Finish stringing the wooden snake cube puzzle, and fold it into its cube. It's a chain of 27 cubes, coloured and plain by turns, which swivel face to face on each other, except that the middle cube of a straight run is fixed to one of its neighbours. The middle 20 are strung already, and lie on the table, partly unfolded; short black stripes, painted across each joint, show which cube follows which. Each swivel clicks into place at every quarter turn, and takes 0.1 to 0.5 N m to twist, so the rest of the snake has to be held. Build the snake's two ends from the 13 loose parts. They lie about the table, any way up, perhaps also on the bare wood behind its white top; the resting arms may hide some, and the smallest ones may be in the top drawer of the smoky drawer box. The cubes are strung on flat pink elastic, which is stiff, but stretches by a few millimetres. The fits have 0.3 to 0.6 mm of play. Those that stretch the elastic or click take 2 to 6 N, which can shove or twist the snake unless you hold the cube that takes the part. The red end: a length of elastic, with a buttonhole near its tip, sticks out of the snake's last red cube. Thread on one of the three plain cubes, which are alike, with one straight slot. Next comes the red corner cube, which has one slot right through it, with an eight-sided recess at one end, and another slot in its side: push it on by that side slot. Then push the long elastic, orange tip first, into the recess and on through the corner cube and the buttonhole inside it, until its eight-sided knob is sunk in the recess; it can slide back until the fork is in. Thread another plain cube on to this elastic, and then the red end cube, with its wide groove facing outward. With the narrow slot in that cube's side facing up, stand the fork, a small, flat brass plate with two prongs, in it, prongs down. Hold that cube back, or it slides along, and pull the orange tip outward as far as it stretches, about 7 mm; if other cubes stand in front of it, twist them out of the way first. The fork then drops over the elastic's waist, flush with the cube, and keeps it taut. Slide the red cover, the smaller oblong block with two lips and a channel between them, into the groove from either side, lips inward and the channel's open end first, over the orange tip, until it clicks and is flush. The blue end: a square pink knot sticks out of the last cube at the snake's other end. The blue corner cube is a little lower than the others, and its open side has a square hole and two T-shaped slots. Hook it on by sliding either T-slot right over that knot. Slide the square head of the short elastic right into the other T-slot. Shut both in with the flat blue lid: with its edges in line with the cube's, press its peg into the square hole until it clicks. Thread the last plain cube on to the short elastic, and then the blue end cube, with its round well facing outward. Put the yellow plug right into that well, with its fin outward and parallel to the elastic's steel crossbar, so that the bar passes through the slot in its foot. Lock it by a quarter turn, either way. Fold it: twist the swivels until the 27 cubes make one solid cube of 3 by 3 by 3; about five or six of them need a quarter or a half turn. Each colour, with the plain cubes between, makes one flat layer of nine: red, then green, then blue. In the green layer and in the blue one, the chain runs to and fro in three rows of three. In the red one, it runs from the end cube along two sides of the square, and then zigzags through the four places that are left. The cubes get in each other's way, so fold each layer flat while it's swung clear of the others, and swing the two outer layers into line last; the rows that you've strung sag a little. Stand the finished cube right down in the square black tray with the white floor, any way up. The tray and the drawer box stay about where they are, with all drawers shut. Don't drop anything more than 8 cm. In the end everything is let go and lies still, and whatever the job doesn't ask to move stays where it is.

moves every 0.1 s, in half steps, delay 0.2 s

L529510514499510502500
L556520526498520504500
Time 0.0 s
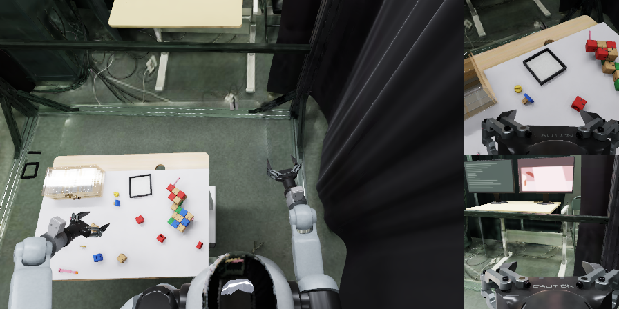C567 R546793373480525595598500521101e569791213 L361799305527582551588500453101e375709190

L592530543498532504500
L605538549497538505500
L618540551497544505500
L621540548497544507500
L625540541498548510500
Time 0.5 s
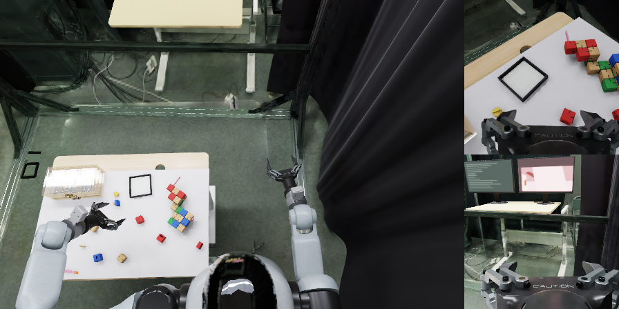C567 R546793373480525595598500521101e569791213 L382806315536584541572503431101e370709203

L630538534499554511500
L627536522498558514500
L625534512499560517500
L615530499498562519500
L603530487499564522500
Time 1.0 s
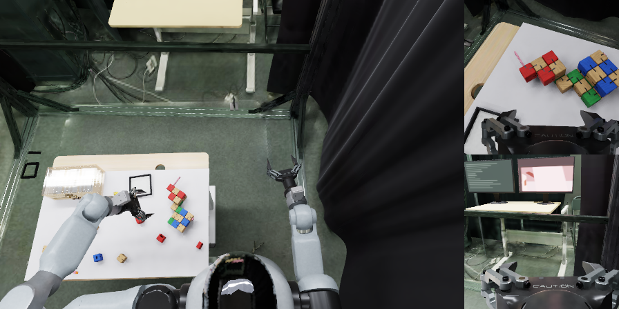C567 R546793373480525595598500521101e569791213 L413816324540589521531509405101e365709228

L579526477500564524500
L562522467497566525500
L534516465496562527500
L518510466498560528500
L505508467498550523500
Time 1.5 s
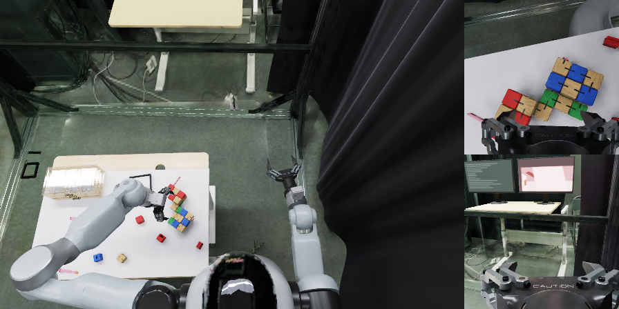C567 R546793373480525595598500521101e569791213 L430822318524597500472507404101e366709250

L501504470498540519500
L497502483499522511500
L503500495500508504500
hold
hold
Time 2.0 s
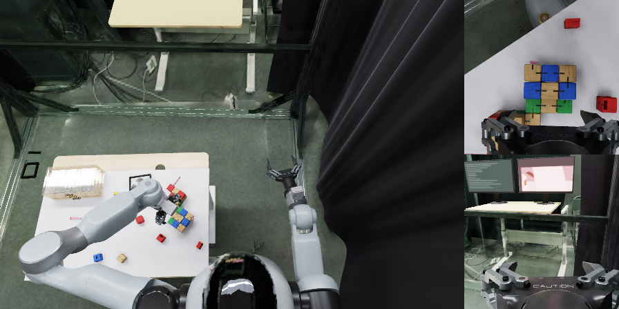C567 R546793373480525595598500521101e569791213 L430823313509599495446500416101e368708258

hold
hold
L499508497
L497516496
L498532495
L499542497498498499500
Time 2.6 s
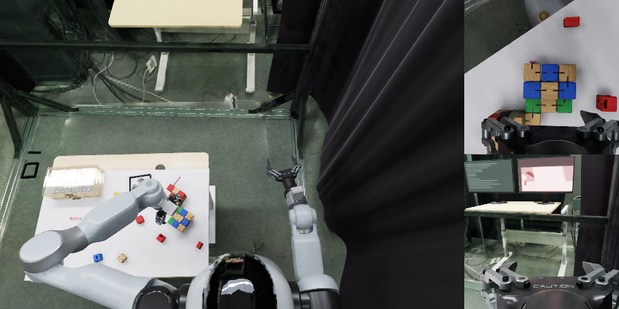C567 R546793373480525595598500521101e569791213 L430825313508600495445500416101e369709259

L500546496
L501544498
L501538498
L501530498
L498520499
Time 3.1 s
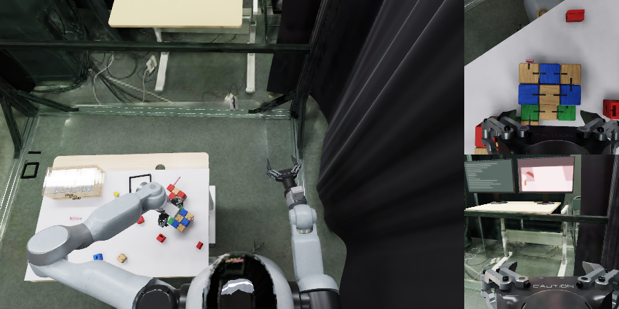C567 R546793373480525595598500521101e569791213 L431835312509599494446500416101e370711263

L498514499
L499508502500500500460e503492508
L500504500500500500460e503490508
L499500502500500500460
L500500500500500500460
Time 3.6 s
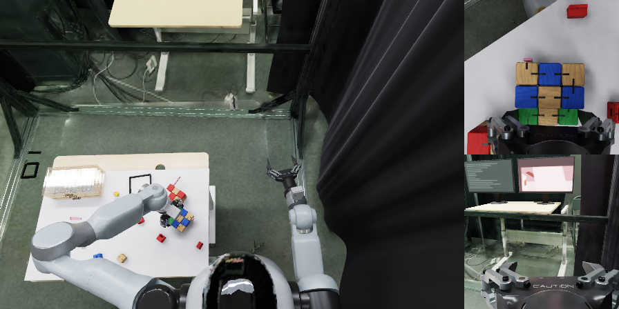C567 R546793373480525595598500521101e569791213 L431838312509599494446500416089e371712265

L500500500500500500460
L500500500500500500460
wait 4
L502492501501498498490
L502486501
L507482499500490500490
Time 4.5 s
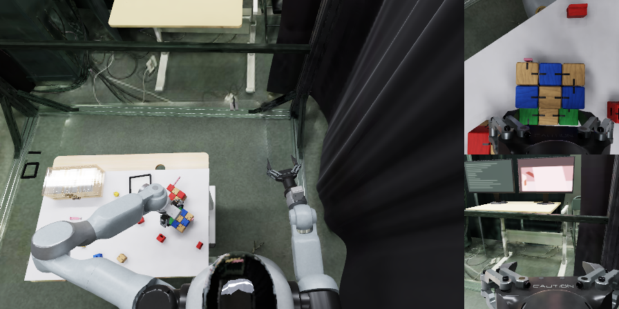C567 R546793373480525595598500521101e569791213 L431838312509599494446500416089e371711265

L513482500500484500490
L521488499501478498490
L523494498503472499490
L527496495503472499490
L528496493501472498490
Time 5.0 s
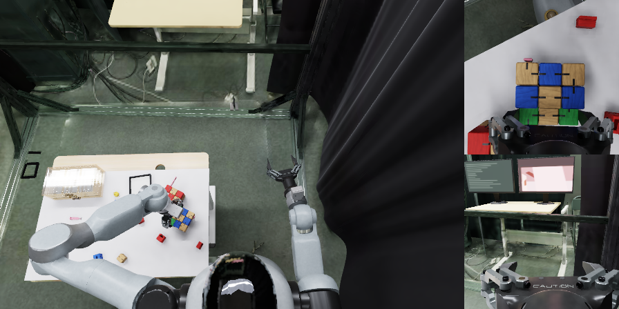C567 R546793373480525595598500521101e569791213 L433835311509600496461500408089e370711264

L526498497501474498490e504498511
L521502497500476500490e505496513
L516506499500484500490
L512510499501490498490
L506512501
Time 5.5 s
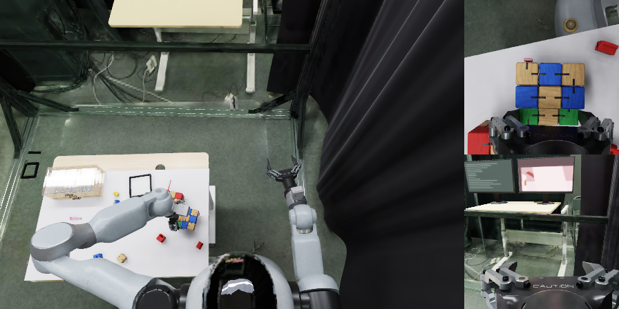C567 R546793373480525595598500521101e569791213 L438836309510599498482499402089e371711265

L504512502
L503506504e506492516
L503500504e505490513
hold
hold
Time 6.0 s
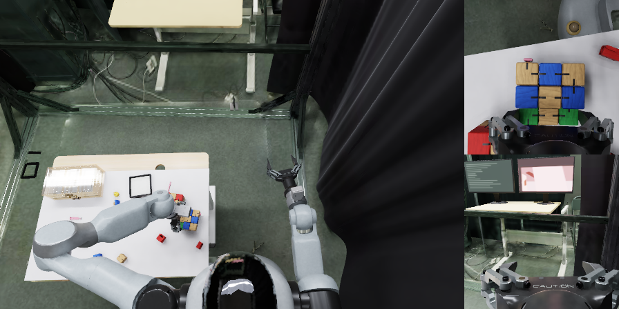C567 R546793373480525595598500521101e569791213 L439838309510599498484500401089e371712266

hold
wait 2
R471508486498490499468 L501500503500500500514
R441516475497480496469 L501500503500500500513
R409526459494470493477e570482497 L496478503500500500512
R392530452494464493494e582480505 L495456502
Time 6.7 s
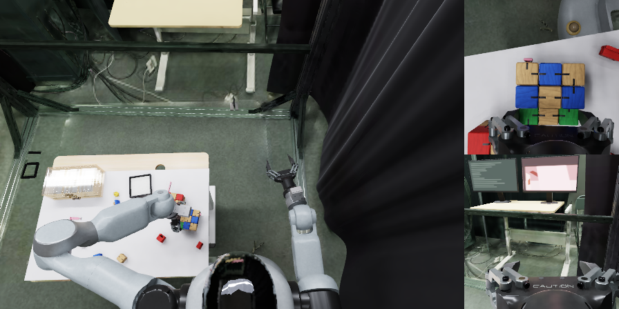C567 R540795370473526593596499528076e572791213 L439838309510599498484500401097e371710266

R380532446493460492500 L491438500
R376534444492458494500 L490432498501502503500
R377532447493458492500 L470444497508508511500e487470461
R379536448493460490500 L454458494515514516500
R377534447493460492500 L423482481519522525460
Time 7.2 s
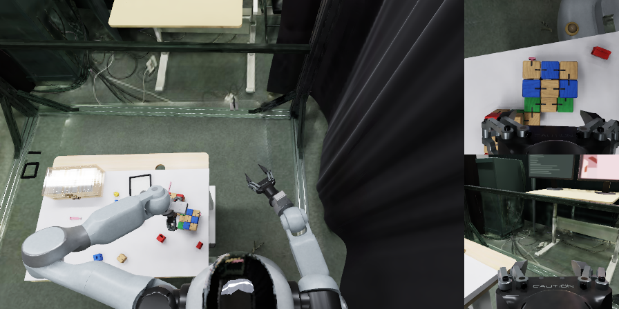C567 R510803357445534576581497559071e584788217 L435823311507600502482503402101e369706258

R378534445493458492500e519502564 L403496481527528532460
R379534448493458492500e512504574 L419506475520528527460
R379536448493458492500 L443506476513526519474
R379536448493460492500 L445504485512524517486
R379534448494460493500 L445506485512522517494
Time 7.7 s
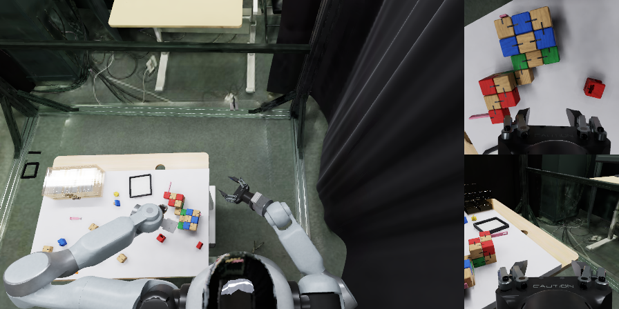C567 R478811342424543549553497585071e586789233 L414821309486596523457515411052e365706238

R382532449494460493500 L422506483514536522500
R387532454494462493500 L401508480516550527500
R405528462494468493500 L392510476513554524500
R422526468494474493500 L391510478508558521500
R460516486497486496500e489490548 L385508481500558520500
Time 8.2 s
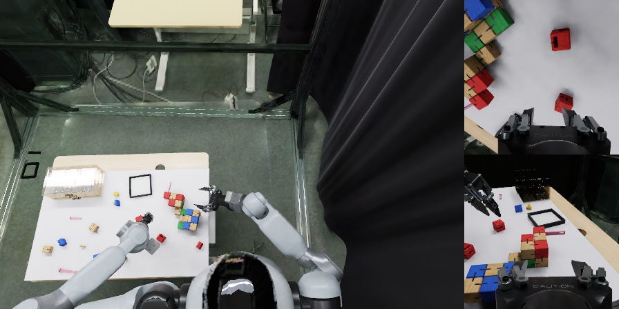C567 R449819329415549519521500598071e579790251 L395822307482588543422514438046e367712210

R487506499e507490528 L386508480492558518500
R505506504 L381506484489560515500
L379508481484560515500
L393506483483546512500
L420504487486532507500
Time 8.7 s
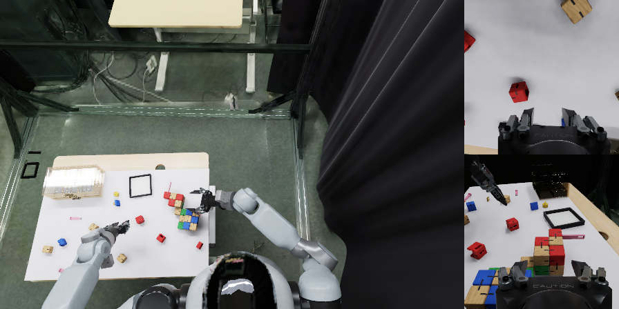C567 R444821327415551513515501599071e577789260 L369823303497589545400500493046e373709193

Re513492515 L434504489487528505500
Re517490517 L433504488486528507500
L412504485479540508500
L392506480472550507500
L390502484476542509500
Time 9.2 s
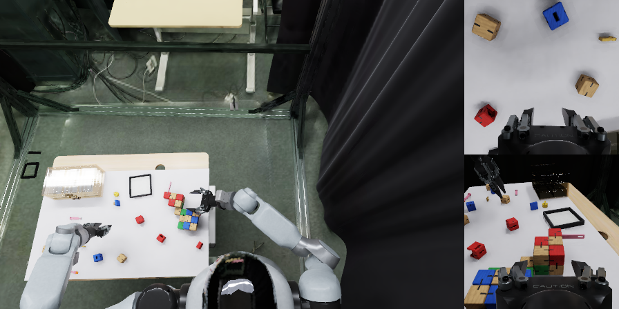C567 R444821327415551513515501599071e579788261 L353825300507595531404498527046e369706203

L406502485479534508500e485520561
Re508494511 L448504489488516503500e494518532
Re508494511 L478502499
L496504494
hold
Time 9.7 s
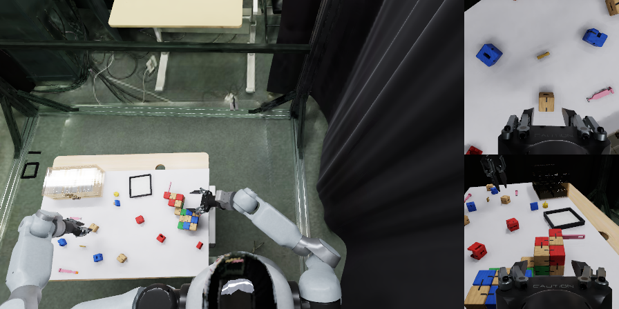C567 R444821327415551513515501599071e579787262 L336825298508598515413500550046e366707216

hold
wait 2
L504500524516496503500
L508498550531492505500
L515494562540486508500
L517490577549482509500
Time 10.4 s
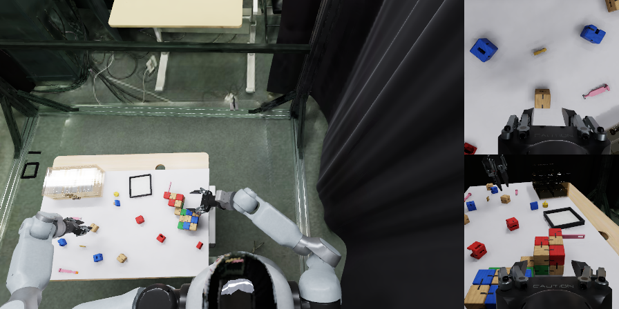C567 R444821327415551513515501599071e580787263 L336825303505596526412492546046e366707213

L522484572552476507500
L520480565553470505500
L516478545549462503500
L516476532545458499500
L513478510539454496500
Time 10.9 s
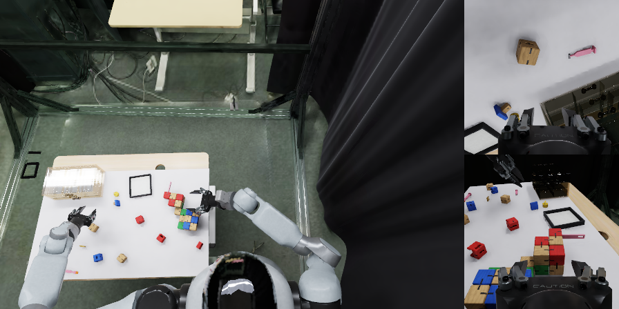C567 R444821327415551513515501599071e580787263 L337819321485573566405470511046e369709203

L511482496536450493500
L513496473529446489500
L515504458524444487500
L526518439520442485500
L535528426517442483500
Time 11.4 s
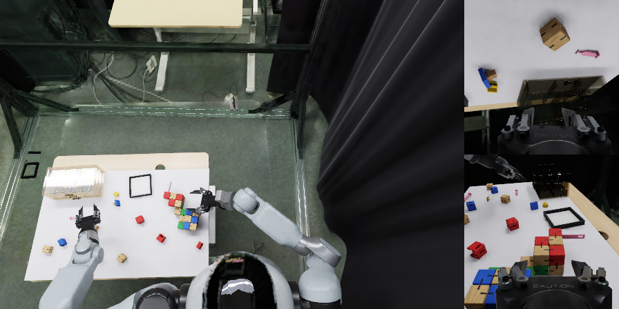C567 R444821327415551513515501599071e580787263 L336815318453553571412480457046e370714200

L548542416511446481500
L551546415508448482500
L545544424505456485500e520566476
L539538436504464486500e537580449
L523524460504478491500
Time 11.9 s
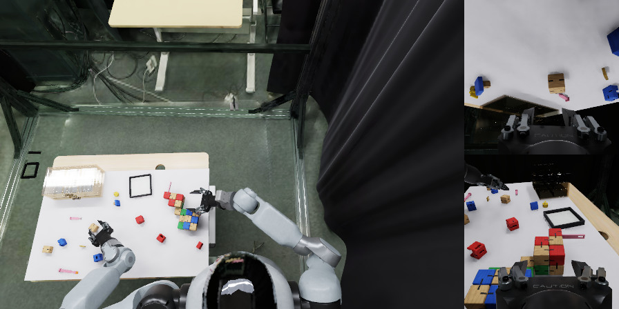C567 R444821327415551513515501599071e580787263 L344823298430554547442497418046e371721201

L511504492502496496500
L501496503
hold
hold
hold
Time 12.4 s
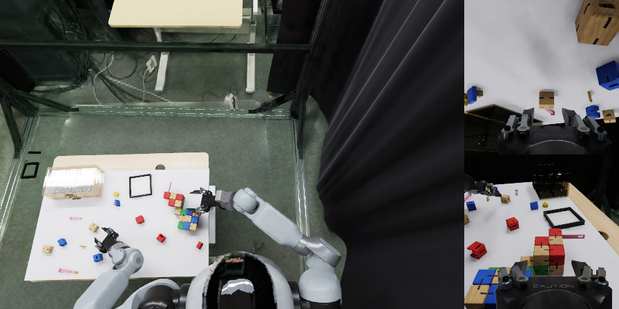C567 R444821327415551513515501599071e579787263 L347826293428556541450500413046e375730196

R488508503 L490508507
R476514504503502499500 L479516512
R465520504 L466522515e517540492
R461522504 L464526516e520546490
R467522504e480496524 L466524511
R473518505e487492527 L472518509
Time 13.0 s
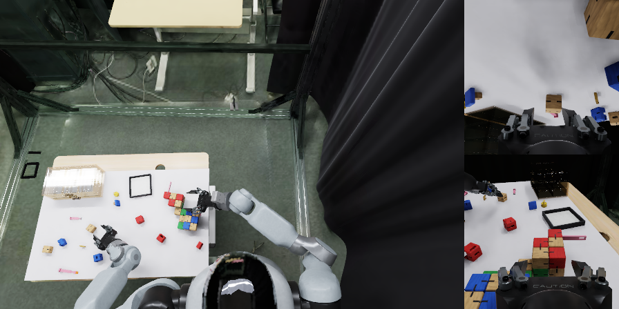C567 R438824328415551514516500599071e576788264 L342830297429557542449500414046e376733196

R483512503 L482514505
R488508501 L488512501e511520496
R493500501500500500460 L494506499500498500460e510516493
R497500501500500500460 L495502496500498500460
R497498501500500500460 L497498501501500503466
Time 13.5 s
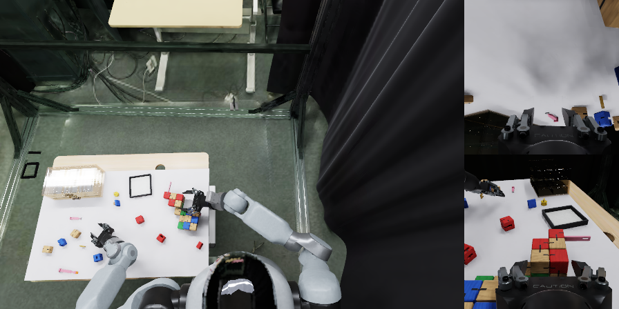C567 R435827329415551514516500599061e573787267 L339834298429557541450500414035e377738196

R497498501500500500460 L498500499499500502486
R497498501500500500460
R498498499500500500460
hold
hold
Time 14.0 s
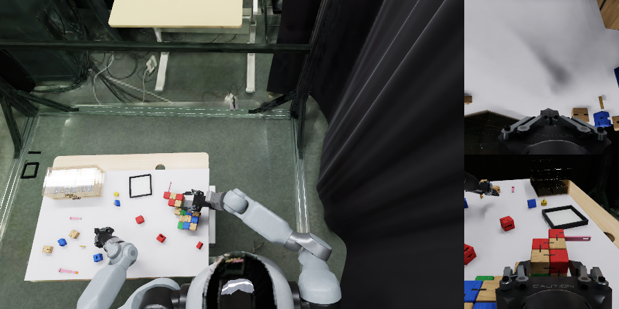C567 R435827329415551514516500599059e572787267 L338833298428556541450499413000e378737194

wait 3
L483490483500498500540
L469480468502496501540
L462474462502496501536
L464476463500496500517
L464476463500496500505
L464476463
L480486477
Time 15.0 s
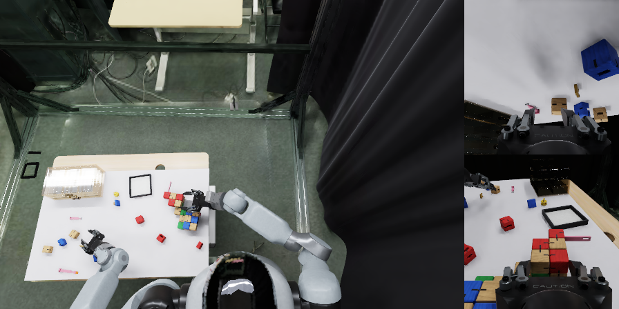C567 R434827329415551514516500599059e572787267 L329828289426556538453499412044e378731190

L494494493
hold
hold
hold
hold
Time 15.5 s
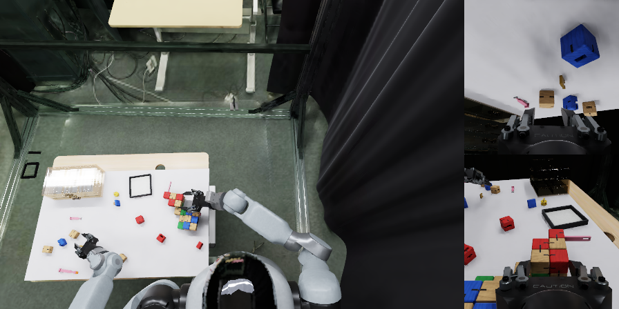C567 R434827329415551514516500599059e572787267 L326826286426556538453499411044e379729187

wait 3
L489510506
L479518512501498498500
L466524515
L464524516
L466522511
L472520509
L481514507
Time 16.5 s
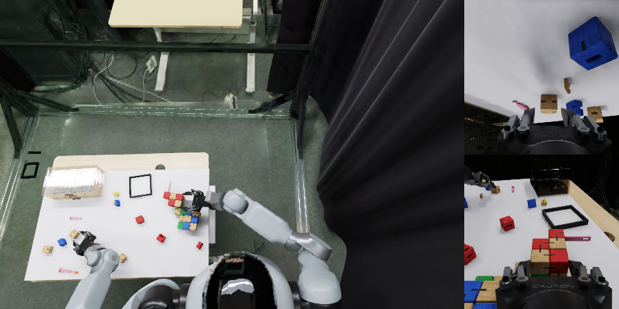C567 R434827329415551514516500599059e572787267 L320831290427556538454501411044e378732191

L488508503
L493502501499500502460
L495500502499500502460
L497500501500500500468
L497500501500500500472
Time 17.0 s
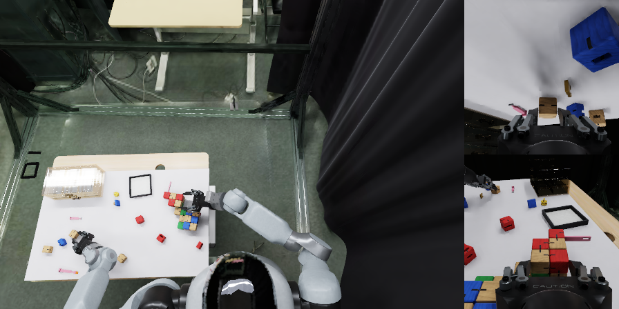C567 R434827329415551514516500599059e572787267 L318833291427556538454500411029e377734193

L497498501500500500472
L498498499500500500472
hold
hold
hold
hold
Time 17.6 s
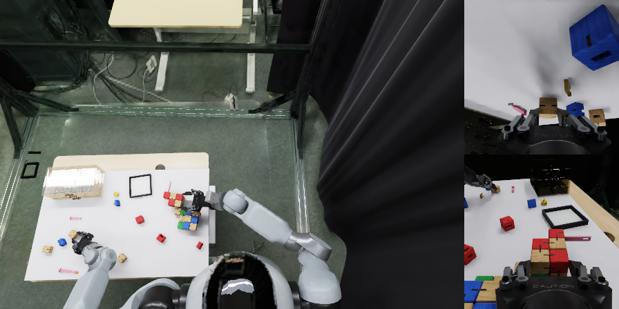C567 R434827329415551514516500599059e572787267 L317833291427556538454500411029e377732192

L499480502
L499458502
L502430505498500499490
L504414506497500496490
L520414518495496491490
L536426521491492487490
L566454542486490482490e470480550
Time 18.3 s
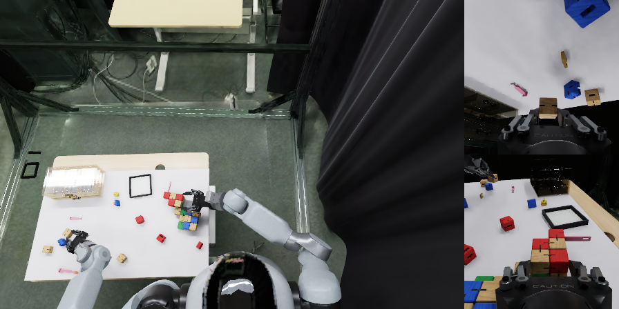C567 R434827329415551514516500599059e572787267 L318818290428561534456498410029e376726192

L584480552483486481490e449476595
L602502565478484481490
L609518564475480482490
L584516552478484485490
L550508535483488494490
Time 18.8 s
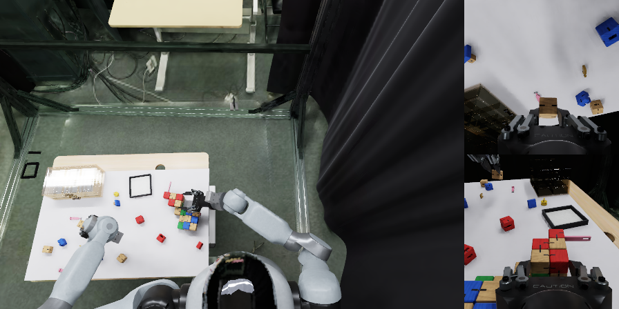C567 R434827329415551514516500599059e572787267 L342816303439578511470490405029e368716214

L542512524486488493490
L547512531486490491490
L570514548484486486490
L594516564482482478490
L600510578486480474490
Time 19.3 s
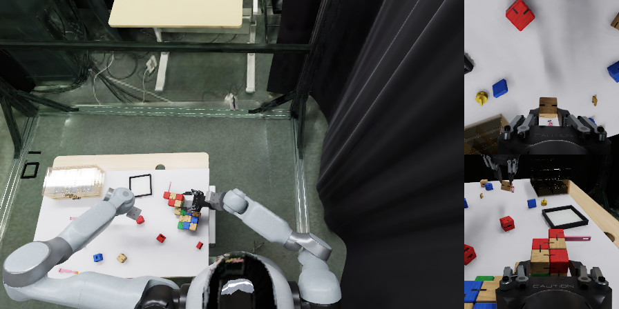C567 R434827329415551514516500599059e572787267 L359820310448585491480478405029e369698254

L597506576489478471490
L599502577492480465490
L600500580495480463490
L593496579500482458490e530508549
L591494578501484456490e527510541
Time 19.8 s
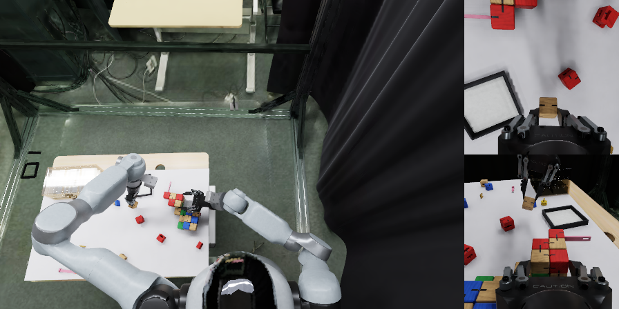C567 R434827329415551514516500599059e572787267 L388823328480595475488472405029e378699277

L575488579507488452490
L574486577511490448490
L562482575516492443490
L560482575519496440490
L544500562517496455490
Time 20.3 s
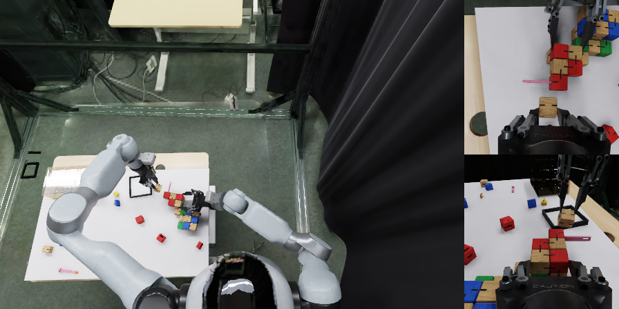C567 R434827329415551514516500599059e572787267 L413820347529593480484484402029e382706284

L534516551515496467490
L526532534510498483490
L510544520506498496490e518514522
L507528510e513500515
L497510501
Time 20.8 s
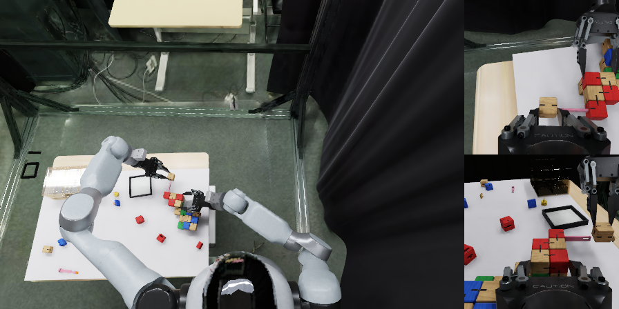C567 R434827329415551514516500599059e572787267 L423825358554584492484500401029e383715286

L494498504
L496498503
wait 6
L497500496
L496500494
L495502491
L495502491499498502490
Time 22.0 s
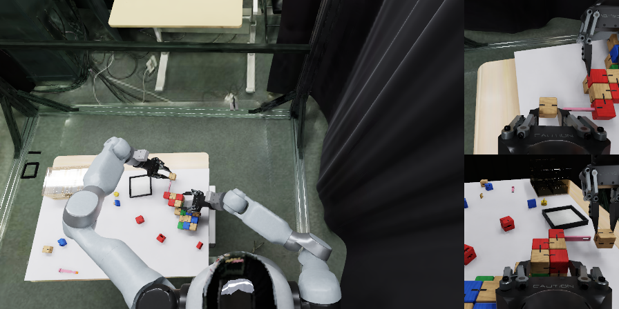C567 R434827329415551514516500599059e572787267 L422826358553584492484500401029e385715287

L498502495
hold
hold
hold
hold
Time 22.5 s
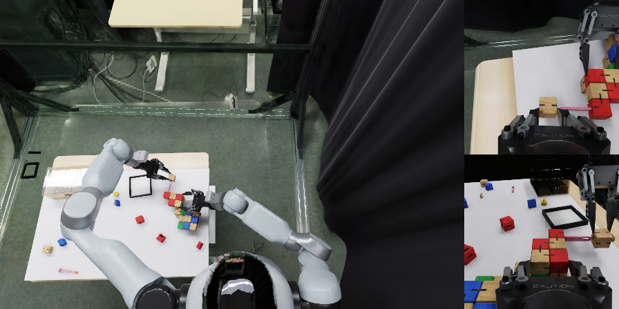C567 R434827329415551514516500599059e572787267 L422826357553585492485500401029e384714286

L498500495
L497500492
L496500489
L499500488
L499500479
L497500474
L496500467e486484482
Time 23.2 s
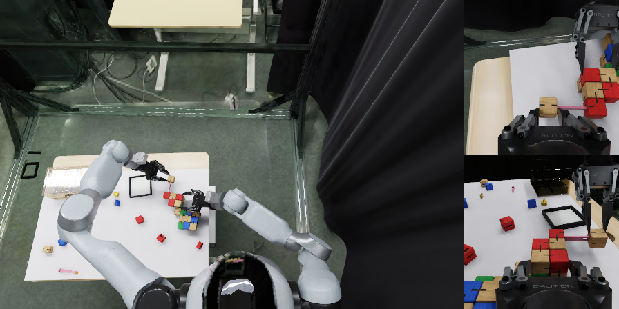C567 R434827329415551514516500599059e572787267 L421826354553585492485500401029e382713284

L496500467e485482480
L496500467
L498502472
L498500481
L499500488
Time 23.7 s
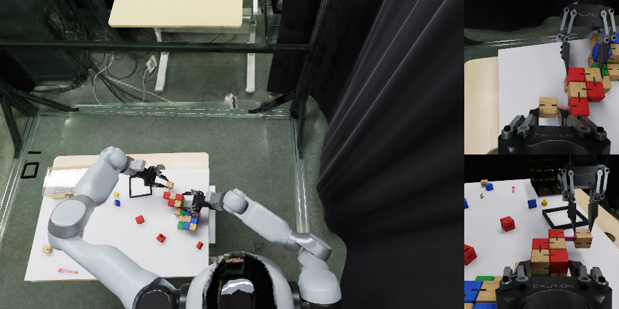C567 R434827329415551514516500599059e572787267 L420826347553585492485500401029e378710279

L500500496
hold
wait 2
L500500500500502500514
L500500500500502500509
L500500500500500500507
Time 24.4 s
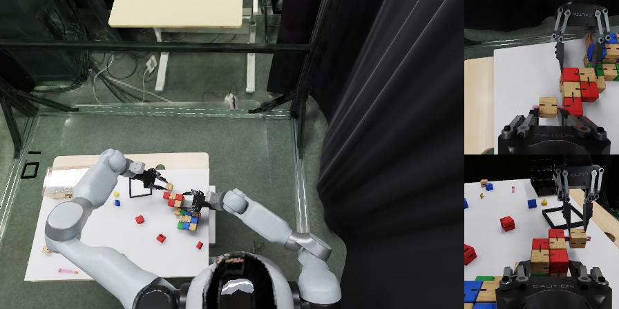C567 R434827329415551514516500599059e572787267 L420826345553585492485500401030e377710278

hold
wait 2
L490484502
L480468504
L472468502502504505500
L469476501505508509500
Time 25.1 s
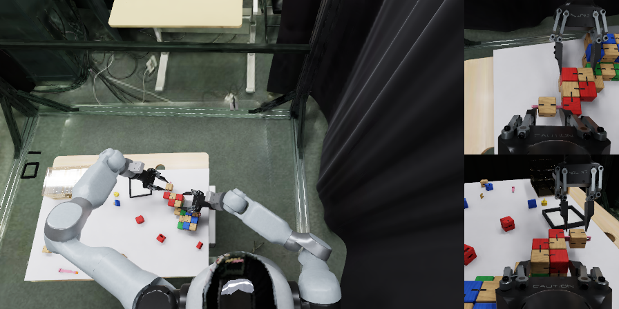C567 R434827329415551514516500599059e572787267 L418823345552585491485499401037e377709277

L466496488507516519508
L461514480508524526508
L461528471512534530506
L453536465516540536500
L453530449517546534500
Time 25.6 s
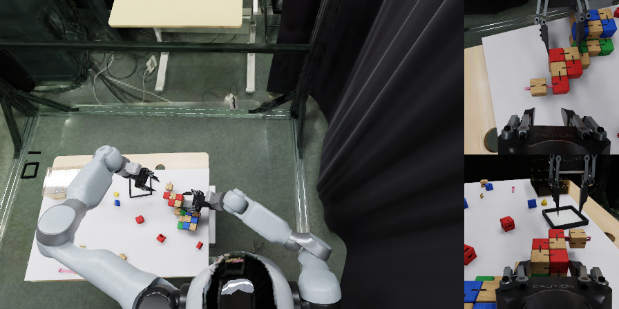C567 R434827329415551514516500599059e572787267 L406824343532594491467503406044e375704272

L456522442515552529500
L458510429514552522500
L463502419511552519500
L474492410507550510500
L485488409505548504500
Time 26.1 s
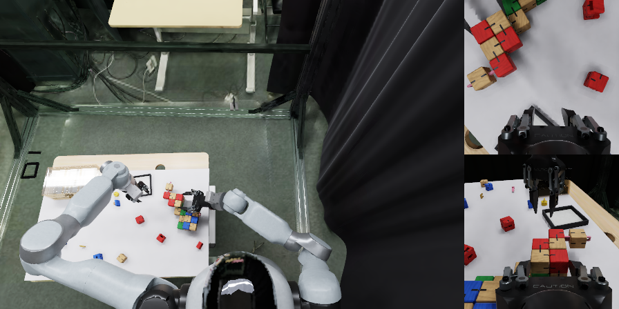C567 R434827329415551514516500599059e572787267 L391828328502600498428500430045e369702258

L489486420504538502500
L500486425500530500500
L503490461500516500500
L505498489
hold
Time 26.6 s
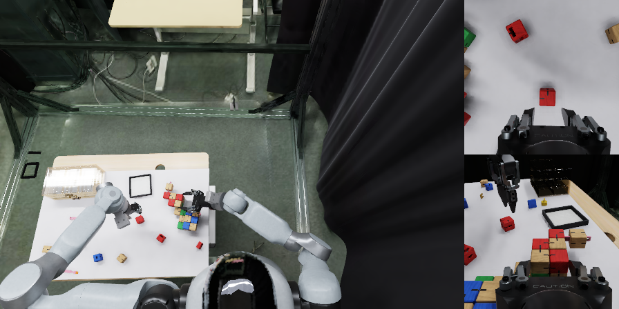C567 R434827329415551514516500599059e572787267 L388825309500600500411500455045e364706236

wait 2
L501514503
L501528503
L497542496
L495546496
L495540496
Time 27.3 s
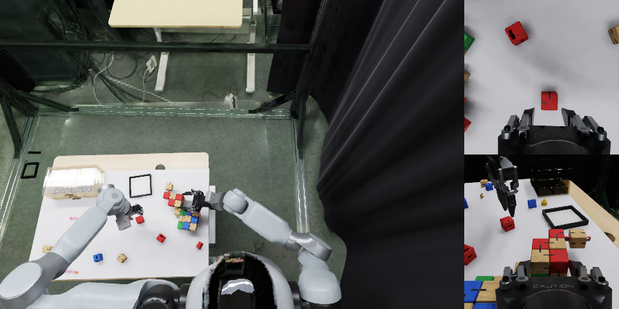C567 R434827329415551514516500599059e572787267 L389830311500600501410500456045e364705238

L495534496
L496524498
L496516498
L496506498498498499460
L496502498498498499460
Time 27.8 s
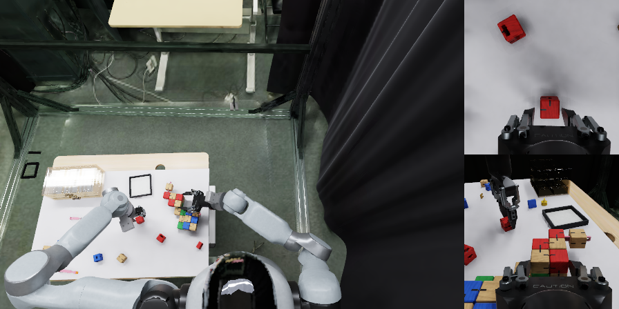C567 R434827329415551514516500599059e572787267 L388837310500600501410500456045e365705244

L498502499500500500467
L498502499500500500472
L499502497500500500472
L499502497500500500472
hold
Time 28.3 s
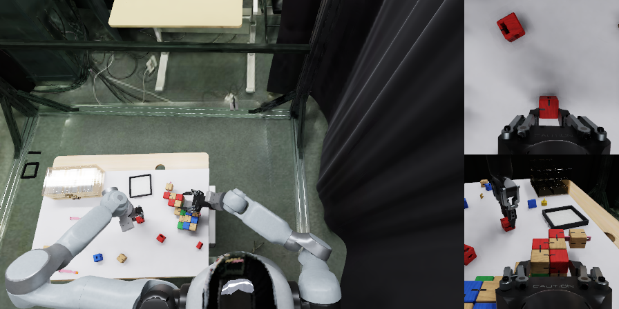C567 R434827329415551514516500599059e572787267 L388837310500600501410500456029e365705242

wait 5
L499480497
L499460497
L505430504
L506414505
L518416517506492492490
L528426526509486485490
L540450541516476476490
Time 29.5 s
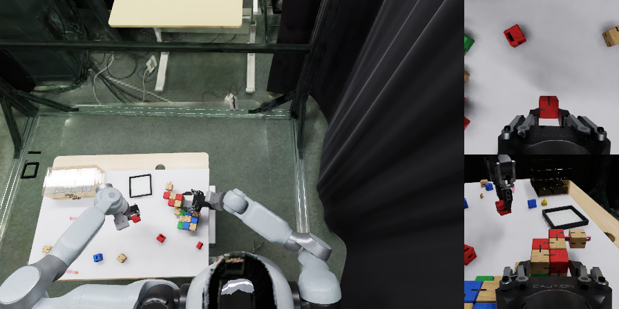C567 R434827329415551514516500599059e572787267 L389821310502600501412502453029e364707233

L552472553520468467490
L562494560522460462490
L564506570524454458490
L568516563522456457490
L564516561522458457490
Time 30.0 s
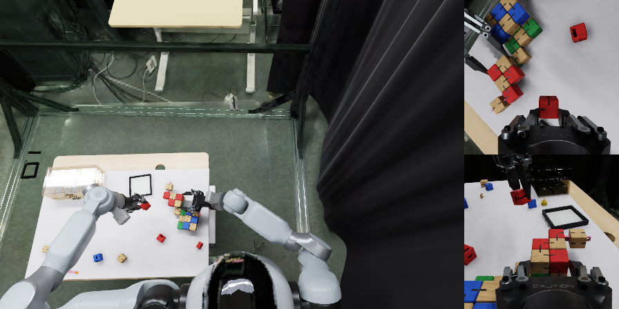C567 R434827329415551514516500599059e572787267 L404815325529593524436537433029e364709228

L563514563521476464490
L562514562520492467490
L555510566520516476490
L547514564520534485490
L535510567517548497490
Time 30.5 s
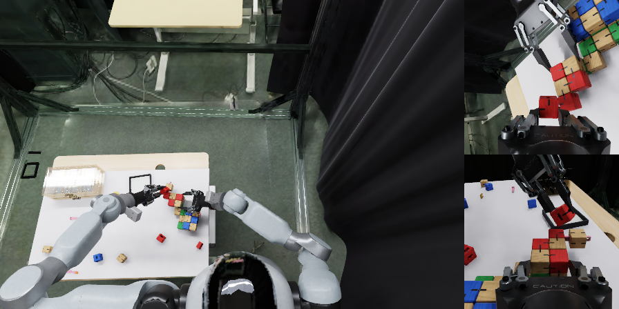C567 R434827329415551514516500599059e572787267 L422817342553572546464568436029e366706241

L525510560513554506490
L508502554508550521490
L498504541504546533490
L492498532502542543490
L487498523498540552490e550438577
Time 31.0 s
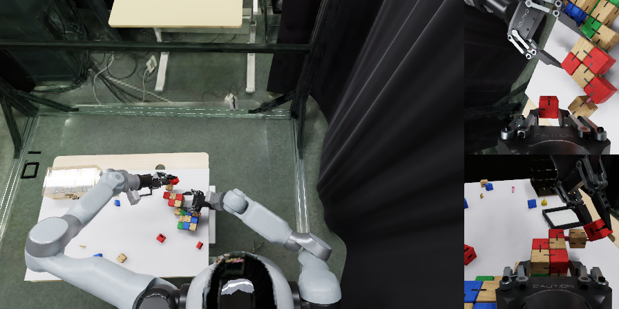C567 R434827329415551514516500599059e572787267 L429819354562574525434567466029e374701270

L488498516497540554490e564428581
L489502510494542555490
L486506507494540555490
L488504512495540553490
L491518509496532542490e592460572
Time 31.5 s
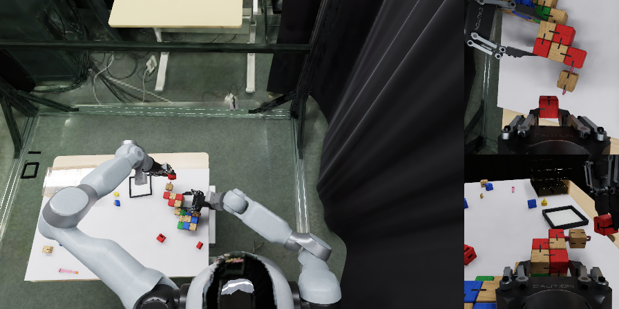C567 R434827329415551514516500599059e572787267 L425820358525597505403525495029e389689288

L492532507496526536490e594474568
L486544502497516525490
L494550504500510513490
L491532500499504506490e529510523
L496508503e523496513
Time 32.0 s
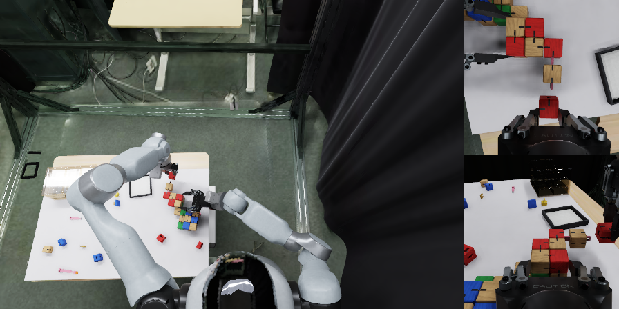C567 R434827329415551514516500599059e572787267 L424829359499600500401499515029e406685302

L498496510
L497498505
hold
hold
L499498497
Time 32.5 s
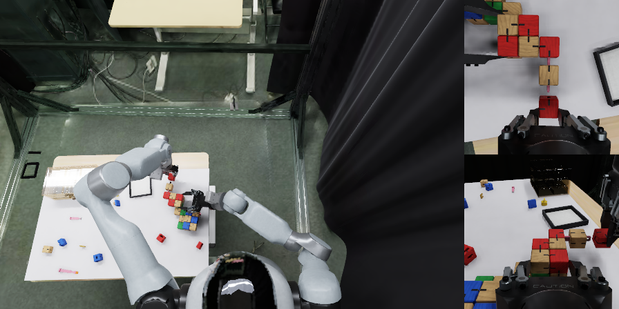C567 R434827329415551514516500599059e572787267 L423830359498600500401498516029e409685304

L499498493
L499500488e518482504
L498500486e525478507
L498498486
L499498484
L498500481
L497500479e517482501
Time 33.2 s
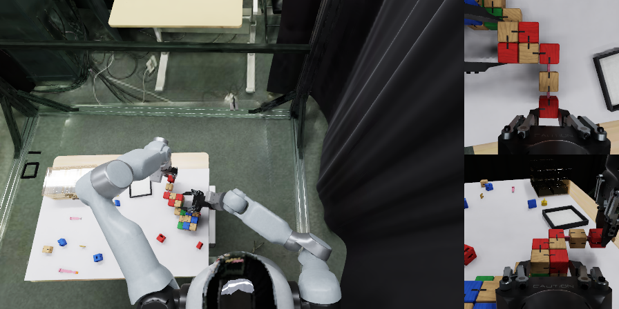C567 R434827329415551514516500599059e572787267 L423830356498600500401498516029e412682304

L497500479e522480504
L496498480
L497500483
L499500488
L498500495e514492504
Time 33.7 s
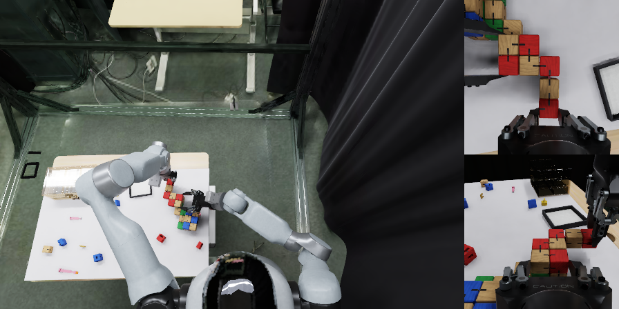C567 R434827329415551514516500599059e572787267 L422830352498600500401498516029e413679304

L499498497e515492505
hold
hold
hold
L499500497499498502514
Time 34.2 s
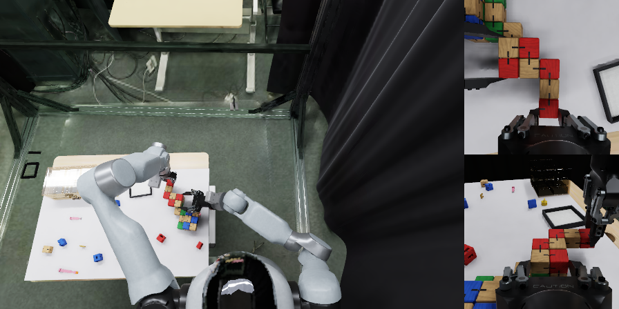C567 R434827329415551514516500599059e572787267 L422830352498600500401498516029e415678304

L499500497499500502512
L501500498500500500510
hold
hold
hold
hold
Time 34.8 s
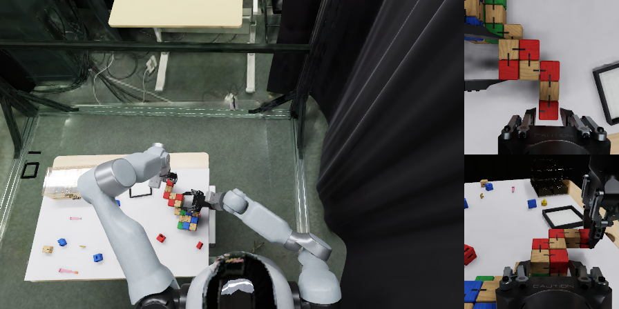C567 R434827329415551514516500599059e572787267 L422830351497600500401497515040e415676304

L501478503
L502456501
L496444498
L493446488500496500500e512452479
L472460471499488502500e505454476
L456474457501484503500
L429494434503474504485
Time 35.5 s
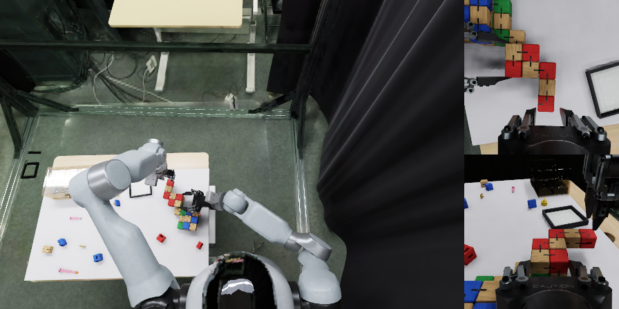C567 R434827329415551514516500599059e572787267 L420817350497600501401497512040e413668298

L417504419503466504485
L409512407501462503489
L407512406504460502500
L405512405504460502500
L406512403503462504500
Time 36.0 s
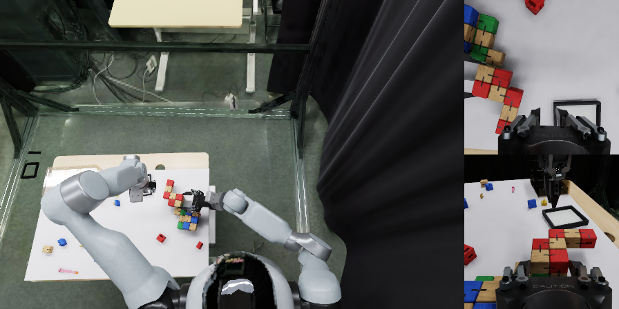C567 R434827329415551514516500599059e572787267 L399817332494600504402495481025e403663287

L406510408503462504500
L406510408504460502500
L402510408505460503500e446506426
L404510409505460503500e452506429
L406512409503460504500
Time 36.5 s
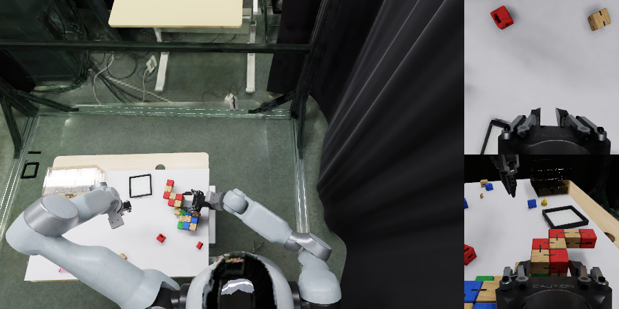C567 R434827329415551514516500599059e572787267 L374820309490599506415495448025e390662271

L405510411503460504500
L399508413505460504500
L398508412505460504500
L398508412505460503500
L396508411505462504500
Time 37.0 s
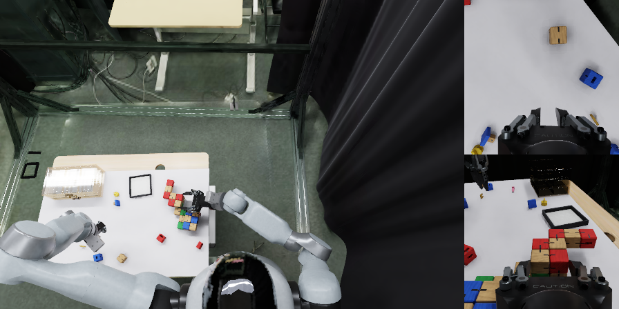C567 R434827329415551514516500599059e572787267 L350822286486599505439495421025e381664258

L394508411505462504500
L398508412505460504500
L399506415505462504500
L405506420505464504500
L417504432502470505500
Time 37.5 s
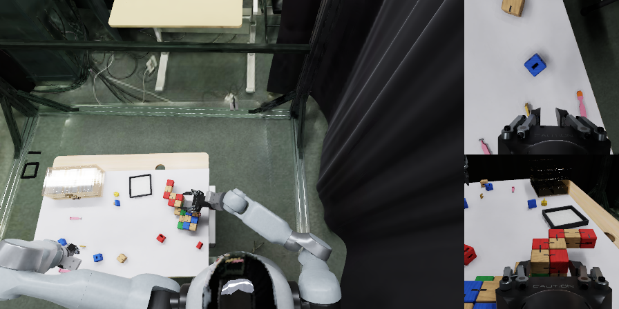C567 R434827329415551514516500599059e572787267 L325825263483598504471499404025e376669250

L431502445503476504500
L460500472503488504500
L481498489
L496498503
hold
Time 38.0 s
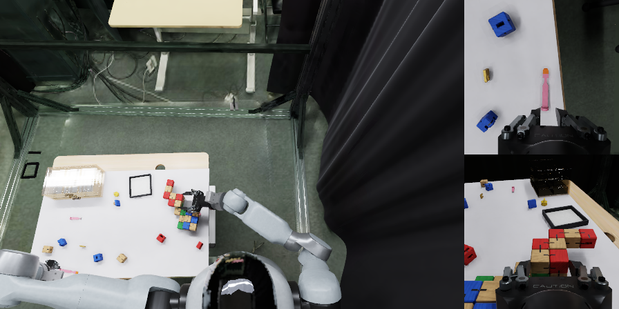C567 R434827329415551514516500599059e572787267 L312826252479598503488500401025e372674246

hold
L496514505
L493528506
L492542503
L488544501
L488538501
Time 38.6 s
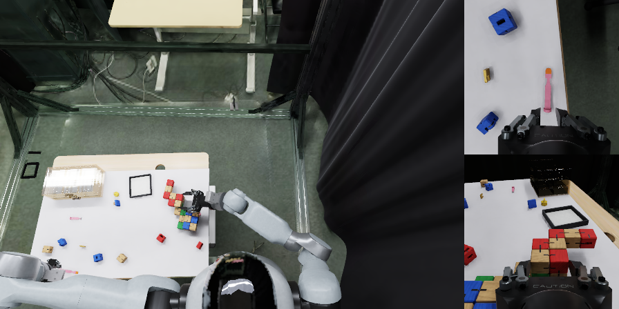C567 R434827329415551514516500599059e572787267 L311831253479598503487501401025e371678245

L489530499
L491518500
L494512499
L495506497498500499475
L497502496498500499475
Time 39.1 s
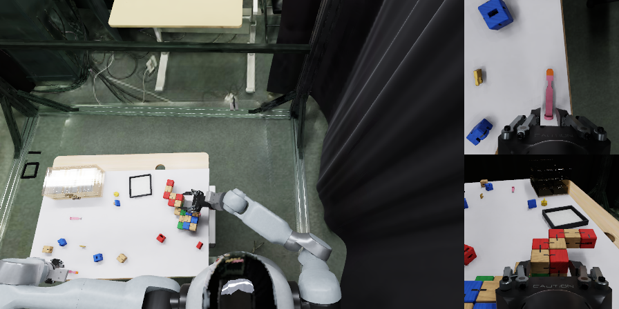C567 R434827329415551514516500599059e572787267 L310838254479598504488501401025e368685242

L497500496500500500485
L499500497500500500492
L499500497500500500492
L499500497500500500492
hold
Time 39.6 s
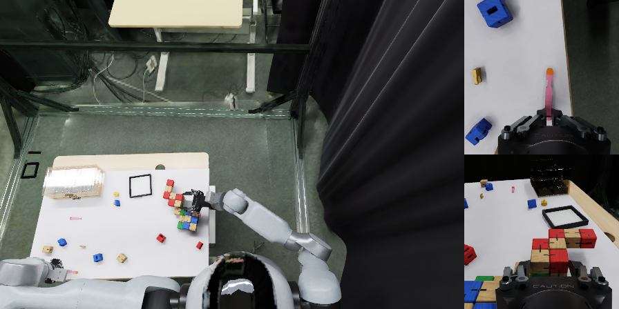C567 R434827329415551514516500599059e572787267 L310838254480598504488501401010e368685242

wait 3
L502480501
L505462504
L518448524499502497492
L537450535499502493492
L559454558498500490492
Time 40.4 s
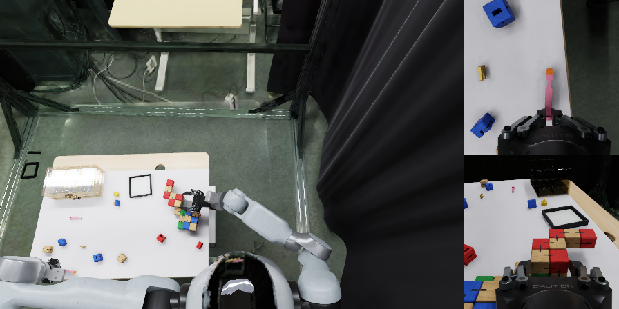C567 R434827329415551514516500599059e572787267 L311832255480598503487501401010e370680244

L575462575498500486492
L589470597499502484492
L591476598498502486492
L596482602501502489492
L595486600500502491492e516484532
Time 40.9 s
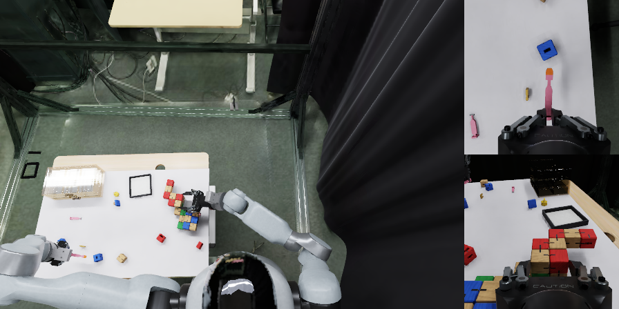C567 R434827329415551514516500599059e572787267 L328822275491600501487500401010e375670250

L597492600498502495492e514490535
L593494603
L598498601502504496492
L597500600
L595502600
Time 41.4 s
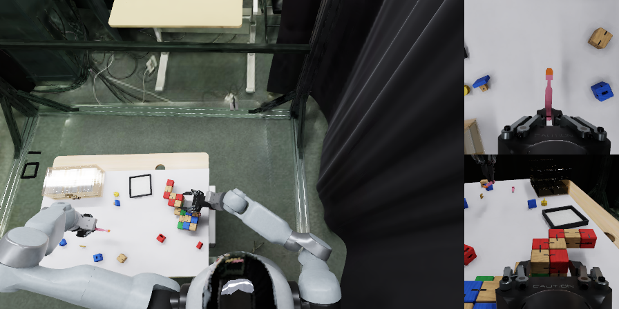C567 R434827329415551514516500599059e572787267 L352820301495600501487501401010e379669258

L594502601
L592506601
L589510602499502502492
L589514602499504506492
L589518602502504510492e548528586
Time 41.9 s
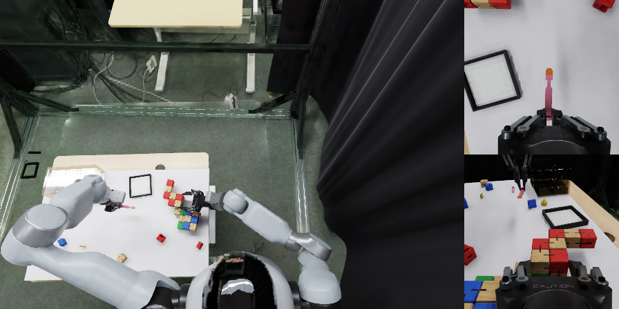C567 R434827329415551514516500599059e572787267 L375821326495600501486500401010e385672273

L586522595500502513492e553532585
L583524592500500513492
L572520582501502512492
L555516566502502510492
L526508534
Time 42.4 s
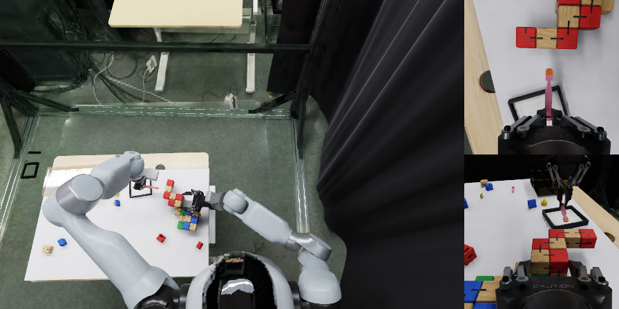C567 R434827329415551514516500599059e572787267 L396827349485599502485500401010e397679293

L510502511
hold
hold
hold
hold
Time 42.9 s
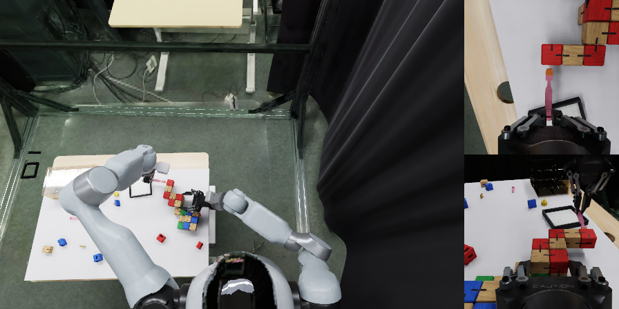C567 R434827329415551514516500599059e572787267 L399828353482598503484500401010e403681298

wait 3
L505500498
L511502496
L515502496
L519502498
L513502500
L507500499
hold
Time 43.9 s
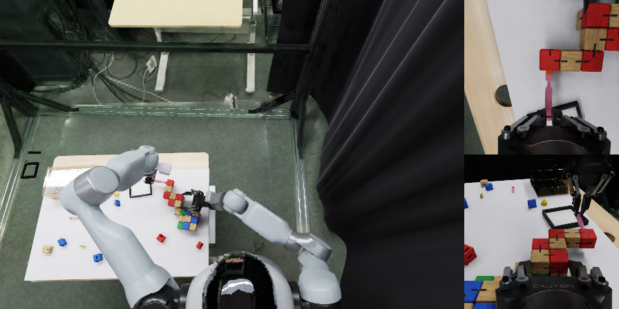C567 R434827329415551514516500599059e572787267 L402828353482598502485500401010e403681299

hold
hold
hold
L501500503499500502492
hold
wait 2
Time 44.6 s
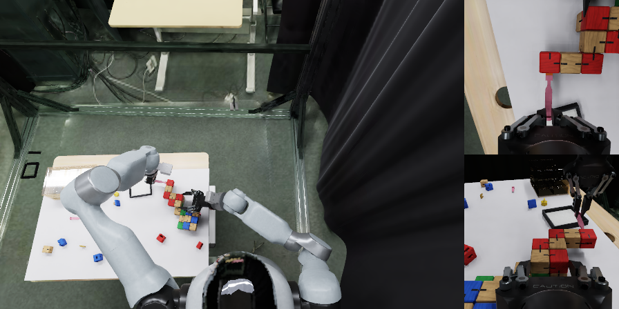C567 R434827329415551514516500599059e572787267 L402828353482598502484499401010e404681299

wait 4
L503500499
L504500500
L507500499
L505500498
L506502496499502497492
L505500498
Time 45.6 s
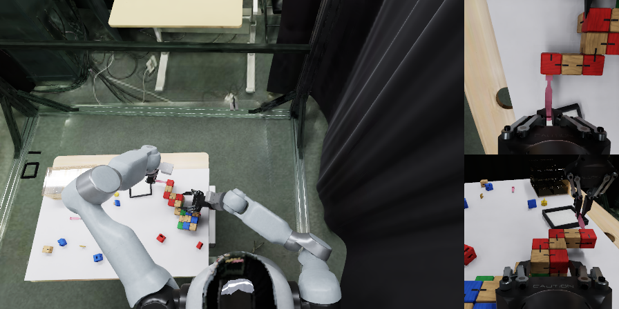C567 R434827329415551514516500599059e572787267 L403828353481598502485499401010e404681300

L505500498
L505500498
L505500498
hold
hold
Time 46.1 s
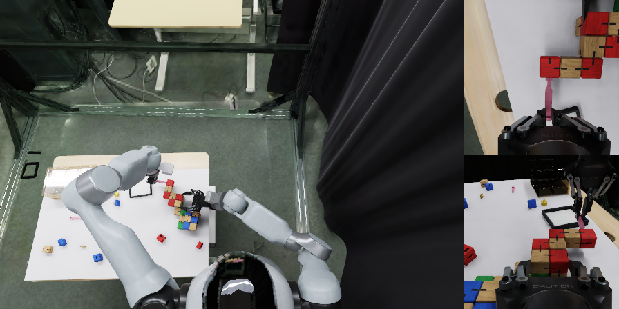C567 R434827329415551514516500599059e572787267 L404828352482598502484499401010e404681300

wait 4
L504500500
L507502499
L514502498
L517502497499500497492
L527502495
L532502493
L535502492
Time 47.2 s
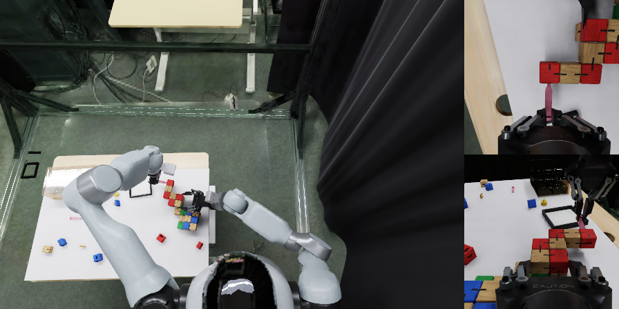C567 R434827329415551514516500599059e572787267 L407828352483599502484499401010e405681300

L534502494
L527502495
L520502496
L515502496
L508502497
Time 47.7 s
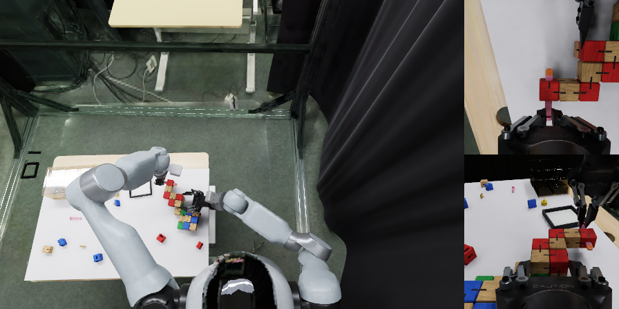C567 R434827329415551514516500599059e572787267 L414828351483599501484499401010e407681301

L503502499
L503500499
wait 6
L503502499500500500517
L503502499500500500517
L500500500500500500514
L496500500
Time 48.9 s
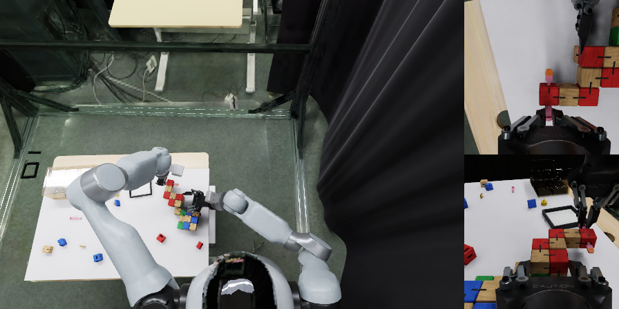C567 R434827329415551514516500599059e572787267 L415829351484599501484499401022e407681301

L494500499
L494500499
L493500501
L488500503499498493500
L480500504499498484500
L471498506498498477500
L464498507498498472500
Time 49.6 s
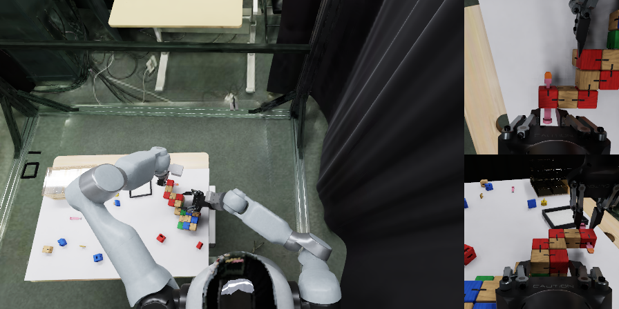C567 R434827329415551514516500599059e572787267 L415829350491600500484499401025e404682299

L458498509499498473500
L459500507498498472500
L465500508498498477500
L465500513500496482500
L479498508500498491500
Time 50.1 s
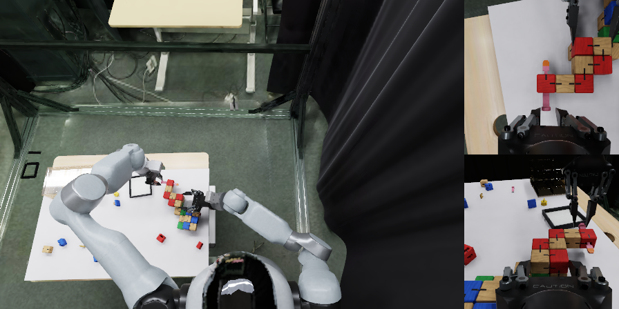C567 R434827329415551514516500599059e572787267 L409828351517598497483499401025e394687293

L484500506
L499500502500500500475
L505502498500500500475
L511502496500500500485
L517502497
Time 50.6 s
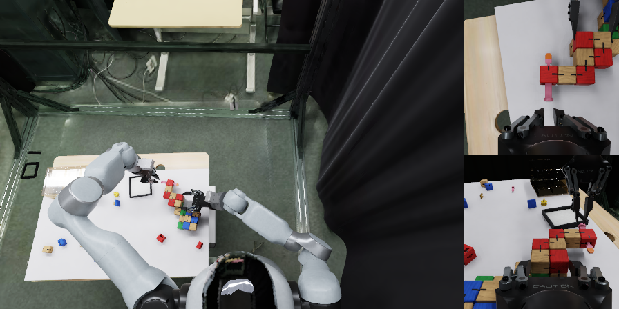C567 R434827329415551514516500599059e572787267 L408828352522598496484500401000e392689292

L518500500
L519500498
L523502498
L523502498
L521500497
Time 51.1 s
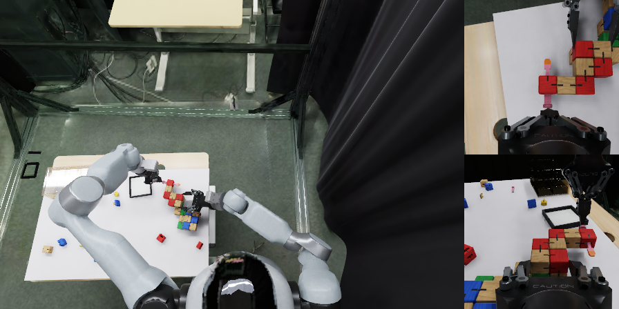C567 R434827329415551514516500599059e572787267 L413828351522598496484500401000e392688292

L515500496
L512500499e495502496
L509502500e494504495
hold
L499502497
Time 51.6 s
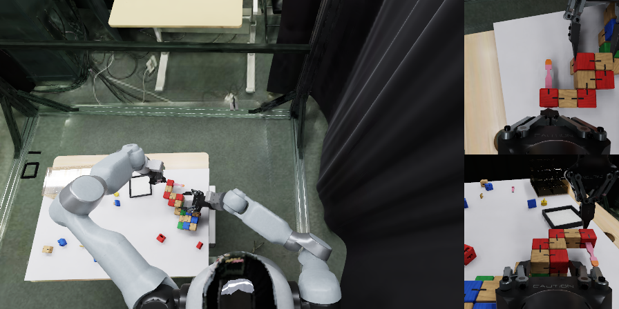C567 R434827329415551514516500599059e572787267 L417828351522598497484500401000e393688293

L497502496
L497502496
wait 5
L490490502
L483480503
L474470494501500503500
L467464485502502505500
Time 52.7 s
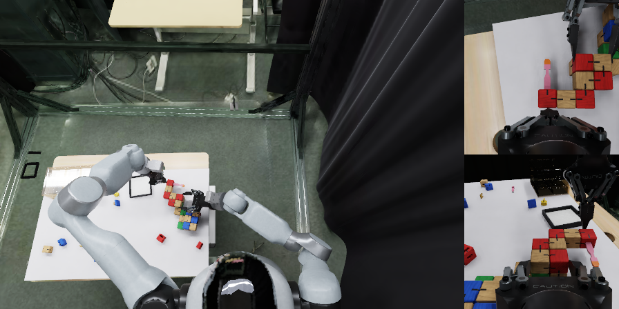C567 R434827329415551514516500599059e572787267 L417827350522597496483500401000e391687290

L464468454503506508540
L463474434506510511540
L462492403506514516538
L462504387505516518518
L465512373504518515506e452484409
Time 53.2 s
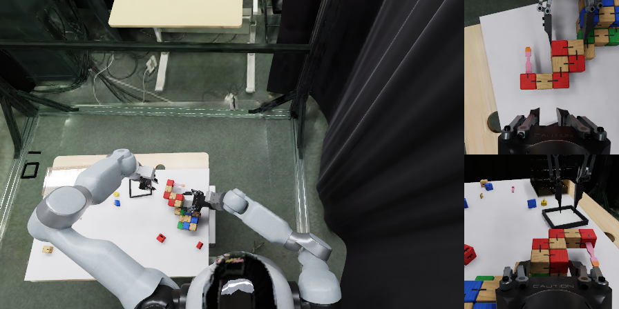C567 R434827329415551514516500599059e572787267 L406819339512599501476503403040e385679278

L462512374506518516500e453490403
L464512375508516517500
L466510376507518519500
L465510373505518518500
L462510374506516516500e501466450
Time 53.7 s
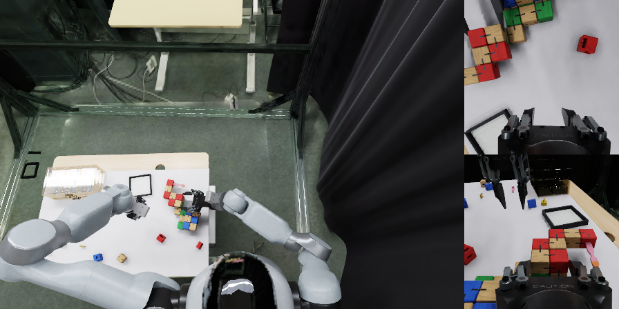C567 R434827329415551514516500599059e572787267 L394822309494600507460504408045e377672259

L460512373505516518500e510464469
L460510373505516518500
L461508380505516518500
L459508386505514518500
L466508402502512514500
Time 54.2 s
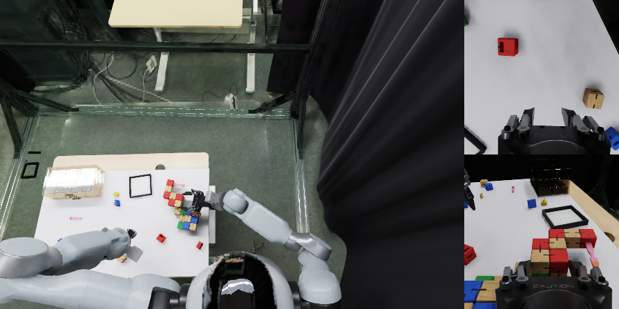C567 R434827329415551514516500599059e572787267 L383824280479596517445503416045e378666251

L471506416501510512500
L483502457501506507500
L494502480
L495500502
L495500502
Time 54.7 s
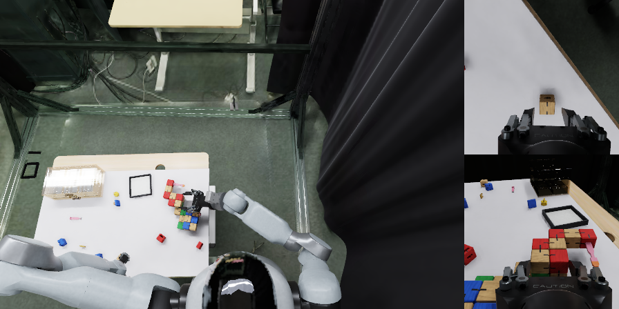C567 R434827329415551514516500599059e572787267 L378825264473594520439500421045e378666253

L495500502
L496500500
L496500500
L496500500
L496500500
L496500500
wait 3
L496514505
L492528507
L488538512
L485542513
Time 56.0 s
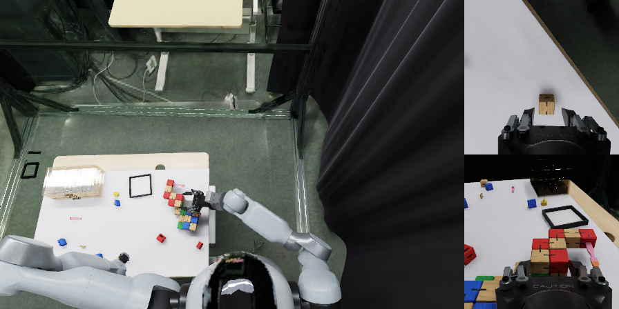C567 R434827329415551514516500599059e572787267 L376828264473594520439500421045e376669252

L488538512e475542473
L489530508e479534470
L494518508
L495512506
L499506506502500501460
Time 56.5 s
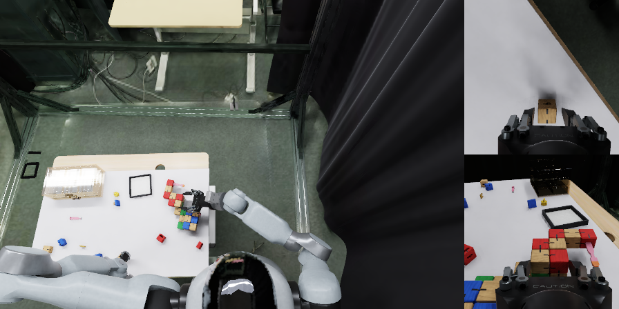C567 R434827329415551514516500599059e572787267 L374836266473594520439499421045e372678248

L500502500500500500460
L502500501501500498467
L502500501501500498472
L501500503500500500472
L501500503500500500472
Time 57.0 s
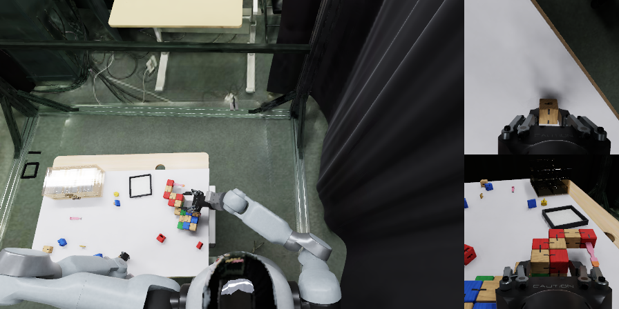C567 R434827329415551514516500599059e572787267 L373837267473594521439500421029e371679248

hold
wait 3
L501480503
L499460506502502501490
L492444527506510505490
L489438543507518508490
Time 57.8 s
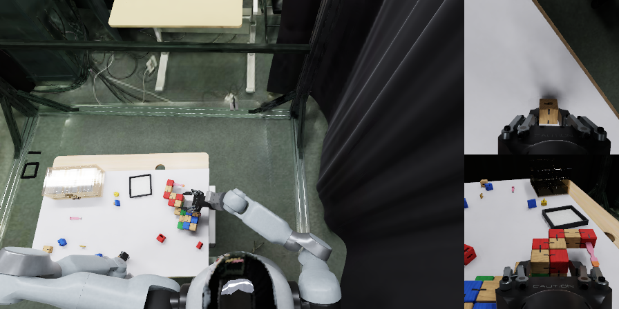C567 R434827329415551514516500599059e572787267 L373833268473594522438500421029e373675249

L479438574514528513490
L473442596517536517490e522462506
L466444610519540520490e515474501
L457444619523542522490
L466448621521546521490
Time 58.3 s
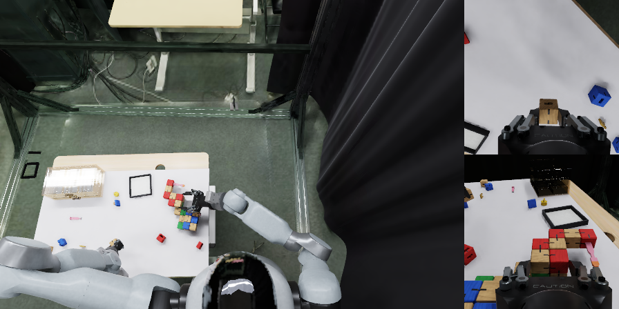C567 R434827329415551514516500599059e572787267 L368818287470586541419500441029e379664253

L474450621518548522490
L499454621514552518490e503494495
L519458619510556516490e499494484
L537460619508560515490
L556464617504564515490
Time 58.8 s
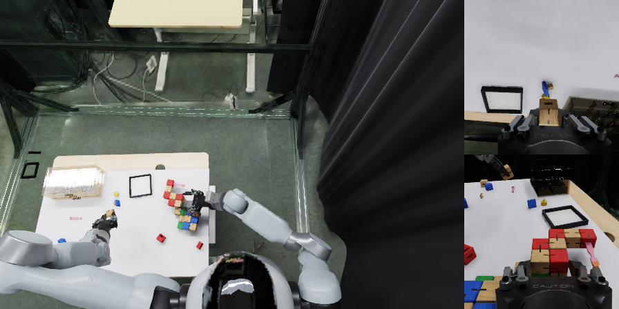C567 R434827329415551514516500599059e572787267 L366807318483575564402492483029e382662256

L569472607500566513490
L575478599499566513490e503504517
L586492580494566513490e501510521
L595498571493564510490
L607510555489566510490
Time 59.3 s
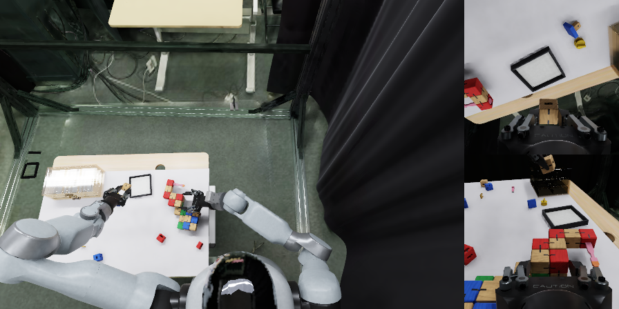C567 R434827329415551514516500599059e572787267 L386802342515576564411482543029e386661263

L611516545489568510490
L614524534485568513490
L612530526484566515490
L612538515483566517490e568520590
L611546503481564517490e577526589
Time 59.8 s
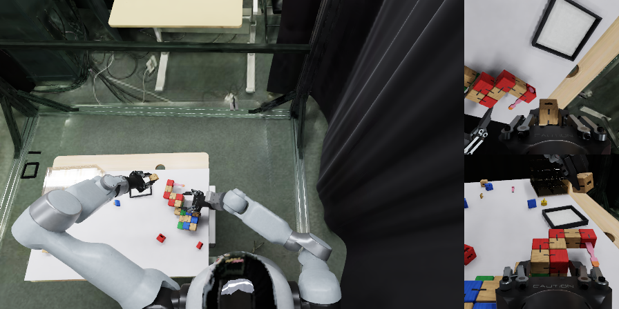C567 R434827329415551514516500599059e572787267 L416808351538585535455484588029e397665282

L605548496480560519490
L599550496482558520490
L577548492486546516490
L559546492490534511490
L529542489495518506490
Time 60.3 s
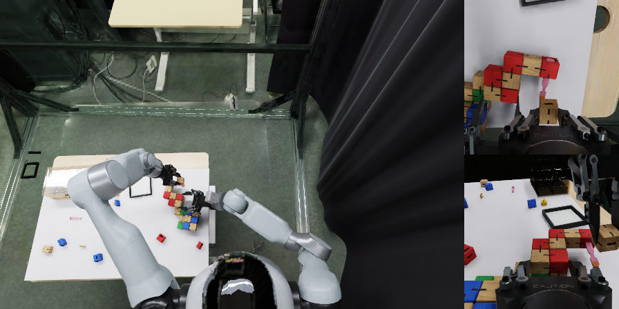C567 R434827329415551514516500599059e572787267 L441821349533594500507498600029e415671302

L516540490496510503490
L500532491e486528507
L501526494e479522501
L500512500
L502504501
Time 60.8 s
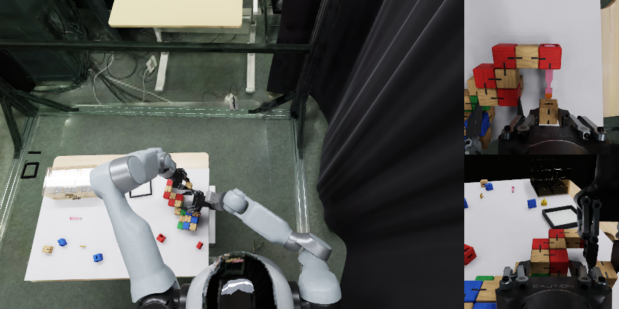C567 R434827329415551514516500599059e572787267 L444830346529595494516502599029e421678308

L503498504
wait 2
L499500502
L495498502501498498490
L492498503
L489498504
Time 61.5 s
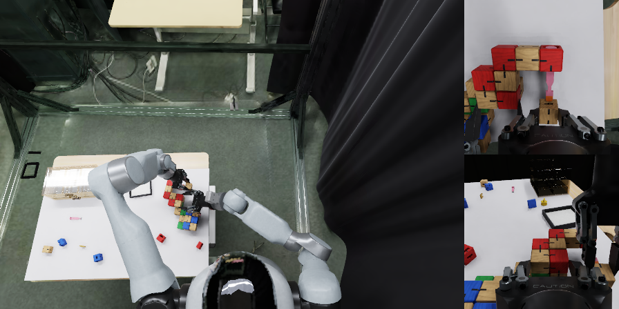C567 R434827329415551514516500599059e572787267 L444830346530595494516501599029e420679307

L491498505
L490500502
L488500501
L487500500e485504495
L482500500e483504494
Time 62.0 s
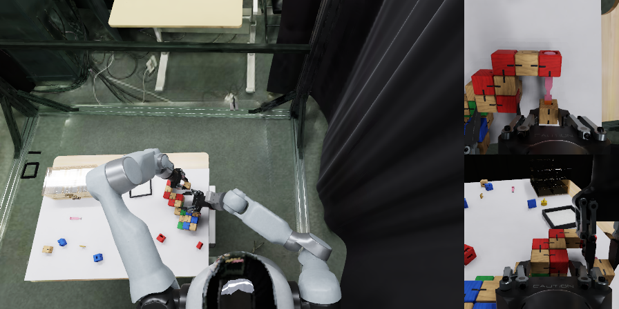C567 R434827329415551514516500599059e572787267 L442830347530595494515501599029e418680307

L483500503
L486500502
L486500502
L491500500
L496502500
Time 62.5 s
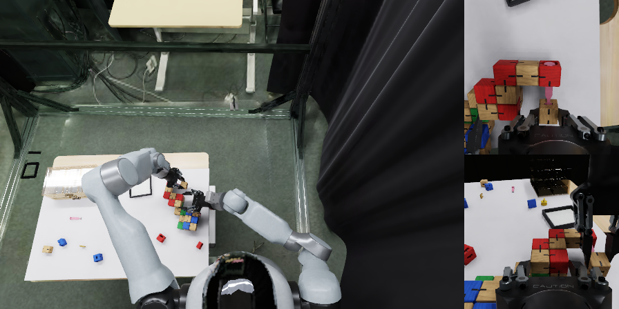C567 R434827329415551514516500599059e572787267 L439830347531595494515501599029e416680306

L496502498
hold
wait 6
L500500500500500500514
L500500500500500500512
L500500500500500500511
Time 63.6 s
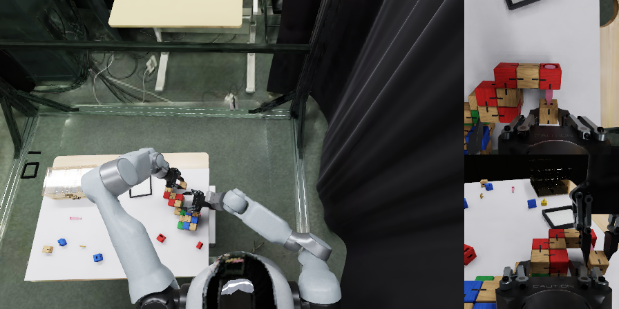C567 R434827329415551514516500599059e572787267 L438830347530595494515501599029e415680306

hold
hold
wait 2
L493480501
L488460503
L481444502501498498500
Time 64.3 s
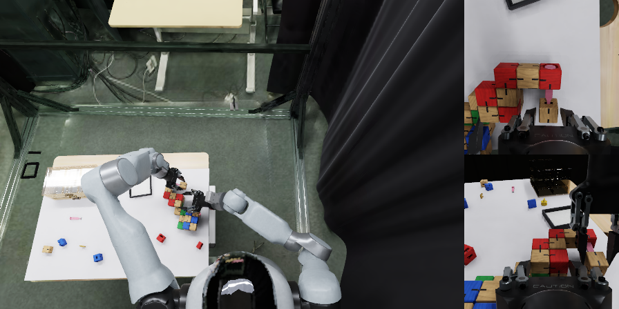C567 R434827329415551514516500599059e572787267 L438829347530595494515501599040e415678305

L481442493499496497500
L474446470496484498505
L474452452495472496505
L469468419492458498500
L468478399490450502500
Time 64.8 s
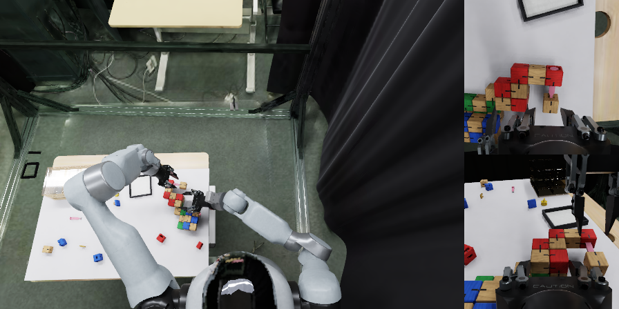C567 R434827329415551514516500599059e572787267 L431815343532595497504502600044e410668296

L475490380488446507500
L475500374487442514500
L482512373485444522500
L484520378484446525500
L490528389479452530500
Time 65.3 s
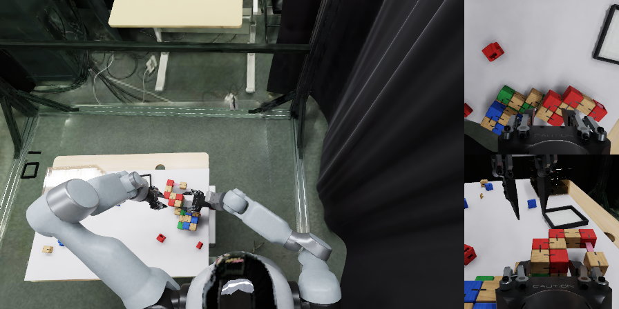C567 R434827329415551514516500599059e572787267 L421813318521598504454506588045e404658284

L490532403475456535500
L497534421470466537500
L499536436465472537500
L499532460472478531500
L498526472479484526500
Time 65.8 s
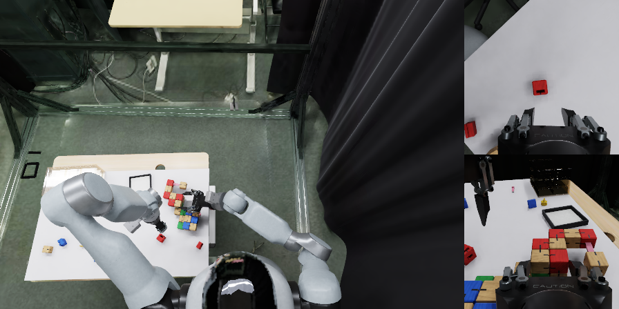C567 R434827329415551514516500599059e572787267 L418822294490598482422504562045e412659291

L497514488489492515500
L500504500
L498498504
L501500503
L501500503
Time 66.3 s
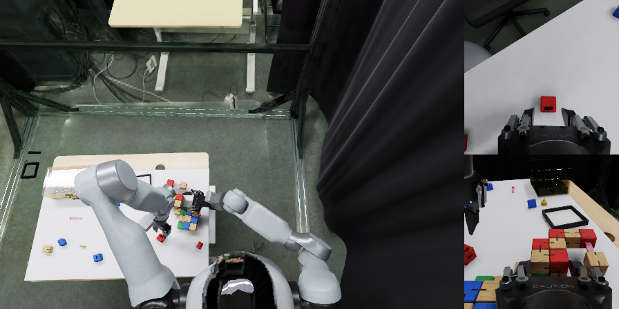C567 R434827329415551514516500599059e572787267 L417825290481594472417500556045e420666301

L497514496
L495528491
L493538488
L491540491
L491536491
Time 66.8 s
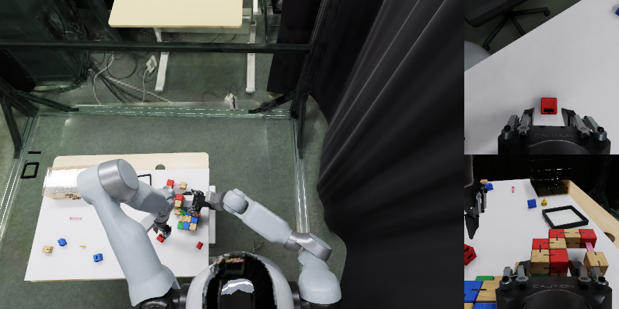C567 R434827329415551514516500599059e572787267 L417830289481594472417500556045e420670303

L492530494
L495518496
L496512498
L497506501500500500460
L499502502500500500460
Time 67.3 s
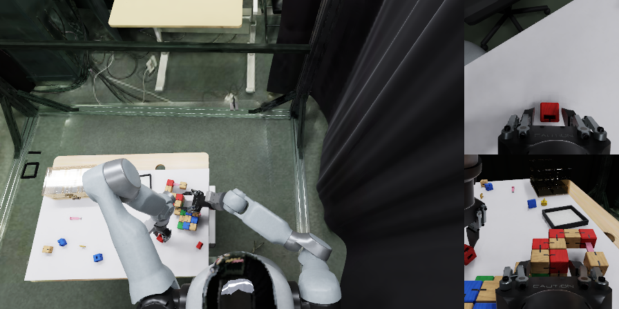C567 R434827329415551514516500599059e572787267 L415837287481594472417500556045e419676305

L499500502500500500467
L500500500500500500473
L500500500500500500473
L500500500500500500473
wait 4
L502480501
L504460502500498500490
L509442513502486501490
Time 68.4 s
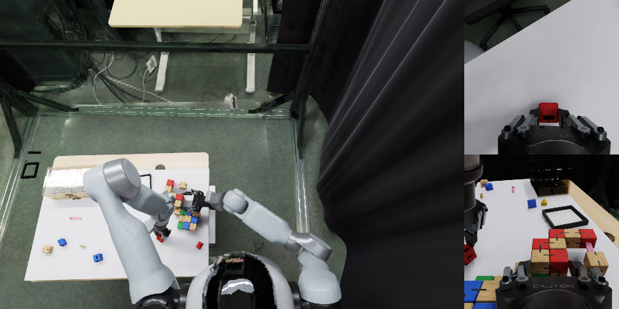C567 R434827329415551514516500599059e572787267 L415836287481594472417500556029e419674304

L513432519505476504490
L521428541507462508490
L527426550508452511490
L531436570512444512490
L533444575512440512490
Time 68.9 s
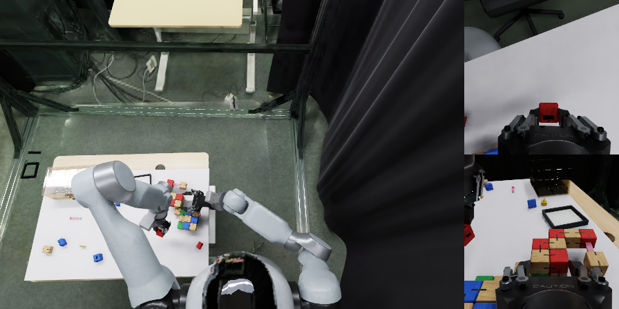C567 R434827329415551514516500599059e572787267 L419819294484594470405494531029e422661298

L532458577512438512490
L532468579513438510490e503490493
L531482576510438507490e475506497
L538490580510436502490
L537492581510436502490
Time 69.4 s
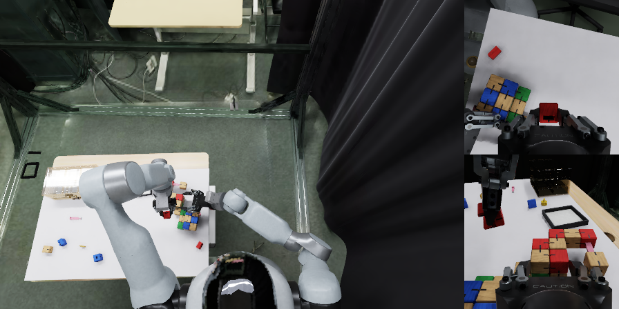C567 R434827329415551514516500599059e572787267 L428809311493596472405484472029e428655296

L535490581508436502490e462520500
L533500580506436496490e432532499
L541508581508434488490
L539522582508438488490
L537534581509438486490
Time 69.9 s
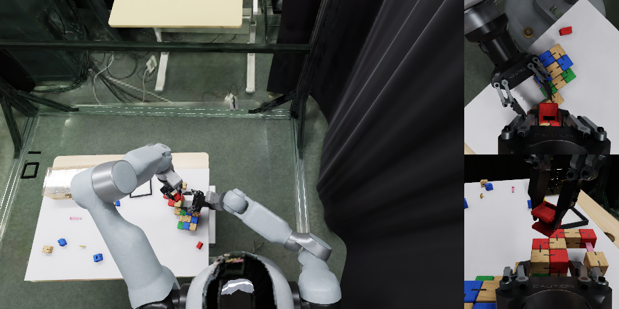C567 R434827329415551514516500599059e572787267 L438809330510597478439489422029e421662298

L534548569507444486490e456560515
L529554560505452485490e454566514
L523550540504466486490
L514546526504478491490
L508538511503490495490
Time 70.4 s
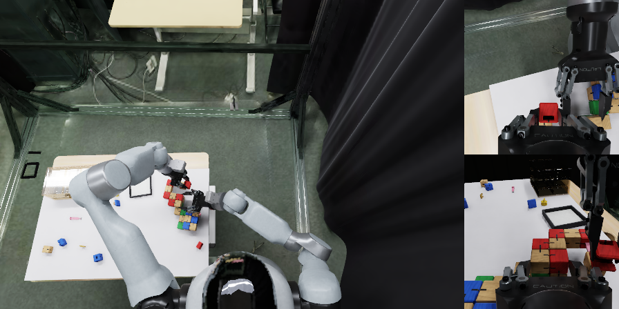C567 R434827329415551514516500599059e572787267 L446821346529595492479498402029e413674302

L502536496
L502528496
L502524496
L503512499
hold
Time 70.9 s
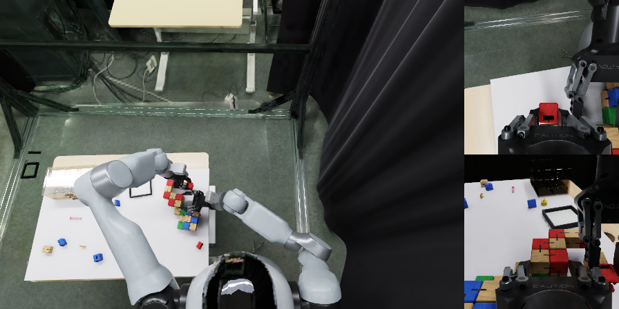C567 R434827329415551514516500599059e572787267 L446830345531595494484499401029e412681304

L503498504
L503498504
L503498504
L504498502
L504498502
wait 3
L499500502501500503490
L497502501
L496502500
L494502499499500502490
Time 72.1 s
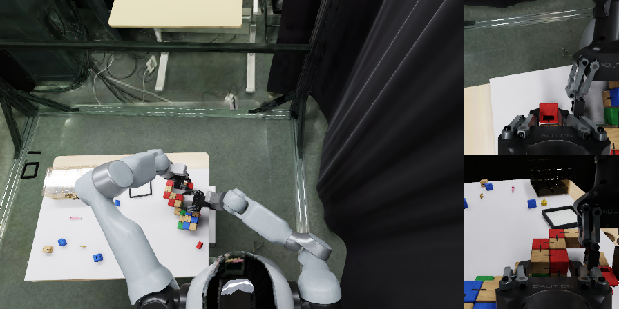C567 R434827329415551514516500599059e572787267 L446830346530595495484500401029e412681304

L494502499
L496502500
L496502498
L496502498
L496502498
L496502498
L496502498
L497502496
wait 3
L499502497
L499502497501500503490
hold
hold
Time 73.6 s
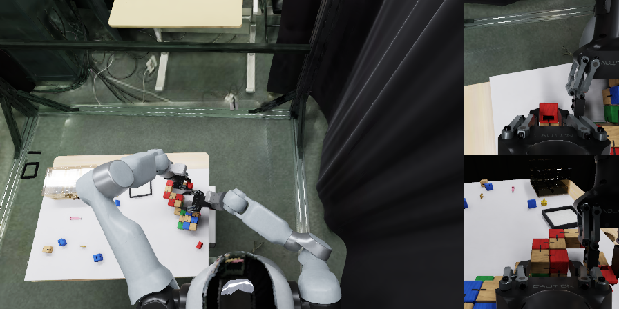C567 R434827329415551514516500599059e572787267 L445831346529596495484500401029e412681305

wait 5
L497500501
L495500502
L490500502
L488500503
L486500502
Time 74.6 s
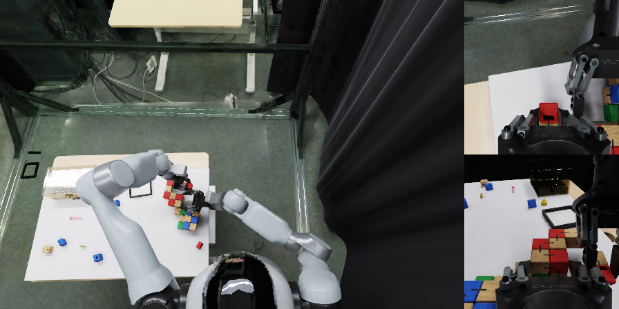C567 R434827329415551514516500599059e572787267 L445831346529596495483500401029e412681304

L486500502
L481500502
L476500504
L476500504
L479500503
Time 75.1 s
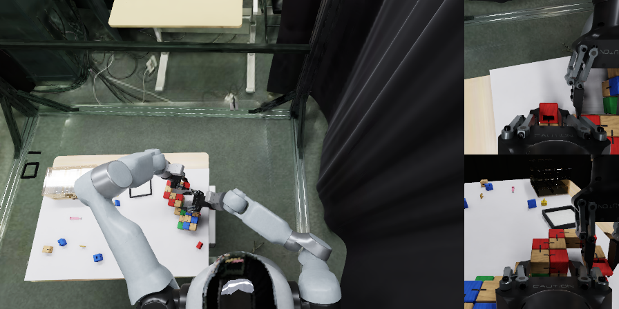C567 R434827329415551514516500599059e572787267 L441830347529596495483500401029e411681304

L484500501
L488500501
L494500499
L496502500
L496502500
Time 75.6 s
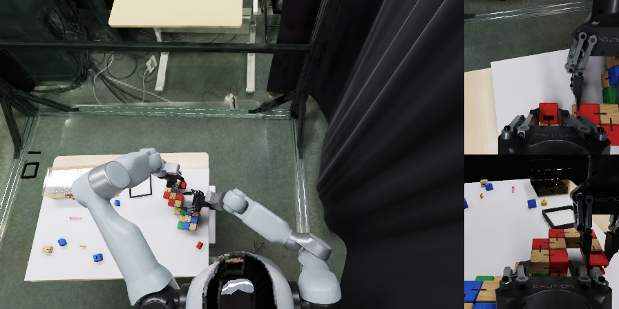C567 R434827329415551514516500599059e572787267 L438830347529596495484500401029e410682303

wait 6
L497500501500498500514
L498500499500498500513
L498500499500500500511
L507500499
L507500499
L507500499
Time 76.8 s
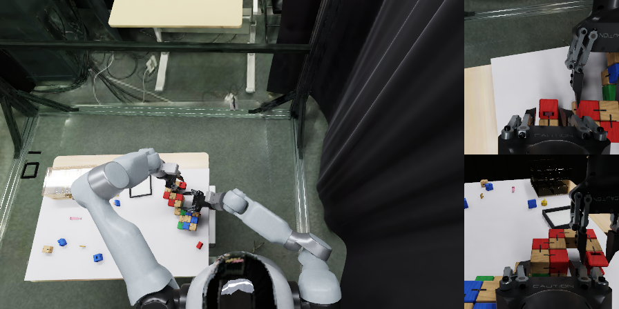C567 R434827329415551514516500599059e572787267 L436830347528596495484500401040e409681302

L510498498
L503478499
L496456500
L487444500
Re510490516 L484446492500500500500
R502500501500500500514e513488519 L467462476501500507500
R500500500503498499512 L453474465501500512500
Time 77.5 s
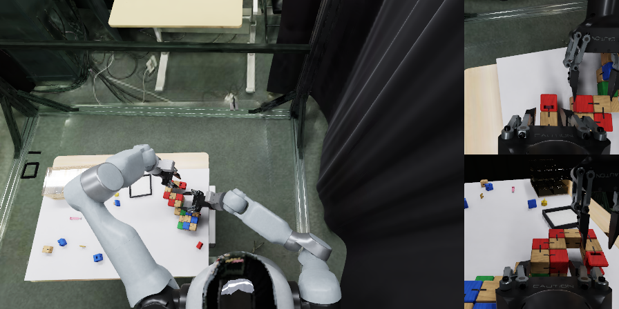C567 R434827329415551514517500599059e573787268 L432821348528596496484500401040e407675298

R514490498500498500510 L433494440500500518479e476468462
R532486493 L420504430502500523479e474470461
R549480499500500500500 L417512417502500523485
R553476496501500503500 L412512415502500525500
R551488513502500514460e552486489 L408512413501498527500
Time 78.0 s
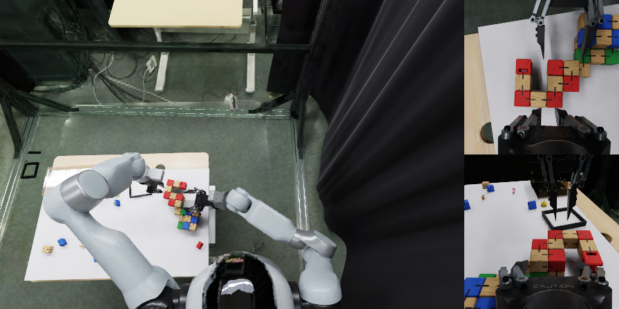C567 R440823329415550514516500599069e579785269 L412819335509600499485500401020e402667290

R546498528502500523460e540488490 L409512416503498526500
R544528552502500525461 L410512414503500526500e477490469
R533536562502500529480 L409512411502500525500e473498472
R524548566501502527491 L414512415502498525500
R517546563501502527500 L410512418503498526500
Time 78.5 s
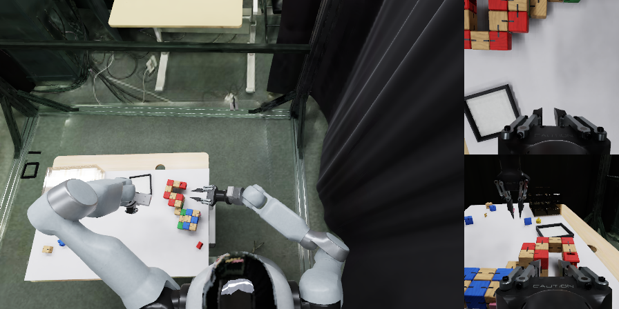C567 R449820338405529514514499599022e585783267 L385822315483598502486500401020e399663284

R511534538500500513500 L410512418503500526500
R510528516 L407514415501498527500
R502508501 L407514415501498527500e469530490
R499504497 L407514416503500526500e465536490
R499504497 L414514420502498523500
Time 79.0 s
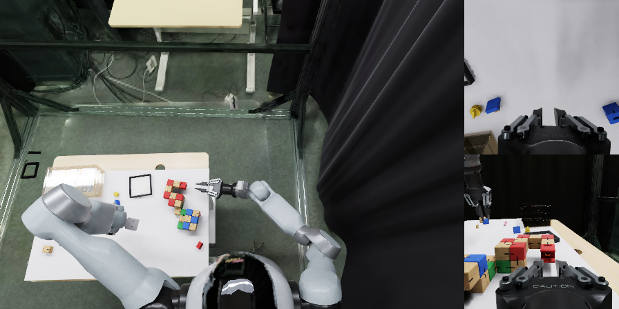C567 R451826346403518514515500599020e579784270 L358824296457590506487500401020e394667282

R499504497 L417512423502498523500
L429510440501500521500
L441510446501498516500e488540512
L472506480503500508500e501522516
Re506494507 L493502492
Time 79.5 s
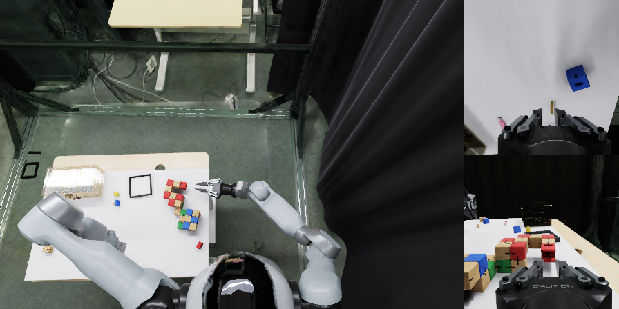C567 R451826346403518514514500599020e579784270 L337827278440580508488500401020e387676280

Re506494507 L504500506
R504500502 L505500504
R505500504 L505500504
R503500504 L506500505
R504500502 L505502503
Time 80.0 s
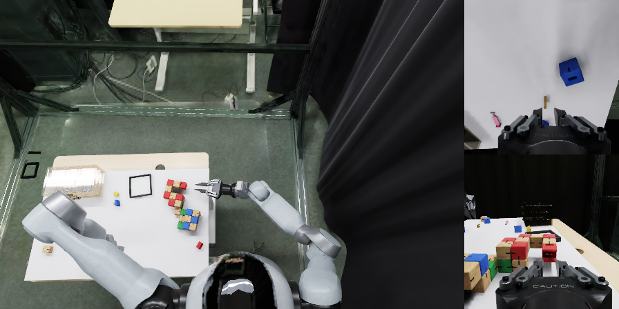C567 R451826345403518514514500599020e580784271 L335827277439579508488500401020e387678281

L506502501
L504502500
L504500500
hold
hold
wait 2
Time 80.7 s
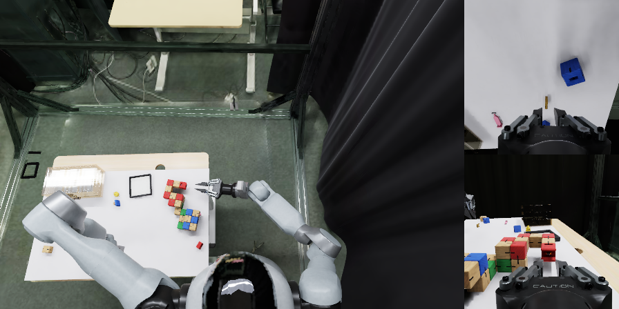C567 R451826345403518514514500599020e580784271 L336827277439579508488500401020e387679282

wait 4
L490512502
L480524504
L471534504e502538523
L471536506e506544529
L472530509
L477524507
L483516503
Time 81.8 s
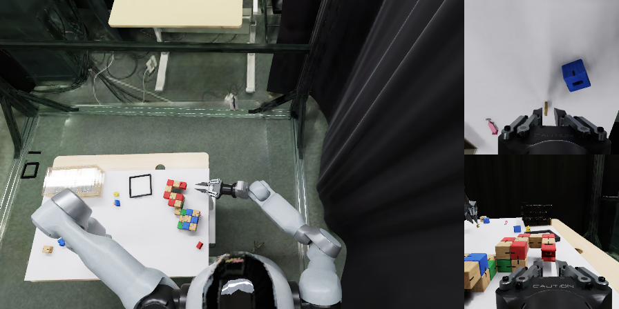C567 R451826345403518514514500599020e580784271 L330834278439579508488500401020e387685286

L490512502e515518525
L495506502500500500481e517514526
L497500501499502502481
L496500498499500502489
hold
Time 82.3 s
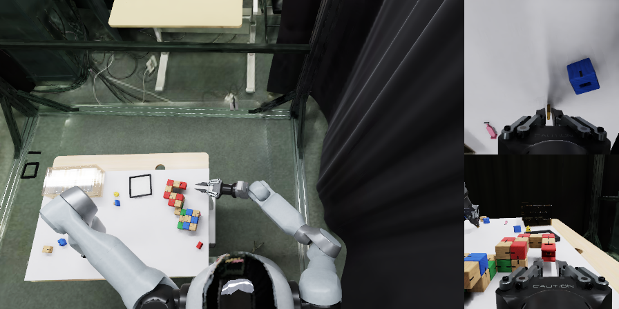C567 R451826345403518514514500599020e580784271 L328837279439579508488501401004e388689288

hold
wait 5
L502480501
L504460502501498498497
L521444512506492492497
L538436518510488489497e534422498
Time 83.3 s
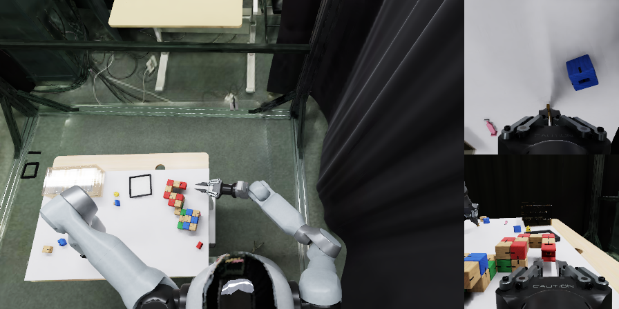C567 R451826345403518514514500599020e580784271 L328833279439579508488501401004e390684288

L561434535518480484497e537410487
L579436544523474480497
L595440551525468474497
L602446556529466472497
L607458563531466471497
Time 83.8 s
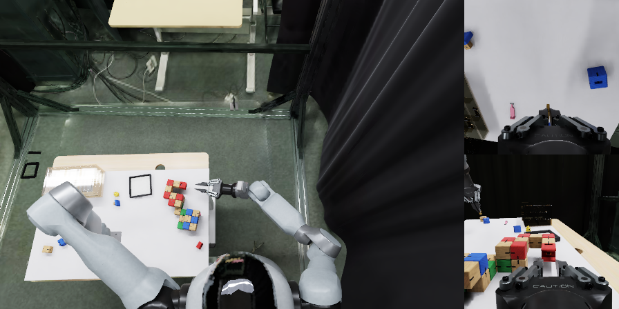C567 R451826345403518514514500599020e580784271 L344817289450586510511518402004e395665281

L611468565530468468497
L616480568532468464497
L615488570534466465497e450500417
L617492570535468463497e441520419
L618492573538470462497
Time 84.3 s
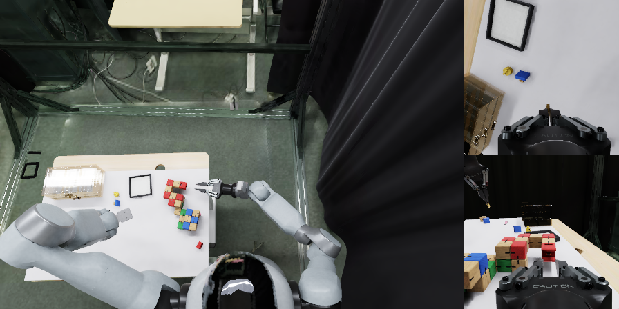C567 R451826345403518514514500599020e580784271 L371809306471593524548536420004e392654264

L616492574538470462497
L619492571536470462497
L617498570534472461497
L617504570534474461497
L612518568534474461497
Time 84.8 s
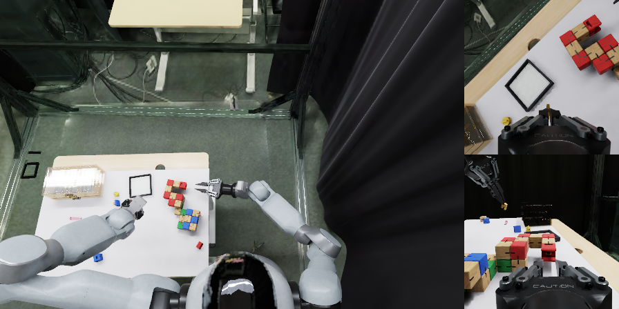C567 R451826345403518514514500599020e580784271 L400808326491587549579536450004e377669250

L612526568535476459497
L582526552526482468497e478608523
L552518540518486480497
L545516536514490484497
L546522530514492484497
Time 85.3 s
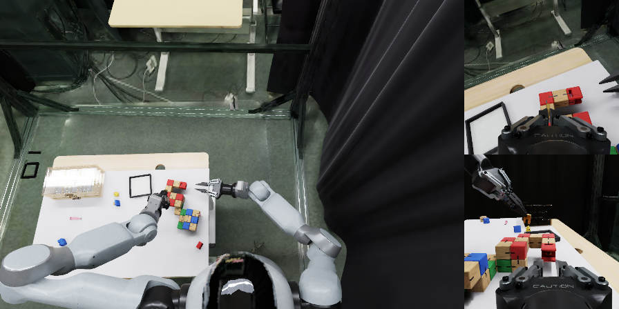C567 R451826345403518514514500599020e580784271 L424814340504572569595519474005e368696252

L547524535517488482497
L556528537516486479497
L535516525510494487497
L509506509
L496500503
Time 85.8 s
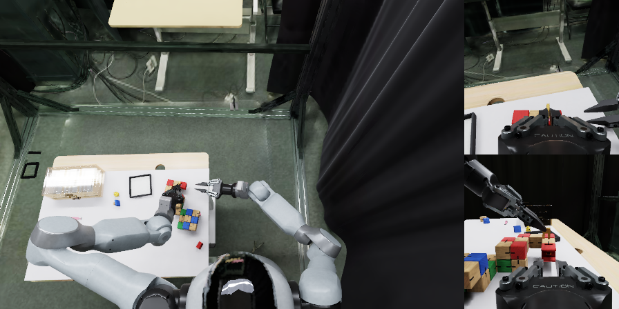C567 R451826345403518514514500599020e580784270 L436819347509562578598507484005e373703270

hold
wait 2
L497502501
L497506501499500502497
L498510499
L498510499
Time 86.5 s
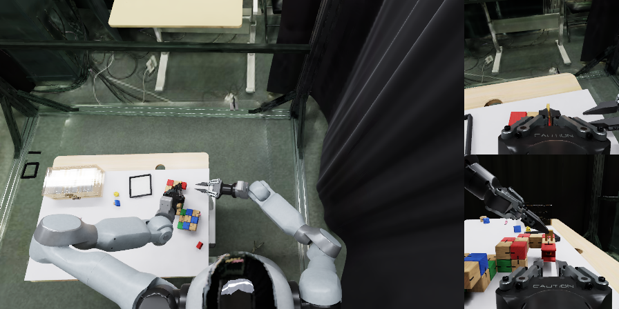C567 R451826345403518514514500599020e580784270 L436820348508562578598507484005e374704271

L496510498
L498508499
L500506500
hold
hold
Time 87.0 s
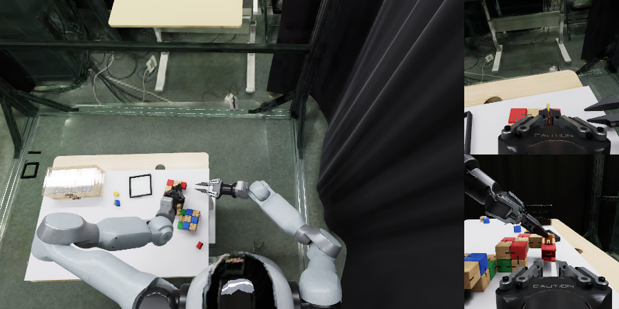C567 R451826345403518514514500599020e580784270 L435822348508562578598507484005e374705273

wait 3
L500504500
L500510500498498499497
L498512499
L497510501
L498506499
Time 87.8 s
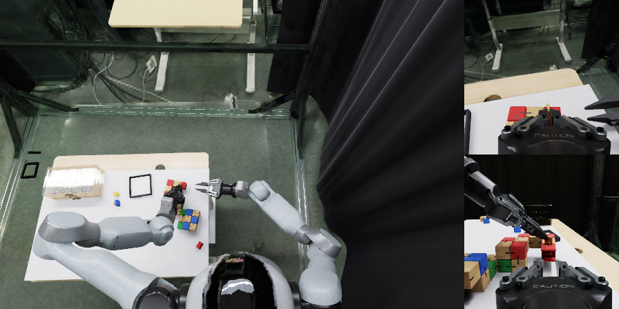C567 R451826345403518514514500599020e580784270 L435823348508563577599507485005e375706274

hold
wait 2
L500500500500498500522
L500500500500498500522
L502500501500500500518
L501500498500500500505
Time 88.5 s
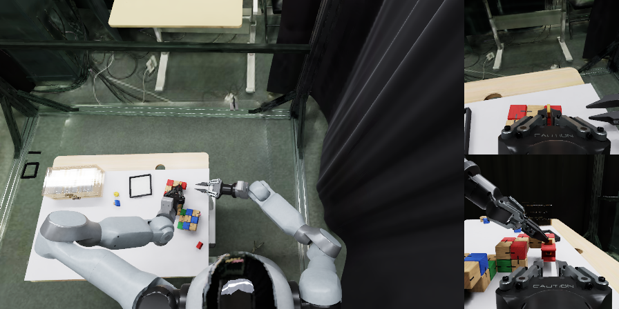C567 R451826345403518514514500599020e580784270 L435824348507563578599507485021e375706274

hold
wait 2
L500494491498504499500
L500486482497506501500
L497484483495514506518
L503486484490524511518
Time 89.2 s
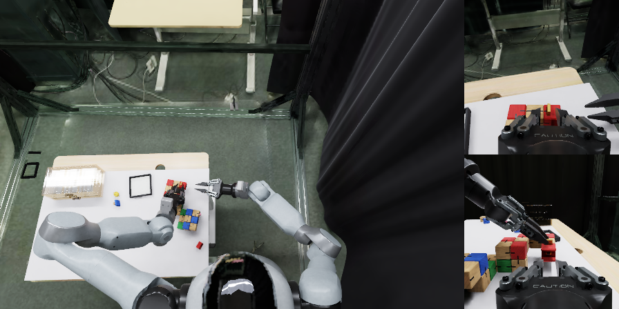C567 R451826345403518514514500599020e580784270 L435823346508563577598507483025e374704272

L498488495485536517513
L498492499482546520500
L491494509481552522500
L489500510479554526500
L488498516480554528500e526448530
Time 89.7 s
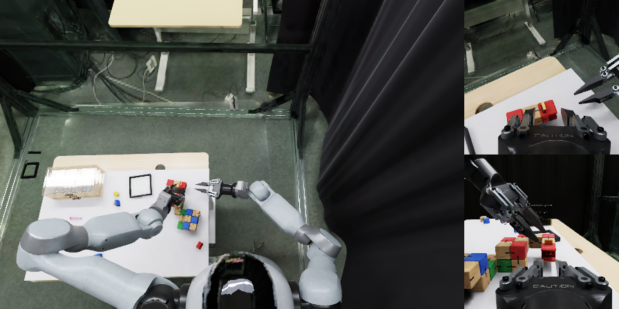C567 R451826345403518514514500599020e580784270 L436821343524576560583516447043e374693268

L491498515480556528500e536452541
L490494517481554526500
L491494520481554526500
L489498515479556526500
L488496516479556526500
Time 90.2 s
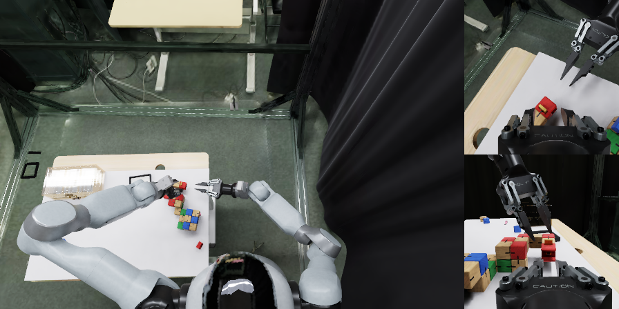C567 R451826345403518514514500599020e580784270 L436821345528591530541516410043e385680279

L487496518481552526500
L492498516484550525500
L495498515486542520500e558498547
L494498513488534516500e547504537
L496498509494518508500
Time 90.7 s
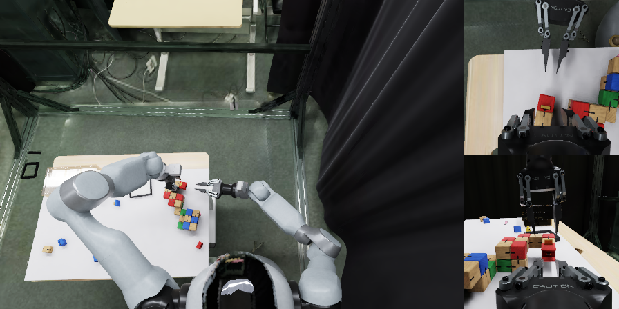C567 R451826345403518514514500599020e580784270 L435821347515599502493503400043e402674294

L500498509
hold
hold
hold
hold
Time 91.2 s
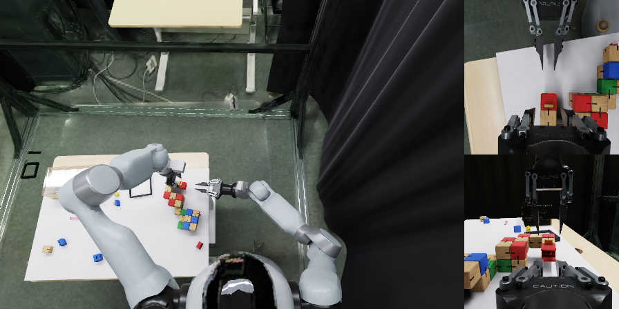C567 R451826345403518514514500599020e579784271 L434821348511599498485500401043e407675298

R483504503499502502500 L501512498
R466508506 L502524496501500503500
R450512503501500503500 L504534497
R448512507 L507536499501502503500
R454512509 L504532500
R461508508 L504524502
R472506507 L500514504
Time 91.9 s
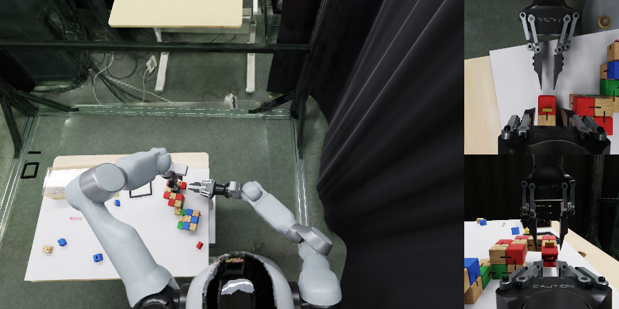C567 R441828347402516515515500599020e572785273 L435828347509600498484500401043e408679301

R483504503e493492519 L501508503
R492502503502502501480e501492516 L502502505500500500460
R499502502503500499480 L501502503500500500460
R502504501500500500488 L501500503500500500469
R502504501500500500491 L502500501500500500473
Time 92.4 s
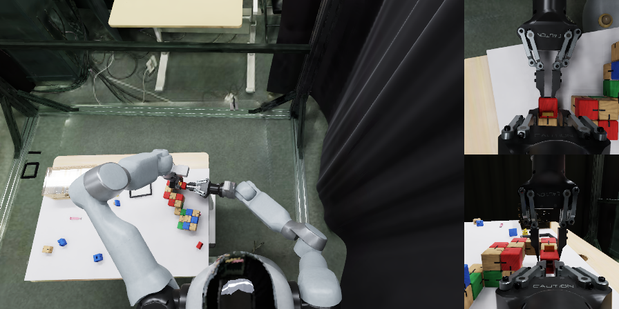C567 R437829347402516516516500599009e568784276 L435831347509600498484500401029e409681302

R502504501500500500491 L502500501500500500473
R500504500498500499491 L500500500500500500473
hold
hold
hold
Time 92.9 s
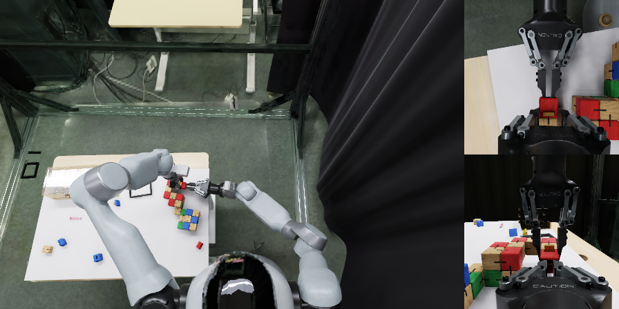C567 R437829347402515515516500599009e568784276 L435831347509600498484500401029e409681302

hold
R502502501
R504502500
R507502499
R509502500
R510502498e515492509
R512504499e517490510
R512504499
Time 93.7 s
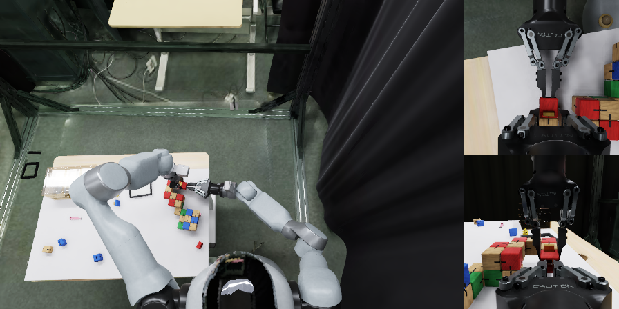C567 R438829347402515516516501599009e569784276 L436831347509600498484500401029e409681302

R509502500
R507502499
R506502501
R504502500
R504502500
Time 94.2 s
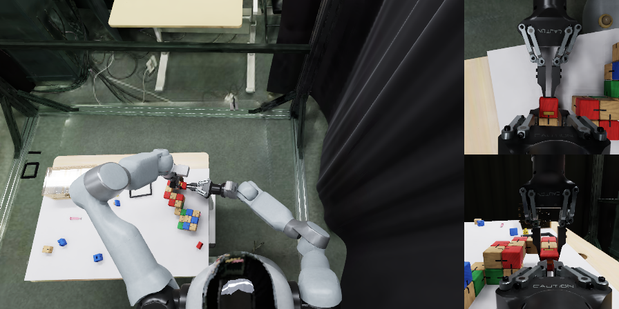C567 R439829347402516515516500599010e571783277 L436831347510600498484500401029e409681302

R504502500
R504502500
R504502500
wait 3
L500500500500500500515
L500500500500500500515
L500500500500500500513
L504498500
L504498500
L504500500
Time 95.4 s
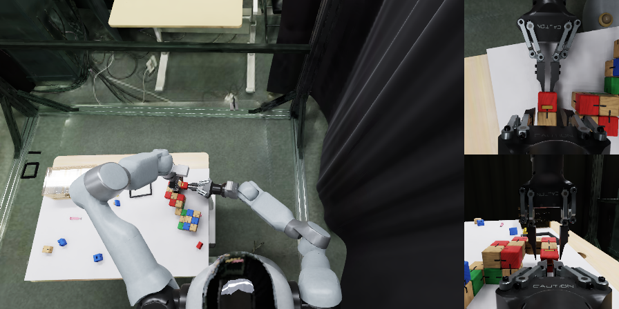C567 R439829347402516515516500599010e572783277 L435831347509600498484500401042e408680302

L504500500
L503478499
L500458500
R498500499500500500514 L501444498500498500500
R498500499500500500514 L501446489498496499500
R516496494501500498512 L511448468496486500500
R531488490e542488500 L515452450493476501500
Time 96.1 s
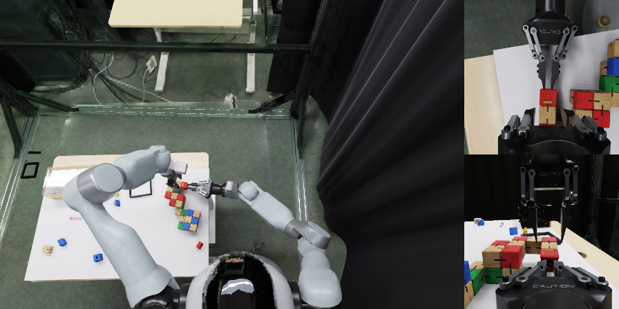C567 R440830347403516515516500599019e574782277 L434820347509600498485500401042e407674298

R534478474499500488540e565484493 L532466418488466503486
R525470456499498479540 L536478400487456505486
R504446435499498473537 L546490383485452504490e474488470
R493450421496498467518 L549494377484448506500e474494475
R476442418497498470507 L549504373482446505500
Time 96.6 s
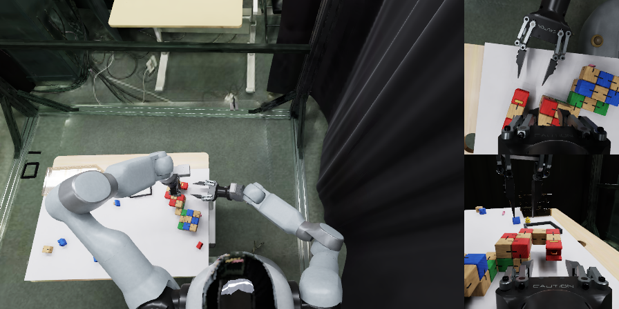C567 R448829341407534517518501598062e584779275 L439812328505600492522491403029e403667291

R474446428497498470500 L548512374485448504500
R480458458499496484500 L542524376487448500500e488510497
R484468486 L543530375490448498500e500504504
R496492498 L530536384495452497500
R496494498 L531540386498456495500
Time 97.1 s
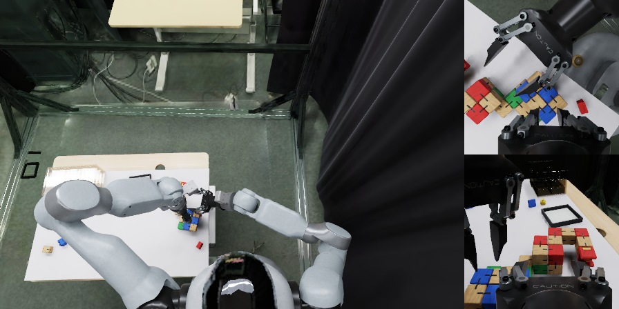C567 R445821327416552514517500599069e589777276 L450817299509598485567483428029e397669287

R498494499 L525536404501462494500e471538495
R498494499 L522530415502468492500e470538493
R498494499e506490511 L511516452500482496500
R498494499e506490511 L505504476496496498500
R496492503
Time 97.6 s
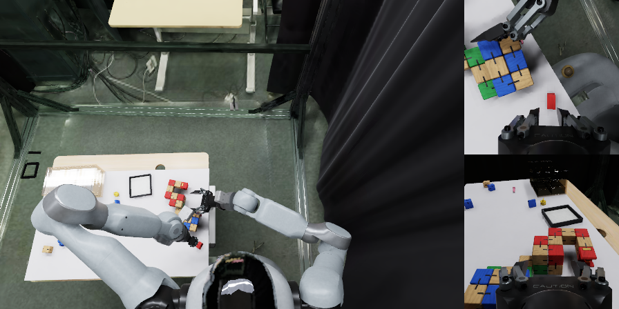C567 R445821327416553514517501599069e589777276 L455825278518598490585480452029e392676286

R496492503
R497492501
R496492500
R496492500
R496492500
R496492500
R497492501
R497492501
R498494499
R498496499
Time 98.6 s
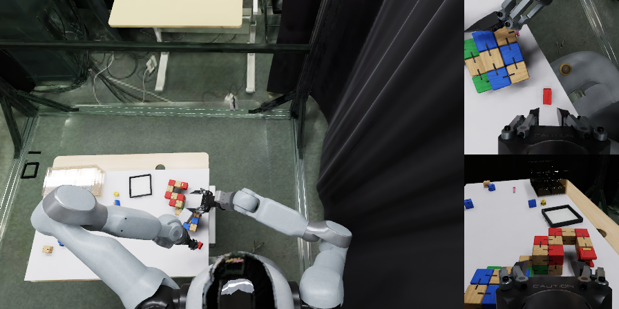C567 R445821327416553514517500599069e589776278 L455825279518598490585480451029e391677286

R498496499
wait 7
R488508503502502501500 L503514499
R478518505 L505530498
R469528501500504500500 L504540495
R468532503 L505544498
R470528499 L505540498
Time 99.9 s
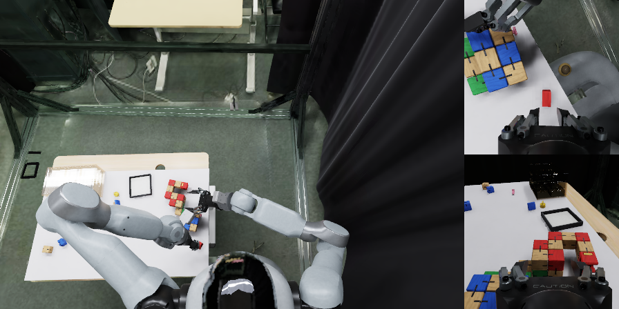C567 R441822328416551517519499598069e586777278 L457830278518598490585479451029e392681289

R476524504 L503532499
R487518505e486496516 L501522498
R492512503e492492516 L500514500
R498506504501500498460 L499506502500500500472
R499504502499500497460 L497502501500500500472
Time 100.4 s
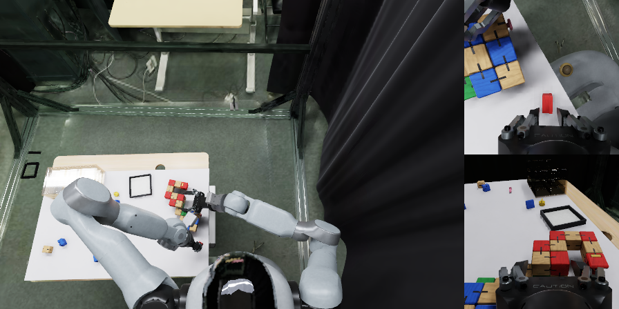C567 R435826329416551517519500598069e581778279 L458837277518598490585479451029e394688294

R499502502498500499460 L498502499500498500482
R500502500500500500460 L498500499500498500486
R500502500500500500460 L497500496500500500486
L497500496499500502486
hold
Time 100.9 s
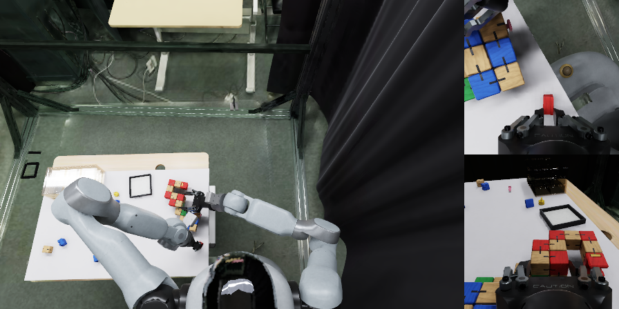C567 R435827329416552516519500598059e581778280 L458837278518598490585479451016e394688294

hold
hold
hold
L498480499
L499460502502502501490
L498438514508512502490
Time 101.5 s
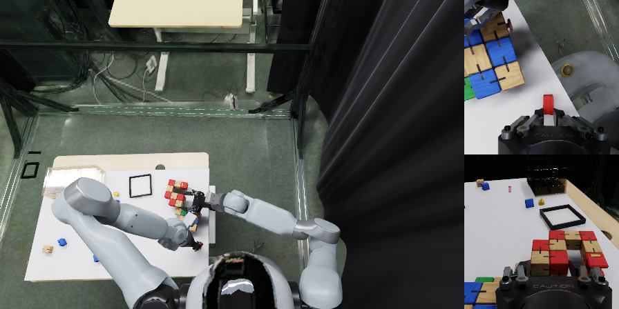C567 R435827329416552516519500598059e581778280 L457836278517598490585480451016e394685293

L494424522512520503490
L491412542521534508490
L491408551526544510490
L490408559530552512490e521406446
L488410563532556513490
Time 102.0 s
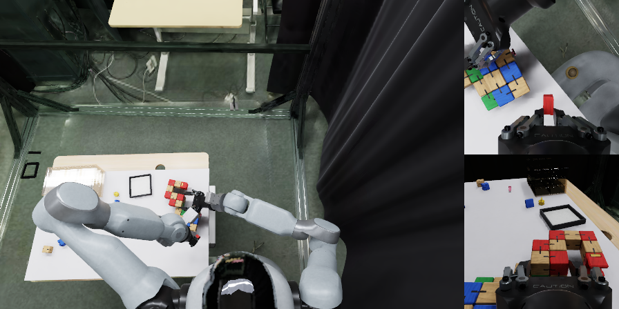C567 R435827329416552516519500598059e580778280 L455816287511599501572493430016e395668284

L486424567531558510490
L487438565529558509490
L483456565527558508490e534442461
L484468563525560507490e533454471
L479478563523560508490
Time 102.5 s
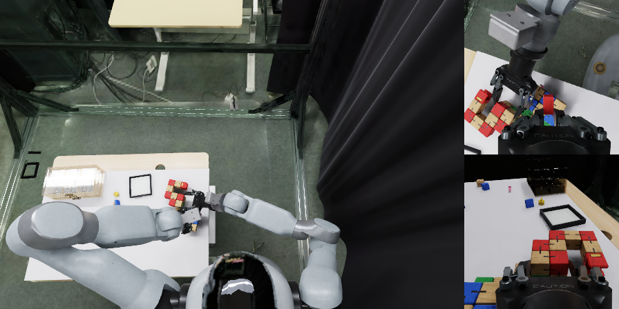C567 R435827329416552516519500598059e580778280 L453798305510596525524522405016e400650270

L482482567522558506490
L479488568520560509490
L477492569516560512490
L477500569513560515490e516502523
L476506570509560518490e514508531
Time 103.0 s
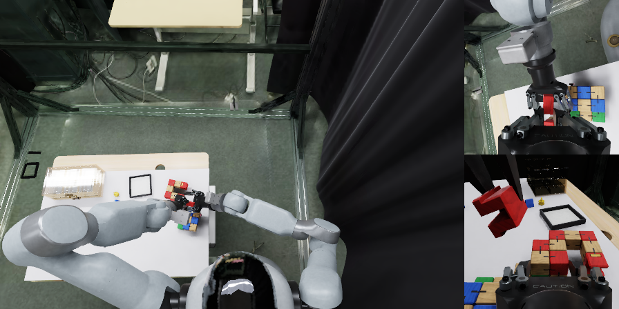C567 R435827329416552516519500598059e580778280 L450793321521592534468539414016e407644269

L481510568507562519490
L481510573506562520490
L480522570501560522490
L483532569498560523490e530534567
L484546568493560525490e535546576
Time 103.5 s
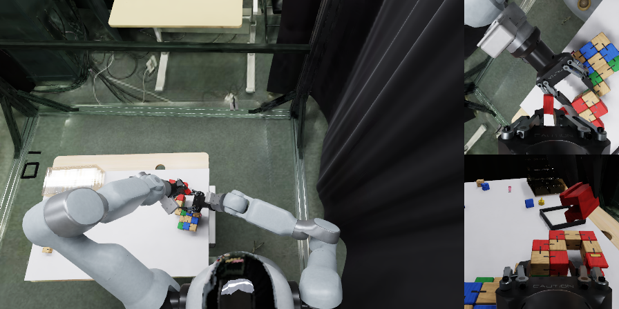C567 R435827329416552516519500598059e580778280 L446797337523594524420532449016e414647280

L486554567489558528490
L487558569488558530490
L487560569488556530490e541576577
L489558561491548524490e522578561
L493554552492538518490
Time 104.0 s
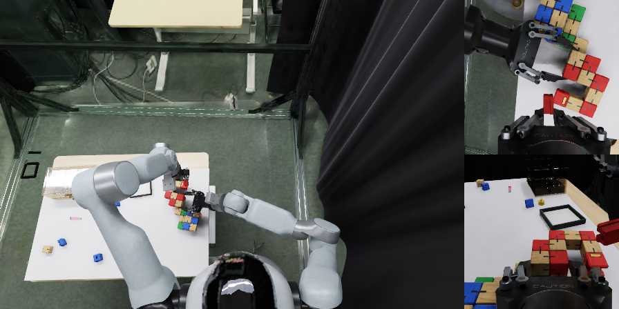C567 R435827329416552516519500598059e580778280 L443812350506600504400506498016e426660299

L496548536494526513490
L497546525498516510490
L496540514500508504490e483544517
L498538504e469542510
L496530500
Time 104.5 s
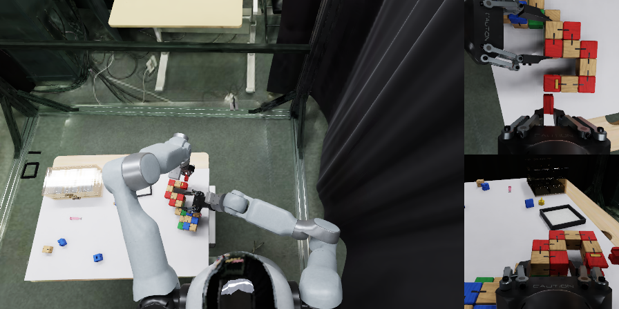C567 R435827329416552516519500598059e580778280 L443825358495600499402495520016e431674309

L499526502
L497512505
L498504504
L498498504
hold
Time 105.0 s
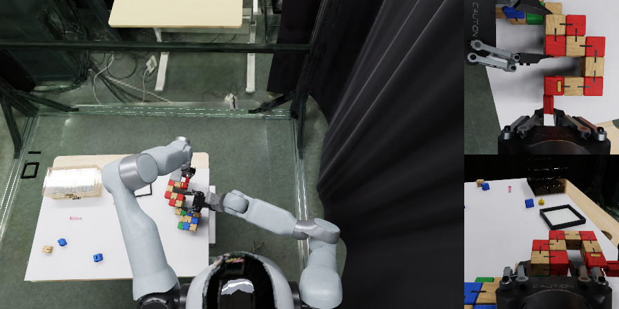C567 R435827329416552516519500598059e580778280 L442830357496600499402496520016e428680310

hold
L497498501500500500490
L496496498499500497490
L498496499
L498498499
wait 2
L498500499
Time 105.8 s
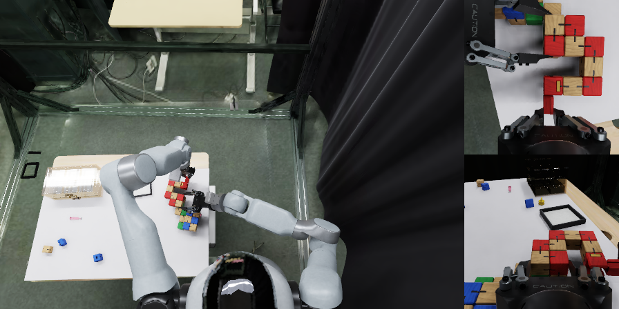C567 R435827329416552516519500598059e580778280 L442830357497600499402497520016e427680310

L499500497
L498500495
L498500495
L497498496e483500494
L496500494e481502493
L498502495
L499502493
L498502495
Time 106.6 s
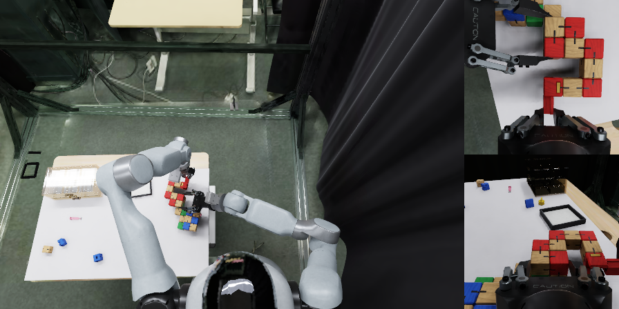C567 R435827329416552516519500598059e580778280 L442829356497600499402497520016e425680309

L497502496
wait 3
L498500495500498500490
L498500495
L499498493503500499490
L498498490
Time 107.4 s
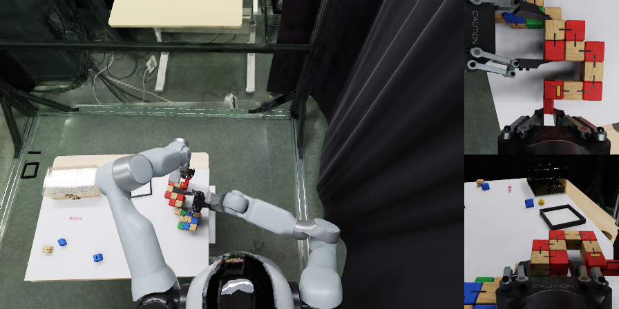C567 R435827329416552516519500598059e580778280 L442830355497600499402497519016e424680309

L499500488
L497500492
L500500496
L499500497
hold
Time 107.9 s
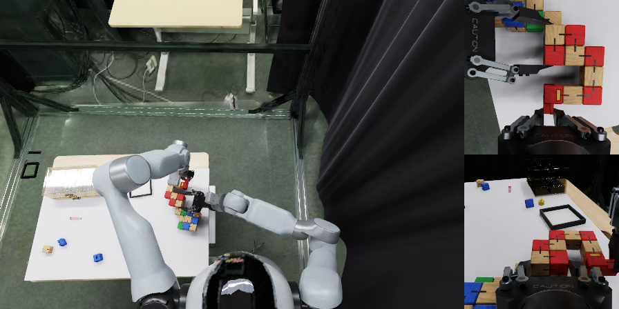C567 R435827329416552516519500598059e580778280 L441830353497600500402497519016e423679308

hold
L500498500500500500514
L500498500500500500510
L500500500500500500507
hold
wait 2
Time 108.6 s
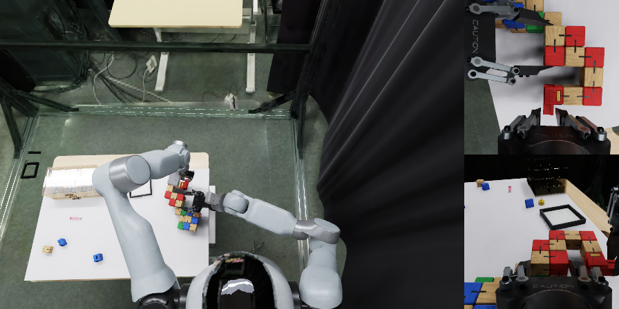C567 R435827329416552516519500598059e580778280 L441829353497600500402497519025e423678308

L500486500500498500500
L499470502500496500500
L495460502498484499536
L494462499498474499536
L489470499496460500526
L489474499494448499508
L485482504495442497500e474500490
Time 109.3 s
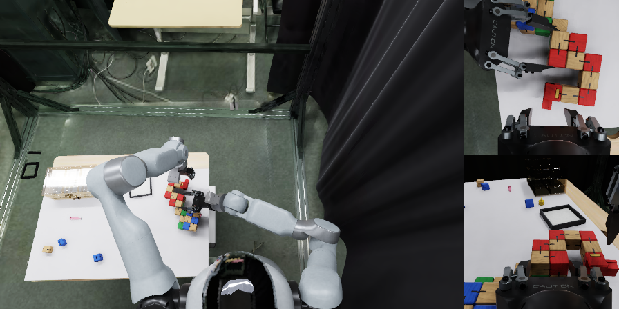C567 R435827329416552516519500598059e580778280 L441821353499600497400499500059e421674306

L484484506497438496500e464506488
L489492499496434494500
L493496497494436495500
L490498498492436494500
L487500499493436492500e457516484
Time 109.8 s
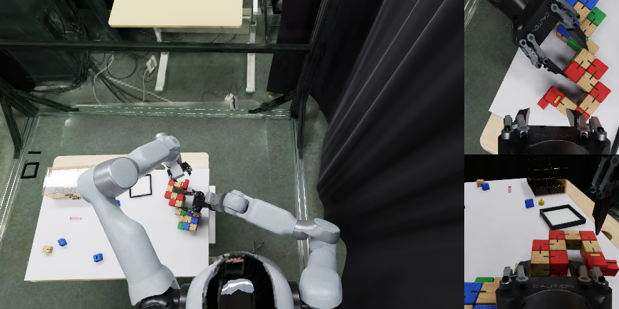C567 R435827329416552516519500598059e580778280 L439818352506600493416501445060e415674303

L487508494491438487500e445526481
L494512495489440481500
L493516497488446479500
L492516498488450474500
L489516499487460476500
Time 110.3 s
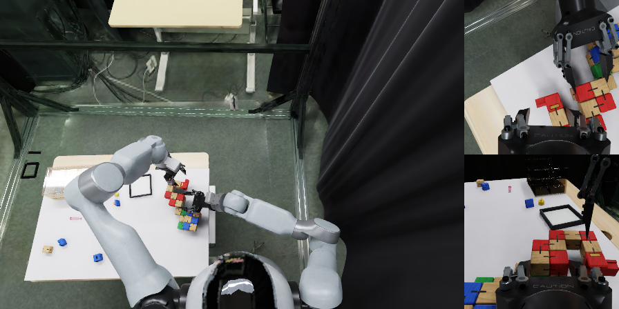C567 R435827329416552516519500598059e580778280 L437820350524597491458502409060e405680299

L491514500490468480500
L497506505496482489500e473526487
L496502503499494497500e486512491
L503498504
hold
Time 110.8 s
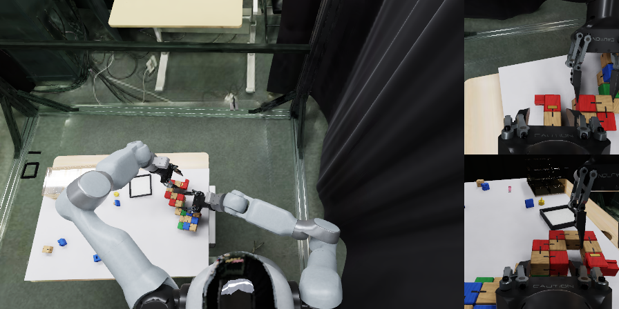C567 R435827329416552516519500598059e580778280 L436823350539592492481499402060e397688296

hold
L505512498
L511526496
L515534496
L514534498
L512526499
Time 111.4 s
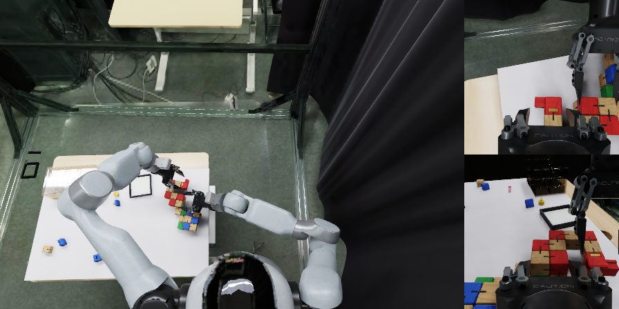C567 R435827329416552516519500598059e580778280 L438827349540591491481499402060e397689297

L507518499
L504508502501500503486
L501502503501500503486
L502500501500500500490
hold
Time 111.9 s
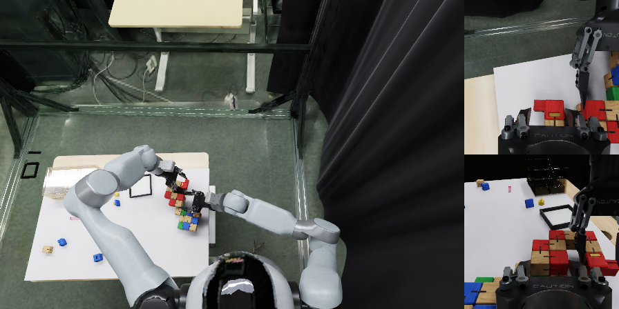C567 R435827329416552516519500598059e580778280 L439831349539592492481499402049e399692299

hold
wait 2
L499500497500500500495
L500500496500500500495
L498500495500500500491
L498498495500500500493
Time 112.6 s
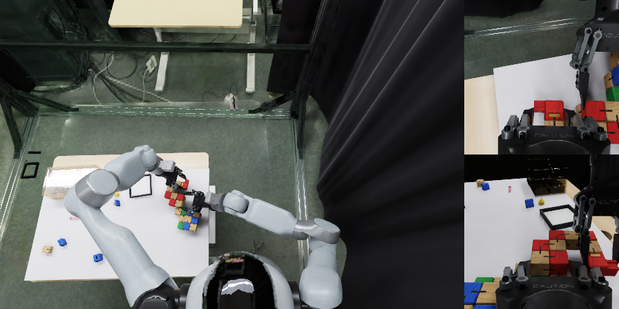C567 R435827329416552516519500598059e580778280 L439831349539592492481499402044e399692299

L499498493500500500491
L498500495500500500494
L499500493500500500491
L499500493502500501493
L500500496502500501468
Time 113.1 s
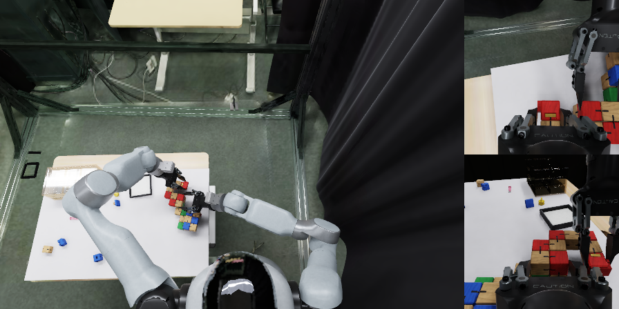C567 R435827329416552516519500598059e580778280 L439831347539592491481499402033e398692299

L499500497500500500471
L498500499500500500472
L500500500500500500472
L500500500500500500472
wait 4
L500492500512500497490
L499486502525500494490
L500480496532500493490
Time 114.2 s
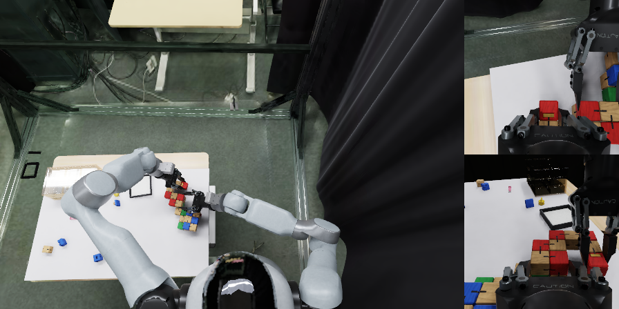C567 R435827329416552516519500598059e580778280 L439831347539592495481503402029e396690296

L500480496534500494490
L500478496535498492490
L500476496536498493490
L499476493539498492490
L498476490542498491490e442520420
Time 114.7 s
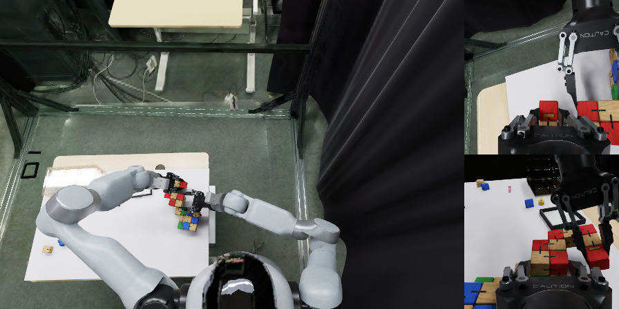C567 R435827329416552517519500598059e580778280 L439826347545586524482535408029e384688282

L497478488542498491490e443532418
L497478488542498491490
L498480486544498492490
L496480485544496492490
L495486487533498491490
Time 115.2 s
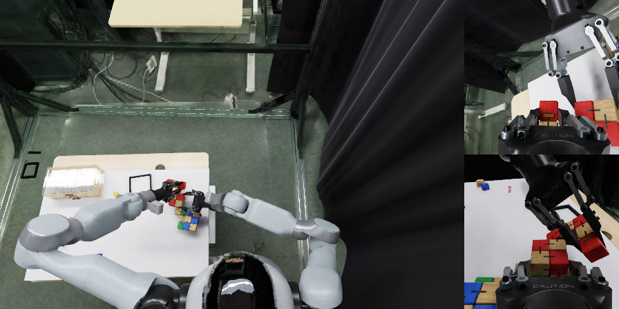C567 R435827329416552517519500598059e580778280 L439820345551566555486569429029e373693266

L496490489523498493490
L497492492521498497490
L498492490521498497490
L498494490522500495490
L498494490520500494490
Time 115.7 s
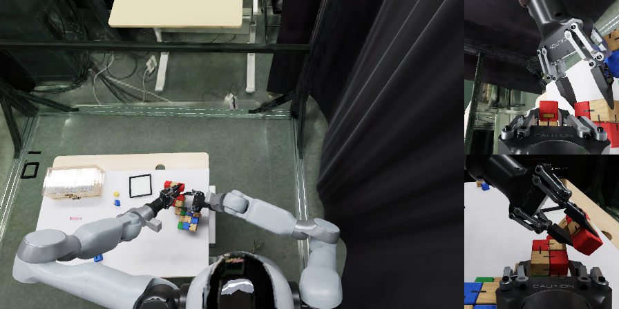C567 R435827329416552517519500598059e580778280 L438816342553547570492585449029e369701259

L495496491520500496490
L497496492521500497490
L497496492521500499490
L498496490519500498490e503530508
L498496490520500496490
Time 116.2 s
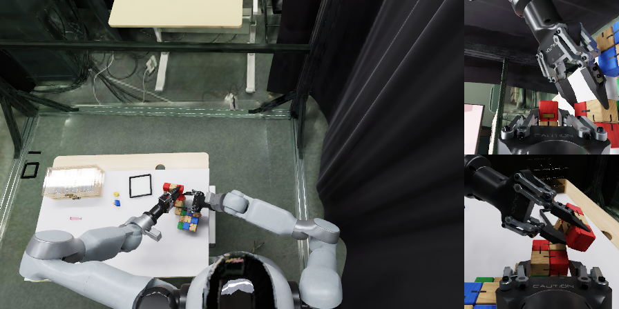C567 R435827329416552517519500598059e580778280 L438815340555531578495594466029e369708261

L497496492520500496490
L496496489526500497490
L496496485533498496490
L496498485524500496490
L497500488515500496490
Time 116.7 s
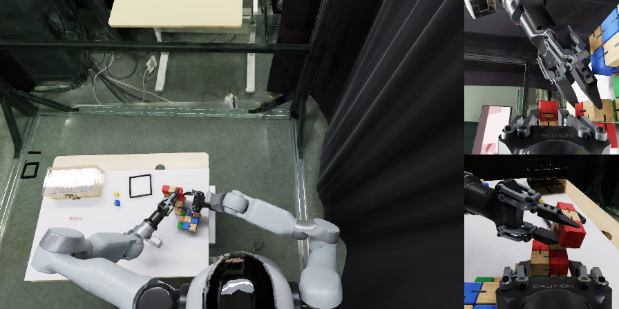C567 R435827329416552517519500598059e580778280 L437813337555510583500599488029e371717265

L496498494507500499490e509514513
Le506502511
hold
hold
hold
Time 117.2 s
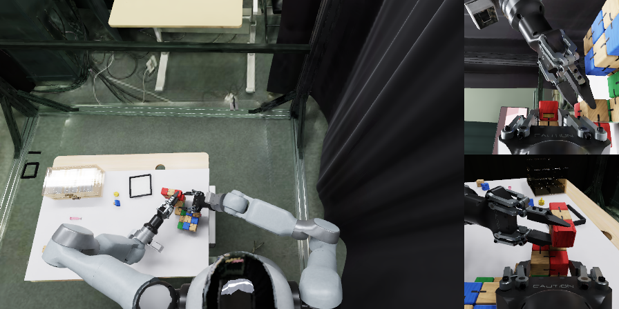C567 R435827329416552517519500598059e580778280 L437813335556504583501600494029e373722268

R500500500500500500514 L500500500502500501520
R500500500500500500512 L500500500502500501519
R500500500500500500510 L500500500500500500517
R495494502 L502500501500500500505
R495494502
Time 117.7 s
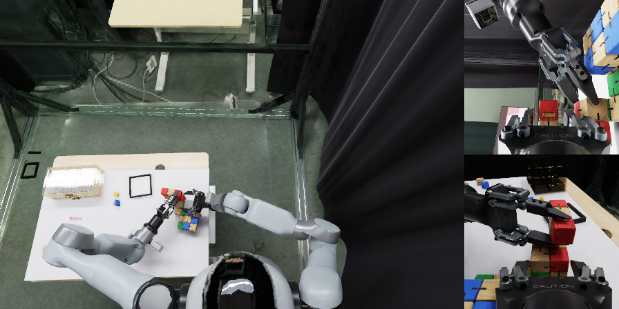C567 R436827329416552516519500598069e581778280 L436813335556504583501600495046e373722268

R497496501
R497494501
R514484498 L490498480
R531472495 L476498462
R552462487501500503500 L463498452493496506500
R562456476502498505500 L464496454486494511500
R574456460501494512468 L475492473482492514500
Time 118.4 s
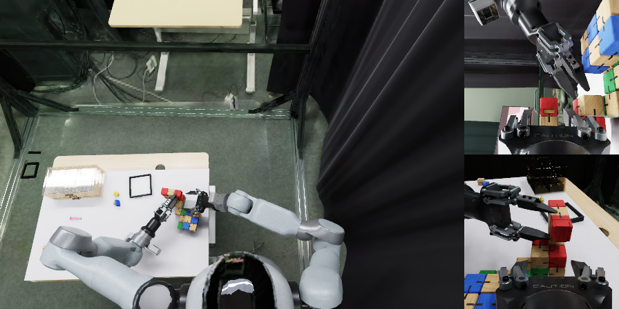C567 R442824328416552517519500598069e588775278 L432813329555507583499600493047e371719263

R579454449501490516468 L488492488482492516500
R587464437500488518476 L495488496482492514500
R586464430501486522493 L494490495482490514500
R580476429489488524500 L496490500480490515500
R570484436480492524500 L500488504475488515500
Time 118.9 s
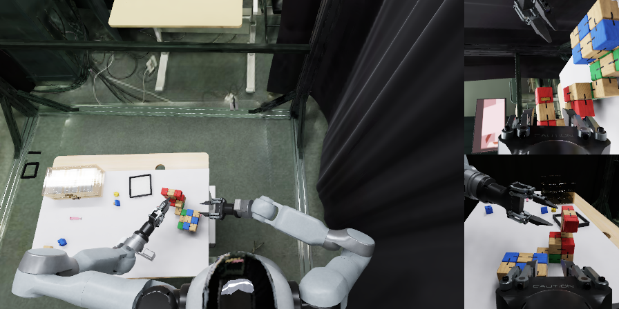C567 R463815314409540509510501599038e608768267 L426812326546529584485596476047e366705249

R554494446466496526500 L506490507472488518500
R544506452455498525500 L508490502472492518500
R530514465448504522500 L502492505458486520500
R519520474442508519500 L499486513444480525500
R503524479441512517500e481532465 L508474517441484521500
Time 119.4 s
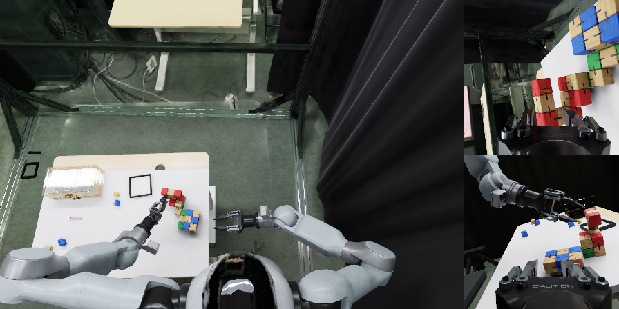C567 R476813299402518496502536593038e617764256 L423812329527559577475581447047e371686251

R493526486440514514500e476536462 L508476517440484516500
R482526492439516511500 L499476526439488507500
R475528497439518507500 L494476532441490499500e549452541
R470528499438520506500 L478478538444492492500e533484542
R470526497439520507500 L479480536446494483500
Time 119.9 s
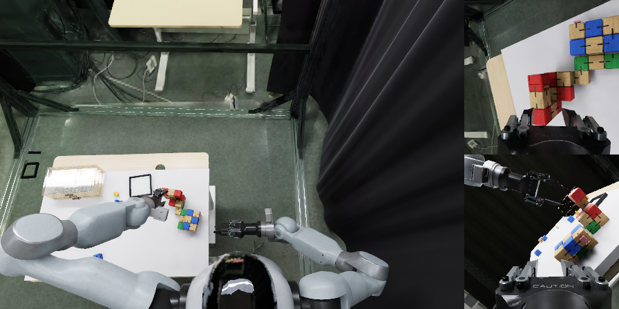C567 R475819296400505503506581559038e613771248 L422808330510594532478533408047e385664266

R470526497442518506500 L470486537455496483500
R472524498444518507500e470530455 L472488536465496486500
R476520500455514506500e471526458 L480494524483496494500
R481518498463512505500 L489496519
R491508505480508504500
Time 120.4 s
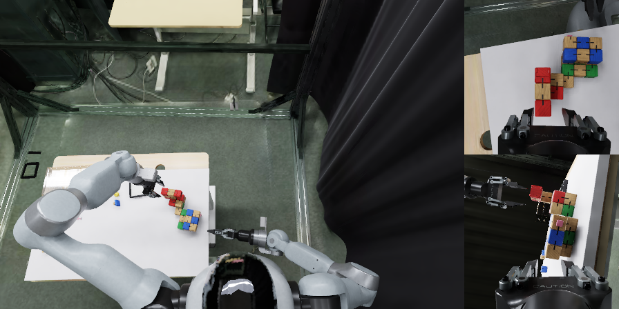C567 R468826294401505516506599510038e607777240 L419805335523597495484499401047e391665277

R495500502
R497498505
R498496504
R498496504
R498498504
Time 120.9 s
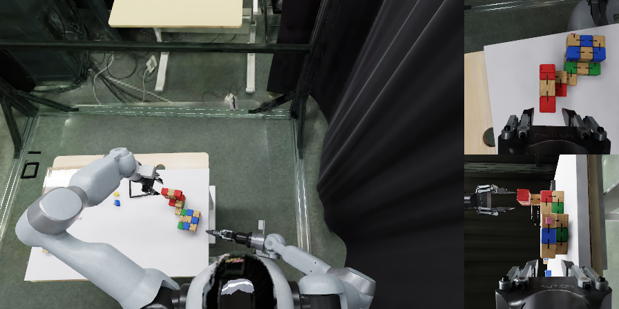C567 R467827295402505519505600501038e605779237 L418805336523597496484499401047e392666279

R498498504
R498496504
R498496504
R498496504
R498496504
R498496504
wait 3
L503512499
L507526499
L509538495
L508540497
L507534499
L507528499
L504518500
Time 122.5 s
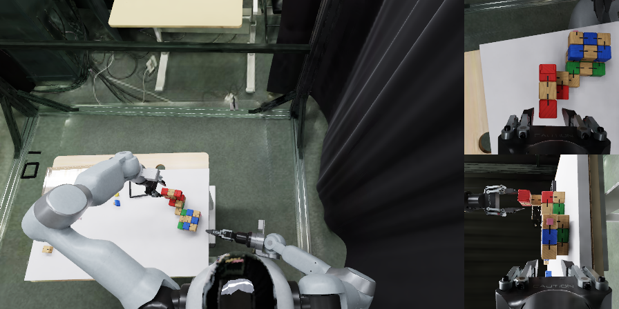C567 R467827295402505519505600501038e605779237 L420813335523597496484499401047e392669282

L501512498
L499506502500500500460
L499502502500500500460
L499500502500500500465
L500500500500500500473
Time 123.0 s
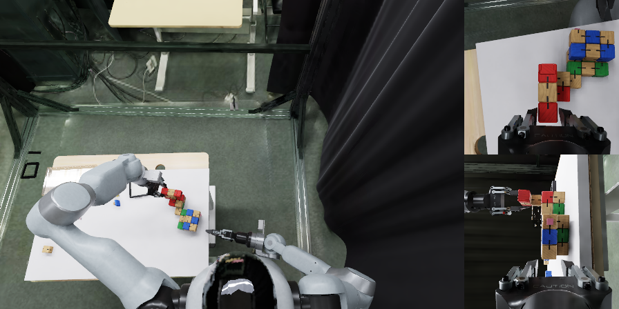C567 R467827295402505519505600501038e605779237 L421816335523597496484499401029e392671284

L500500500500500500473
L500500500500500500473
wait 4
L500500496514498498490
L499500488527498495490
L498504475530498492490
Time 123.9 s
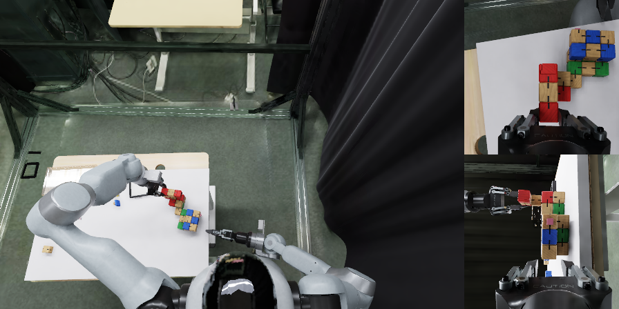C567 R467827295402505519505600501038e605779237 L421816336523597500484504401029e390671280

L502506472532498493490
L503506470535498492490
L503508470537498491490
L503508475530498492490e452536424
L506508478521498492490e465532442
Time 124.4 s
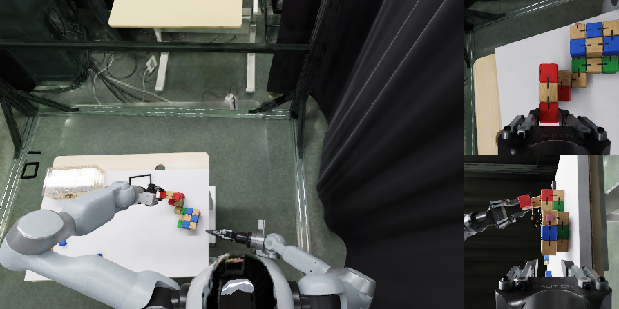C567 R467827295402505519505600501038e605779237 L419816332528590532486537408029e379673263

L505506485519498493490
L504508482519498493490
L504508482520500494490
L504508482520500494490
L503510484520498494490
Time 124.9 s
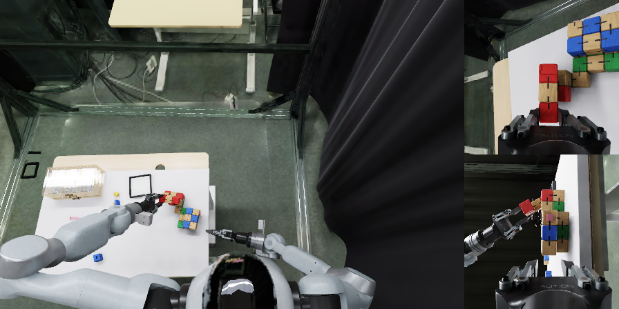C567 R467827295402505519505600501037e605779237 L419818329532580551489556418029e371681250

L502510486520498494490
L503514484530498492490
L500518480540498490490
L496520480532496493490
L494516489522496495490
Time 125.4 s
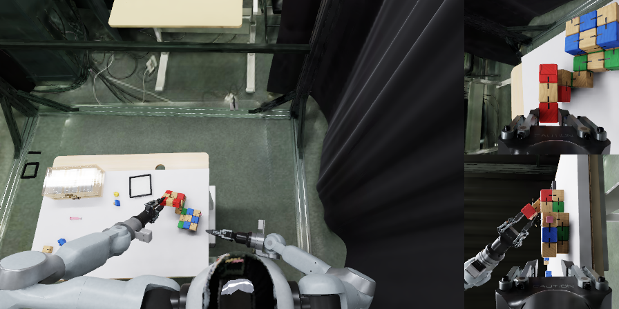C567 R467827295402505519505600501037e605779237 L420819326536561570493577437029e367693241

L495510496522498495490
L495510496522498495490
L495510496522498495490
L495512496522498495490
L495512496520498494490
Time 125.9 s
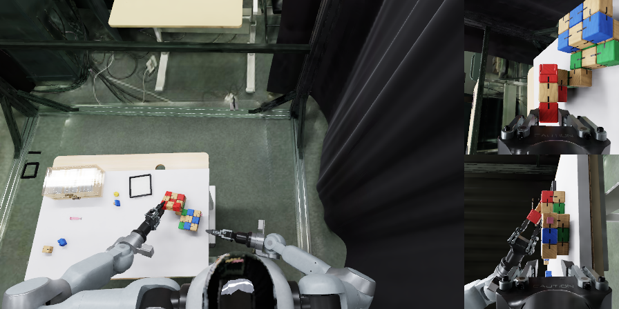C567 R467827295402505519505600501037e605779237 L420822324538543582497589454029e365712225

L493512497520496496490
L493516497524496496490
L495520496529498494490
L493526497518498495514
L493528497505498498500
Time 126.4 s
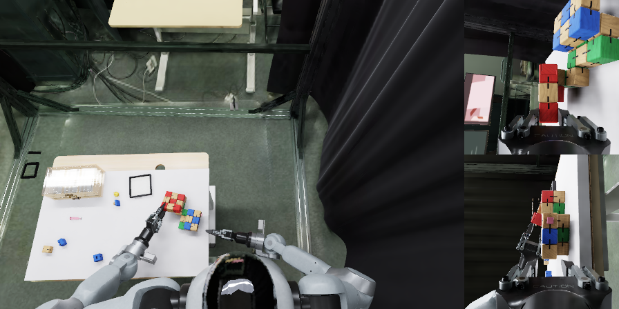C567 R467827295402505519505600501037e605779237 L420825323539522590502597476029e369731211

L495524497
L498520499500498500495
L498512499500500500492
L499506497500500500493
L499506497
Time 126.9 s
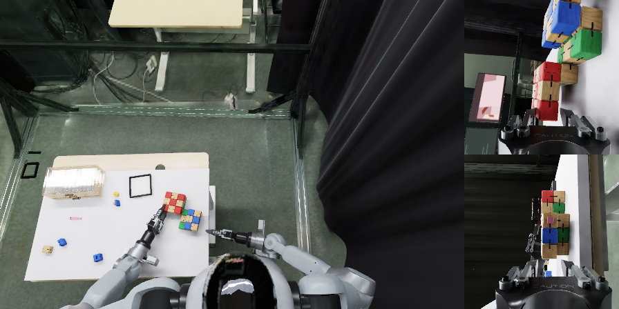C567 R467827295402505519505600501037e605779237 L419829323538518591503598479035e374740207

L500506496
L500506496
L502506496
L502506496
L500506496
L500506496
L502506496
L502506496
L500506496
L500506496
L502506496497500501517
L500506496497500501517
L499506497498500499512
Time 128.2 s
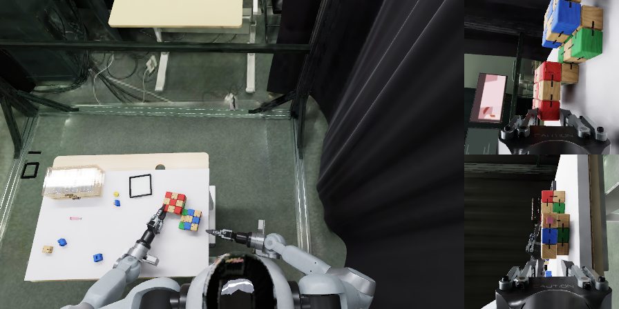C567 R467827295402505519505600501037e605779237 L419829323538519591503598479038e374740207

L501504498
hold
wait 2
L491498481
L484492459
L466492444497502505500
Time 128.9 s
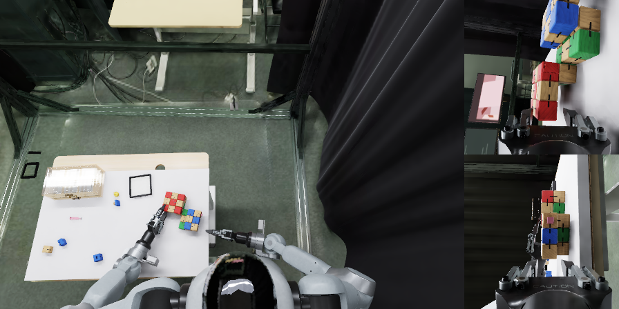C567 R467827295402505519505600501037e605779237 L419829321538519591504598478050e373737208

L455488441494502508500
L431490445488504516500
L418490448484506521500
L399492461479510530488
L391498464475512535488e490374701
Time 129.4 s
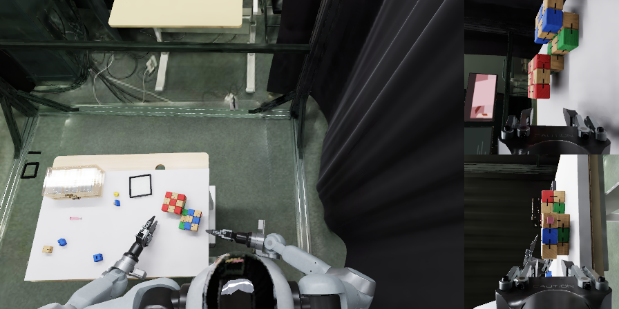C567 R467827295402505519505600501037e605779237 L404827307537530588493595471050e368719219

L384498470471514537491
L386504466469514538500
L376500462471512539500
L374498463471512539500
L372498467471512539500
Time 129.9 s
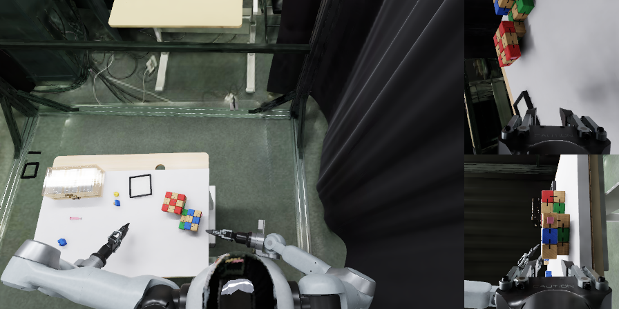C567 R467827295402505519505600501037e605779237 L374827298530561573461578451038e369695257

L370496470472512540500e530468549
L369496468472510540500
L371494468473512538500
L370494470471512537500
L369496468471510539500
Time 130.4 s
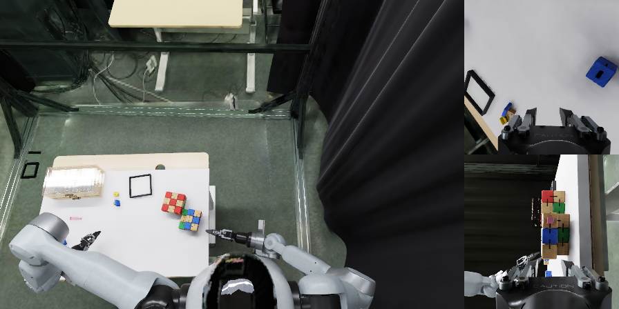C567 R467827295402505519505600501037e605779237 L341826290510584553433545441038e377687271

L376494473473510538500
L383494472475510535500
L402494478477510529500
L417496483482508525500
L454498494491506514500
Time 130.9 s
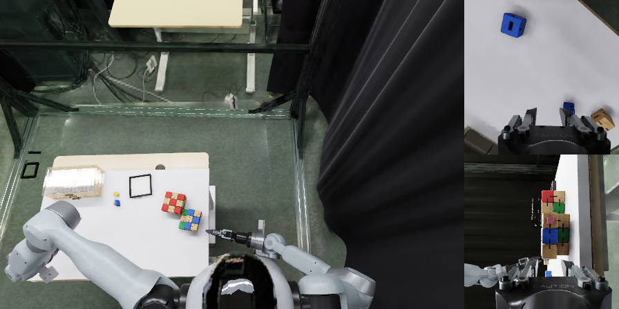C567 R467827295402505519505600501037e605779237 L311825281485594531420507440038e381689279

L487500500
hold
hold
hold
R489502504498500499500 L498514504
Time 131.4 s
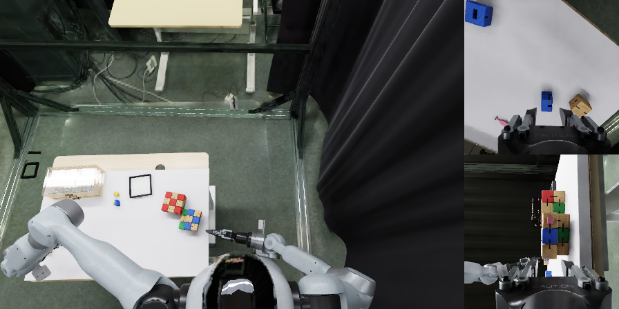C567 R467827295402505519505600501037e604780237 L306825281480594528419500442038e381692280

R480502510496500500500 L496528509
R465500513 L492538512
R458504514 L491542515
R458504509 L491536514
R464506507 L491528514
R476506504 L494518508
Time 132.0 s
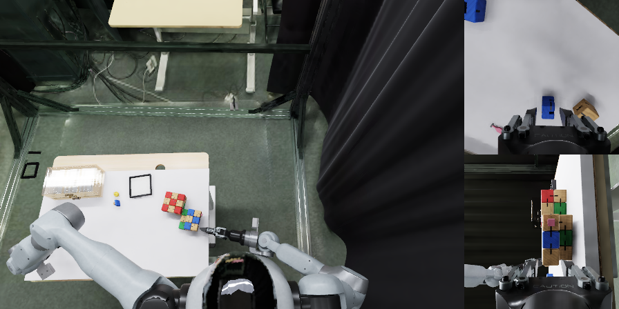C567 R458826298402504519504600499037e600783239 L305834283481594528418500442038e379697279

R486504502 L496510505
R495506502500500500463 L496504503500500500462
R499504502500500500463 L497502501498500499462
R502502501500500500472 L498500499498500499474
R500502500500500500472 L500500500500500500481
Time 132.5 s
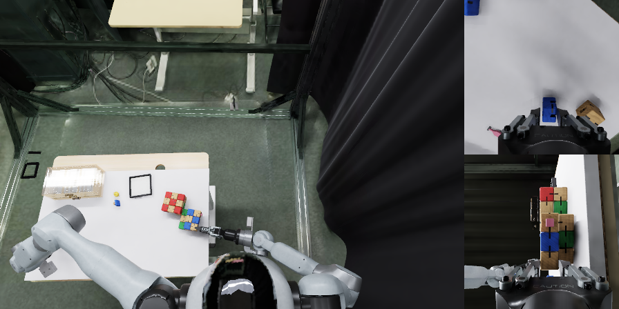C567 R454827298402504519504600499029e596785240 L304837284481594528418500442021e378700278

R500502500500500500472 L500500500500500500481
L500500500500500500481
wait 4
L502480501
L504460500498502499490
L522442504491510496490
L540434503486516493490
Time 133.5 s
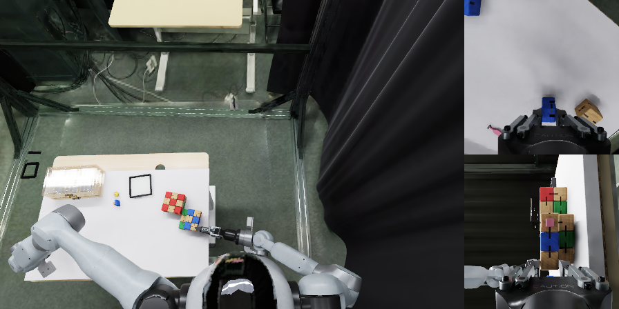C567 R454827298402504519504600499029e596785240 L304833284481594527418500443021e381697281

L566426511476528491490
L585426507468534487490
L601434516470542488490
L609446512472546489490
L622464513481548493490
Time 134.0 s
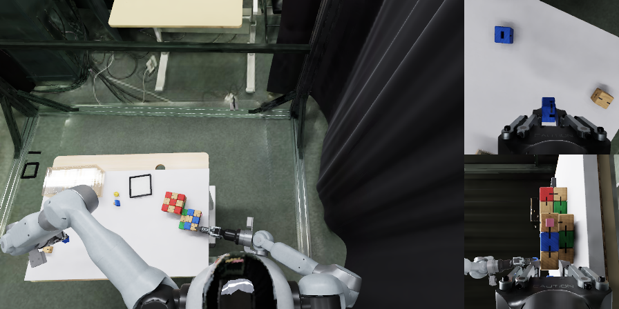C567 R454827298402504519504600499029e596785240 L322815287495599509405498468021e396685293

L625476516490550498490e593450541
L634488507495550497490e593452533
L636494511499550497490
L639496510498550499490
L636494511498550499490
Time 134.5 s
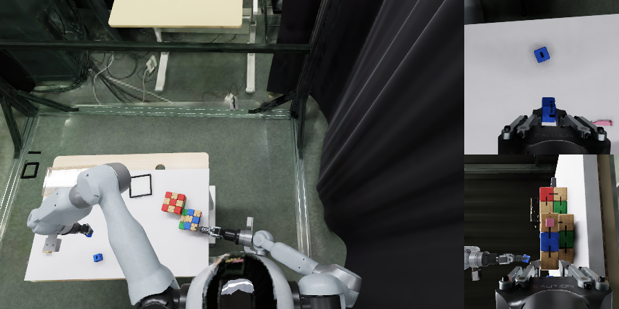C567 R454827298402504519504600499029e596785240 L353809292499600501401499515021e420674305

L636494511498552499490e590448496
L634494510498552499490e581438483
L640494517502552496490
L637496513501552498490
L634494510498552499490e523408438
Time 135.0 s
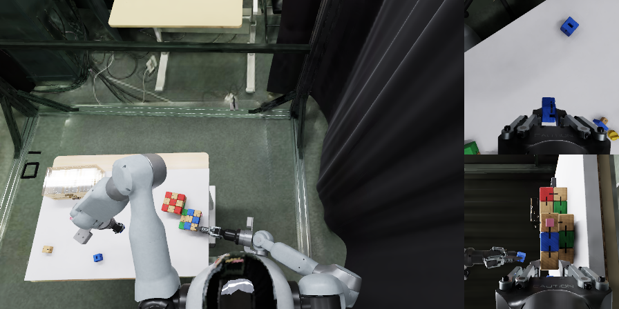C567 R454827298402504519504600499029e596785240 L387808297500600501420499560021e442663305

L636492517501552498490e495404427
L640494521501554498490
L639496514499554497490
L636500517501554494490e493464464
L631506517502552490490e484478477
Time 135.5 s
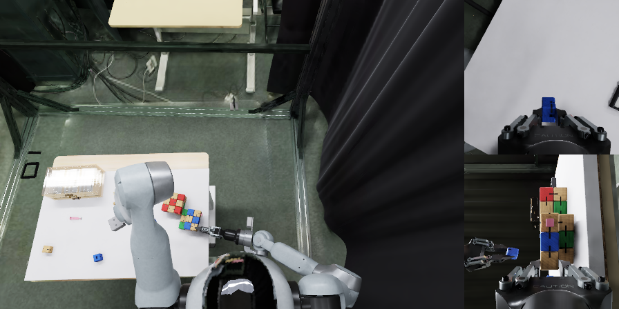C567 R454827298402504519504600499029e596785240 L421806301499600500457500591021e450648294

L631520517503550479490
L626534515500550471490
L608548515498544466490e419552541
L596556521500540462490e388570545
L569554521502526468490
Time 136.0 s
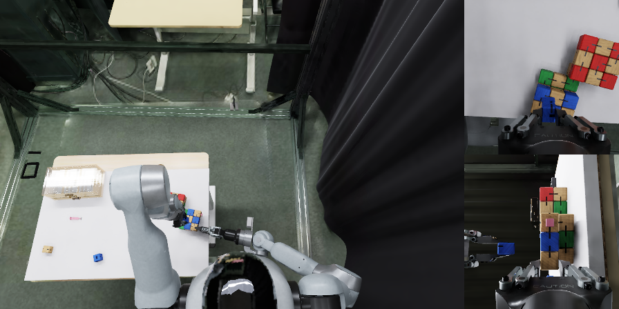C567 R454827298402504519504600499029e596785240 L453813303519598497503503600021e445650295

L550552517501518478490
L525546512501510489490e441558521
L509540509e435550512
L503530508
L502526505
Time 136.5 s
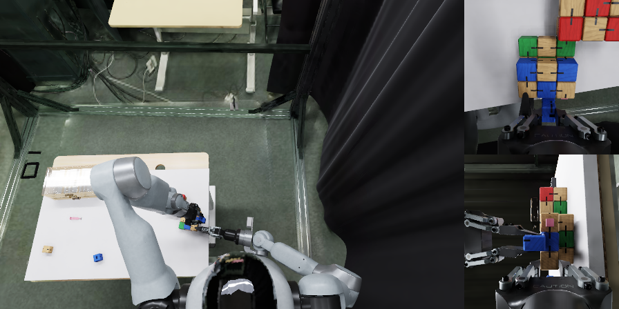C567 R454827298402504519504600499029e596785240 L464826306535593492518501598021e428665303

L500514504e479518501
L499506502e479508497
hold
hold
hold
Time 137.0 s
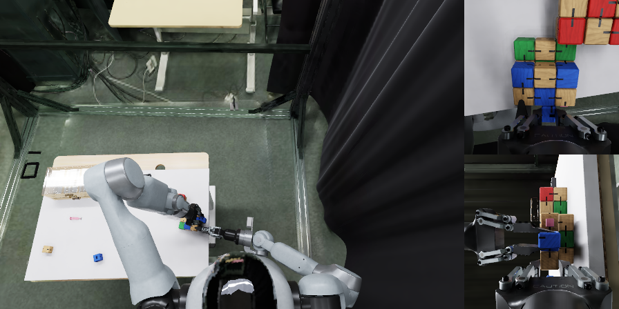C567 R454827298402504519504600499029e596785240 L464829306535593493518501598021e423670304

hold
L500500504
L501500507
L501502507
L501502507501498503490e480506495
Le479504492
hold
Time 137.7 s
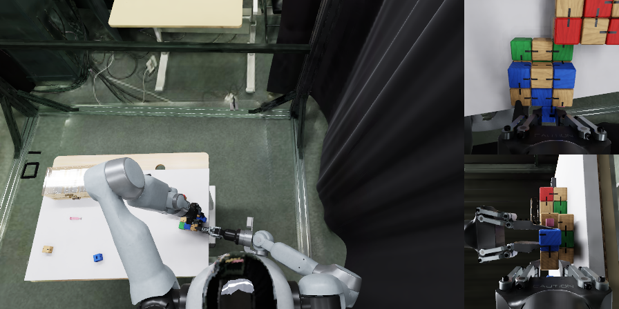C567 R454827298402504519504600499029e596785240 L464829307534594493518501598021e422670304

hold
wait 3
L501500503
L500500504
L501500507e485504495
L502500505e485506495
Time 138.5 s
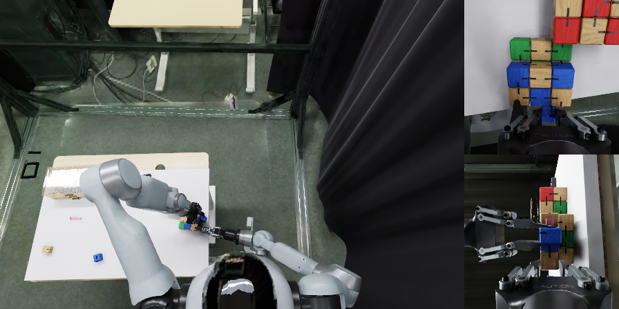C567 R454827298402504519504600499029e596785240 L464829308534594493518500598021e420671303

L500500504
L500500504
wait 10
L502500505
L502500510
L503500512
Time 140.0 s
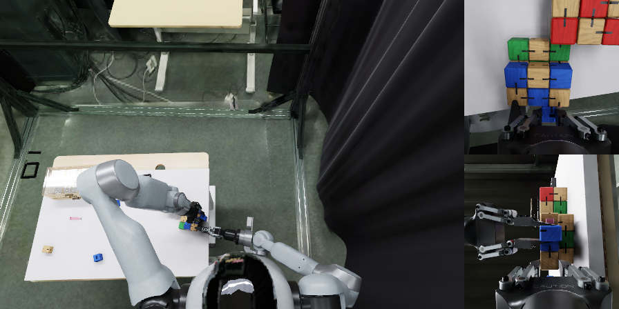C567 R454827298402504519504600499029e596785240 L464829309534594493518501598021e418671303

L502500514
L503500512
L502500510
L502500505
hold
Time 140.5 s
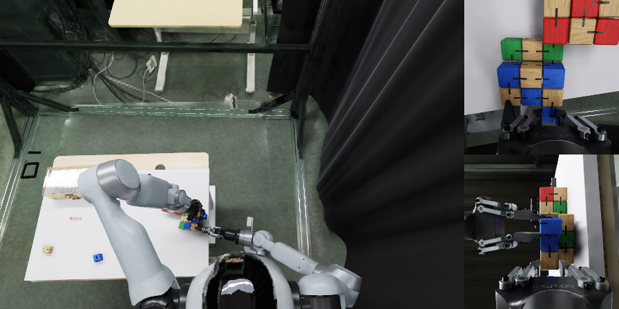C567 R454827298402504519504600499029e596785240 L465829311534594493518501598021e418672303

Le492502498
Le492502498
hold
hold
hold
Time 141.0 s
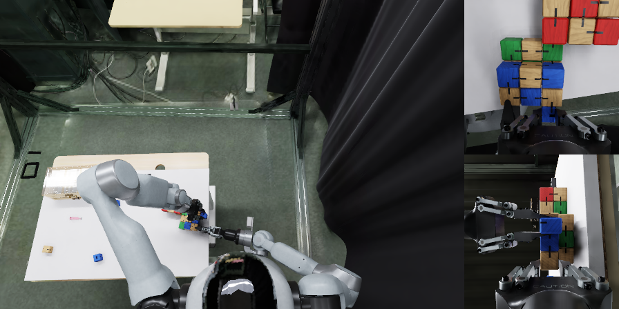C567 R454827298402504519504600499029e596785240 L465829311534594493518501598021e418672303

L501500503502500501514
L501500503502500501513
L499500502500500500511
L498500495
L499500493
L499500493
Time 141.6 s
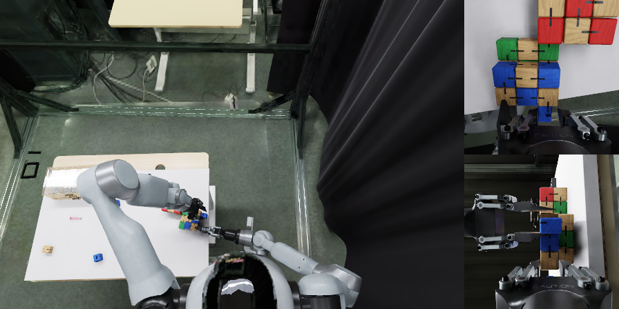C567 R454827298402504519504600499029e596785240 L465829313534594494518500598032e418671303

L497500492
L492480494
L484458497
L473448496
L464450496500500504500
R500500500500498500514 L443464493499498511500
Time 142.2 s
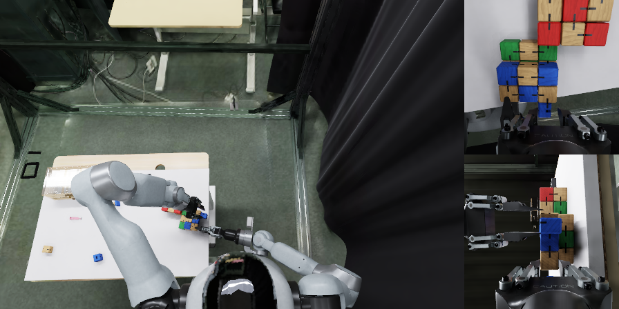C567 R454827298402504519504600499029e596785240 L462822313534594494518500598032e417666299

R500500500500498500509 L427478490499498515500
R521498499500500500507 L398498487500498524492
R539496501 L380510488502496529492
R555498510 L371516488503496532494
R559496521501502503500 L366516488502496534500
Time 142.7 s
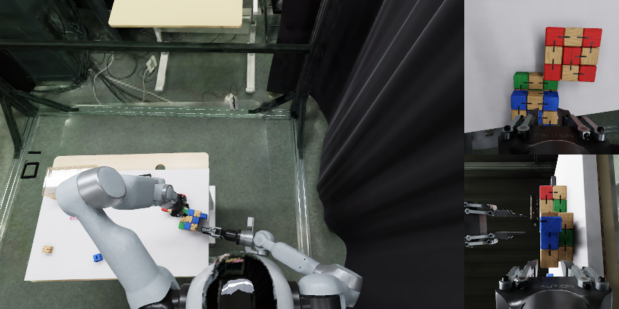C567 R458828297402505518505600499037e598783240 L441818313517598496516501599026e417658293

R559498539502502505505 L366514488502496534500
R556502550502502505505 L366514490502496534500
R545504563502502505500 L366516490500496533500
R537504568502502505500 L365516492502496534500
R520502547e502494534 L364514494502496534500
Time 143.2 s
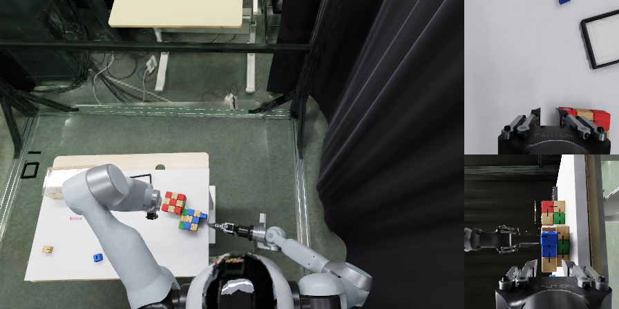C567 R470827304401500517500600499041e603780242 L407822312487599499512502599025e419659296

R507500523e506492525 L366514490502496534500
L364514494502496534500e487544523
R504498506 L366514490502496534500e483550523
R505498509 L365514492503496532500
R505496509 L366514490503496532500
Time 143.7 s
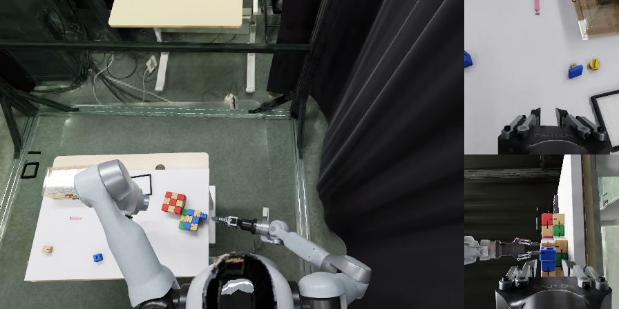C567 R472828309402499517499600499041e603779247 L372825312458591501507502600025e418669302

R505496509e508492515 L362514493502494534500
R505496509e509490518 L365514492502494534500
R504496506 L369512496503496532500
R501496507 L373510493503496532500e492584521
R501496507 L393508496502498528500e500578518
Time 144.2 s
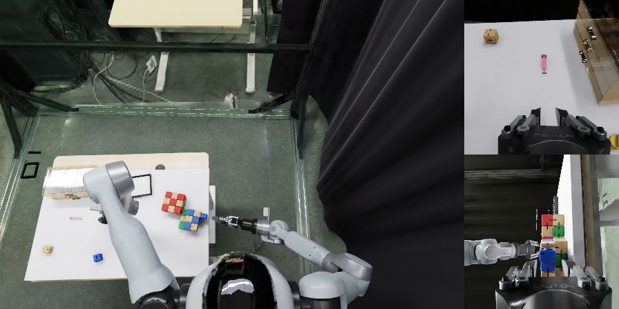C567 R473828309402499518499600499041e604778249 L338829310433574501503502600025e414686307

R503496508 L412506499501500522500
R503496508 L451500501501500512500
R503496508 L481498498
R503496508 L497498496
R503496508 L498500495
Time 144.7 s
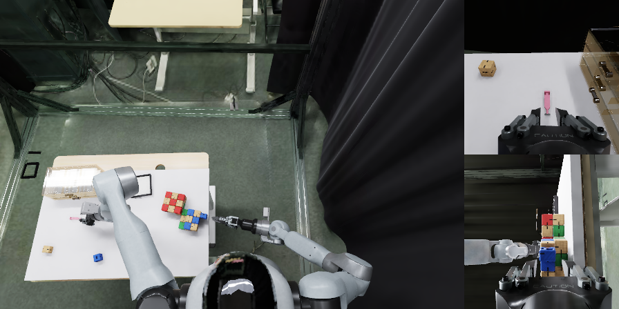C567 R473828309402499518499600499041e604778249 L321830310423563501501500600025e413699309

R501498507 L498500495
R502498505 L498500495
Re505496509 L498500495
L498500495
L498500495
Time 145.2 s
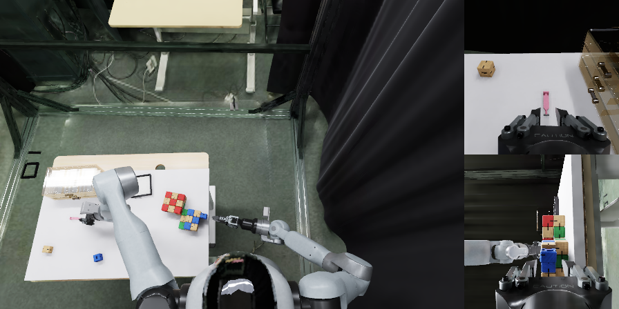C567 R473827310402499518498600500041e604778249 L321830310423563501502500600025e413699309

L500500496
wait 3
L488510497
L477518498
R487500500 L467524500
R472500502498500499500 L464526505e497542501
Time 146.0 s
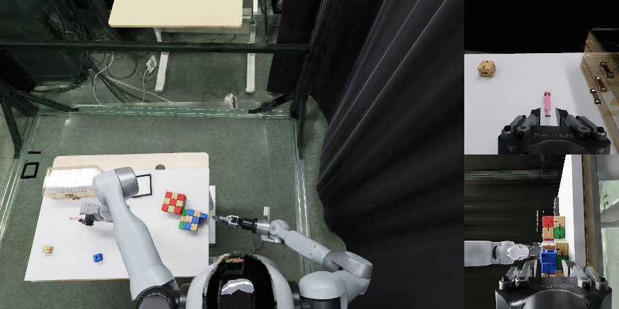C567 R473827310402499518499600500041e604778250 L319832309423563500501501600025e412701309

R463498503 L469524505e501540503
R465496504 L474516508
R476498504 L482510509
R485500504e495500515 L488508503
R493502501499500497460e499498513 L496504503500500500475
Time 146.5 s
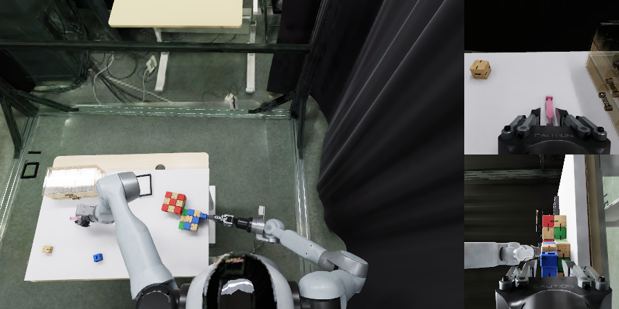C567 R466827311402499518499600499041e602779252 L312838309423563501501500600025e410708309

R496502498501498498460 L499502502500500500475
R498500499500500500470 L501502503500500500486
R498500499500500500472 L501502503500500500492
R498500499500500500472 L501502503500500500492
R498500499500500500472 L503502504500500500492
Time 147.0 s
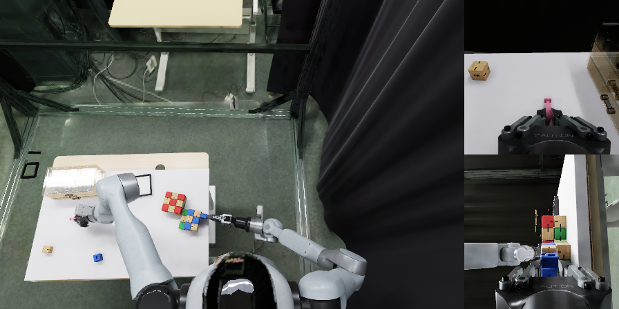C567 R466827311402500518500600499028e601779253 L311838309422563500501501600010e410708308

L503502504
L504502502
L504502502
L503502504
L503502504
L504502502
hold
L504502502
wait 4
L505482503
L508462502501498498492
L522444504503490493492
L543442498504484486492
L576446503506474478492
L598454497506466472492
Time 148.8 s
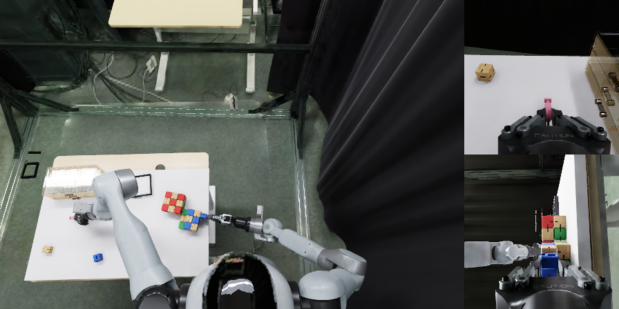C567 R465827311402500518500600499028e601779253 L317829311426567497495498600010e412697308

L617458509509464467492
L625464506511462463492
L627468507510466460492
L628472505509468458492e498428462
L628476505510474456492e491438458
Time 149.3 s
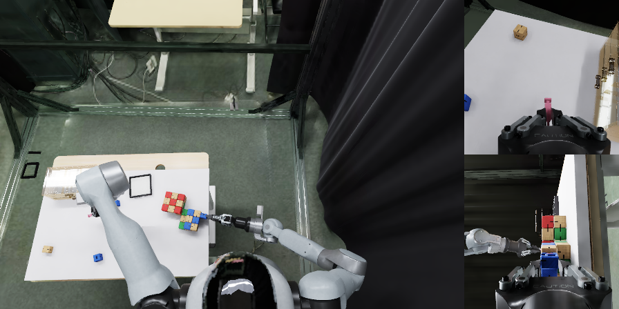C567 R465827311402500518500600499028e601779253 L347819312454587483462498593010e413673301

L627478507510478456492
L631482504510482454492
L633484505511486452492
L633486503510494450492
L633488505511500448492
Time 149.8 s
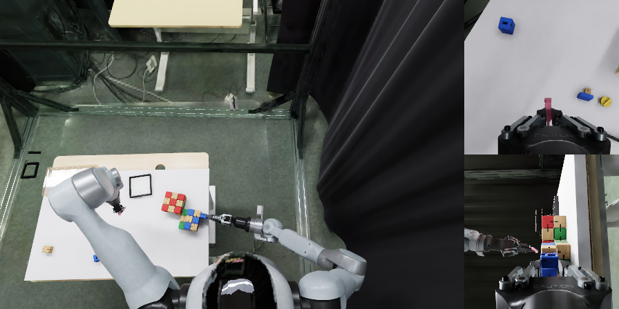C567 R465827311402500518500600499028e601779253 L382813314497599487447510584010e408661289

L632488506513506449492
L632490506515510450492
L633494505516518452492
L632496502517524455492
L632502502516530461492
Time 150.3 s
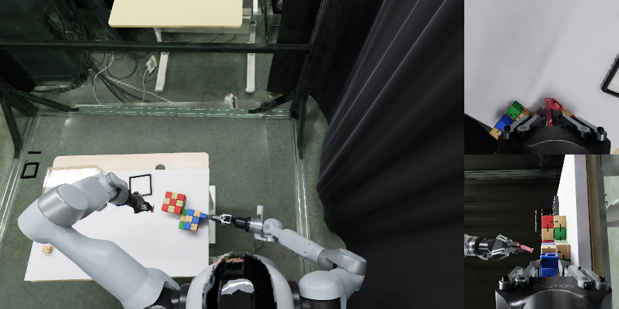C567 R465827311402500518500600499028e601779253 L417811316541591497461520590010e397662281

L632506502518536466492
L630510506520542472492
L626514504520544476492
L607520508517538482492e493560530
L587522508516532485492e485564522
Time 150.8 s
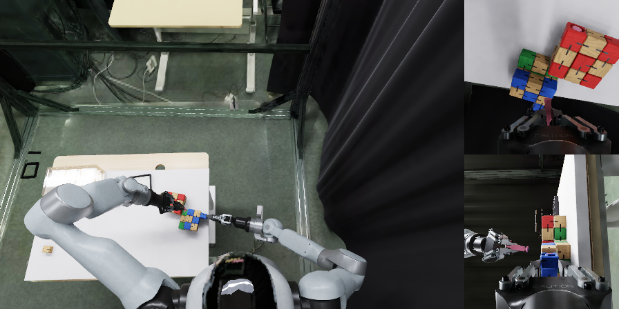C567 R465827311402500518500600499028e601779253 L451812316565576492500511599010e392673285

L553528509511518490492
L532530506507512494492
L509532504e482544500
L500528504e471544486
L493516506
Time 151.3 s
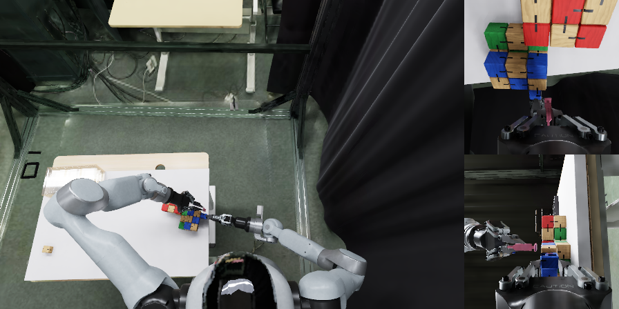C567 R465827311402500518500600499028e601779253 L465819317569571486519502598010e392685291

L496504503
L495502502
L496502500
L496502500
L496502500
L496502500
L496502500
L496502500
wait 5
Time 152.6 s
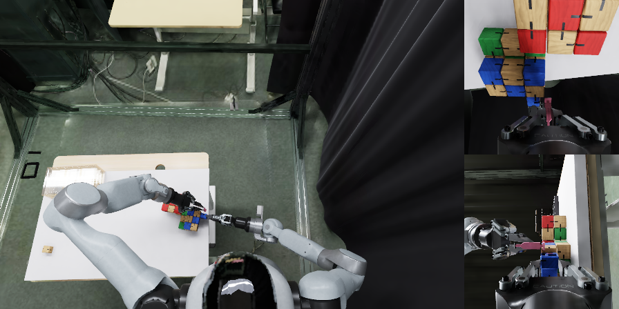C567 R465827311402500518500600499028e601779253 L465821317569571486518502598010e389690289

L499498497
L499498493498500499492
L499498488e477514478
L501498489e471518473
L504498491
L505496494
L503498495
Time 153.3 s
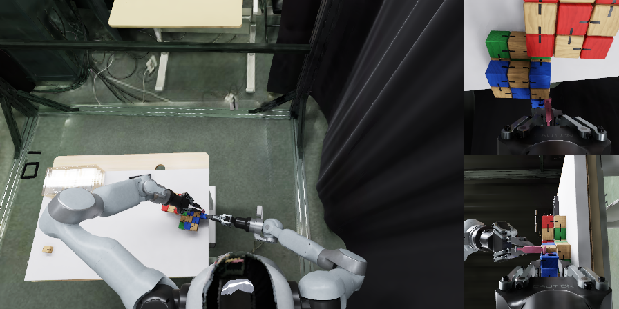C567 R465827311402500518500600499028e601779253 L464821315569571486518502598010e385691286

L503498495e483512483
L503498495e485512484
L504498495
L504500497
L504500497
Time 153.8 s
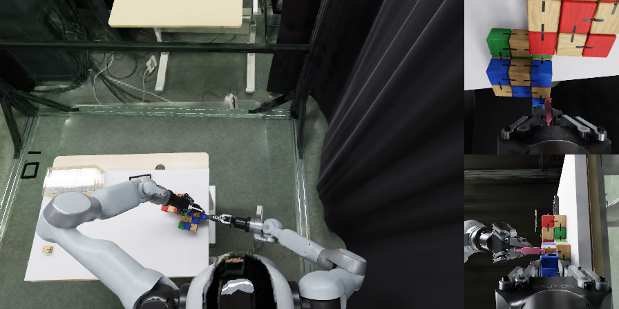C567 R465827311402500518500600499028e601780253 L464821315569571486517502598010e383693283

hold
hold
hold
L504500497
L504500497
Le493506492
Le493506492
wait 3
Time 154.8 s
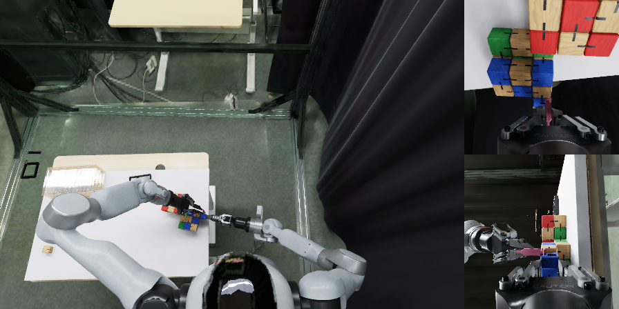C567 R465827311402500518500600499028e601780253 L464821315569571486518502598010e382694283

L501498494
L500498491501498498492
L499498488
L498498486
L501498489
L500498491e488508483
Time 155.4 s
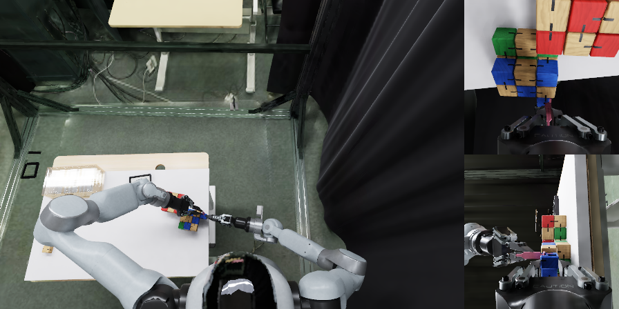C567 R465827311402500518500600499028e601780253 L464821312569571487517502599010e381694281

L500498496e489508486
hold
hold
hold
L501500498500502500514
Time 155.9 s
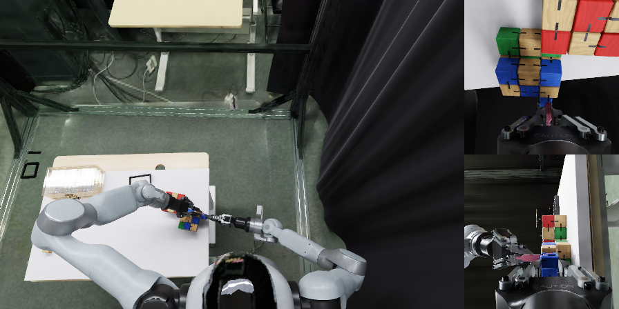C567 R465827311402500518499600499028e601780253 L464821312569571487517502599010e379695279

L501500498500502500512
L501500498500500500509
hold
hold
L498500504
L497500505
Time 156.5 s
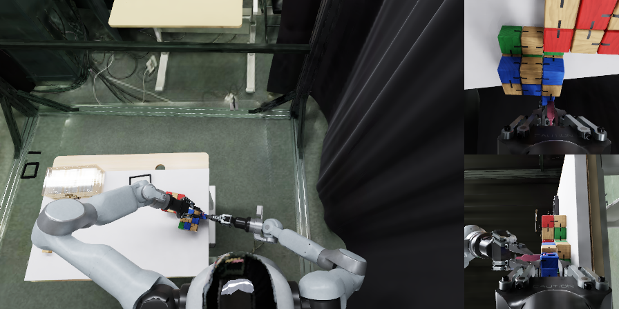C567 R465827311402500518500600499028e601780253 L464821311570570486518502598020e379694278

L483486508
L470472512501496498500
L463466527501484494500
L461468532500474491500
L464476545501460485500
L468482554499450479500
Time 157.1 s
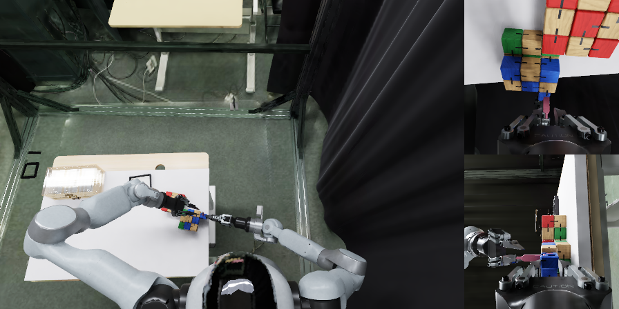C567 R465827311402500518500600499028e601780253 L458814315573568493508502600020e375695270

L457492555498442477500
L449498558499438478500e467542419
L432506552496436480500e472542414
L421504551496436480500
L404508544497436483500
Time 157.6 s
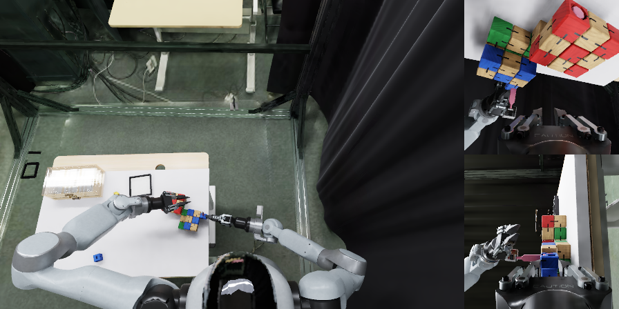C567 R465827311402500518500600499028e601780253 L446812329579553532458507591020e367702252

L393514531495436487500
L384520516494438489500
L382524507494442489500
L376528495493444490500
L372528486493444492500
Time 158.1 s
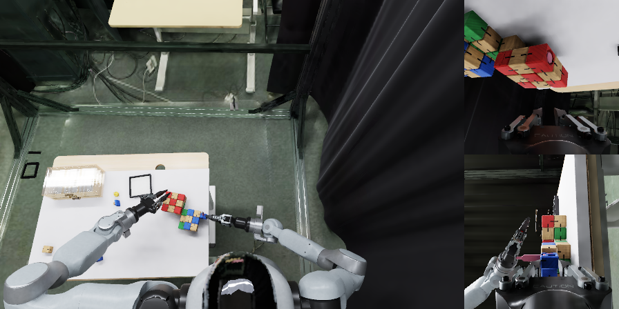C567 R465827311402500518500600499028e601780253 L419815337556545570418518554020e364708233

L374530472492446494500
L378530463492450494500
L383530452492452494500
L383532443491454496500
L391532440491456496500
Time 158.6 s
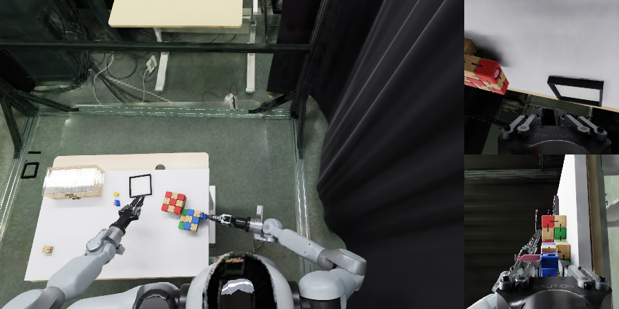C567 R465827311402500518500600499028e601780253 L387822330521548585404526509020e366711216

L396528445493458497500
L412524452492466498500
L425520458494470499500
L457508480498484499500
L485504495
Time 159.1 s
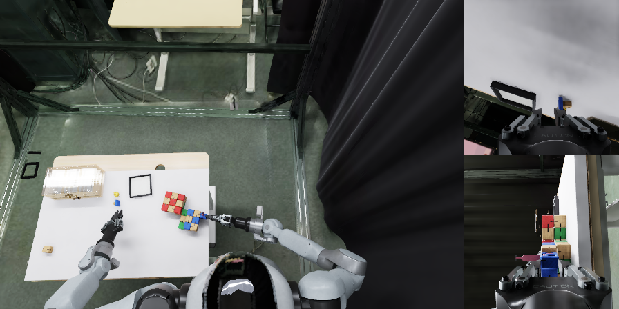C567 R465827311402500518500600499028e601780253 L364829317494554584407528475020e368712205

L495500502
hold
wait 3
L497508512
L495516524
L497516530
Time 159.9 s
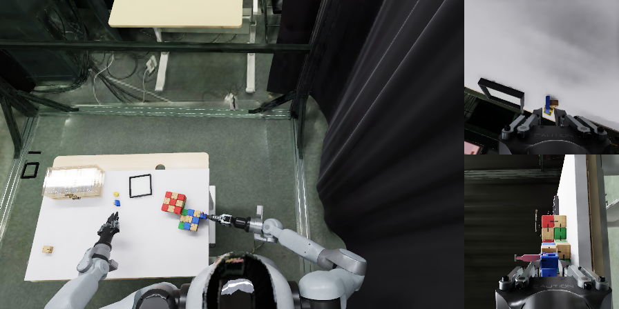C567 R465827311402500518500600499028e601780253 L362830316492554584408529473020e368713205

L497516521e495516520
L497514516e500522504
L493516514
L493516519
L494516522
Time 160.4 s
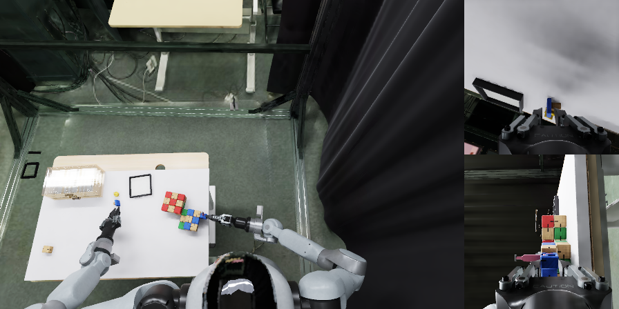C567 R465827311402500518500600499028e601780253 L361833323493553584408529473020e367717210

L495514515e506532487
L497512507e509528480
L497506501499498502480
L497500501499500502480
L502500501500500500489
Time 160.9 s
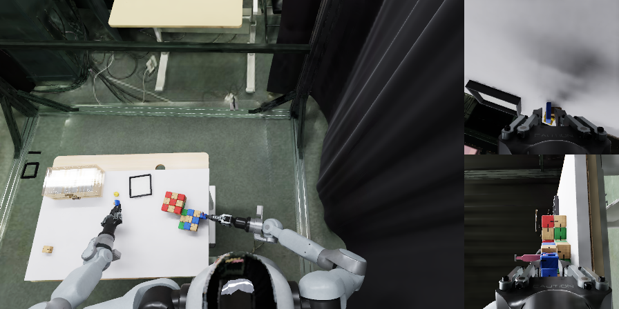C567 R465827311402500518500600499028e601780253 L360836326492554584408528473012e368722211

L500500500500500500494
L500500500500500500494
L500500500500500500494
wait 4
L500478500
L500456500
L506446507498502499494
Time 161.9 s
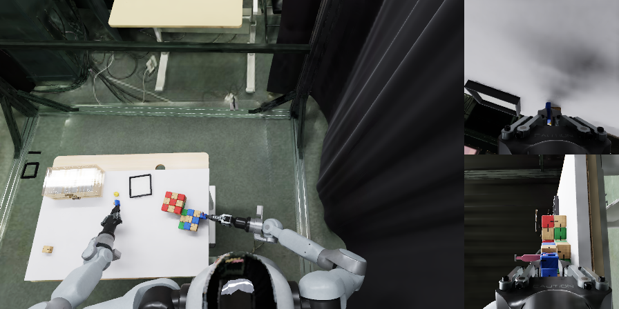C567 R465827311402500518500600499028e601780253 L360834326491554584408528472007e368720209

L508448506495502497494
L505446504
L502444505496500498494
L515438505483494494494
L526422510472488489494
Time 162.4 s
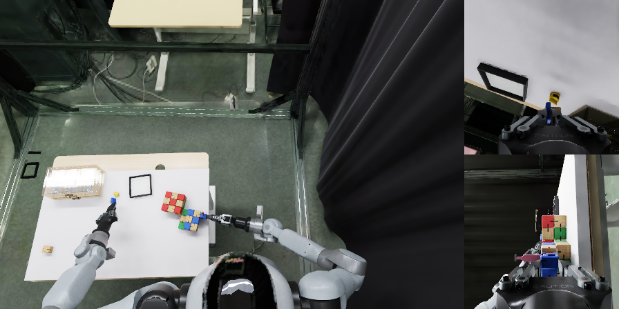C567 R465827311402500518500600499028e601780253 L361822326493558581408528472007e369714204

L555426524465482486494
L567448527458474487494
L571468529464480488494
L557478524473484492494
L539492512473482492494
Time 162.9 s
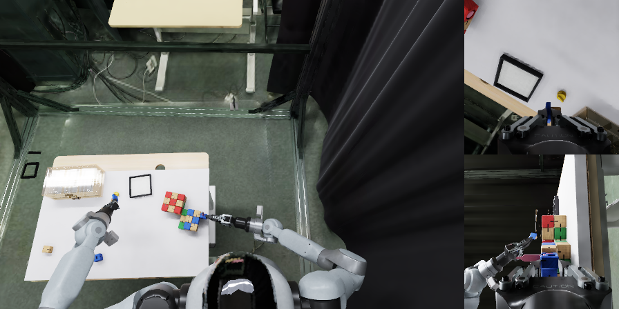C567 R465827311402500518500600499028e601780253 L371810329488583555419524446007e369713205

L543490518475482493494
L556490517464474488494
L581488516453468482494
L599484520456468481494
L605492512457466478494
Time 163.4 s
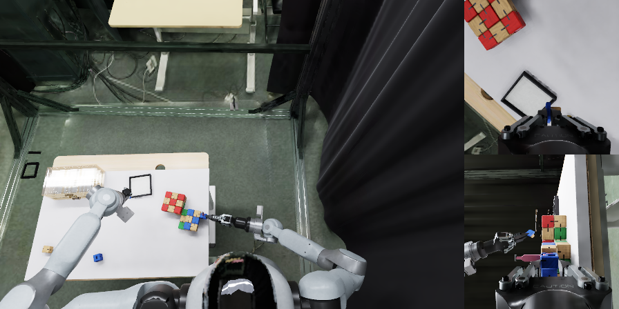C567 R465827311402500518500600499028e601780253 L387809331491597521437511423007e365708232

L614498502462466473494
L619500501464468472494
L624508490470472470494
L624512490477474469494e518518551
L622520480486478465494e506528520
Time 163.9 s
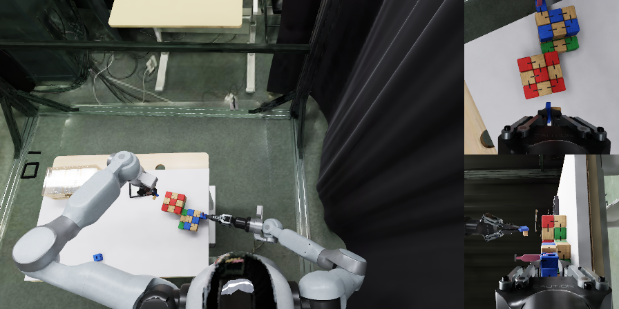C567 R465827311402500518500600499028e601780253 L419808330516598488463494407007e370702262

L626524477494482462494
L625528468495484463494
L626530466495486463494
L605540470498490472494
L587552475499492484494
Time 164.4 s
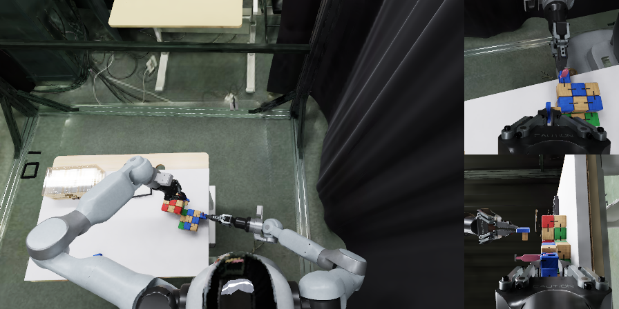C567 R465827311402500518500600499028e601780253 L452814325550586486478497402007e372708268

L559554481500494496494
L535558486500498504494
L514534493
L503512493
hold
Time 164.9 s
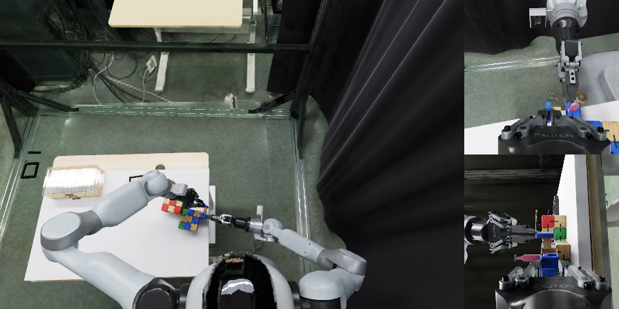C567 R465827311402500518500600499028e601780253 L466826321555583489482498402007e374714272

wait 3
L499502497
L498502495499500502494
L499500493
L499500493501500503494
L498500495e502486505
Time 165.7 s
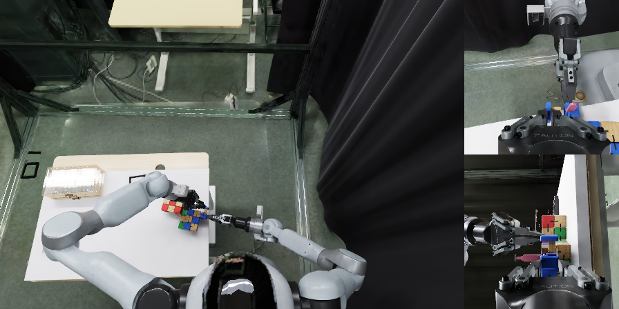C567 R465827311402500518500600499028e601780253 L465827320554584489483498402007e375714273

Le503486508
hold
hold
L504498500
L504498500
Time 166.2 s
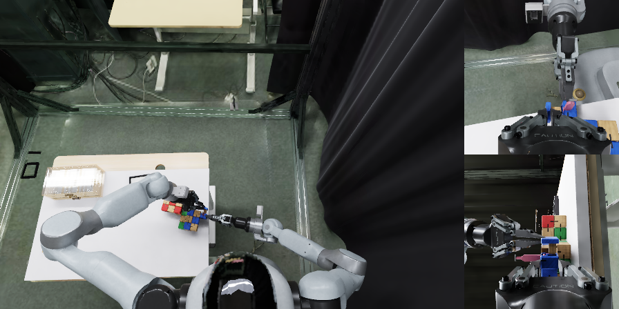C567 R465827311402500518500600499028e601780253 L465827320553584489483498402007e375712273

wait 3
L501500498
hold
L500500496
L498500495
L496500494
L495500496499500502494e502490505
L497500496e504490506
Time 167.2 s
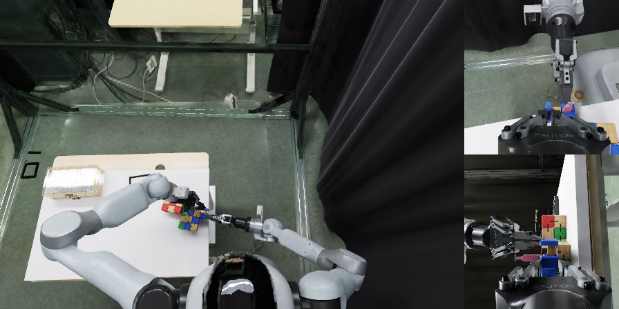C567 R465827311402500518500600499028e601780253 L465826319553584489483498402007e375712273

hold
hold
hold
hold
L499502497
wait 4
L499502497
L499504497
L499504497
hold
hold
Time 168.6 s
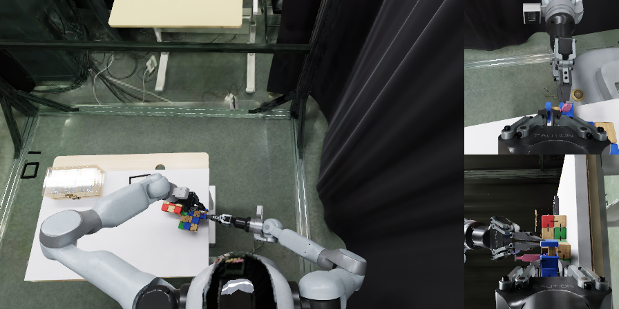C567 R465827311402500518500600499029e601780253 L465827318553584489482498402007e375711273

hold
L501500498501502503494
L500498496
L499498493
L498498490501502503494
L497500488
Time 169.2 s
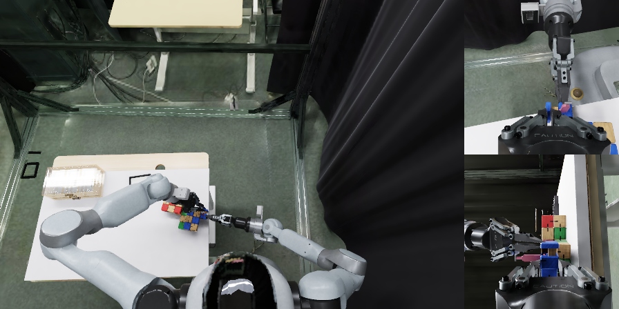C567 R465827311402500518500600499029e601780253 L465827318552585489482498402007e375710273

L498498490
L498498495
hold
hold
hold
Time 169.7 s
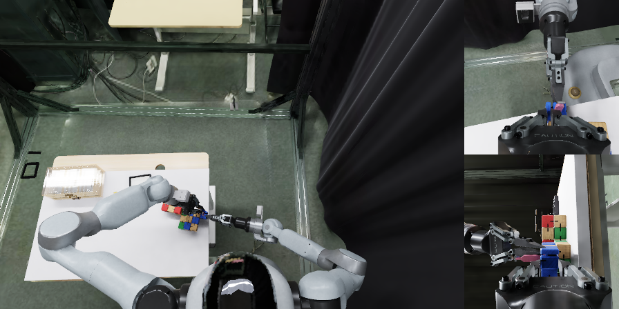C567 R465827311402500518500600499029e601780253 L465827315551585488481498402007e374710272

hold
hold
L499500502500500500514
L499500502500500500507
L499500502500500500505
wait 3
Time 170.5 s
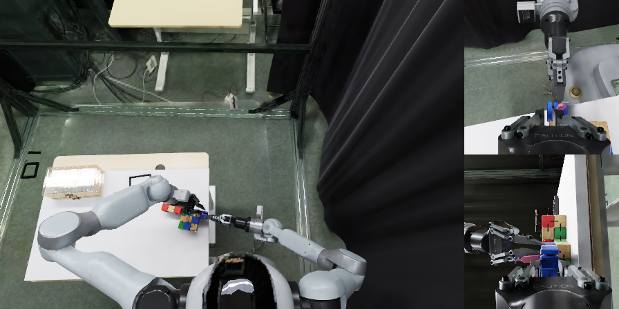C567 R465827311402500518500600499029e601780253 L464826316551586489481498402014e374710272

L497494501
L492486503
L486472507
L482464509
L487468509501498498533
L491474509501498498533
L498486504502500501523
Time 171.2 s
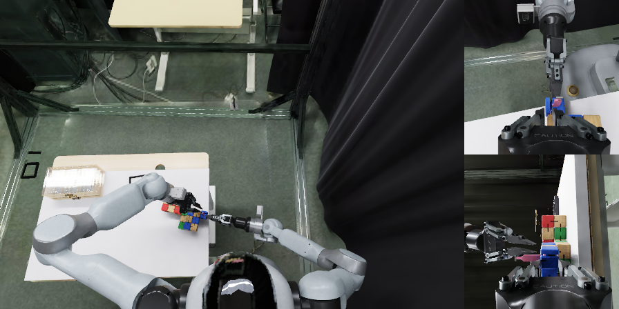C567 R465827311402500518500600499029e601780253 L461821317550586488481497402023e373708269

L503492504503500504506
L506500492507500519500
L509502486511500534500
L520496481509504528500
L517496483507504519500
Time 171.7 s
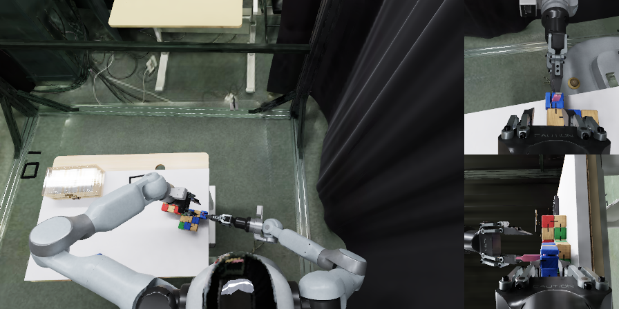C567 R465827311402500518500600499029e601780253 L459821316538592492483498401046e373706270

L507500490505502518500
L510500489505502518500
L509498495504502511500
L507498499e507490510
L502498505
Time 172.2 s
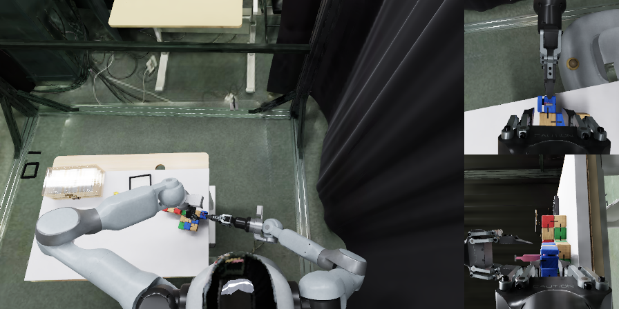C567 R465827311402500518500600499029e601780253 L462821312523597494481499402046e376704276

L502498505
L500498504
L502498505
L500498504
L500498504
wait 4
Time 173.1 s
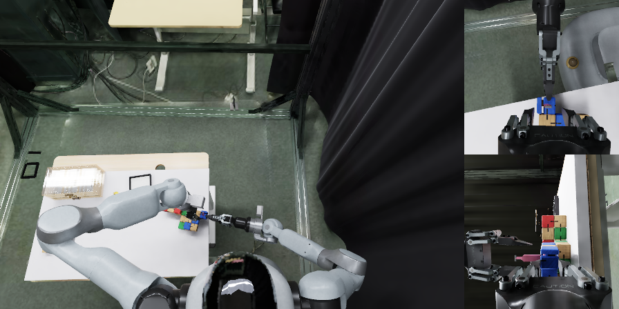C567 R465827311402500518500600499029e601780253 L462820312522597495481499402046e377703277

hold
L504516500
L509530500
L509538495
L508538497
L504528495e513498519
L502518496e512488517
L500506500502500501460
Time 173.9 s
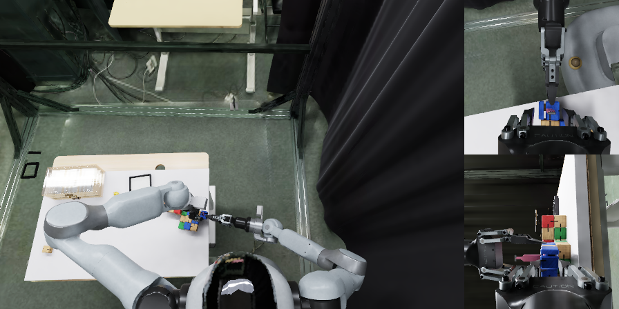C567 R465827311402500518500600499029e601780253 L464828312523597495481499402046e379706280

L500502500502498501460
L501500498500500500466
L500500500500500500473
L500500500500500500473
L500500500500500500473
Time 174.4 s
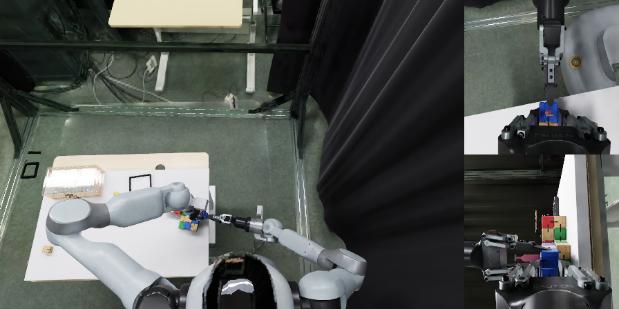C567 R465827311402500518500600499029e601780253 L464829312523597495482500402028e380705282

hold
hold
hold
hold
L500500500500500500514
L500500500500500500513
L500500500500500500511
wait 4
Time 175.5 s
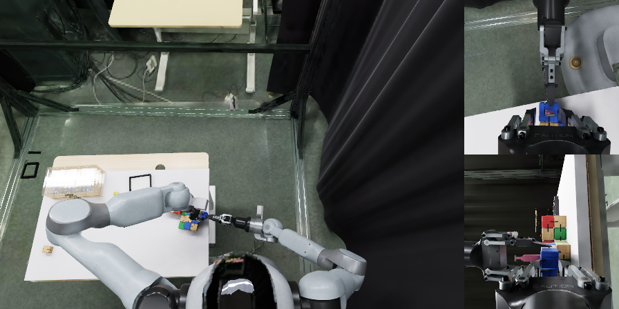C567 R465827311402500518500600499029e601780253 L464829312523597496482500402040e380703281

L496478500
L488456501
L483434503
L478424501499504502500
L454436494498512508500e491442472
L434452489499518515500e497440474
L405480476495528524506
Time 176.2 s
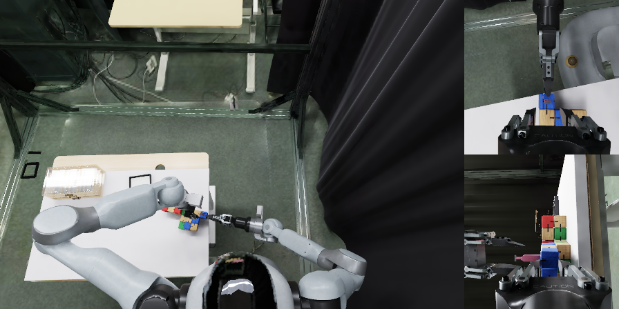C567 R465827311402500518500600499029e601780253 L457814313520598494478499402040e377696275

L388498470495536531506
L374512467493540534500
L373514465490544535500
L369516463488548534500
L371514464486550531500
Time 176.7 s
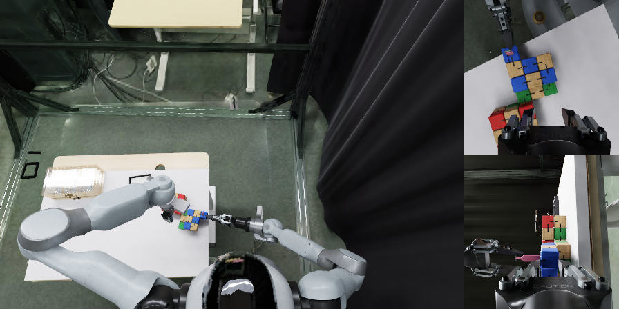C567 R465827311402500518500600499029e601780253 L428813306489599488450484415045e377685272

L370516461481554526500
L369516463479558526500
L367514464476560524500
L369514463474560523500e495498491
L372514467473560520500e494500489
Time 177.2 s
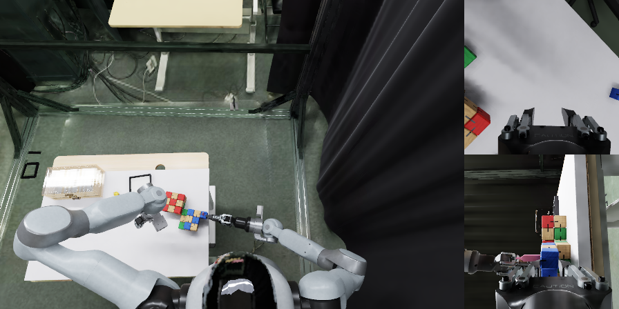C567 R465827311402500518500600499029e601780253 L394817298459590486421457456045e379681272

L378516463468558516500
L381514466465556514500
L383512467463556513500
L383510467463556513500
L382512465461554513500
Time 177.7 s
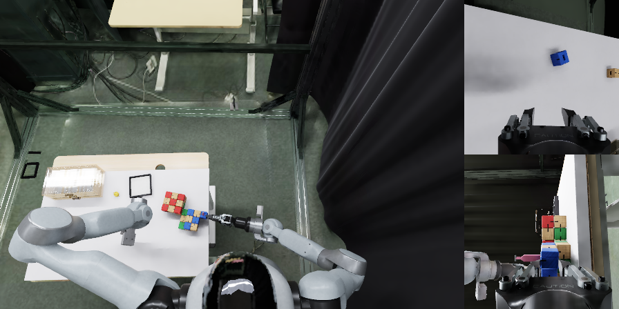C567 R465827311402500518500600499029e601780253 L363821291440579492421442517045e380680273

L384512465459554512500e541496563
L385510468458554514500e557504586
L385506473456554515500
L386508469452550513500
L387508473452550513500e552560577
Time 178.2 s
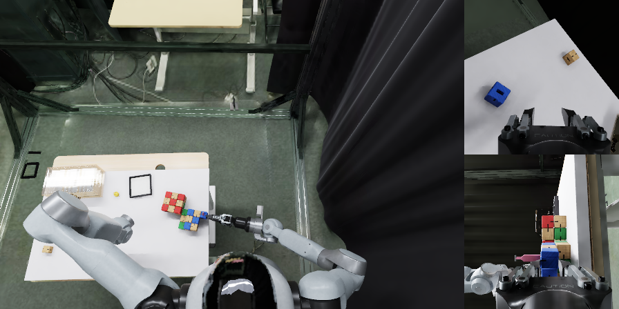C567 R465827311402500518500600499029e601780253 L334825283429571498450452572045e388683285

L388508476454550514500e553576576
L393506479454550514500
L397506478454546514500
L413504483462538511500
L427502490470532508500
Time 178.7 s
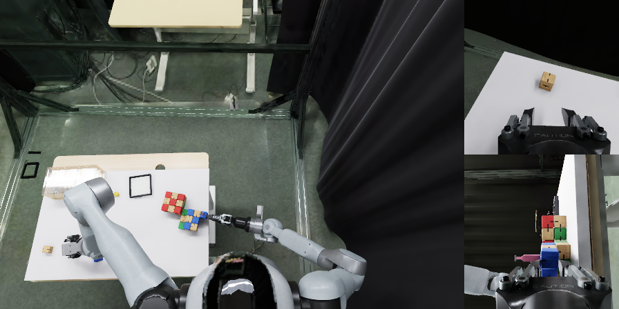C567 R465827311402500518500600499029e601780253 L308828276422563503493487599045e397699299

L460498497484518506500
L487498500496506503500
L499500506
hold
hold
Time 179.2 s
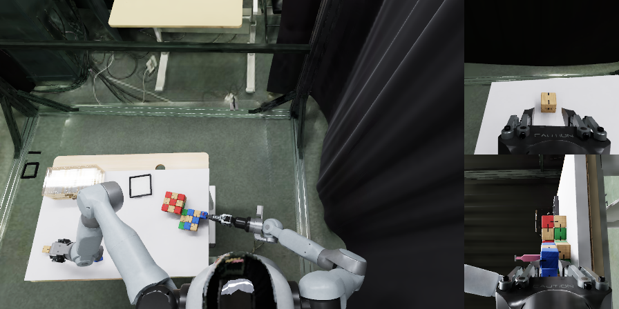C567 R465827311402500518500600499029e601780253 L298829274420560506508500600045e398709301

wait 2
L488510501
L477518502
L466524502
L463526505
L467522504
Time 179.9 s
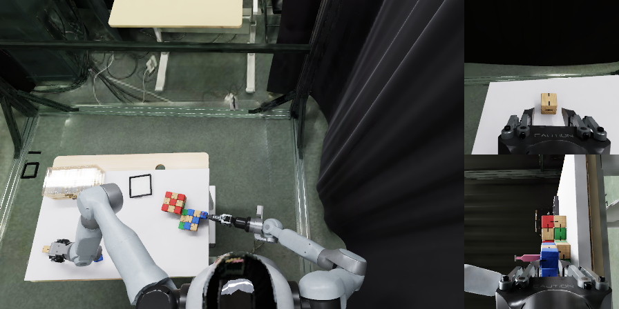C567 R465827311402500518500600499029e601780253 L295832274420560506508500600045e397712300

L472518507
L481512507
L489506504
L496504503500500500460e489494490
L498502499500500500460e489492490
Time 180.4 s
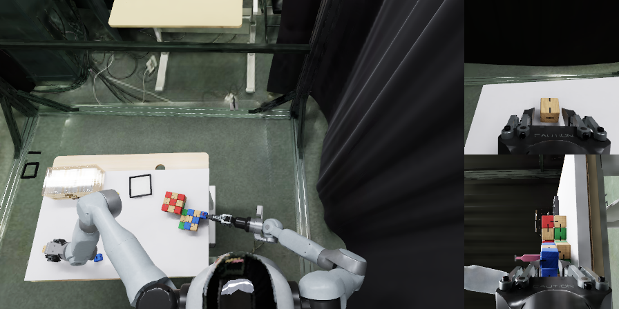C567 R465827311402500518500600499029e601780253 L289836275420560506508500600045e394717297

L500498500500498500467
L501498503500500500472
L500500504500500500472
L499500502500500500472
hold
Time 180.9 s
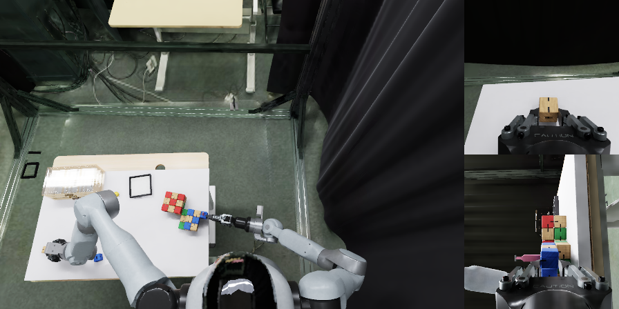C567 R465827311402500518500600499029e601780253 L289836275420560506507501600029e393715296

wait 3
L500478500
L500456500
L502428501
L508414497499498497490
L527416499501490489490
L544428501500482482490
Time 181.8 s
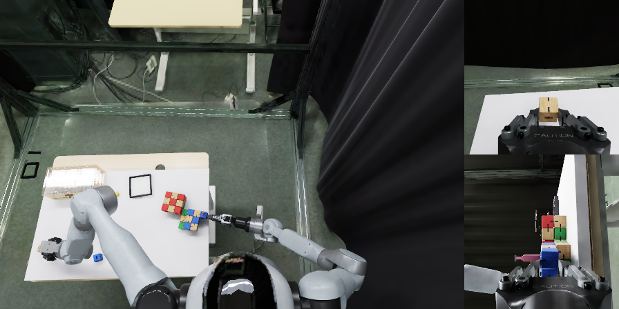C567 R465827311402500518500600499029e601780253 L289823276421561506507500600029e396705298

L576458511500472471490
L599484515500462462490
L617504524502456454490
L622512528502454453490e519442489
L623516535502458453490e505458485
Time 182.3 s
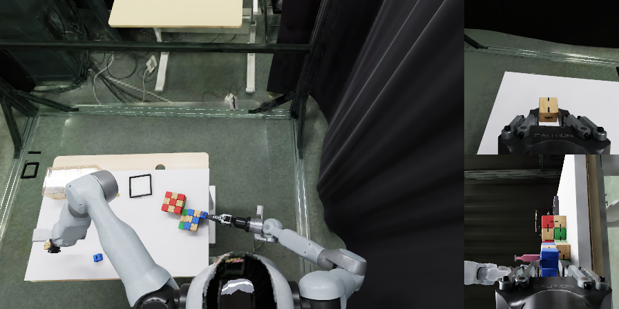C567 R465827311402500518500600499029e601780253 L311815278444581485478503598029e404683300

L624514538502460453490
L623508535506466454490
L624502536509474458490
L628496533510486460490
L631492532511494463490
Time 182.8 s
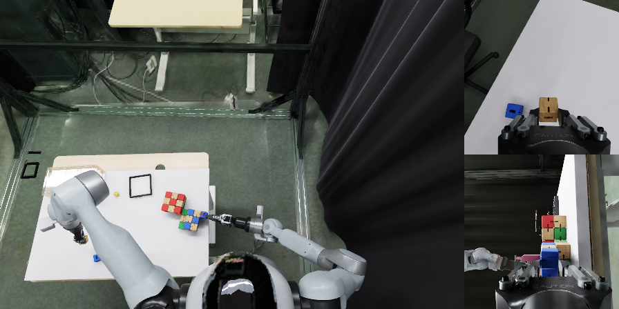C567 R465827311402500518500600499029e601780253 L344818285490596476450516585029e403672294

L635488528512496464490
L638488527512496464490
L637486524512496464490
L636486526512498464490
L636484526513506467490
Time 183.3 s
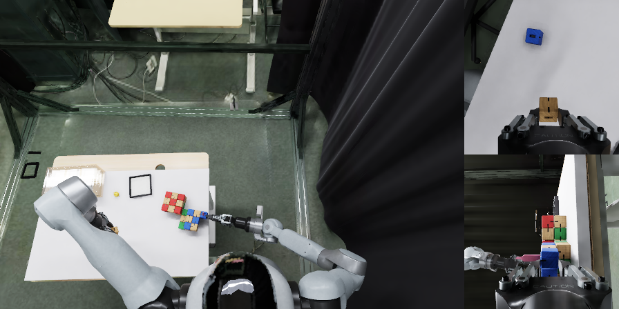C567 R465827311402500518500600499029e601780253 L377815294522597487454523586029e400664286

L638482527512512470490e479484464
L636478526512520475490e484482464
L636474526515524478490
L635472528516530481490
L636470526515534483490e500488487
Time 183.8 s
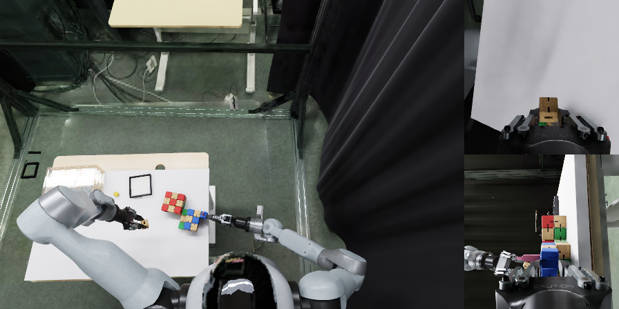C567 R465827311402500518500600499029e601780253 L411810301544589493471522593029e397660279

L635470528515534483490e490494484
L637470529515534483490
L632472524516534485490
L630474524516534485490e499512513
L611494517511528485490e485532517
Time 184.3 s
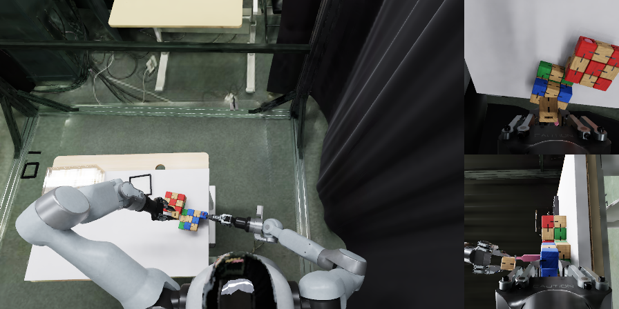C567 R465827311402500518500600499029e601780253 L444803309554584490504510599029e398659280

L592512516510522487490
L557534511506514492490
L535542510504510495490
L511530505e485534513
L505508504e482516496
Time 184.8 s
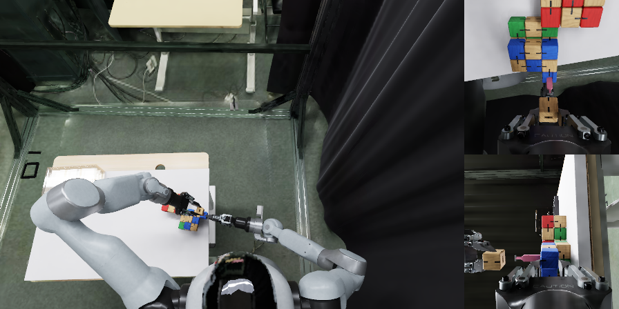C567 R465827311402500518500600499029e601780253 L464808311559579486522501598029e399665286

hold
hold
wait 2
L501504498
L501508498
L500510500501500503490
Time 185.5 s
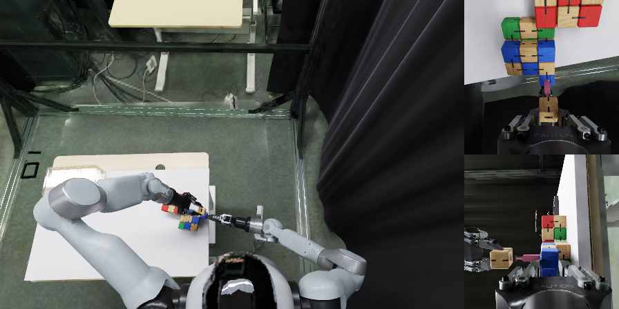C567 R465827311402500518500600499029e601780253 L465809312559579486523501597029e397669288

L499508502
L503506499e482514492
L501506498e478518490
L503504499
L502504501
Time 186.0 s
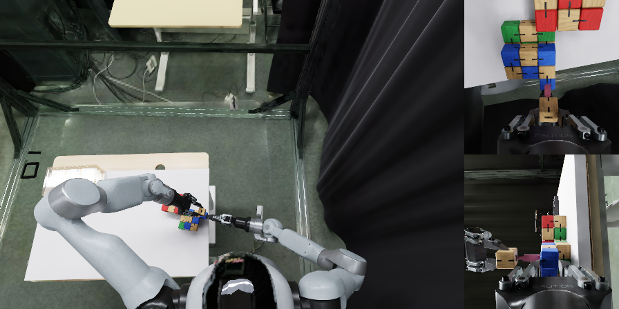C567 R465827311402500518500600499029e601780253 L465811312558580486523501597029e396671288

hold
hold
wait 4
L500504500
L500506500
L500510500500502500490
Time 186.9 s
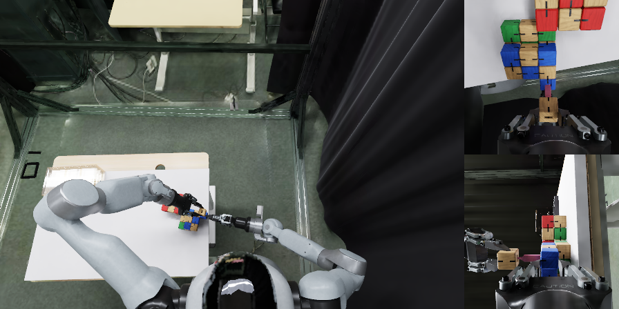C567 R465827311402500518500600499029e601780253 L465812312558580486523500597029e395672288

L502512501
L502514501e490520502
L500516500500502500490e488522501
L500518500
L500520500
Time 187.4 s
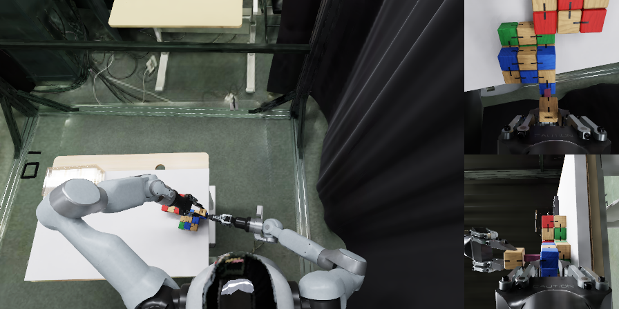C567 R465827311402500518500600499029e601780253 L465815312558580485524500597029e395675289

L500520500
L500518500
L502512501e491518500
L502508501e490516498
hold
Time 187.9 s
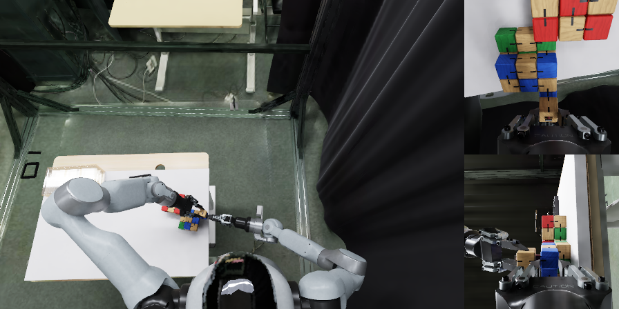C567 R465827311402500518500600499029e601780253 L465820312558580485524500597029e394679291

hold
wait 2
L500500500501500498514
L500500500501500498512
L500500500500500500511
hold
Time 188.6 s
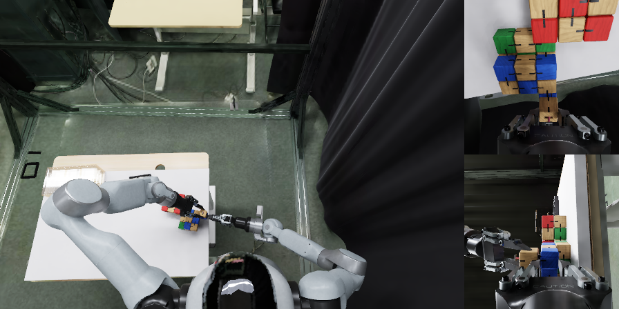C567 R465827311402500518500600499029e601780253 L465820312558580485524500597037e393680290

hold
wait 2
L488482503
L473464505
L465454508
L464454505
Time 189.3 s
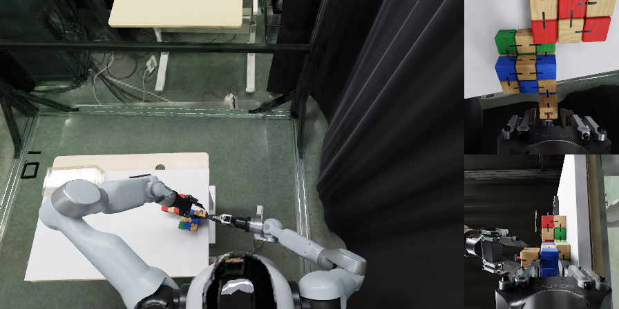C567 R465827311402500518500600499029e601780253 L462817313558580485525500597040e392678288

L461466493496496509500
L457480480493494519500
L450494452490490535500e514450475
L441504437487486547500e529442485
L435506421483484554500
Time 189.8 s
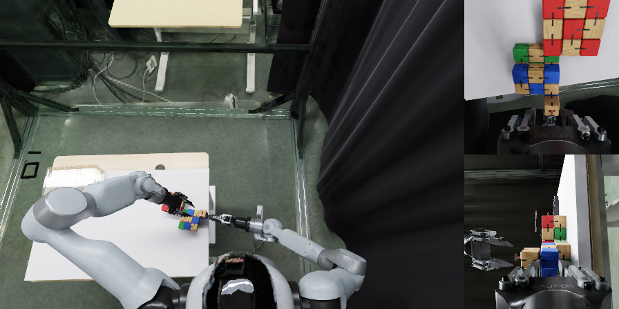C567 R465827311402500518500600499029e601780253 L450810310545588485518507598040e393668281

L422508417484484559500
L413510417488484558500
L406514423491484557500
L397516427494486555500
L390518433497488554500
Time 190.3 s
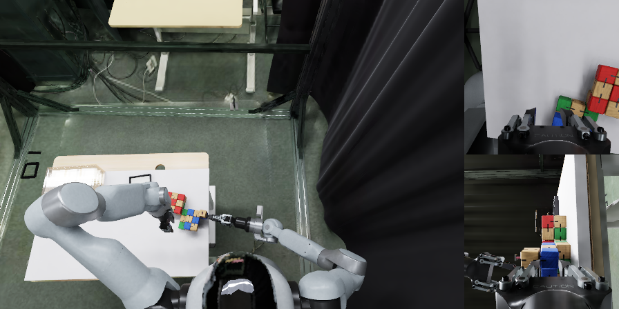C567 R465827311402500518500600499029e601780253 L428813293498598479493521598040e404658284

L384520437499488550500
L383522443500490547500e558534565
L381524448501492540500e563540569
L375522457500494538500
L371524464500492533500
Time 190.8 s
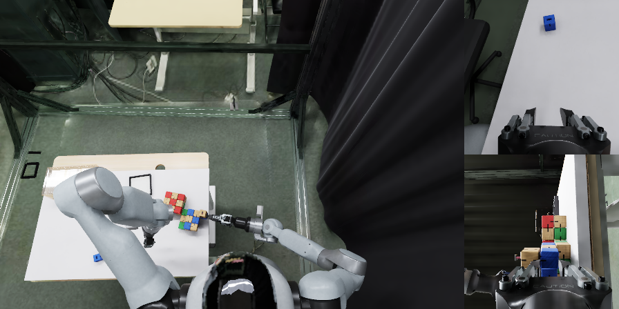C567 R465827311402500518500600499029e601780253 L398819279459588478476513596040e414664296

L372528471502494528500e515568544
L375526475503494526500e526570548
L376522477502496528500
L398520483503496521500
L415516482503496517500e512560526
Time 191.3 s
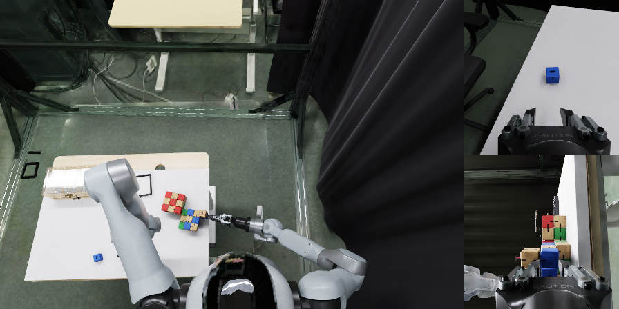C567 R465827311402500518500600499029e601780253 L366825271438575476468504595040e419679306

L452508493502498510500e527538523
L481500502
L498500504
hold
hold
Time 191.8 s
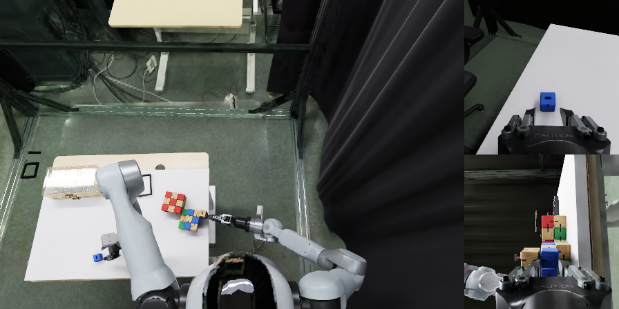C567 R465827311402500518500600499029e601780253 L356827269433571476467500594040e419688310

L489510495
L479522492
L470530488
L467532491e502544510
L470528493e508540511
L473520496
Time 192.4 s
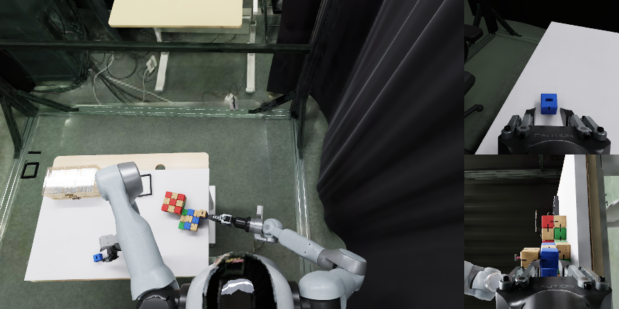C567 R465827311402500518500600499029e601780253 L351833267434571476466501594040e417693310

L481514498
L488508497
L496504500500500500460
L498502499500500500460
L499502497500500500472
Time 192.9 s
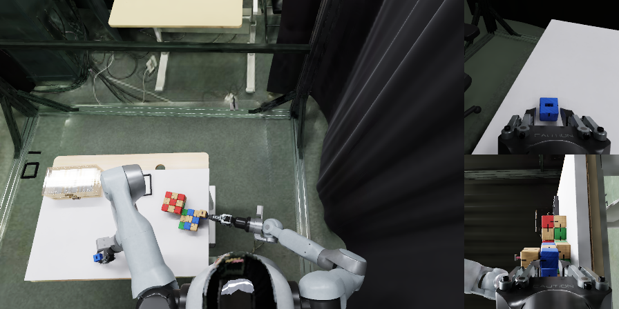C567 R465827311402500518500600499029e601780253 L348836267433571476466500594029e417698311

L499500497500500500473
L499500497500500500473
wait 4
L500486500503498495490
L501472503504494491490
L502462510507486481490
L505466513512480470490
L501470522519472460490
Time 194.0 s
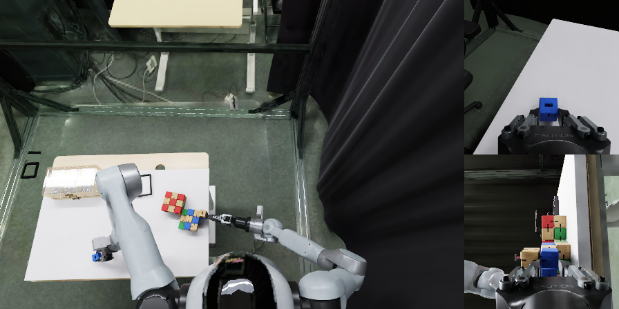C567 R465827311402500518500600499029e601780253 L349832267441577475462501592029e413690307

L502480523520466452490
L495484535524466449490
L493488539526466448490
L492490540533470449490
L490494544536472451490
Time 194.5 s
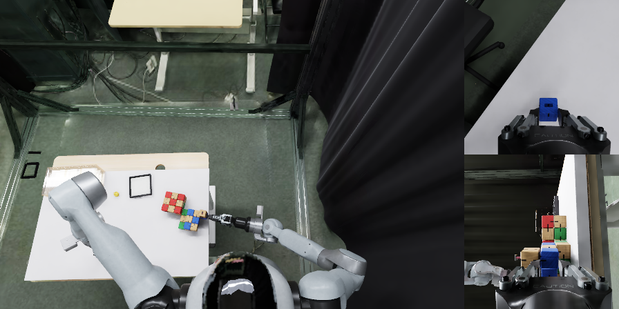C567 R465827311402500518500600499029e601780253 L352828273489598481438508578029e397674288

L491498542538474452490
L490498550542476453490
L488504554547478460490
L487508560554480466490e426586352
L493516558552484474490e441596357
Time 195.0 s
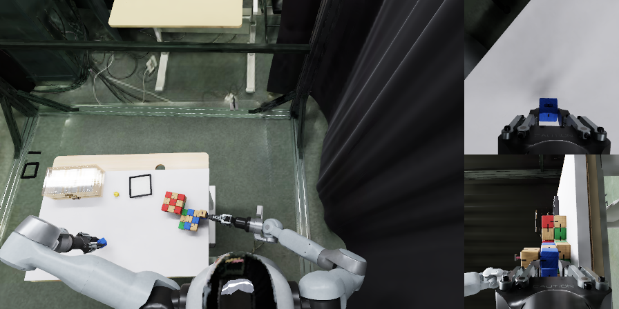C567 R465827311402500518500600499029e601780253 L353828285534592519427513567029e375682259

L493524557549486481490
L493522548536492488490
L491524533527494495490
L491514524515496501490
L493512510
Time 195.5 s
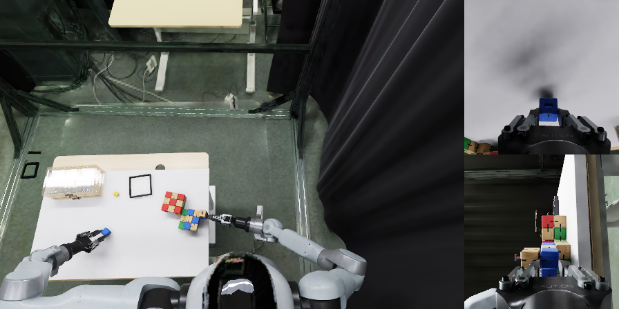C567 R465827311402500518500600499029e601780253 L353834296544572554422502562029e364703233

L494502508
L496500505
hold
hold
hold
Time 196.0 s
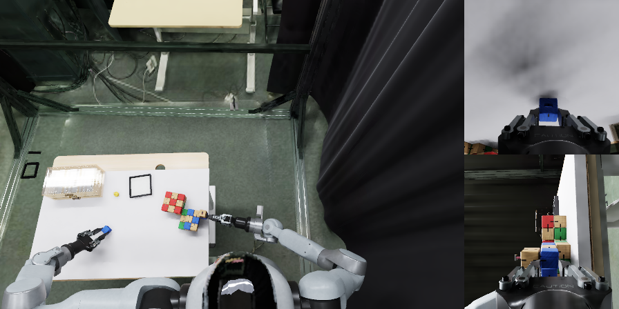C567 R465827311402500518500600499029e601780253 L352835297543571556421500561029e364708228

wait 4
L502500501500500500518
L502500501500500500518
L502500501500500500516
L500500500500500500505
hold
hold
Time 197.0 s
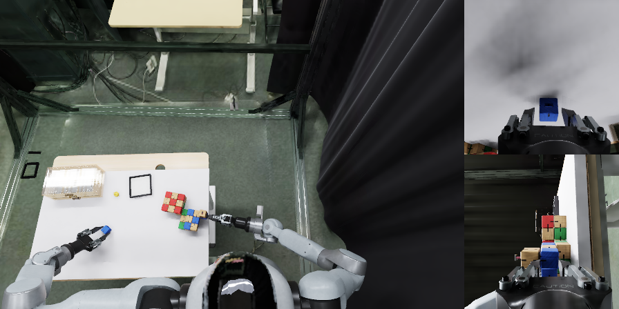C567 R465827311402500518500600499029e601780253 L353835297543571556421500561045e365705231

hold
L500500500483500512500
L500500500469500523500
L509494504456504532500
L516506490445502536500
L520502494441502541500e548414611
L519502498439502544500
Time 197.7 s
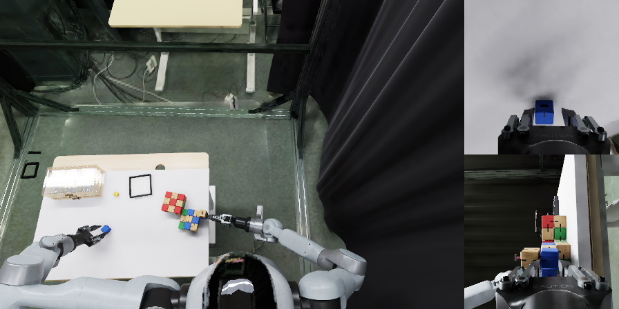C567 R465827311402500518500600499029e601780253 L350836297523592531420500561045e370690250

L519500502439504546500
L516502503437504545500
L514504504440502543500
L506504505446502541500
L502502505454502536500
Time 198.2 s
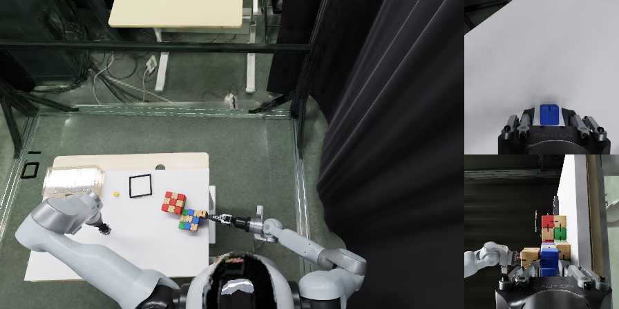C567 R465827311402500518500600499029e601780253 L352836296481595474420501561045e387683282

L500502509463502531500e618576611
L497502507481502517500e580546566
L491498509495504506500
L490496498
hold
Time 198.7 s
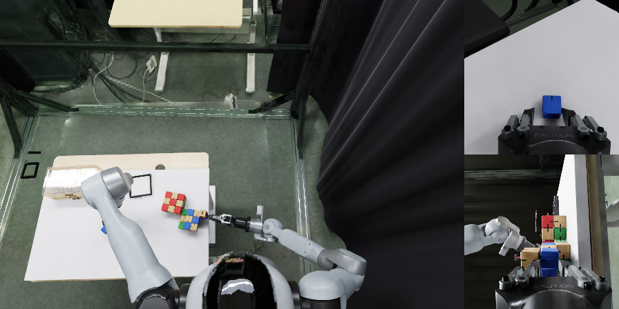C567 R465827311402500518500600499029e601780253 L352837296462579452421500562045e407695306

hold
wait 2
L501500498500500500460
L500500500500500500460
L500500500500500500466
L500500500500500500473
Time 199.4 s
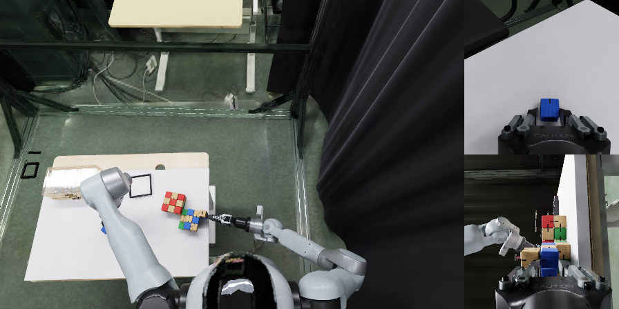C567 R465827311402500518500600499029e601780253 L352836296462579451421500562029e407695305

L500500500500500500473
L500500500500500500473
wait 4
L502480501
L504460500501500498490
L521436503502504490490e537430502
L537422502505508485490e547412498
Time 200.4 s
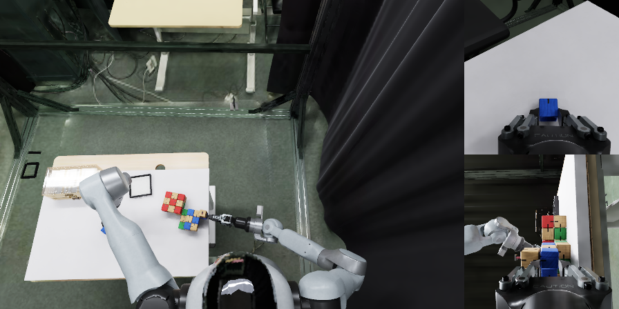C567 R465827311402500518500600499029e601780253 L352832297462579452421500561029e408689304

L559412506508514479490
L580416500508516468490
L603430502510520460490
L612442506513522458490
L627460507516524452490
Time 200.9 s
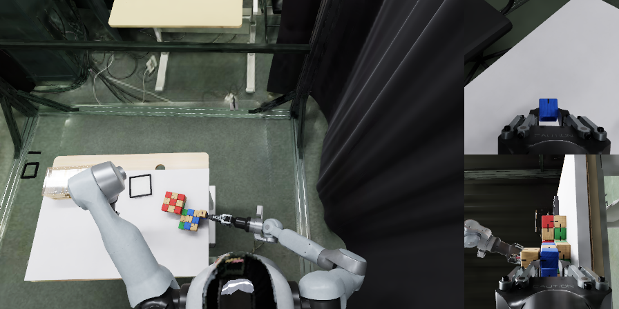C567 R465827311402500518500600499029e601780253 L368812300477590463432512572029e413666296

L634474507517526449490
L637480509518528447490
L637480513518528447490
L636480515518528447490e464494459
L638480516518528447490e462508469
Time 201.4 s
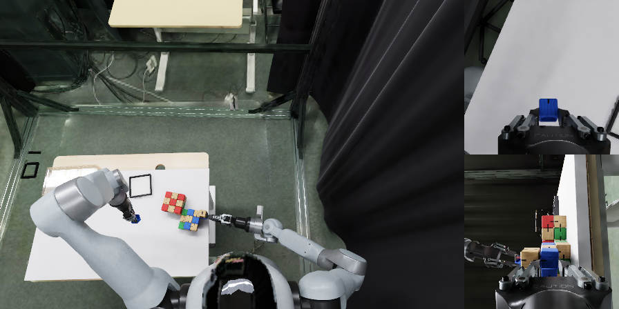C567 R465827311402500518500600499029e601780253 L402804304514597480461524589029e407652281

L636478517517528449490
L636478517518528447490
L633490518517528449490
L627502517517526450490
L617522519518524453490e437602517
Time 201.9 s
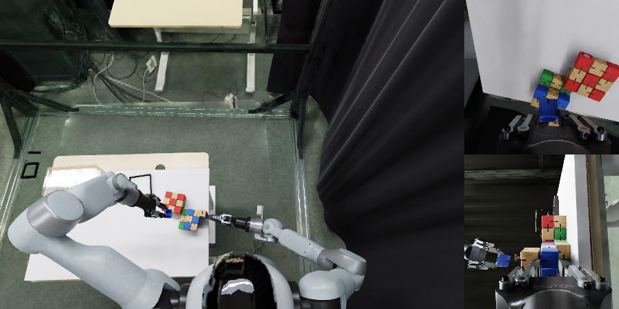C567 R465827311402500518500600499029e601780253 L437799308555583486497518598029e395659276

L608538520516522457490e440622525
L586544518512516464490
L569542521513512473490
L533528513507506486490e489558515
L510508507e486526493
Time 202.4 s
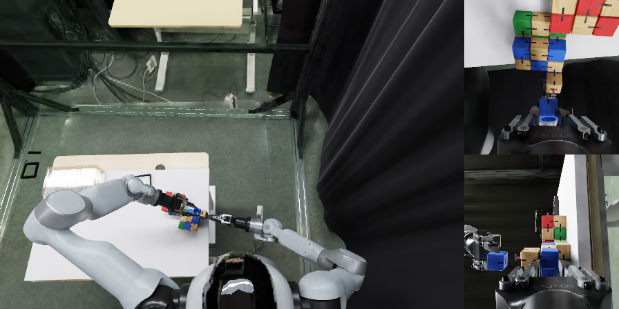C567 R465827311402500518500600499029e601780253 L463807312578561483519503598029e386681281

L498498508
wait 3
L500504500
L500508500
L500510500503500499490e475530477
L501510503e468538470
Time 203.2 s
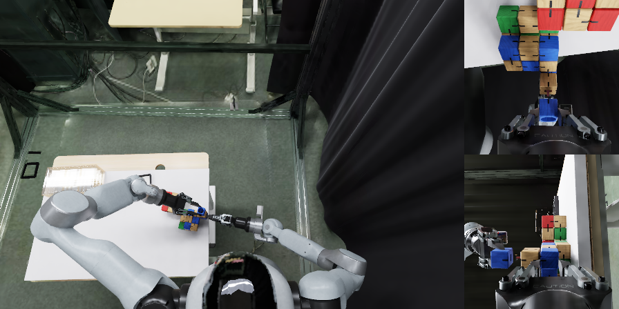C567 R465827311402500518500600499029e601780253 L464809312579559483520502598029e384688282

L501506503
L503504504
L501504503e483528481
L499506502e477534474
L500502504
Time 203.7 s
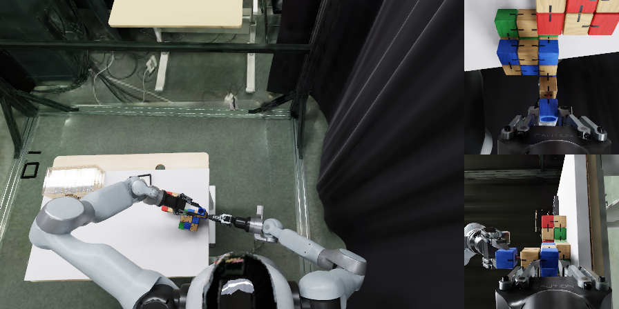C567 R465827311402500518500600499029e601780253 L464811312579559483521501598029e380693278

L501502503
Le493516492
Le493514492
hold
hold
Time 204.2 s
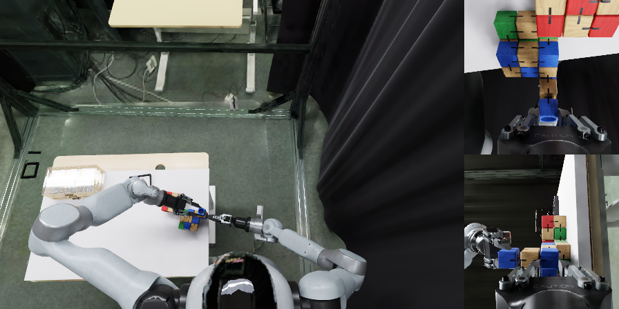C567 R465827311402500518500600499029e601780253 L464811312579559484520501598029e377697275

hold
L502504501
L502508501499500497490
L502510501
L499510502e489526486
Le486522482
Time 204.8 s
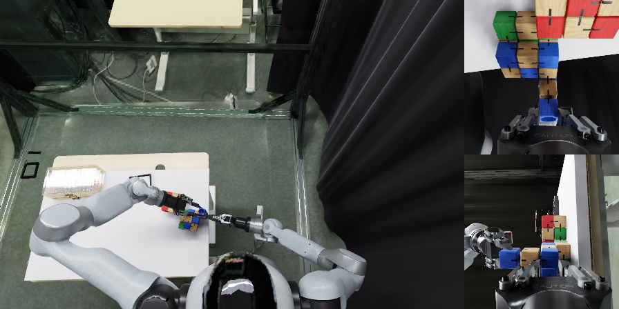C567 R465827311402500518500600499029e601780253 L464813312580558483520501598029e376699275

hold
hold
hold
hold
L500500500500500500514
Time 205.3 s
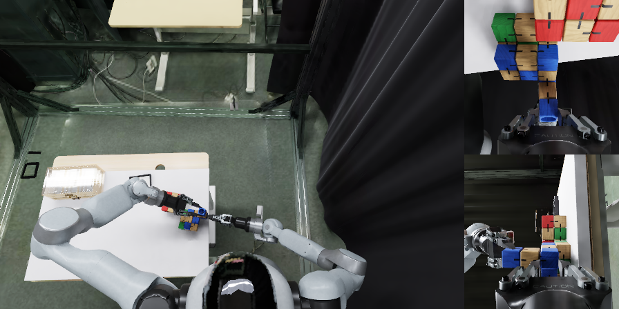C567 R465827311402500518500600499029e601780253 L464813312580558483520501598029e375701273

L500500500500500500513
L500500500500500500511
hold
hold
hold
hold
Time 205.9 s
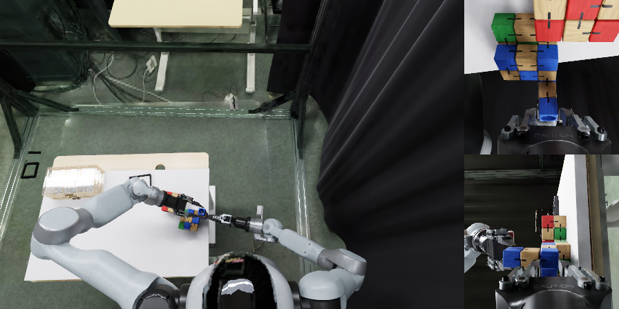C567 R465827311402500518500600499029e601780253 L464813312580558483520501598040e374701272

L481488502
L464474507
R500500500500500500514 L448468517501490498500
R500500500500500500509 L441468519501482498500e467508425
R507502499500500500507 L434480518497466496500e459520399
R514502498 L437486521498454495500
R525504494 L440498516497442492479
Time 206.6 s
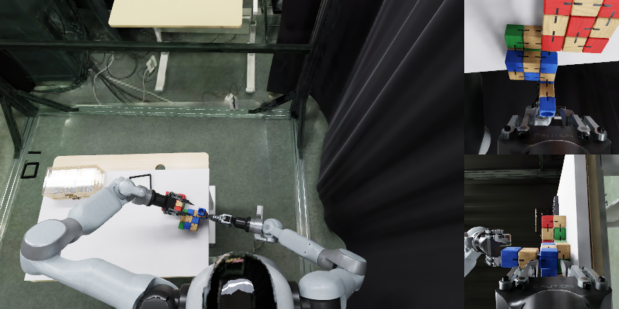C567 R466827311402500518500600499037e602779253 L451807316582557493507501600040e369702257

R530504492 L443502518497436492479
R528504493500500500507 L443508513495434491485
R525502494500500500507 L448504517497432492500
R515500496504500500506e513488506 L444506516494432493500
R507498499510500498500e509492509 L447504515493434492500
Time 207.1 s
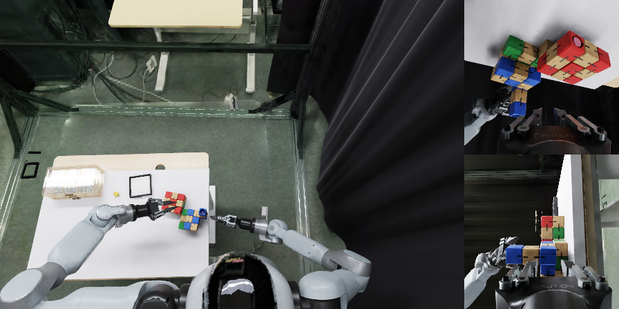C567 R472828310402500518499600499042e605777252 L433809321575554539451505587020e365709226

R500492500525500494500 L442504519489434495500
R501488503538500494500 L444506516486436496500
R499482502553500492500 L443502518486436496500
R500482504561500489500 L442504515485436495500
R500478504565500488500 L443504518482438496500e508506482
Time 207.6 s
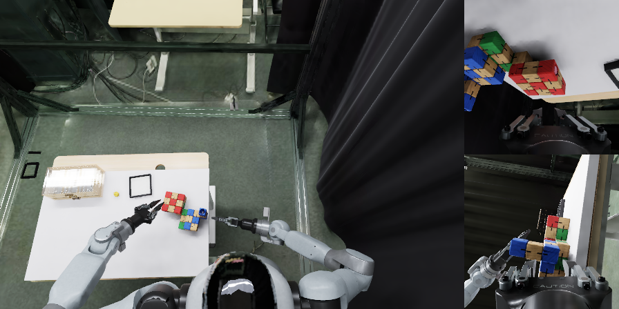C567 R472827310402500519505596527044e607776253 L416812326542558570410515541020e369716203

R498478504567500489500 L443506518480438495500e498504504
R498480504565500488500e503498493 L441508519477442493500
R498480504565500488500e504500491 L439510518473442492500
R501478507567502489500 L433508521470444493500
R501480503565500488500 L433510520468446492500
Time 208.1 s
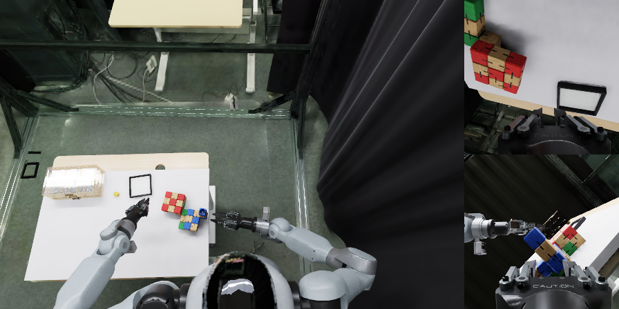C567 R472822310402500518514562578044e608774254 L396815330502573569404522480020e369717204

R501480503562500489500 L421512523465446490500
R498478504562500491500 L416512523463448489500
R499484502550500492500 L424508522471460491500
R500486504541500493500e501504485 L437506517477472492500
R500490504521500497500e498508481 L443510509477476492500
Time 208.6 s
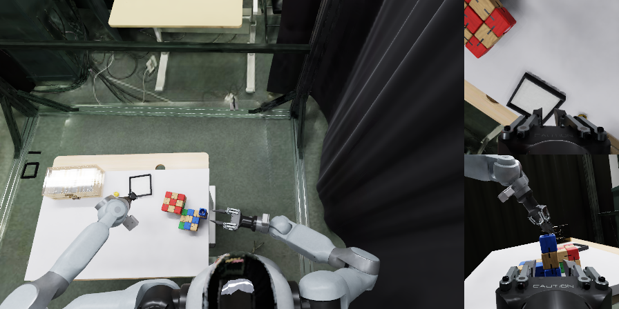C567 R472818311402499518517510598044e610773253 L380818334486591540426518435020e365709228

R500492504 L444506511479476492500
L427510514472468485500
L411514520464462479500
L403506528467466485500
L412504523473472487500
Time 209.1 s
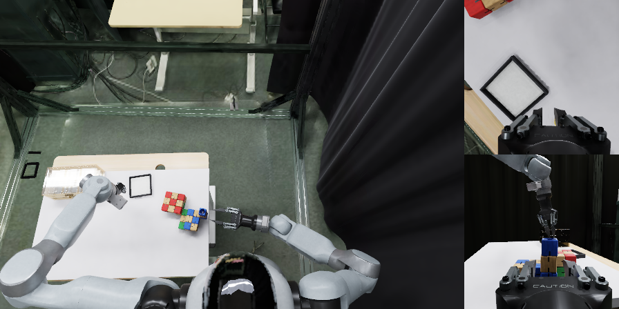C567 R472817311402499517517500598044e609774251 L367822336495599512448508415020e367700249

Re497506488 L446502512486484493500
Re496506489 L468496512499494502500
L496498500
hold
hold
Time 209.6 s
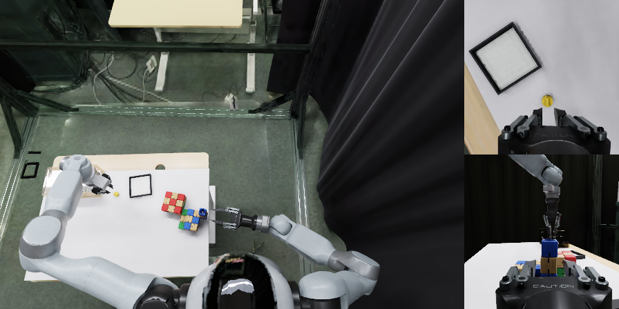C567 R472816311402499517517500598044e609775250 L356823339500600500459500409020e372698266

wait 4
R488500503502502501500 L500516500
R474500503 L500530500
R465500504 L499542497497498501500
R464502505 L497544501
R470500508 L499538502
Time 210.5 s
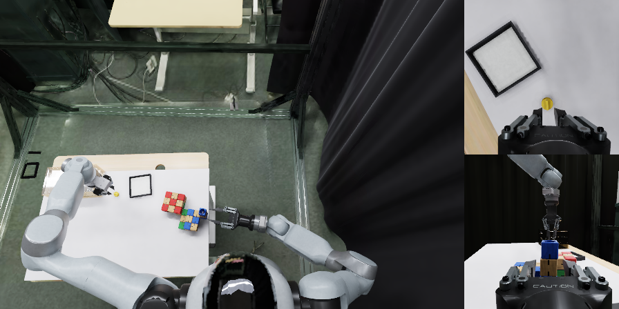C567 R468817311402498518518500598044e606776250 L356828338500600500459500409020e372699267

R476500509e478518494 L497532501
R484502506e482514492 L498520504
R489500504 L499514502
R497502501500502500460 L501506503502500501481
R499500502500502500460 L502502501500500500481
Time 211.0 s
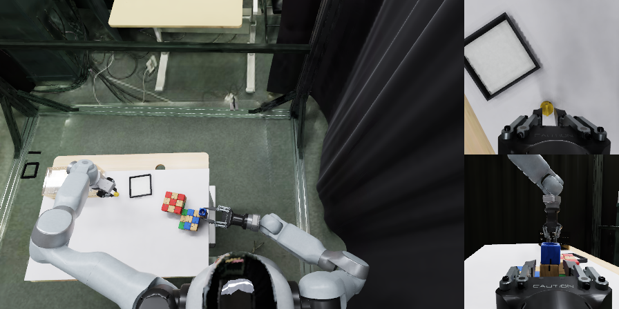C567 R462816313402498518518500598044e602780251 L355835339500600500459499409020e374703271

R501500498500500500467 L503500499500500500489
R501500498500500500472
R500500500500500500472
R500500500500500500472
hold
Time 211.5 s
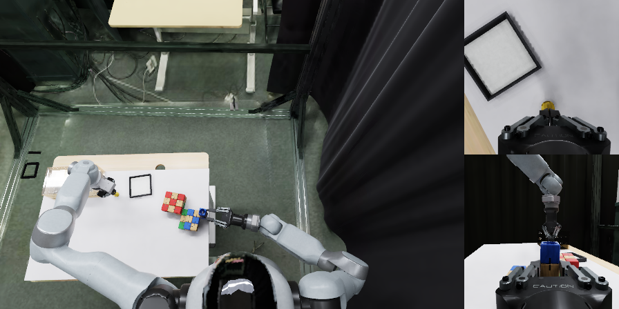C567 R462817313402498519519500598029e601780250 L356835339500600500459500409003e374702270

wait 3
L502480501
L504460500501502498499
L523440498504510497499
L541432488504516497499
L572428483504526495499
L592428479506534496499
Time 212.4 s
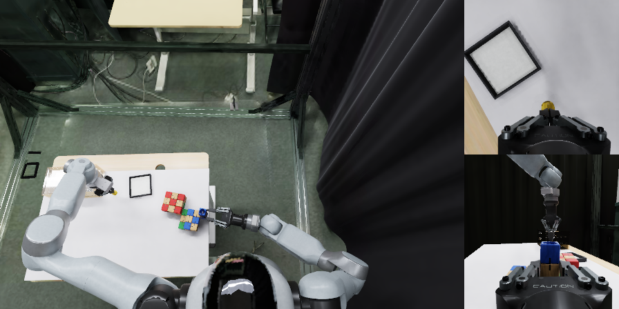C567 R462817313402498519519500598029e601780250 L359824338500600502454502411003e371699263

L611430475507542494499
L621434473507544494499
L625444473507546494499
L630452473509548495499
L632464469505548498499
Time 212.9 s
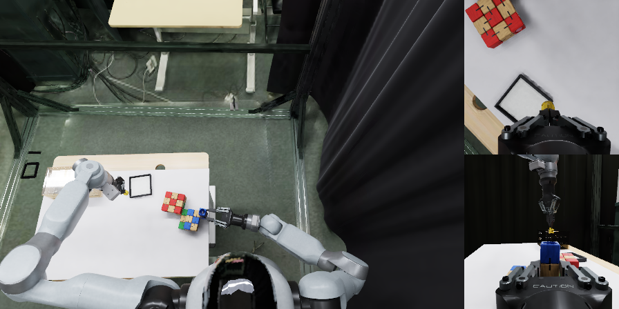C567 R462817313402498519519500598029e601780250 L384806333504600507427508432003e366696247

L635472466503550499499
L634474468502550501499
L632474467502548501499
L632478467499546502499
L631482466496544505499
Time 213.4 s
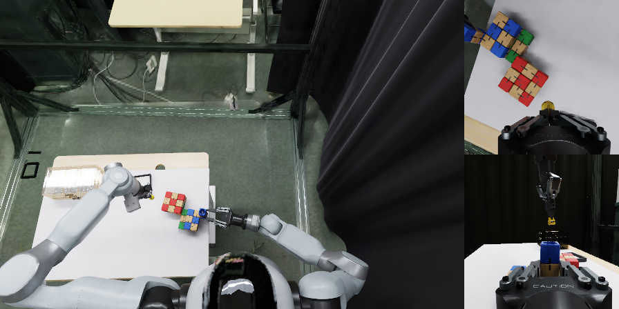C567 R462817313402498519519500598029e601780250 L416799325508599508406510469003e368694248

L631498466495542506499
L628510467495540506499
L620526466492536507499
L615534468489534508499
L595532472490528507499
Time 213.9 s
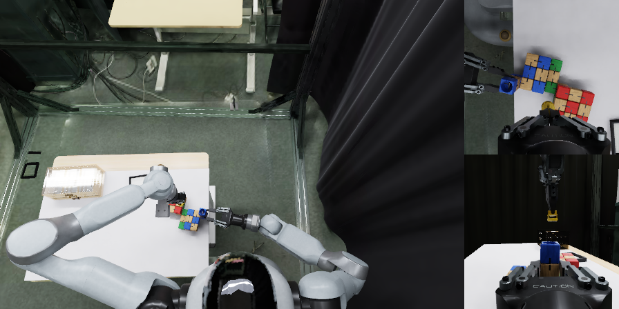C567 R462817313402498519519500598029e601780250 L448799318504600502400504503003e378683270

L577526481495522506499
L540516490496512503499
L513506495
hold
hold
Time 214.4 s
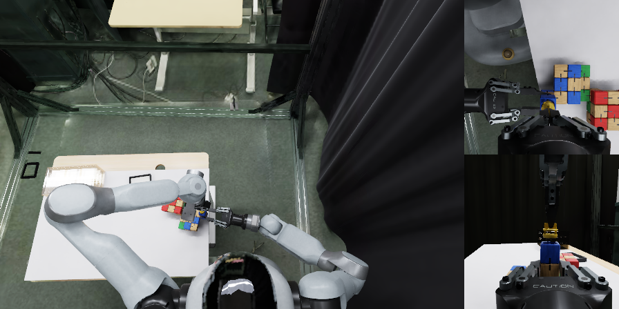C567 R462817313402498519519500598029e601780250 L464804313500600497402500519003e393680289

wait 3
L500504500
L500508500
L499510502
L499510502
L499510502
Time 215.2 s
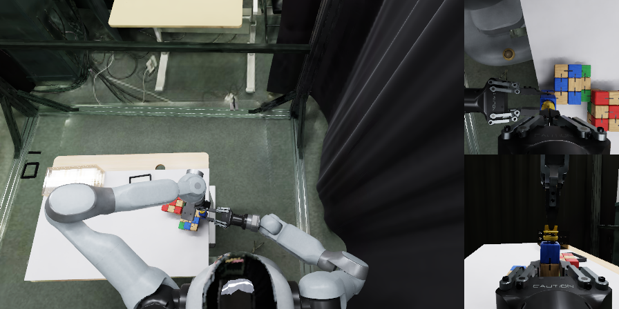C567 R462817313402498519519500598029e601780250 L464805313500600496402501519003e392681290

L498508499
L498506499
L500506500
L500506500
L499506502
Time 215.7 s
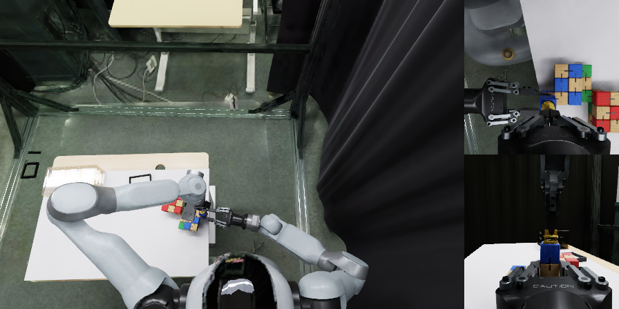C567 R462817313402499519519500598029e601780250 L464807313500600496402501519003e393682290

hold
hold
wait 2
L499504502503500499498
L500508500
L500510500
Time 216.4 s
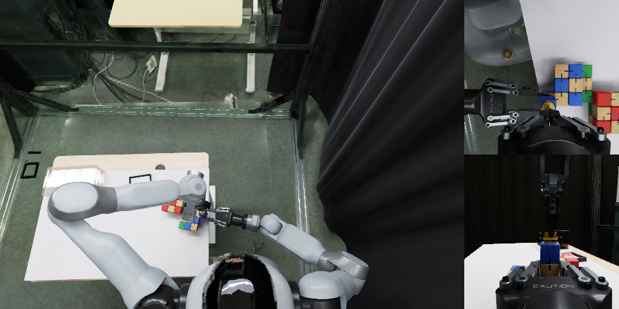C567 R462817313402498519519500598029e601780250 L464808313500600497402501519003e393683291

L500512500502500501499
L500512500
L500508500
L500506500
L500506500
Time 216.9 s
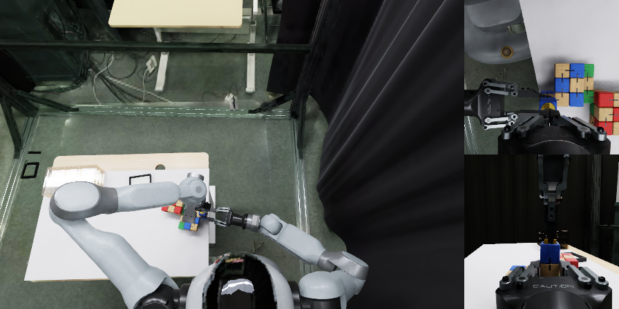C567 R462817313402498519519500598029e601780250 L464811313500600498402501519003e393684291

L499504502
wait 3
L501502503
hold
L499502502
L499504502
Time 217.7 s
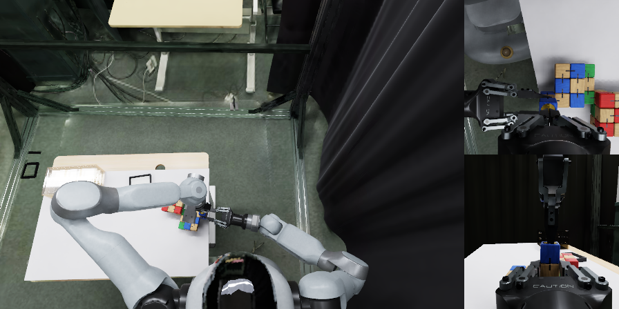C567 R462817313402498519519500598029e601780250 L464812313500600498402500519003e393685292

hold
hold
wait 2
L499502502501520498499
L499502502501540498499
L499500502501552498499
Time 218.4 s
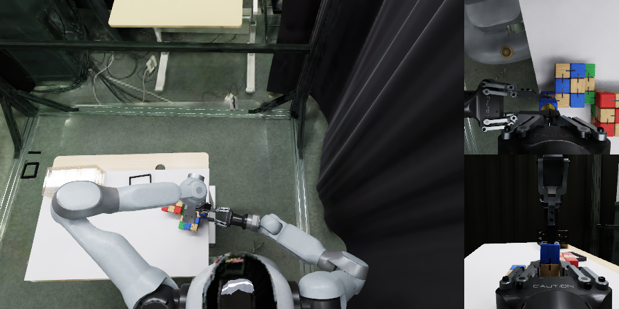C567 R462817313402499519519500598029e601780250 L464812313501600498403501526003e393685292

L500500500501558498499
L500500500501564498499e507490503
L499500502499568497499e542444515
L499500502500556500499
R498496499 L499500502500542500499
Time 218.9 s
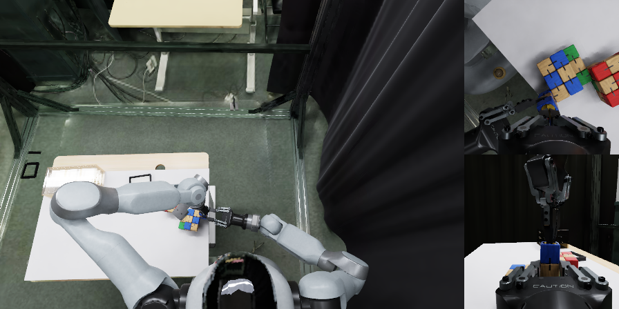C567 R462817313402499519519500598029e601780250 L464812313502600497433503574003e395682292

L499500502500536500499e533464509
L499500502500536500499e536462508
L499500502501536498499
L501500503501536498499
L501500503501534498499e549458508
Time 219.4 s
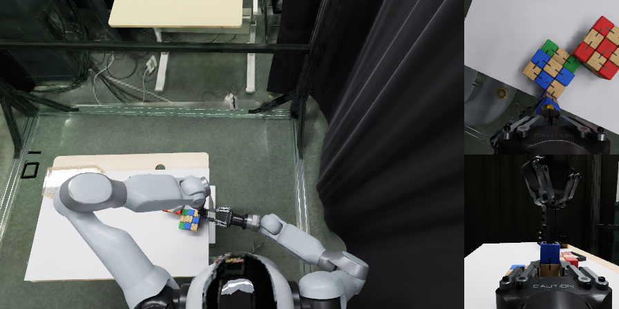C567 R462817313402499519519500598029e601780250 L464812313501600496464504593003e405671295

L501500503501534498499e566446511
L499500502500548500499
L502500501501558498499
L502500501501554498499e551468504
L502500501501550498499e547472504
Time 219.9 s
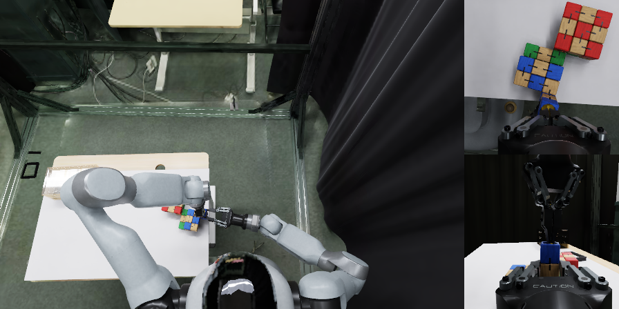C567 R462817313402499519519500598029e601780250 L464812313501600496504504600003e415664296

L502500501500528500499
hold
hold
hold
hold
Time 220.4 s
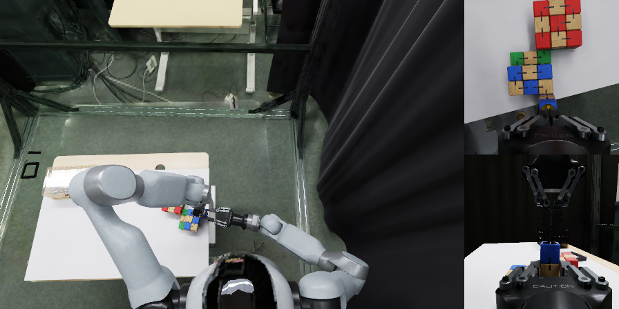C567 R462817313402499519519500598029e601780250 L464812313500600496526504597003e421660297

L502500501501500498514
L502500501501500498511
L502500501501500498508
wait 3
L499488502
L498474504
R502504501 L487472509
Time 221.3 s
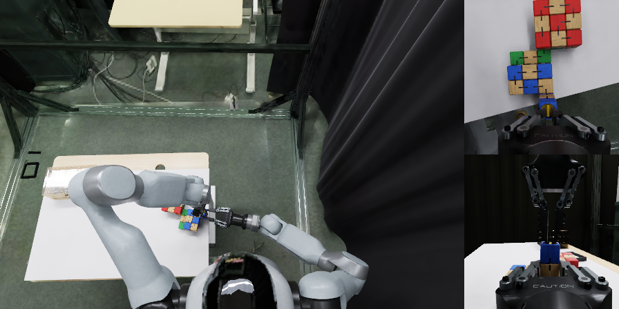C567 R462816313402498519519499598029e601780250 L464811313501600496526504597011e420659296

R505512503 L475478515502498501500
R505512503 L449494520502496501540
R505510503 L434506524502494501540
R504508502 L413526530502492501540
R503506504 L406536536504492502540
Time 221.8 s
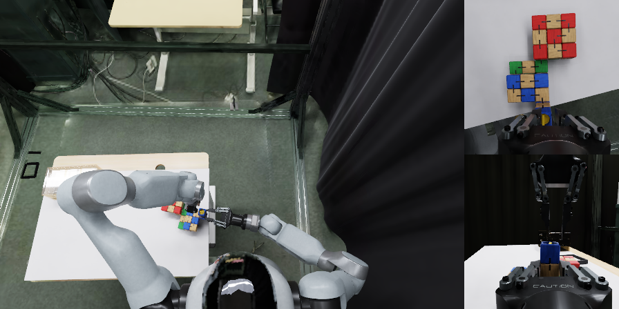C567 R461816313402498519519499598029e601780250 L455808316500600497524503597042e416657292

R503504504 L403542532504492502540
R503504504 L411538534502494501535
R502502501 L425532529502494501519
R502502501 L435526525502494501508
R501502503 L465516513
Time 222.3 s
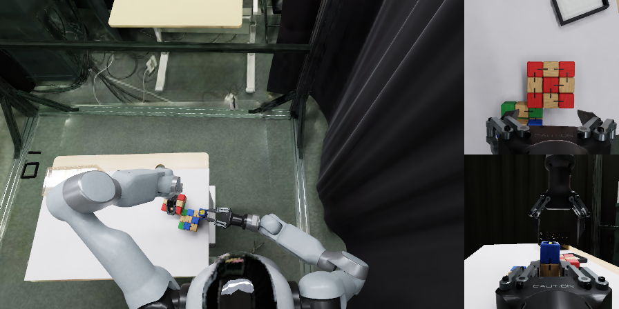C567 R462816313402498519519499598029e601780250 L433817325499600499520501598100e408662291

R501502503 L487506505
R502502501
R502502501
R501502503
R501502503
R502502501
R502502501
R501502503
R501502503
R502502501
R502502501
R501502503
R501502503 L501514498
R502502501 L501530498
R502502501 L499540502
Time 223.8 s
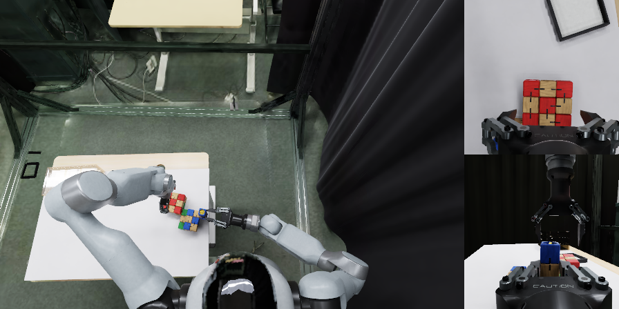C567 R462816313402498519519500598029e601780250 L429820326500600499518501598101e406665292

R501502503 L497542505502502501500
R501502503 L497538505
R502502501 L497532505
R502502501 L497518507
R501502503 L497510507
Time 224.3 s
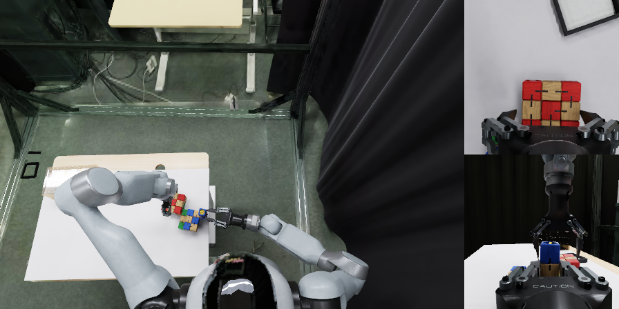C567 R462816313402498519519500598029e601780250 L429830325500600499519501598101e406672296

R501502503 L497504507502500501460
R502502501 L498502504502500501460
R502502501 L498500504502500501460
R501502503 L499500502501500503460
R502502501 L499500502499500502460
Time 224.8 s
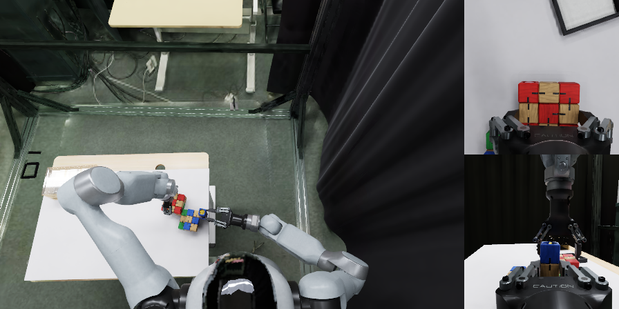C567 R462816313402498519519500598029e601780250 L428831326500600500519500598088e407673298

L499500502500500500460
hold
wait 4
R500502496515500496490
R498502490531500495490
R497504483544500492490
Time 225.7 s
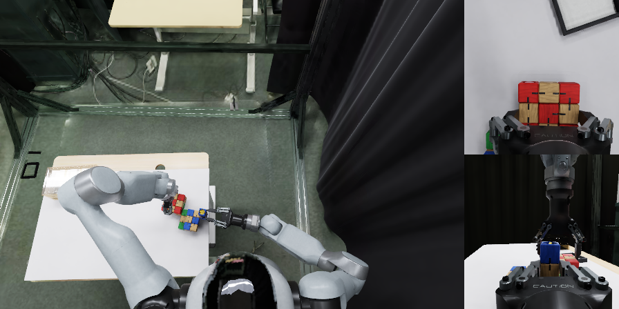C567 R462816312402499519519495598029e601780250 L429831326500600499518501598088e407673298

R497508479552500489490
R495510478556502489490
R497512479556502489490e491510467
R496514480554502488490
R498516481556502489490
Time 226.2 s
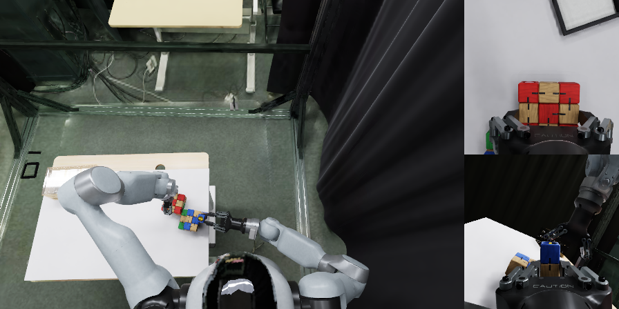C567 R461818307402499518516447583029e601781246 L428831326500600499518501598088e407673298

R497518483556500489490
R498522486553500490490
R496524489555502491490e500498509
R498524490556502489490e504496515
R499526493557500487490
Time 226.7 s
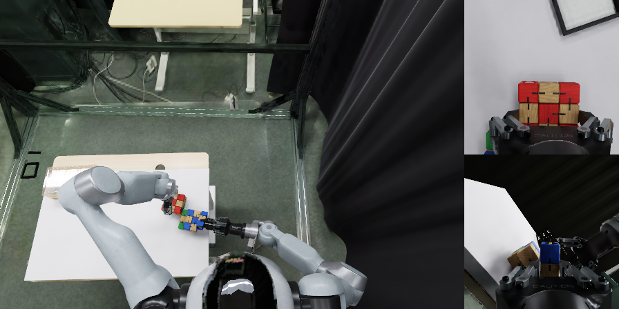C567 R460822303402498519510411545029e599782242 L428831326500600499519501598088e407673298

R500524496556502489490
R498522499546502491490
R498518499536500493490
R497510501520500496490
R499504502
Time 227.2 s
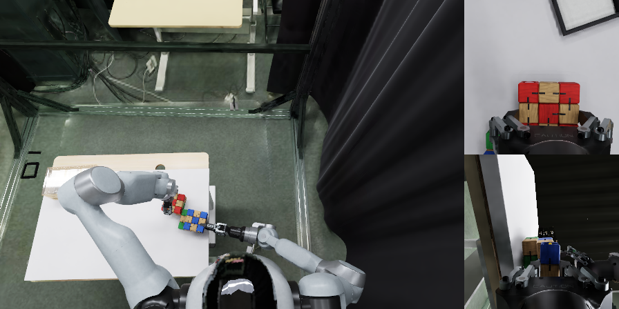C567 R460827301402499519501400500029e599782243 L428831326500600500519501598088e407673298

hold
hold
R499502502500500500514
R499502502500500500511
R499502502500500500509
hold
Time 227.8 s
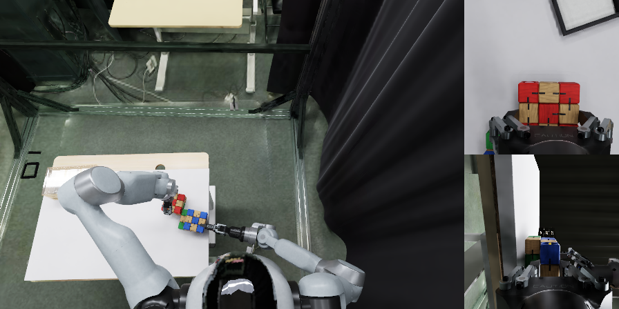C567 R459827301402499519501400498037e599782244 L428831326500600500519501598088e407673298

hold
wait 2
R517500497
R532500493
R539502492481500502500
R536498493466500506500
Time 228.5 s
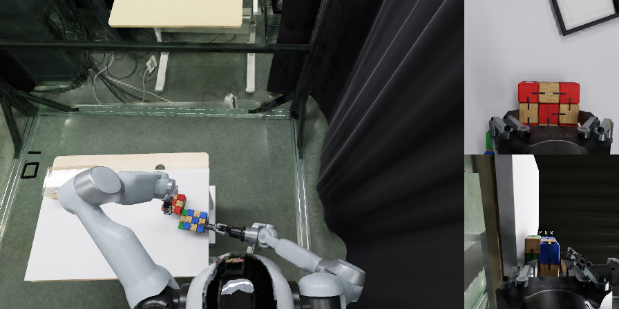C567 R462827301402499519501400497038e600782243 L428831326500600500519501598088e407673298

R522494499447500510500
R509494504428500513500
R501492503439500511500
R497494501456500510500
R497496501458500509500e508492526
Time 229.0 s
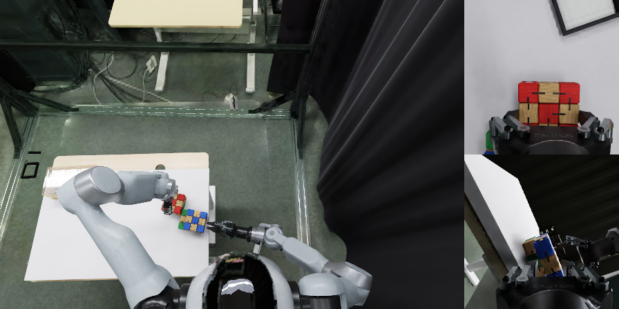C567 R467827302402500520509411545038e604780242 L428831326500600500519501598088e407673298

R497498501458500509500e512488532
R502504501460498505540
R500504500459498507540
R501504503459498507540
R501504503459498507533
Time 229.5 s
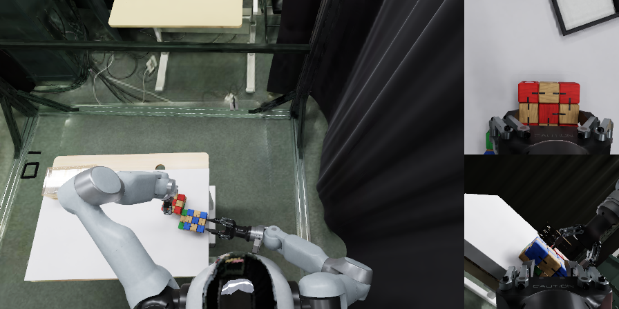C567 R466826302402499520516436575068e604779246 L428831326500600500519501598088e407673298

R499502502459500507522
R499506502459500507511
R499508502460498505500e500496518
R500508504462498506500
R500506504456500508500
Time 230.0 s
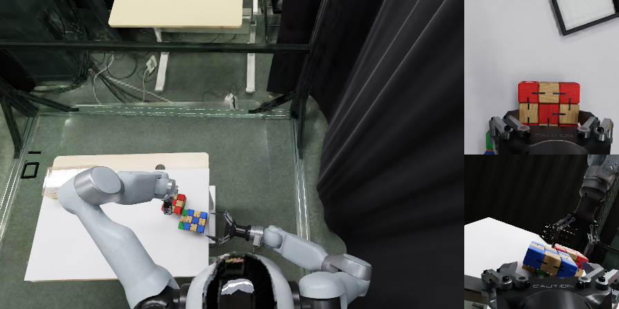C567 R465826303402499520519471594100e604778249 L428831326500600500519501598088e407673298

R501510503449500509500
R498504499471498506500
R498504499494500499500e497504492
Re498504490
hold
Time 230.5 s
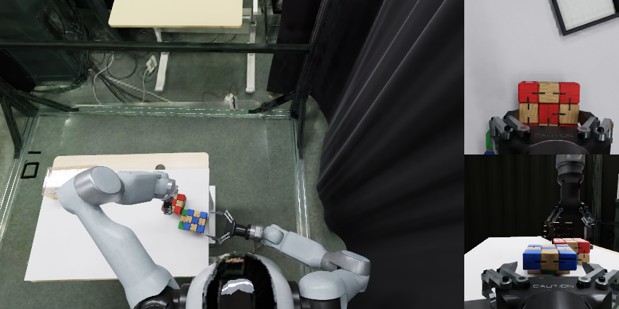C567 R466827304402500520520499598100e604778252 L428831326500600500519501598088e407673298

hold
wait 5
R486498502
R471498506
R457498511502498501500
R453500516
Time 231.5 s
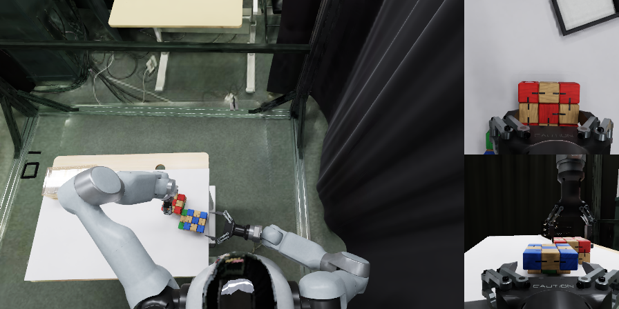C567 R462827304402499520520500598100e602779251 L428831326500600500519501598088e407673298

R454502514e459524498
R455502512e459524494
R464504512
R472504509
R482504509
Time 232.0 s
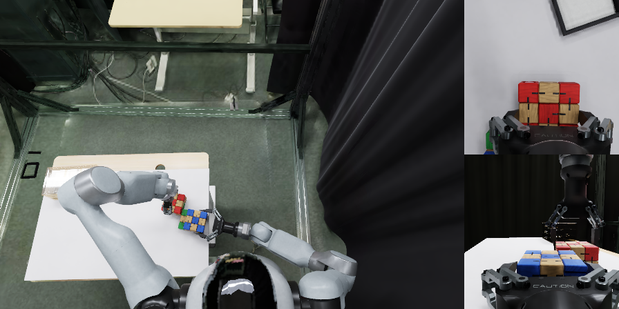C567 R450826306402499519519499598100e594784252 L428831326500600500519501598088e407673298

R488502507
R496502505500500500460
R499502502500500500460
R501502503500500500460
R502502501501500498460
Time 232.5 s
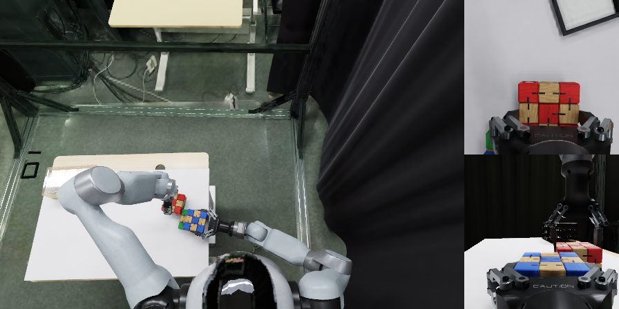C567 R448827307402499519520500598089e591785253 L428831326499600500519501598088e407673298

R502502501501500498460
R502502501500500500460e496502494
Re496502494
hold
hold
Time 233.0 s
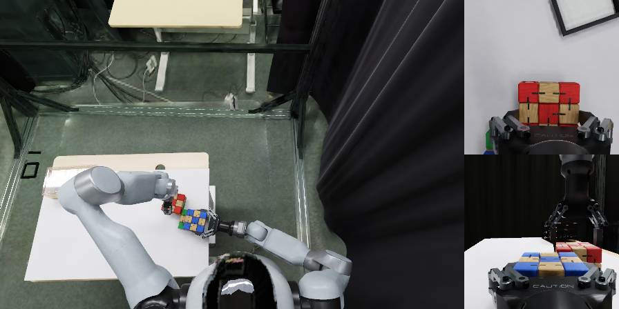C567 R448827307402499519519500598089e591785252 L428831326499600500519501598088e407673297

hold
R500484500 L500482500
R500466500 L500464500
R500446500 L500446500
R503438499 L501438498
R503430499 L501430498
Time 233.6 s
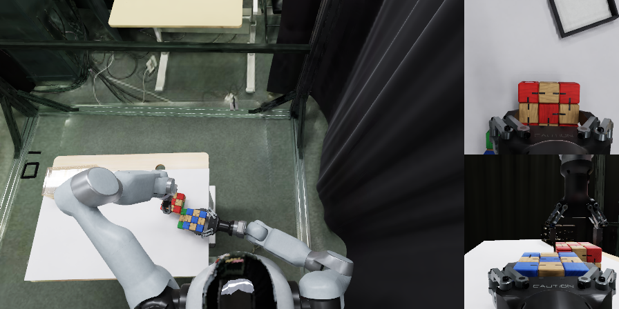C567 R447821307402499520520500598089e593785252 L428826326499600500519500598088e406668294

R503426499 L503428499
R500432496518500495490 L500430500
R498440490536500493490e518492495 L500434500
R497456488545498493490e512494493 L501444498
R500466487546500491490 L501452498
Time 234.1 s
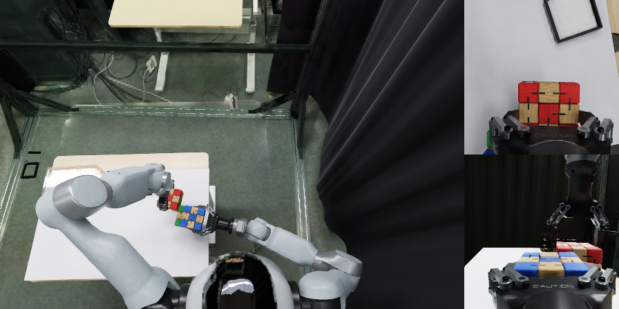C567 R447805307402499520519486597089e598782252 L428808327499600500519500598088e406657286

R501490487551500491490 L502472496e511478485
R499510488553500490490 L500490496e511488496
R500524491556500489490 L498500495
R500524496561500489490
R500526500562500489490
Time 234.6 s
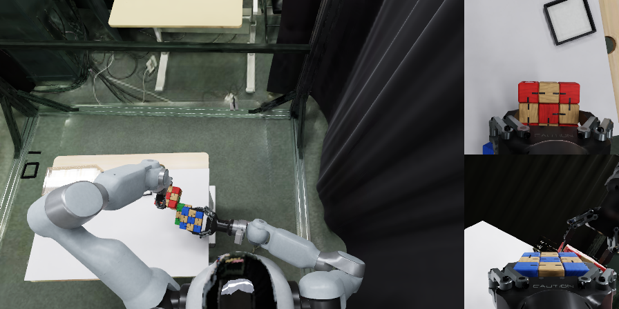C567 R447803304402500519515440578089e599781251 L428802326500600500518500598088e407652281

R500526504563500488490
R500526509566500487490
R501524512568500488490e490504502
R504524515569500488490e490504507
R504522520569502488490
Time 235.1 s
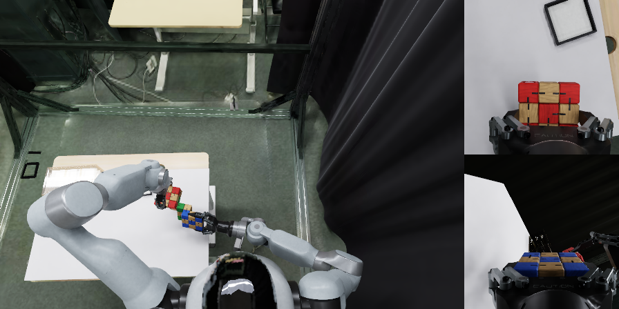C567 R447810305402500518505404528089e598781253 L428802326500600500518501598088e408652281

R505520522570502487490
R503518526570500487490
R506512529570500487490
R506508534568500488490
R505504531568500488490
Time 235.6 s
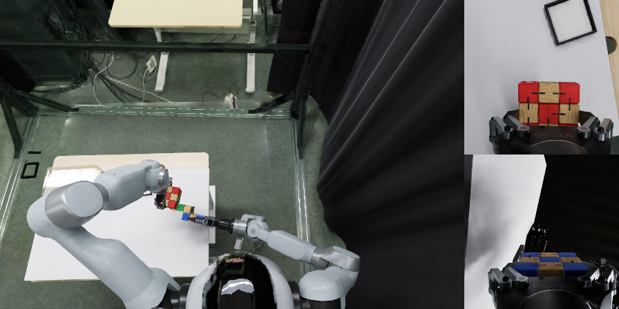C567 R448816309402500518493407464089e597781257 L428802326500600500518500598088e408652281

R504500533568502488490
R505496531565500488490
R506492529564500490490
R504488529560500490490
R503488526558500490490
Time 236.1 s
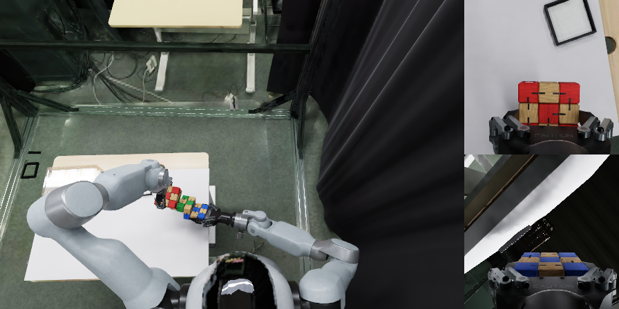C567 R450817316402500518484446417089e597779263 L428802326500600500518500598088e408652281

R505486522555500491490
R506486520551500491490
R505486518545500493490
R504486515541500493490
R502492510522500495490
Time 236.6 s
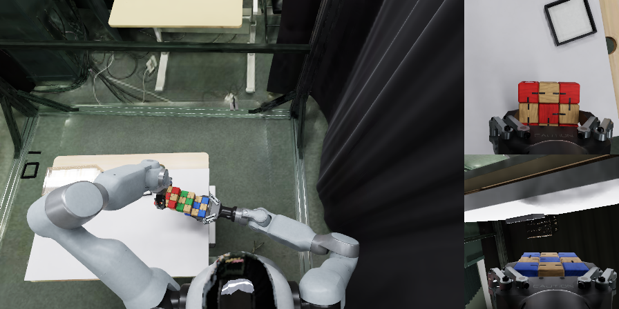C567 R450814321402500519481492402089e597777268 L428802326499600500519501598088e408652281

R502496505505500498490
R501496503e501504494
R501496503e499504493
R501496503
R502496501
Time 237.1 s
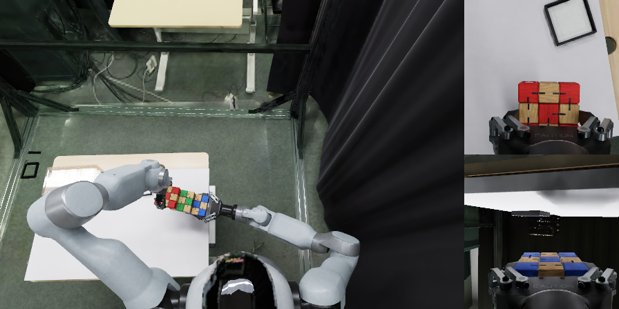C567 R451814322402501519481502402089e597776268 L428802326499600500519500598088e408652281

R501496503
R499496502
R499496502
R501496503
R501496503
R499496502
R499496502
R501496503 L511500505
R501496503 L519500511
R500496500 L530500516
R498494499 L537498515
R497494496 L544498514
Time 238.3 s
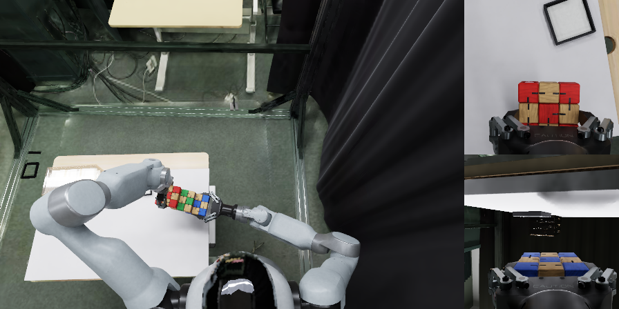C567 R451814323402501519481502402089e597777268 L430802328498600499518501598088e409652283

R495492496 L551498513
R495492496 L555498506
R495492496 L555498501
R495492496 L555498495
R497494496 L555500491
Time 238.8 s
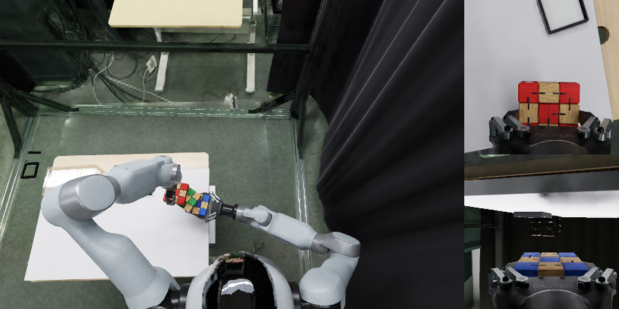C567 R451814323402501519481502402089e597776268 L439802330498600500518500598088e414652287

R496494498 L551500484
R498496499 L549500481
R498496499 L544500477
L539500474
L532500473
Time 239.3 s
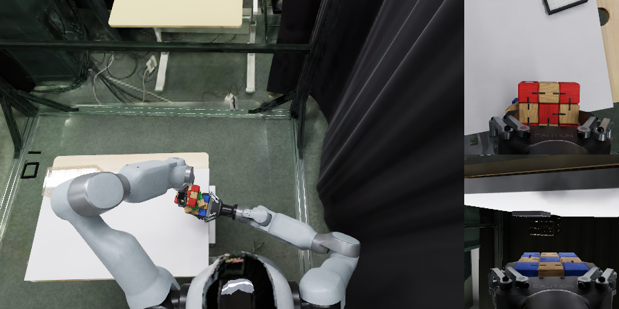C567 R451814323402501519481502402089e597777268 L451802327499600500518500598088e418652289

L528500473
L523500475
L517500477
L508500488
hold
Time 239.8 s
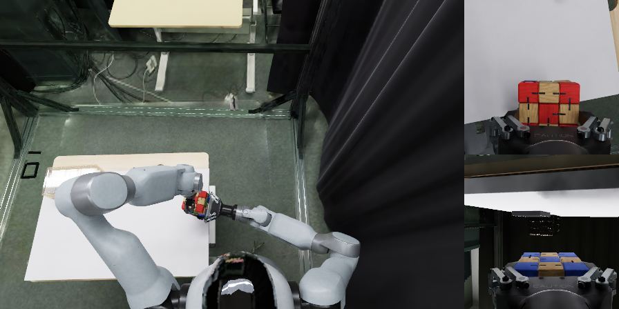C567 R451814322402501519481502402089e597777268 L458802321500600499518501598088e419652289

hold
hold
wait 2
R499498502502500501514
R499498502502500501513
R499498502500500500511
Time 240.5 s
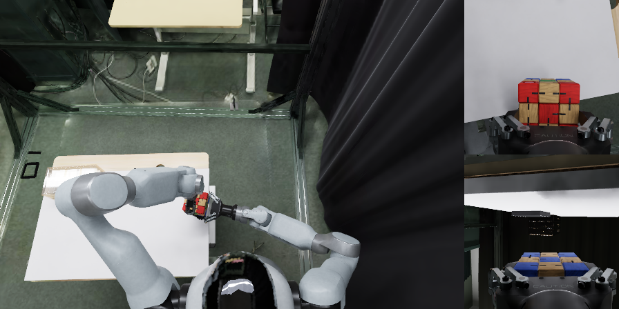C567 R451814322402501519481502402089e597777268 L458802321500600500518501598088e420652289

R503510499
R504512500
R504512500
R504512500
R504512500
R504514500
R504514500 L482498505
R504512500 L463498509
R504512500 L439496513
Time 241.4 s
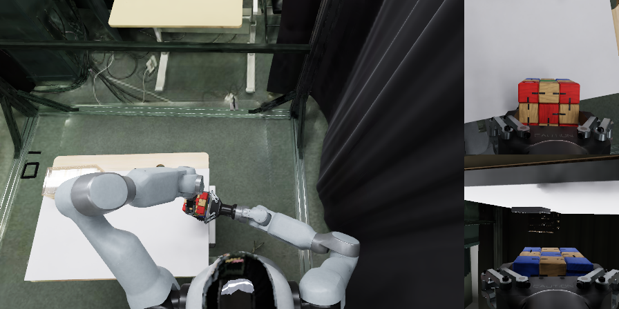C567 R450812323402499519481503402100e597777268 L457802321500600499519501598088e418651289

R504512500 L429496515
R503508499 L416500523500496500490
R501506498 L410504526500494500490
L401510537501488503490
L396516544501484503490
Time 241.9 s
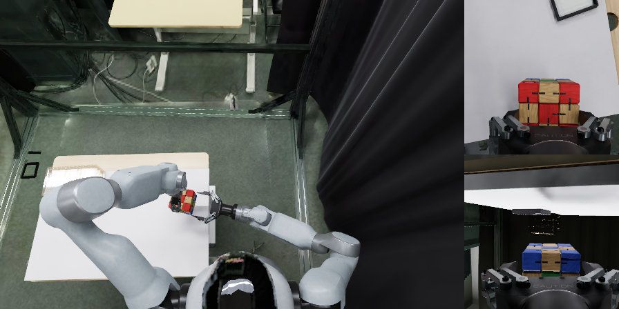C567 R451813323402500519481503402100e597776268 L439803325500600499518501598088e411653285

L388526551502480501490
L382530555500478500490
L380532559499476502490
L380530563501476503490
L383528560502478501490
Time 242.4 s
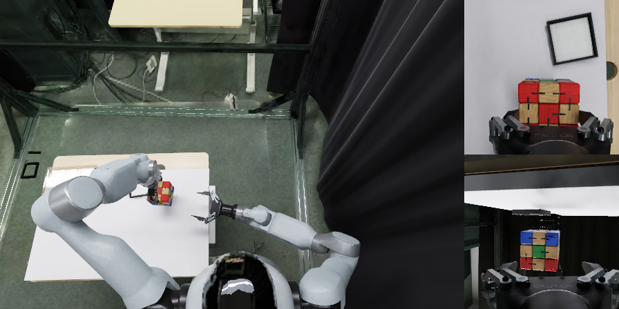C567 R451813323402501519481503402100e597776268 L411810336499600498501502600088e403661286

L387526557502480501490
L405520548502482501490e493542523
L421514542503484504490e499536522
L457506526501492503490
L487500514
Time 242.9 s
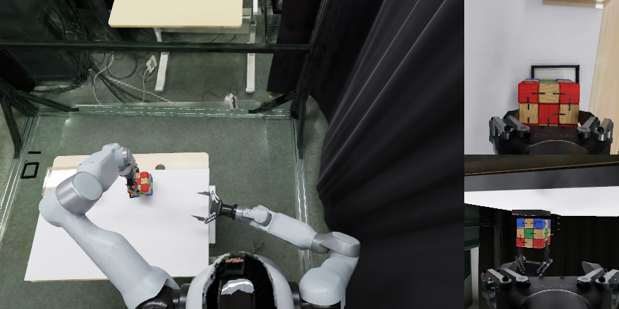C567 R451813323402501519481503402100e597776268 L386817348499600498484502599088e399672291

L504498506
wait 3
L502502501
L501506503
L501512503503502499490
L500512504
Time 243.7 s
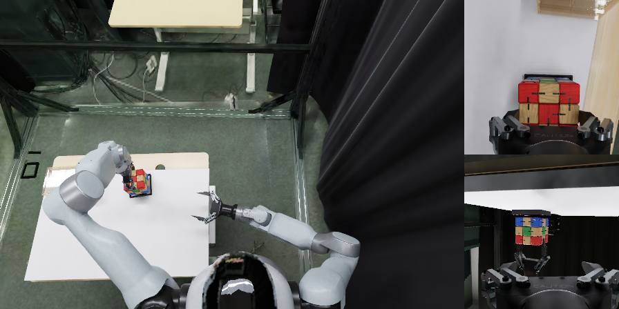C567 R451813323402501519481502402100e597777268 L385818349499600498483502599088e399675292

L500514500
L499514497
L499514502
L499516502
L499512502
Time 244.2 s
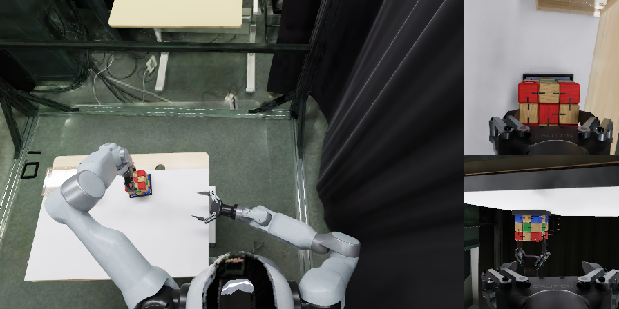C567 R451813323402501519481502402100e597777268 L385821349499600499484501599088e398676293

L499508502
L499504502
hold
hold
hold
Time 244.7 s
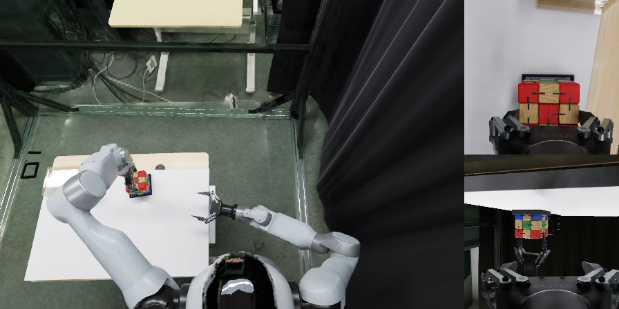C567 R451813323402501519481502402100e597777268 L385823349499600499484501599088e398678294

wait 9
L499502502500500500514
L499502502500500500514
L499502502500500500512
L502500496
L503500495
L503502495
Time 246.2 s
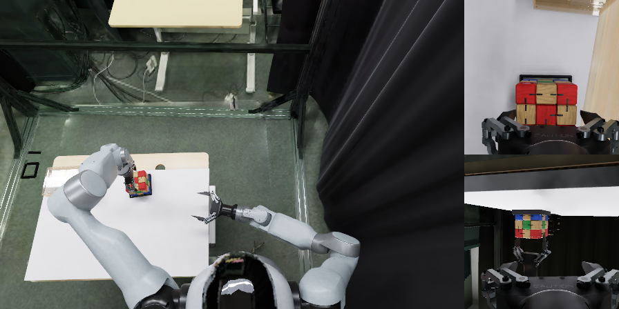C567 R451813323402501519481502402100e597777268 L384823350499600500484500599101e398677293

L503502495
L503486495
L503472495
L503448495
L502434490
L501430494
L500438491
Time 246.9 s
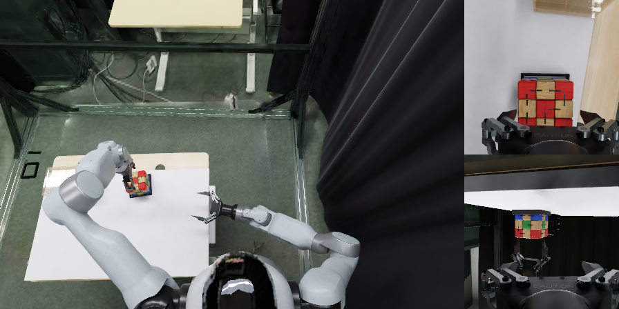C567 R451813323402501519481502402100e597777268 L385813351499600500484499599101e399673291

L501468489
L500492491
L501504487
L501502489
L501502489
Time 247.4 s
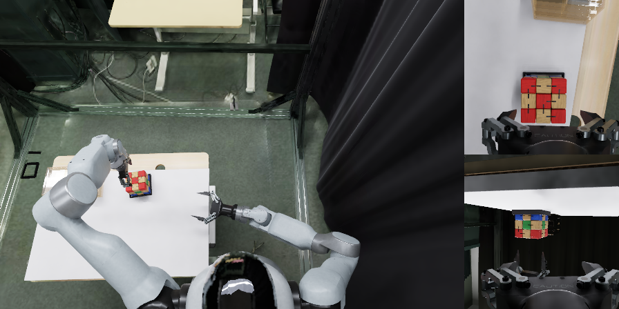C567 R451813323402501519481502402100e597777268 L385805351499600501484499599101e399667287

L500502491
L499502493
L499502493
L500502491
L500500491
L500500491
L500500491
L500502491
L500502491
L500500496
L500500496
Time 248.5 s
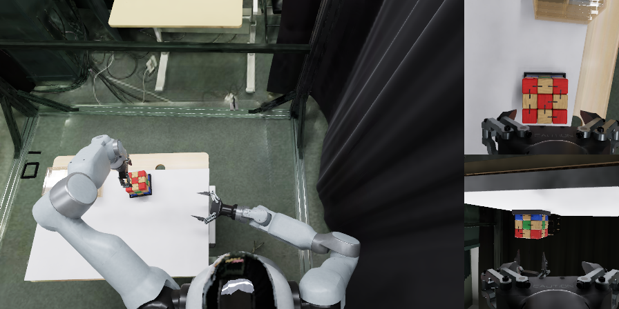C567 R451813323402501519481502402100e597777268 L385805350499600500484500599101e399667287

L500500496
L500500496
L500500496
hold
hold
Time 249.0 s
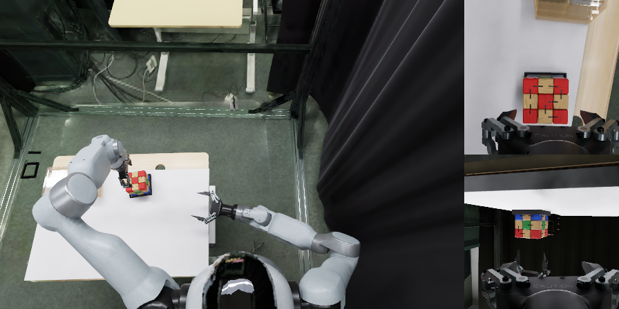C567 R451813323402501519481502402100e597777268 L385805350499600500484500599101e399667287

hold
hold
hold
hold
hold
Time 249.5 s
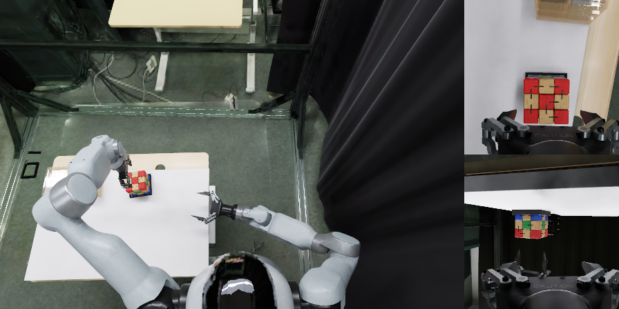C567 R451813323402501519481502402100e597777268 L385805350499600499484500599101e399667287

hold
hold
hold
hold
hold
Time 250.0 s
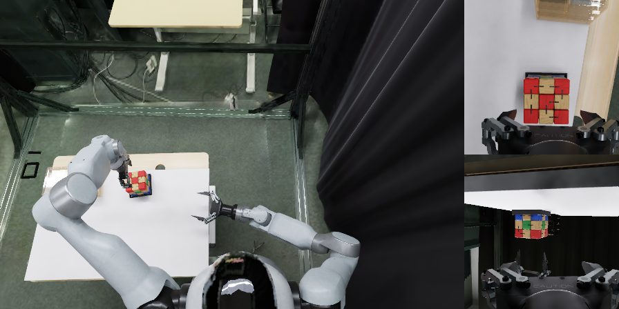C567 R451813323402501519481502402100e597777268 L385805350499600499484500599101e399667287

done
